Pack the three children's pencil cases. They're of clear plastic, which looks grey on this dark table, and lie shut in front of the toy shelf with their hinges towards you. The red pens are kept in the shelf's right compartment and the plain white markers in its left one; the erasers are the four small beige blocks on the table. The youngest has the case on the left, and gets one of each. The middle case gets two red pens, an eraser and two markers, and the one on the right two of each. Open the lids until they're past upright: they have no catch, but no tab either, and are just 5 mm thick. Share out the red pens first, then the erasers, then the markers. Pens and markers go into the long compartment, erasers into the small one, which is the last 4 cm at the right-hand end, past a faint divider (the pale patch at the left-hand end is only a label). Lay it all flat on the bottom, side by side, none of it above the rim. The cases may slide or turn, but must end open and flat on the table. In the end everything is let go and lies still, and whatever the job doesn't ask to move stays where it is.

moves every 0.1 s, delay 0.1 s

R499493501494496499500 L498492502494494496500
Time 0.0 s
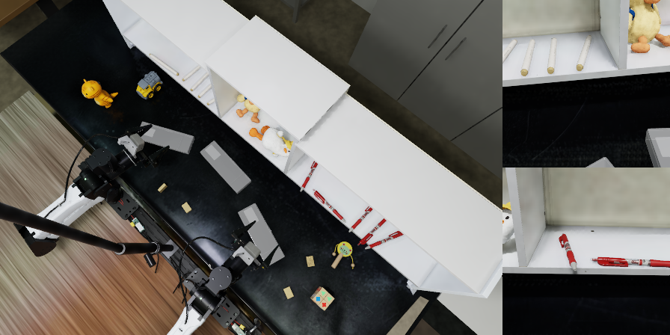C573 R509747274571503571571498429093 L422750354576506565564505424092

R498486503488492499500 L495485505489487493500
R496487507478486499490 L492487511478476490492
R493486512471480499490 L487484518472466487491
R491496515466475499489 L483489524468459485490
R492498516465473499493 L480491527467454483494
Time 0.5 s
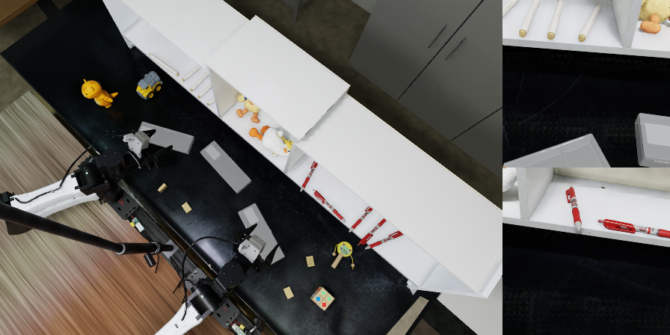C573 R509750274562532572578486439082 L424754353566525571575488435083

R493497516465472498491 L481489526468453481492
R495496515465472497494 L486486523470454478495
R498496514466472496491 L491486520471455476492
R500498514466473496493 L495488519471456475494
R503500513465474496490 L497490519472457476492
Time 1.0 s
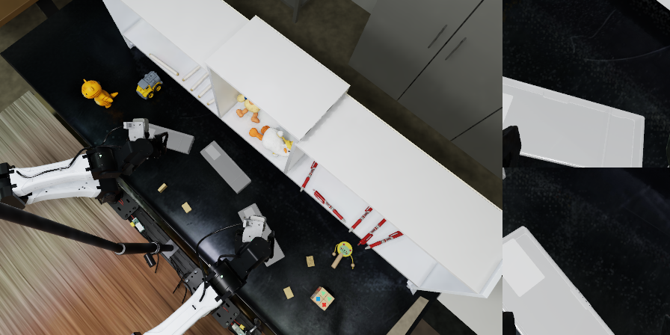C573 R505756277534572561594476476069 L417758359528557577595472487071

R505502512465475496493 L502493516471459476495
R507503510465476496491 L504497514470460477492
R507503510465476496494 L506498514470461478494
R508505509464476497491 L506501512470462479492
R509506509464477497493 L507502511470463480494
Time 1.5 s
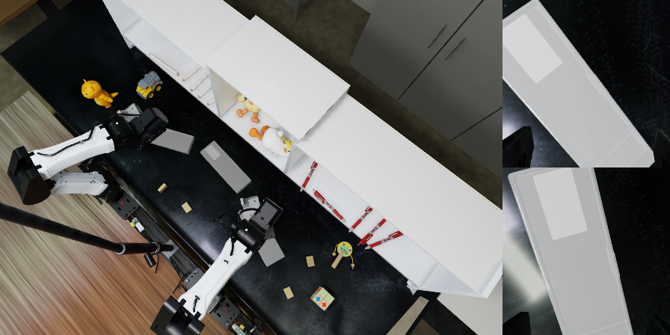C573 R502763280508598516596488526053 L412761365496587550576471557057

R507520504472482497495 L508503510469464482492
R504534499480486498500 L509504509469464482494
R502533496489492498500 L507518505474471486495
R501529496493495498500 L504532501479477490500
R501516498496497498500 L504532499487486493500
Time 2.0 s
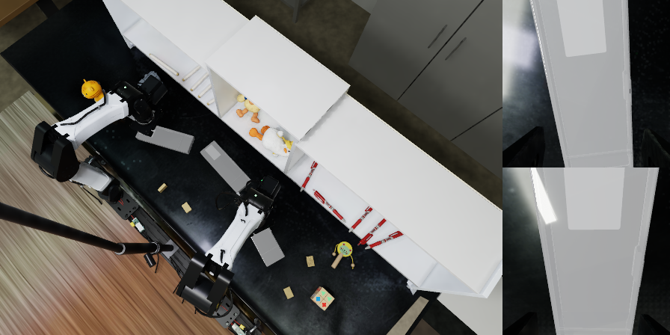C573 R502772281506599486589501545047 L410767368494599511541493591047

R501508499498497499500 L503528499493492495500
R501504500 L502517498497496497500
R501503499 L501508499498497498500
R501502500 L500504501
R501502500 L500503502
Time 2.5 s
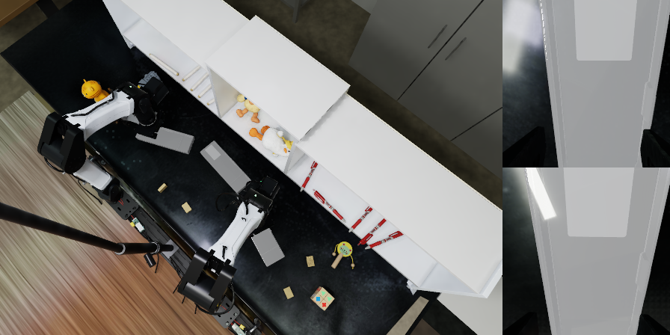C573 R502776281506599484588502547047 L411776367499600499531502595046

R501502500 L500503502
R501502500 L499503501
R501502500 L499503501
R501502500 L499503501
R500502499 L500502502
L500502502
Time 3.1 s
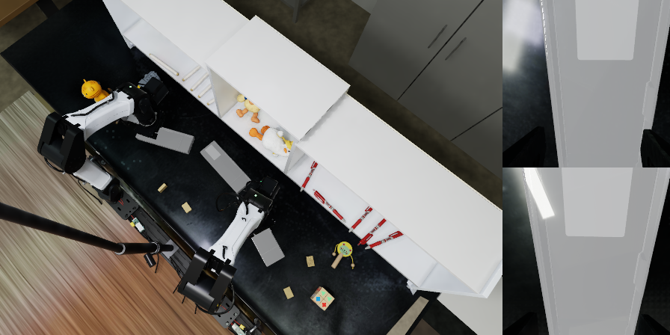C573 R502776281507598484588501547047 L411776367499600498531502595046

L500502502
L499502502
L499502502
L500501501
L500502501
L500501501
R499502503 L498504503
R499504506 L497506504
R498508508 L495511504
R499510510 L495514504
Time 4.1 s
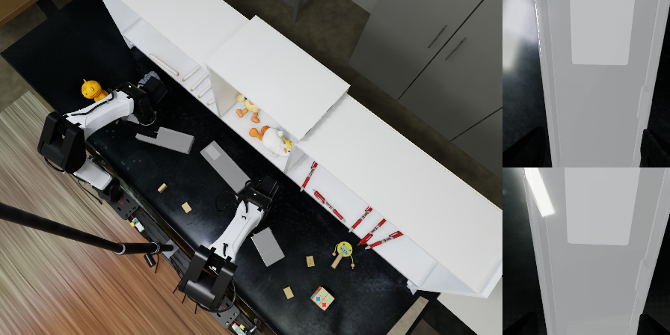C573 R502778281507598483587502549047 L410777368500600499529501596046

R499509507 L496514502
R499509503 L498512501
R500506501 L499509500
R499505500 L499507500
R500503500 L499505500
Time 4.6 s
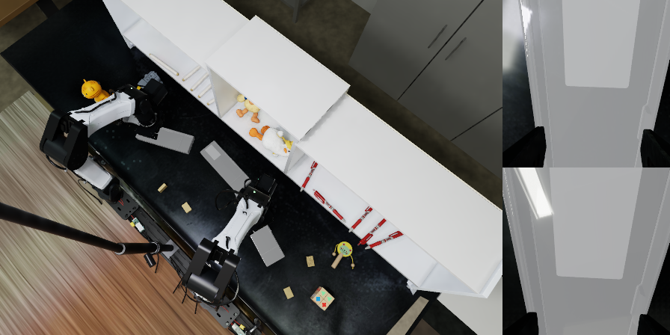C573 R502782283508598484587502550047 L409781368500600499528501596046

L499503501
L499502501
L499502501
L499502501
L499502501
L499502501
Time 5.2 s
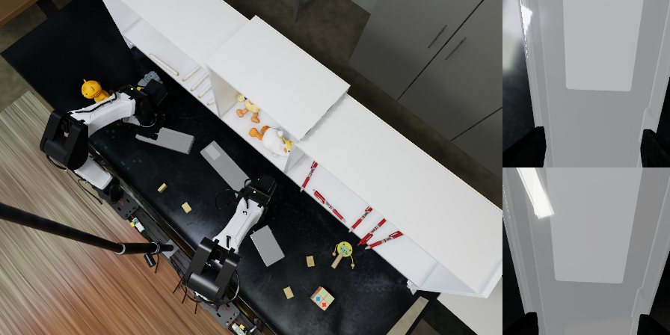C573 R502782283508598484587502549047 L409782368499600499528502596046

L500502501
hold
hold
hold
hold
R500500500500500500537 L500500500500499500538
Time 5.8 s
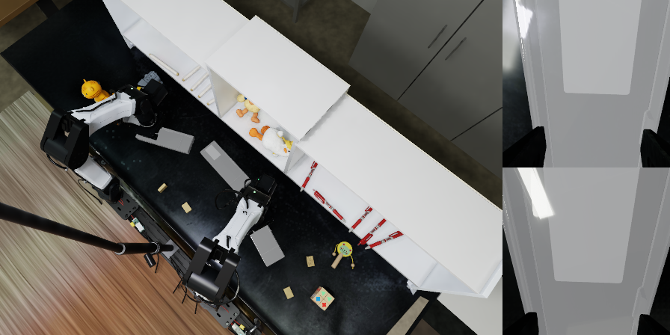C573 R502782283508598484588501548047 L409782368500600498529502596046

R499500500500500500537 L500500500500499500538
R499500500500500500518 L500500500500499500517
hold
R500501500 L500502500
R500502500 L500504500
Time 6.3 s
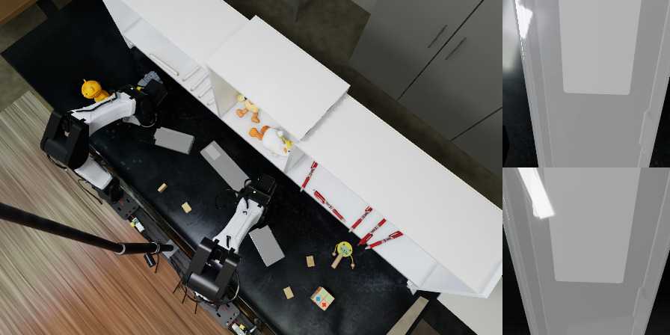C573 R502782283508598484588501548083 L409782369500600498529502596083

R500504499 L499507500
R500506499 L499508500
R500507499 L499507500
R500506499 L500505499
R501504499 L500502500
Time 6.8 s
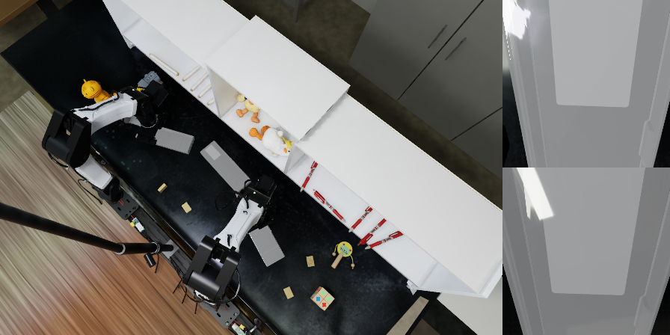C573 R502784283508598484588501548083 L409785369500600498529502596083

R501503499
R501502499
hold
hold
hold
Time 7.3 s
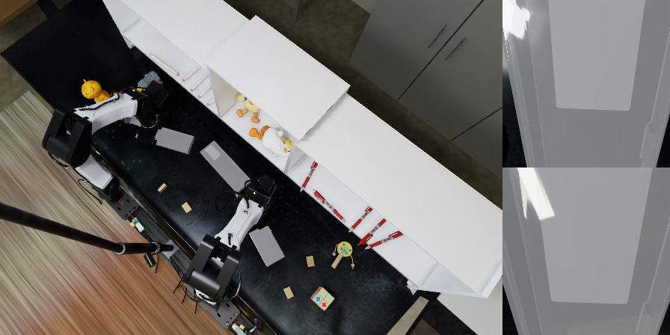C573 R502785283508598484588501548083 L409785369500600498529502596083

R500500500500500500477 L500500500500500500476
R500500499500500500477 L500500500500500500476
R500500500500500500488 L500500500500500500489
R500500499500500500495 L500500500500500500495
R500500499500500500495 L500500500500500500495
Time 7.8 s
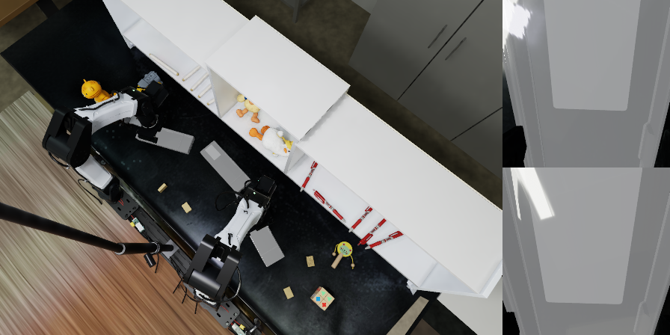C573 R502785283508598484588501548066 L409786369500600498529502596066

R500500499500500500495 L500500500500500500494
R500500499500500500505 L500500500500500500504
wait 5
R500492501503500497500 L501493501504500499500
R501484502506500493500 L501485502507500497500
R501479501509499487500 L501481502512501496500
R501475503512499482500 L501479502516503495500
R499477501515498476500 L499480503520507494500
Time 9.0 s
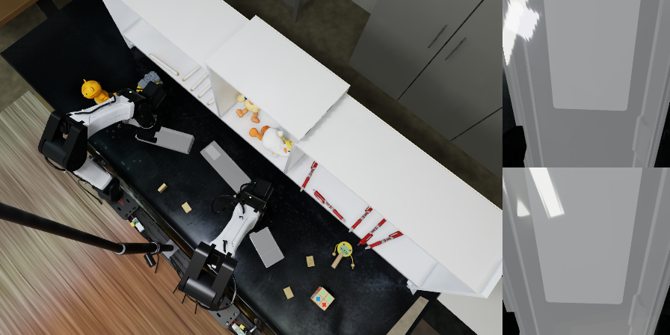C573 R501783283514598489587493549066 L409783369503600504529495596066

R499480498516498472500 L496482502522511494500
R497482494517498469500 L494484502524516493500
R499482492519499467500 L493486502526520493500
R500482490520500466500 L491488502527524492500
R501482489521501465500 L491489500527526490500
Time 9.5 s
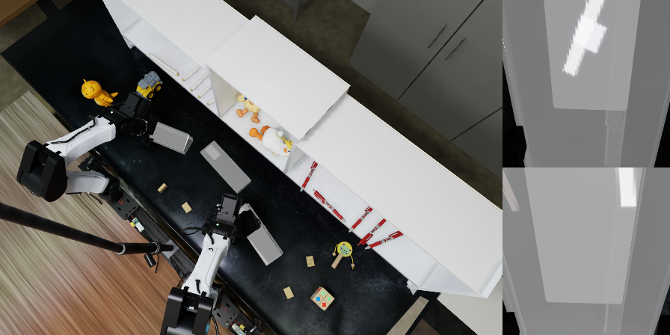C573 R497780282547587517572451549066 L408778371519592534538461584066

R501482489521502466500 L493489499526528488500
R502483488521504468500 L496490497525531486500
R504487488518505471500 L500492495523531485500
R505491488516506474500 L504494492521531483500
R506492490512507480500 L508495491520528482500
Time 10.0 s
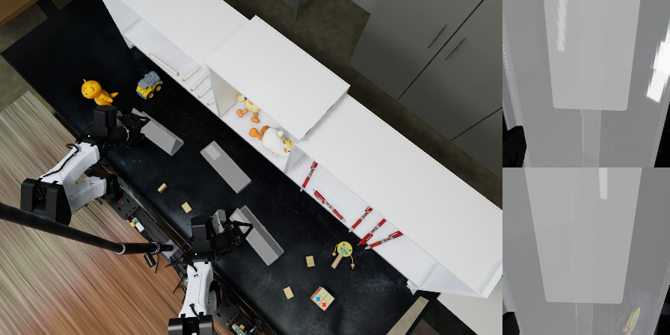C573 R494778279574555539543417535066 L400777373544571555544430556066

R505492492509506484500 L510494489519525481500
R505493494505505490500 L512494487516520482500
R504493495503504493500 L512493487514516483500
R504494497502503495500 L512493489511512486500
R502494498501502496500 L510495490508509489500
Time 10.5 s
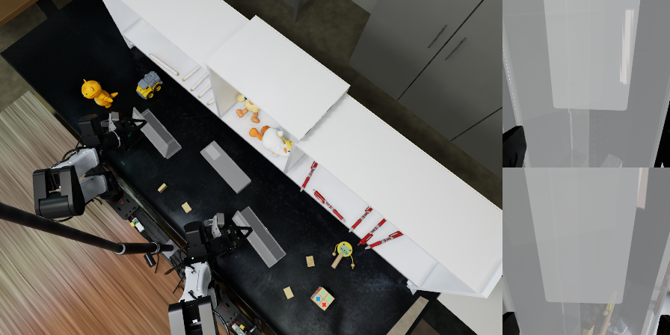C573 R494778278582540541532409525066 L399778373567547558535412532066

R502494499501502497500 L508495492504507493500
R502494500501501497500 L506495494502505496500
R501494500501501497500 L506495495502504497500
R501494500501501497500 L504496496502503498500
R501494500501501497500 L504496497502503498500
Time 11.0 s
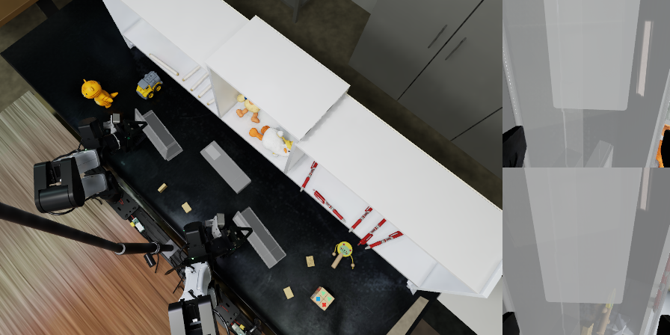C573 R495778277582540540532409525066 L401777371572540556530409527066

R501494500501501497500 L503496498502502499500
R501494500501501497500 L503496498502502499500
R501494500501501497500 L503496498
R502494500 L503496498
R501495501 L503496498
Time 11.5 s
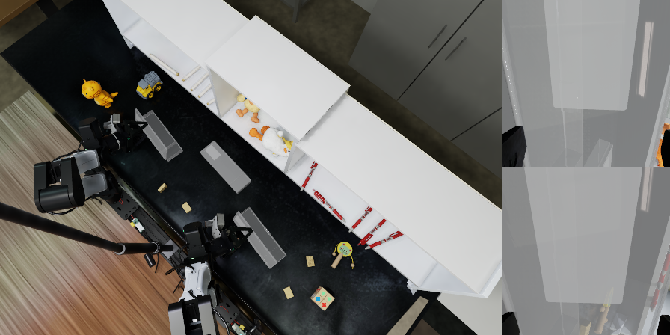C573 R495777277583539540531408525066 L401777371572540556530408527066

R501496501 L503496498
R500497502 L503496498
R500497502 L503496499
R500497502 L502497499
R500497502 L502497500
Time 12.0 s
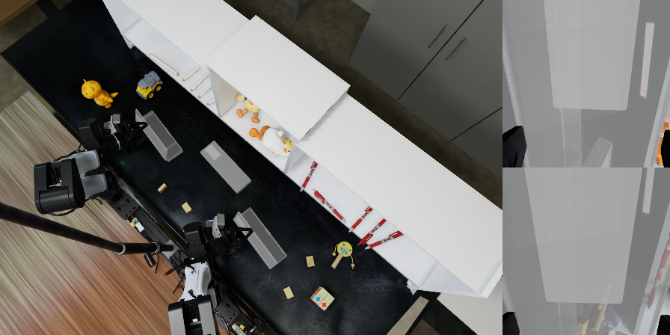C573 R495777277584538540530408525066 L401777371573539556530408526066

R500497502 L502498500
R500497502 L501498500
R500497502 L501498500
R500497502 L501498500
R500498502 L501498500
R500498502 L501498500
R500498502 L501498500
R500498502
R500498502
R500498502
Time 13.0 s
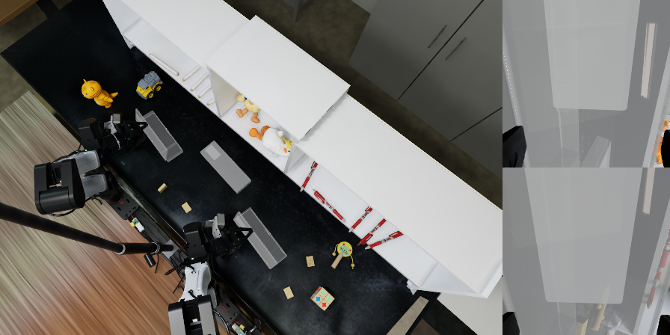C573 R495777277584538540530408525066 L401777371573539556529408525066

R500498502
R500498502501500500527 L501500500500501500527
R500499502500500500527 L501500500500501500527
R500499502500500500515 L500500501500500500515
R499499502
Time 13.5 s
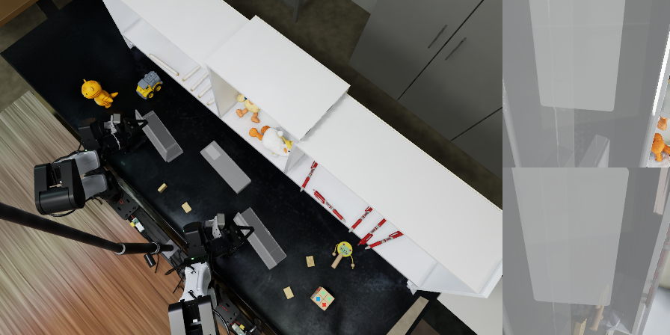C573 R495776277584537540529408525091 L401776370574538556529408525091

R497492508498500510500 L497491506497499510500
R494485513496499520500 L495482511495499519500
R492482518494499531500 L491476519494500530500
R491487516489499537500 L488480523491500537500
R492502512480497541500 L489493519484498541500
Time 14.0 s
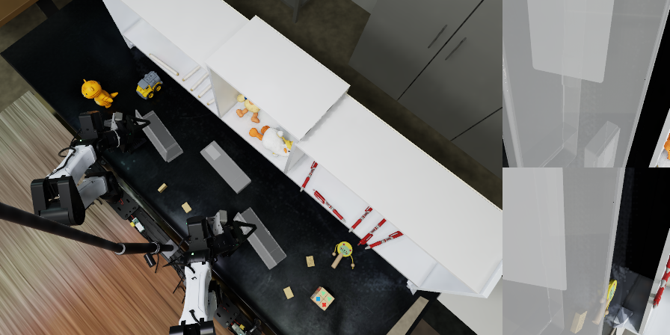C573 R496771277578553532543417534091 L403773368569558544542419540091

R490512512475495543500 L489499520482497543500
R490518514474493545490 L489503522482495544490
R489519515475493546490 L489506524482494545490
R490518516481493543483 L489509523484493541483
R491518517485494538488 L490510524488493536488
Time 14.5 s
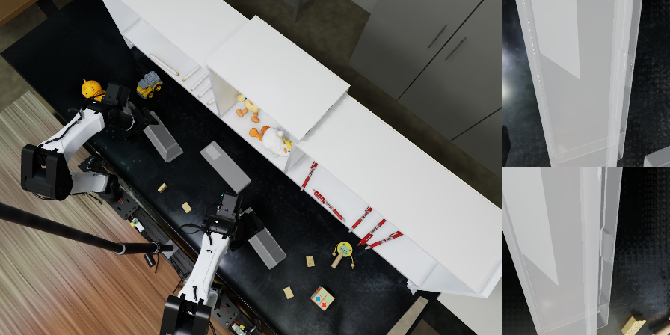C573 R499773277543590500576464554079 L405775368532594511577467555079

R490514514492494528474 L490506521495494526474
R489510512497496519479 L491502518500495517479
R488503505502497511472 L490497511504496510473
R489500500503499507481 L491496505505497505482
R488498495504500504477 L489493501505498503477
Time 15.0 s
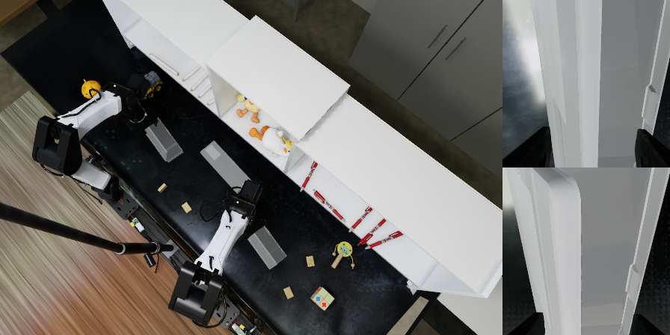C573 R498777280521597490579489560037 L404778372509600502580491560037

R485496491504500503485 L487492496505498501485
R480497487506500499484 L482493491507499497484
R475498485508501495491 L476494488509499493491
R477501487512502489495 L479497491513500488500
R484505490515504485500 L486499494516502484500
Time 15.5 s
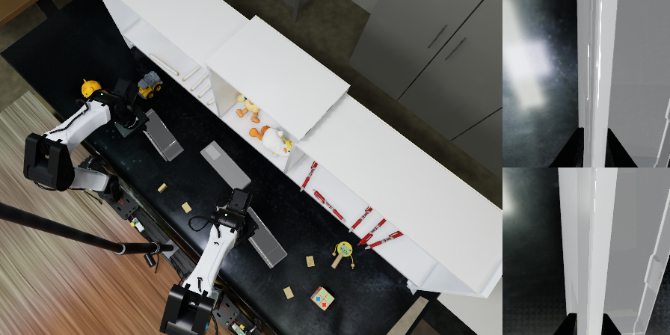C573 R493774276527596499576480561010 L399775368515598512577481561009

R490506491516505483500 L491503493516503482500
R492507489515506482500 L493505492515504481500
R495506490513506483500 L496505493513505483500
R497506491512507485500 L498504494512506485500
R501504494509507490500 L501502496508506490500
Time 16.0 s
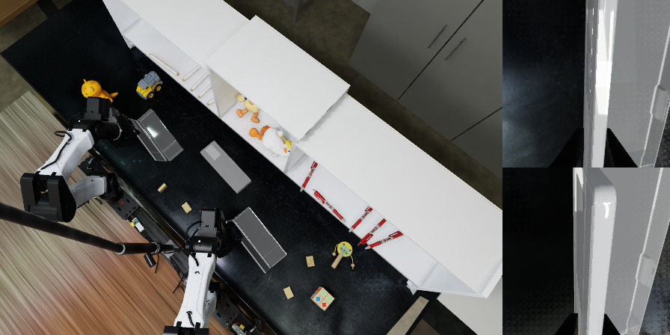C573 R488776274549585519567450555009 L394776366538586533567449555009

R502502495505506495500 L502500497504505495500
R502504496501505498500 L502503499500504498500
R500508495498503500500 L500507499498502500500
R499509495497502501500 L498508499
R498508496498502502500 L497506500
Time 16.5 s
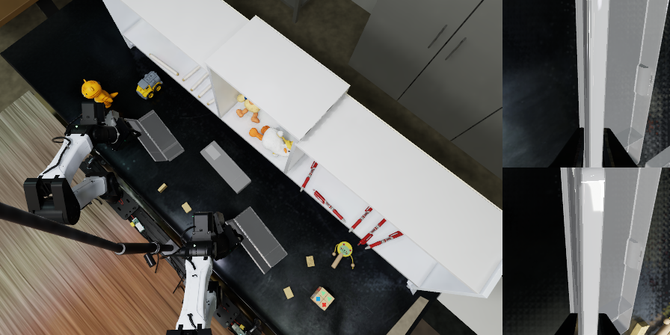C573 R489776273557580521564442550009 L395777365546582534565443550009

R498507497 L497504500
R498507497 L497504501
R497507497 L497504501
R497507497 L497504501
R498507497 L497504501
R498507497 L497504501
R498507497 L497503500
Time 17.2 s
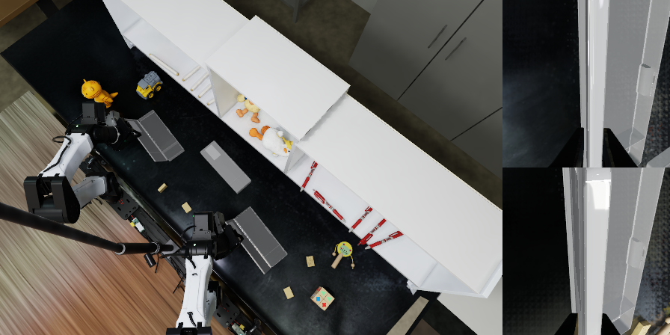C573 R489776273557580520565442550009 L395777365547582533565443550009

R498507496 L497502500
R498507496 L497502500
R498506497 L497502500
R498505498 L498502500
R498505498 L498501500
R497505498 L498501500
R498504498 L498501500
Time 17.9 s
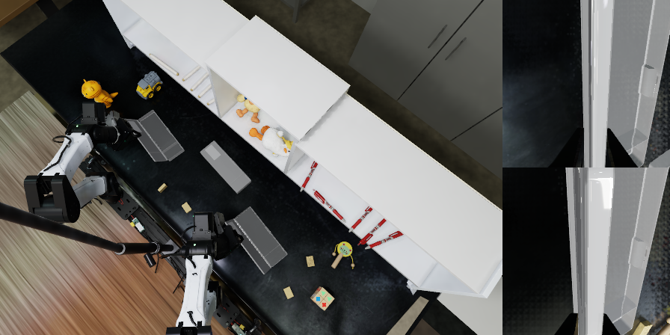C573 R489777273557580519565442550009 L395778365546582533565443550009

R498504498 L498501500
R497504498 L498501500
R497504498 L498501500
R498503498 L498501500
R498503498 L498501500
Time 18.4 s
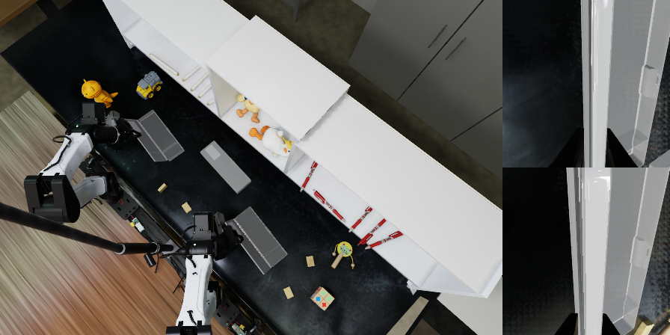C573 R489777272557580519565442549009 L395778365546582533565443550009

R497503498
R497503498
R498503498
R498503498
R498503498499500501526 L500501500500500500526
R497503498499500501526 L500501500500500500526
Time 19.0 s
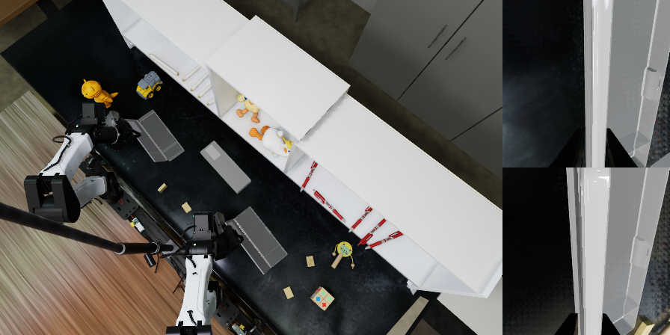C573 R489777272557580519565442549015 L394778365546583533565444550015

R494490504503500502513 L497485504504500500512
R490478510507500502500 L494469508508500500500
R485468509508500502500 L489459505509500501500
R481463508509501503500 L487451505510501501500
R484451504510507509500 L489452501505517502500
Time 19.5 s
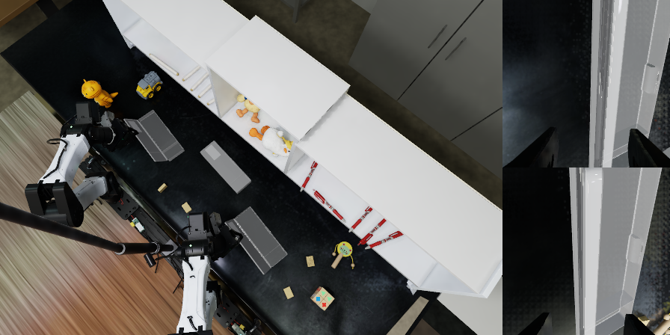C573 R485772272556581520564443551034 L391773363543583534565445553034

R488439504512513516500 L492454500500532504500
R510443522523519521500 L506458505504546506500
R531458534529522522500 L518465506510552506500
R548478540526521521500 L530474504515554507508
R552489544521515521500 L535482502517553508508
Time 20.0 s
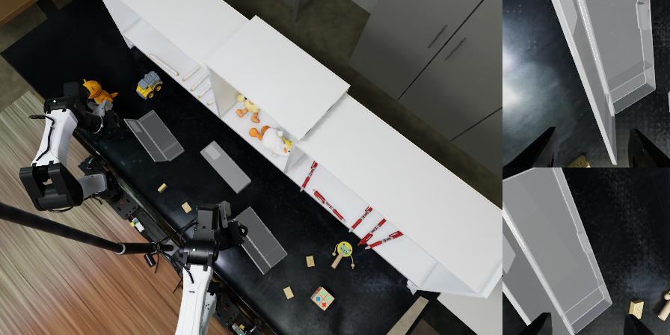C573 R493753278549582528583446515034 L391760360548587509584452525036

R552492549522512521496 L541490500516551509509
R552491551525511521500 L544494499515549509505
R552484553530513521500 L546496499514548509508
R553480555532515521500 L547496501514547509506
R553481555533517522500 L548496502515547509508
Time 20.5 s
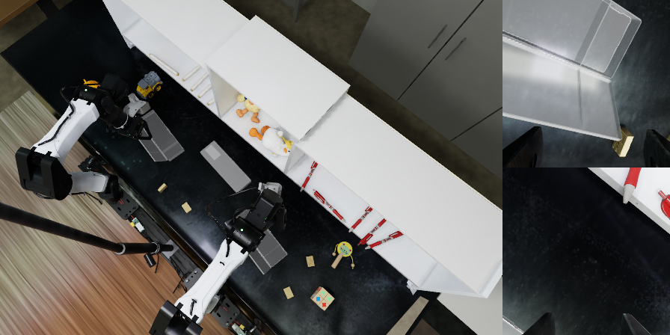C573 R521751295542581540590465475031 L409760356537592490582462457050

R554482556534519522500 L548496502515547508505
R544495554526514518500 L548497502515547507508
R534507551518508514500 L549497502515547507506
R519512540511503510500 L550497501515547507508
R512509530507501506500 L550497501515548507505
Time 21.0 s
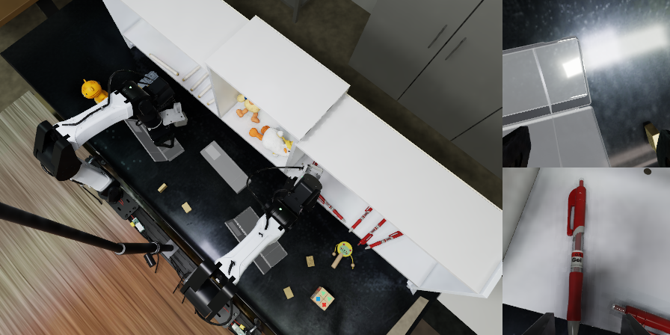C573 R542752314539574555586492450031 L428762354517597485540479411063

R505498520506499503500 L549497500515548507507
R504491514506499502500 L549498499514549508505
R498498507504498503500 L549498499514549508508
R495507504501498504500 L550499499514549508506
R494507504501498504500 L549499499514550508508
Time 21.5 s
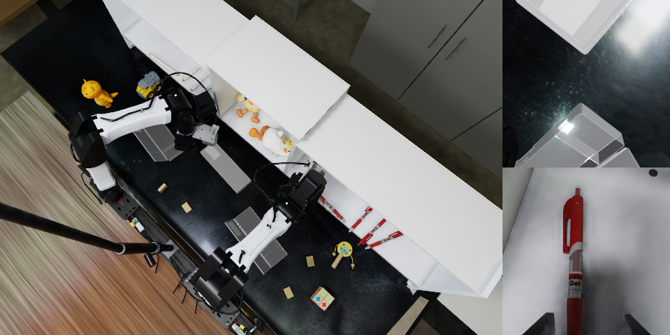C573 R544755318538574556585496447031 L448764351499600495479495402075

R495507503501498504500 L549499499513550508506
R495507503501498504500 L539511499511542507505
R495507503501498504500 L530524500509534506500
R495507503501498504500 L514530499505521506500
R495507503501498504500 L504531499502512505500
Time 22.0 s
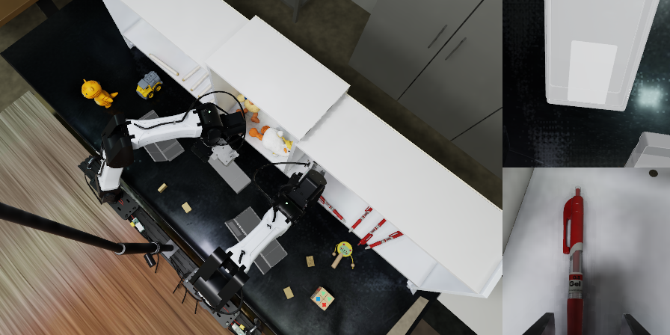C573 R544755318537574556585497447031 L463770350489599510432500427083

R495506502501498503500 L498521497501506504500
R497504501 L498512496500504503500
R498501501 L501505497
L502504496
L502504496
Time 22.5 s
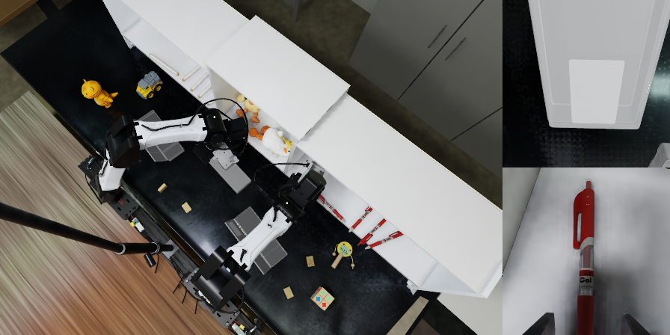C573 R543757318534575557586499449031 L463776350487598512427499432083

L502504496
L503503496
L503503496
L504505495
L505507494
L505512493
L505515493
L502515494
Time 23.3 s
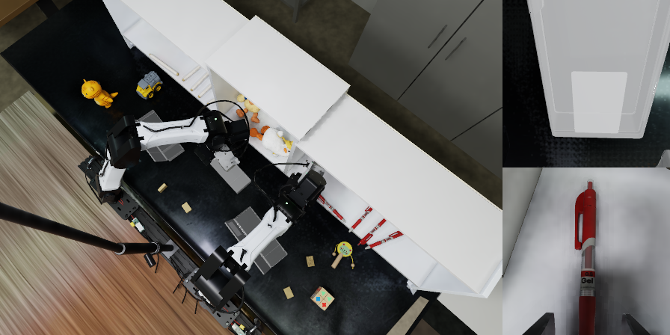C573 R543757318534574557586500449031 L464777349488598512426499433083

L501514495
L500511496
L501509496
L501507496
L501505496
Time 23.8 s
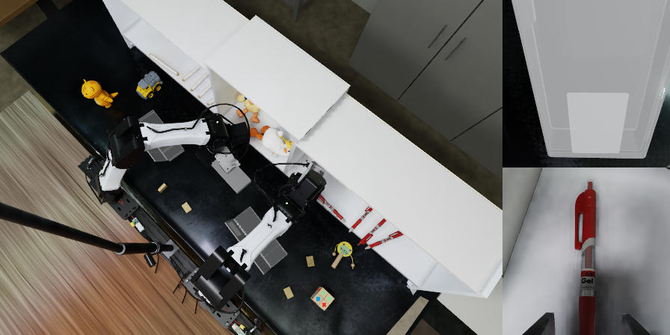C573 R543757318534574557586500449031 L464781349487598512425499433083

L501504496
L501504496
L501504496
L501504496
L501504496
L501504496
L501504497
L500502498
L500501500
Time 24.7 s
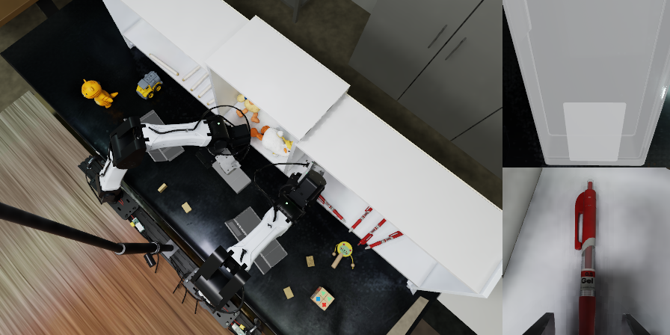C573 R543757318534574557586500449031 L464782348487598512425498434083

hold
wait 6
L501501500
L500502500
L500505500
L499507499
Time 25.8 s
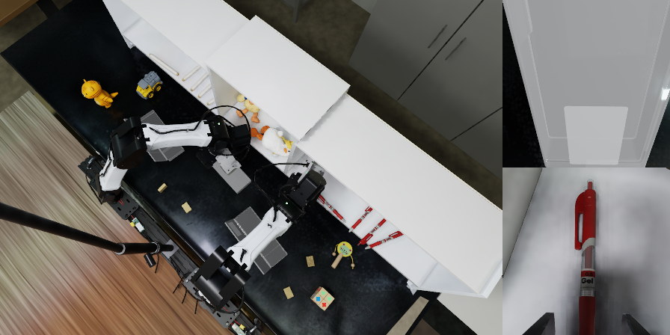C573 R543757318534574557586500449031 L465782348487598512426499433083

L499507499
L498507499
L499505499
L499504499
L499502499
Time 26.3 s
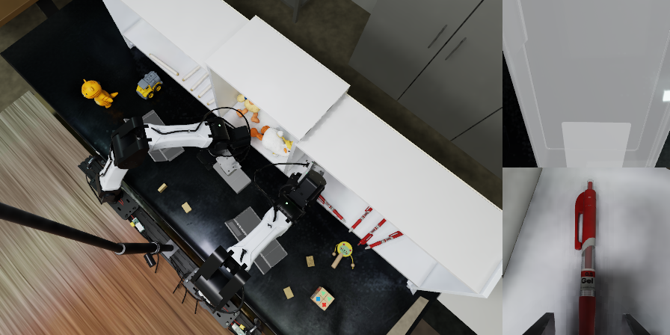C573 R543757318534574557586500449031 L465785348487598512426499433083

hold
hold
hold
hold
L500500499500499500477
L500500500500499500477
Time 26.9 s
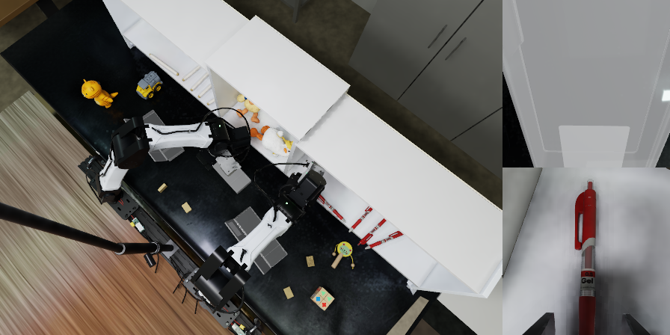C573 R543757318534574557586500449031 L464785348487598512426498433077

L500500500500499500488
L500499500500500500495
L500500500500500500495
L500500500500500500495
L500500500500500500505
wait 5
L501490500502500497500
L503480501504500494500
L501476500507500490500
L499472499510500487500
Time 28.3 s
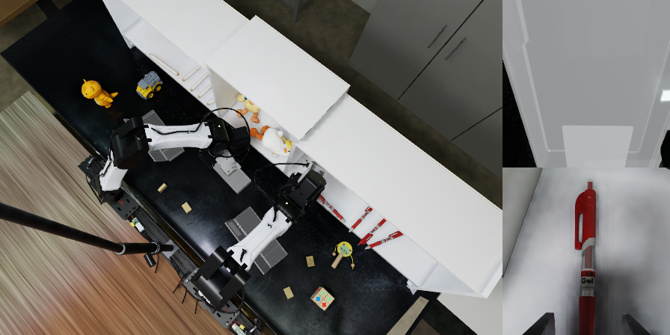C573 R543757318534574557586500449031 L464785348488598514426500432066

L494469498513500484500
L490469498515499482500
L484472498518499480500
L480475498520498479500
L475477497521498478500
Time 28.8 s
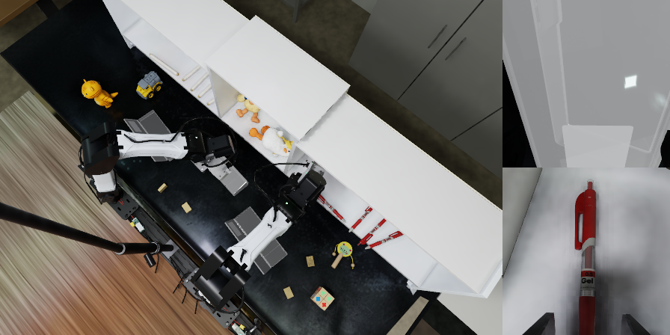C573 R543757318534574557586500449031 L461780345511595530429528436066

L473478497522497478500
L472479498522497477500
L473480498523496477500
L473482500522495478500
L475483500522495478500
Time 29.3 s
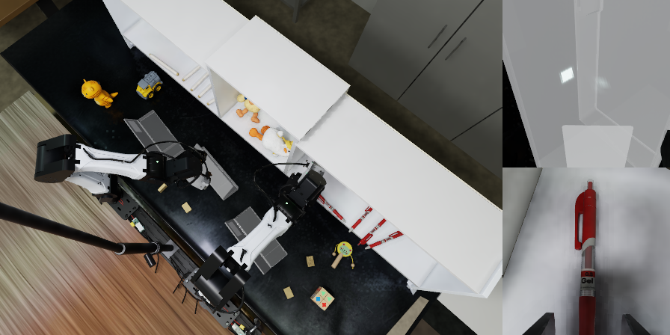C573 R543757318534574557586500449031 L451777341539575552443565449066

L478484502521494480500
L480486503520494481500
L485492505518494485500
L486498506516494490500
L489500506513495495500
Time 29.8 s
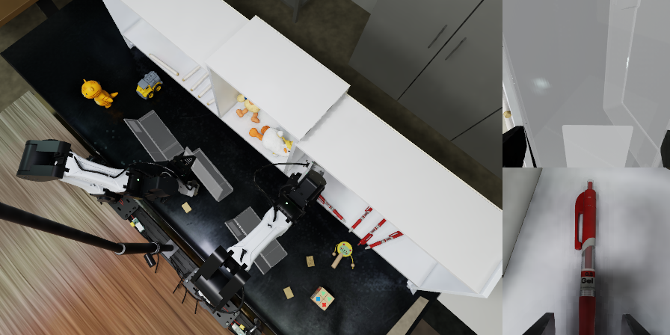C573 R543757318534574557586500449031 L445775338557548567466588466066

L491501506511495498500
L494497506508496499500
L496495505505497500500
L498493504503498500500
L500493503503499499500
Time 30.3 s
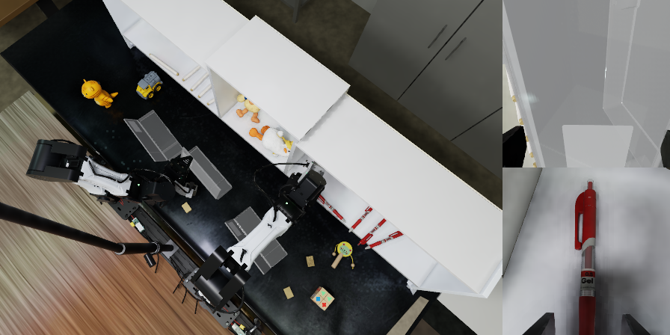C573 R543757318534574557586500449031 L443777339556540573469591473066

L500493502
L500493502
L500493503
L500493503
L500493502
L500493502
L500493502
L500493502
L500493502
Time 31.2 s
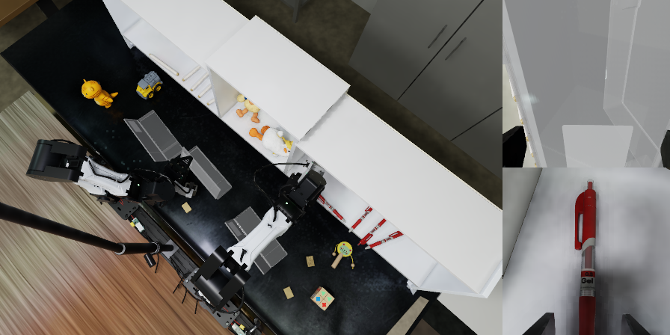C573 R543757318534574557586500449031 L443777339556540573469591474066

L500494502
L501494502
L501496501
L501496501
L501497501
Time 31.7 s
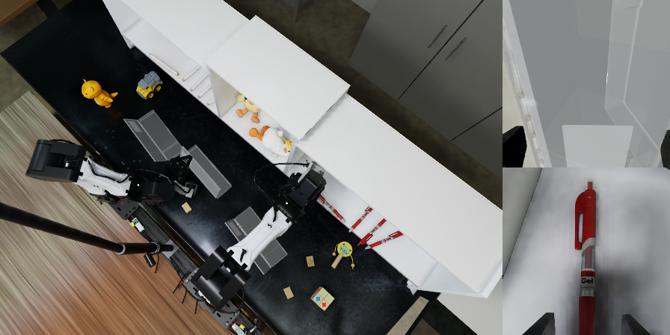C573 R543757318534574557586500449031 L442776340555538574469592475066

L501497501
L501497501
L501497500
L501497500
L501497501
L501497500
L501497500
L501497500499499499527
L501497500499499498527
L502496500499500498514
L504496500499500497500
L509487498491500501500
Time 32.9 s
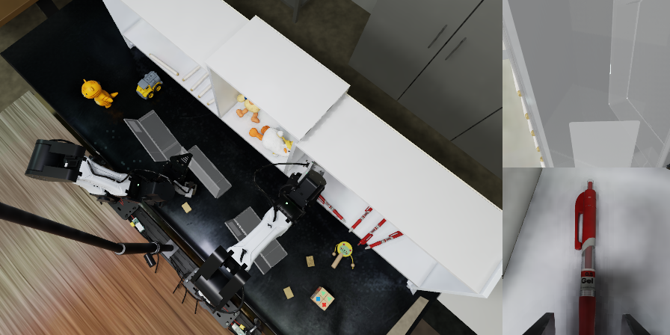C573 R543757318534574557586500449031 L442776340554539574468592476091

L514478496483500506500
L520471494474500508500
L524472493468499509500
L519489494465499517500
L519499494463499522500
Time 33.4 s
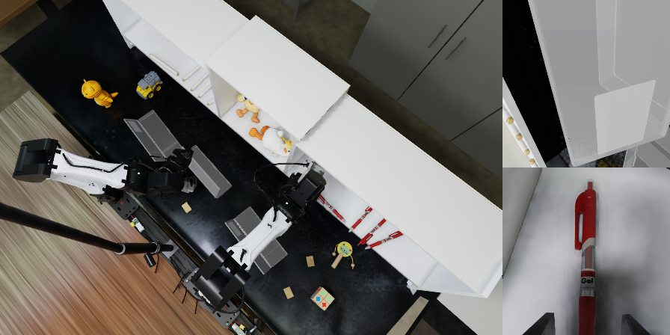C573 R543757318534574557586500449031 L440772341537566566445572459091

L521506494462500524490
L522508494462501524490
L522510494465502520484
L521512495469502517488
L518509494478502509474
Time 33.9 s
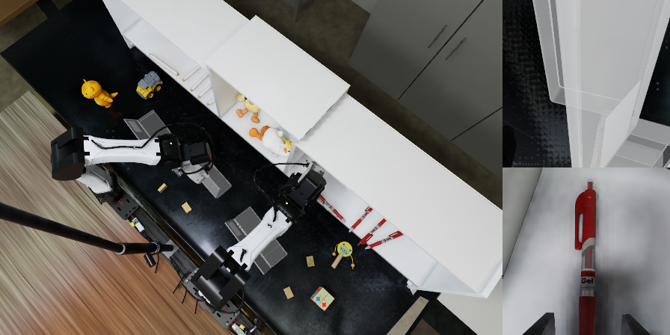C573 R543757318534574557586500449031 L443775343499595532428522434073

L515505494485502503479
L506499493491501498472
L500496495495500497481
L496493494497500496478
L493490492499500495486
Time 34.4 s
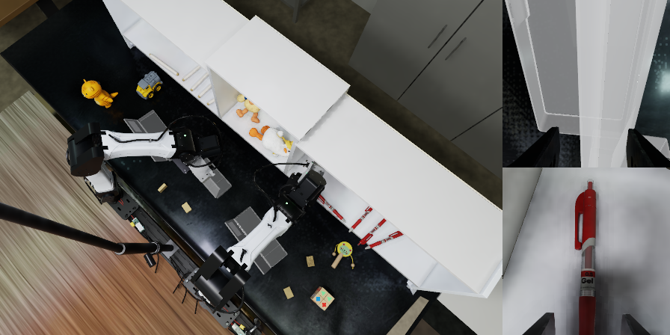C573 R543757318534574557586500449031 L445777341492598521426508434029

L488489487503500491484
L485490484506499488490
L487494485510498484495
L490498490514497481500
L490501493516496481500
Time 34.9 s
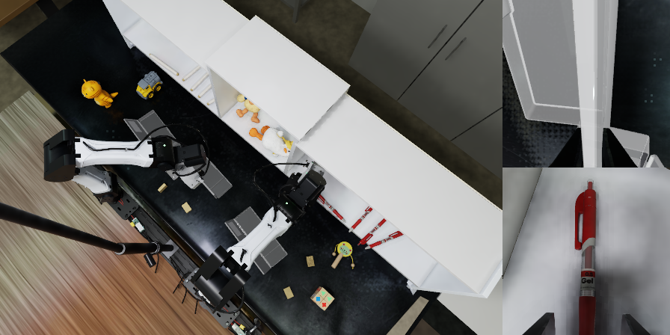C573 R543757318534574557586500449031 L440774336508595529427525437008

L489502495516495481500
L490502498515495483500
L491502500514494485500
L494500503509494491500
L496499504504495495500
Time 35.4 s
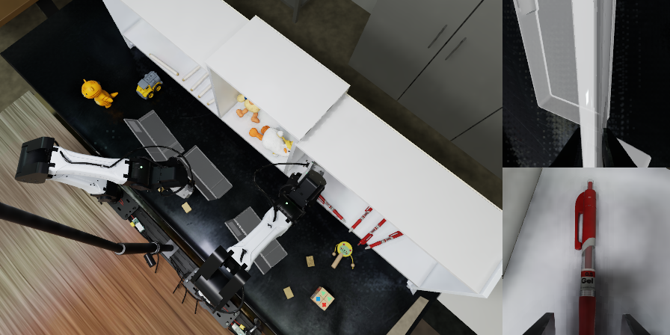C573 R543757318534574557586500449031 L437776333530583547436554446008

L498501504502496499500
L498506501500497501500
L498506501
L498506500
L499504500
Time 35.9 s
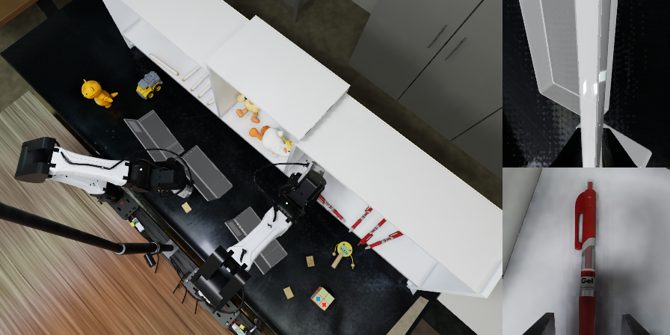C573 R543757318534574557586500449031 L436776334529581551438557446008

L499504500
L499504499
L499504500
L499504500
L499504499
R501502502 L499504499
R502504504 L499504500
R503505505 L499504500
R504508506 L499504499
R504508507 L499504499
R504506508 L499504499
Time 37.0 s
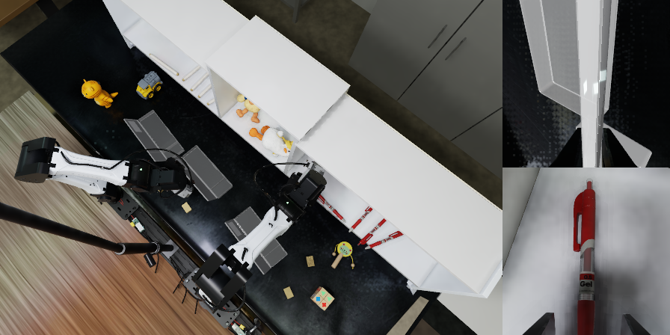C573 R543759319534575557586500449031 L436776334529581551438557446008

R504504509 L499504499
R505503510 L499504500
R505501511 L499503499
R505500512 L500502499
R506499513
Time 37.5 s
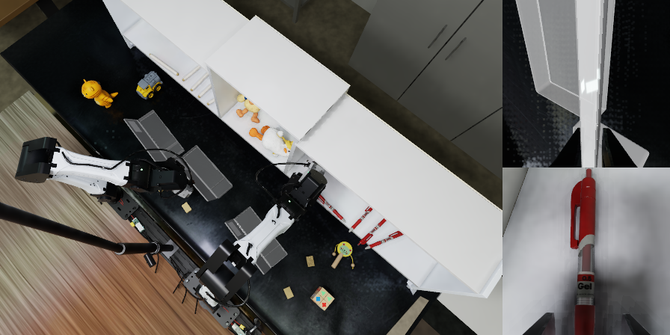C573 R544763320533576556586500449031 L436777334529581551438556445008

R506497513
R506498513
R506498513
R506498512
R506500511
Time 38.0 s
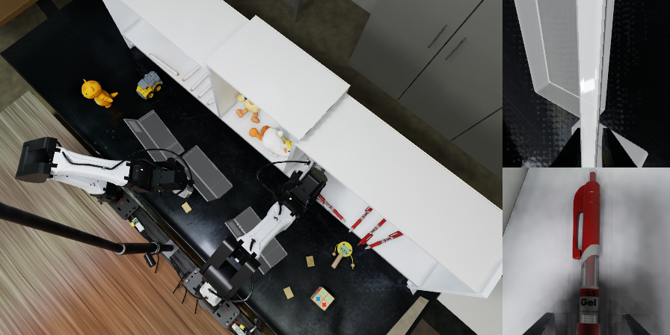C573 R545765322533576557586501450031 L436777334528581551439556445008

R506500512
R505500511
R505501510
R504501510
R504502508
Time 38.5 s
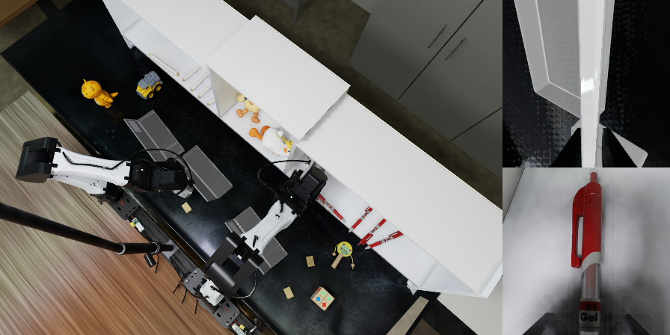C573 R546767324533575557586501450031 L436777334528581551439556445008

R503504507
R502506506
R501507505
R500510504
R499513502
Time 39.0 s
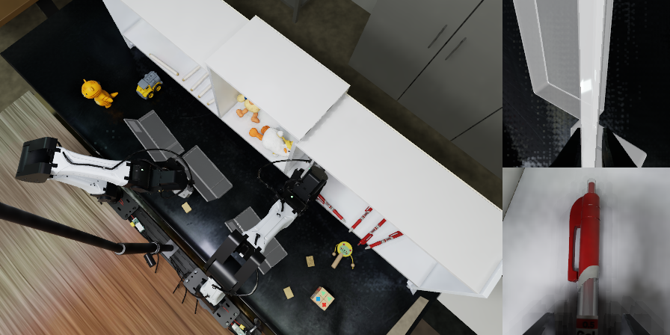C573 R547767325534574559586500450031 L436777334528581551439556444008

R498515501
R497517500
R496520499497500502500
R496521499497500503500
R495524498496500503500
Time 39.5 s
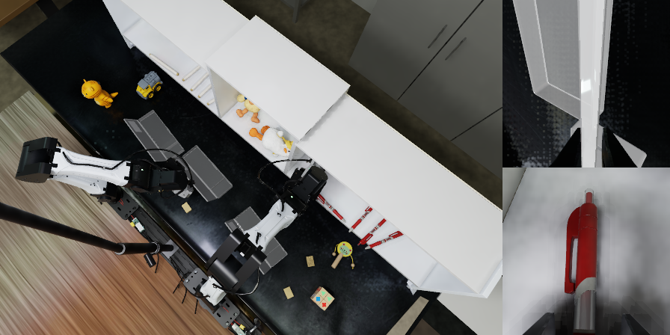C573 R548768326536572560586499450031 L436777334528581551439556444008

R495527497496500503500
R500500500500500500500
R500500500500500500500
hold
hold
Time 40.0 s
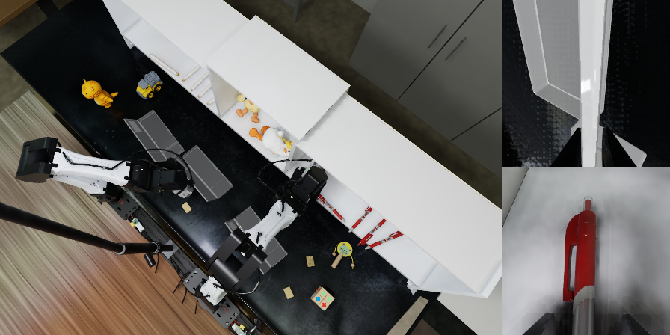C573 R549768327536570561586499450031 L436777334528581551439556444008

R500501499499500500475 L500500501500500500527
R500501499499500500475 L500500500500500500527
R500501499499500500490 L504486497500500496513
L509471494500500492500
L505462489500500492500
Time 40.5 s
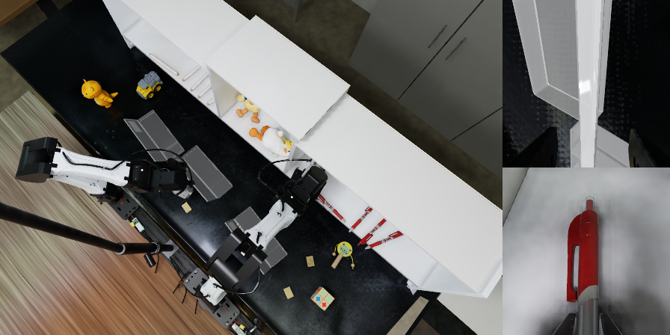C573 R549768327536570561586499450010 L436777334529581550439556444034

L505455487500499491500
R499489497501500499490 L500452487495488493500
R497476494502500498490 L497449490490477495500
R486469479502500498491 L493448503487466485500
R477462468503500497491 L488453515486460476500
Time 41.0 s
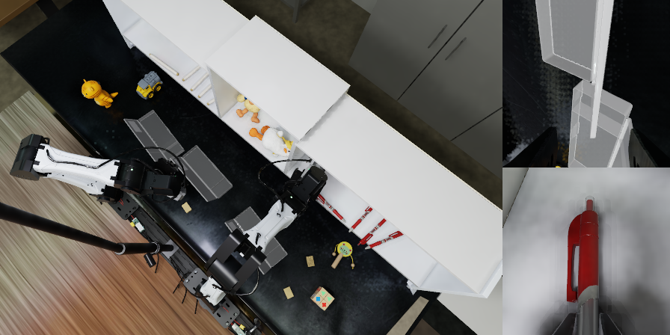C573 R547767325535571560586500450010 L432762328523584549443552436034

R464462454504500496491 L474471528489457474500
R458464445504500496491 L465484536492456474500
R444475455502492500491 L461491541493457476500
R435482471502483502491 L458496543493459478500
R429490504502472505491 L462494542494460477500
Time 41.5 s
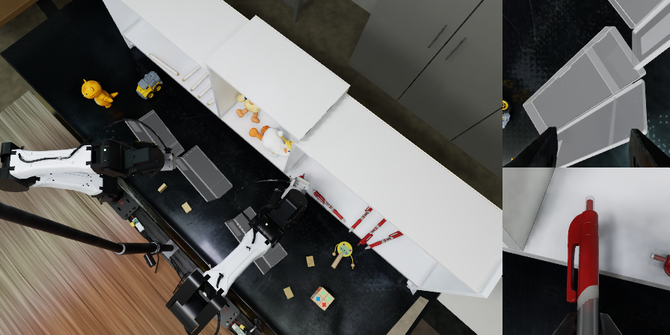C573 R529756306534571561587499451010 L419753342521584551504551414034

R425495528502464507491 L462494540494462478500
R419500540502459509491 L463493539494464478500
R418499541503459510491 L465491539495465478500
R417496541504459510491 L468489541494467477500
R416495540504459511491 L471488543494467477500
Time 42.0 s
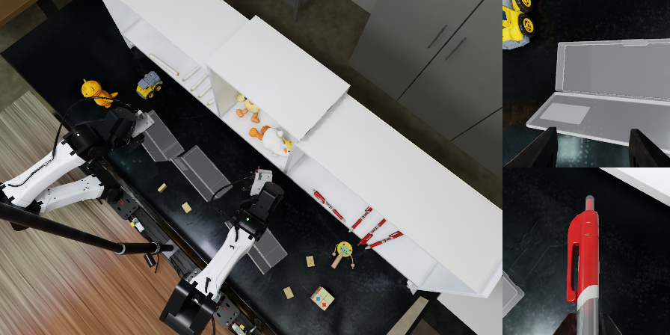C573 R498759314496576565599511493010 L403749362514580558565536434034

R416496540504458512491 L472485544495467475500
R417496540504457513491 L473482545496467474500
R423498548503457512491 L476484538498470476500
R429499556502458511491 L481486533500474478500
R447520540502469509491 L490502517499484485500
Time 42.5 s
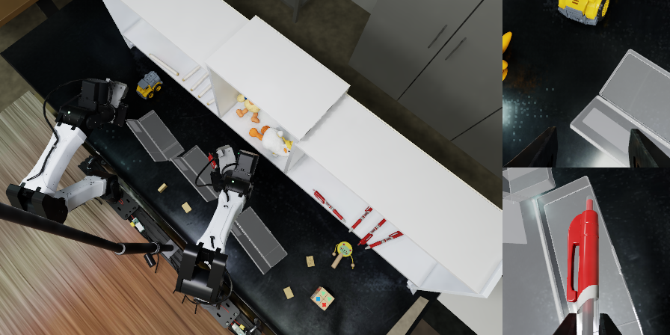C573 R466763330451575545585530543010 L388749379507583556596510473034

R462541519502479507491 L496517505498492491500
R478540502502489505491 L500515499498497495500
R486532497501494504491 L498513495497499498500
R489516495501496503491 L498502498
R491507498501497503491 L498501499
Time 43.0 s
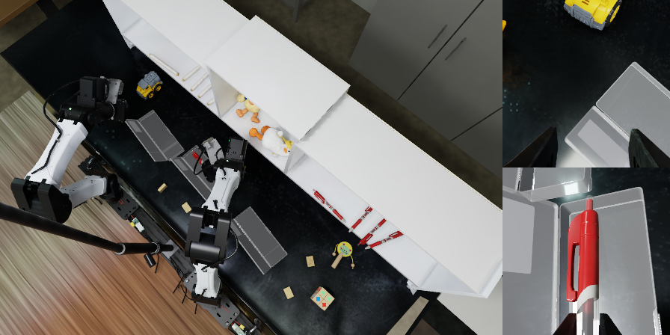C573 R455777337440572533573534559010 L387753382509583555598501482034

R492502499501497503491 L497501499
R492502499501497503491 L497501499
R492502499501497503491 L497501499
R492502499501497503491 L498500499
R492502499501498503491 L497500499
R492502499501498503491 L498500499
R494502498500498503491
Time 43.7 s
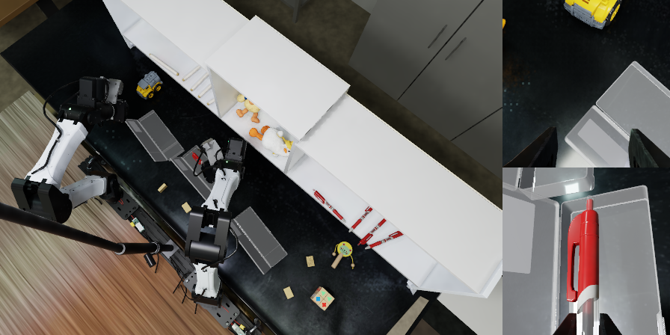C573 R455777336439572533572534560010 L387754382509583555598500482034

R495501499500498503491
R496501500
R496501500
R497501500
R497500500
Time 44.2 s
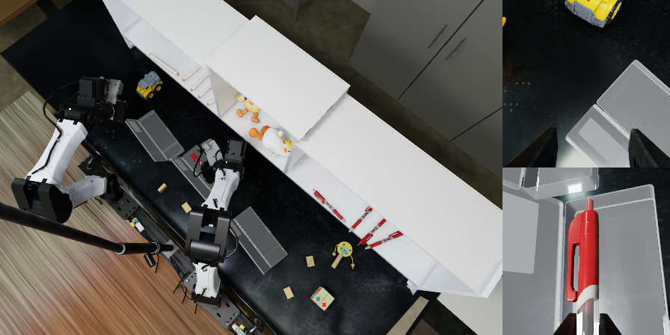C573 R454778336438571533572534561010 L386754381509583554598500483034

R497500500
R497500500
R497500500
R497500500
hold
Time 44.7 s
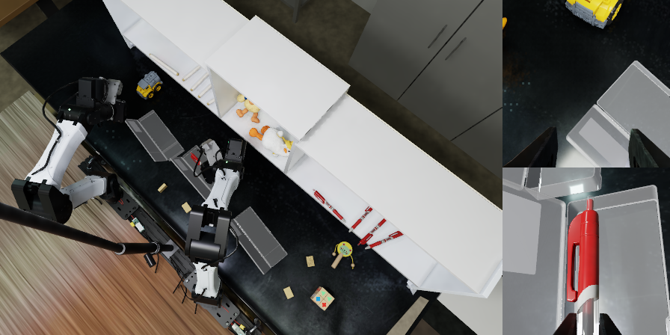C573 R454778336437571532571535561010 L386754381510583555599500483034

hold
hold
R497501503
R495502505
R494506506
R494507507
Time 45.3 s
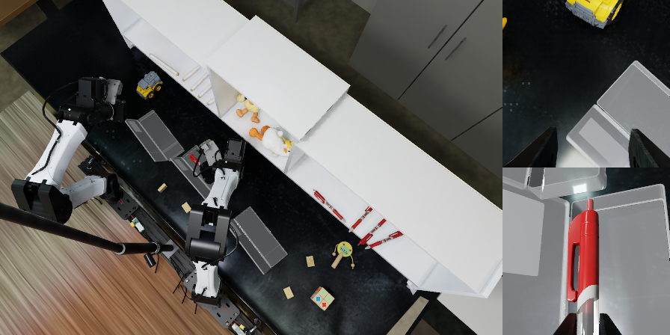C573 R452779336436570531570536562010 L386754381510583555599500483034

R496508505
R498509502
R499508500
R499508497498502500491
R500506497498502500491
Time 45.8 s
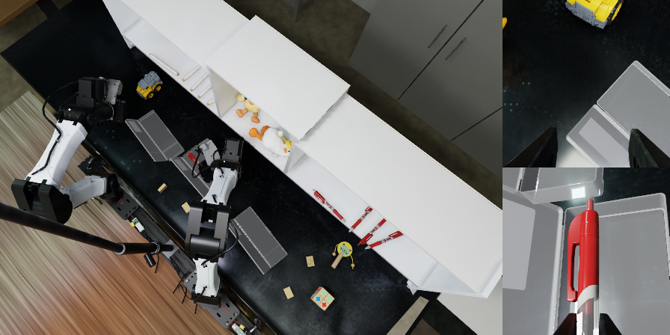C573 R451781338436570533569534564010 L386754381510583555599500483034

R500505498498502500491
R500503499498502500491
R500503499498502500491
R500503499498502500491
R500503499498502500491
R500503499
R500503499
R500503498
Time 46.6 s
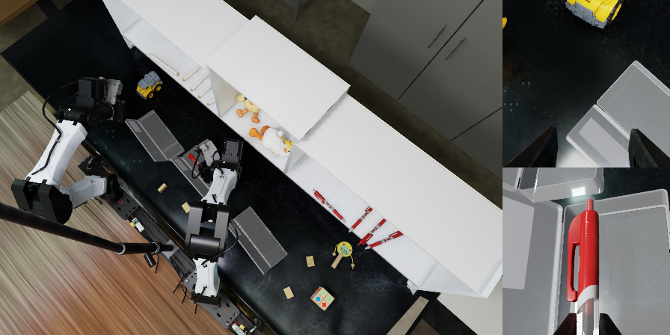C573 R451782338436570533570534563010 L386754381510583555599500483034

R501503499
R501502499
hold
R501503500
R501505500
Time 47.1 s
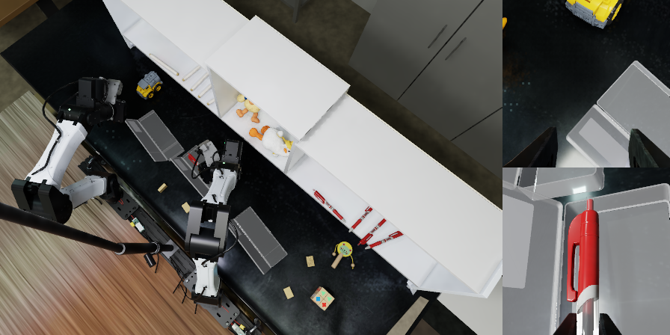C573 R451783337436570532570536562010 L386754381510583555599500483034

R500509499
R499513497
R499513497
R499513497
R500509498
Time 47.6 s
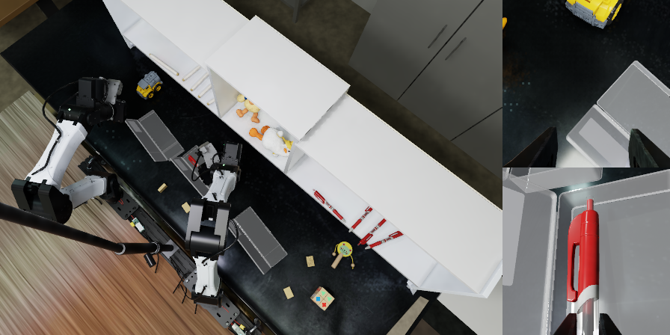C573 R450786337436570533570535562010 L386754381510583555599500483034

R500507498
R501504499
R501502500
R501502500
R501502500
R501502500
R502502500
R502502500
R502501500
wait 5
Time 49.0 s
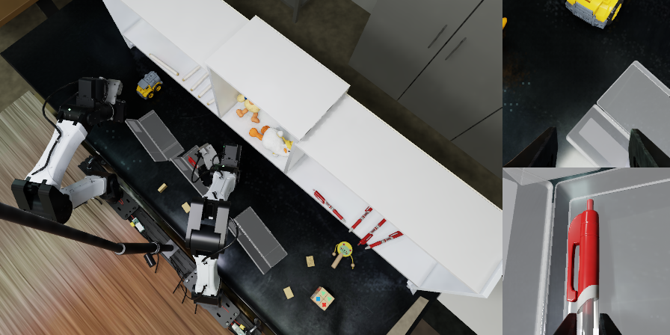C573 R450788336436570532570536562010 L386754381510583555599500483034

R501501500500500499514
R501500500500500499505
hold
hold
hold
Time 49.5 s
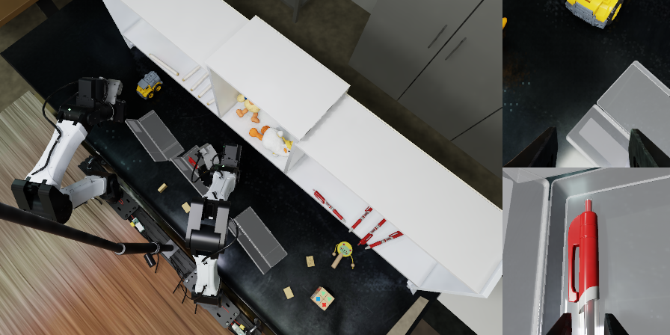C573 R450788337437570532571535562015 L386754381510583555599500483034

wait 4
R502481509504500500500
R504462518508500499500
R506449520510500499500
R507440521511500499500
R497437501508500499500
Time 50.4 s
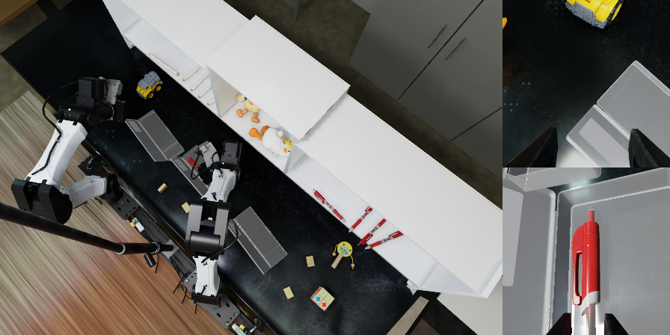C573 R450784337437571531571536561015 L386754381510583555599500483034

R486438482505500500500
R488438470504506500500
R491442462503511500500
R513458466501526501500
R530473472499539502500
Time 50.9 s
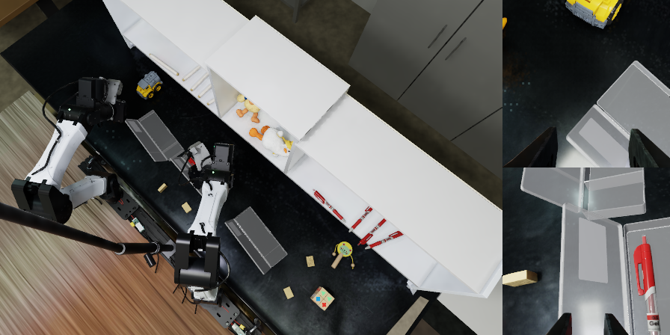C573 R447762328439570538574532559015 L386754381510583555599500483034

R546486477496548503504
R558493479494553504500
R564495480495555504505
R565494480496556503500
R566493479497556503500
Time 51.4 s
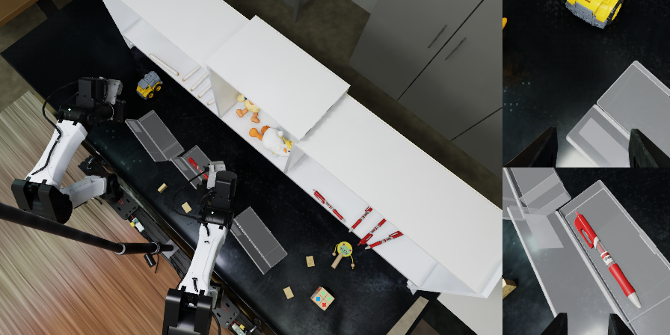C573 R463757316468570563594534510019 L386754381510583555599500483034

R568492479499557502500
R570492477500557502500
R570492476500557501500
R572489478500557501506
R573485480501557501506
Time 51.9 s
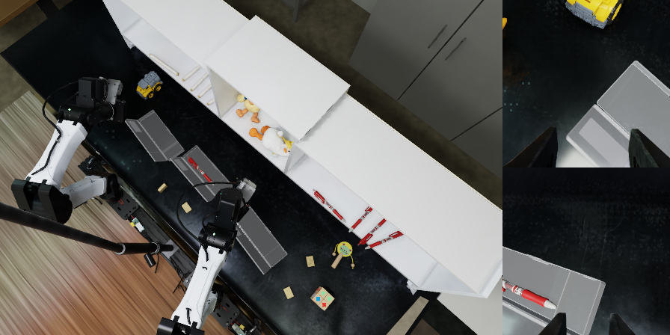C573 R485756308511573567579535449021 L386754381510583555599500483034

R574482479502558499505
R574479479503558498500
R573481476503558497500
R572481474504558497500
R572480476504557496500
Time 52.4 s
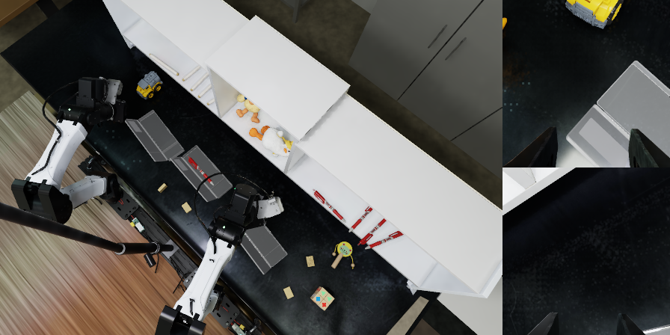C573 R509756299548578541528530409027 L386754381510583555599500483034

R572479479505557495500
R572480483506557494500
R571481485506556494500
R571482488507556493500
R570483492507556492500
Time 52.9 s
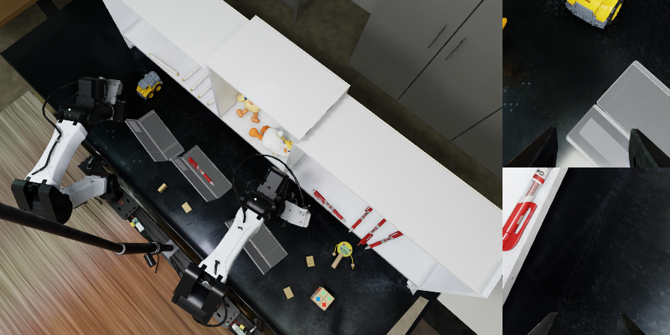C573 R534755291559580497463524410027 L386754381510583555599500483034

R566492505507543490500
R563501518508529489500
R547504518506516490500
R534502513503509493500
R522495505501506494500
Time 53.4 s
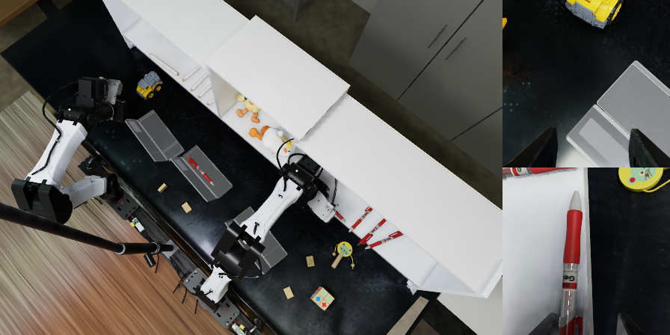C573 R555759297556579476431528433027 L386754381510583555599500483034

R516490500501505494500
R509496492498504496500
R506502488496504498500
R506502488496503498500
R506502489497503497500
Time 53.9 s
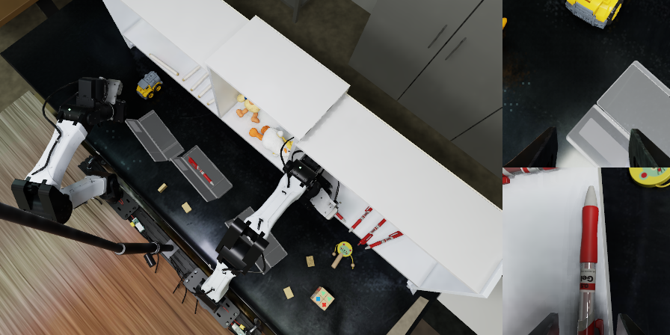C573 R557760299556579476430529435027 L386754381510583555599500483035

R506502489497503497500
R507500489497503497500
R508497491498503496500
R508497491498503496500
R508496491498503496500
R508496492498503496500
R508496492498503496500
R508496492498503496500
R508496492498503496500
R508496492498503496500
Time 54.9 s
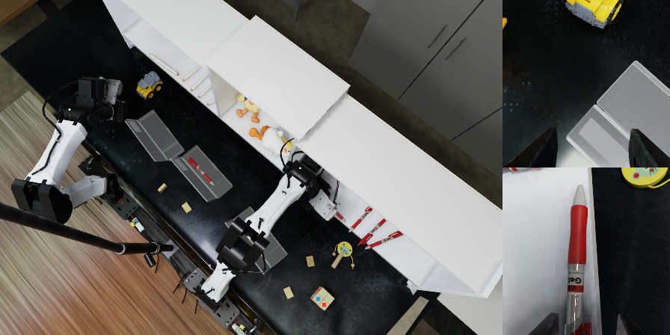C573 R556761297555579474430528434027 L386754381510583555599500483035

R507497493499503497500
R505498495
R503499498
hold
hold
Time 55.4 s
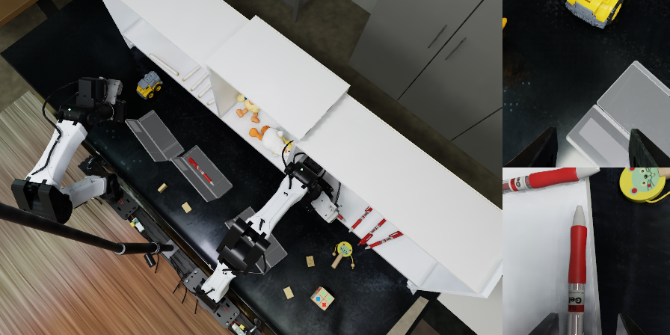C573 R558760295557577471429528436027 L386754381510583555599500483035

hold
R503502500
R506504500499501499500
R506505500
R507507501
R508504502499500498500
R508502502
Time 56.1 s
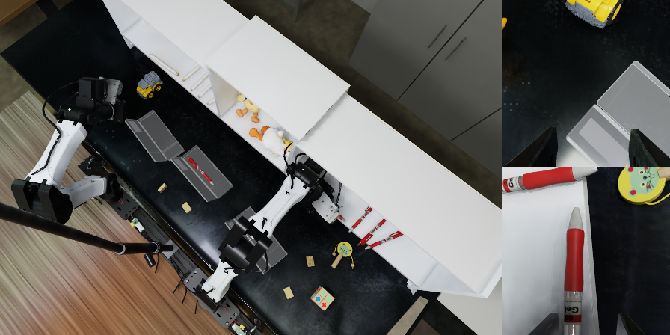C573 R559762295556577470428527436027 L386754381510583555599500483035

R507503502
R506505502
R505506501499500499500
R504507501
R503509500
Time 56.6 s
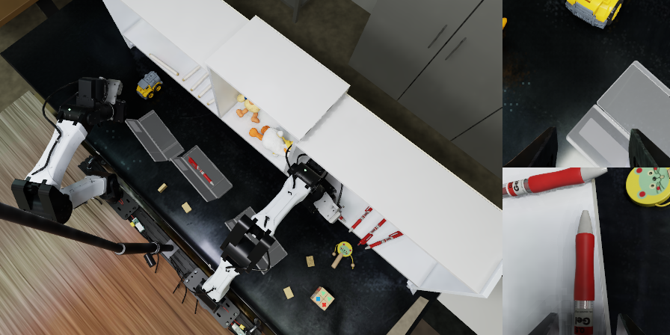C573 R561764295558575469428530437027 L386754381510583555599500483035

R502509500
R500511498
R500513498
R499513498
R499513498
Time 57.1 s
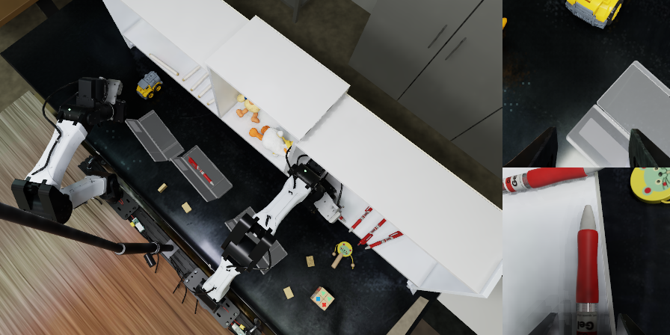C573 R562766296559575470429531437027 L386754381510583555599500483035

R499513498
R499512499
R499513498
R499513498
R498514498498499502500
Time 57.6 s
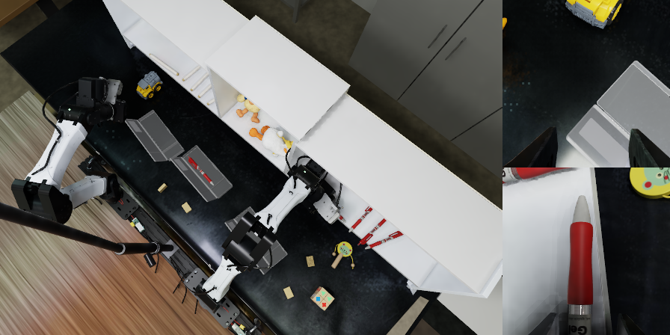C573 R563769296560574470429532437027 L386754381510583555599500483035

R500500500500500500500
R500500500
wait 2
R498499499500500500495
R497499498500500500495
R496498497500500500488
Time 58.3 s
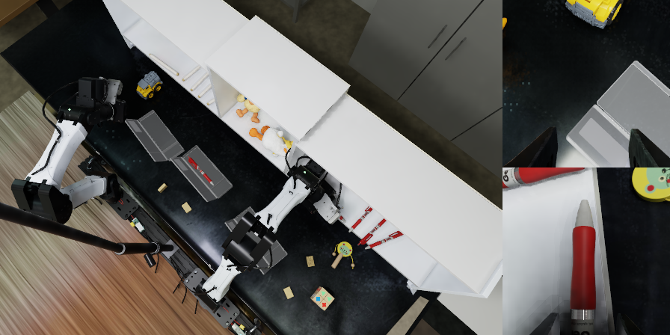C573 R563769296561573469429532437025 L386754381510583555599500483035

R495498497501499501490
R495498499502499501486
R496498501502499501490
R497499503503499501495
R497499503503499501500
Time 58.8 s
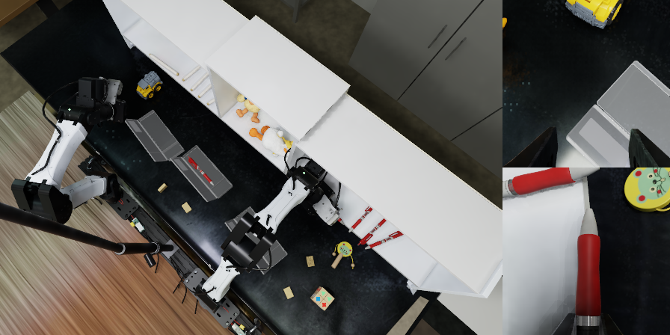C573 R562768294561572467429531437011 L386754381510583555599500483035

R497499503503499501500
R497500503503499501490
R495488502504499500490
R494476500506499499490
R481466489505491500490
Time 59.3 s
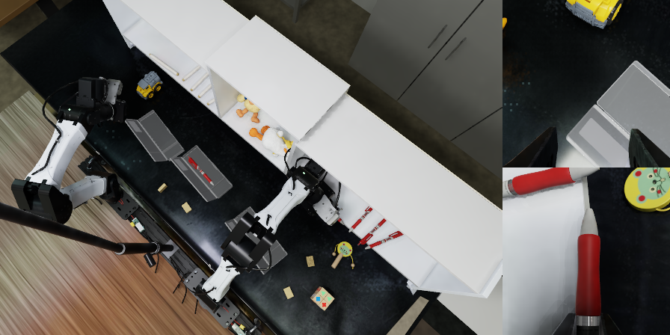C573 R562768294561572467429531437011 L386754381510583555599500483035

R469458478504483500490
R452459485501470499490
R440468498497459499490
R430485520492453499490
R425496541490449499490
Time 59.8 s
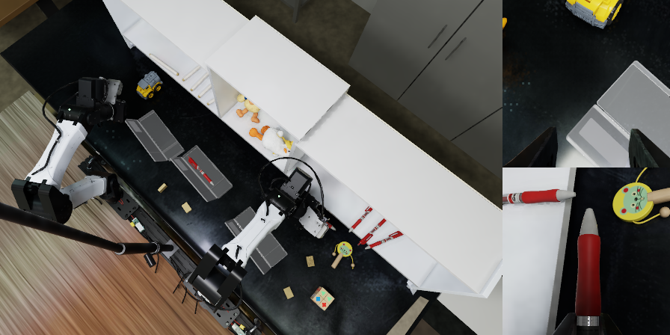C573 R547756287570570487448537423011 L386754381510583555599500483035

R425501551490450498490
R425501550490452497490
R426499550492453496490
R426498549493453495490
R425504548491453495490
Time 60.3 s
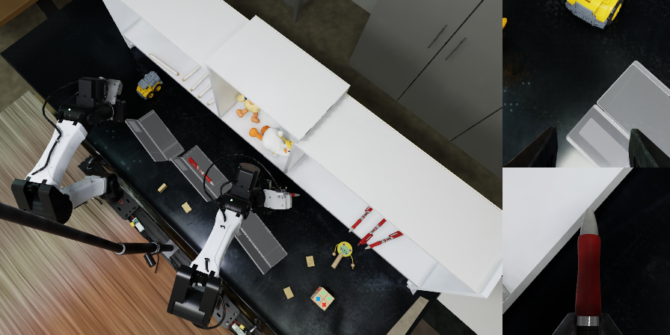C573 R518758307570567525506529405010 L386754381510583555599500483035

R424510547489453495490
R423502553492452494490
R423495557494452494490
R421494557494452494490
R419490559496451494490
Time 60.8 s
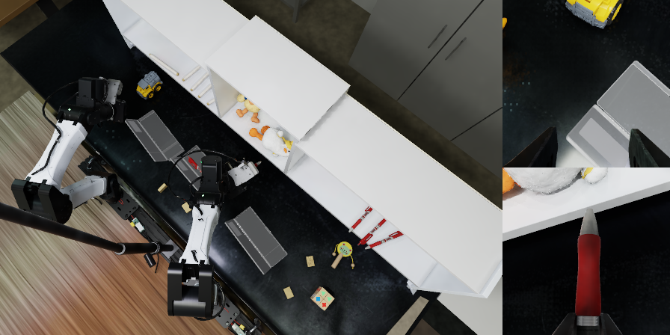C573 R490760328551567554559519422010 L386754381510583555599500483035

R416491557496450494490
R415494554496450493490
R414494553496449494490
R412493552497449494490
R411492551497448494490
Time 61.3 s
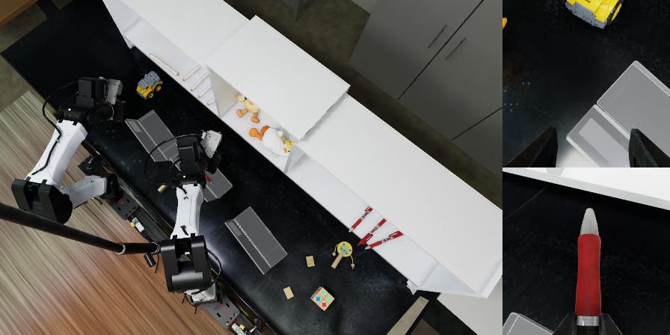C573 R462761350519569569593508465010 L386754381510583555599500483035

R410493548497447494490
R409494546498447495490
R408493544498447496490
R409496542499447496490
R410498540500446497490
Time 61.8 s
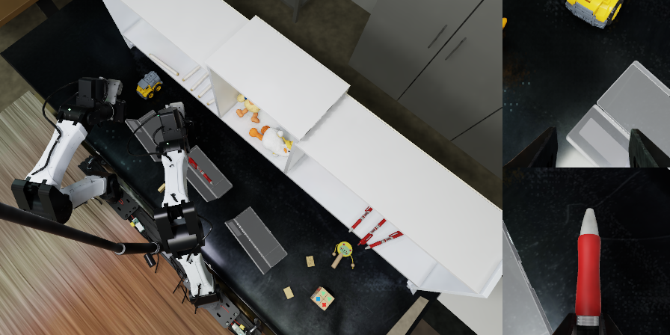C573 R433763370486577562598500522010 L386754381510583555599500483035

R429524525500460500490
R446548511501473502490
R464547499499484502490
R473534497499490502490
R479514496500492503490
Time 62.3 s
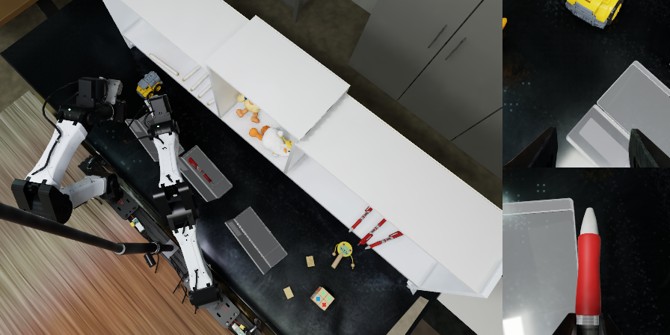C573 R415777380469580551585498553010 L386754381510583555599500483035

R482503495501493503490
R483501494500493503490
R484502493500493503490
R483500493500493503490
R483500493499494503490
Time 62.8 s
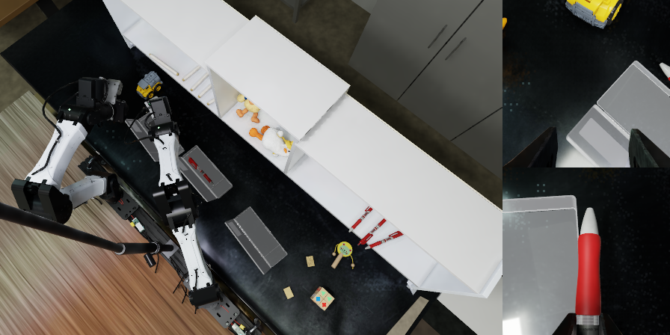C573 R414781381469580551584498554011 L386754381510583555599500483035

R483498494500494503490
R483498494500494503490
R483498494500494503490
R483498494500494503490
R483498494500494503490
R483498494500494503490
R483498494500494503490
R485498494500494503490
R490499496500496502490
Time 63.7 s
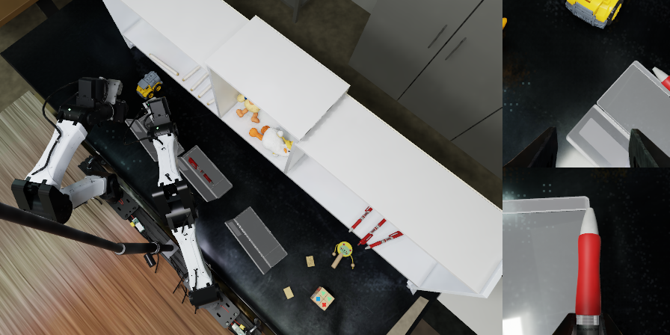C573 R412781380466580550582499557011 L386754381510583555599500483035

R496499498
hold
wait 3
R498498501500498500490
R495498501500497500490
R493500503500496500490
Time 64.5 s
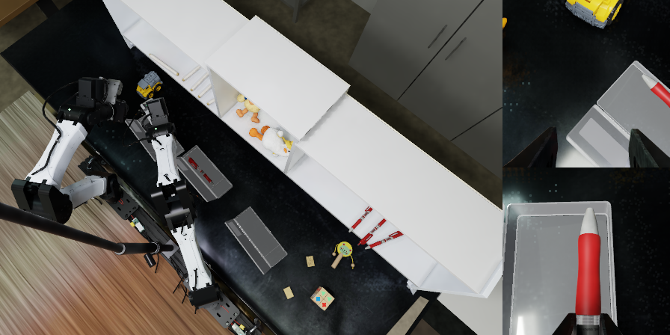C573 R410781379464580549581500559011 L386754381510583555599500483035

R492503505501496501490
R493506504501497501490
R495508503
R496505503
R497504503
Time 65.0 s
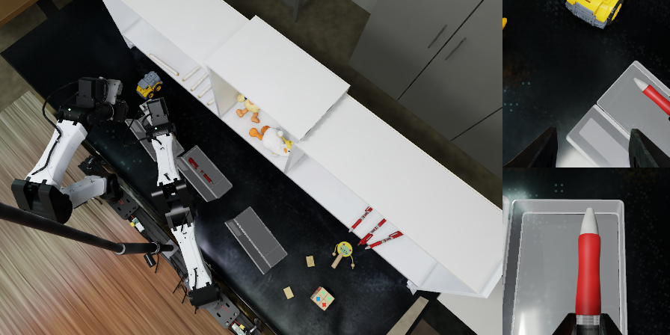C573 R409783379462579547579501562011 L386754381510583555599500483035

R498504501
R498505500
R498505500
R498505500
R498505500
R498505500
R499505500
R498505500
R499505500
R499505500
R499505500
R498505500
R498505500
R499505500
R499505500
R499505500
R499505500
R499505500
R499505500
R499503500
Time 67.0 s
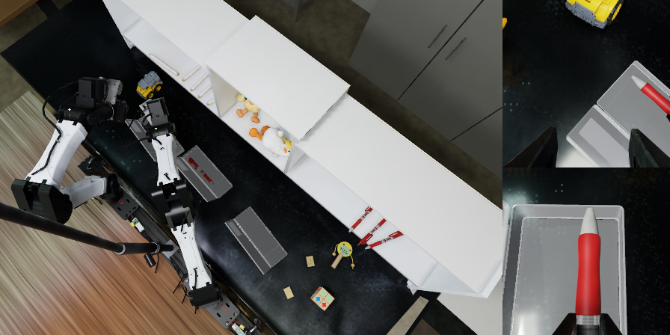C573 R408784379461579548578501562011 L386754381510583555599500483035

hold
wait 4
R499503501
R499505501
R500508501
R500511500
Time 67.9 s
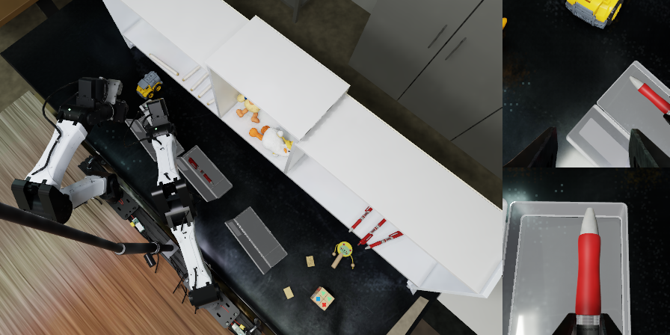C573 R408785380461579548578501562011 L386754381510583555599500483035

R501512499
R501515497
R501514496
R502512496
R501509497
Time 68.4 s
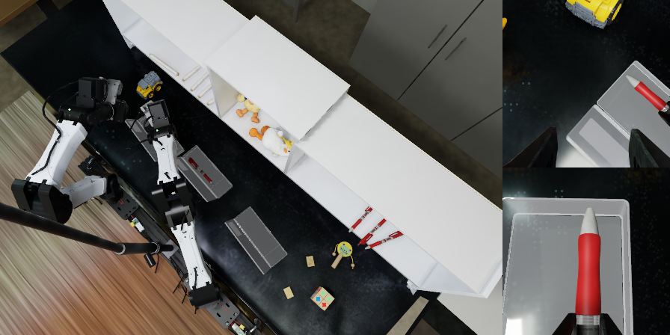C573 R408788380461578549578500562011 L386754381510583555599500483035

R501506497
R501505498
R501505498
R501504498
R501504498
R501503498
R501503498
R501504498
R501503498
R501503498
R501503498
R501504498
R501504498
R501503498
R501503498
R501503498
R501503498
R501503498
R501503498
R501503498
R501503498
hold
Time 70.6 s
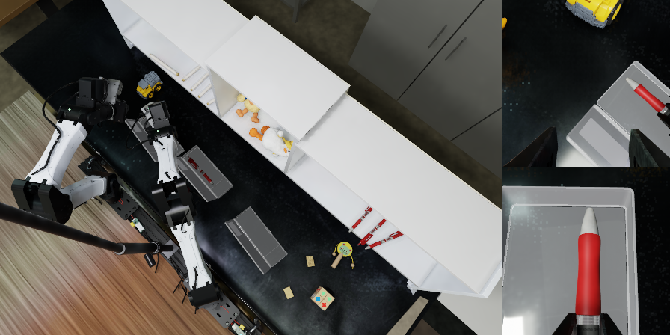C573 R408789380461579548578501562011 L386754381510583555599500483035

hold
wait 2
R501500500500500500514
R501500500500500499505
hold
hold
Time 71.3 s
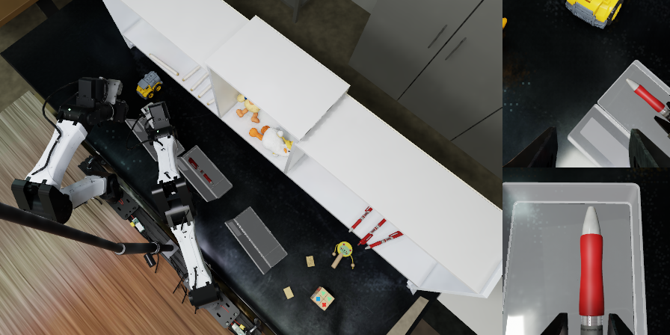C573 R408790379461579547578501563017 L386754381510583555599500483035

hold
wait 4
R499474506504501501500
R497449512508501502500
R498437511508501503500
R498427511510500503500
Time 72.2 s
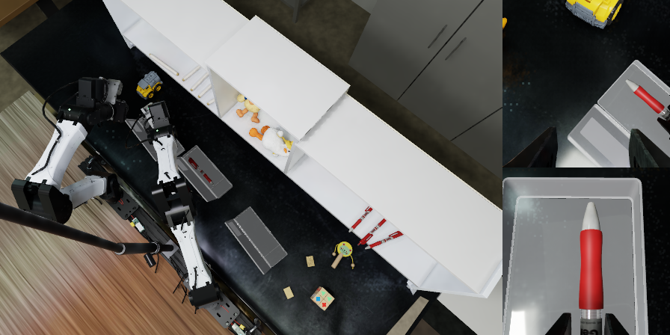C573 R408788379462580546578501563015 L386754381510583555599500483035

R518426495507506502500
R537423482505512502500
R558423472506518502500
R571429471507523503500
R584449468506526502500
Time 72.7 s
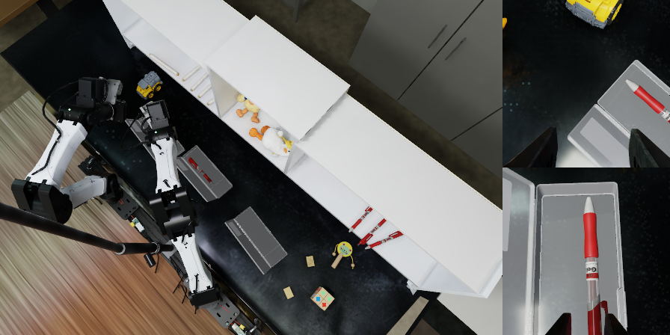C573 R416771370466580549582500557015 L386754381510583555599500483035

R586466464504526502500
R584476460503525502500
R582478459503524502500
R582476459505524502500
R581474459506524501500
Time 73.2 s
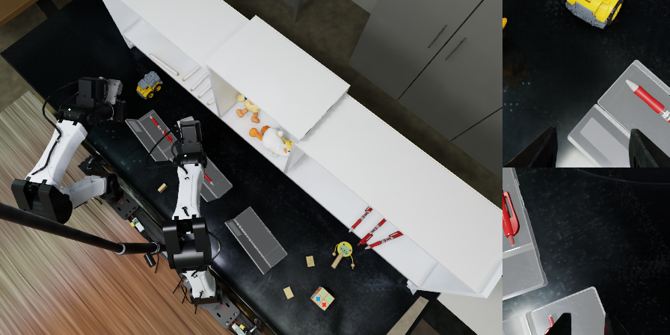C573 R449764352482580557595500530015 L386754381510583555599500483035

R581475458506523501504
R579477458506523500500
R579479458505523500500
R578480457505522500500
R578481456505521500500
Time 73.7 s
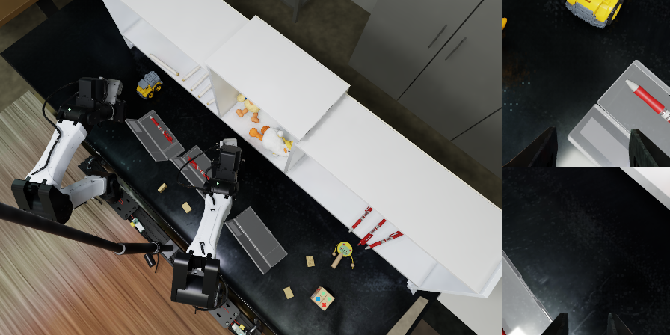C573 R482760333501579561600499499018 L386754381510583555599500483035

R576483453504520500500
R574480455504518499500
R573476457505517498500
R575478460505516498505
R577480462505516498505
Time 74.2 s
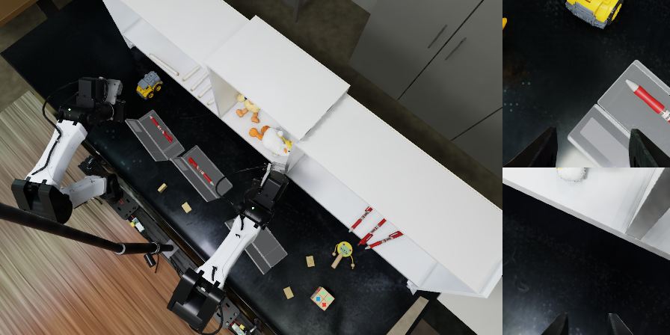C573 R516757313520580557594499467019 L386754381510583555599500483035

R578477463505516497500
R578479462505516497500
R576481459504516498500
R577481458504516497500
R577480458504516497500
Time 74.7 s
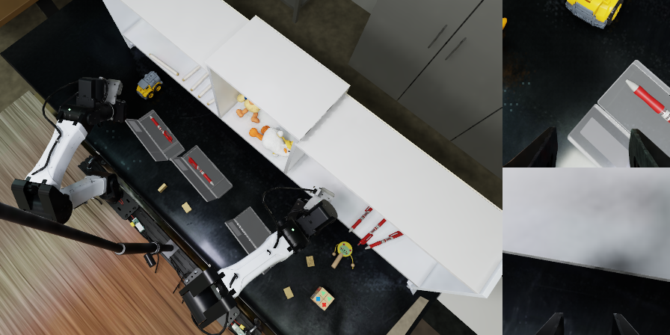C573 R549754294536579549582499442022 L386754381510583555599500483035

R577480457503517497500
R571491476503513497500
R565502494504509497500
R546509508503505497500
R532507513503503497500
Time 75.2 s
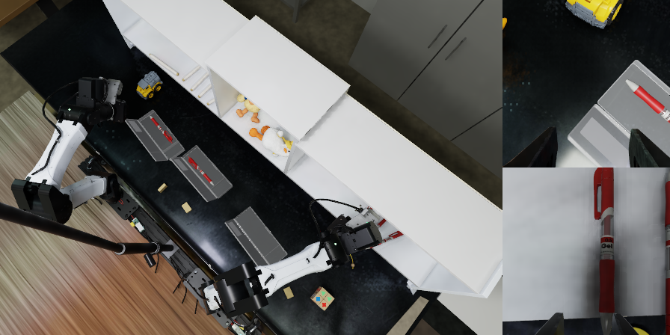C573 R577756283544579542570499428022 L386754381510583555599500483035

R520495508503503497500
R516486504504503496500
R507491500503503498500
R501501497501503500500
R501501497501503500500
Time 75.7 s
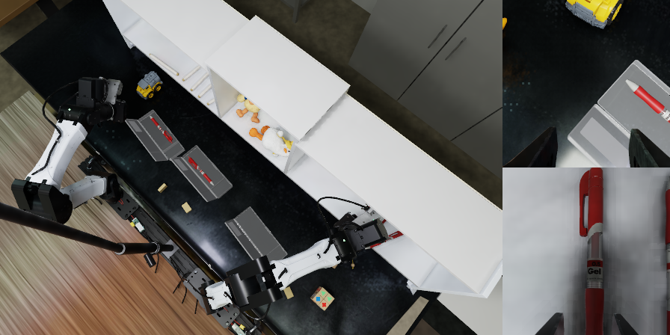C573 R581760284544580541569499428022 L386754381510583555599500483035

R501501497501503500500
R502499498502503500500
R502499498502502500500
R502498498502502500500
R503498498502503499500
R503498498502503499500
R502499498
R502499497
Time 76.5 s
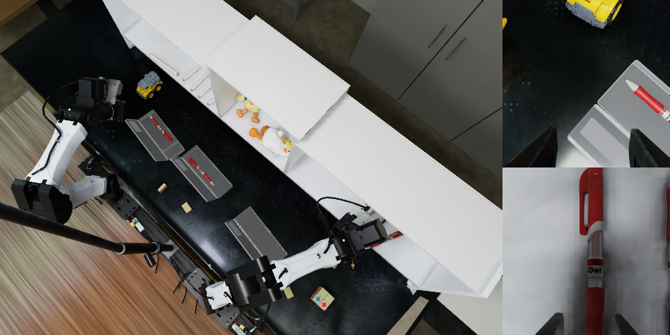C573 R581761284544580541569500427022 L386754381510583555599500483035

R502498497
R502497498
R502497498
R502497498
R502497498
R502497498
R502497498
R501496498
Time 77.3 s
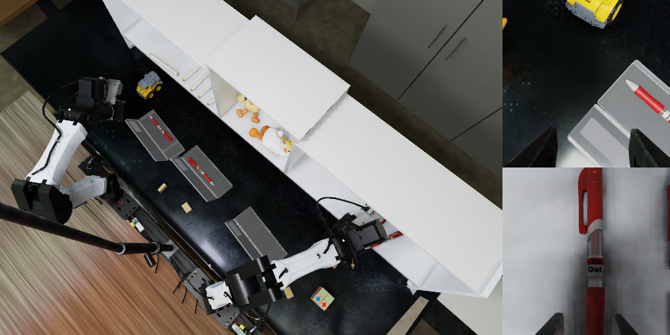C573 R581761284544580541568500427022 L386754381510583555599500483035

R501496499
R501496499
R501496499
R501496499
R501496499
R501496499
R501496499
R500496500
R502497502
R504498504
R506498504500499499500
R508499505
R511500506
R512500506
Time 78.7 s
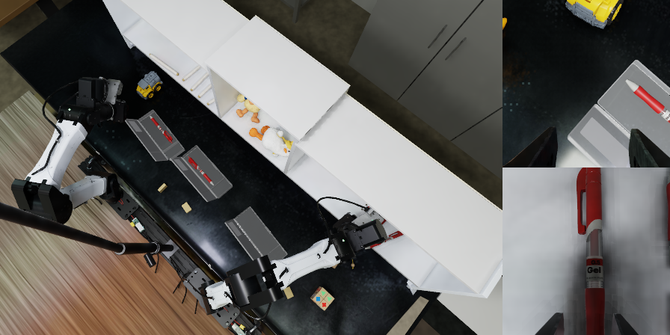C573 R581762284544580541567501426022 L386754381510583555599500483035

R512499507
R512498508
R511498508
R511499509
R511500510500498499500
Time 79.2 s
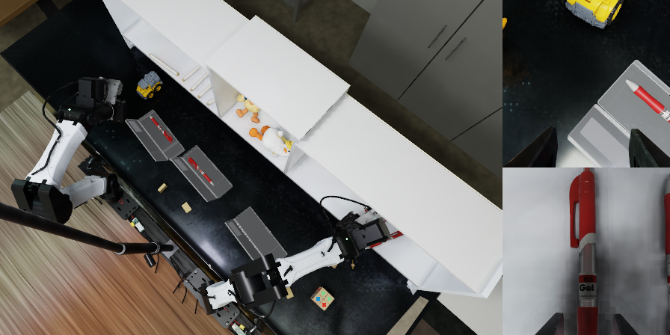C573 R584763285544579541567501426022 L386754381510583555599500483035

R510500510
R508502510
R508503510
R507502509
R507503508
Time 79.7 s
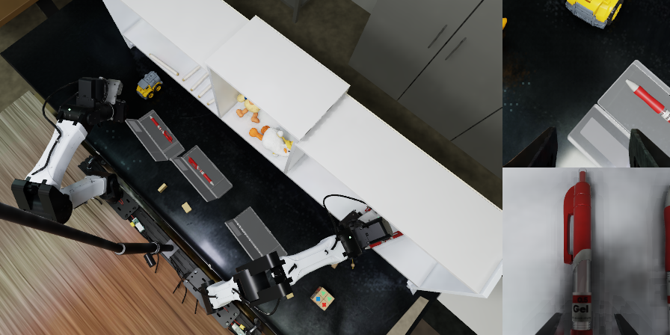C573 R586765287544580541568501426022 L386754381510583555599500483035

R507504508
R507503508
R506504508
R506505507
R505506507
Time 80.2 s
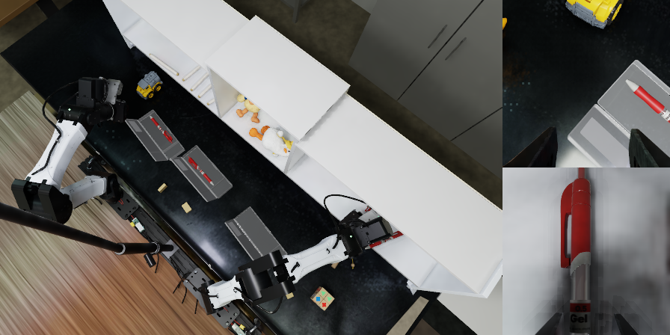C573 R587766287544579542568501426022 L386754381510583555599500483035

R503509506
R501512505
R500512505
R499516504
R497519504499498502500
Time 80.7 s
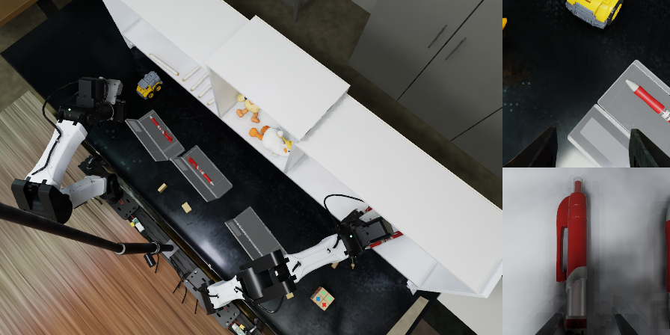C573 R589767288546578542568500426022 L386754381510583555599500483035

R497519503499498503500
R496519503498498503500
R497521503498499503500
R497523502498499503500
R495526502498499504500
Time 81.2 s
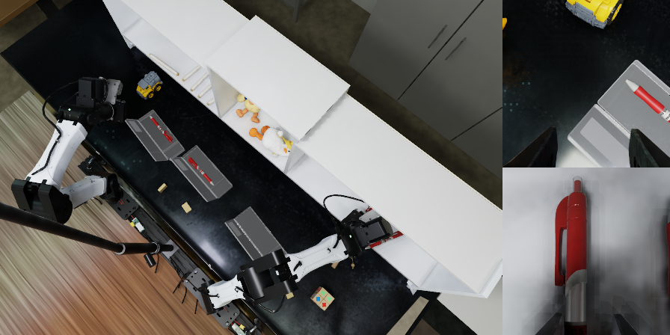C573 R590768288547577543568499426022 L386754381510583555599500483035

R494529502498499504500
R493530501498498505500
R500500500500500500500
R500500500
hold
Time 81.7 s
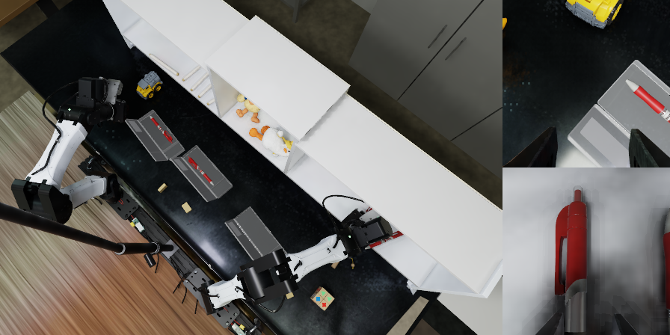C573 R591768289549575544568498427022 L386754381510583555599500483035

hold
R500501500500500500483
R500501500500500500483
R499502500500500500493
hold
R499502500
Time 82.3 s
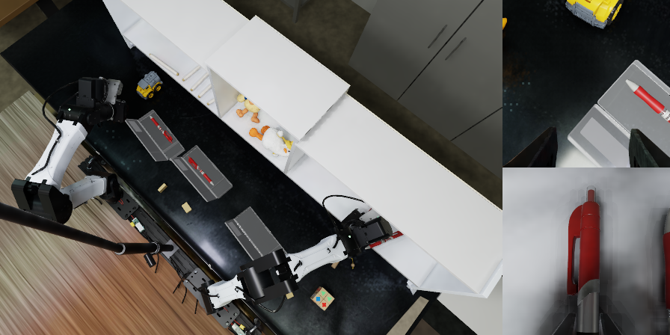C573 R591768289550575544568498426010 L386754381510583555599500483035

R499502500
R496489498501500499490
R494477495501500497490
R483467485502495498491
R475458478502489499491
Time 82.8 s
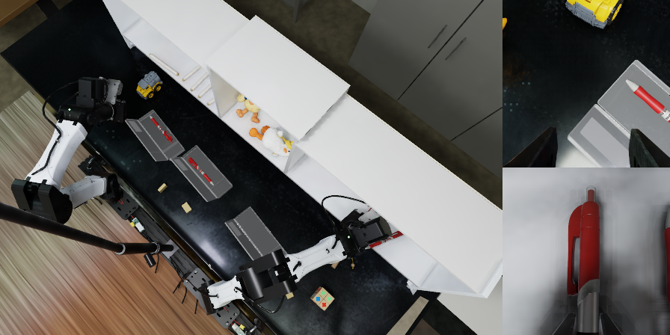C573 R589767288549575544568499427010 L386754381510583555599500483035

R459454474504476500491
R448456473506465500491
R432472487506456503491
R424483503506451503491
R419492514507449502491
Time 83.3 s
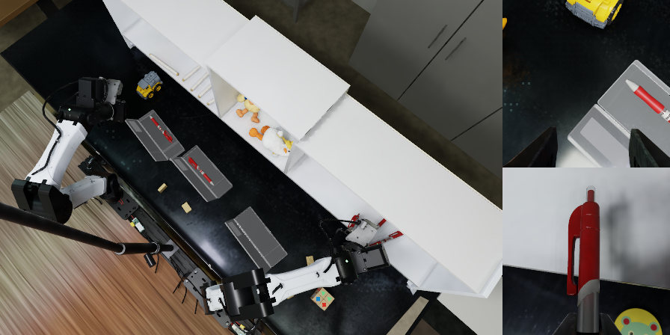C573 R572758276528580553582509443010 L386754381510583555599500483035

R418495516508449501491
R419495516509450500491
R419495517510450500491
R419496515511451500491
R420498513511453501491
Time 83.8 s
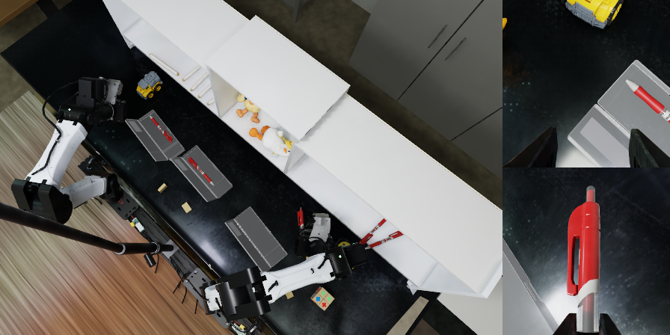C573 R533761278474579556596529504010 L386754381510583555599500483035

R422506511510454504491
R424514509509454507491
R445530504508468505491
R466546499507482502491
R483543496505492501491
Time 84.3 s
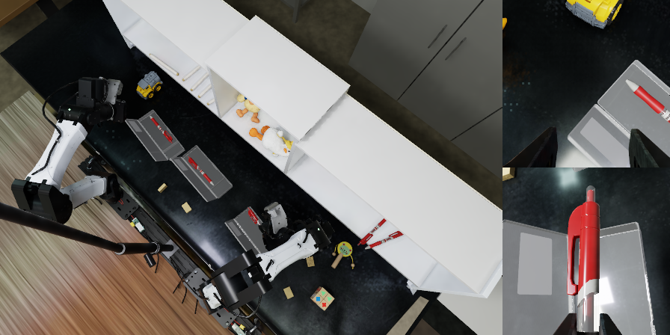C573 R503768282441571538577536553010 L386754381510583555599500483035

R489531496502496502491
R495515499502498502491
R497506500
R498502501
R498501501
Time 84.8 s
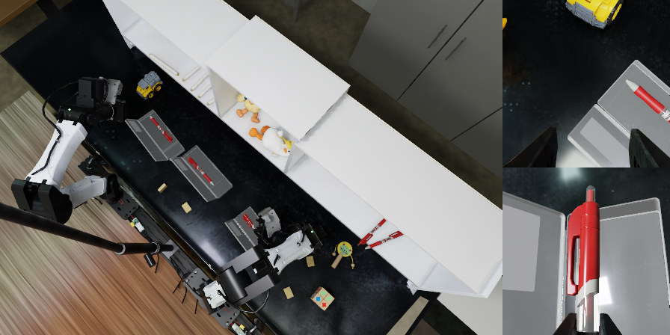C573 R500778280439571536575536556010 L386754381510583555599500483035

R498501501
R499501501
R499501501
R499501501
R498501501
R498501501
R498501501
R498501501
R499501501
R499501501
R499501502
R498500502
R499500502
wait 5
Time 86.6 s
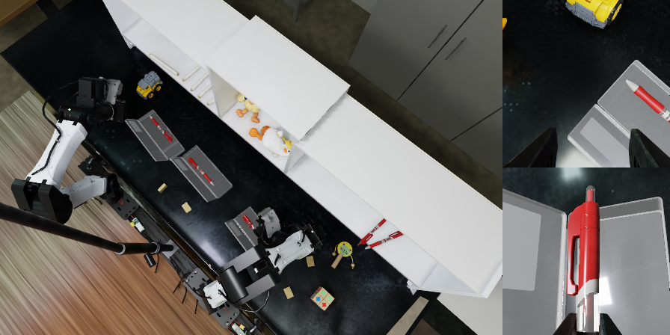C573 R500779280439570536574536557010 L386754381510583555599500483035

hold
R500499502
hold
hold
hold
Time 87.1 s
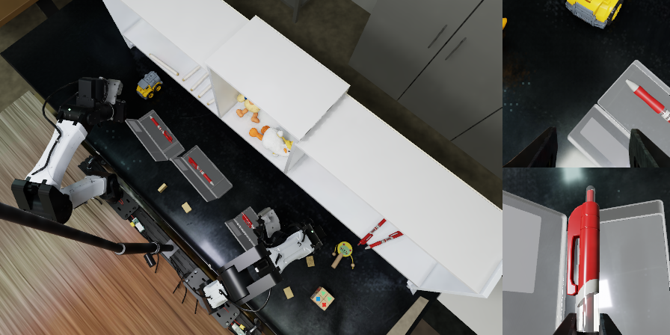C573 R500779280438569537574536558010 L386754381510583555599500483035

hold
R501502499
R502504497
R501508497
R501512496
R499513496
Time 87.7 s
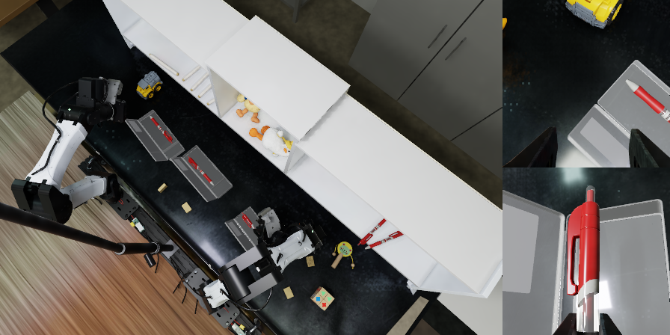C573 R500780280438569537573535558010 L386754381510583555599500483035

R498512495
R498509495
R498507495
R499505496
R500503496
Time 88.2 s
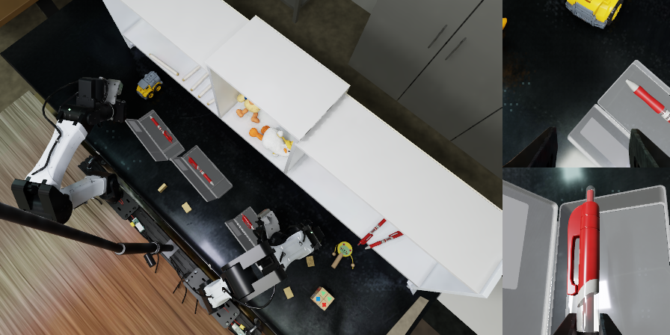C573 R500783280438569537573535558010 L386754381510583555599500483035

R500503496
R500502496
R500502497
R500502497
R500502497
R500502497
R500502497
R499502497
R500502497
R500501498
R500501498
R500501498
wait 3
R500503499
R500505499
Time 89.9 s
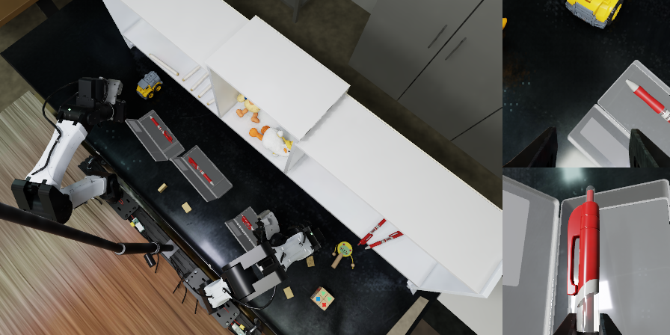C573 R499784279438569537573535558010 L386754381510583555599500483035

R499508498
R498511497
R497511497
R497510497
R498507498
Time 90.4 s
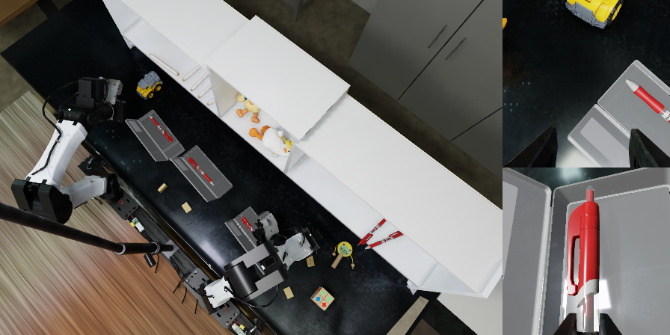C573 R499787279438569537574535558010 L386754381510583555599500483035

R499505498
R499503498
R499502499
hold
hold
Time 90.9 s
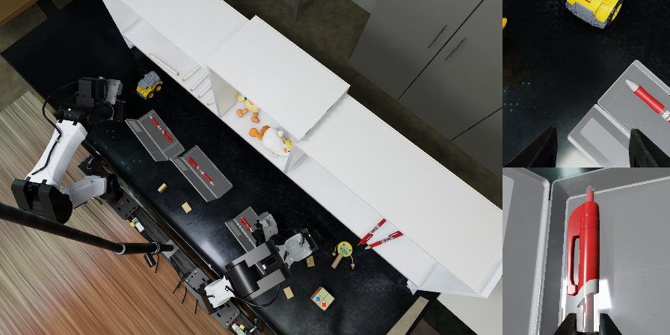C573 R499789279438569537574535558010 L386754381510583555599500483035

hold
R500501499499500500514
R500501499500500500506
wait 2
R508490504501500496500
R517479509503500492500
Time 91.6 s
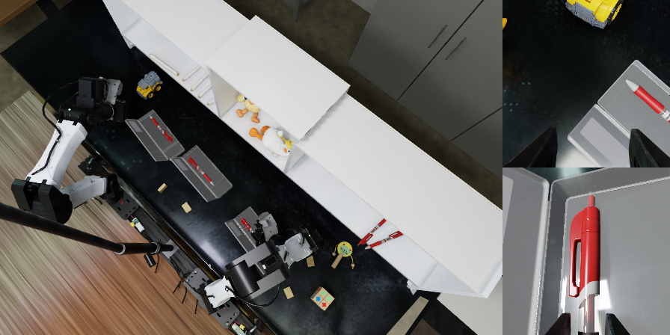C573 R499789279438569537574535558016 L386754381510583555599500483035

R518467510503500492500
R518457511504500493500
R516445511504507492500
R515437511505514492500
R529430509505528490500
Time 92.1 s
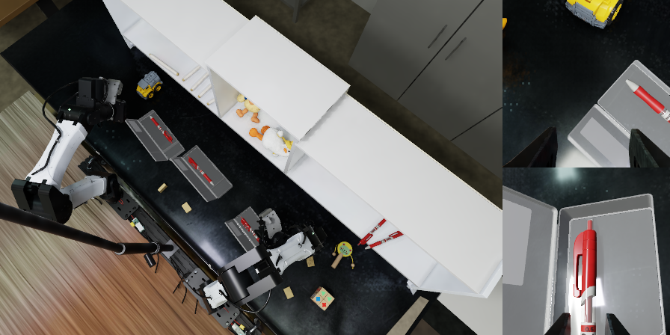C573 R502777280442571539576531557016 L386754381510583555599500483035

R543428507505538490500
R562444502502544492500
R574460498500545494500
R581475494499545498504
R581482491498544500500
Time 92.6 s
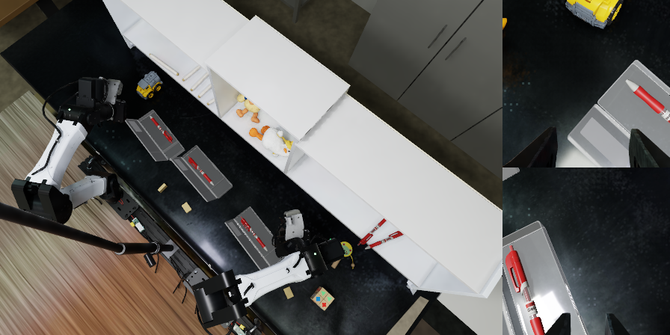C573 R524759280479577561598514516016 L386754381510583555599500483035

R583484489497544500505
R582484487497544499500
R583481486498545498500
R584480485498546497500
R585482485499546497505
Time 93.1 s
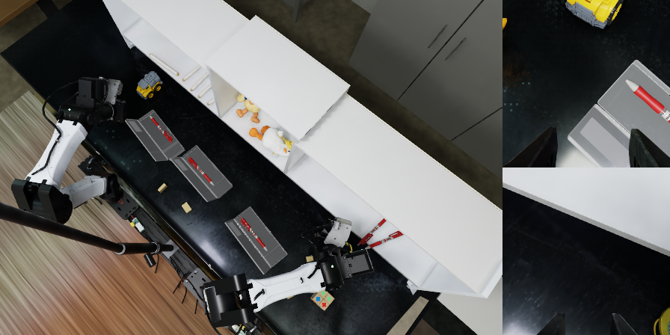C573 R558754275519578560593505464021 L386754381510583555599500483035

R585483484499547496505
R575495494499538497500
R564506505500528499500
R544511511500517500500
R529508515501510499500
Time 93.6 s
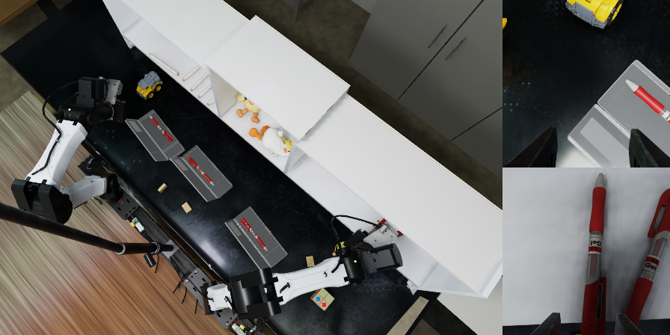C573 R588756272546578542568499427025 L386754381510583555599500483035

R517496513501505498500
R512486510502503496500
R505491507501502498500
R498500505500502501500
R498500505
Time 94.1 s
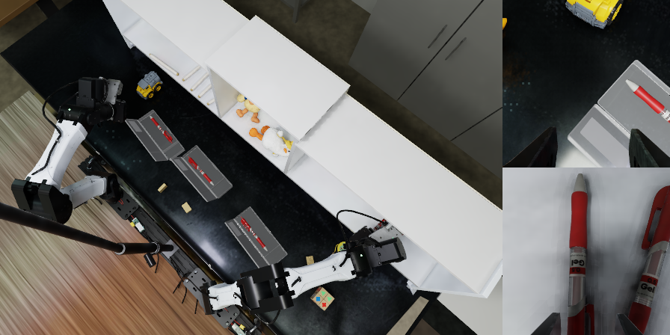C573 R592761274547579539564500423025 L386754381510583555599500483035

R498500505
R498500506
R498500506
R498500506
R498500506
R498500506
R498500505
R499499502
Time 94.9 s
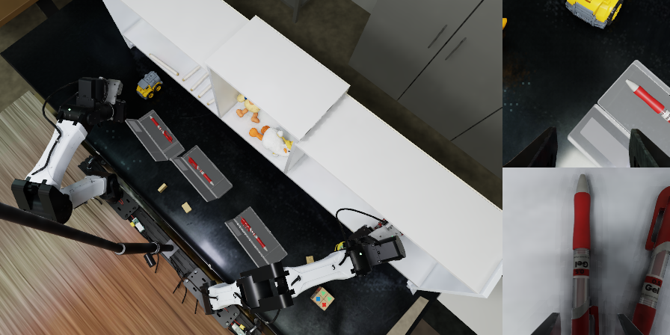C573 R592761275547579539563500423025 L386754381510583555599500483035

R500499500
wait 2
R502501502
R504502504
R505503505
R507502506500499499500
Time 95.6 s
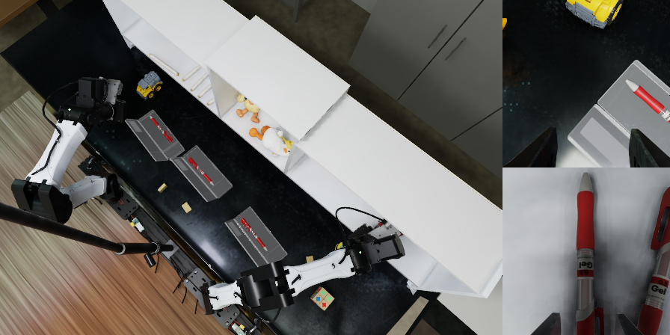C573 R592762275547580539563501422025 L386754381510583555599500483035

R509498507
R511494507501499497500
R513491508501499496500
R513490508501499496500
R512491508501499496500
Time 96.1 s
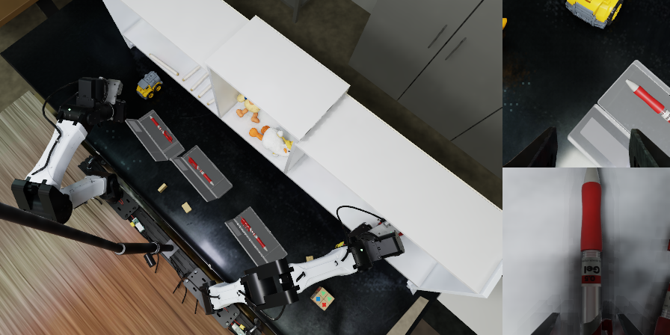C573 R593766277544581538564502423025 L386754381510583555599500483035

R512493508501499497500
R512494508501499497500
R512493507501499497500
R510495506501499497500
R510495506501499497500
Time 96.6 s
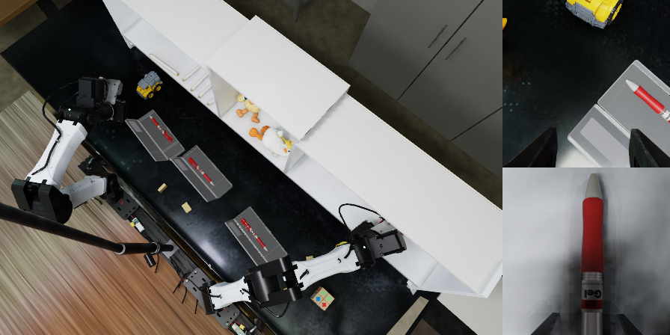C573 R595767279544581539564502423025 L386754381510583555599500483035

R509495506501499497500
R509497506501499496500
R508500505501499497500
R506501504
R504504502
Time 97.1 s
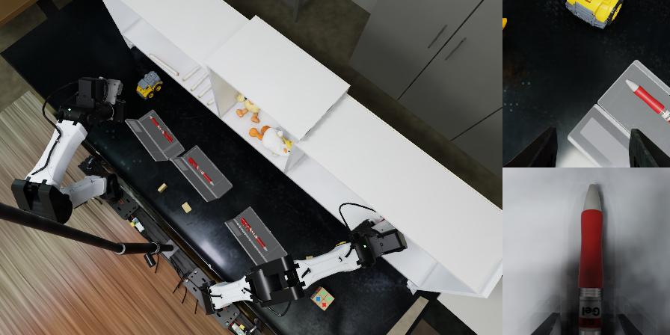C573 R596768280545580539564501424025 L386754381510583555599500483035

R504507502
R503508502
R501511501
R500514501
R498516501
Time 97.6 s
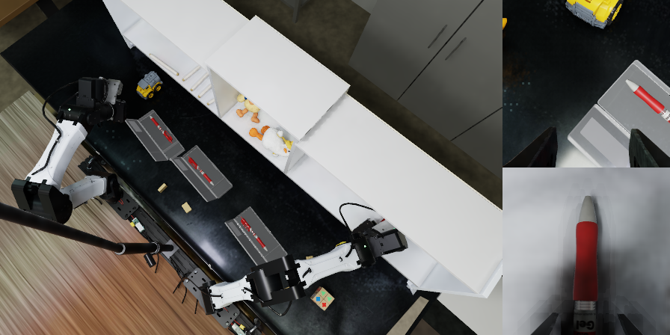C573 R598768280547578540565500424025 L386754381510583555599500483035

R497519500
R500500500500500500500
R500500500
hold
hold
R500501500500500500480
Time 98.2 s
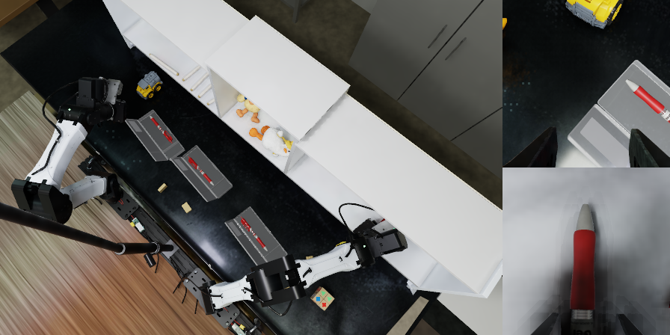C573 R599768281549577541565499424025 L386754381510583555599500483035

R500501500500500500480
R500501500500500500492
hold
hold
hold
R497487497500500498490
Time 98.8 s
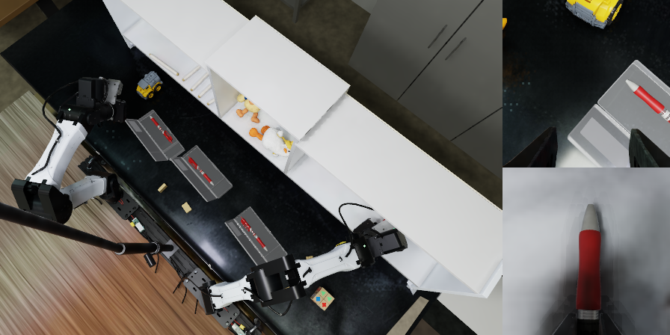C573 R599768281549577541565499424010 L386754381510583555599500483035

R494474495501500497490
R480466481501500497491
R467459468501500496491
R454454455501499495491
R449451445502499493491
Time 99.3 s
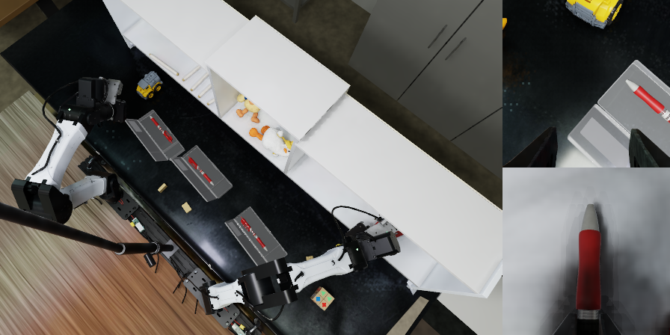C573 R590765276547579539564501423010 L386754381510583555599500483035

R437458462502491494491
R427467484502483496491
R423479517503474499491
R425486538504469500491
R426490551505467500491
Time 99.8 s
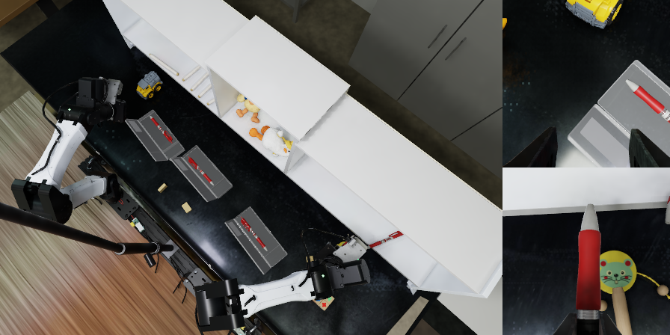C573 R562757264540580544572503431010 L386754381510583555599500483035

R424492555506467500491
R424490553506468500491
R424490551506468501491
R424491550506469502491
R424493549507469503491
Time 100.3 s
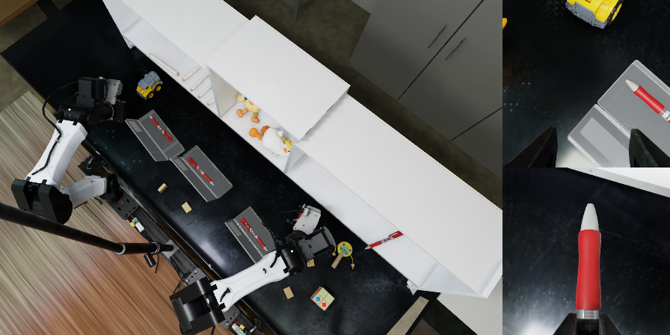C573 R531759286512581558594510466010 L386754381510583555599500483035

R423498548505470505491
R423503547504470507491
R426496551506471506491
R429490554507472506491
R430486556508473506491
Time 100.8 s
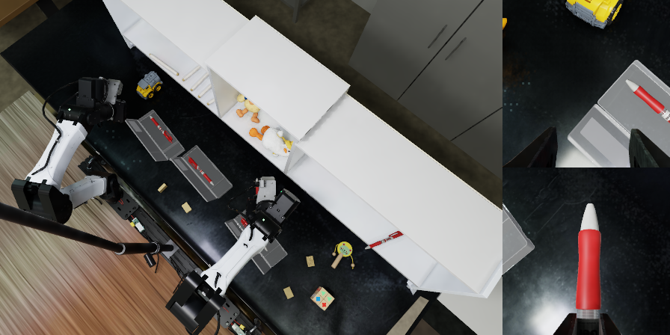C573 R499762307481580557598518508010 L386754381510583555599500483035

R431483559509473506491
R433486562507473507491
R435489564505473508491
R438490567503472508491
R440491567503471507491
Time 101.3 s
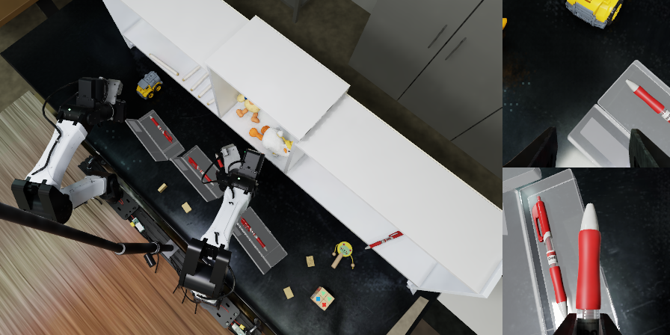C573 R471764331454577545586526543010 L386754381510583555599500483035

R453514545504478506491
R465538521503485505491
R480539503502492504491
R488532496500495504491
R493514496501496504491
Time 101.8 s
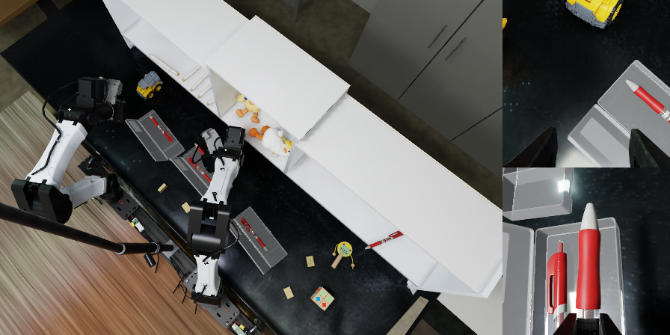C573 R456777344443575532574531560010 L386754381510583555599500483035

R494500499503496503491
R495495501504497503491
R495494501504497503491
R495494500503497503491
R495493501503497503491
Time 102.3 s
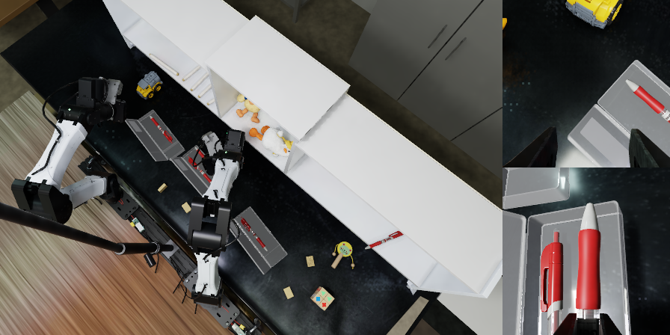C573 R455781343442575531574532560010 L386754381510583555599500483035

R495493501503497503491
R495493501503497503491
R495493501503497503491
R495493501503497503491
R496494501503497502491
R497495501502498501491
R499496501
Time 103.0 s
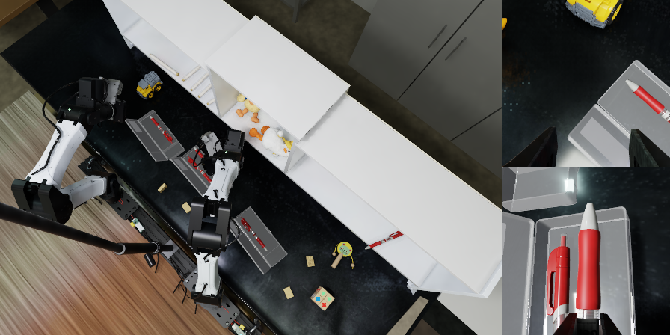C573 R454780343440574531572533562010 L386754381510583555599500483035

R499496501
R499497501
R499496501
R499497501
R499497501
R500496501
R499496501
R499497501
R500497501
R500497501
R499497501
R500497501
R499499501
R499502501
R498506501
R497510500
R497513497
R497514496
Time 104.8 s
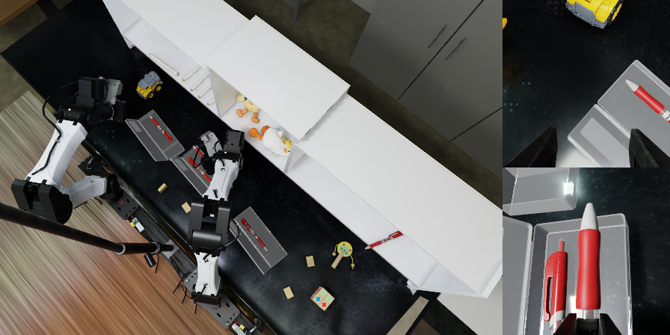C573 R454781344440573532571531563010 L386754381510583555599500483035

R498512497
R499509498
R499506498
R499505498
R499504499
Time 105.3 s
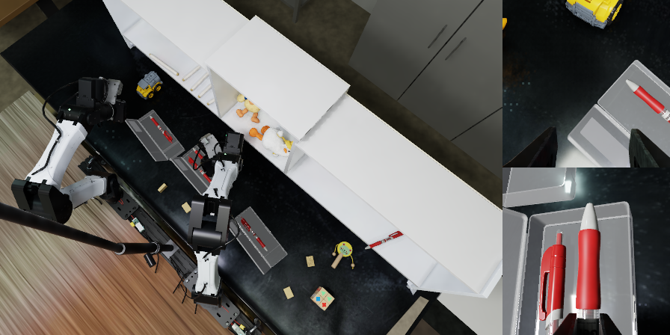C573 R453783343440573531571531563010 L386754381510583555599500483035

R499504499
R499504499
R499504499
R499504499
R499503498
R500502499
hold
R500503500
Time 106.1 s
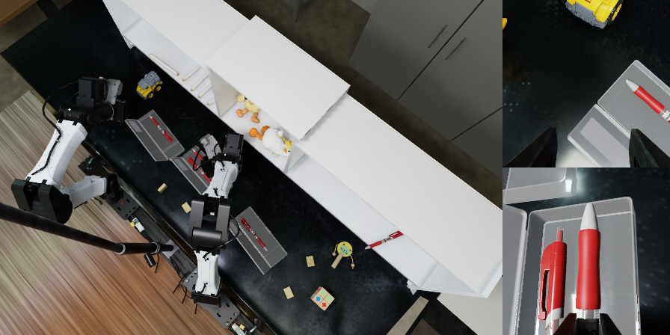C573 R453784343440573531571532563010 L386754381510583555599500483035

R500505500
R499509498
R498511498
R498510498
R499507498
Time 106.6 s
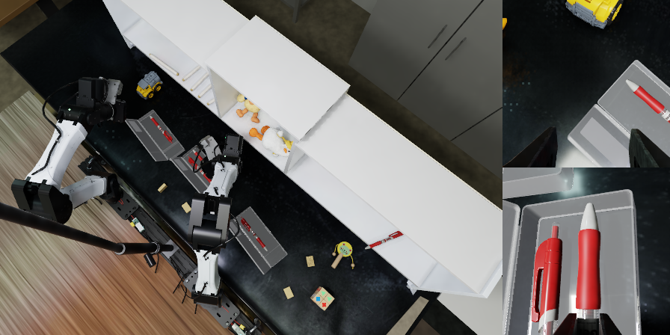C573 R453787343440573531571531564010 L386754381510583555599500483035

R500504499
hold
hold
hold
R499492500502501500515
R497484500503501500515
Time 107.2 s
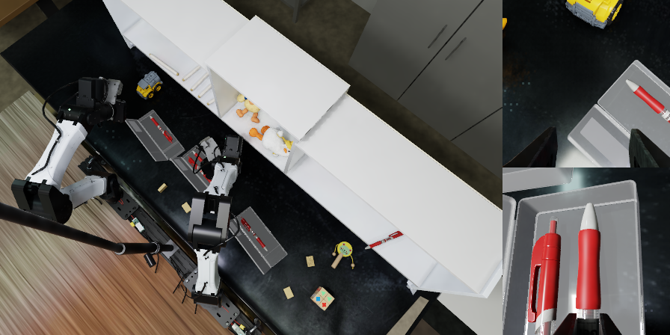C573 R452788342439573531571532563011 L386754381510583555599500483035

R497483500503500500511
R500483502504501499500
R498483500504501499500
R496483498504501499500
R494483497503500499500
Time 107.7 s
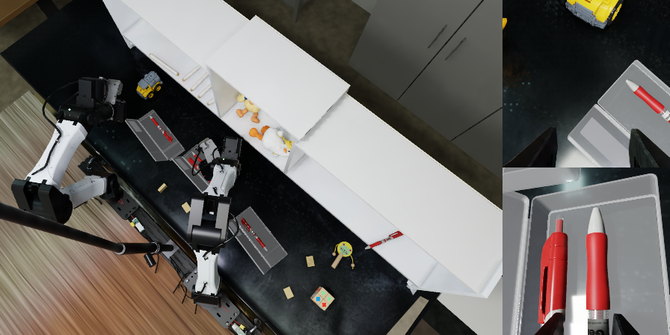C573 R451789341439573531571532563023 L386754381510583555599500483035

R493484496503500499500
R494484497504501499500
R494484496504501499500
R498473505505501498500
R502461515507501498500
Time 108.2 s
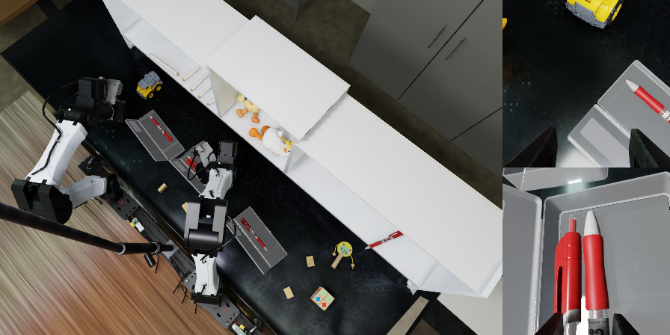C573 R447788338438572531570533564023 L386754381510583555599500483035

R506450517508501497500
R508440520510501497500
R511426519510507497500
R514418518510512496500
R531424503506522495500
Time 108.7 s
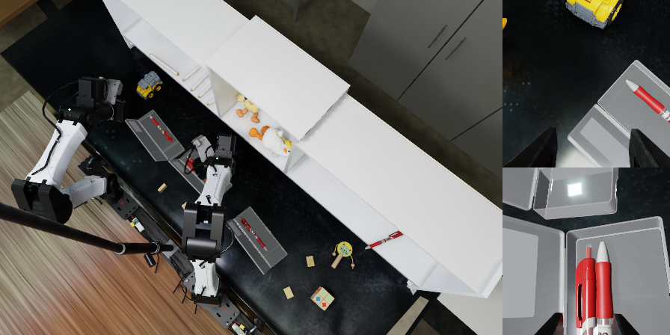C573 R448776340439572532571532563023 L386754381510583555599500483035

R547435488503530494500
R565457472500534493500
R580478463497536493500
R585490460496535493500
R584491459497534493500
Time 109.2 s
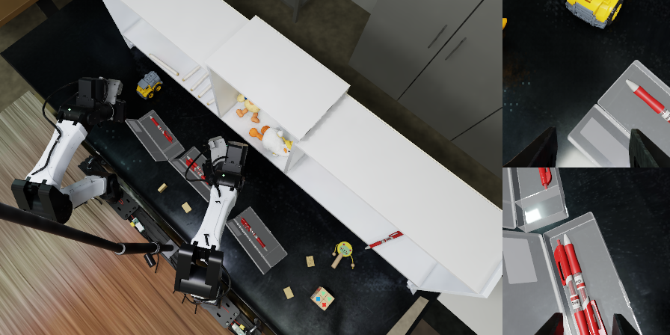C573 R466758332458574552590527535023 L386754381510583555599500483035

R581488459498532492500
R580487458499531492500
R580488457498530491500
R580489454498530491500
R582482457499530490500
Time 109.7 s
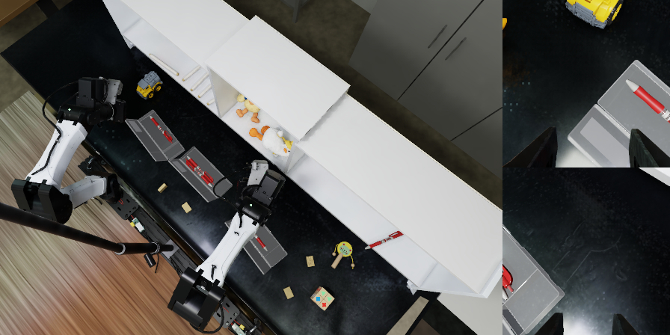C573 R498756316486578561598521494023 L386754381510583555599500483035

R584474459501530489500
R584480458499530490500
R585483458498530491500
R585484457497530491500
R585486456497530492500
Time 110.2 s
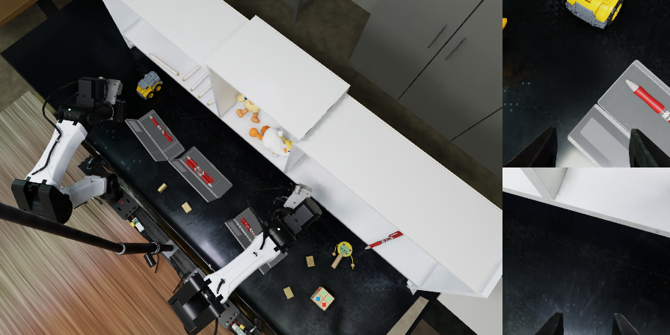C573 R529754298516580558589514457023 L386754381510583555599500483035

R585484454497531491500
R586481453497531490500
R585481452497531490500
R584482450497532491500
R583482449497532491500
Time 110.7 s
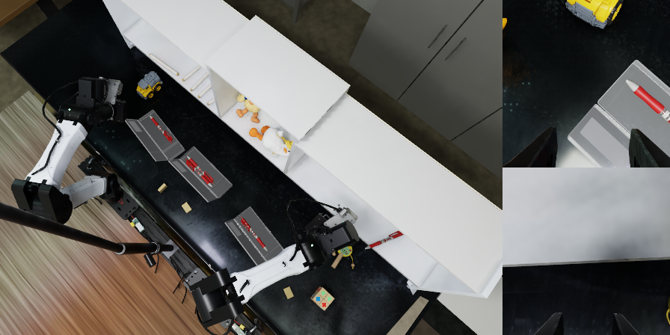C573 R558754283538580546570508429023 L386754381510583555599500483035

R583482448497533491500
R577492463497526492500
R570503477497520493500
R551507489498512495500
R537505493498508496500
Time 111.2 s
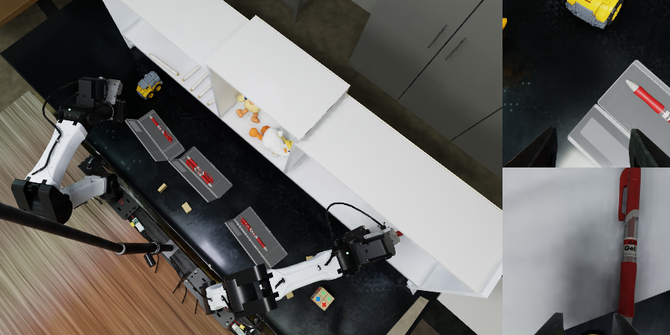C573 R587755271555578530544503410023 L386754381510583555599500483035

R524492492498506495500
R519483491499506494500
R510489488498505496500
R505498487498505499500
R504499487497505499500
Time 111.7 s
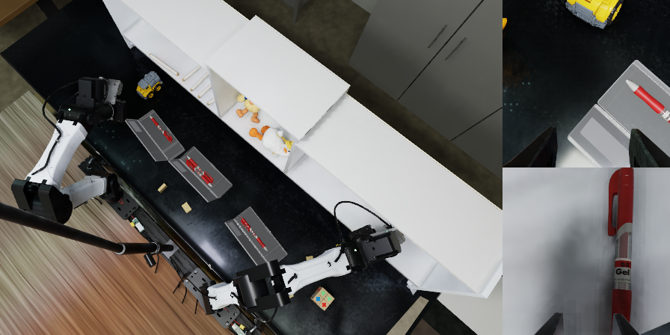C573 R593761272555579527541503409023 L386754381510583555599500483035

R504499487497505499500
R504499487497504499500
R504499488498504499500
R504498488498504499500
R504498488498504499500
R504498488498504499500
R504498488498504499500
R504498488498504499500
R504498489498504499500
R503498492498503499500
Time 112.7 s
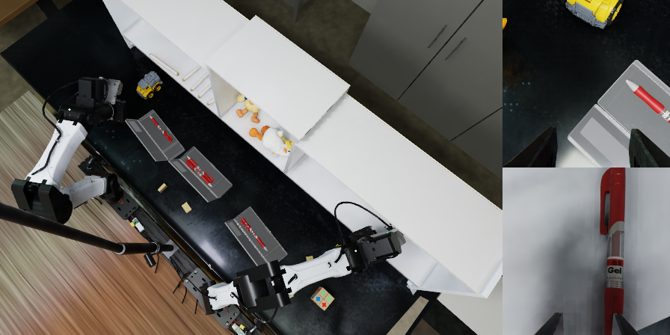C573 R594761270555579525539502408023 L386754381510583555599500483035

R502498496
R501498498
R501498498
R501498498
R501498499
R501498499
R501498499
R501498499
R501498499
R501498499
R501498499
R501498499
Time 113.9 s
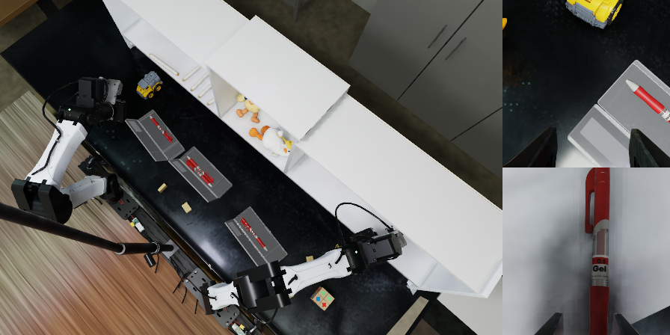C573 R594761269556580523538500407023 L386754381510583555599500483035

R501498500
R501498500
R503499500
R506500501
R507501501
R510500502
R512498503
R511495503
R511496503
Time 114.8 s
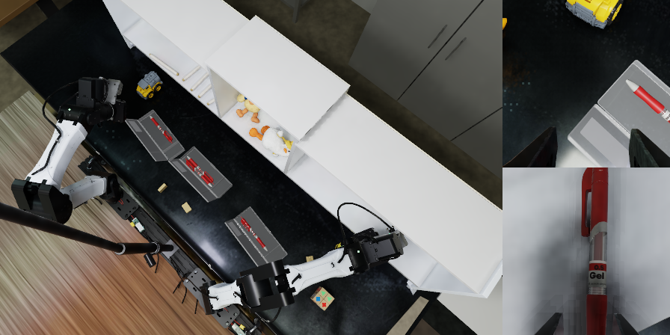C573 R596763269555580523537500407023 L386754381510583555599500483035

R511497503
R511497502
R510498502500501499500
R511498502
R510497503
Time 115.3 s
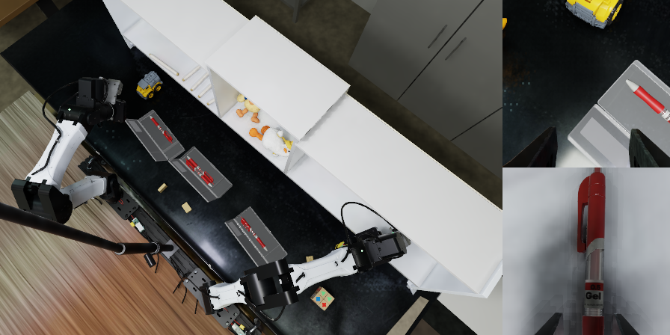C573 R599764269556580522537500407023 L386754381510583555599500483035

R510499503
R510500503
R509499503
R508500503
R508500503
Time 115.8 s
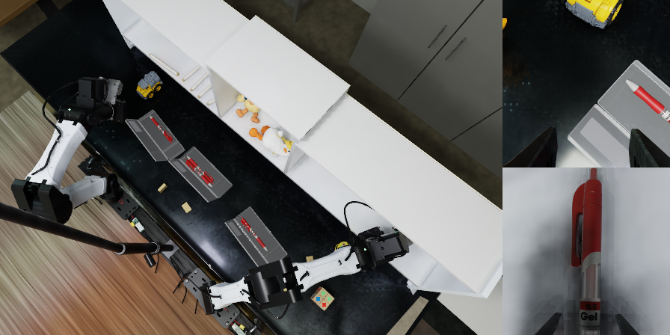C573 R601766270556580522537500407023 L386754381510583555599500483035

R508500502
R508501503
R508501502
R507502502
R505505502
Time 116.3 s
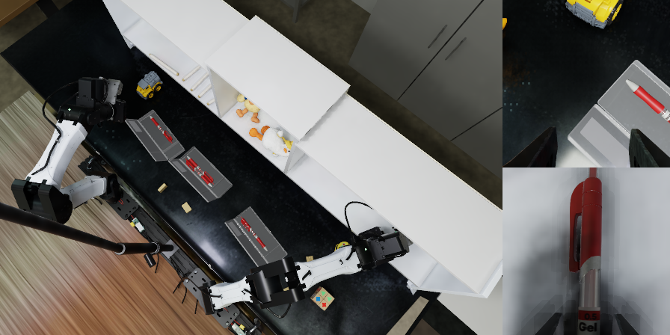C573 R602768270556580522537500407023 L386754381510583555599500483035

R503507501
R502509501
R500512500
R499515500
R498516500
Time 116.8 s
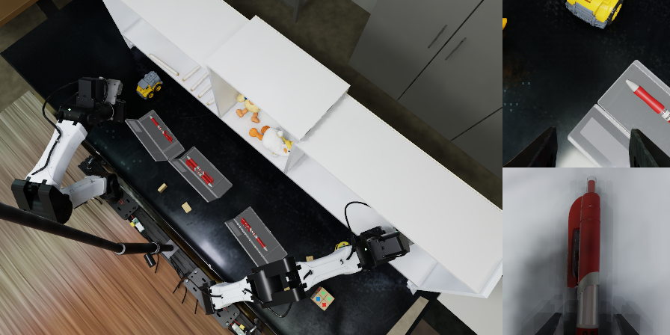C573 R604768271558578523537500407023 L386754381510583555599500483035

R497519499
R496522499500500503500
R500500500500500500500
R500500500500500500500
hold
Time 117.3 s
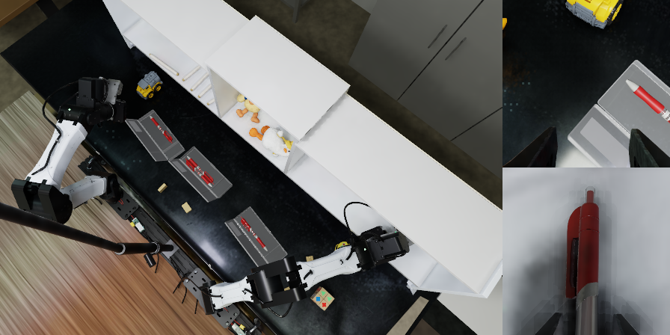C573 R605768271560576523536500407023 L386754381510583555599500483035

hold
R500501500500500500483
R500501500500500500483
R499501500500500500493
hold
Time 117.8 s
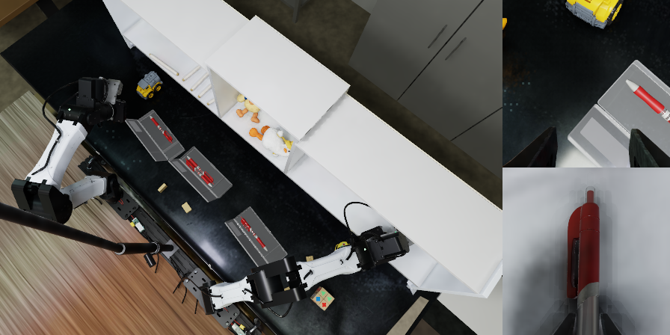C573 R605768271560576523536500407010 L386754381510583555599500483035

hold
hold
R497488499500500499490
R494474498501500497490
R481464493502493497491
R468454489503486498491
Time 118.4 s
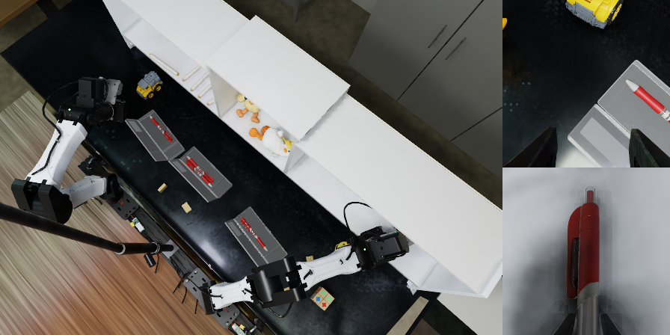C573 R605768271560577523536500407010 L386754381510583555599500483035

R452450491504473498491
R441451499505461498491
R429467513505452500491
R425480525506447501491
R421490532506445501491
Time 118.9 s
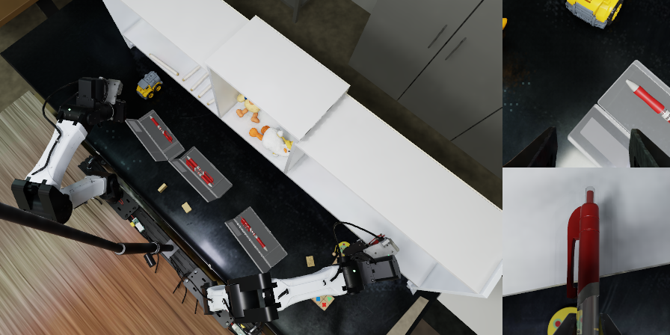C573 R582757264542581541563507422010 L386754381510583555599500483035

R420492534507445500491
R420491533508445499491
R421489532510445498491
R421494534511445499491
R421499533511446501491
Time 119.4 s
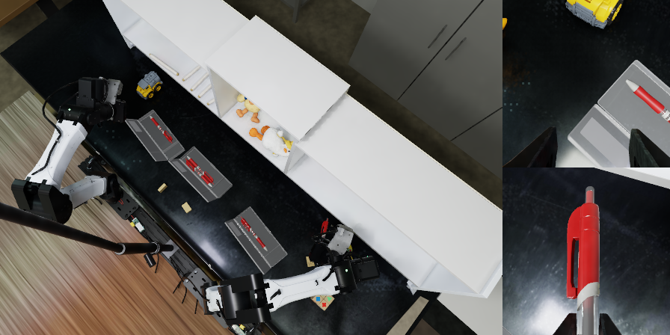C573 R549761271495582557593524473010 L386754381510583555599500483035

R421501531512447502491
R421504528512448503491
R424510525512450504491
R427515522511452505491
R448529513510467503491
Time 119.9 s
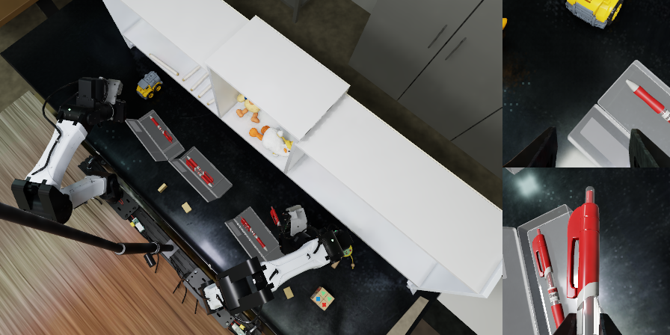C573 R517764281452576544587534537010 L386754381510583555599500483035

R467543505508481501491
R482539501506491501491
R487528500504496502491
R492512501503497502491
R494504502503498502491
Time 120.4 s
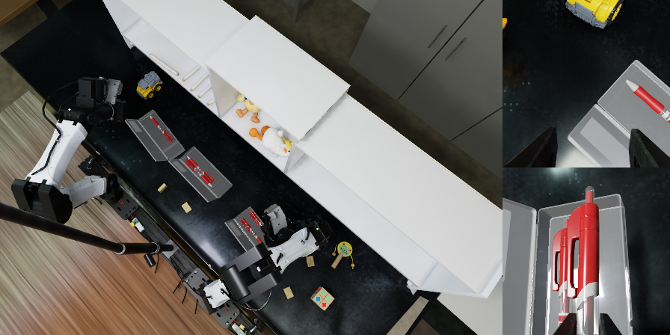C573 R506778282443573536577532556010 L386754381510583555599500483035

R495500503503498502491
R495499503503498501491
R495499504503498501491
R496499504503498501491
R496499504503498501491
R496499504503498501491
R496499504503498501491
R496499504503498501491
R496499504503498501491
R496499504503499501491
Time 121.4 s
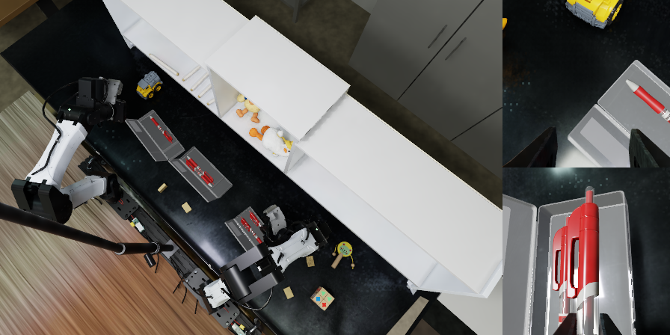C573 R506779282442573536576532556010 L386754381510583555599500483035

R496499503502499502491
R497499503
R498499503
R498498503
R498497503
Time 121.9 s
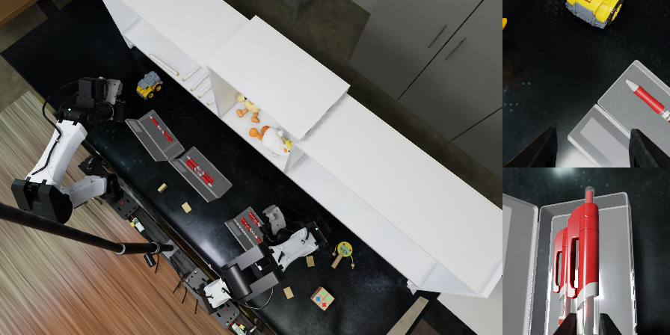C573 R505780282441573536575532557010 L386754381510583555599500483035

R498497503
R499497503
R499497503
R499497503
R499497503
R499497503
R499497502
R500498502
R501498502
R501499501
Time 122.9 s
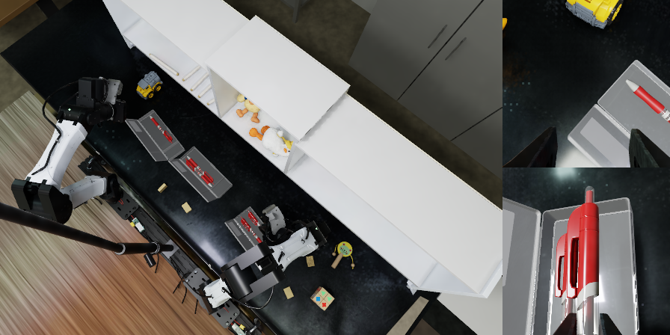C573 R505779283441572537575533558010 L386754381510583555599500483035

R500501501
R499504501
R499508501
R498512500
R496512498
R496511498
R497508498
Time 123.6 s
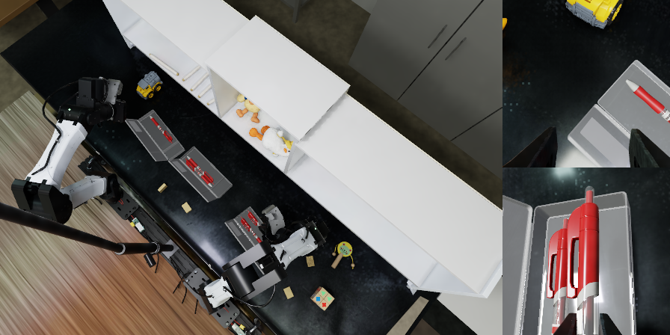C573 R504782283441572537575532558010 L386754381510583555599500483035

R497507498
R498504499
R498503499
R498503499
R498502499
R498502499
R499502499
R499502499
R499502499
R499502499
R499502500
R499502500
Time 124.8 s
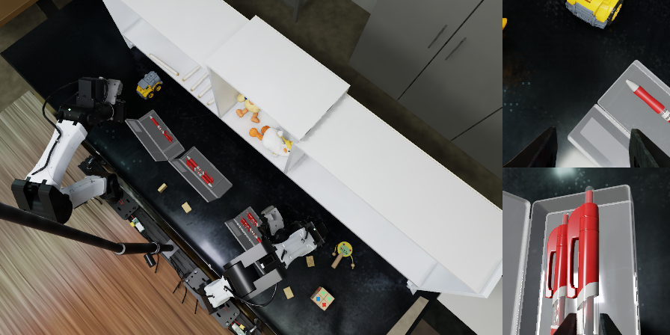C573 R504784283441572537575532558010 L386754381510583555599500483035

hold
R499503499
R498506499
R497509498
R497511498
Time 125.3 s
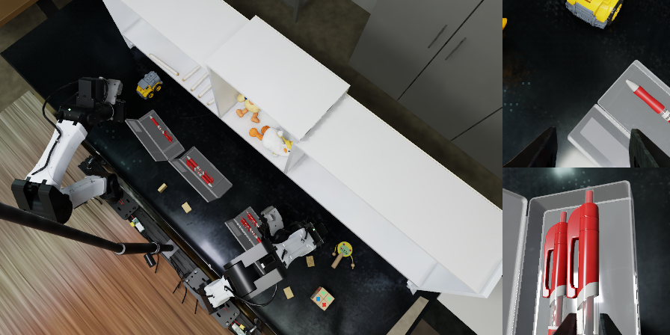C573 R504785282441572537575532558010 L386754381510583555599500483035

R498509498
R498507499
R499503499
hold
hold
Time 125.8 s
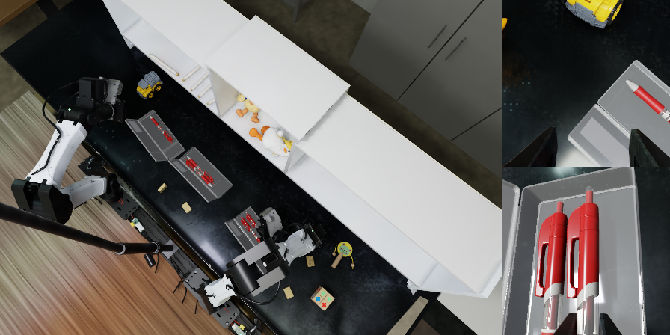C573 R503788282441572537575532558010 L386754381510583555599500483035

hold
R500496499501500498515
R499491499502500496515
R500491499502500496511
R503491500502500496500
R501492499502500496500
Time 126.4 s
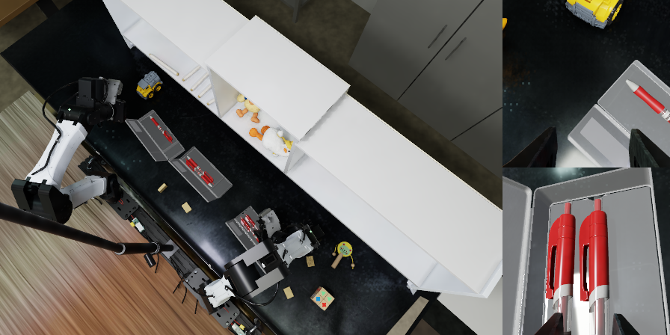C573 R502788281440571537575532558023 L386754381510583555599500483035

R498493497502500496500
R497493495502500496500
R497493495502500496500
R497493495502500496500
R497493494502500496500
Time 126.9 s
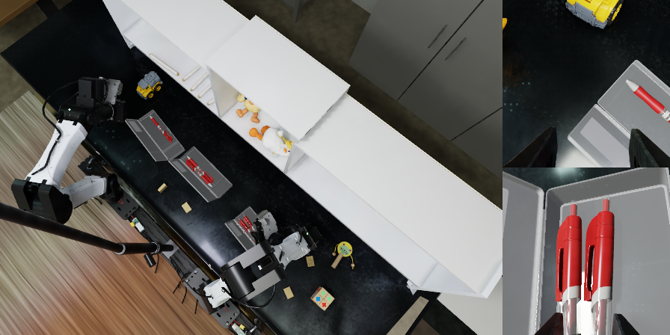C573 R499788280441571537575532558023 L386754381510583555599500483035

R507486500503500494500
R516478506504500492500
R517468508504500493500
R517461508504500493500
R516450508501502490500
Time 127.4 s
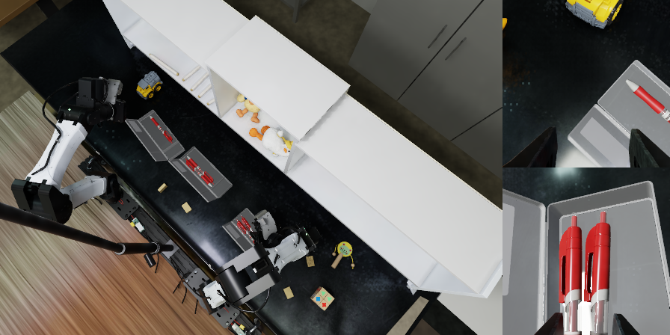C573 R499782280441572537575531559023 L386754381510583555599500483035

R516442508499504486500
R530438500492510479500
R541439492486515474500
R559467475478519475508
R570493462474521478508
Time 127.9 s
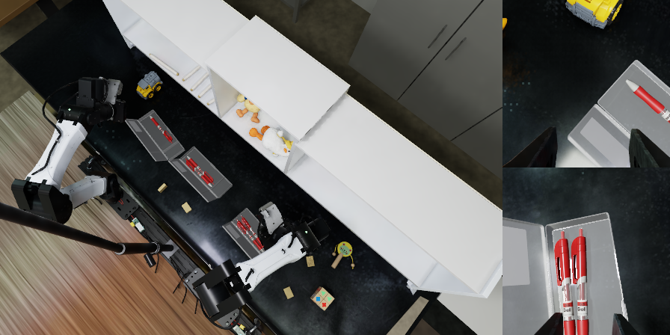C573 R507761281459583537584518552025 L386754381510583555599500483035

R576509450472523480510
R580512446471522480506
R581509447472521478508
R581507447473521477506
R556525454477516484500
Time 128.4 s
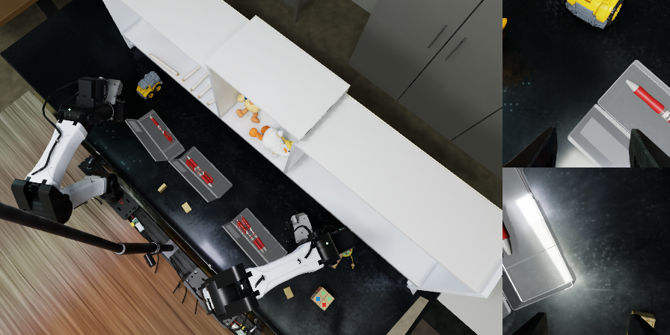C573 R535765266488598516597508525039 L386754381510583555599500483035

R532543462482512492500
R511541473487507498500
R500534479491505501500
R503514486494504499500
R504504489496504498500
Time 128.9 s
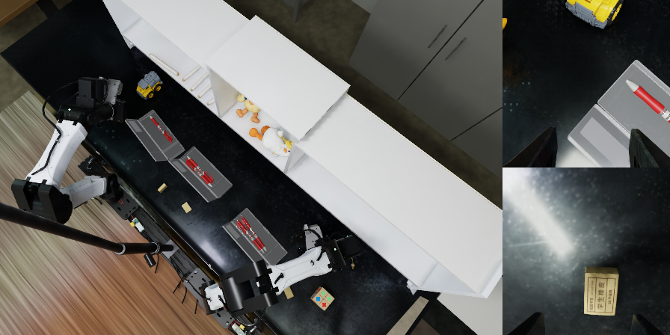C573 R544779258497600502599503516041 L386754381510583555599500483035

R505500490496504498500
R505500490496504498500
R504499490496504498500
R504499490497503498500
R504500491497503498500
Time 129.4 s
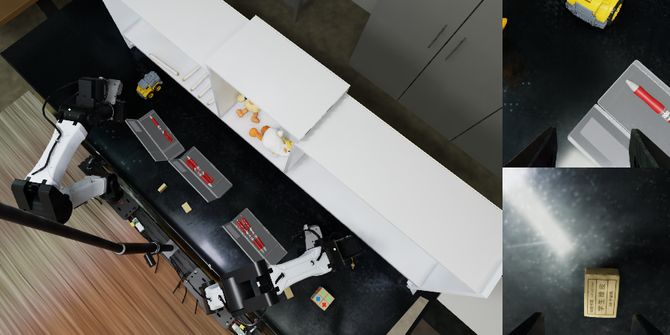C573 R544780257497600502599503515041 L386754381510583555599500483035

R504499491497503498500
R505499490497503498500
R505499490497503498500
R504499490497503498500
R504499490496503498500
R504498490496503498500
R505498491497503498500
R505498491497503498500
R505498491497503498500
R505498491497503498500
R505498491497503498500
R505498491497503498500
R505498491496503498500
R505498491496503498500
R504498492497503499500
R504498493498502499500
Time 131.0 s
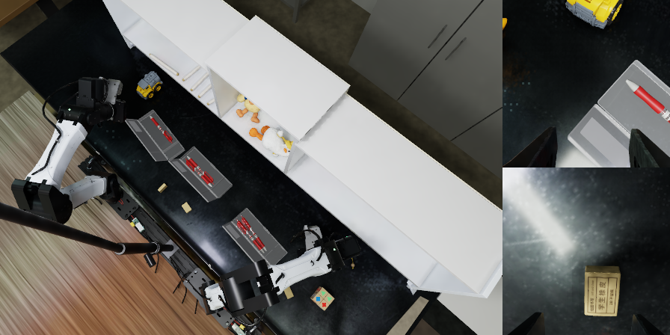C573 R544780257497600501599502514041 L386754381510583555599500483035

R504498494498502499500
R504498494498502499500
R504498494498502499500
R504498494498502498500
R505501494498502498500
R505504493
R505506492
R503508491
R503509491
R503508492
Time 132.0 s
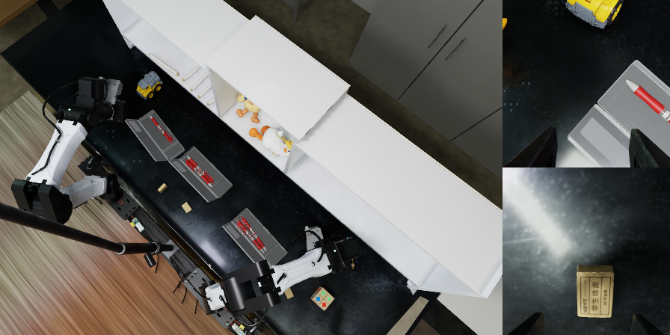C573 R546782256499600501599501513041 L386754381510583555599500483035

R503509492
R502509493
R502509492498500500500
R502509493
R502509493
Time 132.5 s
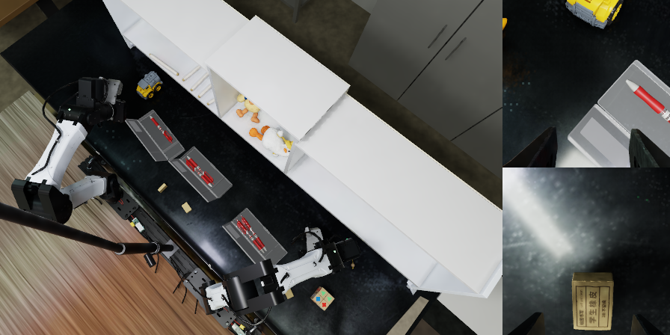C573 R546785256499600501599501513041 L386754381510583555599500483035

R501509493
R501509493
R501509493
R501509493
R501509493
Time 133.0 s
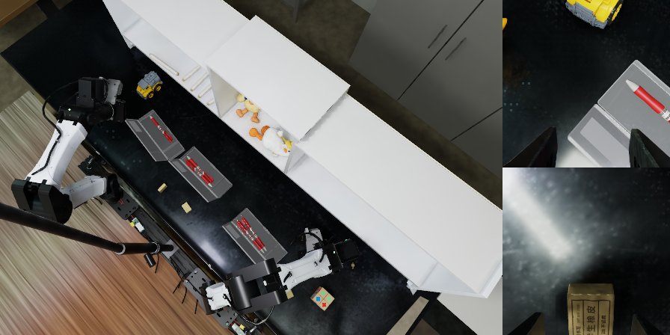C573 R546788256499600501599501513041 L386754381510583555599500483035

R501509493
R501509493
R501509493
R501510494
R500500500500500500500
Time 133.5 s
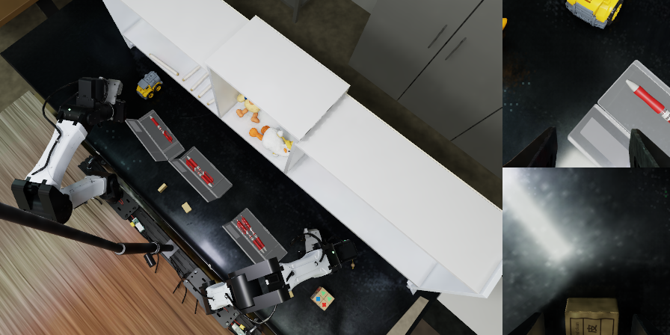C573 R546791256499600501599501513041 L386754381510583555599500483035

hold
hold
hold
R500500499499500500474 L506499485500503500500
R500500499499500500474 L511499469501507501500
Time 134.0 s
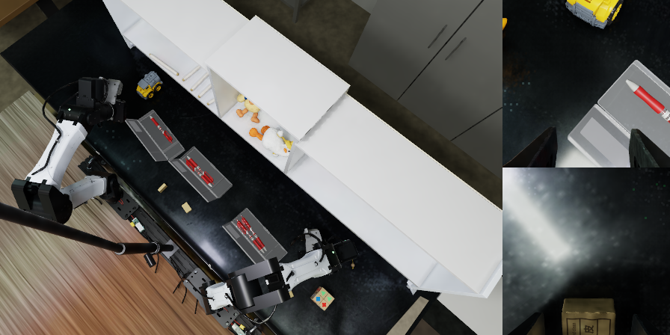C573 R546791256499600501599501513035 L386754381510583555599500483035

R500500499500500500487 L519506446498513502500
R500500499500500500495 L525516431494517503500
R500501499500500500495 L527523425492518504500
R500501499499500500495 L526523426492517503500
R508484502501500496505 L523522427492514503506
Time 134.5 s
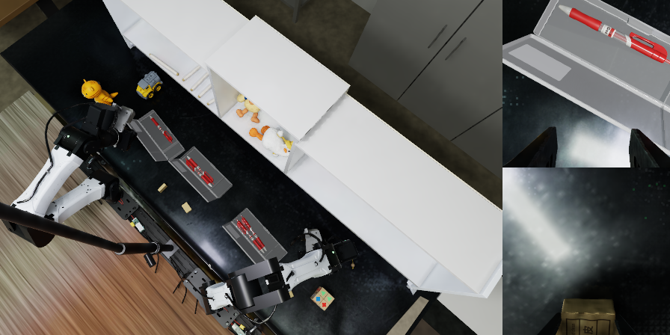C573 R546791256499600501599501513021 L397756355521586546590501456035

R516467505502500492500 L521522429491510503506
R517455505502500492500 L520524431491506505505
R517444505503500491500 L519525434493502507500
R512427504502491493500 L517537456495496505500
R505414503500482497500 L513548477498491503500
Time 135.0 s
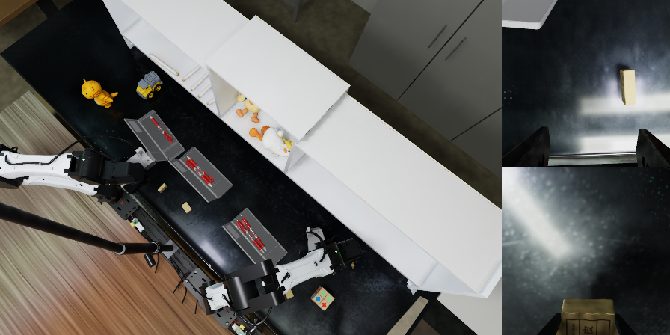C573 R547782256498600501599502513021 L410765320526594523567500426042

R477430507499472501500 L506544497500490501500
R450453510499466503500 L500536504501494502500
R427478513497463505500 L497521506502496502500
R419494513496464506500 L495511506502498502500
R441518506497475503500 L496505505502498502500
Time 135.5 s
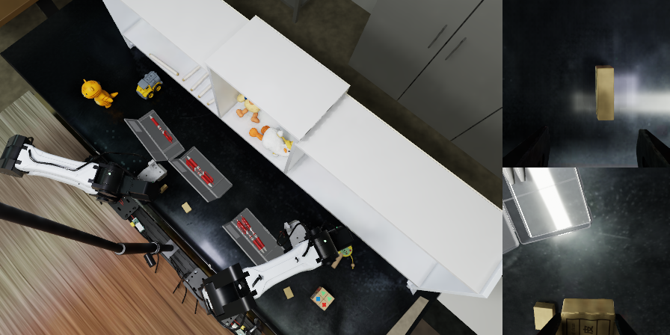C573 R532764258489599497590511542021 L413779317524594523572499430042

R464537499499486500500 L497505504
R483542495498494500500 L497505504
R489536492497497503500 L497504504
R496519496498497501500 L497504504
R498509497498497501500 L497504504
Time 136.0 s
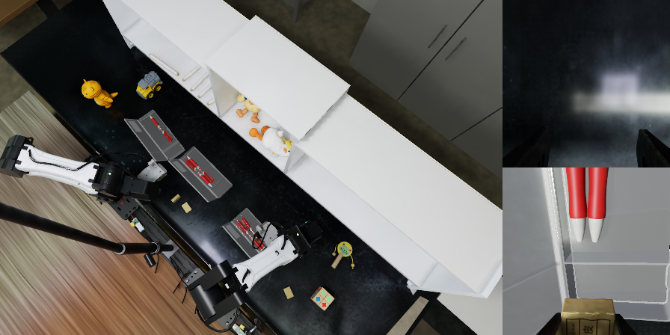C573 R514778259484598492579518559021 L413779317524594523572499431042

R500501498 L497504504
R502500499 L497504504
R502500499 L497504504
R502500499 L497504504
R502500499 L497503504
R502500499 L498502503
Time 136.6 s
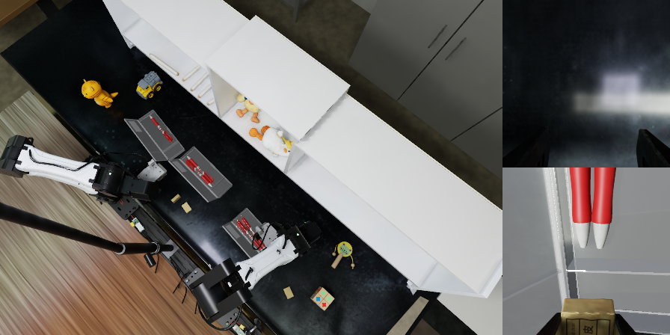C573 R513779259483598491578519559021 L413780317523594523572499431042

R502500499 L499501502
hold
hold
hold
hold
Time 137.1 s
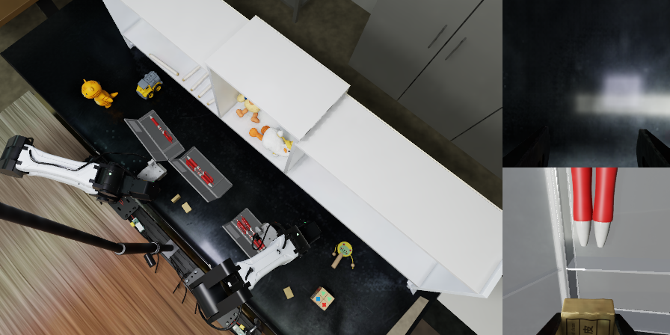C573 R514779259483598490577519560021 L413780318523594524573500431042

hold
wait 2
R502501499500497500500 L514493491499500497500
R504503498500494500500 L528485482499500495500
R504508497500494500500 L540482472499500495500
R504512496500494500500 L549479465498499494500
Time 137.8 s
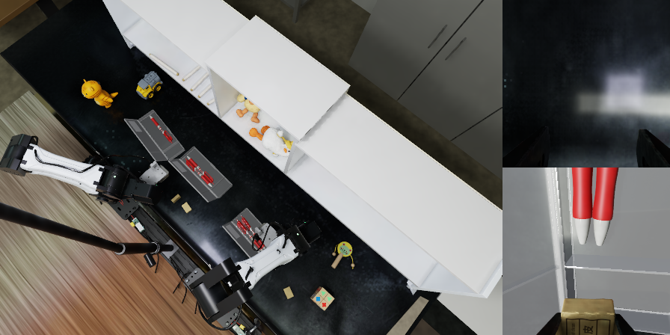C573 R514780259484598490575519563021 L416780315521594525573502431042

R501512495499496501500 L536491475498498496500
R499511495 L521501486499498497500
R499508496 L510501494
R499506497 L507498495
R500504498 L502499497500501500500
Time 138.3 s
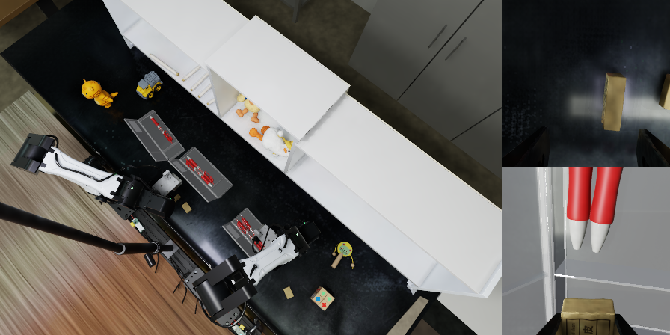C573 R514784258485598489572519567021 L425780309522594525574501433042

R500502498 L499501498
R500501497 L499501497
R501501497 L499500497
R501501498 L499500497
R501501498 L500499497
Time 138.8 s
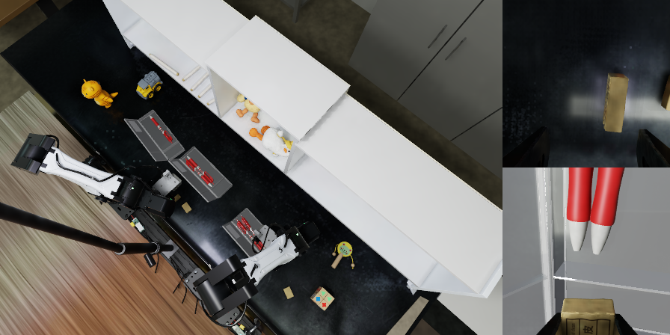C573 R514784258485598489572519567021 L425781309522594525574501433042

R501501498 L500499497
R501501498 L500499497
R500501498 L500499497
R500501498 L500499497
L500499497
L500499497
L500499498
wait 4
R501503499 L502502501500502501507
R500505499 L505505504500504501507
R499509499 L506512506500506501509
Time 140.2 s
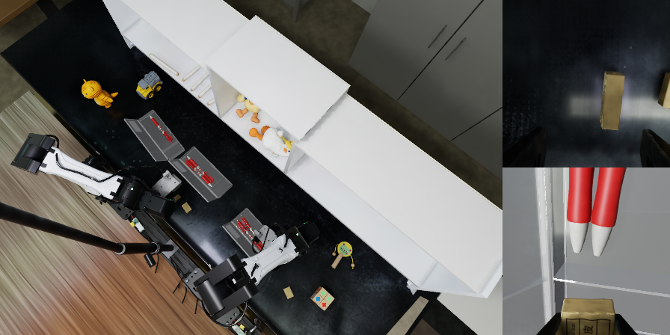C573 R514785258484598489571519567021 L426781308523594525573500432047

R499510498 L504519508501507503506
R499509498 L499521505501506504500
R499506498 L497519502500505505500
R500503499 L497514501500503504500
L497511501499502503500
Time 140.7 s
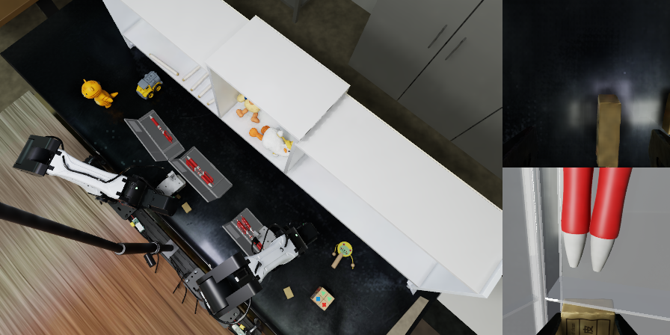C573 R514789258484598488571519567021 L428786310526594524570500428054

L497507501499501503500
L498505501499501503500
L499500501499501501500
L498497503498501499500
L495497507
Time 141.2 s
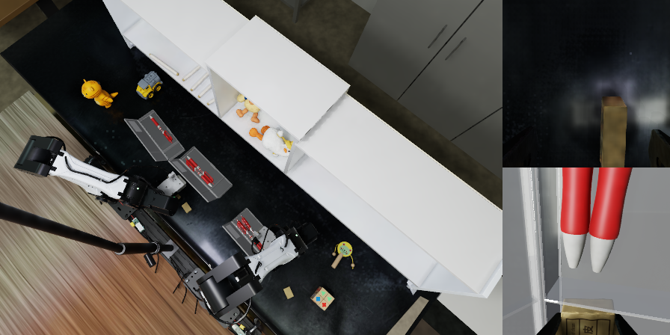C573 R514789258484598488572519567021 L428787311526594524569500428054

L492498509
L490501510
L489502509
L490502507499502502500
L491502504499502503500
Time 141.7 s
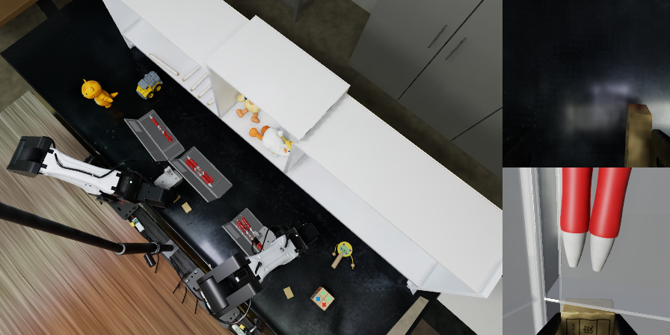C573 R514789258484598488572519567021 L425786314528593524570497428054

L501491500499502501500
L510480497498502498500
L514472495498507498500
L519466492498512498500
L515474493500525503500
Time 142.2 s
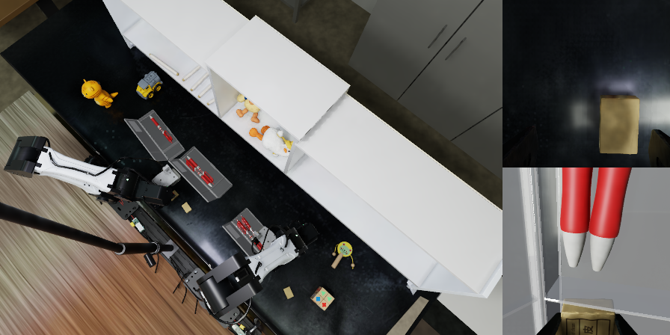C573 R514789258484598488572519567021 L424783315527593523567499426054

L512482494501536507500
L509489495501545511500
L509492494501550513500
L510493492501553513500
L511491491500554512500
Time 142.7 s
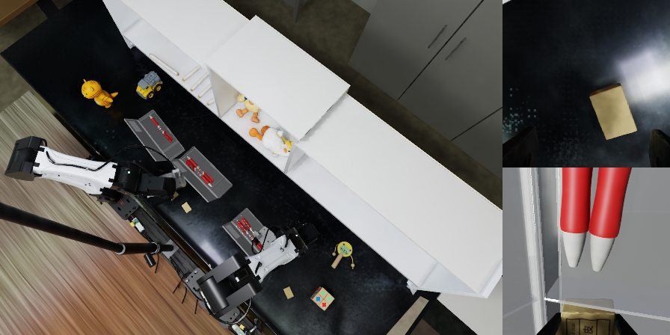C573 R514789258484598488572519567021 L426779315522596514531507405054

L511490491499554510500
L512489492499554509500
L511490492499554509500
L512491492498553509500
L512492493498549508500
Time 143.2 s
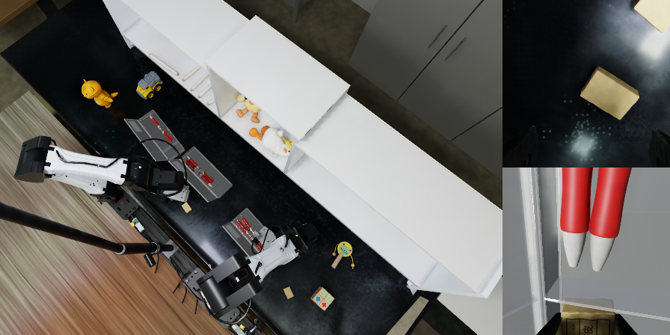C573 R514789258484598488572519567021 L427778313510599506467509406054

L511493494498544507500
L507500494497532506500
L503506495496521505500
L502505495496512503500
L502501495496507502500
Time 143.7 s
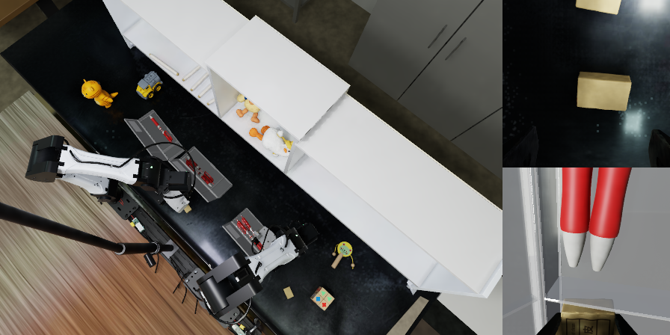C573 R514789258484598488572519567021 L427780313501600504430503428054

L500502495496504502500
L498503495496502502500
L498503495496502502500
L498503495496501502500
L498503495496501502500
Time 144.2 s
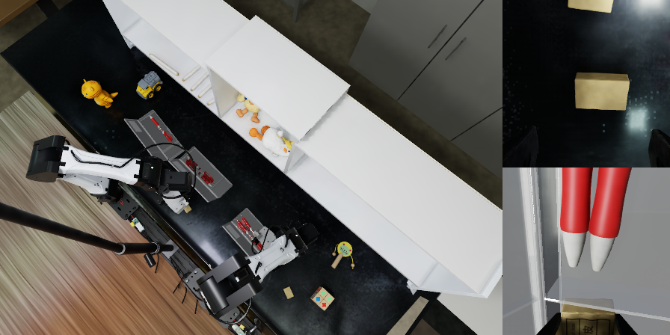C573 R514789258484598488572519567021 L427780313500600504428503431054

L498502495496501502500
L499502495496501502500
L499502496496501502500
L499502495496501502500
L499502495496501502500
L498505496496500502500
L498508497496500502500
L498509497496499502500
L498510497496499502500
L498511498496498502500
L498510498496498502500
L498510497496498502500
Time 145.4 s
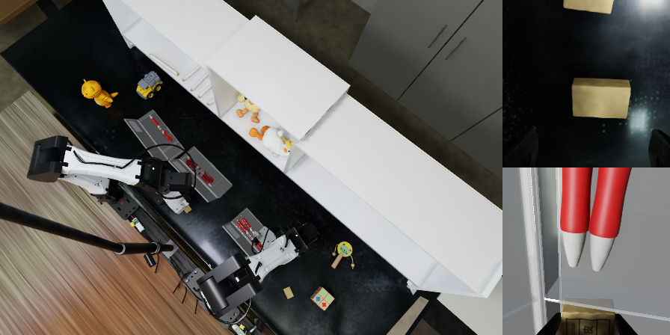C573 R514789258484598488572519567021 L427783313500600504428503431054

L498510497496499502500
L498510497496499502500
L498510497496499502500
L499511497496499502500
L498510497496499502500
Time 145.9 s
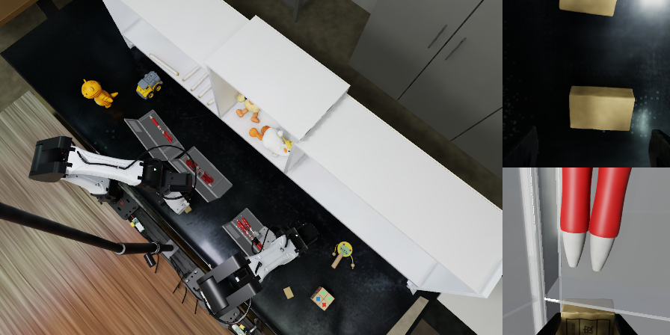C573 R514789258484598488572519567021 L427786313500600504428503430054

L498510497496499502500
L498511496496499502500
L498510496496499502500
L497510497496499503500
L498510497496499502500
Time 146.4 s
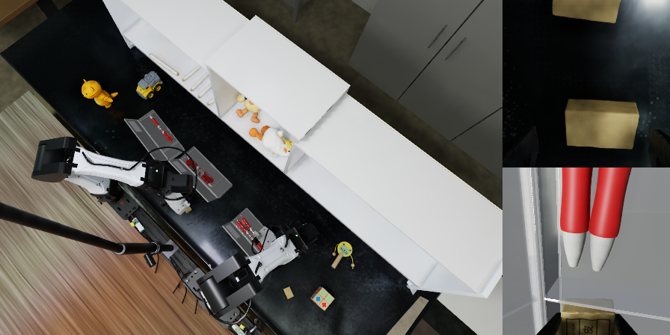C573 R514789258484598488572519567021 L426789313500600504428503430054

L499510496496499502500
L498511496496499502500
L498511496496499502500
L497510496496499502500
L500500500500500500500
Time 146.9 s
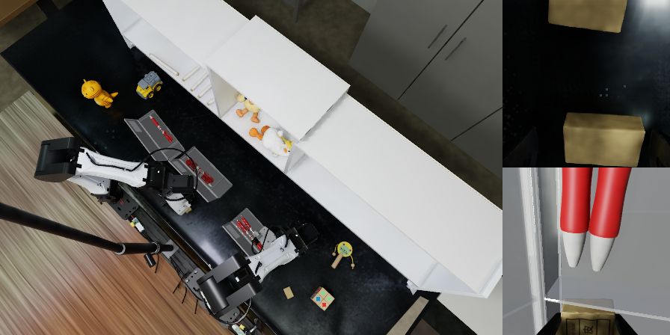C573 R514789258484598488572519567021 L427791313500600504428503430054

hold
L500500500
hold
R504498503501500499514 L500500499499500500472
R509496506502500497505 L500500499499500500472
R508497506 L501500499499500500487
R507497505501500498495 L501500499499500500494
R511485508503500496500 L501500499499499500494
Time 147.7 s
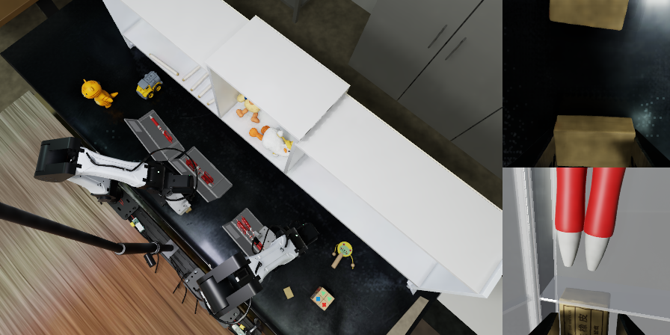C573 R514789258485598489572519567027 L427791313500600505428503430032

R516473511504500493500 L500500499498499500494
R516462511505500493500 L509486499498499496504
R513455509504500494500 L519472498498500491500
R511456508505510494500 L519460498498500491500
R511461508506520494500 L518454498498500492500
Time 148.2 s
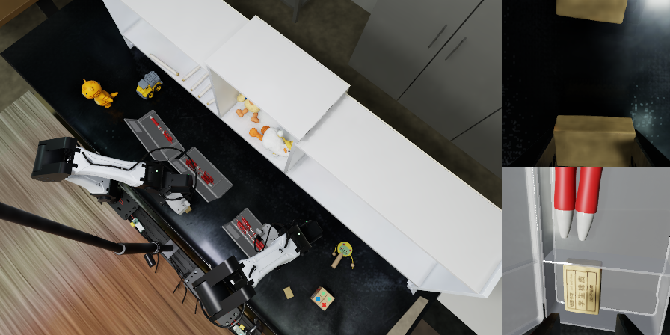C573 R517780260487599490573516567026 L427788313503600505429505430032

R509466507507534495500 L512441499498501494500
R507468508509544496500 L509428500498502496500
R506469510511550496500 L511435525498503496500
R506468511512552496500 L511450550498504496500
R501473508511553498500 L504474571499507500500
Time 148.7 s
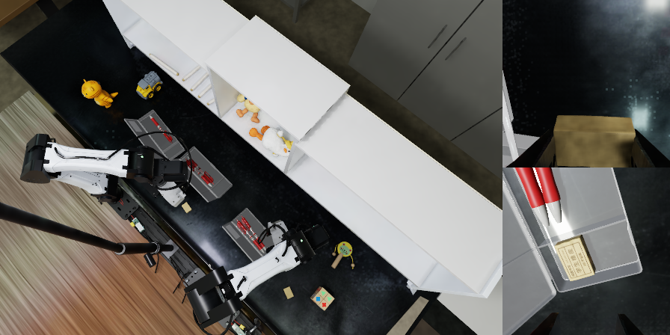C573 R520771260490600500595509530026 L428766319503600505430506429032

R496478504509554501500 L501488577498511501500
R495482501509554501500 L500496580497514502500
R495485499509555501500 L499497581497515501500
R496487496508555500500 L496520553496515500500
R500488496508555498500 L492543526495514501500
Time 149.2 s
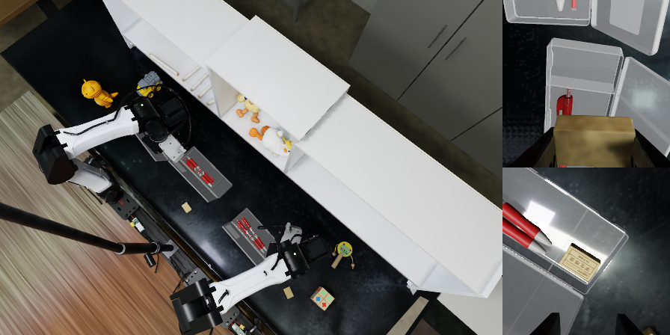C573 R520765258498599512594506467026 L425764352498600505430502429032

R501490494506555497500 L491546502494511502500
R501492492504555497500 L490539493492507503500
R502494488501555496505 L496520494494504500500
R503496485500556495505 L500509497495502499500
R504497482499556495506 L501505497496501498500
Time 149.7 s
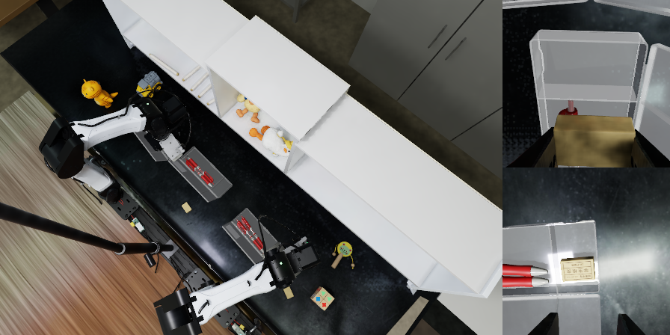C573 R520763255512598513554505416029 L422777356496600503423499436032

R504497480499556494500 L502504498496501498500
R504498480498555493500 L502504497496500498500
R504499479498555493500 L502503497496500498500
R504502478497555493505 L502503497496500498500
R504506477495555494505 L502503497496500498500
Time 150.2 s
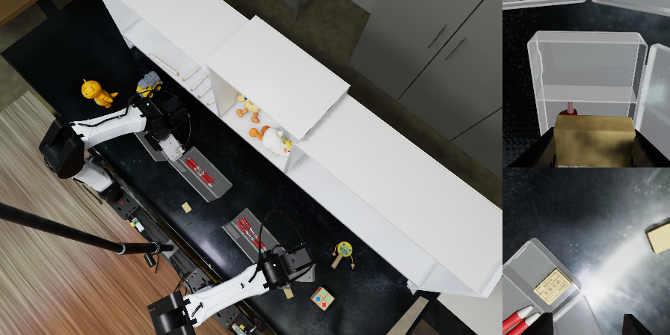C573 R521764248519598500496500400033 L422777356496600503423499436032

R509502480496555492505 L502503497496500498500
R513496482497555490500 L502503497496500498500
R512494483498555489500 L502503498496500499500
R513493484498555488500 L501502498
R508514479497543491500
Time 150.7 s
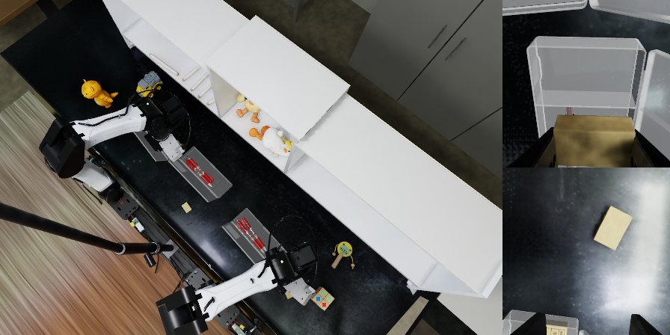C573 R524767241517596479431497428039 L422777355497600501423498436032

R503533474496530494500
R500536475496518497500
R496530481496509501500
R500514490497504499500
R500505493497502499500
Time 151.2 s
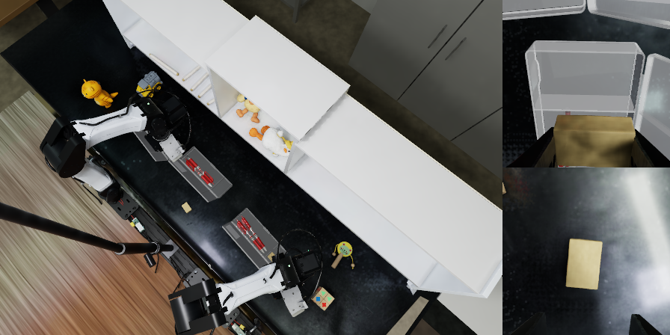C573 R524778234513595472412499453039 L422778355497600500423498436032

R500500495497502499500 L501499501
R501499496497501499500 L502499502
R501499496498501499500 L502499502
R502498496498501498500 L502499502
R502498496498501498500 L501498502
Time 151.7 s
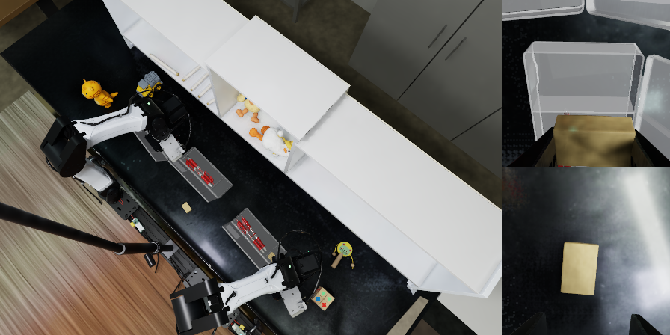C573 R524779233513595472412498453039 L422778355497600499423497436032

R501498496 L501498502
R501498496 L502498501
R501498496 L502498501
R501498496 L502498501
R501498496 L502498501
R501498496 L502498501
R501498497 L502498501
R501498498 L502498501
R501498499 L502498501
R501498499 L502498501
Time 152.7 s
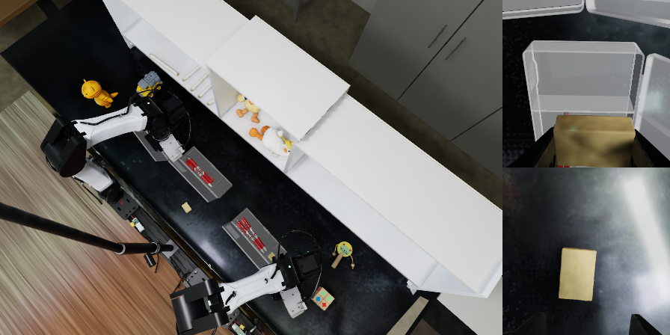C573 R524779233513595470411498454039 L422778355497600499423497436032

R501498500 L502498501
L502498501
L502498501
hold
hold
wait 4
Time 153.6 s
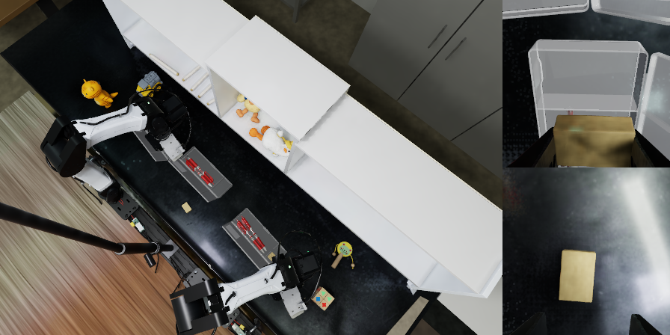C573 R524779232514594470411498454039 L422778356498600500423498436032

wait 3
R502502499500501500500
R503505499500502500500
R503506498
R502508497499503502500
R502511496499503503500
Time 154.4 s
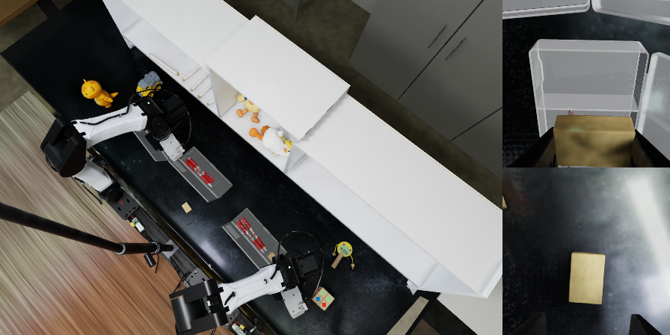C573 R526779233515594470411501455039 L422778356498600500423498436032

R502511496499503502500
R503510497500503502500
R501511496499503502500
R500512496499503503500
R499512496499502503500
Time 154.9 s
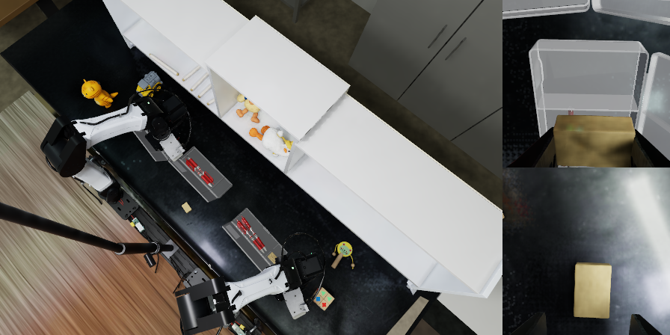C573 R527782232515594470409501458039 L422778356498600500423498436032

R498513496499501503500
R498513496499501503500
R496514495499501504500
R496515495499500504500
R496514496499500504500
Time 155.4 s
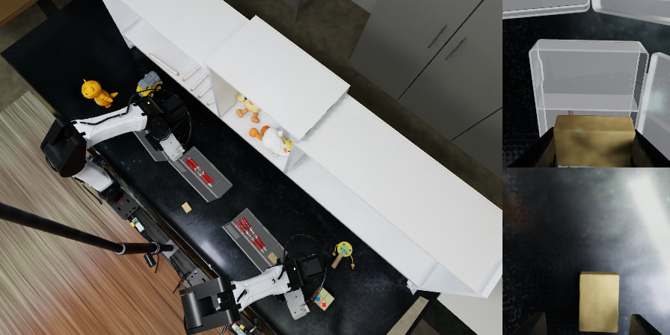C573 R529784231515594470408502460039 L422778356498600500423498436032

R495514496499499504500
R496514496499499504500
R495514496499499504500
R495514497499499504500
R495515497499499504500
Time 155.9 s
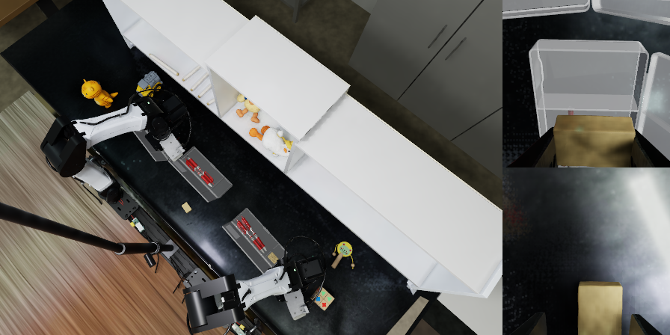C573 R529787230515594470408502461039 L422778356498600500423498436032

R495514497499499504500
R494514497499499504500
R494514498499499504500
R494514498499499504500
R494515498499499505500
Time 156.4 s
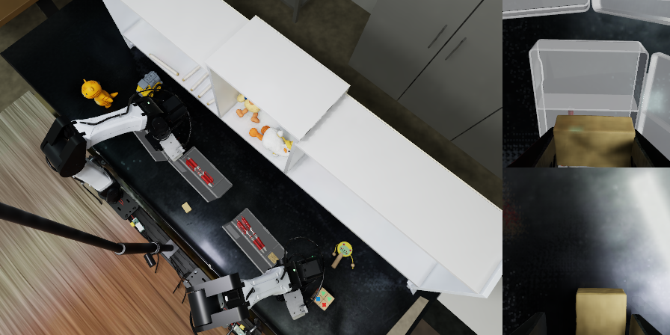C573 R529790230515594470408502461039 L422778356498600500423498436032

R495515498499498504500
R500500500500500500500
R500500500500500500500
hold
hold
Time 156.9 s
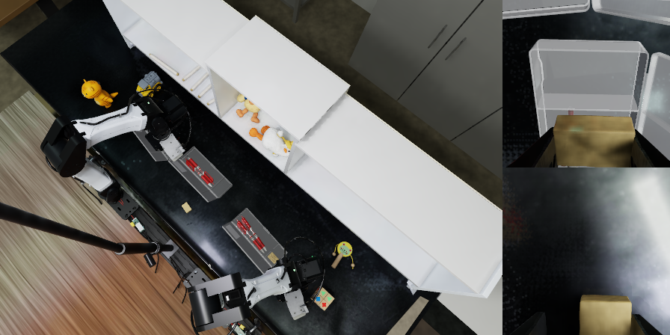C573 R530791230517593469408504461039 L422778356498600500423498436032

R499501501500500501476 L501503499
R499501501500500501476 L503506498
R499501500500500501488 L504512497
R499501500500500501494 L505518495
R499501501500499501494 L500522493
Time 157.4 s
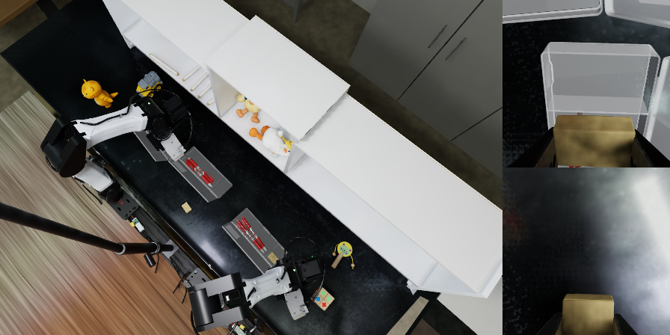C573 R530791230517593469408504461022 L424778356500600502423501436032

R499501500500499501494 L494524491497499504500
R507486505502500497504 L490522490496499505500
R515472509503499493500 L490519491496500505500
R515461513503499492500 L491516491497500504500
R511457514503500494500 L491514491497500504500
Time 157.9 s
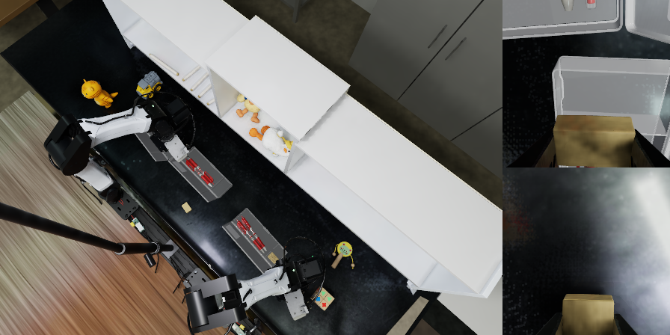C573 R531787230519593469408506462022 L426781357501600503423502436032

R502445516502495496500 L490513491497500504500
R499433518502489496500 L490513492497500504500
R498436541503483494500 L491513492497500504500
R495448562503478495500 L491512492497500504500
R489479579501477500500 L491512492497500504500
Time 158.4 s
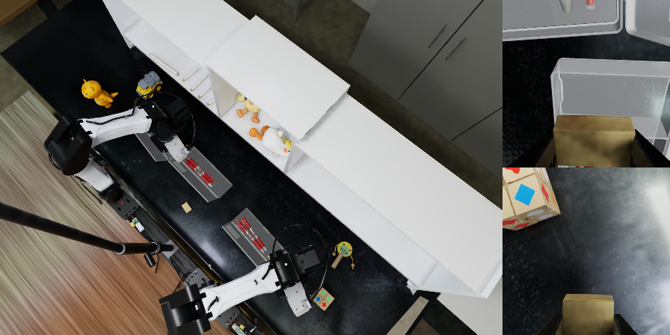C573 R529764239526593474413510451022 L426782357501600503423502436032

R486500583500480502500 L491512492497500504500
R483535553498489504500 L491512492497500504500
R481559522496496505500 L491512492497500504500
R484556499496500504500 L493510493497500503500
R486544492495501505500 L495506496
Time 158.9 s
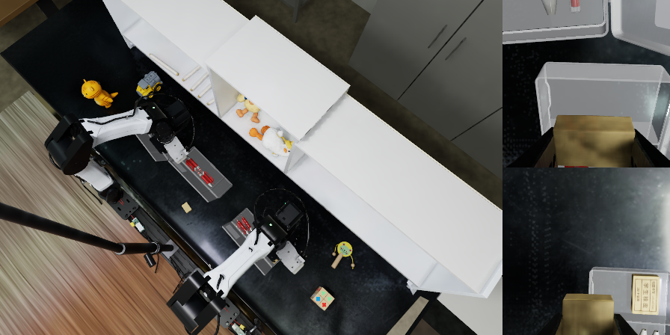C573 R523771263530593480427509432022 L425784355499600501423500436032

R492522497497500503500 L498503498
R495512499497499502500 L499502499
R496508500 L499502499
R497507500 L499502499
R497507500 L499502499
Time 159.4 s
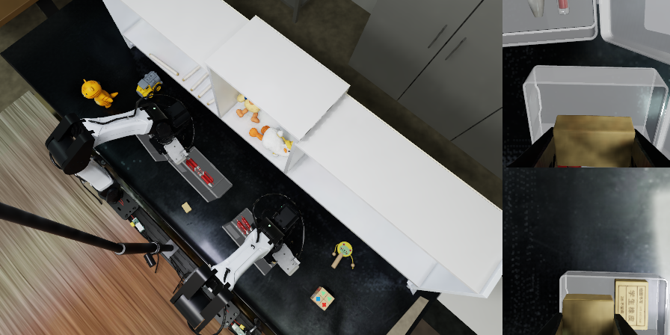C573 R521778261528594478426507433022 L424784355498600500423499436032

R497507500 L499502499
R497507500
R497507500
R497505500
R498503500
hold
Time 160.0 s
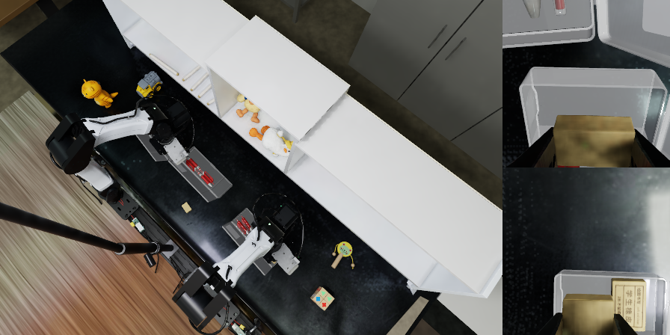C573 R520779261527593477427505432022 L424785355498600500423498436032

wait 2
R499504501 L500502499
R500507502500501500500 L500503499
R500511501 L499507499
R499513500 L500510500
R499510499 L499510500
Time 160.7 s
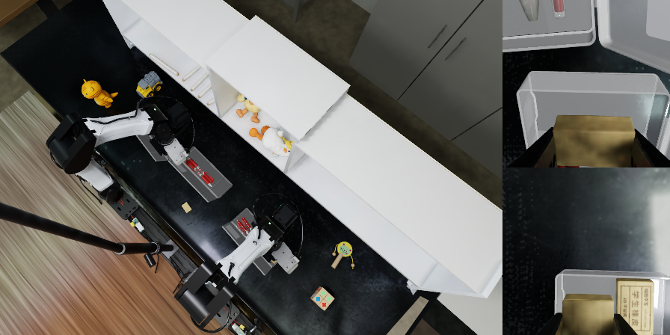C573 R521782262527593477426505433021 L424786355498600500423499436032

R499507499 L499509499
R500504500 L499506499
L500505499
L500502500
hold
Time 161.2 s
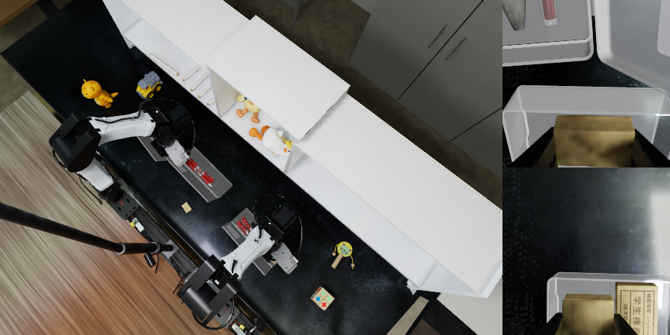C573 R520784262527593477426505433021 L424790354498600500423498436032

hold
hold
R500503500 L500500500500500500514
R500505500
R500509500
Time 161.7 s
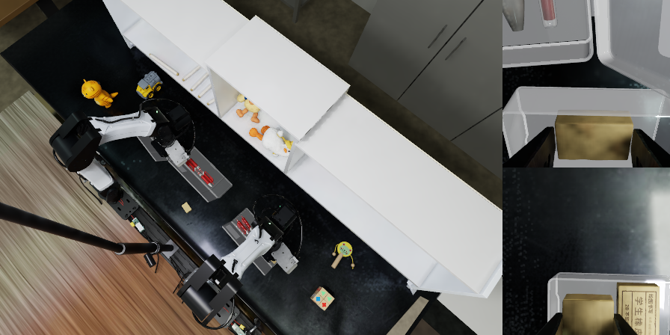C573 R520785262527593477426505433021 L424790354498600500423498436041

R500511500 L500500500500500500491
R499510499 L507485506503500497491
R499507499 L514471511506500494495
R499503500 L514459512506500493500
R500501500 L514449512506500493500
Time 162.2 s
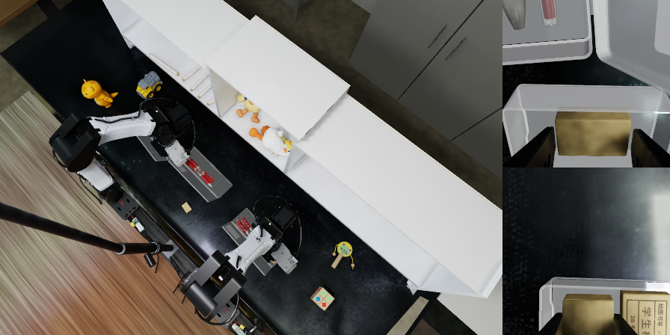C573 R520789262527593477426505433021 L424788355498600500423498436037

L514438512506500494500
L516431514505500494500
L523433495505501493500
L528439473505502492500
L522466444502501495500
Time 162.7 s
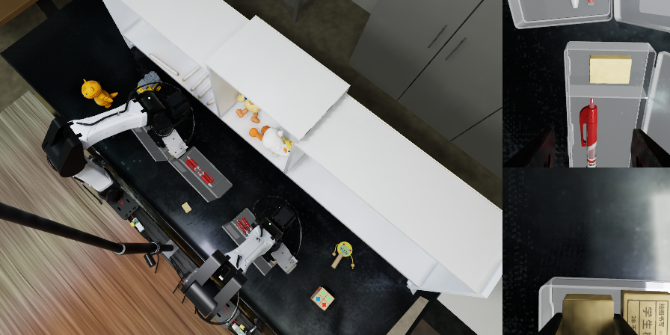C573 R520789262527593477426505433021 L427769356499600501423500437037

L516488429500498497500
L511500422499496499504
L508505420498493500500
L515502422498492498500
L521500423498491497500
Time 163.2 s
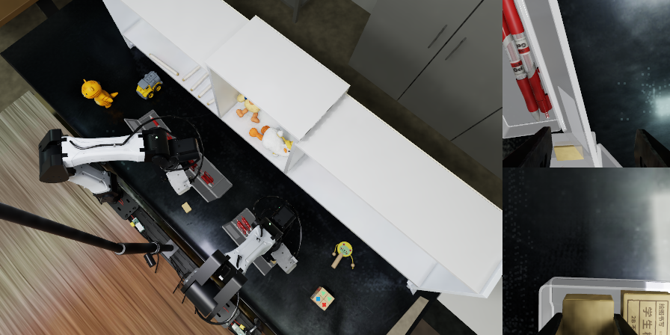C573 R520789262527593477426505433021 L435765322499600500416500446040

L513520443499490499500
L504540463500490502500
L496541485501491504500
L492533496501493504500
L498515500501495501500
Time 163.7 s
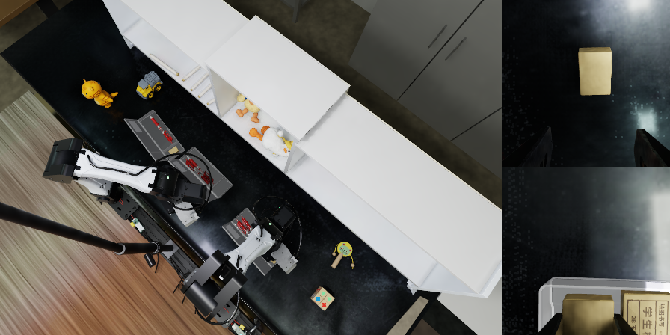C573 R520789262527593477426505433021 L439776302499600499418499443040

L499504501
hold
hold
hold
L501502500
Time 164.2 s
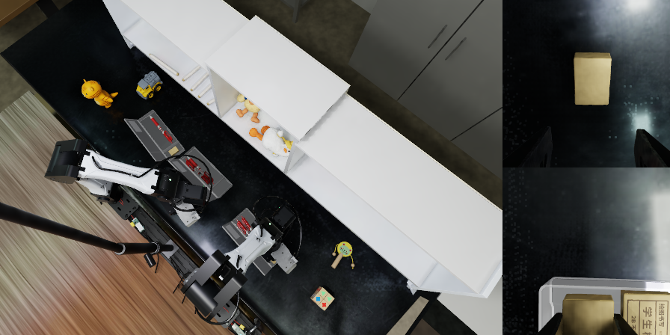C573 R520789262527593477426505433021 L438779302498600499420498439040

L502505499
L502506498
L501507498
L501508498
L501507499
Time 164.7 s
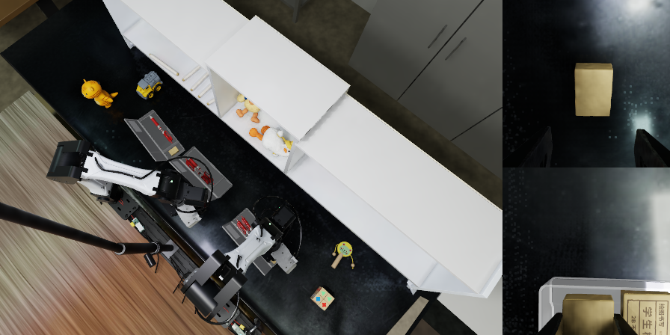C573 R520789262527593477426505433021 L439781302498600499421498439040

L500507499
L501507499
L500507499
L500507500
L500508500
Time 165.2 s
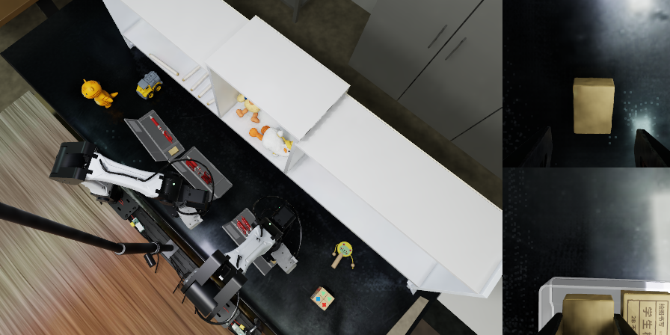C573 R520789262527593477426505433021 L439784301498600499421498439040

L500507500
L499508501
L499508501
L499507501
L499507501
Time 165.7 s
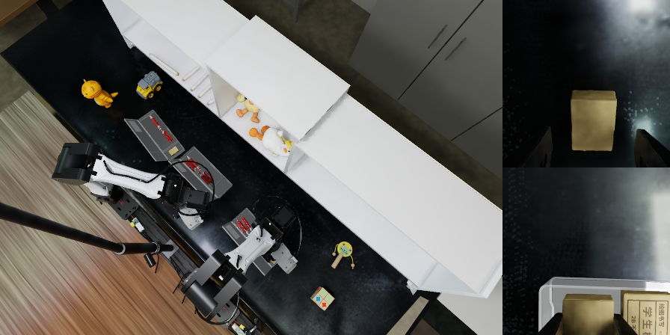C573 R520789262527593477426505433021 L439787301498600499421498439040

L500508501
L499507501
L499508501
L500508501
L500507501
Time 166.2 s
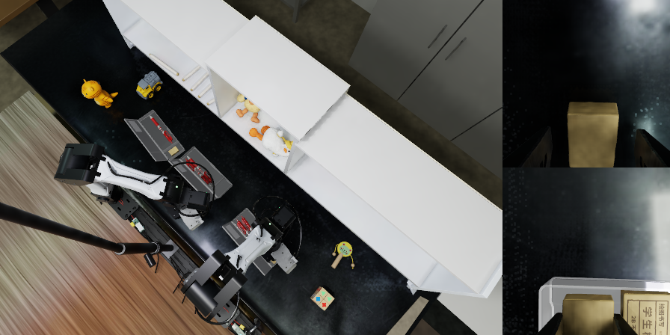C573 R520789262527593477426505433021 L439790301498600499421498439040

L499507501
L499508501
L500500500
L500500500500500500500
L500499500
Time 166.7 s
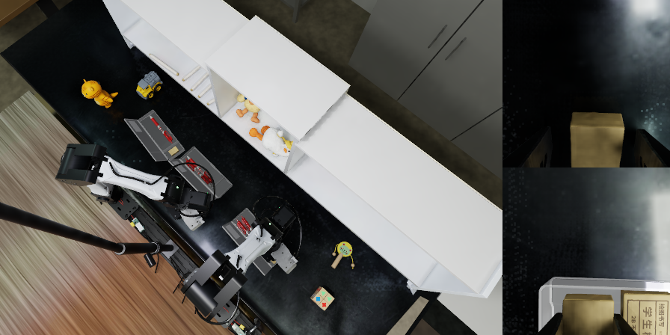C573 R520789262527593477426505433021 L440791301499600499421499439040

L499498500
L499497500
L499496500
L500497500
R500499500501500500514 L501497500500500499475
R500498500501500499505 L501497500500500499475
L500497500500500500488
R500498501501500499495 L500497500500500500495
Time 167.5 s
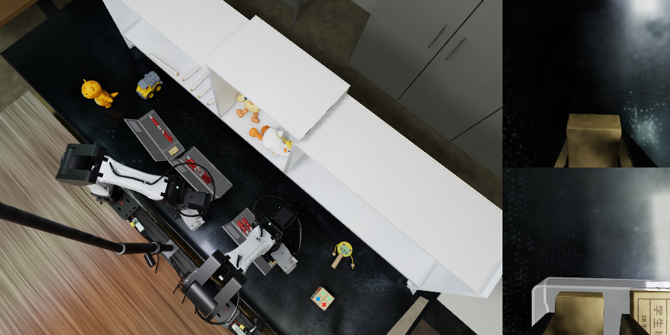C573 R520789262527593477426504433028 L440791301499600499421499439021

R506484507504500497500 L501497500500500499495
R512471513506500494500 L501497500500500499495
R512459514507500494500 L509483498499500496505
R512452513507500494500 L518468497499500492500
R511446511504492493500 L519457497498500491500
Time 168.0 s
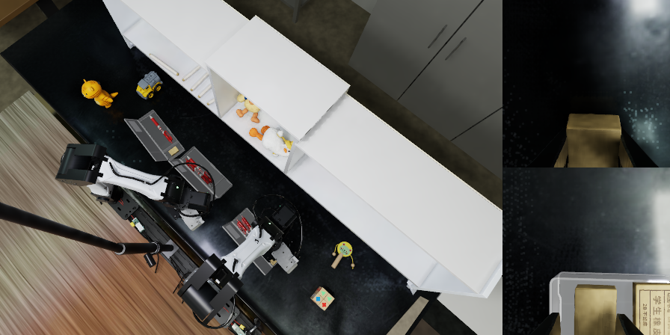C573 R521783262528593478426506433026 L439791301498600500421498439021

R512442512501483493500 L521449497498500489500
R516435509498470491500 L515437498499499491500
R520430507495461489500 L511428498499498493500
R517443489492454489500 L529432510499497493500
R515457473489451489500 L546443522500496494500
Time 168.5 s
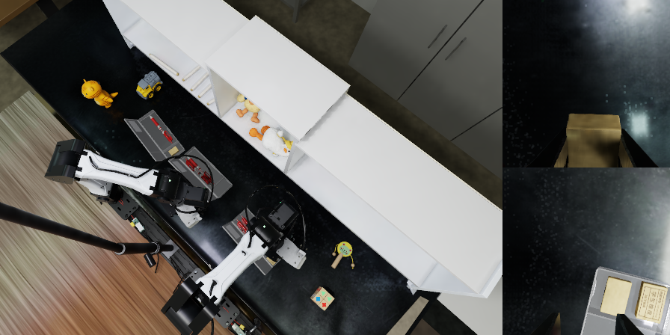C573 R525763264540591486448510416026 L441772301499600499422499438021

R514465458487449489500 L560466536500496495500
R512470453486447490500 L566485545501498497500
R510477463488449492500 L565496548501499498500
R507484475489450493500 L565499547
R502500494492461496500 L539521530501502499500
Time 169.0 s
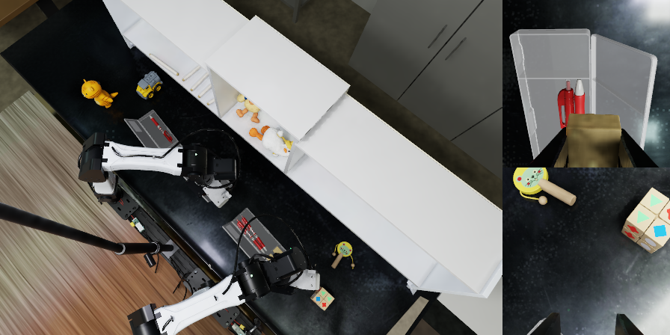C573 R532750244557582500495504400026 L465764315502600499428501431021

R499510506496472498500 L513543514500503502500
R496508511500482499500 L496542503500503503500
R497501508501490499500 L490535500500503504500
R499500506502494500500 L495517501500503502500
R500503505502496502500 L498506501
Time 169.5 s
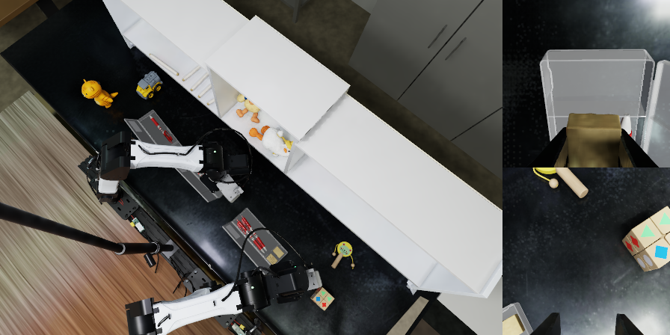C573 R532753242555583509520497402026 L469778320499600499428499431021

R500503505502497502500
R501501505502497501500
R500497504503498499500
R500496504503498499500
R500496504503498499500
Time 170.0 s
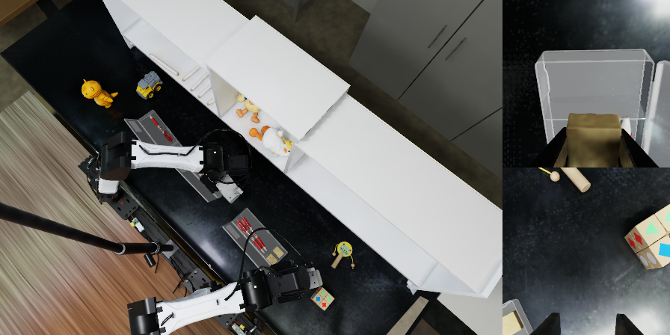C573 R533755243553584509522497402026 L469778320499600499427499432021

R500496504503498499500
R500496504503498499500
R500496504503498499500
R500496504503498499500
R501496503
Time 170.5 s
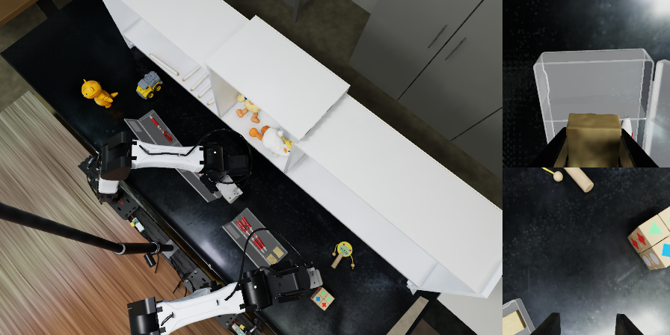C573 R532755243553584510523498403026 L469779320499600499426499433021

R501496502
R501496501
R501496501
R501496500
R501496500
R501496500
R501496500
R501496500
R501497500
R501497501
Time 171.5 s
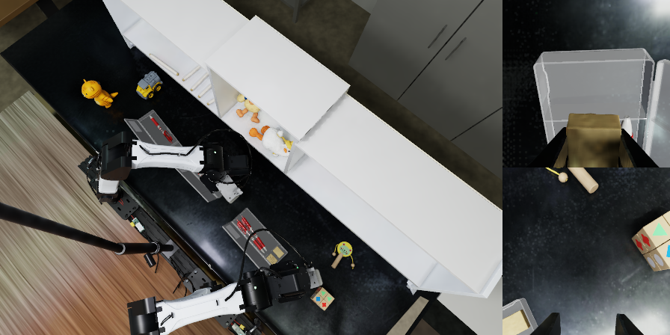C573 R532754244553584512523499403026 L469779320499600499426499433021

R501498501
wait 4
L502501498500498500500
L504502496500496500500
L505506495500495500500
L507508494500495499500
L506508494500496499500
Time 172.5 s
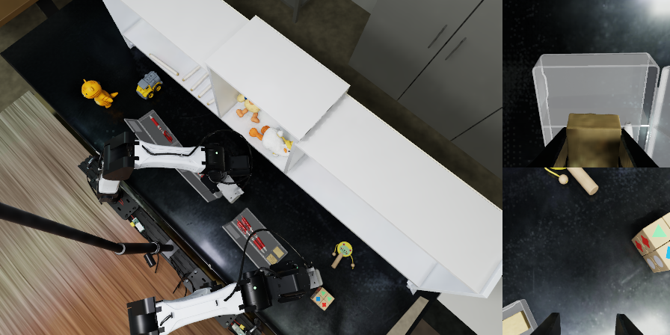C573 R532754244553584512524499403026 L470780320498600499428498431021

L503508495
L500507495
L499506495
L500503495
L500501495
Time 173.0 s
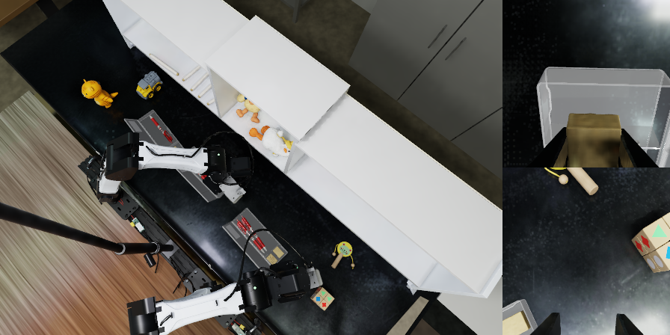C573 R532754244553584512524499403026 L471784320499600499430499429021

L501500496
L501499495
L501499495
L501499495
L501499496
L501499495
L500502494
L500505493501501500500
L500509494
L499511496
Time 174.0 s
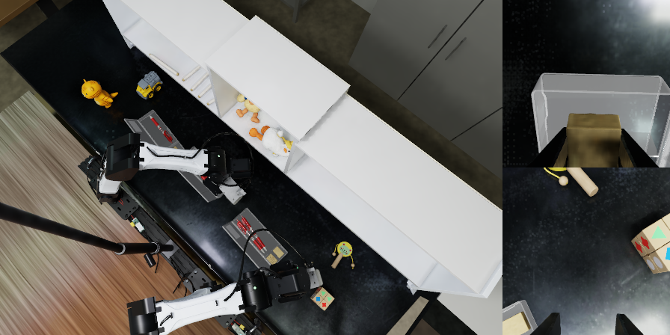C573 R533754244554583512524499403026 L471785319499600499430499429021

L499511497
L498510498
L499507498
L499505498
L500502498
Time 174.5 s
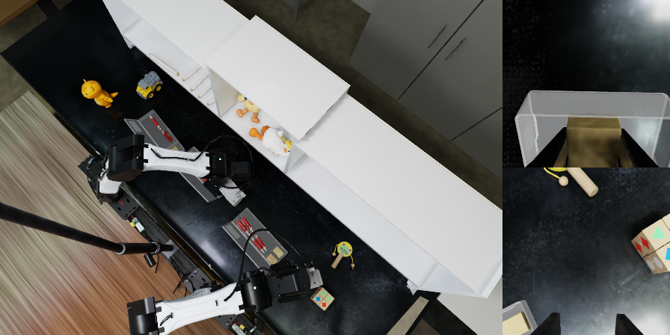C573 R533754244554583512524499403026 L471789319499600499430499429021

L500501498
L500500499
L501499501
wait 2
L501498499
L501498499
L501498500
L501498500
L501498500
L501498500
L501498500
L502498500500500499514
L502498500
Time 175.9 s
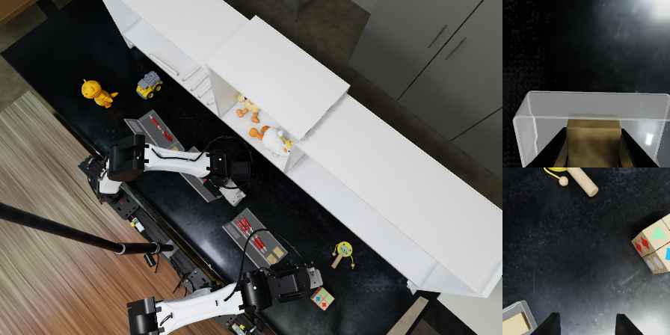C573 R533754244554583512524499403026 L471789319499600500430499429024

L502498499
L501498499499500499491
L501498499499500499491
L501498499500500499495
L501498499
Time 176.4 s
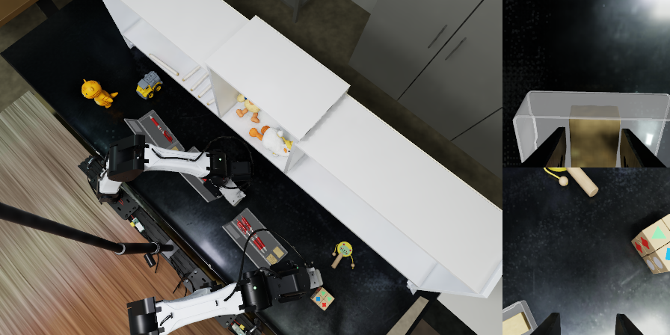C573 R533754244554583512524499403026 L471789319499600500430499429026

hold
L501498499
L501498499
hold
L509481500500500495500
L517464501500500491500
L517452501500500491500
L515444501500500491500
L515432504497492488500
L516423508495484485500
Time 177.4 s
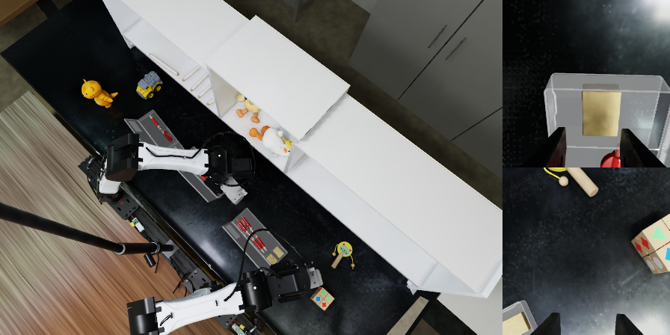C573 R533754244554583512524499403026 L473780319501600500430500429026

L505427523492472482500
L491436540491463480500
L475452558492460479500
L464468565494461479500
L459478566494463480500
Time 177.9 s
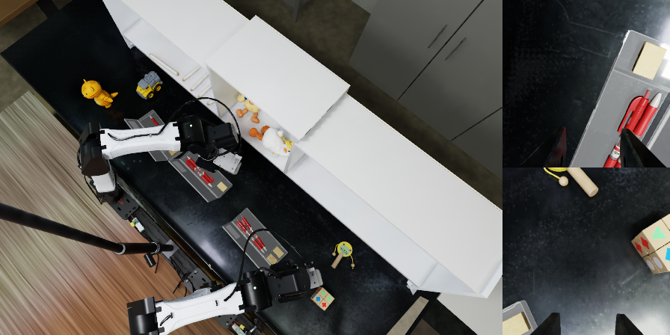C573 R533754244554583512524499403026 L470757335524597500463509408026

L458481566495464480500
L460480565495465479500
L460479565496466478500
L461480564496466478500
L461480563496467478500
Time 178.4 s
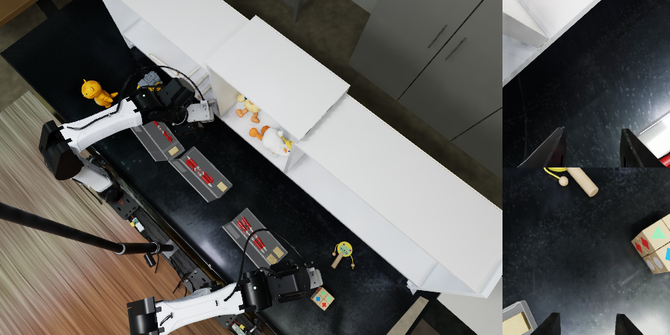C573 R533754244554583512524499403026 L454750367547586518517511402026

L485494556495475482500
L509508548495483486500
L522517529494492492500
L522516518495496496500
L515498512499498495500
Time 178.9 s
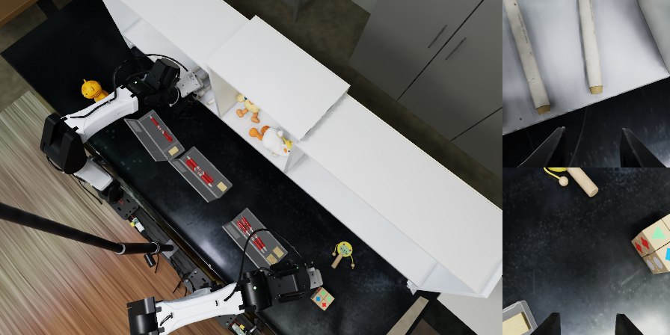C573 R533754244554583512524499403026 L451754388553579530546503411026

L512485509502499494500
L505493502500499497500
L501502498498500499500
L501502498
L501502498
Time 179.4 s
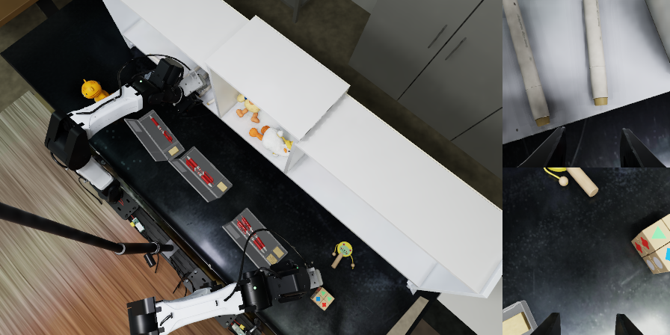C573 R533754244554583512524499403026 L452756390553579530548501412026

L501502498
L501502498
L501502498
L501502498
L501502498
L501502498
L501502498
L501502498
L500502499
L500502499
L500502499
hold
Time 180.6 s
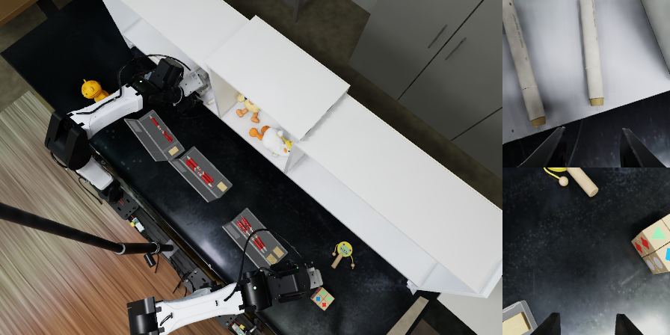C573 R533754244554583512524499403026 L452756390554579529548500412026

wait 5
L502501502
L504503503499499499500
L505503504
L506501504499498499500
L507499504
L508497505500498498500
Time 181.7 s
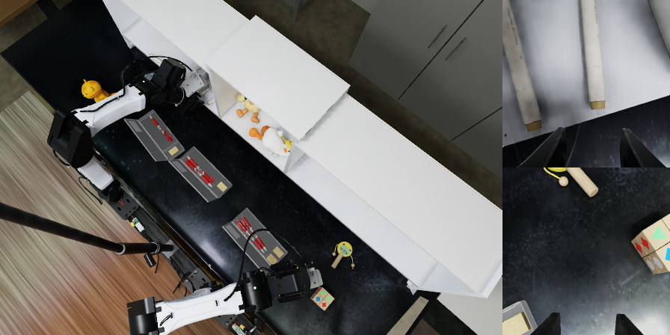C573 R533754244554583512524499403026 L453759390553580528549498413026

L509496506500498498500
L510495507500498498500
L510492508501498497500
L512489509502498497500
L513487510502498496500
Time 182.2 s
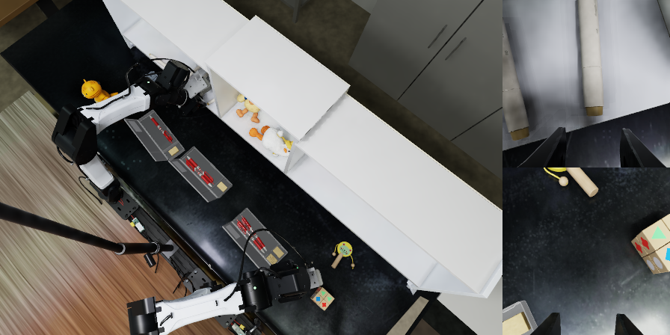C573 R533754244554583512524499403026 L455763390552581526551495414026

L513487510502498496500
L513487511502498497500
L514486511502498497500
L513486511503498496500
L512487510503498497500
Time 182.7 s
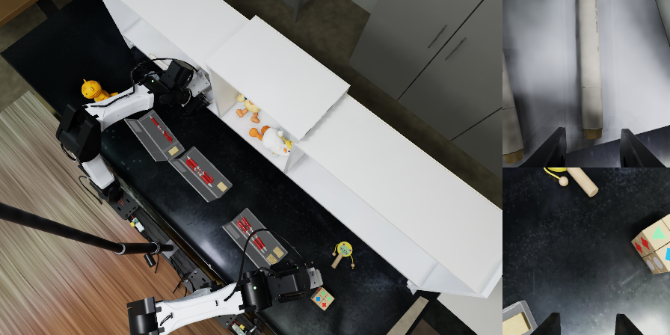C573 R533754244554583512524499403026 L457764392553581526553492415026

L512488511502498497500
L512489510502498497500
L512488511502498497500
L513488511502498497500
L513487511503498497500
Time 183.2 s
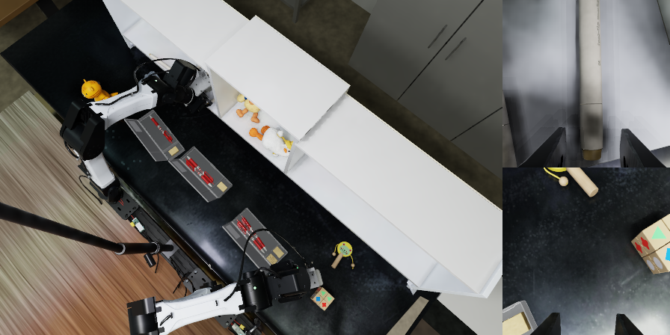C573 R533754244554583512524499403026 L459765393553581526555490417026

L513487511503498497500
L513487512503498497500
L513487512503498497500
L512488512503498497500
L513489512502497497500
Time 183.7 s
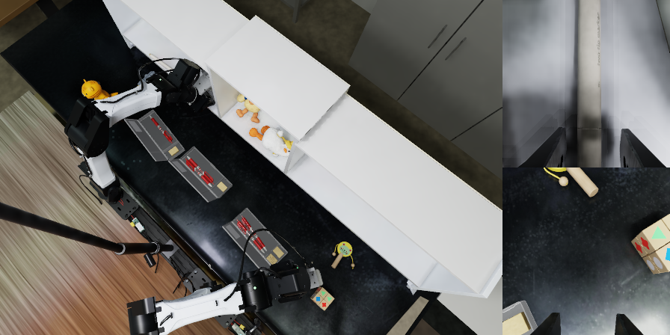C573 R533754244554583512524499403026 L462766394554581525556489418026

L512488511502497497500
L512489511503498497500
L511490511503498497500
L510492510503498497500
L508494509503499498500
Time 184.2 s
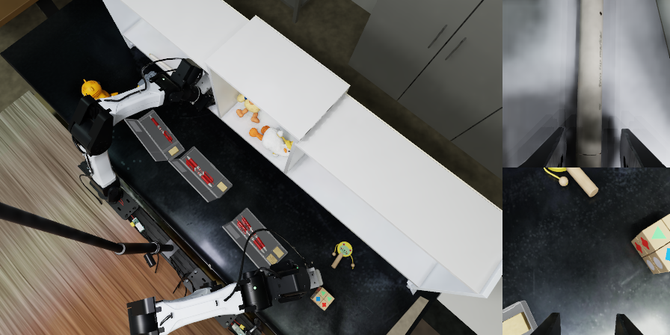C573 R533754244554583512524499403026 L464767396555580526558487419026

L507497507
L506499506
L505502505
L500500500500500500500
L500500500
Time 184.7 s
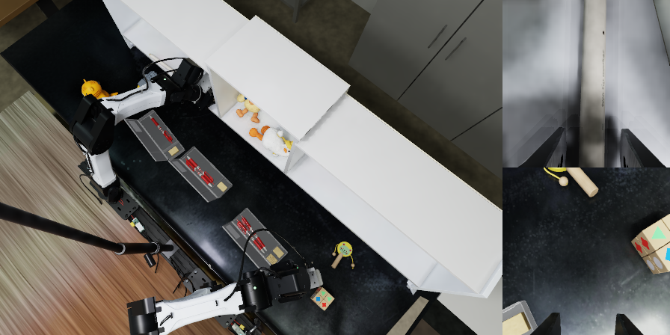C573 R533754244554583512524499403026 L466767397556578528558487419026

hold
hold
L500500500500500500480
L500500500500500500480
L500500500500500500493
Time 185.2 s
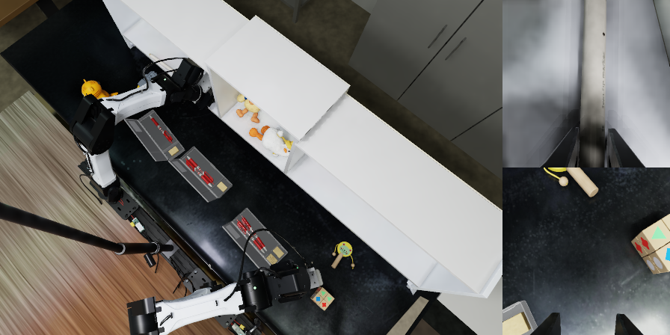C573 R533754244554583512524499403026 L466767397556578528558487419012

hold
hold
hold
L496489497501500499490
L493478494503500498490
L481472485503500498490
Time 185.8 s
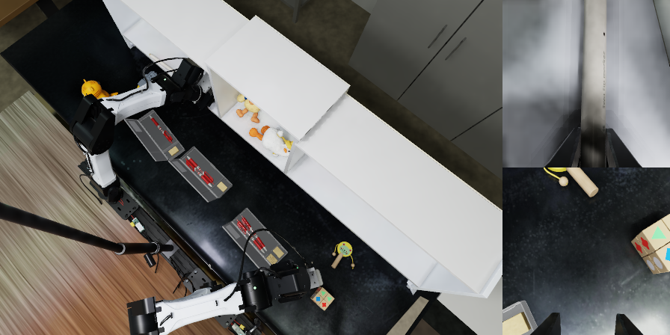C573 R533754244554583512524499403026 L466767397556578528558487419011

L471465477503500498490
L459461465504500497490
L448461457504500496490
L448466447504502497490
L455470442504505498490
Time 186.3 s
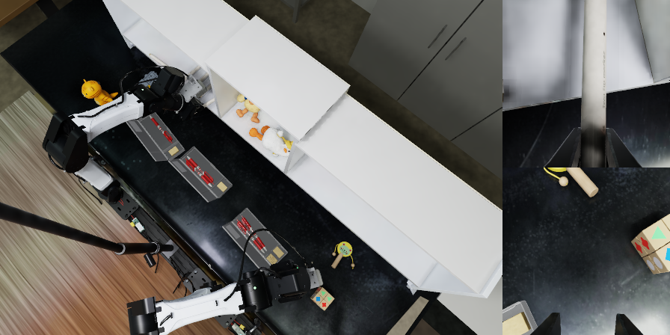C573 R533754244554583512524499403026 L451759382556578527558486420011

L487480435502517498490
L514488431501527498490
L541494430499534497490
L549496432498535498490
L551496432498535498490
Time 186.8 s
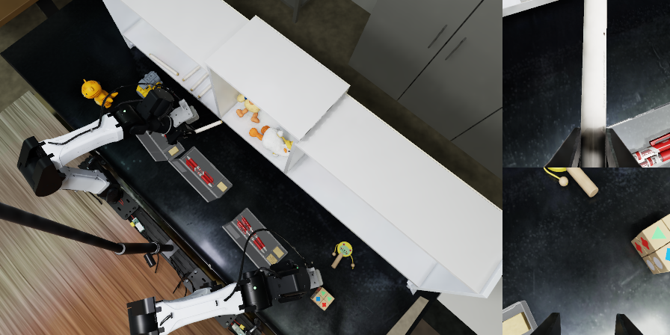C573 R533754244554583512524499403026 L449754358562577513539484409011

L552493433499534497490
L553487433499534495490
L552487433498534494490
L552488432498534494490
L551489430498534494490
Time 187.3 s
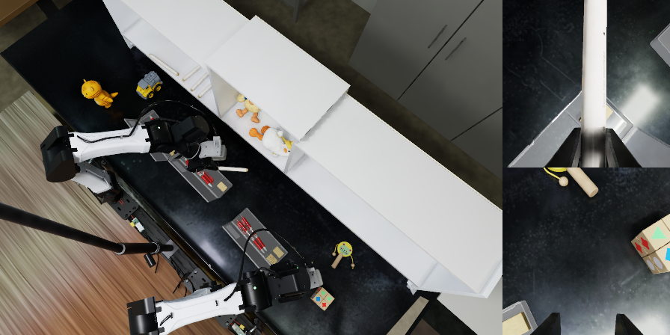C573 R533754244554583512524499403026 L471759325557578475490476403011

L553489431497535494490
L555489434497536494490
L561489441497536494490
L566489446496536493490
L555502458497530491490
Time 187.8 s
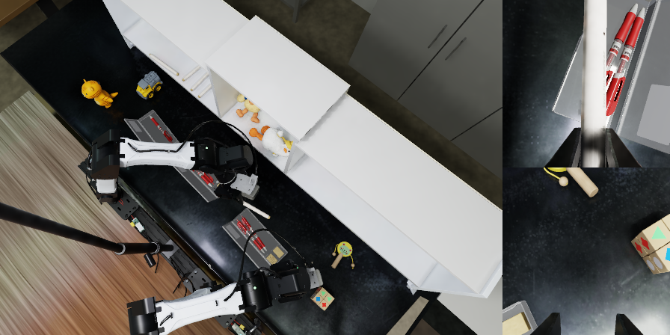C573 R533754244554583512523499403026 L493762298536578448451468419011

L540516467497524490490
L513521479498515494490
L499520487499509496490
L497507493499505496490
L495500496499504498490
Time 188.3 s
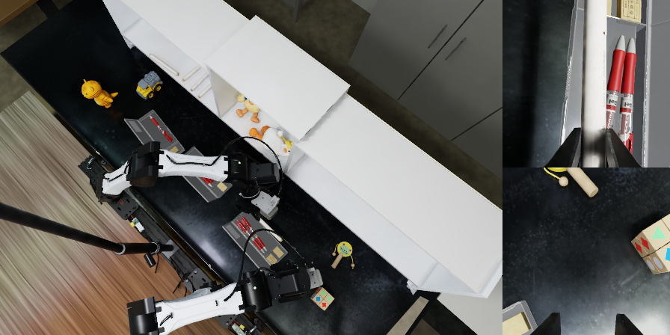C573 R533754244554583512523499403026 L503773287525575439434467432011

L499495497499503497490
L500498497499503497490
L500498497499503498490
L500497497499503498490
L500496497499503498490
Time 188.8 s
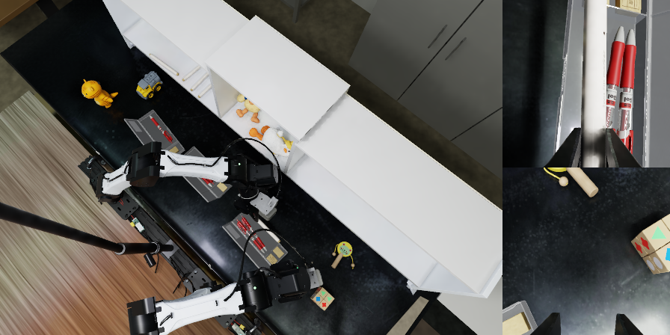C573 R533754244554583512523499403026 L502774287524575439433467433011

L500496497499503498490
L500496497500503498490
L500496498500502498490
L500496498500502498490
L500497498500502498490
L500497498500502498490
L500497498500502498490
L500497498500502498490
L500497498500502498490
L500497498
L500497498
L500497498
L500497499
L500497499
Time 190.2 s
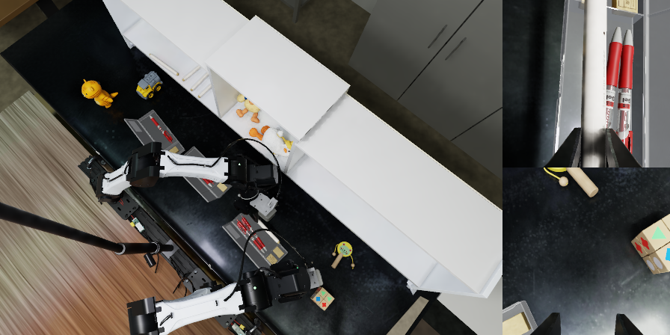C573 R533754244554583512523499403026 L502774287524575438432468434011

L500497499
L500497499
L500497500
L500497500
L500497500
L500497500
L500497500
L500497500
L498502501
L496506502
L493512503
L492514504
L494511503
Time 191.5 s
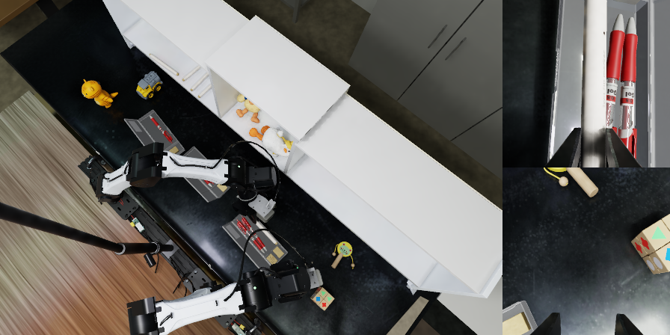C573 R533754244554583512523499403026 L500779286523575438432467435011

L496506502
L500499501
L501497501
L501494502
L502493502
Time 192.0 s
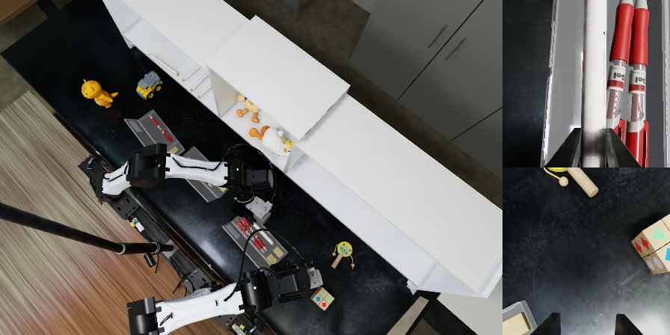C573 R533754244554583512523499403026 L498785286522575438432467435011

L502492502
L502491502
L502491502
L502491502
L502491502
L502491502
L502492502
L502493501
L502496501
L501498501
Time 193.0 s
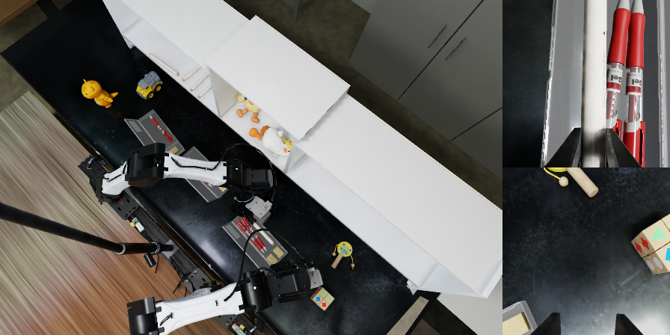C573 R533754244554583512523499403026 L499783286523575438431467435011

L501498501
L501498501
L501498501
L501498501
L501498501
hold
L501498501
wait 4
L500502500
L500505500
L499510499
L497515498
L495516498
L494515498
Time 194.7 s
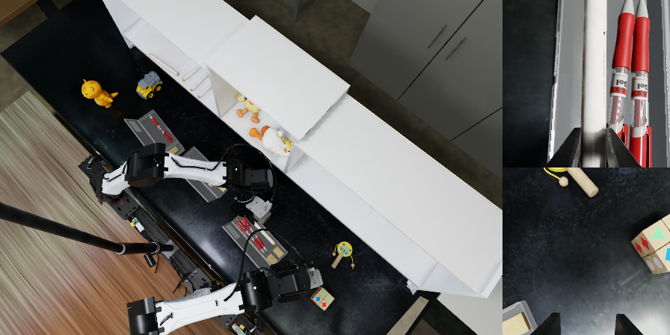C573 R533754244554583512523499403026 L499784286525574438430469435011

L496512498
L495512498499501503490
L496510498
L496510498
L496511499
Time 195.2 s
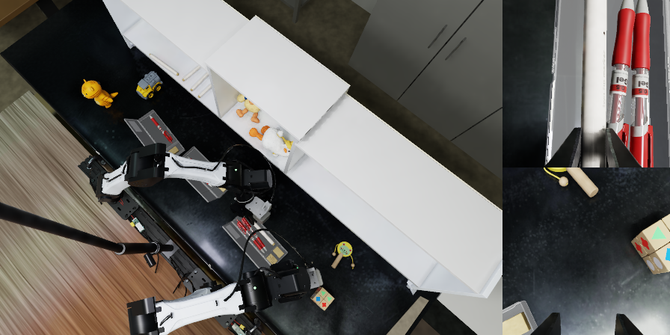C573 R533754244554583512523499403026 L499785286525574437430469435011

L496511499500500503490
L497511499500500503490
L496511499500500503490
L496511499500500503490
L496511499500500503490
L496511499500500503490
L496511499500500503490
L496511499500500503490
L496511499500500503490
L497510499
L498509499
L498508499
L498508499
L498508500
L498508500
L498508499
L498508499
L498508499
L498508499
L498508499
L498509500
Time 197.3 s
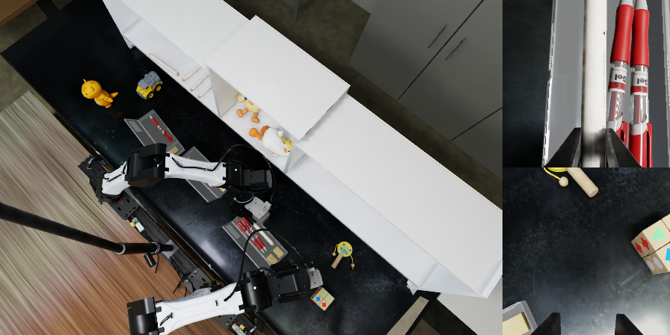C573 R533754244554583512523499403026 L499785286525574437430469436011

L499509500
L498511500
L498512500
L499511500
L499509500
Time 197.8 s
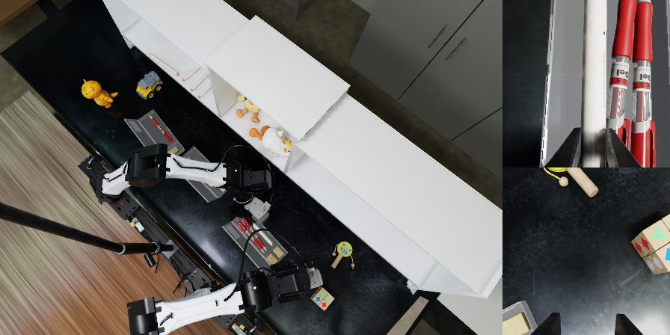C573 R533754244554583512523499403026 L498787286524574437430468436011

L499507500
L500506499
L500506499
L500506500
L500506500
L500506500
L500506500
L500506500
L500505499
L500505499
L500504500
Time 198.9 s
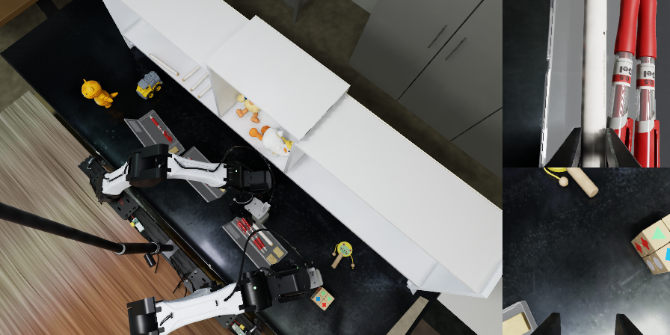C573 R533754244554583512523499403026 L498788286524574437430468436011

L500503500
L500503500
L500503500
L500503500
L500503500
L500503500
L500503500
L500503500
L500503500
L500503500
L500503501
L499490499501499499518
L499476496501499497518
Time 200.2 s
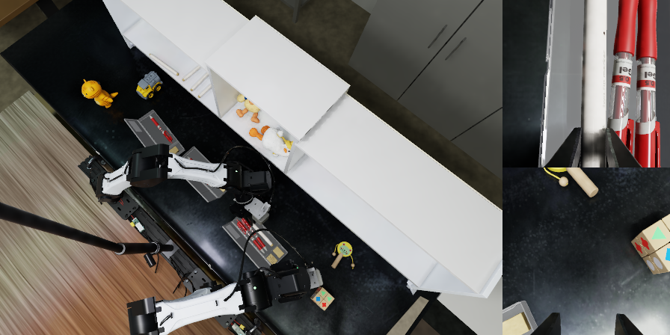C573 R533754244554583512523499403026 L498788286524574437430467436012

L499478498501499497513
L500478499502499497500
L511479492501499496500
L522480486501499495500
L528480480501499495500
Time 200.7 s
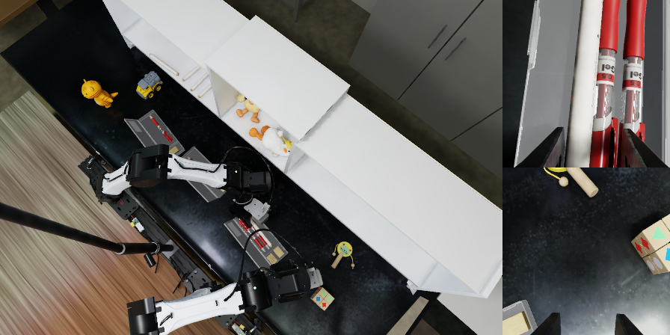C573 R533754244554583512523499403026 L497788285523574437431467436027

L528482477501499496500
L512486484
L499485490
L496484494
L493485494
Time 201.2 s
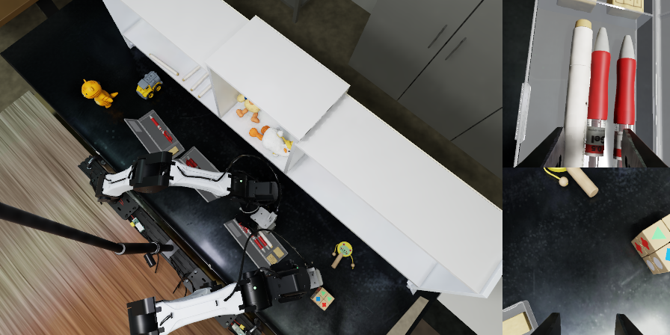C573 R533754244554583512523499403025 L503787278524573437430469436027

L502468495500499496500
L511452497500499493500
L514440501500499492500
L517430502500499490500
L518415505501493489500
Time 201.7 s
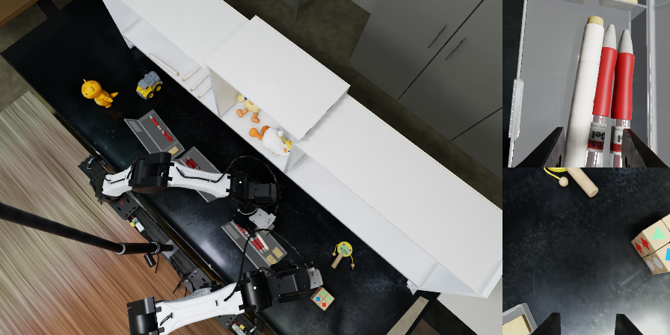C573 R533754244554583512523499403025 L501785277522575437431466436027

L517403507501488488500
L504407525503477490500
L490417542505469493500
L472441561506465497500
L466464577507463499500
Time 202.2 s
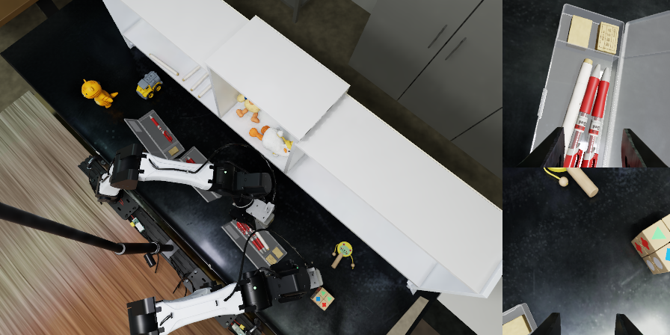C573 R533754244554583512523499403025 L501761282538575445443472423027

L463480585507463500500
L461483584508464500500
L460480581508466498500
L461477580509467497500
L460477580509467497500
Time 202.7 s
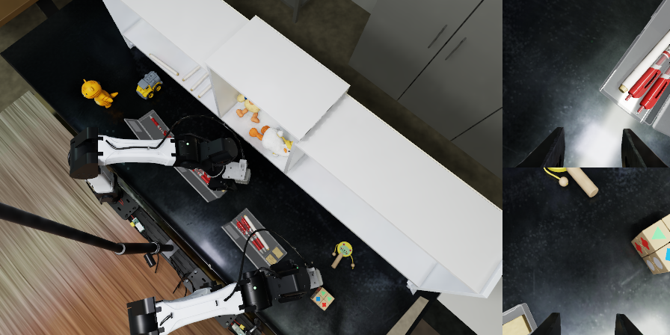C573 R533754244554583512523499403025 L484758314553580472483478404027

L459479580509467497500
L458481580509467497500
L457481580509467497500
L456481579510467498500
L455481578510468498500
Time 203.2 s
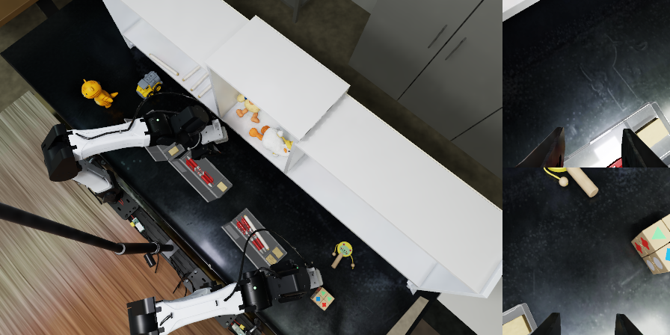C573 R533754244554583512523499403025 L470756342558581500520486403027

L456480579510468498500
L457478581511468498500
L458478582511468498500
L459477583511468499500
L478488576509475499500
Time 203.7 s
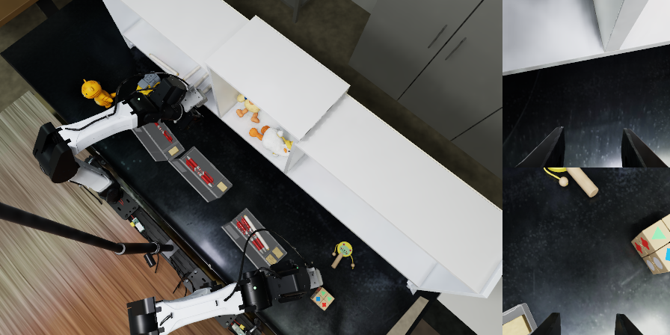C573 R533754244554583512523499403025 L451754377550581532560495420027

L497498569508481498500
L508501548506489498500
L509498533505493499500
L505486522506495498500
L503477518507496497500
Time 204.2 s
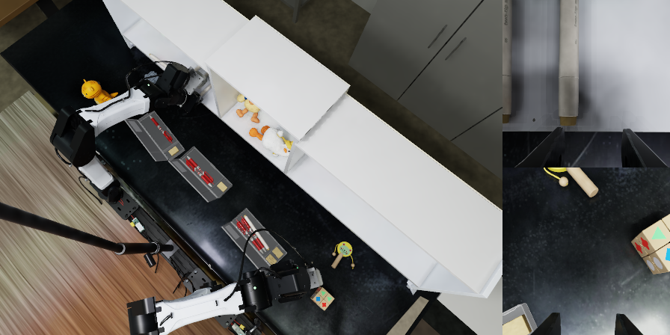C573 R533754244554583512523499403025 L451762396542581542572498431027

L497483510505496498500
L494492506503496500500
L493492506503496500500
L494492505503496500500
L494492505502496500500
L494492505502496500500
L494492505502496500500
L494492505503496500500
L494492505503496500500
L494492505502497500500
L494492505502497500500
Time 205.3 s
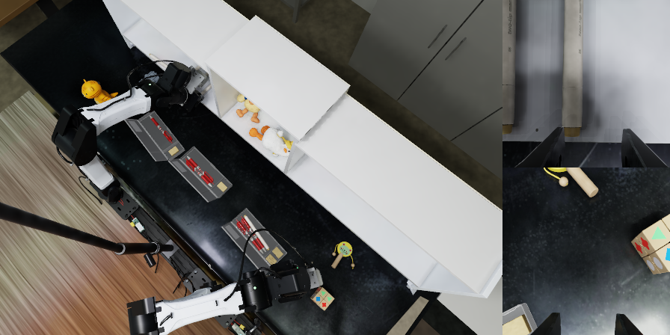C573 R533754244554583512523499403025 L451762397541580543573499432027

L494492505502497499500
L494492505502497499500
L494492505502497500500
L494492505503497500500
L494492505503497500500
L494492505502497500500
L495492504502497500500
L495492504502497500500
L495492505503497500500
L495492505502497499500
L495492504502497499500
L495492504502497500500
L494492505503497500500
L495492505503497500500
L495492504502497500500
L495492504502497500500
L497493506502497499500
L499493509502497499500
L500493510502497500500
L501491512503497499500
L503486514504496498500
L505483515505497498500
L506483516505497498500
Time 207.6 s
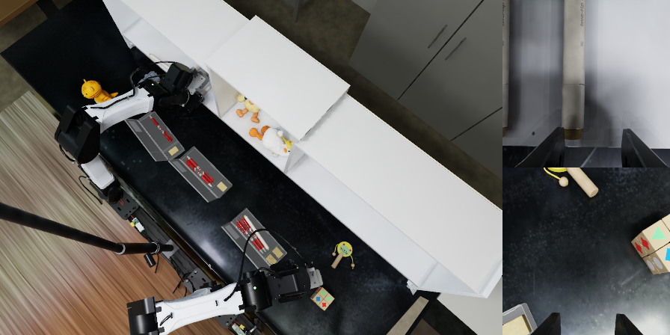C573 R533754244554583512523499403025 L451765397540582541573499432027

L500500500500500500500
L500500500
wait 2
L500500503
L502500505
L503501508
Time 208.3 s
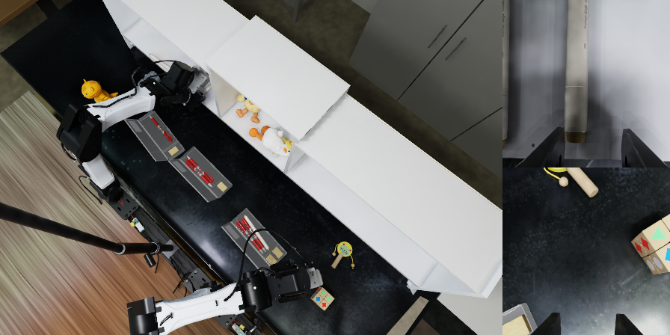C573 R533754244554583512523499403025 L452765398540582542573499432027

L504501510
L506494512
L505494513
L500500500500500500500
L500500500
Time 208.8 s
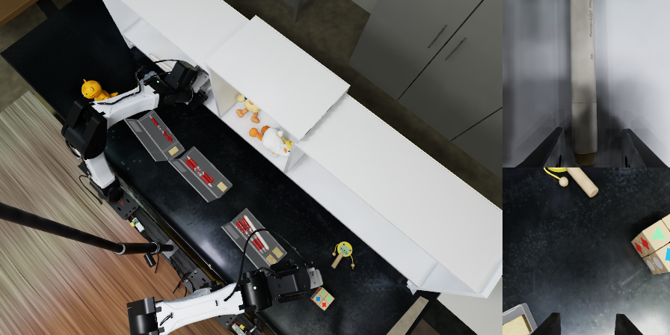C573 R533754244554583512523499403025 L454768400539582541573499432027

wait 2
L496489496501500499500
L493479492503500498500
L485469485503500497500
L478460478504499497500
L474442481507497495500
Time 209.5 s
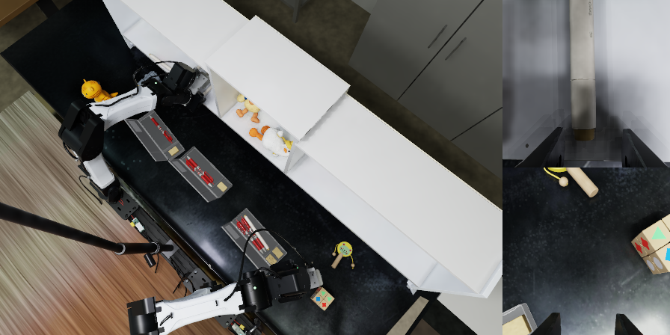C573 R533754244554583512523499403025 L451767397539583540573498432027

L472430486510495494500
L485449501509495495500
L498473515507496496500
L502490516504496498500
L501488515504497498500
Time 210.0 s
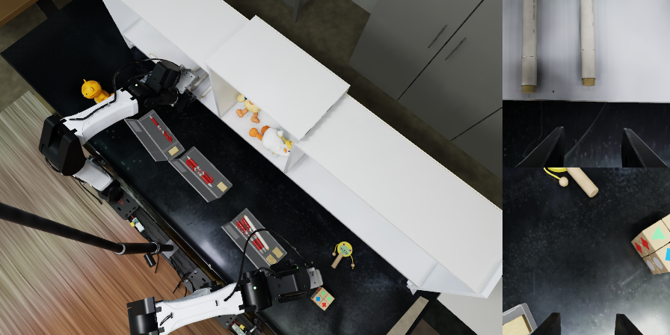C573 R533754244554583512523499403025 L446754392542580543574498432027

L497486509504497498500
L495490506503497499500
L496490506503497499500
L496489506503497499500
L496489506503497499500
L496489506503497499500
L496489506503497499500
L496489506503497499500
L496489505503497499500
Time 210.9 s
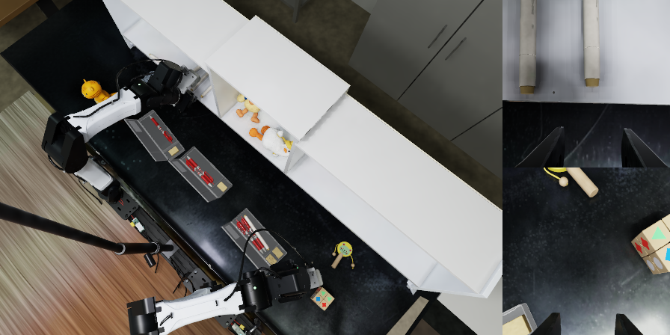C573 R533754244554583512523499403025 L446756393540581543574498433027

L498490504503498499500
L499490503503499499500
L500490502503499498500
L500490502503499498500
L500490502
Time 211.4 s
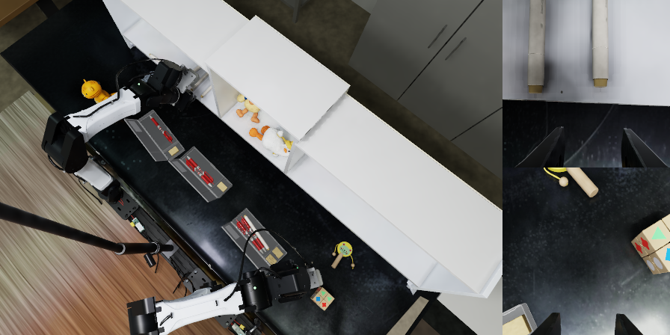C573 R533754244554583512523499403025 L445756394539581544575499434027

L500491501
L500491501
L500491501
L500491501
L500491501
L500491500
L500491500
L500491500
L500491500
L500491500
L500492500
L500495500
hold
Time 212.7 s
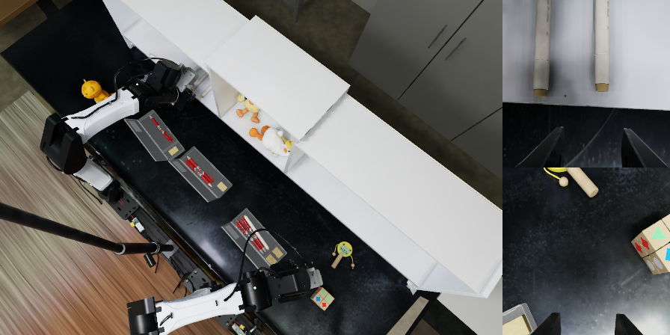C573 R533754244554583512523499403025 L445754394540579546576500435027

hold
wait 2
L502502502
L504503504
L505504504
L506507505
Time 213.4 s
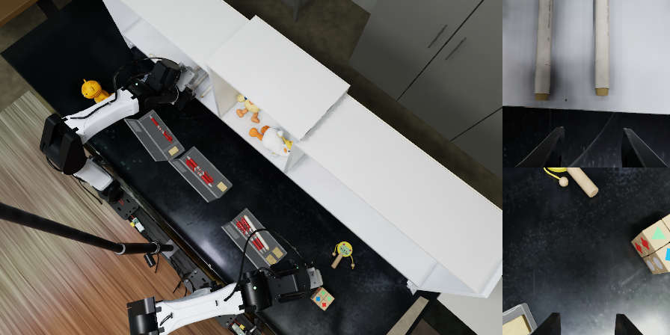C573 R533754244554583512523499403025 L445753395541578547576500435027

L507509506
L508510506
L509511506
L510509507
L510507508
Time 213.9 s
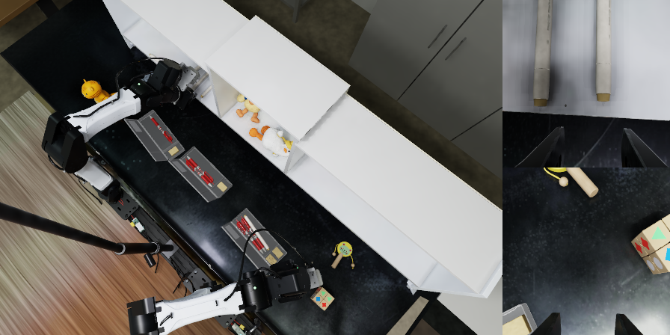C573 R533754244554583512523499403025 L446755396540579547576500435027

L511507508
L512507508
L511507507
L511508507499500501500
L511508508
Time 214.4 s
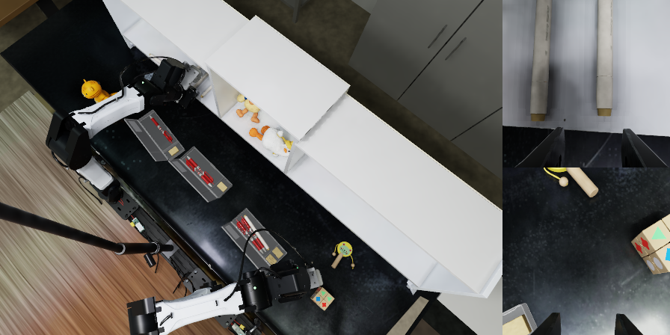C573 R533754244554583512523499403025 L448756398540579547576500435027

L511508508
L512508507
L512508507
L512508506
L512508506
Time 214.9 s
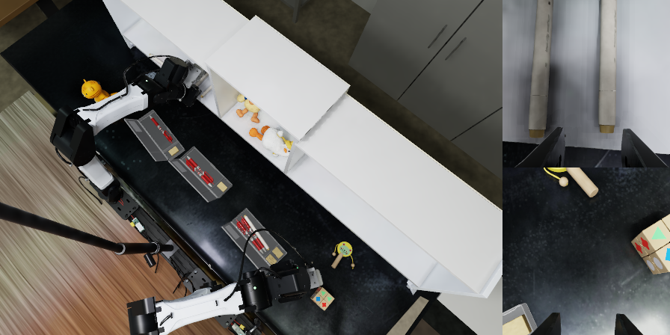C573 R533754244554583512523499403025 L449758400539579547577500436027

L513509506
L513508506
L513509506499500501500
L513509506
L512509506
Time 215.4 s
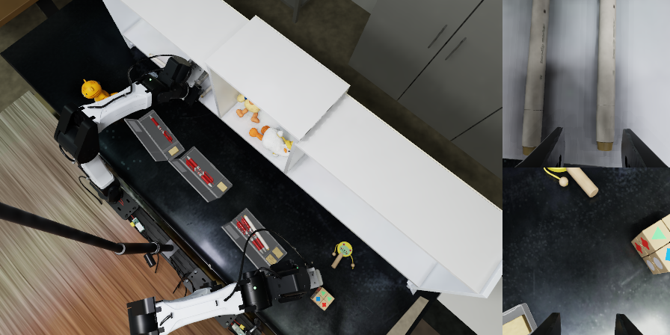C573 R533754244554583512523499403025 L451759402539579547577500436027

L512509506
L513510506
L513509506
L512510506
L512510506
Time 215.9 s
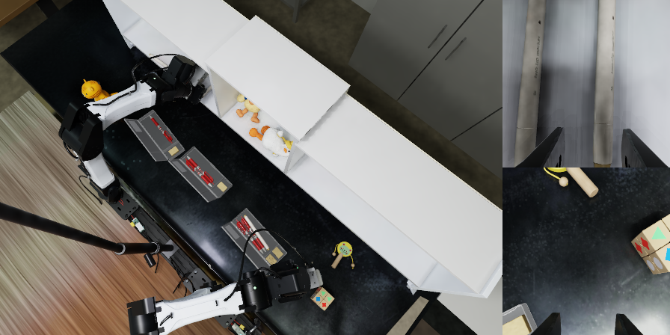C573 R533754244554583512523499403025 L454761404539579548578500437027

L512509506
L512510506
L513510506
L513511505
L512512504
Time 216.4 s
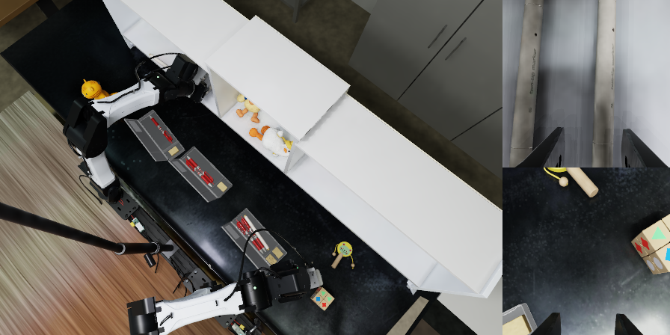C573 R533754244554583512523499403025 L455762406539579548578500437027

L511513504
L510513504499500501500
L510514503
L509514502
L509514502
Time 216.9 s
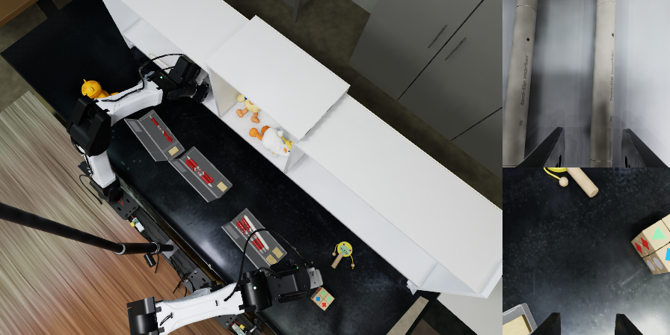C573 R533754244554583512523499403025 L457764407539579548578500437027

L507516501
L506519499
L506520498498501502500
L504523497497501502500
L503528495496501503500
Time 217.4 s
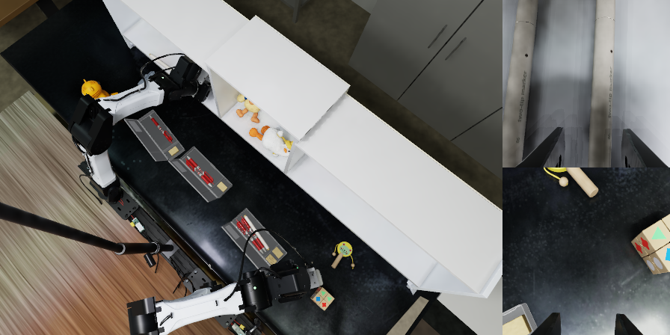C573 R533754244554583512523499403025 L458764409540577550578500438027

L501529494496501504500
L500532493495501504500
L500534492495501504500
L500533492495501504500
L499534492495501504500
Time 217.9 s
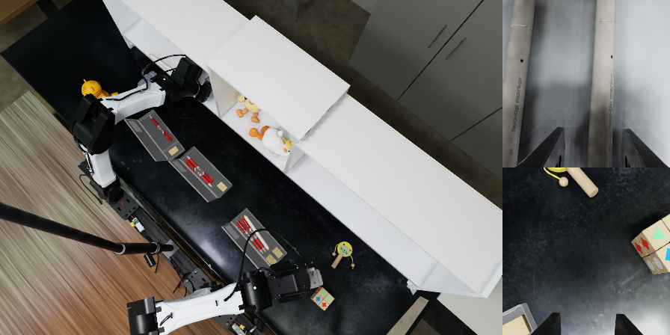C573 R533754244554583512523499403025 L459766409541576551578500438027

L500533492495502504500
L500532492495502504500
L499530491495502505500
L498530491494502505500
L498530490494502505500
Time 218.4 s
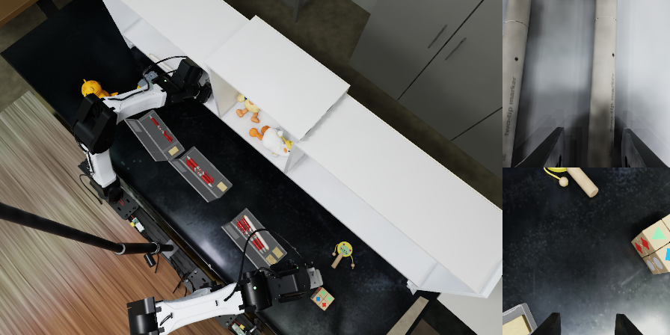C573 R533754244554583512523499403025 L459768410541575552578499438027

L498530490494502505500
L498530490494502505500
L498530490494502505500
L498530490494502505500
L500500500500500500500
L500500500
L500500499
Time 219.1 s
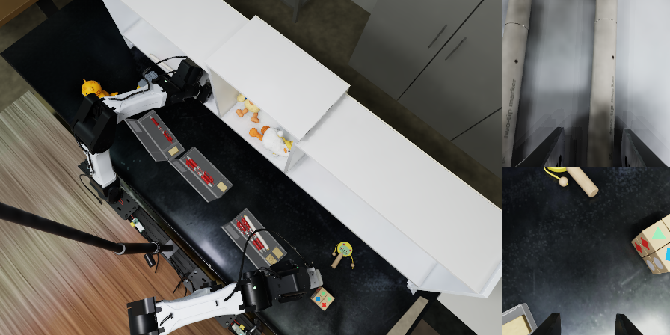C573 R533754244554583512523499403025 L460768410542575552578500438027

hold
L500500499499500500478
L500501499499500500478
L501501499499501500493
L501501498499501500495
L501501498499501500495
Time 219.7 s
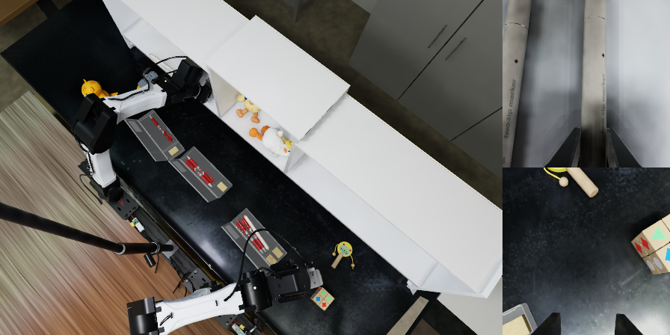C573 R533754244554583512523499403025 L460768410542575552578500438011

L501501499500500500495
L498489495501500499490
L495478492502500498490
L486472481502500498490
L479466473502501497490
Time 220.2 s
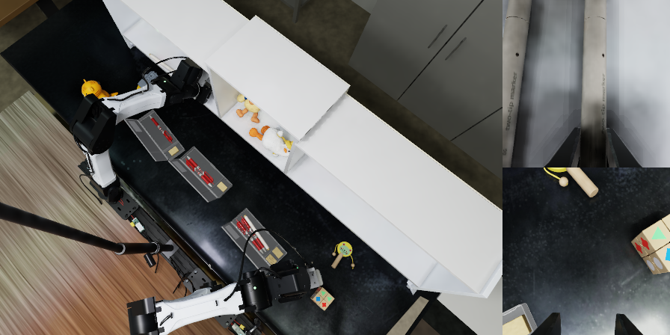C573 R533754244554583512523499403025 L458767408541575552578500438011

L467461460503500496490
L459461449504500496490
L458466439503501497490
L464469435503502497490
L490478432504514497490
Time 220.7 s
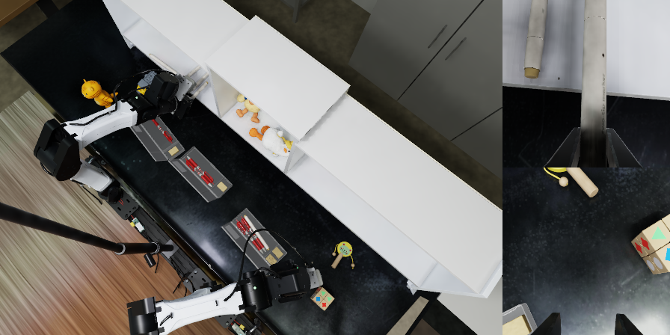C573 R533754244554583512523499403025 L442758388542575551578499437011

L512486430505525498490
L531495429505532499490
L538500427504536501490
L544503428504537501490
L547503430504537501490
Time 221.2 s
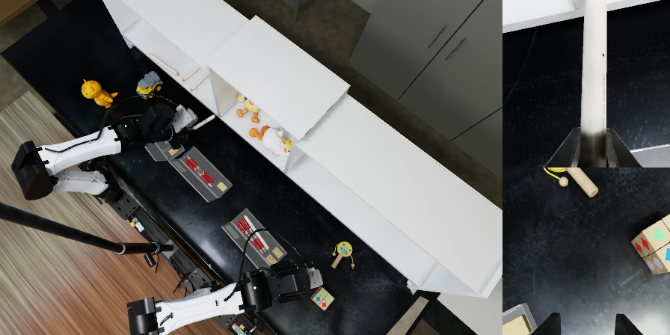C573 R533754244554583512523499403025 L450756358558573537552502415011

L550497430505537499490
L552491431505537498490
L553484430505537496490
L555480430505537494490
L554482428505537494490
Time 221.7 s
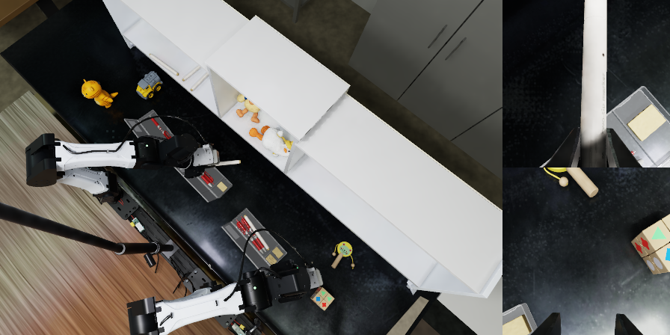C573 R533754244554583512523499403025 L468760329566575508505506400011

L552486427505538495490
L555486428504539494490
L559485430504540493490
L564485435503540493490
L566486439503541493490
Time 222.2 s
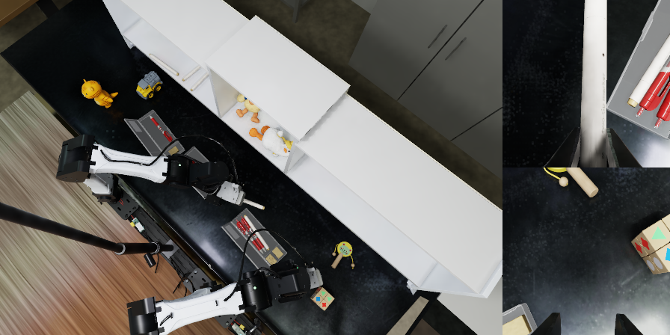C573 R533754244554583512523499403025 L490762301563575479458509410011

L551501450502533492490
L535514459501526491490
L510525472500517496490
L498528482500511499490
L496513490499507499490
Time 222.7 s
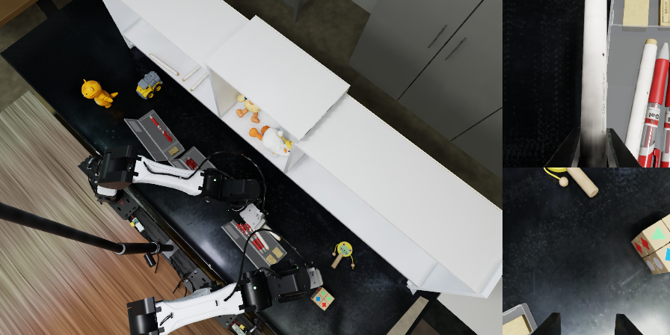C573 R533754244554583512523499403025 L504772286555575462432512427011

L494508493499505500490
L498501493499504500490
L499499494499504499490
L500498494499504499490
L500498494499504499490
L500498494499504499490
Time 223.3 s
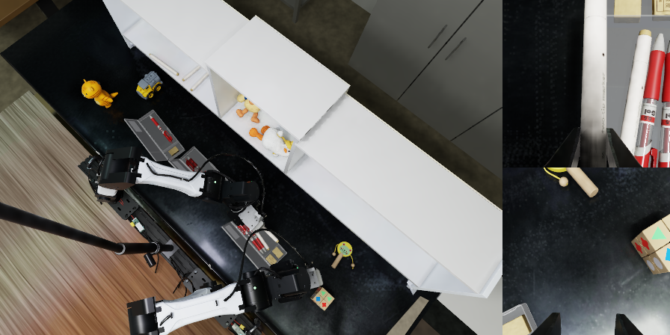C573 R533754244554583512523499403025 L503775285554575461431512429011

L500498494499504499490
L500498494499504499490
L500498494499503499490
L500498494498503499490
L500498494498503500490
L499498494499503500490
L500498494499503499490
L500498494499503499490
L500498494499503500490
L500498494499503500490
L500498494499503499490
L500498494499503499490
L500498494499503500490
L500498494499503500490
L500498494499503499490
L500498494499503499490
L500498494499503499490
L500498494499503500490
L498502495499504500490
L497506496499505499490
L494513497499506500490
L493519499498506500490
L495519498498505500490
L497517498499504500490
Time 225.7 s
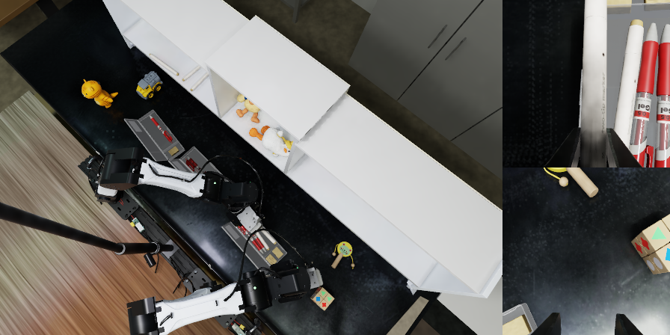C573 R533754244554583512523499403025 L502778284553575459429513431011

L499510499499503500490
L500506500499503499490
L501503500499503499490
L500502500499503499490
hold
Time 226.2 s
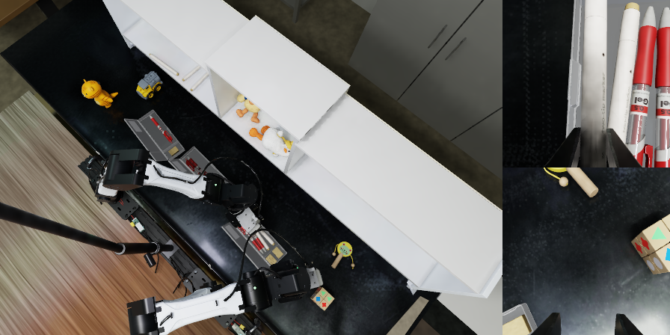C573 R533754244554583512523499403025 L501782284552575459427513432011

hold
L501502500
L501505500
L500510501
L500513501
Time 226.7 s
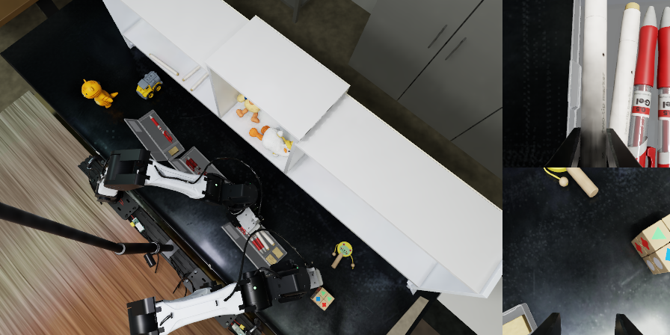C573 R533754244554583512523499403025 L501783284552574458427513433011

L500511501
L500508501
L500504501
L500502500
L499502500
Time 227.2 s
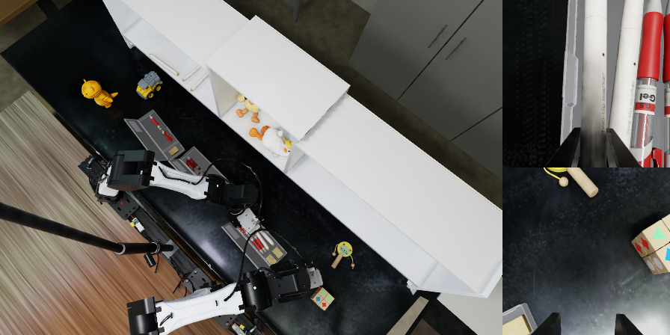C573 R533754244554583512523499403025 L501786284552574458427513433011

L499502500
L499502500
L499502500
hold
L499502500
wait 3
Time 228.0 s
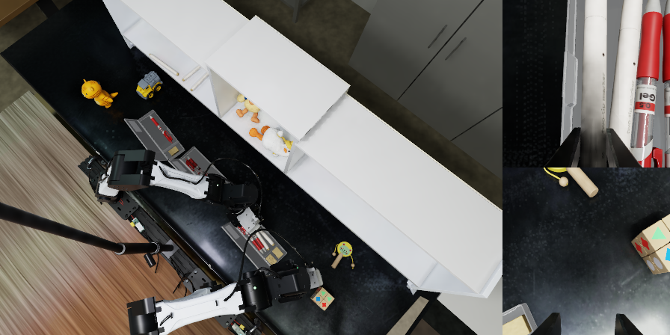C573 R533754244554583512523499403025 L501786284552574457426513434011

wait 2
L499499500500500500514
L499496499500500499506
L499496499
L499497500
L507480501501499496500
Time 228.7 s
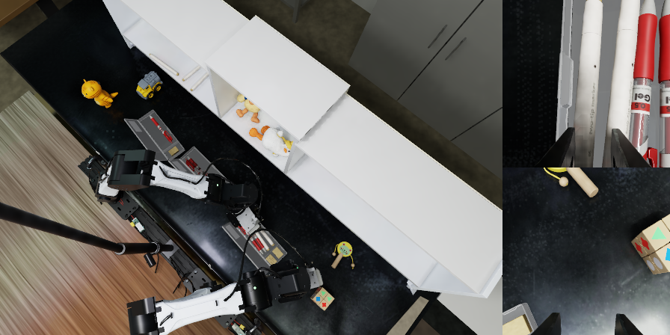C573 R533754244554583512523499403025 L501786284551573455426512434017

L514463500500499493500
L514454501500499493500
L514445501500499492500
L515435501500499490508
L517426501500499489507
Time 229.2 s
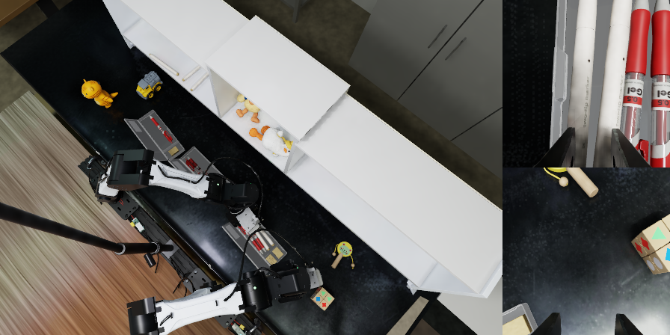C573 R533754244554583512523499403025 L500785284548575455425509434019

L517430501500499488506
L516438501500499488500
L512452501500499490500
L511459501500499491500
L506477502501499495500
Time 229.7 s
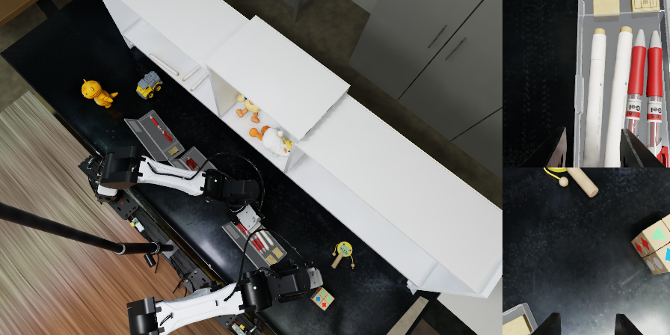C573 R533754244554583512523499403025 L501775284550574455425511434026

L500493502501499499500
L501493502
L501492502
L501492502
L501491502
L501491502
L501491502
L501491502
L501491502
L501491502
L502491502
L502491501
L502491501
L502491501
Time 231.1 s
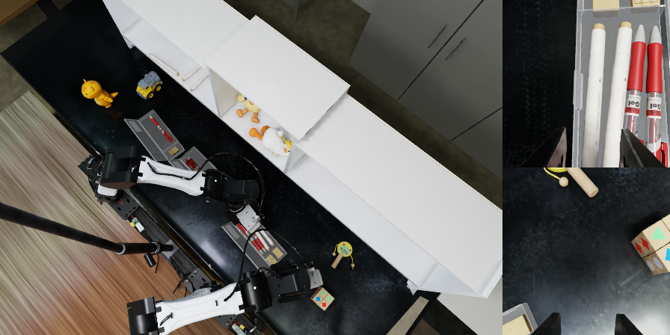C573 R533754244554583512523499403025 L501776284550575456426511434026

L502491501
L502491500
L502490500
L502491500
L502491500
L502491500
L502491500
L502491500
L502492500
L501494500
L501497500
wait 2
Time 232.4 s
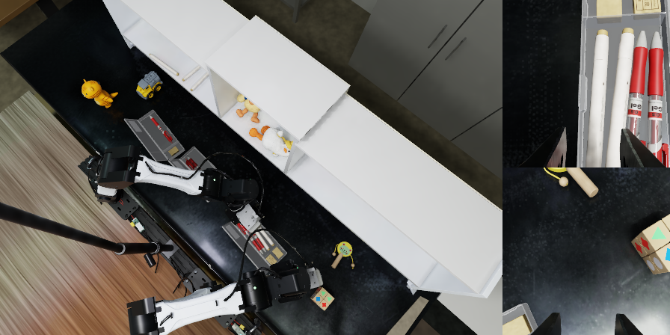C573 R533754244554583512523499403025 L501774284551574456426512434026

hold
L507476500499500496500
L513454501499499492500
L516441502499499491500
L517436503499500491500
L508445512499496494500
L501455520499493496500
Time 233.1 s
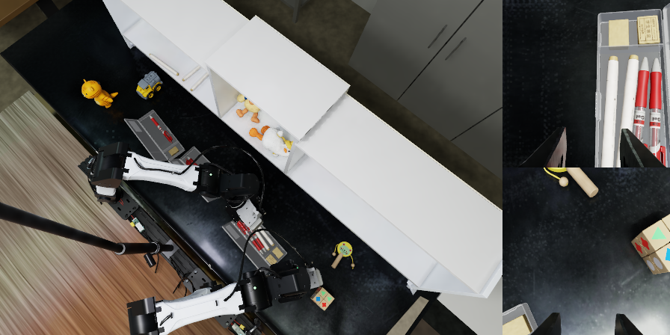C573 R533754244554583512523499403025 L503759285554572457427515433026

L481478542498483500500
L466495560496473502500
L453505573495466504500
L453509576494463505500
L456506575494462504500
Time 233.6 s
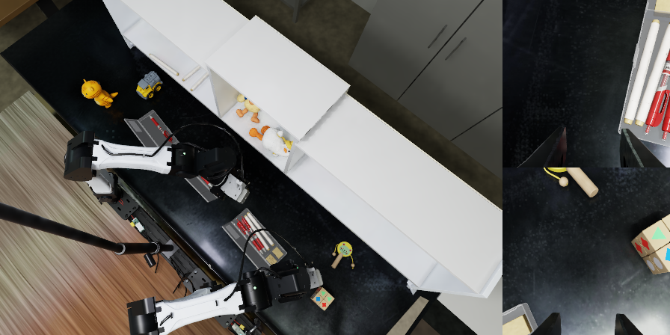C573 R533754244554583512523499403025 L490752306565571472448514416026

L458504575494462503500
L458503576494462503500
L457504576494463503500
L455505575494463503500
L454507573494463504500
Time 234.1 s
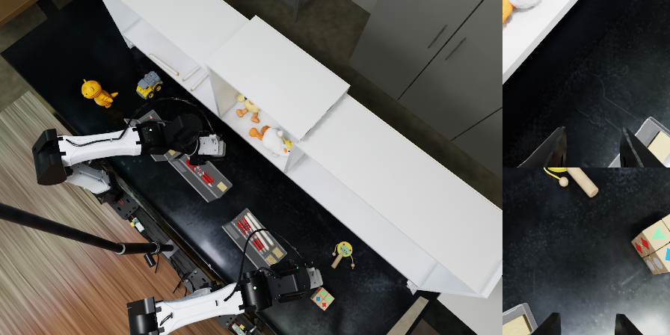C573 R533754244554583512523499403025 L472750339571571503496508400026

L457498575495464502500
L460490578496464499500
L459496580495464500500
L460500580494464502500
L460500581494464502500
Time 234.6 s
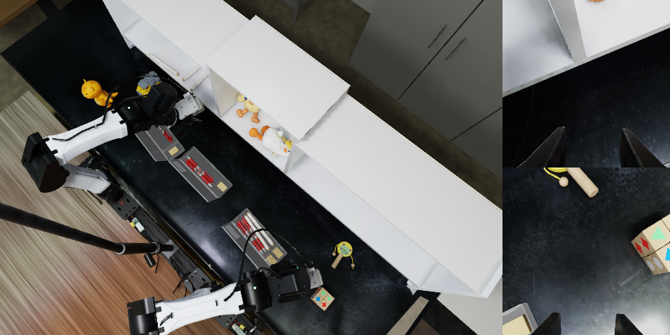C573 R533754244554583512523499403025 L452748371560573532544504410026

L459503581494463502500
L476511575496470501500
L494519569497478500500
L509524550498487500500
L513523535498493500500
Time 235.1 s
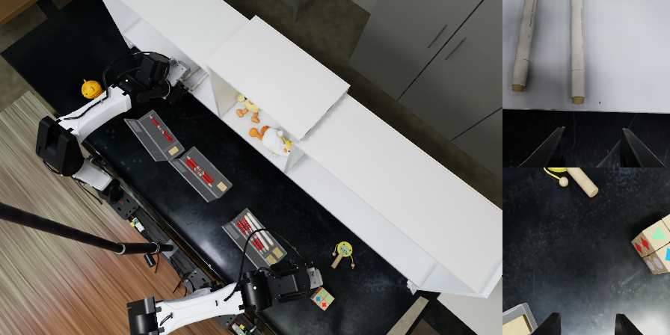C573 R533754244554583512523499403025 L440750399543576548574501433026

L511512521499496499500
L508504515500497499500
L503509507499498500500
L500518503497498502500
L499518502497498502500
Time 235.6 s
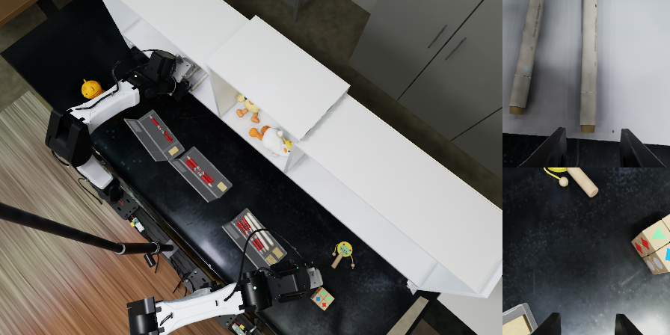C573 R533754244554583512523499403025 L442756405541577549577500436026

L499518502497498502500
L499518502496498502500
L499519502496498502500
L499518502497498502500
L499519502496498502500
L499519502496498502500
L499519502496498502500
L499518502497498502500
L499519502496498502500
L499516501497498502500
L499512501498498501500
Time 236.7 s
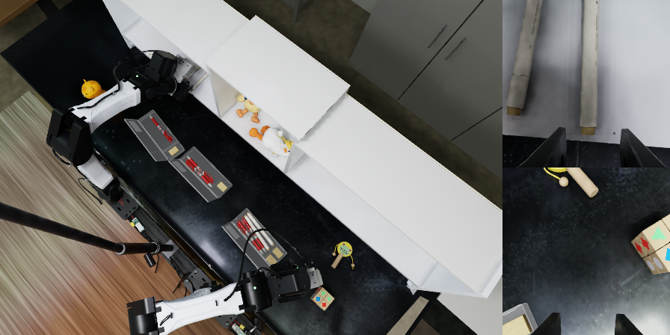C573 R533754244554583512523499403025 L442757405540578548577499436026

L499512501
L499512501
L499512501
L499511501
L499511501
L499511501
L499511501
L499511501
L499510500
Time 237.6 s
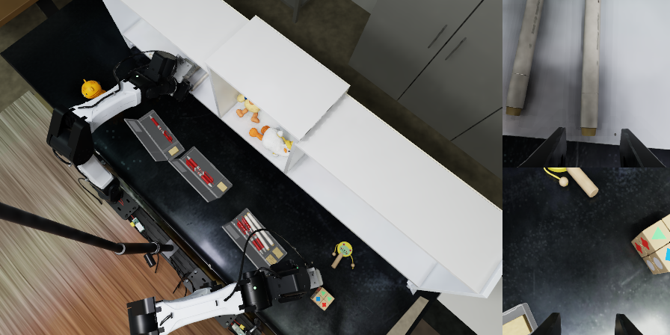C573 R533754244554583512523499403025 L442758405540578548578499437026

L499508500
L500503500
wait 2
L502502503
L505503504
L506503505
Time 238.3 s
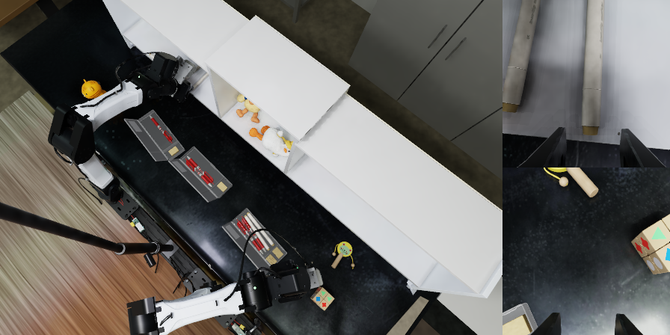C573 R533754244554583512523499403025 L442761405539579547578499438026

L507500507500501500500
L509496508
L511493510502502499500
L512489511503502498500
L513487512504502498500
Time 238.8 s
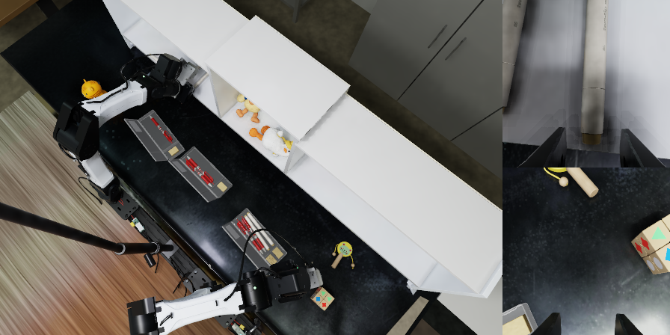C573 R533754244554583512523499403025 L442766406537582545578499438026

L513487511504502498500
L514488511504502498500
L515488512504502498500
L515488512504502498500
L515488511504502498500
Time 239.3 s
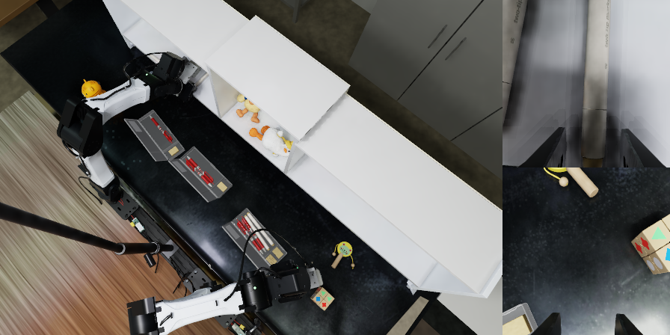C573 R533754244554583512523499403025 L443767408536582544578499438026

L515488511504502497500
L514488511504502497500
L514489511504502498500
L515490510503502498500
L514491510503502498500
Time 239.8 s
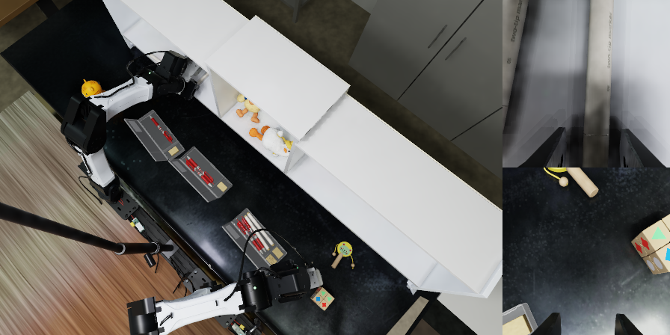C573 R533754244554583512523499403025 L445768411537581545578499438026

L513494508503502498500
L512497506503502498500
L511498505502502499500
L509501503
L500500500500500500500
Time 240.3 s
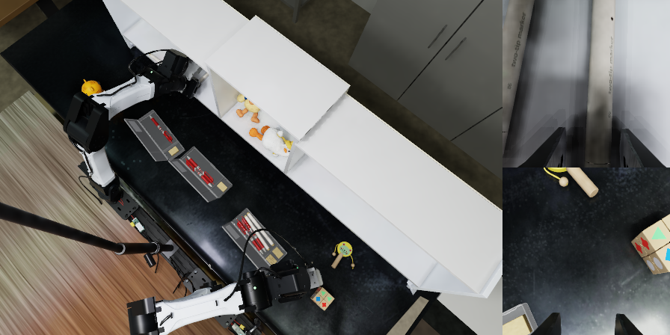C573 R533754244554583512523499403025 L447768413538580547578499438026

L500500500
hold
L502500498
L502500498500501500480
L502500498500501500480
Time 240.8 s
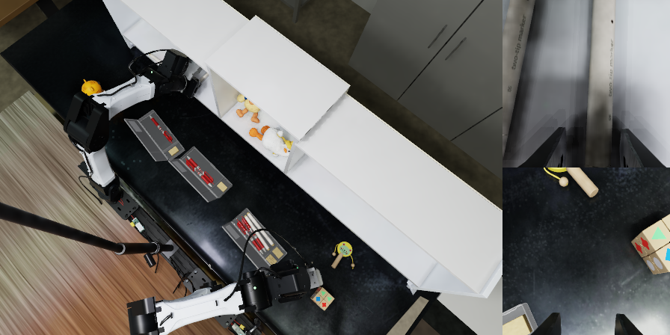C573 R533754244554583512523499403025 L447768413538580547578499438026

L502501498500501500492
L502501497499501500495
L502501497499501500495
L503501497500501500495
L500489494501501499490
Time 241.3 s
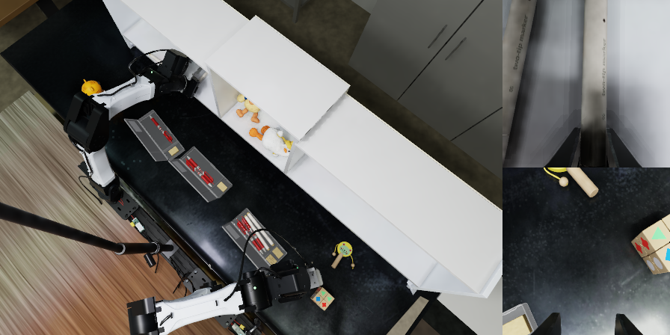C573 R533754244554583512523499403025 L447768413538580547579499438011

L497478491502501498490
L489472481502505498490
L483465473502509497490
L475461463502523496490
L470461454501537495490
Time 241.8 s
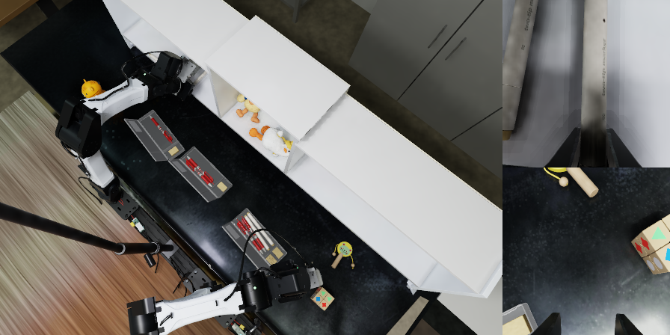C573 R533754244554583512523499403025 L441764408539581545577499436011

L481460449502548494490
L497456448505554492490
L520470443502558492490
L534479444501558491490
L545483445502558490490
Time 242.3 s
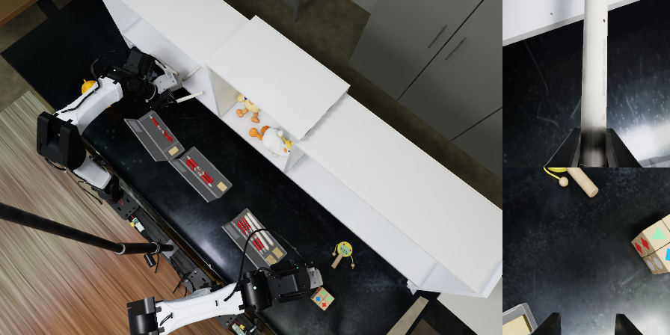C573 R533754244554583512523499403025 L431757386553584510537487408011

L549490441501557491490
L550490439500556490490
L548488441500554489490
L547490442499552489490
L545493442498551489490
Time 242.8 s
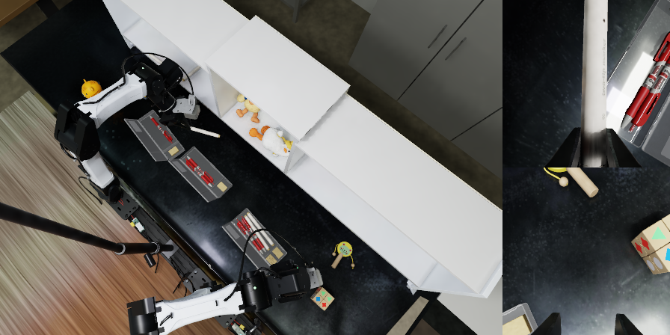C573 R533754244554583512523499403025 L446759361545582464470476408011

L530510450497540490490
L516528459496528492490
L505528474497516493490
L500525482496509496490
L502511488497505496490
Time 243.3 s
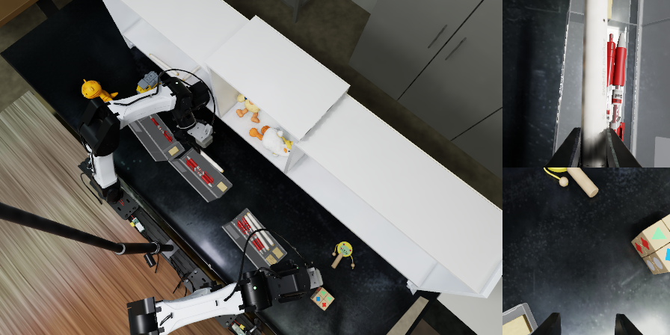C573 R533754244554583512523499403025 L453768345528579445436473428011

L503502491497503496490
L504497492497503496490
L505496493497503496490
L505496493497503496490
L506496493498502495490
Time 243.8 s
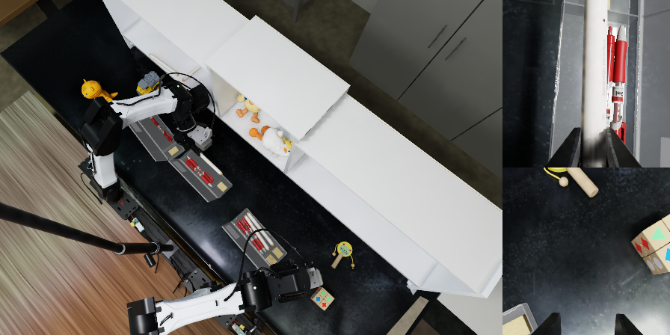C573 R533754244554583512523499403025 L452771344527579444435473429011

L506496494498502495490
L505495493497502496490
L505494492497502496490
L505494493497502496490
L505494493497502496490
L505494493497502496490
L506494493497502496490
L506494493497502496490
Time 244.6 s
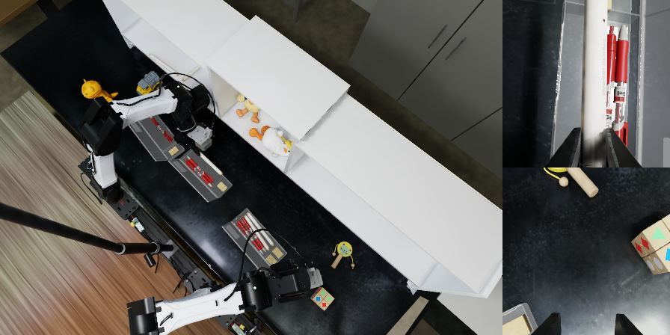C573 R533754244554583512523499403025 L453771344528578445434473429011

L505495494498502496490
L505496495498502496490
L504496495499502497490
L504496495498502497490
L504496495498502497490
L504496495499502497490
L504496495499502497490
L504496495499502497490
L504496495498502497490
L504496495498502497490
L504496495499502497490
L502500497499502497490
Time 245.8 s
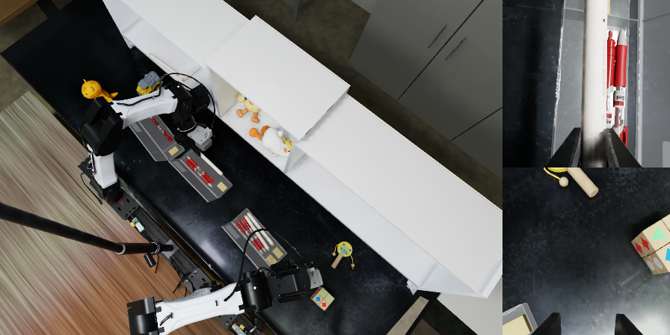C573 R533754244554583512523499403025 L453771344529578444433474430011

L500504498499502497490
L496513500498502498490
L493519503498502498490
L491522505
L491522505
L494518502
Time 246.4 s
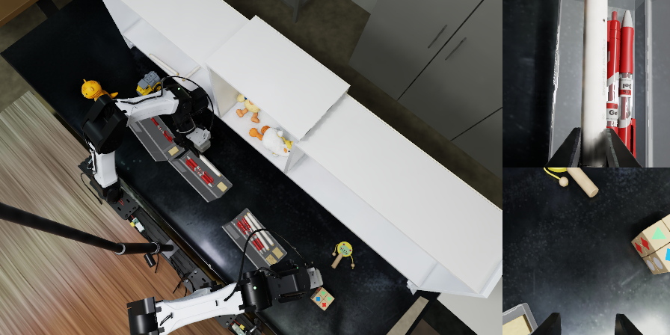C573 R533754244554583512524499403025 L451778345528577443433474431011

L496515499
L498511498
L498507498
L499504499
L499502499
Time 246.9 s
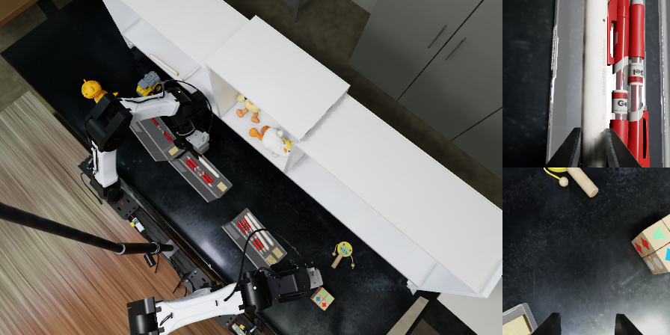C573 R533754244554583512524499403025 L449783345528577443432474432011

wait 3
L499504500
L498506500498500498490
L498509499
L499511498
L500509497
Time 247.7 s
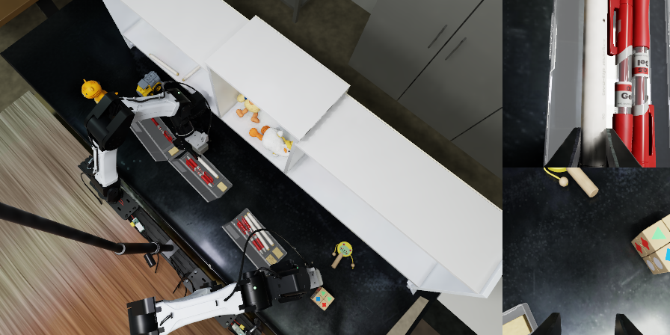C573 R533754244554583512524499403025 L448786345529577442432474432011

L500506497
L501502497
L502499498
L502498498
L503498497499500500490
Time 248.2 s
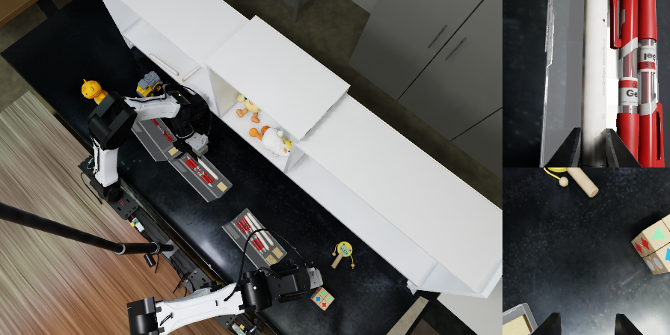C573 R533754244554583512524499403025 L448788345529576442432474432011

L503498498
L503498498
L504498498
L504498498
L504498498
L504498498
L504498498
L503499499
L503498500
L503498500
L503499500
L503499500
L503498500
L503498500
L503498500
L503498500
L503498500
L503498500
L503498500
L503498500
L502499501
L502499501
L502499502
L501499501
L502499502
L500493500502500498518
L499487499504500496518
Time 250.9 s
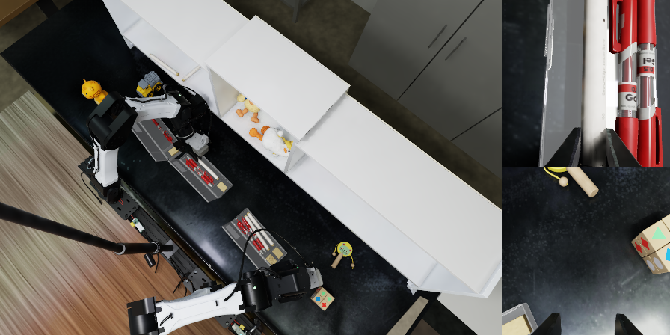C573 R533754244554583512524499403025 L448788344529576442432473432013

L498488499503500497513
L497489498503500498500
L505492491
L511493484
L516492478
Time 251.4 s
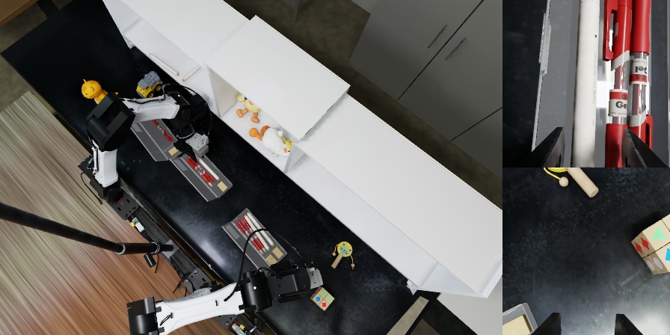C573 R533754244554583512524499403025 L450787343530576443431476432028

L516491477
L508491482
L498492486
L492492490
L491493492
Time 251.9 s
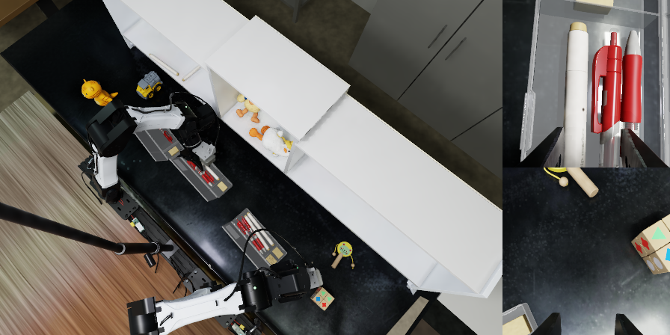C573 R533754244554583512524499403025 L455787336529577443430476432028

L498483499502499497500
L506473505503500495500
L507462507504500495500
L509453509504500495500
L510435512505489493500
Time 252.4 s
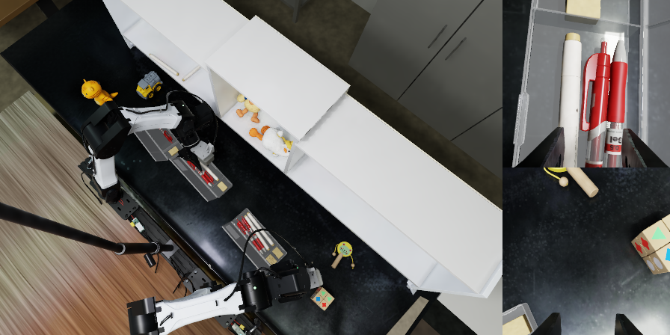C573 R533754244554583512524499403025 L455781335530576443431475431028

L511422514506478492500
L497429528506464495500
L483445543504454499500
L469469564502449502500
L459489574501448506500
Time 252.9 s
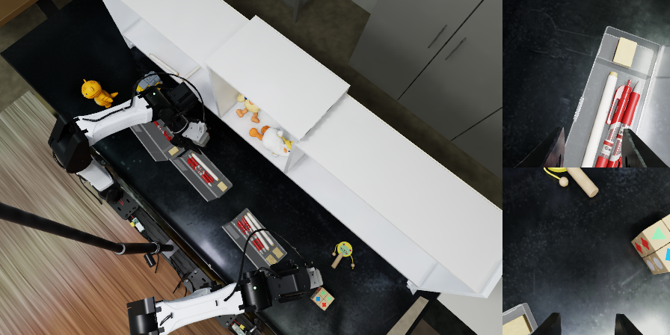C573 R533754244554583512524499403025 L456756345554576464457488410028

L457495581502449506500
L456493583504450505500
L457491586505450504500
L457490590505450504500
L456488590506450503500
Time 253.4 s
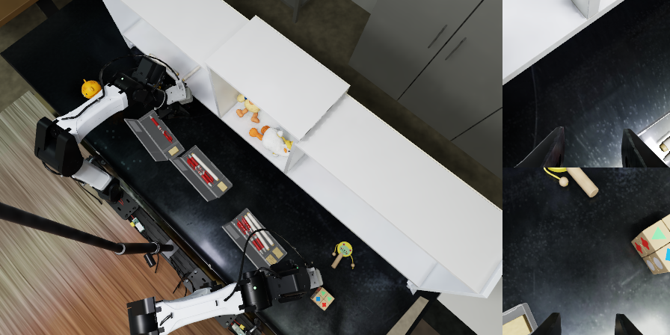C573 R533754244554583512524499403025 L442753379563577507520493402028

L456487592506449503500
L471499581504458503500
L486511573503467503500
L497517552502478503500
L500515536501486503500
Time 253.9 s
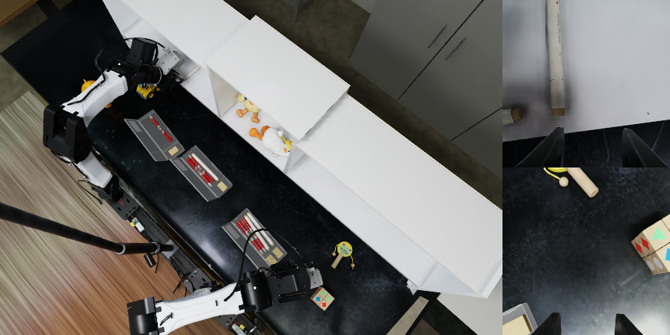C573 R533754244554583512524499403025 L435754411550577540564498423028

L499502521503491502500
L498492516505494501500
L495497506502496502500
L492506501500497504500
L492506501500497504500
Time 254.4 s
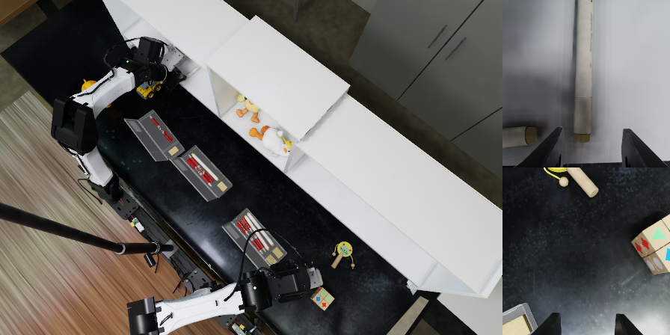C573 R533754244554583512524499403025 L435759416546578542570497429028

L492505501500497504500
L493505501500497504500
L493505501500497504500
L493505501500497504500
L493505501500497504500
L493505501500497504500
L494504501500498503500
L495504500
L496503499
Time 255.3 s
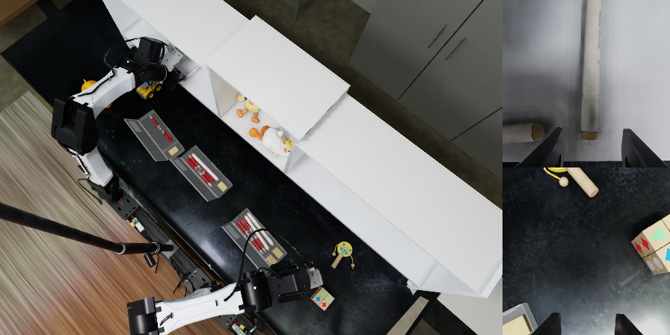C573 R533754244554583512524499403025 L434759416544579543571499430028

L496504499
L496503499
L496503499
L496504499
L496503499
L496503499
L496504499
L496504499
L496503499
L496503499
L497503499
L496503499
L496504499
L496503499
L496503499
L499504501
L501505503
L502506504
L504503506
L505499508
L506496509
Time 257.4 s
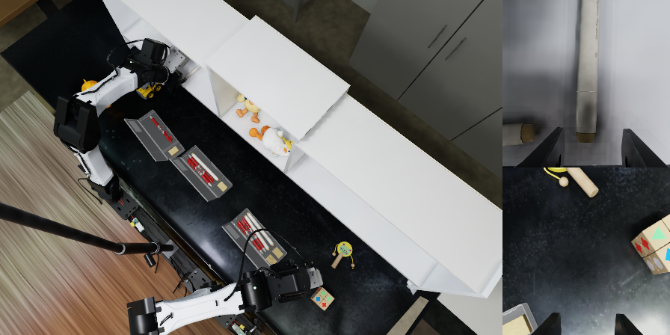C573 R533754244554583512524499403025 L435763416543581541571498430028

L507493512503500499500
L507491513504500499500
L507491513504500499500
L508491512504500499500
L508491513504500499500
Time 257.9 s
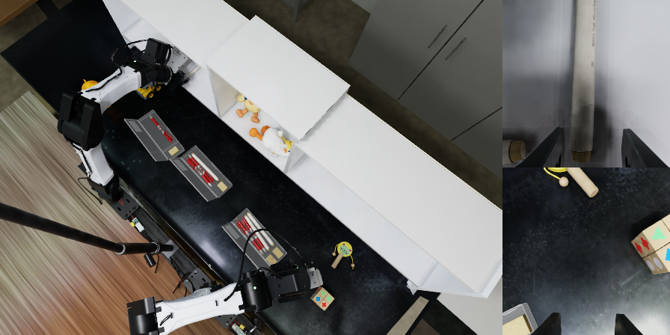C573 R533754244554583512524499403025 L437765417542581540571497430028

L508491513504499499500
L508492514504499499500
L508492514504499499500
L507492514504500499500
L507492513504500499500
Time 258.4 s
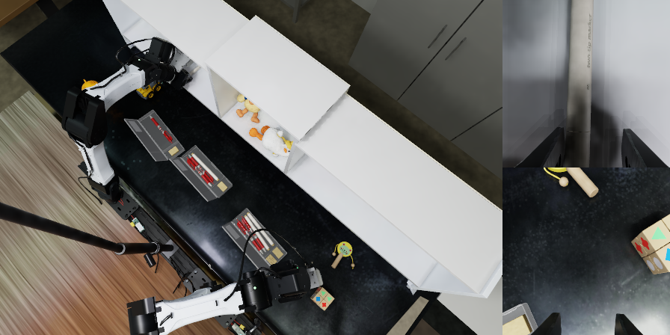C573 R533754244554583512524499403025 L439767419543581539571497429028

L507493513504500499500
L507494512504500499500
L506495511504499499500
L505497510504499499500
L504499509504499499500
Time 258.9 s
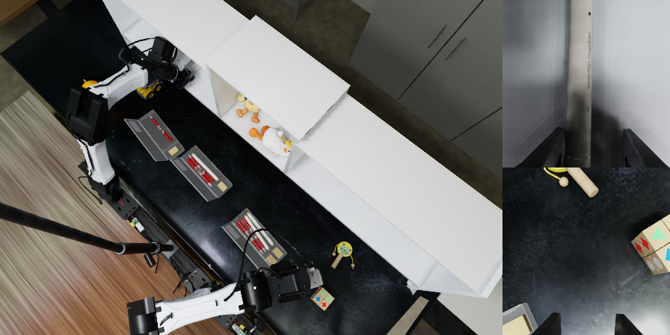C573 R533754244554583512524499403025 L441768421543581540570498429028

L502502508
L500505505
L499507503
L498510501
L497513500
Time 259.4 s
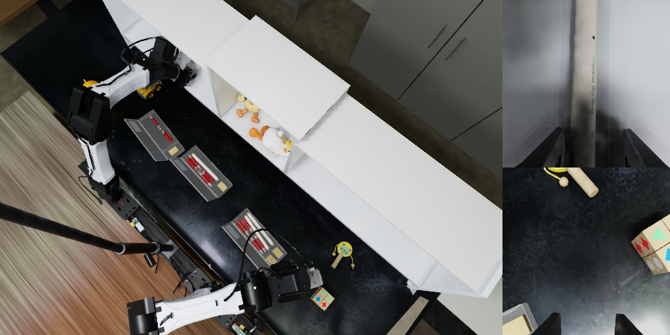C573 R533754244554583512524499403025 L443768423545578543571499429028

L497515499
L496518498498499502500
L496521497497499503500
L500500500500500500500
L500500500
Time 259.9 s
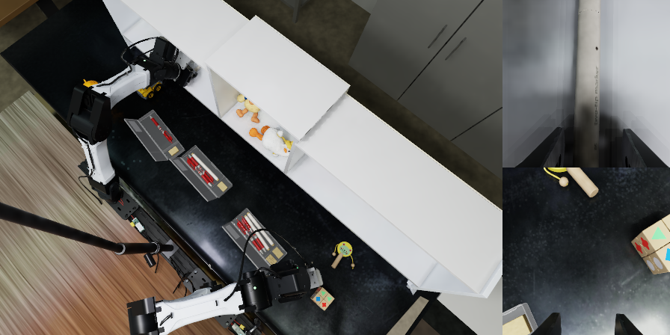C573 R533754244554583512524499403025 L443768425546577545571500429028

hold
hold
L500501500500500500478
L500501500500500500478
L500501500500500500492
L500501500500500500495
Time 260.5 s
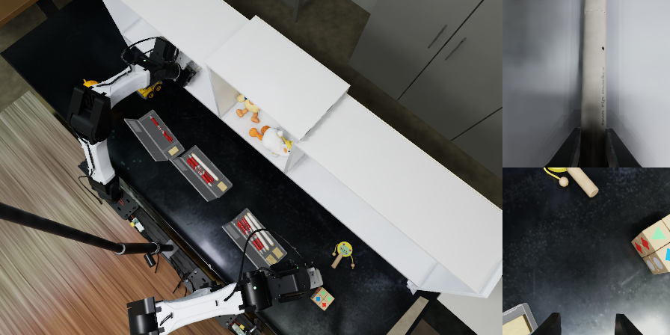C573 R533754244554583512524499403025 L443768425546577545571500429011

L500501500500500500495
L500501500500500500495
L496489496501500499490
L493477493503500498490
L482468481504506499490
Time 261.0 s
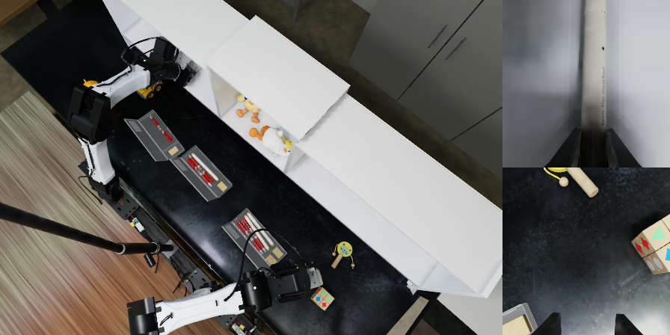C573 R533754244554583512524499403025 L443768424546577545571500429011

L472459470504511499490
L470453454506526499490
L472453444509539499490
L495468429510550498490
L518482422512555496490
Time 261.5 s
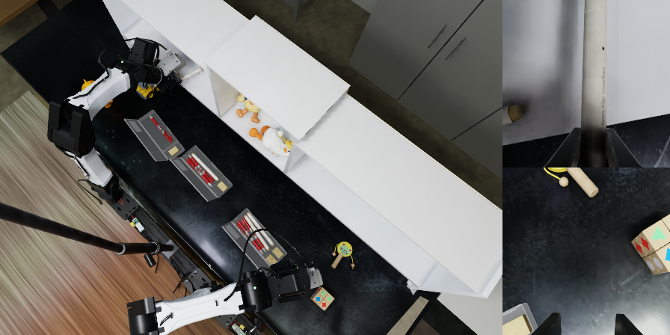C573 R533754244554583512524499403025 L432758408553579532553498415011

L532493416511557495490
L538497411510557495490
L538496411511555494490
L536495413511554493490
L535497416509552492490
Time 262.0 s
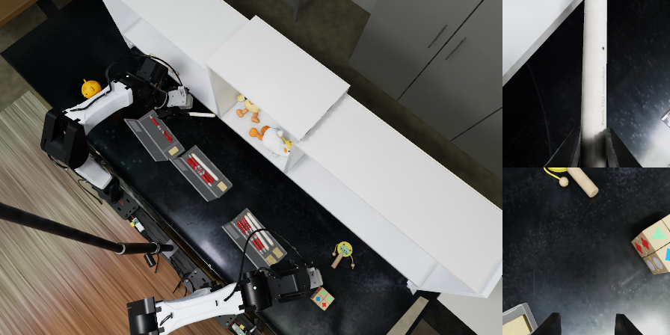C573 R533754244554583512524499403025 L444760374562578493487501401011

L536500420508552492490
L523518432505542494490
L511536445502532496490
L499537466501518497490
L494531481500510498490
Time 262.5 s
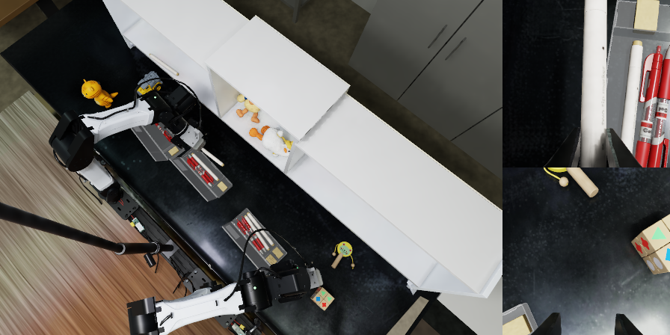C573 R533754244554583512524499403025 L455768345552577464436507423011

L496514491500505497490
L499504494499503497490
L500500495499503497490
L500499495499503497490
L500498495499503497490
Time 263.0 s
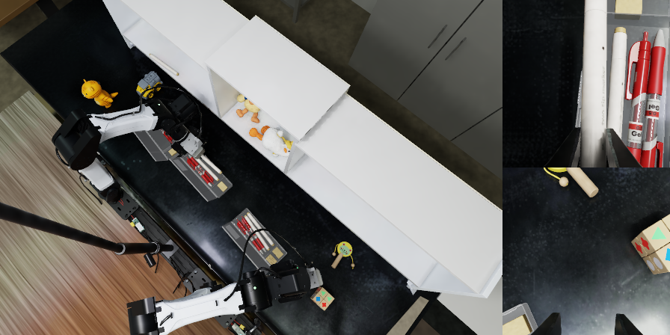C573 R533754244554583512524499403025 L454774343551577462433507426011

L500498495499502497490
L500498495499502497490
L500498495499502497490
L500498495499502497490
L500497495499502497490
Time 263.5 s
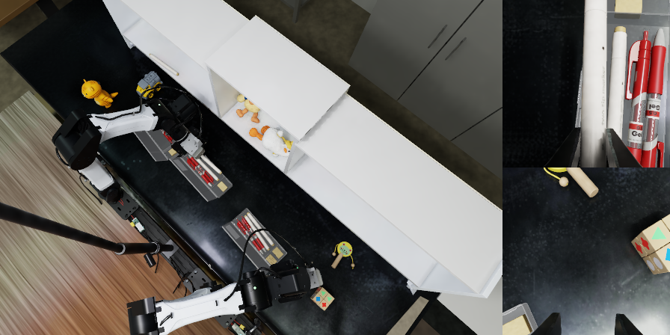C573 R533754244554583512524499403025 L454774343551577462433508426011

L500497495498502498490
L500497495499502498490
L500497495499502497490
L500497496499502497490
L500497496499502498490
L500497496499502498490
L500497496499502497490
L500497496499502497490
L500497496499502498490
L500497496499502498490
L500497496499502497490
L500497496499502497490
L500497496499502498490
L500497496499502498490
L500497496499502497490
L499501498499503497490
L498506499499504498490
L497514502499505498490
L497519504499505497490
L498517504499504496490
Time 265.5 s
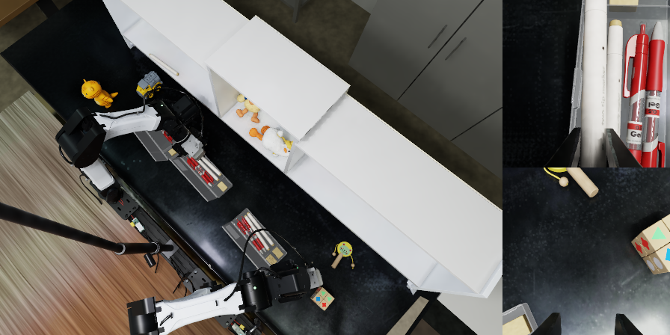C573 R533754244554583512524499403025 L454778343549578460431507428011

L497514502499503497490
L498508499499502497490
L499505499499502497490
L498502499498501497490
L498501499498501497490
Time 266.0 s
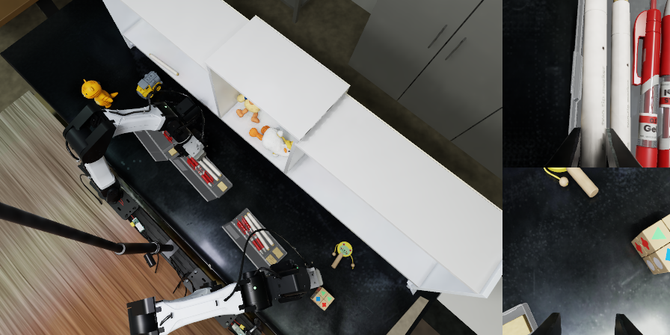C573 R533754244554583512524499403025 L454784344548578459429507429011

L498499499499501497490
L498498499499501497490
L498498499499501497490
L498498499499501497490
L498498499499501497490
L499498499499501497490
L499498499499501497490
L499498499
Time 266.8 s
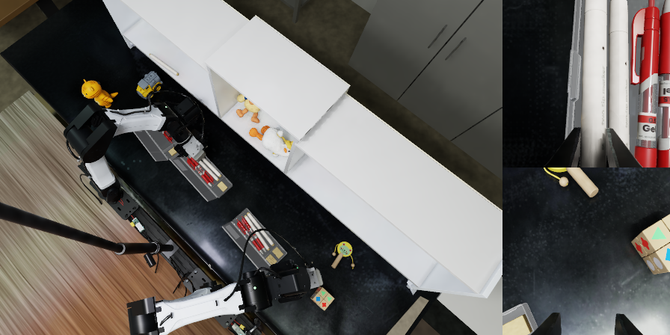C573 R533754244554583512524499403025 L453784344549577459429507430011

L499498500
L499498500
L499497500
L499498500
L499498500
L499498500
L499498499
L499498499
L500498500
L500497500
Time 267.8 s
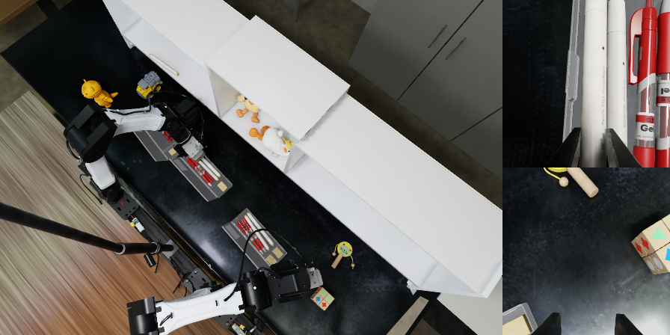C573 R533754244554583512524499403025 L453784344549577458429508430011

L500497500
L500498500
L500498500
L500498500
L500498500
L500500500
L500503500
L500507500
L500511500
L499512500
L498509499
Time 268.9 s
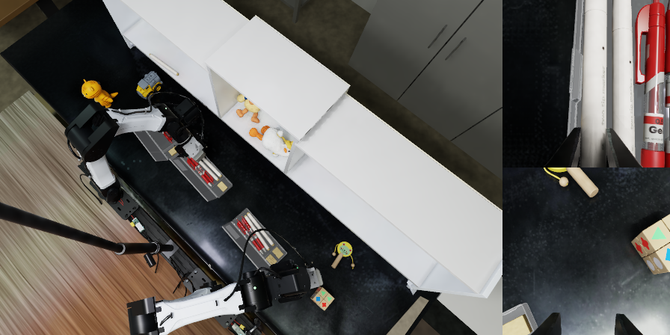C573 R533754244554583512524499403025 L454786344550576459429509430011

L499505499
L499503499
L499502499
L499502499
L499502499
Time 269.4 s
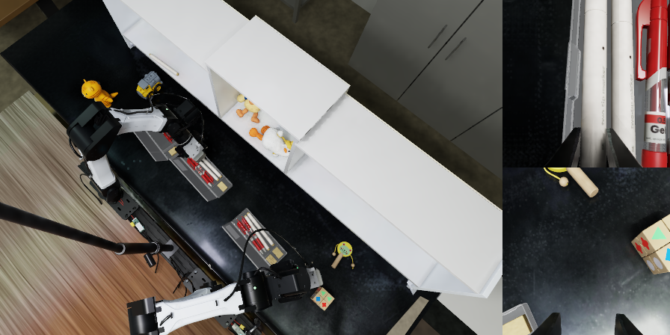C573 R533754244554583512524499403025 L454787344550576458429509430011

L499502499
L499502499
L499502499
hold
L499498500500500499514
L499495500501500499506
L499496500
L499498500
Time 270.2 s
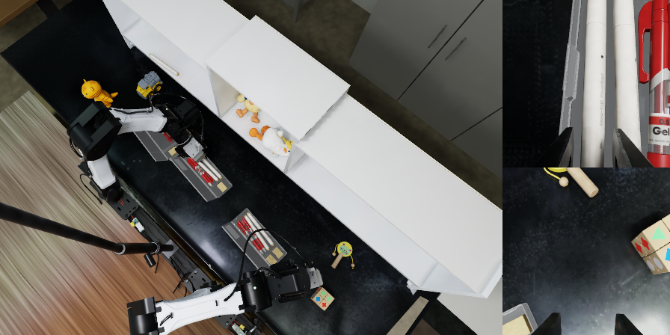C573 R533754244554583512524499403025 L454787344551575457429509430018

L504486506504500498500
L510475511506500496500
L511465511507500495500
L511457512507500495500
L510452512507500495508
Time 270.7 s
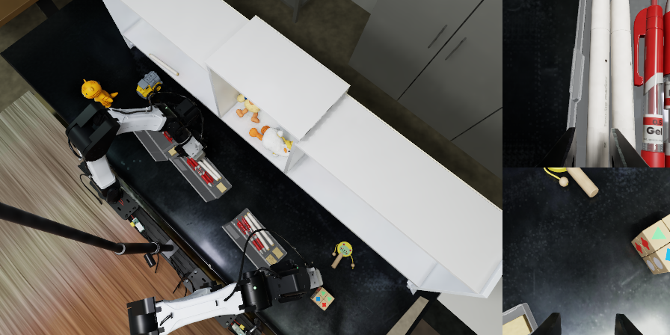C573 R533754244554583512524499403025 L454784344551575457429508430016

L509452511507500495508
L509459510507500495507
L508465510507500495500
L507473509506500496500
L507478508506500496500
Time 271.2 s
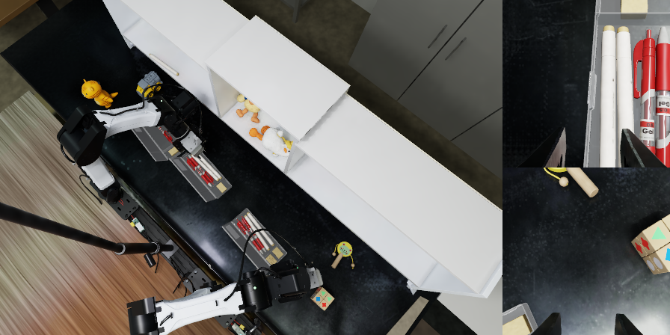C573 R533754244554583512524499403025 L455774345552574458429510430026

L502491504503500499500
L497502499500500502500
L497502499
L497501499
L498501500
hold
L498500500
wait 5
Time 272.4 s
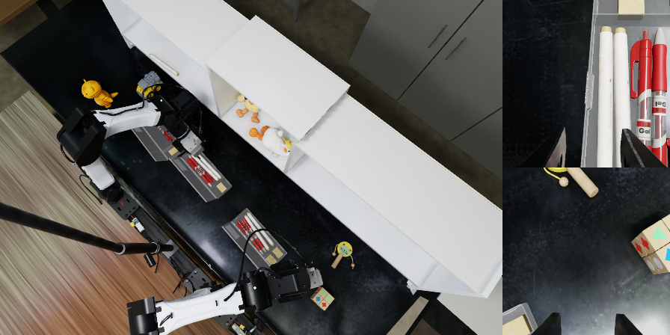C573 R533754244554583512524499403025 L454774344551575457429509430026

hold
hold
hold
hold
hold
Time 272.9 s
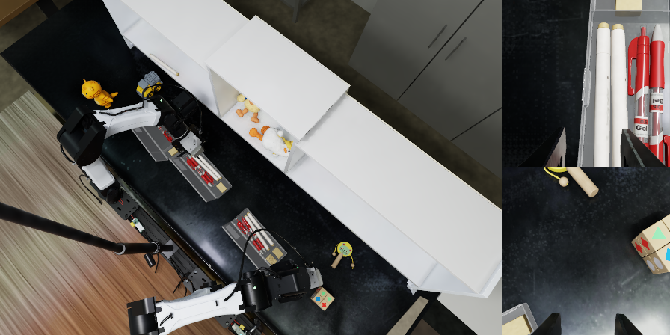C573 R533754244554583512524499403025 L454774344550575458429508430026

L506482505504500496500
L512465510507500493500
L513453512507500493500
L515445513507500492500
L510448512505497493500
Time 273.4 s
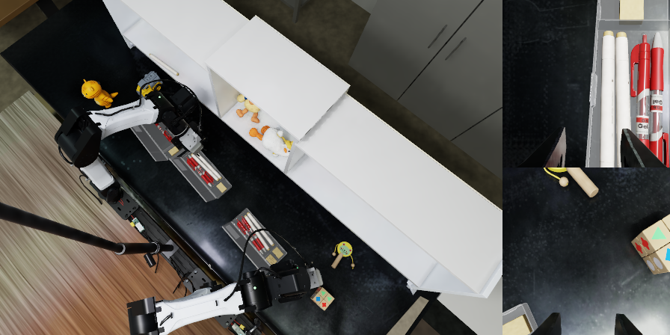C573 R533754244554583512524499403025 L454768345551576459429510430026

L506453512503494495500
L494469515498479497500
L485484519494465498500
L476492521490455500500
L473497521485450502500
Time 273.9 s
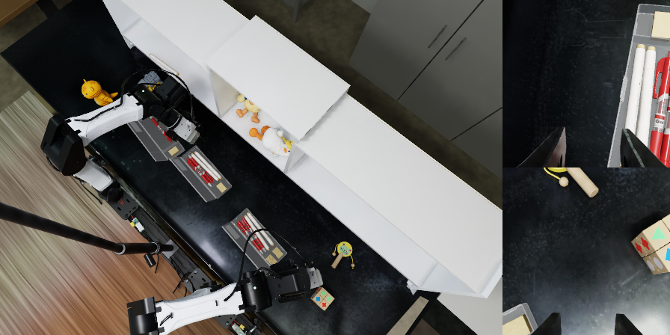C573 R533754244554583512524499403025 L453756351562573472445515418026

L475496525485448501500
L475496526484447501500
L474497528484446500505
L473497529485445499505
L473498531486444499500
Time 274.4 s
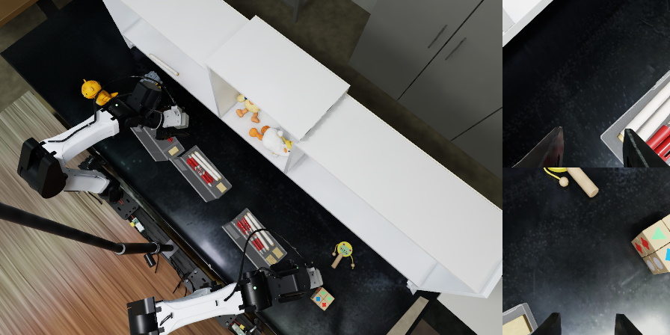C573 R533754244554583512524499403025 L443755361570571505504504400030

L473498533486444498500
L474499536488443497500
L474500537490443495500
L475506539492443495500
L476510539494443494500
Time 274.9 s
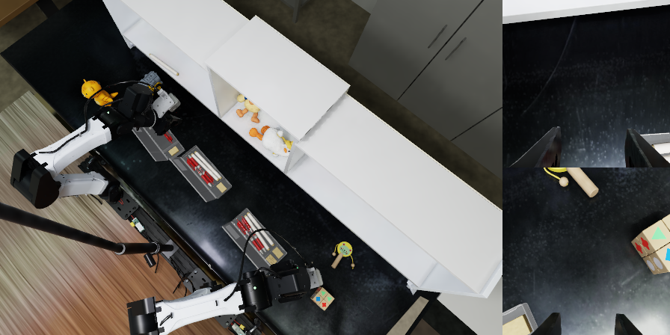C573 R533754244554583512524499403025 L435754371559573535559492420031

L480502542497443491500
L482493545499442488500
L482489545502442487500
L484483547505442486500
L483482547506441486500
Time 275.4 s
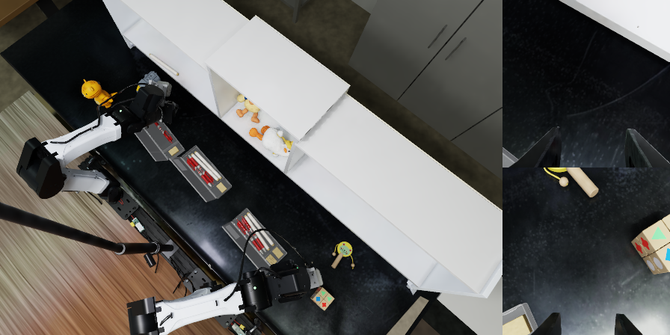C573 R533754244554583512524499403025 L428758386527573562596482479031

L482485545506441487500
L482486543507442487500
L483485542509442487500
L486485541511442486500
L490486541513443486500
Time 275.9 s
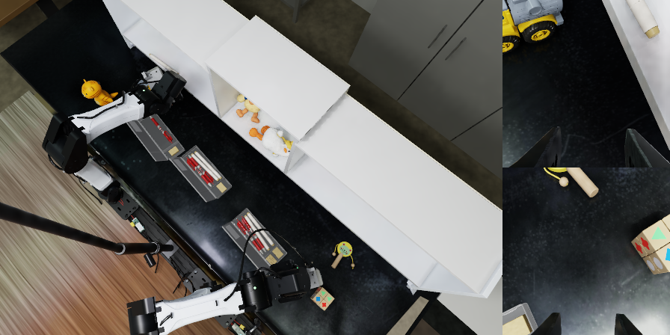C573 R533754244554583512524499403025 L423759400485575565587479544031

L503488550514457488500
L515491559515471490500
L518492550512484494500
L514494536509491497500
L507493521507494499500
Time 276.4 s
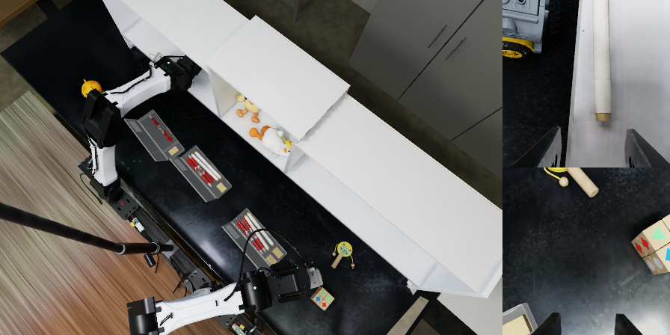C573 R533754244554583512524499403025 L427759418467573560560468573031

L501491513506495500500
L495498506504496502500
L492505502502496503500
L492505501501497504500
L492505501501497504500
L492505501501497504500
L492505501501497504500
L492505501501497504500
L492505502501497504500
L492505502502497503500
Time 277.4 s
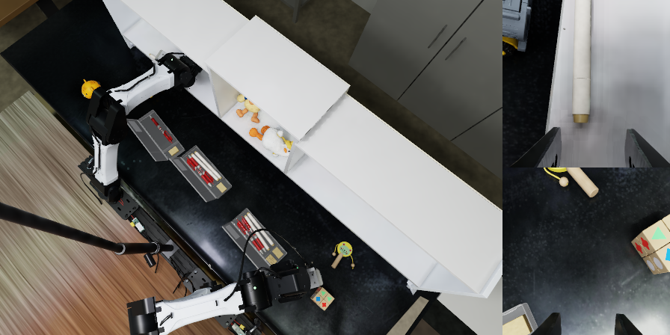C573 R533754244554583512524499403025 L429759420466572560559466574031

L494505502501497503500
L494504500501497503500
L496501502502497502500
L496500502502498501500
L497500502502498501500
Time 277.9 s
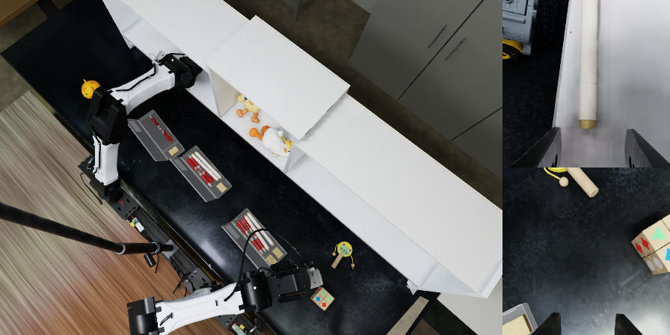C573 R533754244554583512524499403025 L428760420464572560558467574031

L496501501
L496501501
L496501501501498502500
L496501501
L496501502
L497501502
L497501502
L496501502
L496501502
L496501502
L496501501
L496501501
L496501502
L493501504501498502500
L490502508501498503500
L484503513501498504500
L480504517500498506500
L479504520500498506500
L480503522501499506500
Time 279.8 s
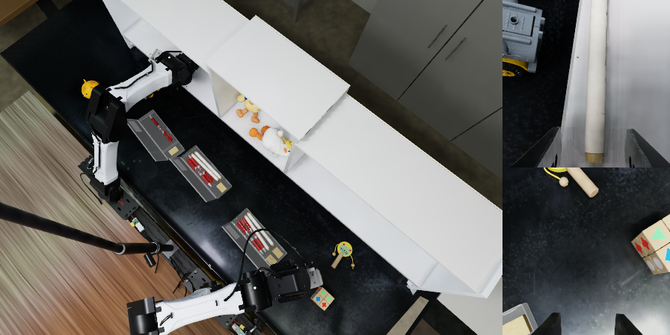C573 R533754244554583512524499403025 L423762423461572557557470576031

L482499523502500506500
L483497524502500506500
L489499519501500506500
L496500515501500504500
L501500511502501503500
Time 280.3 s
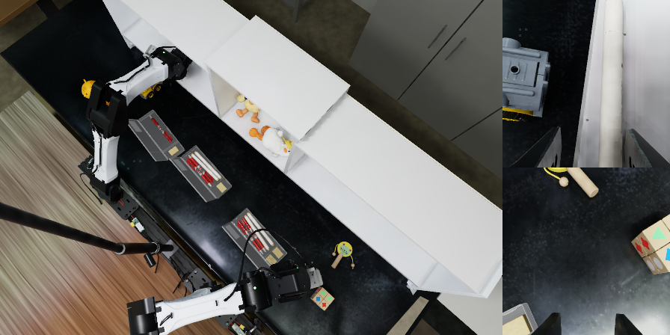C573 R533754244554583512524499403025 L415766428456571554558476578031

L502499509502501503500
L501497508502500502500
L501497508502500502500
L502494508503500502500
L501493508503500501500
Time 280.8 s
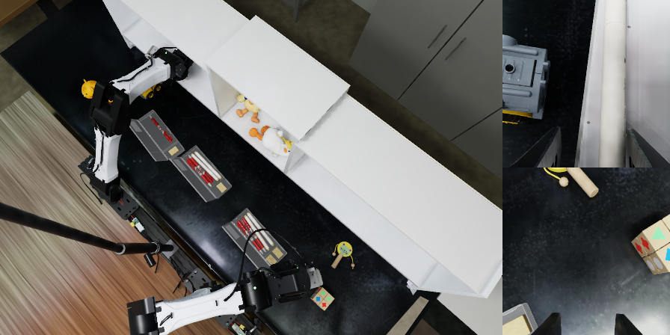C573 R533754244554583512524499403025 L415768429455572553559479578031

L501492508503500501500
L501492507503500501500
L501492507503500501500
L501492507503500501500
L501492507503500501500
L501493507503500501500
L500494506503500501500
L500497504
L500497504
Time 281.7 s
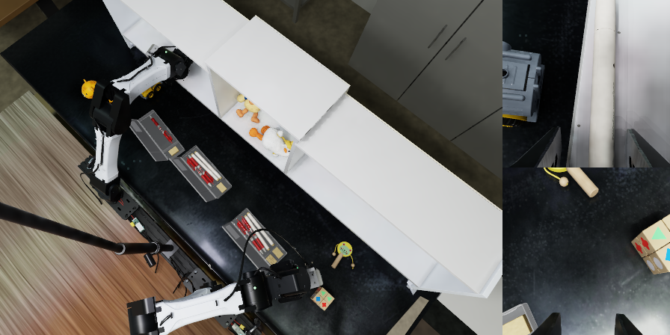C573 R533754244554583512524499403025 L415767430454571554559478578031

L500498503
L500498503
L501498503
L501498503
L501498503
L501498503
L500498503
L501498503
L501498503
L501499503
L501499502
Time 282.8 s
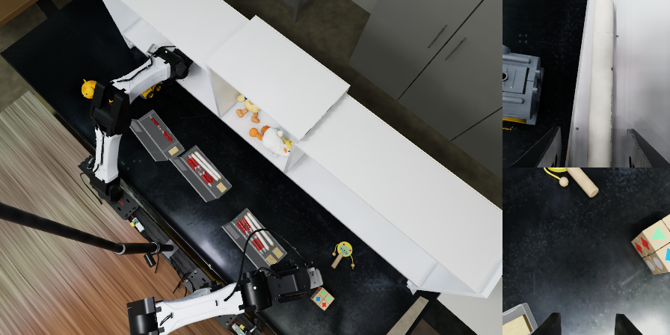C573 R533754244554583512524499403025 L415767430454570555559478578031

L501499502
L501499502
L501499502
L501499502501500500485
L501499503501500500485
L501500503501500500488
L502501503501500500495
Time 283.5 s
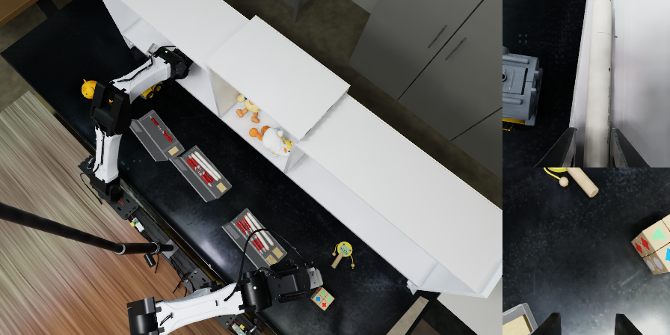C573 R533754244554583512524499403025 L415767430454570555559478578015

L501502502
L501502501
L501502501500500500494
L500502500500500500494
L501502500500500500495
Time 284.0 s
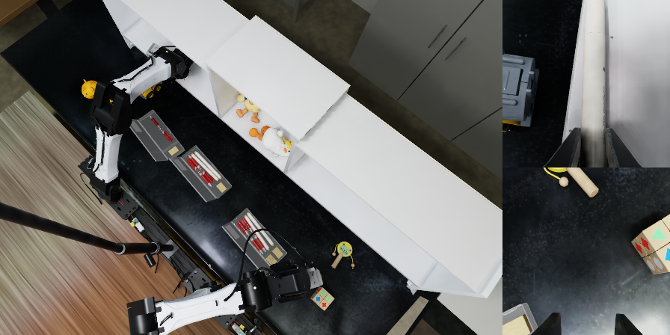C573 R533754244554583512524499403025 L416767431454569555559478577011

L500502500
L498491497501500499500
L496479494503500498490
L484472478503500498490
L473466463503500498490
L468461444499502501490
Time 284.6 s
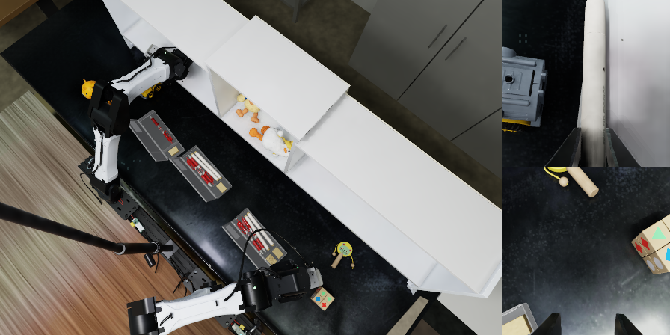C573 R533754244554583512524499403025 L413765428454569555559478577011

L469461432495504504490
L476467422488507510490
L485472419484509514490
L502492420481512517490
L511511422480512519490
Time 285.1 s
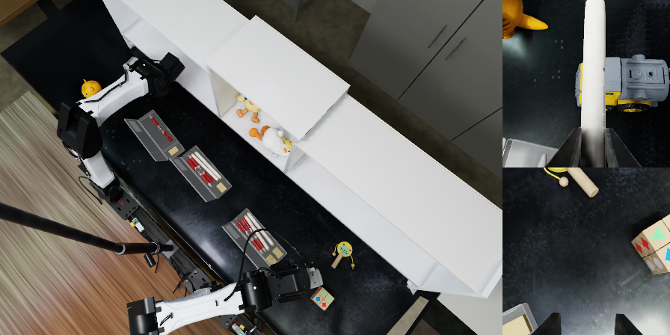C573 R533754244554583512524499403025 L403751399448571547567499574011

L520534431481510519490
L525549440484508518490
L515562457490503512490
L501566468494499506490
L492550480498496501490
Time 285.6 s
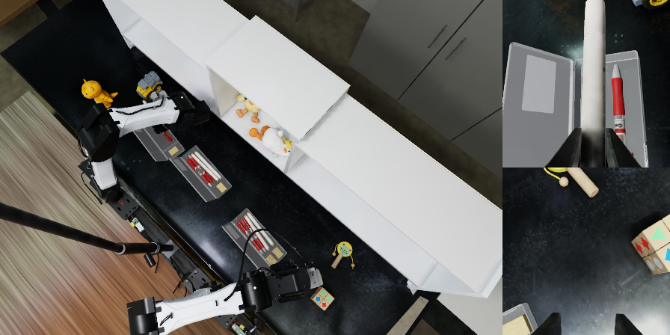C573 R533754244554583512524499403025 L412766376438567542575533557011

L489536484498496501490
L491520488499497500490
L492511489
L494506490
L494506491
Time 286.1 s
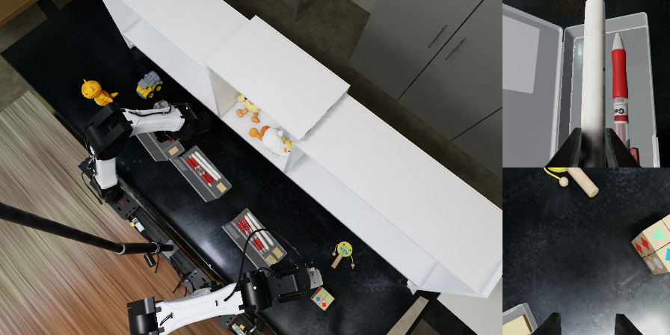C573 R533754244554583512524499403025 L411777374437567540573534559011

L494505491
L494505491
L494505491
L494505491
L494505491
L496504493
L499502495
L500500497
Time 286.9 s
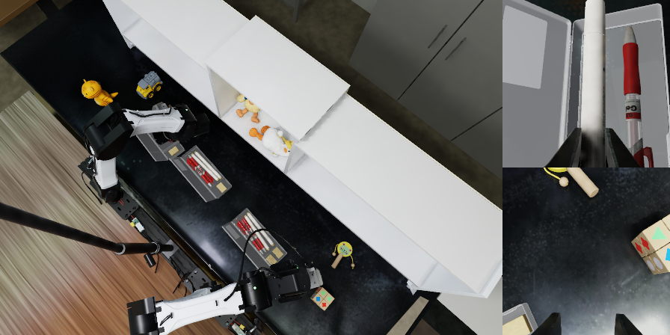C573 R533754244554583512524499403025 L409778372436566539572535560011

L500500498
hold
hold
hold
hold
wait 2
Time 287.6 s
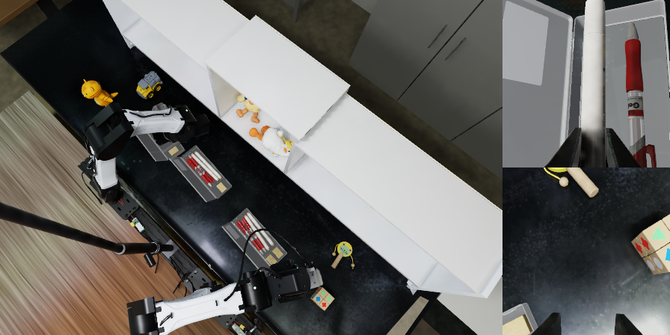C573 R533754244554583512524499403025 L409778372436567538572535560011

hold
hold
L501498500
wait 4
L499501501
L498505502
L497509501
L496511500
L496510499
L496509499
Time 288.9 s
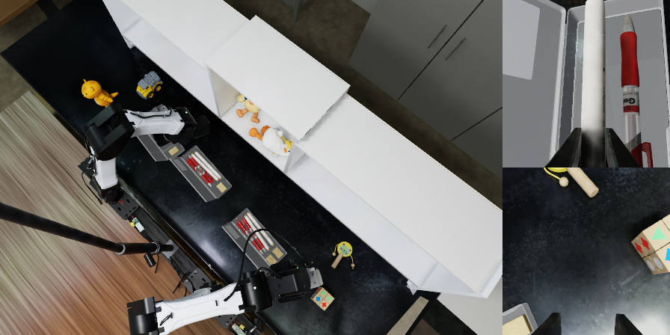C573 R533754244554583513524499403025 L409781371438568539573532560011

L497507499498501503490
L497505500498501503490
L497505500498501503490
L497505500498501503490
L497505500498501503490
L497505500498501503490
L497504500498501503490
L497504500498501503490
L498504500
L498503500
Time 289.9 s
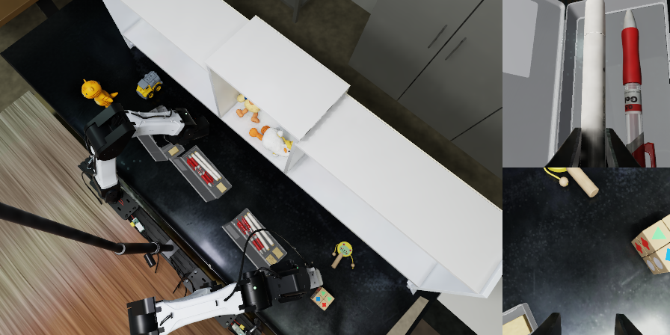C573 R533754244554583513524499403025 L409782371437568539573533560011

L498503500
L498503500
L499503500
L499503500
L499502500
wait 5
L499503500
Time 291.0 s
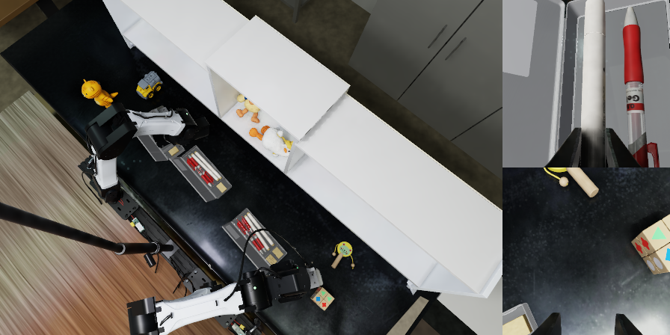C573 R533754244554583513524499403025 L409783371437567539573534559011

L499504500
L498508500
L498510499
L497511499
L497510499
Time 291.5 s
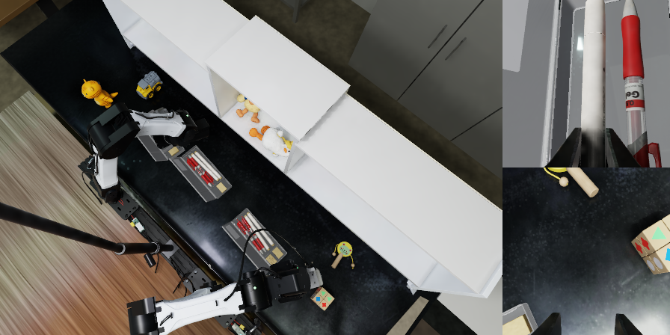C573 R533754244554583513524499403025 L408786371437567539573535559011

L498507499
L498505499
L499502500
hold
hold
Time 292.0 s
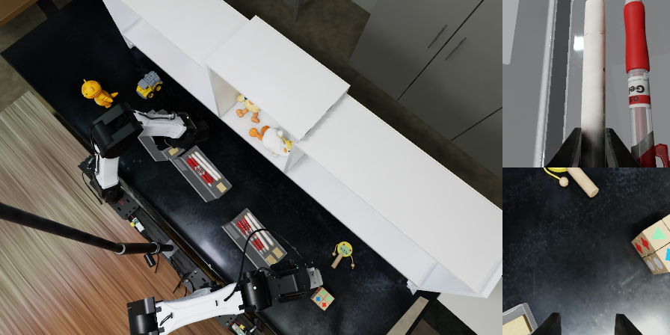C573 R533754244554583513524499403025 L408788370436567538573535559011

hold
L500500500501500500514
L500500500501500500505
hold
hold
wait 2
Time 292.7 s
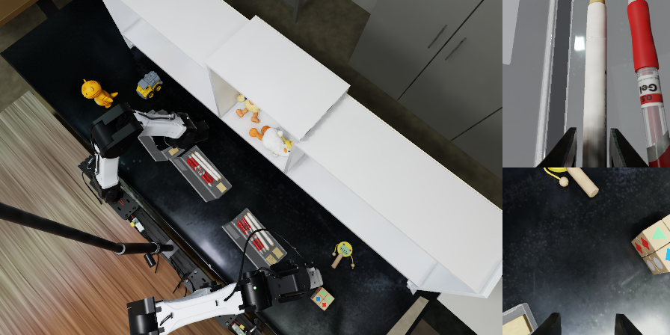C573 R533754244554583513524499403025 L408788370436567539573535559015

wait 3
L508488506503499496500
L515475511505499492500
L517462512505499492500
L518452512505500492500
L516437511505500493500
L513426510504500494500
L513420510505500492500
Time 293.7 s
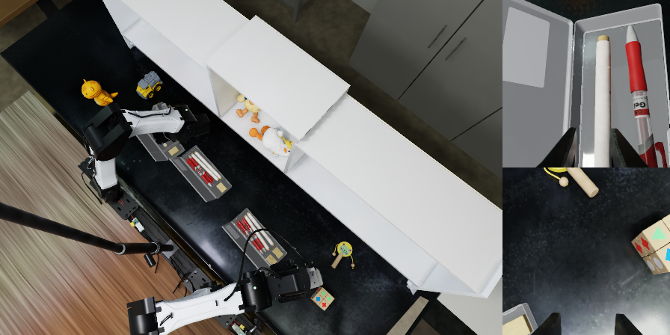C573 R533754244554583513524499403025 L410774372436566539573536559015

L512420510505500492500
L509437508505500493500
L507454506504500493500
L503472503503499494500
L502481502503499495500
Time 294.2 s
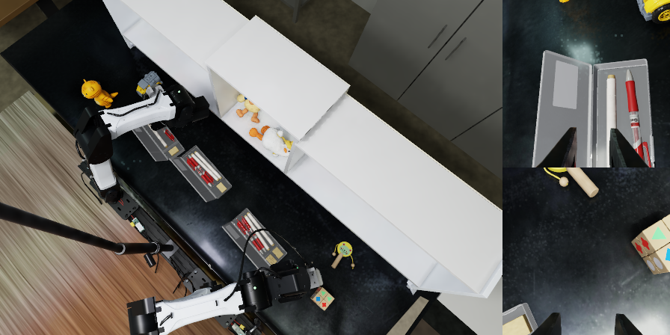C573 R533754244554583513524499403025 L413751374438567540574533559015

L499493500500499499500
L496501498498499502500
L496501498
L497501499
L497500499
L497500499
L497499499
L497499499
L497499499
L497499499
L497499499
L497499499
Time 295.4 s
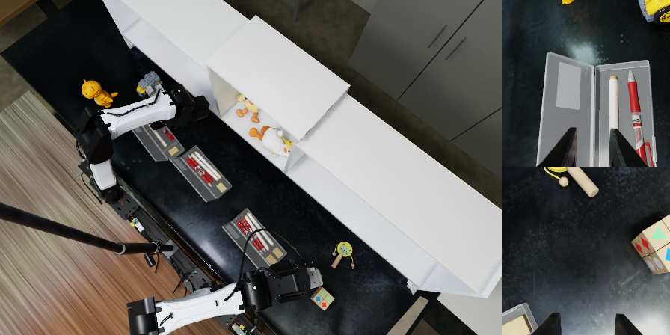C573 R533754244554583513524499403025 L413751374437567540573534559015

L498500500
hold
hold
hold
hold
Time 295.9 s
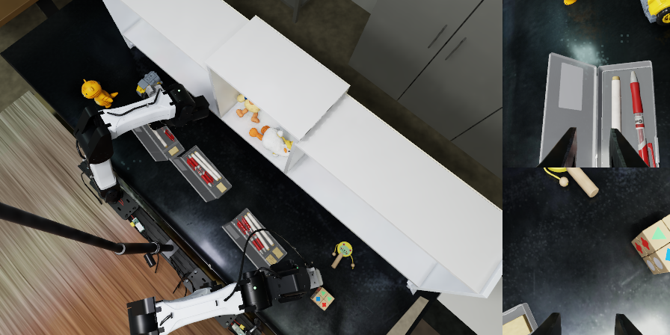C573 R533754244554583513524499403025 L412751374437567539573534559015

hold
hold
hold
hold
hold
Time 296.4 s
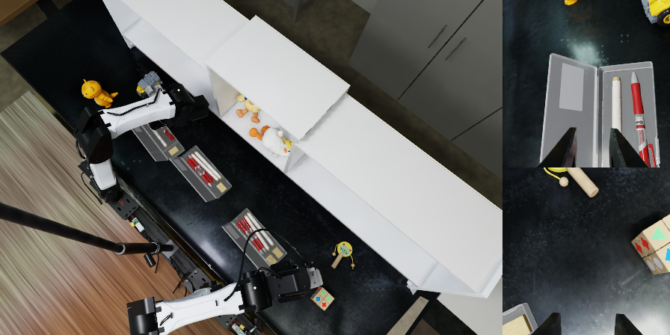C573 R533754244554583513524499403025 L412751374436567539573535559015

hold
hold
hold
hold
hold
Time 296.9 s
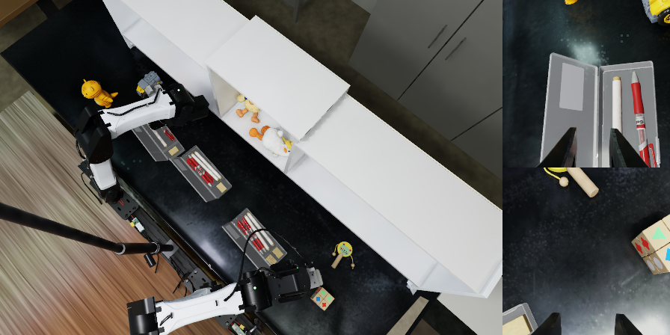C573 R533754244554583513524499403025 L412751374436567539573535559015

done
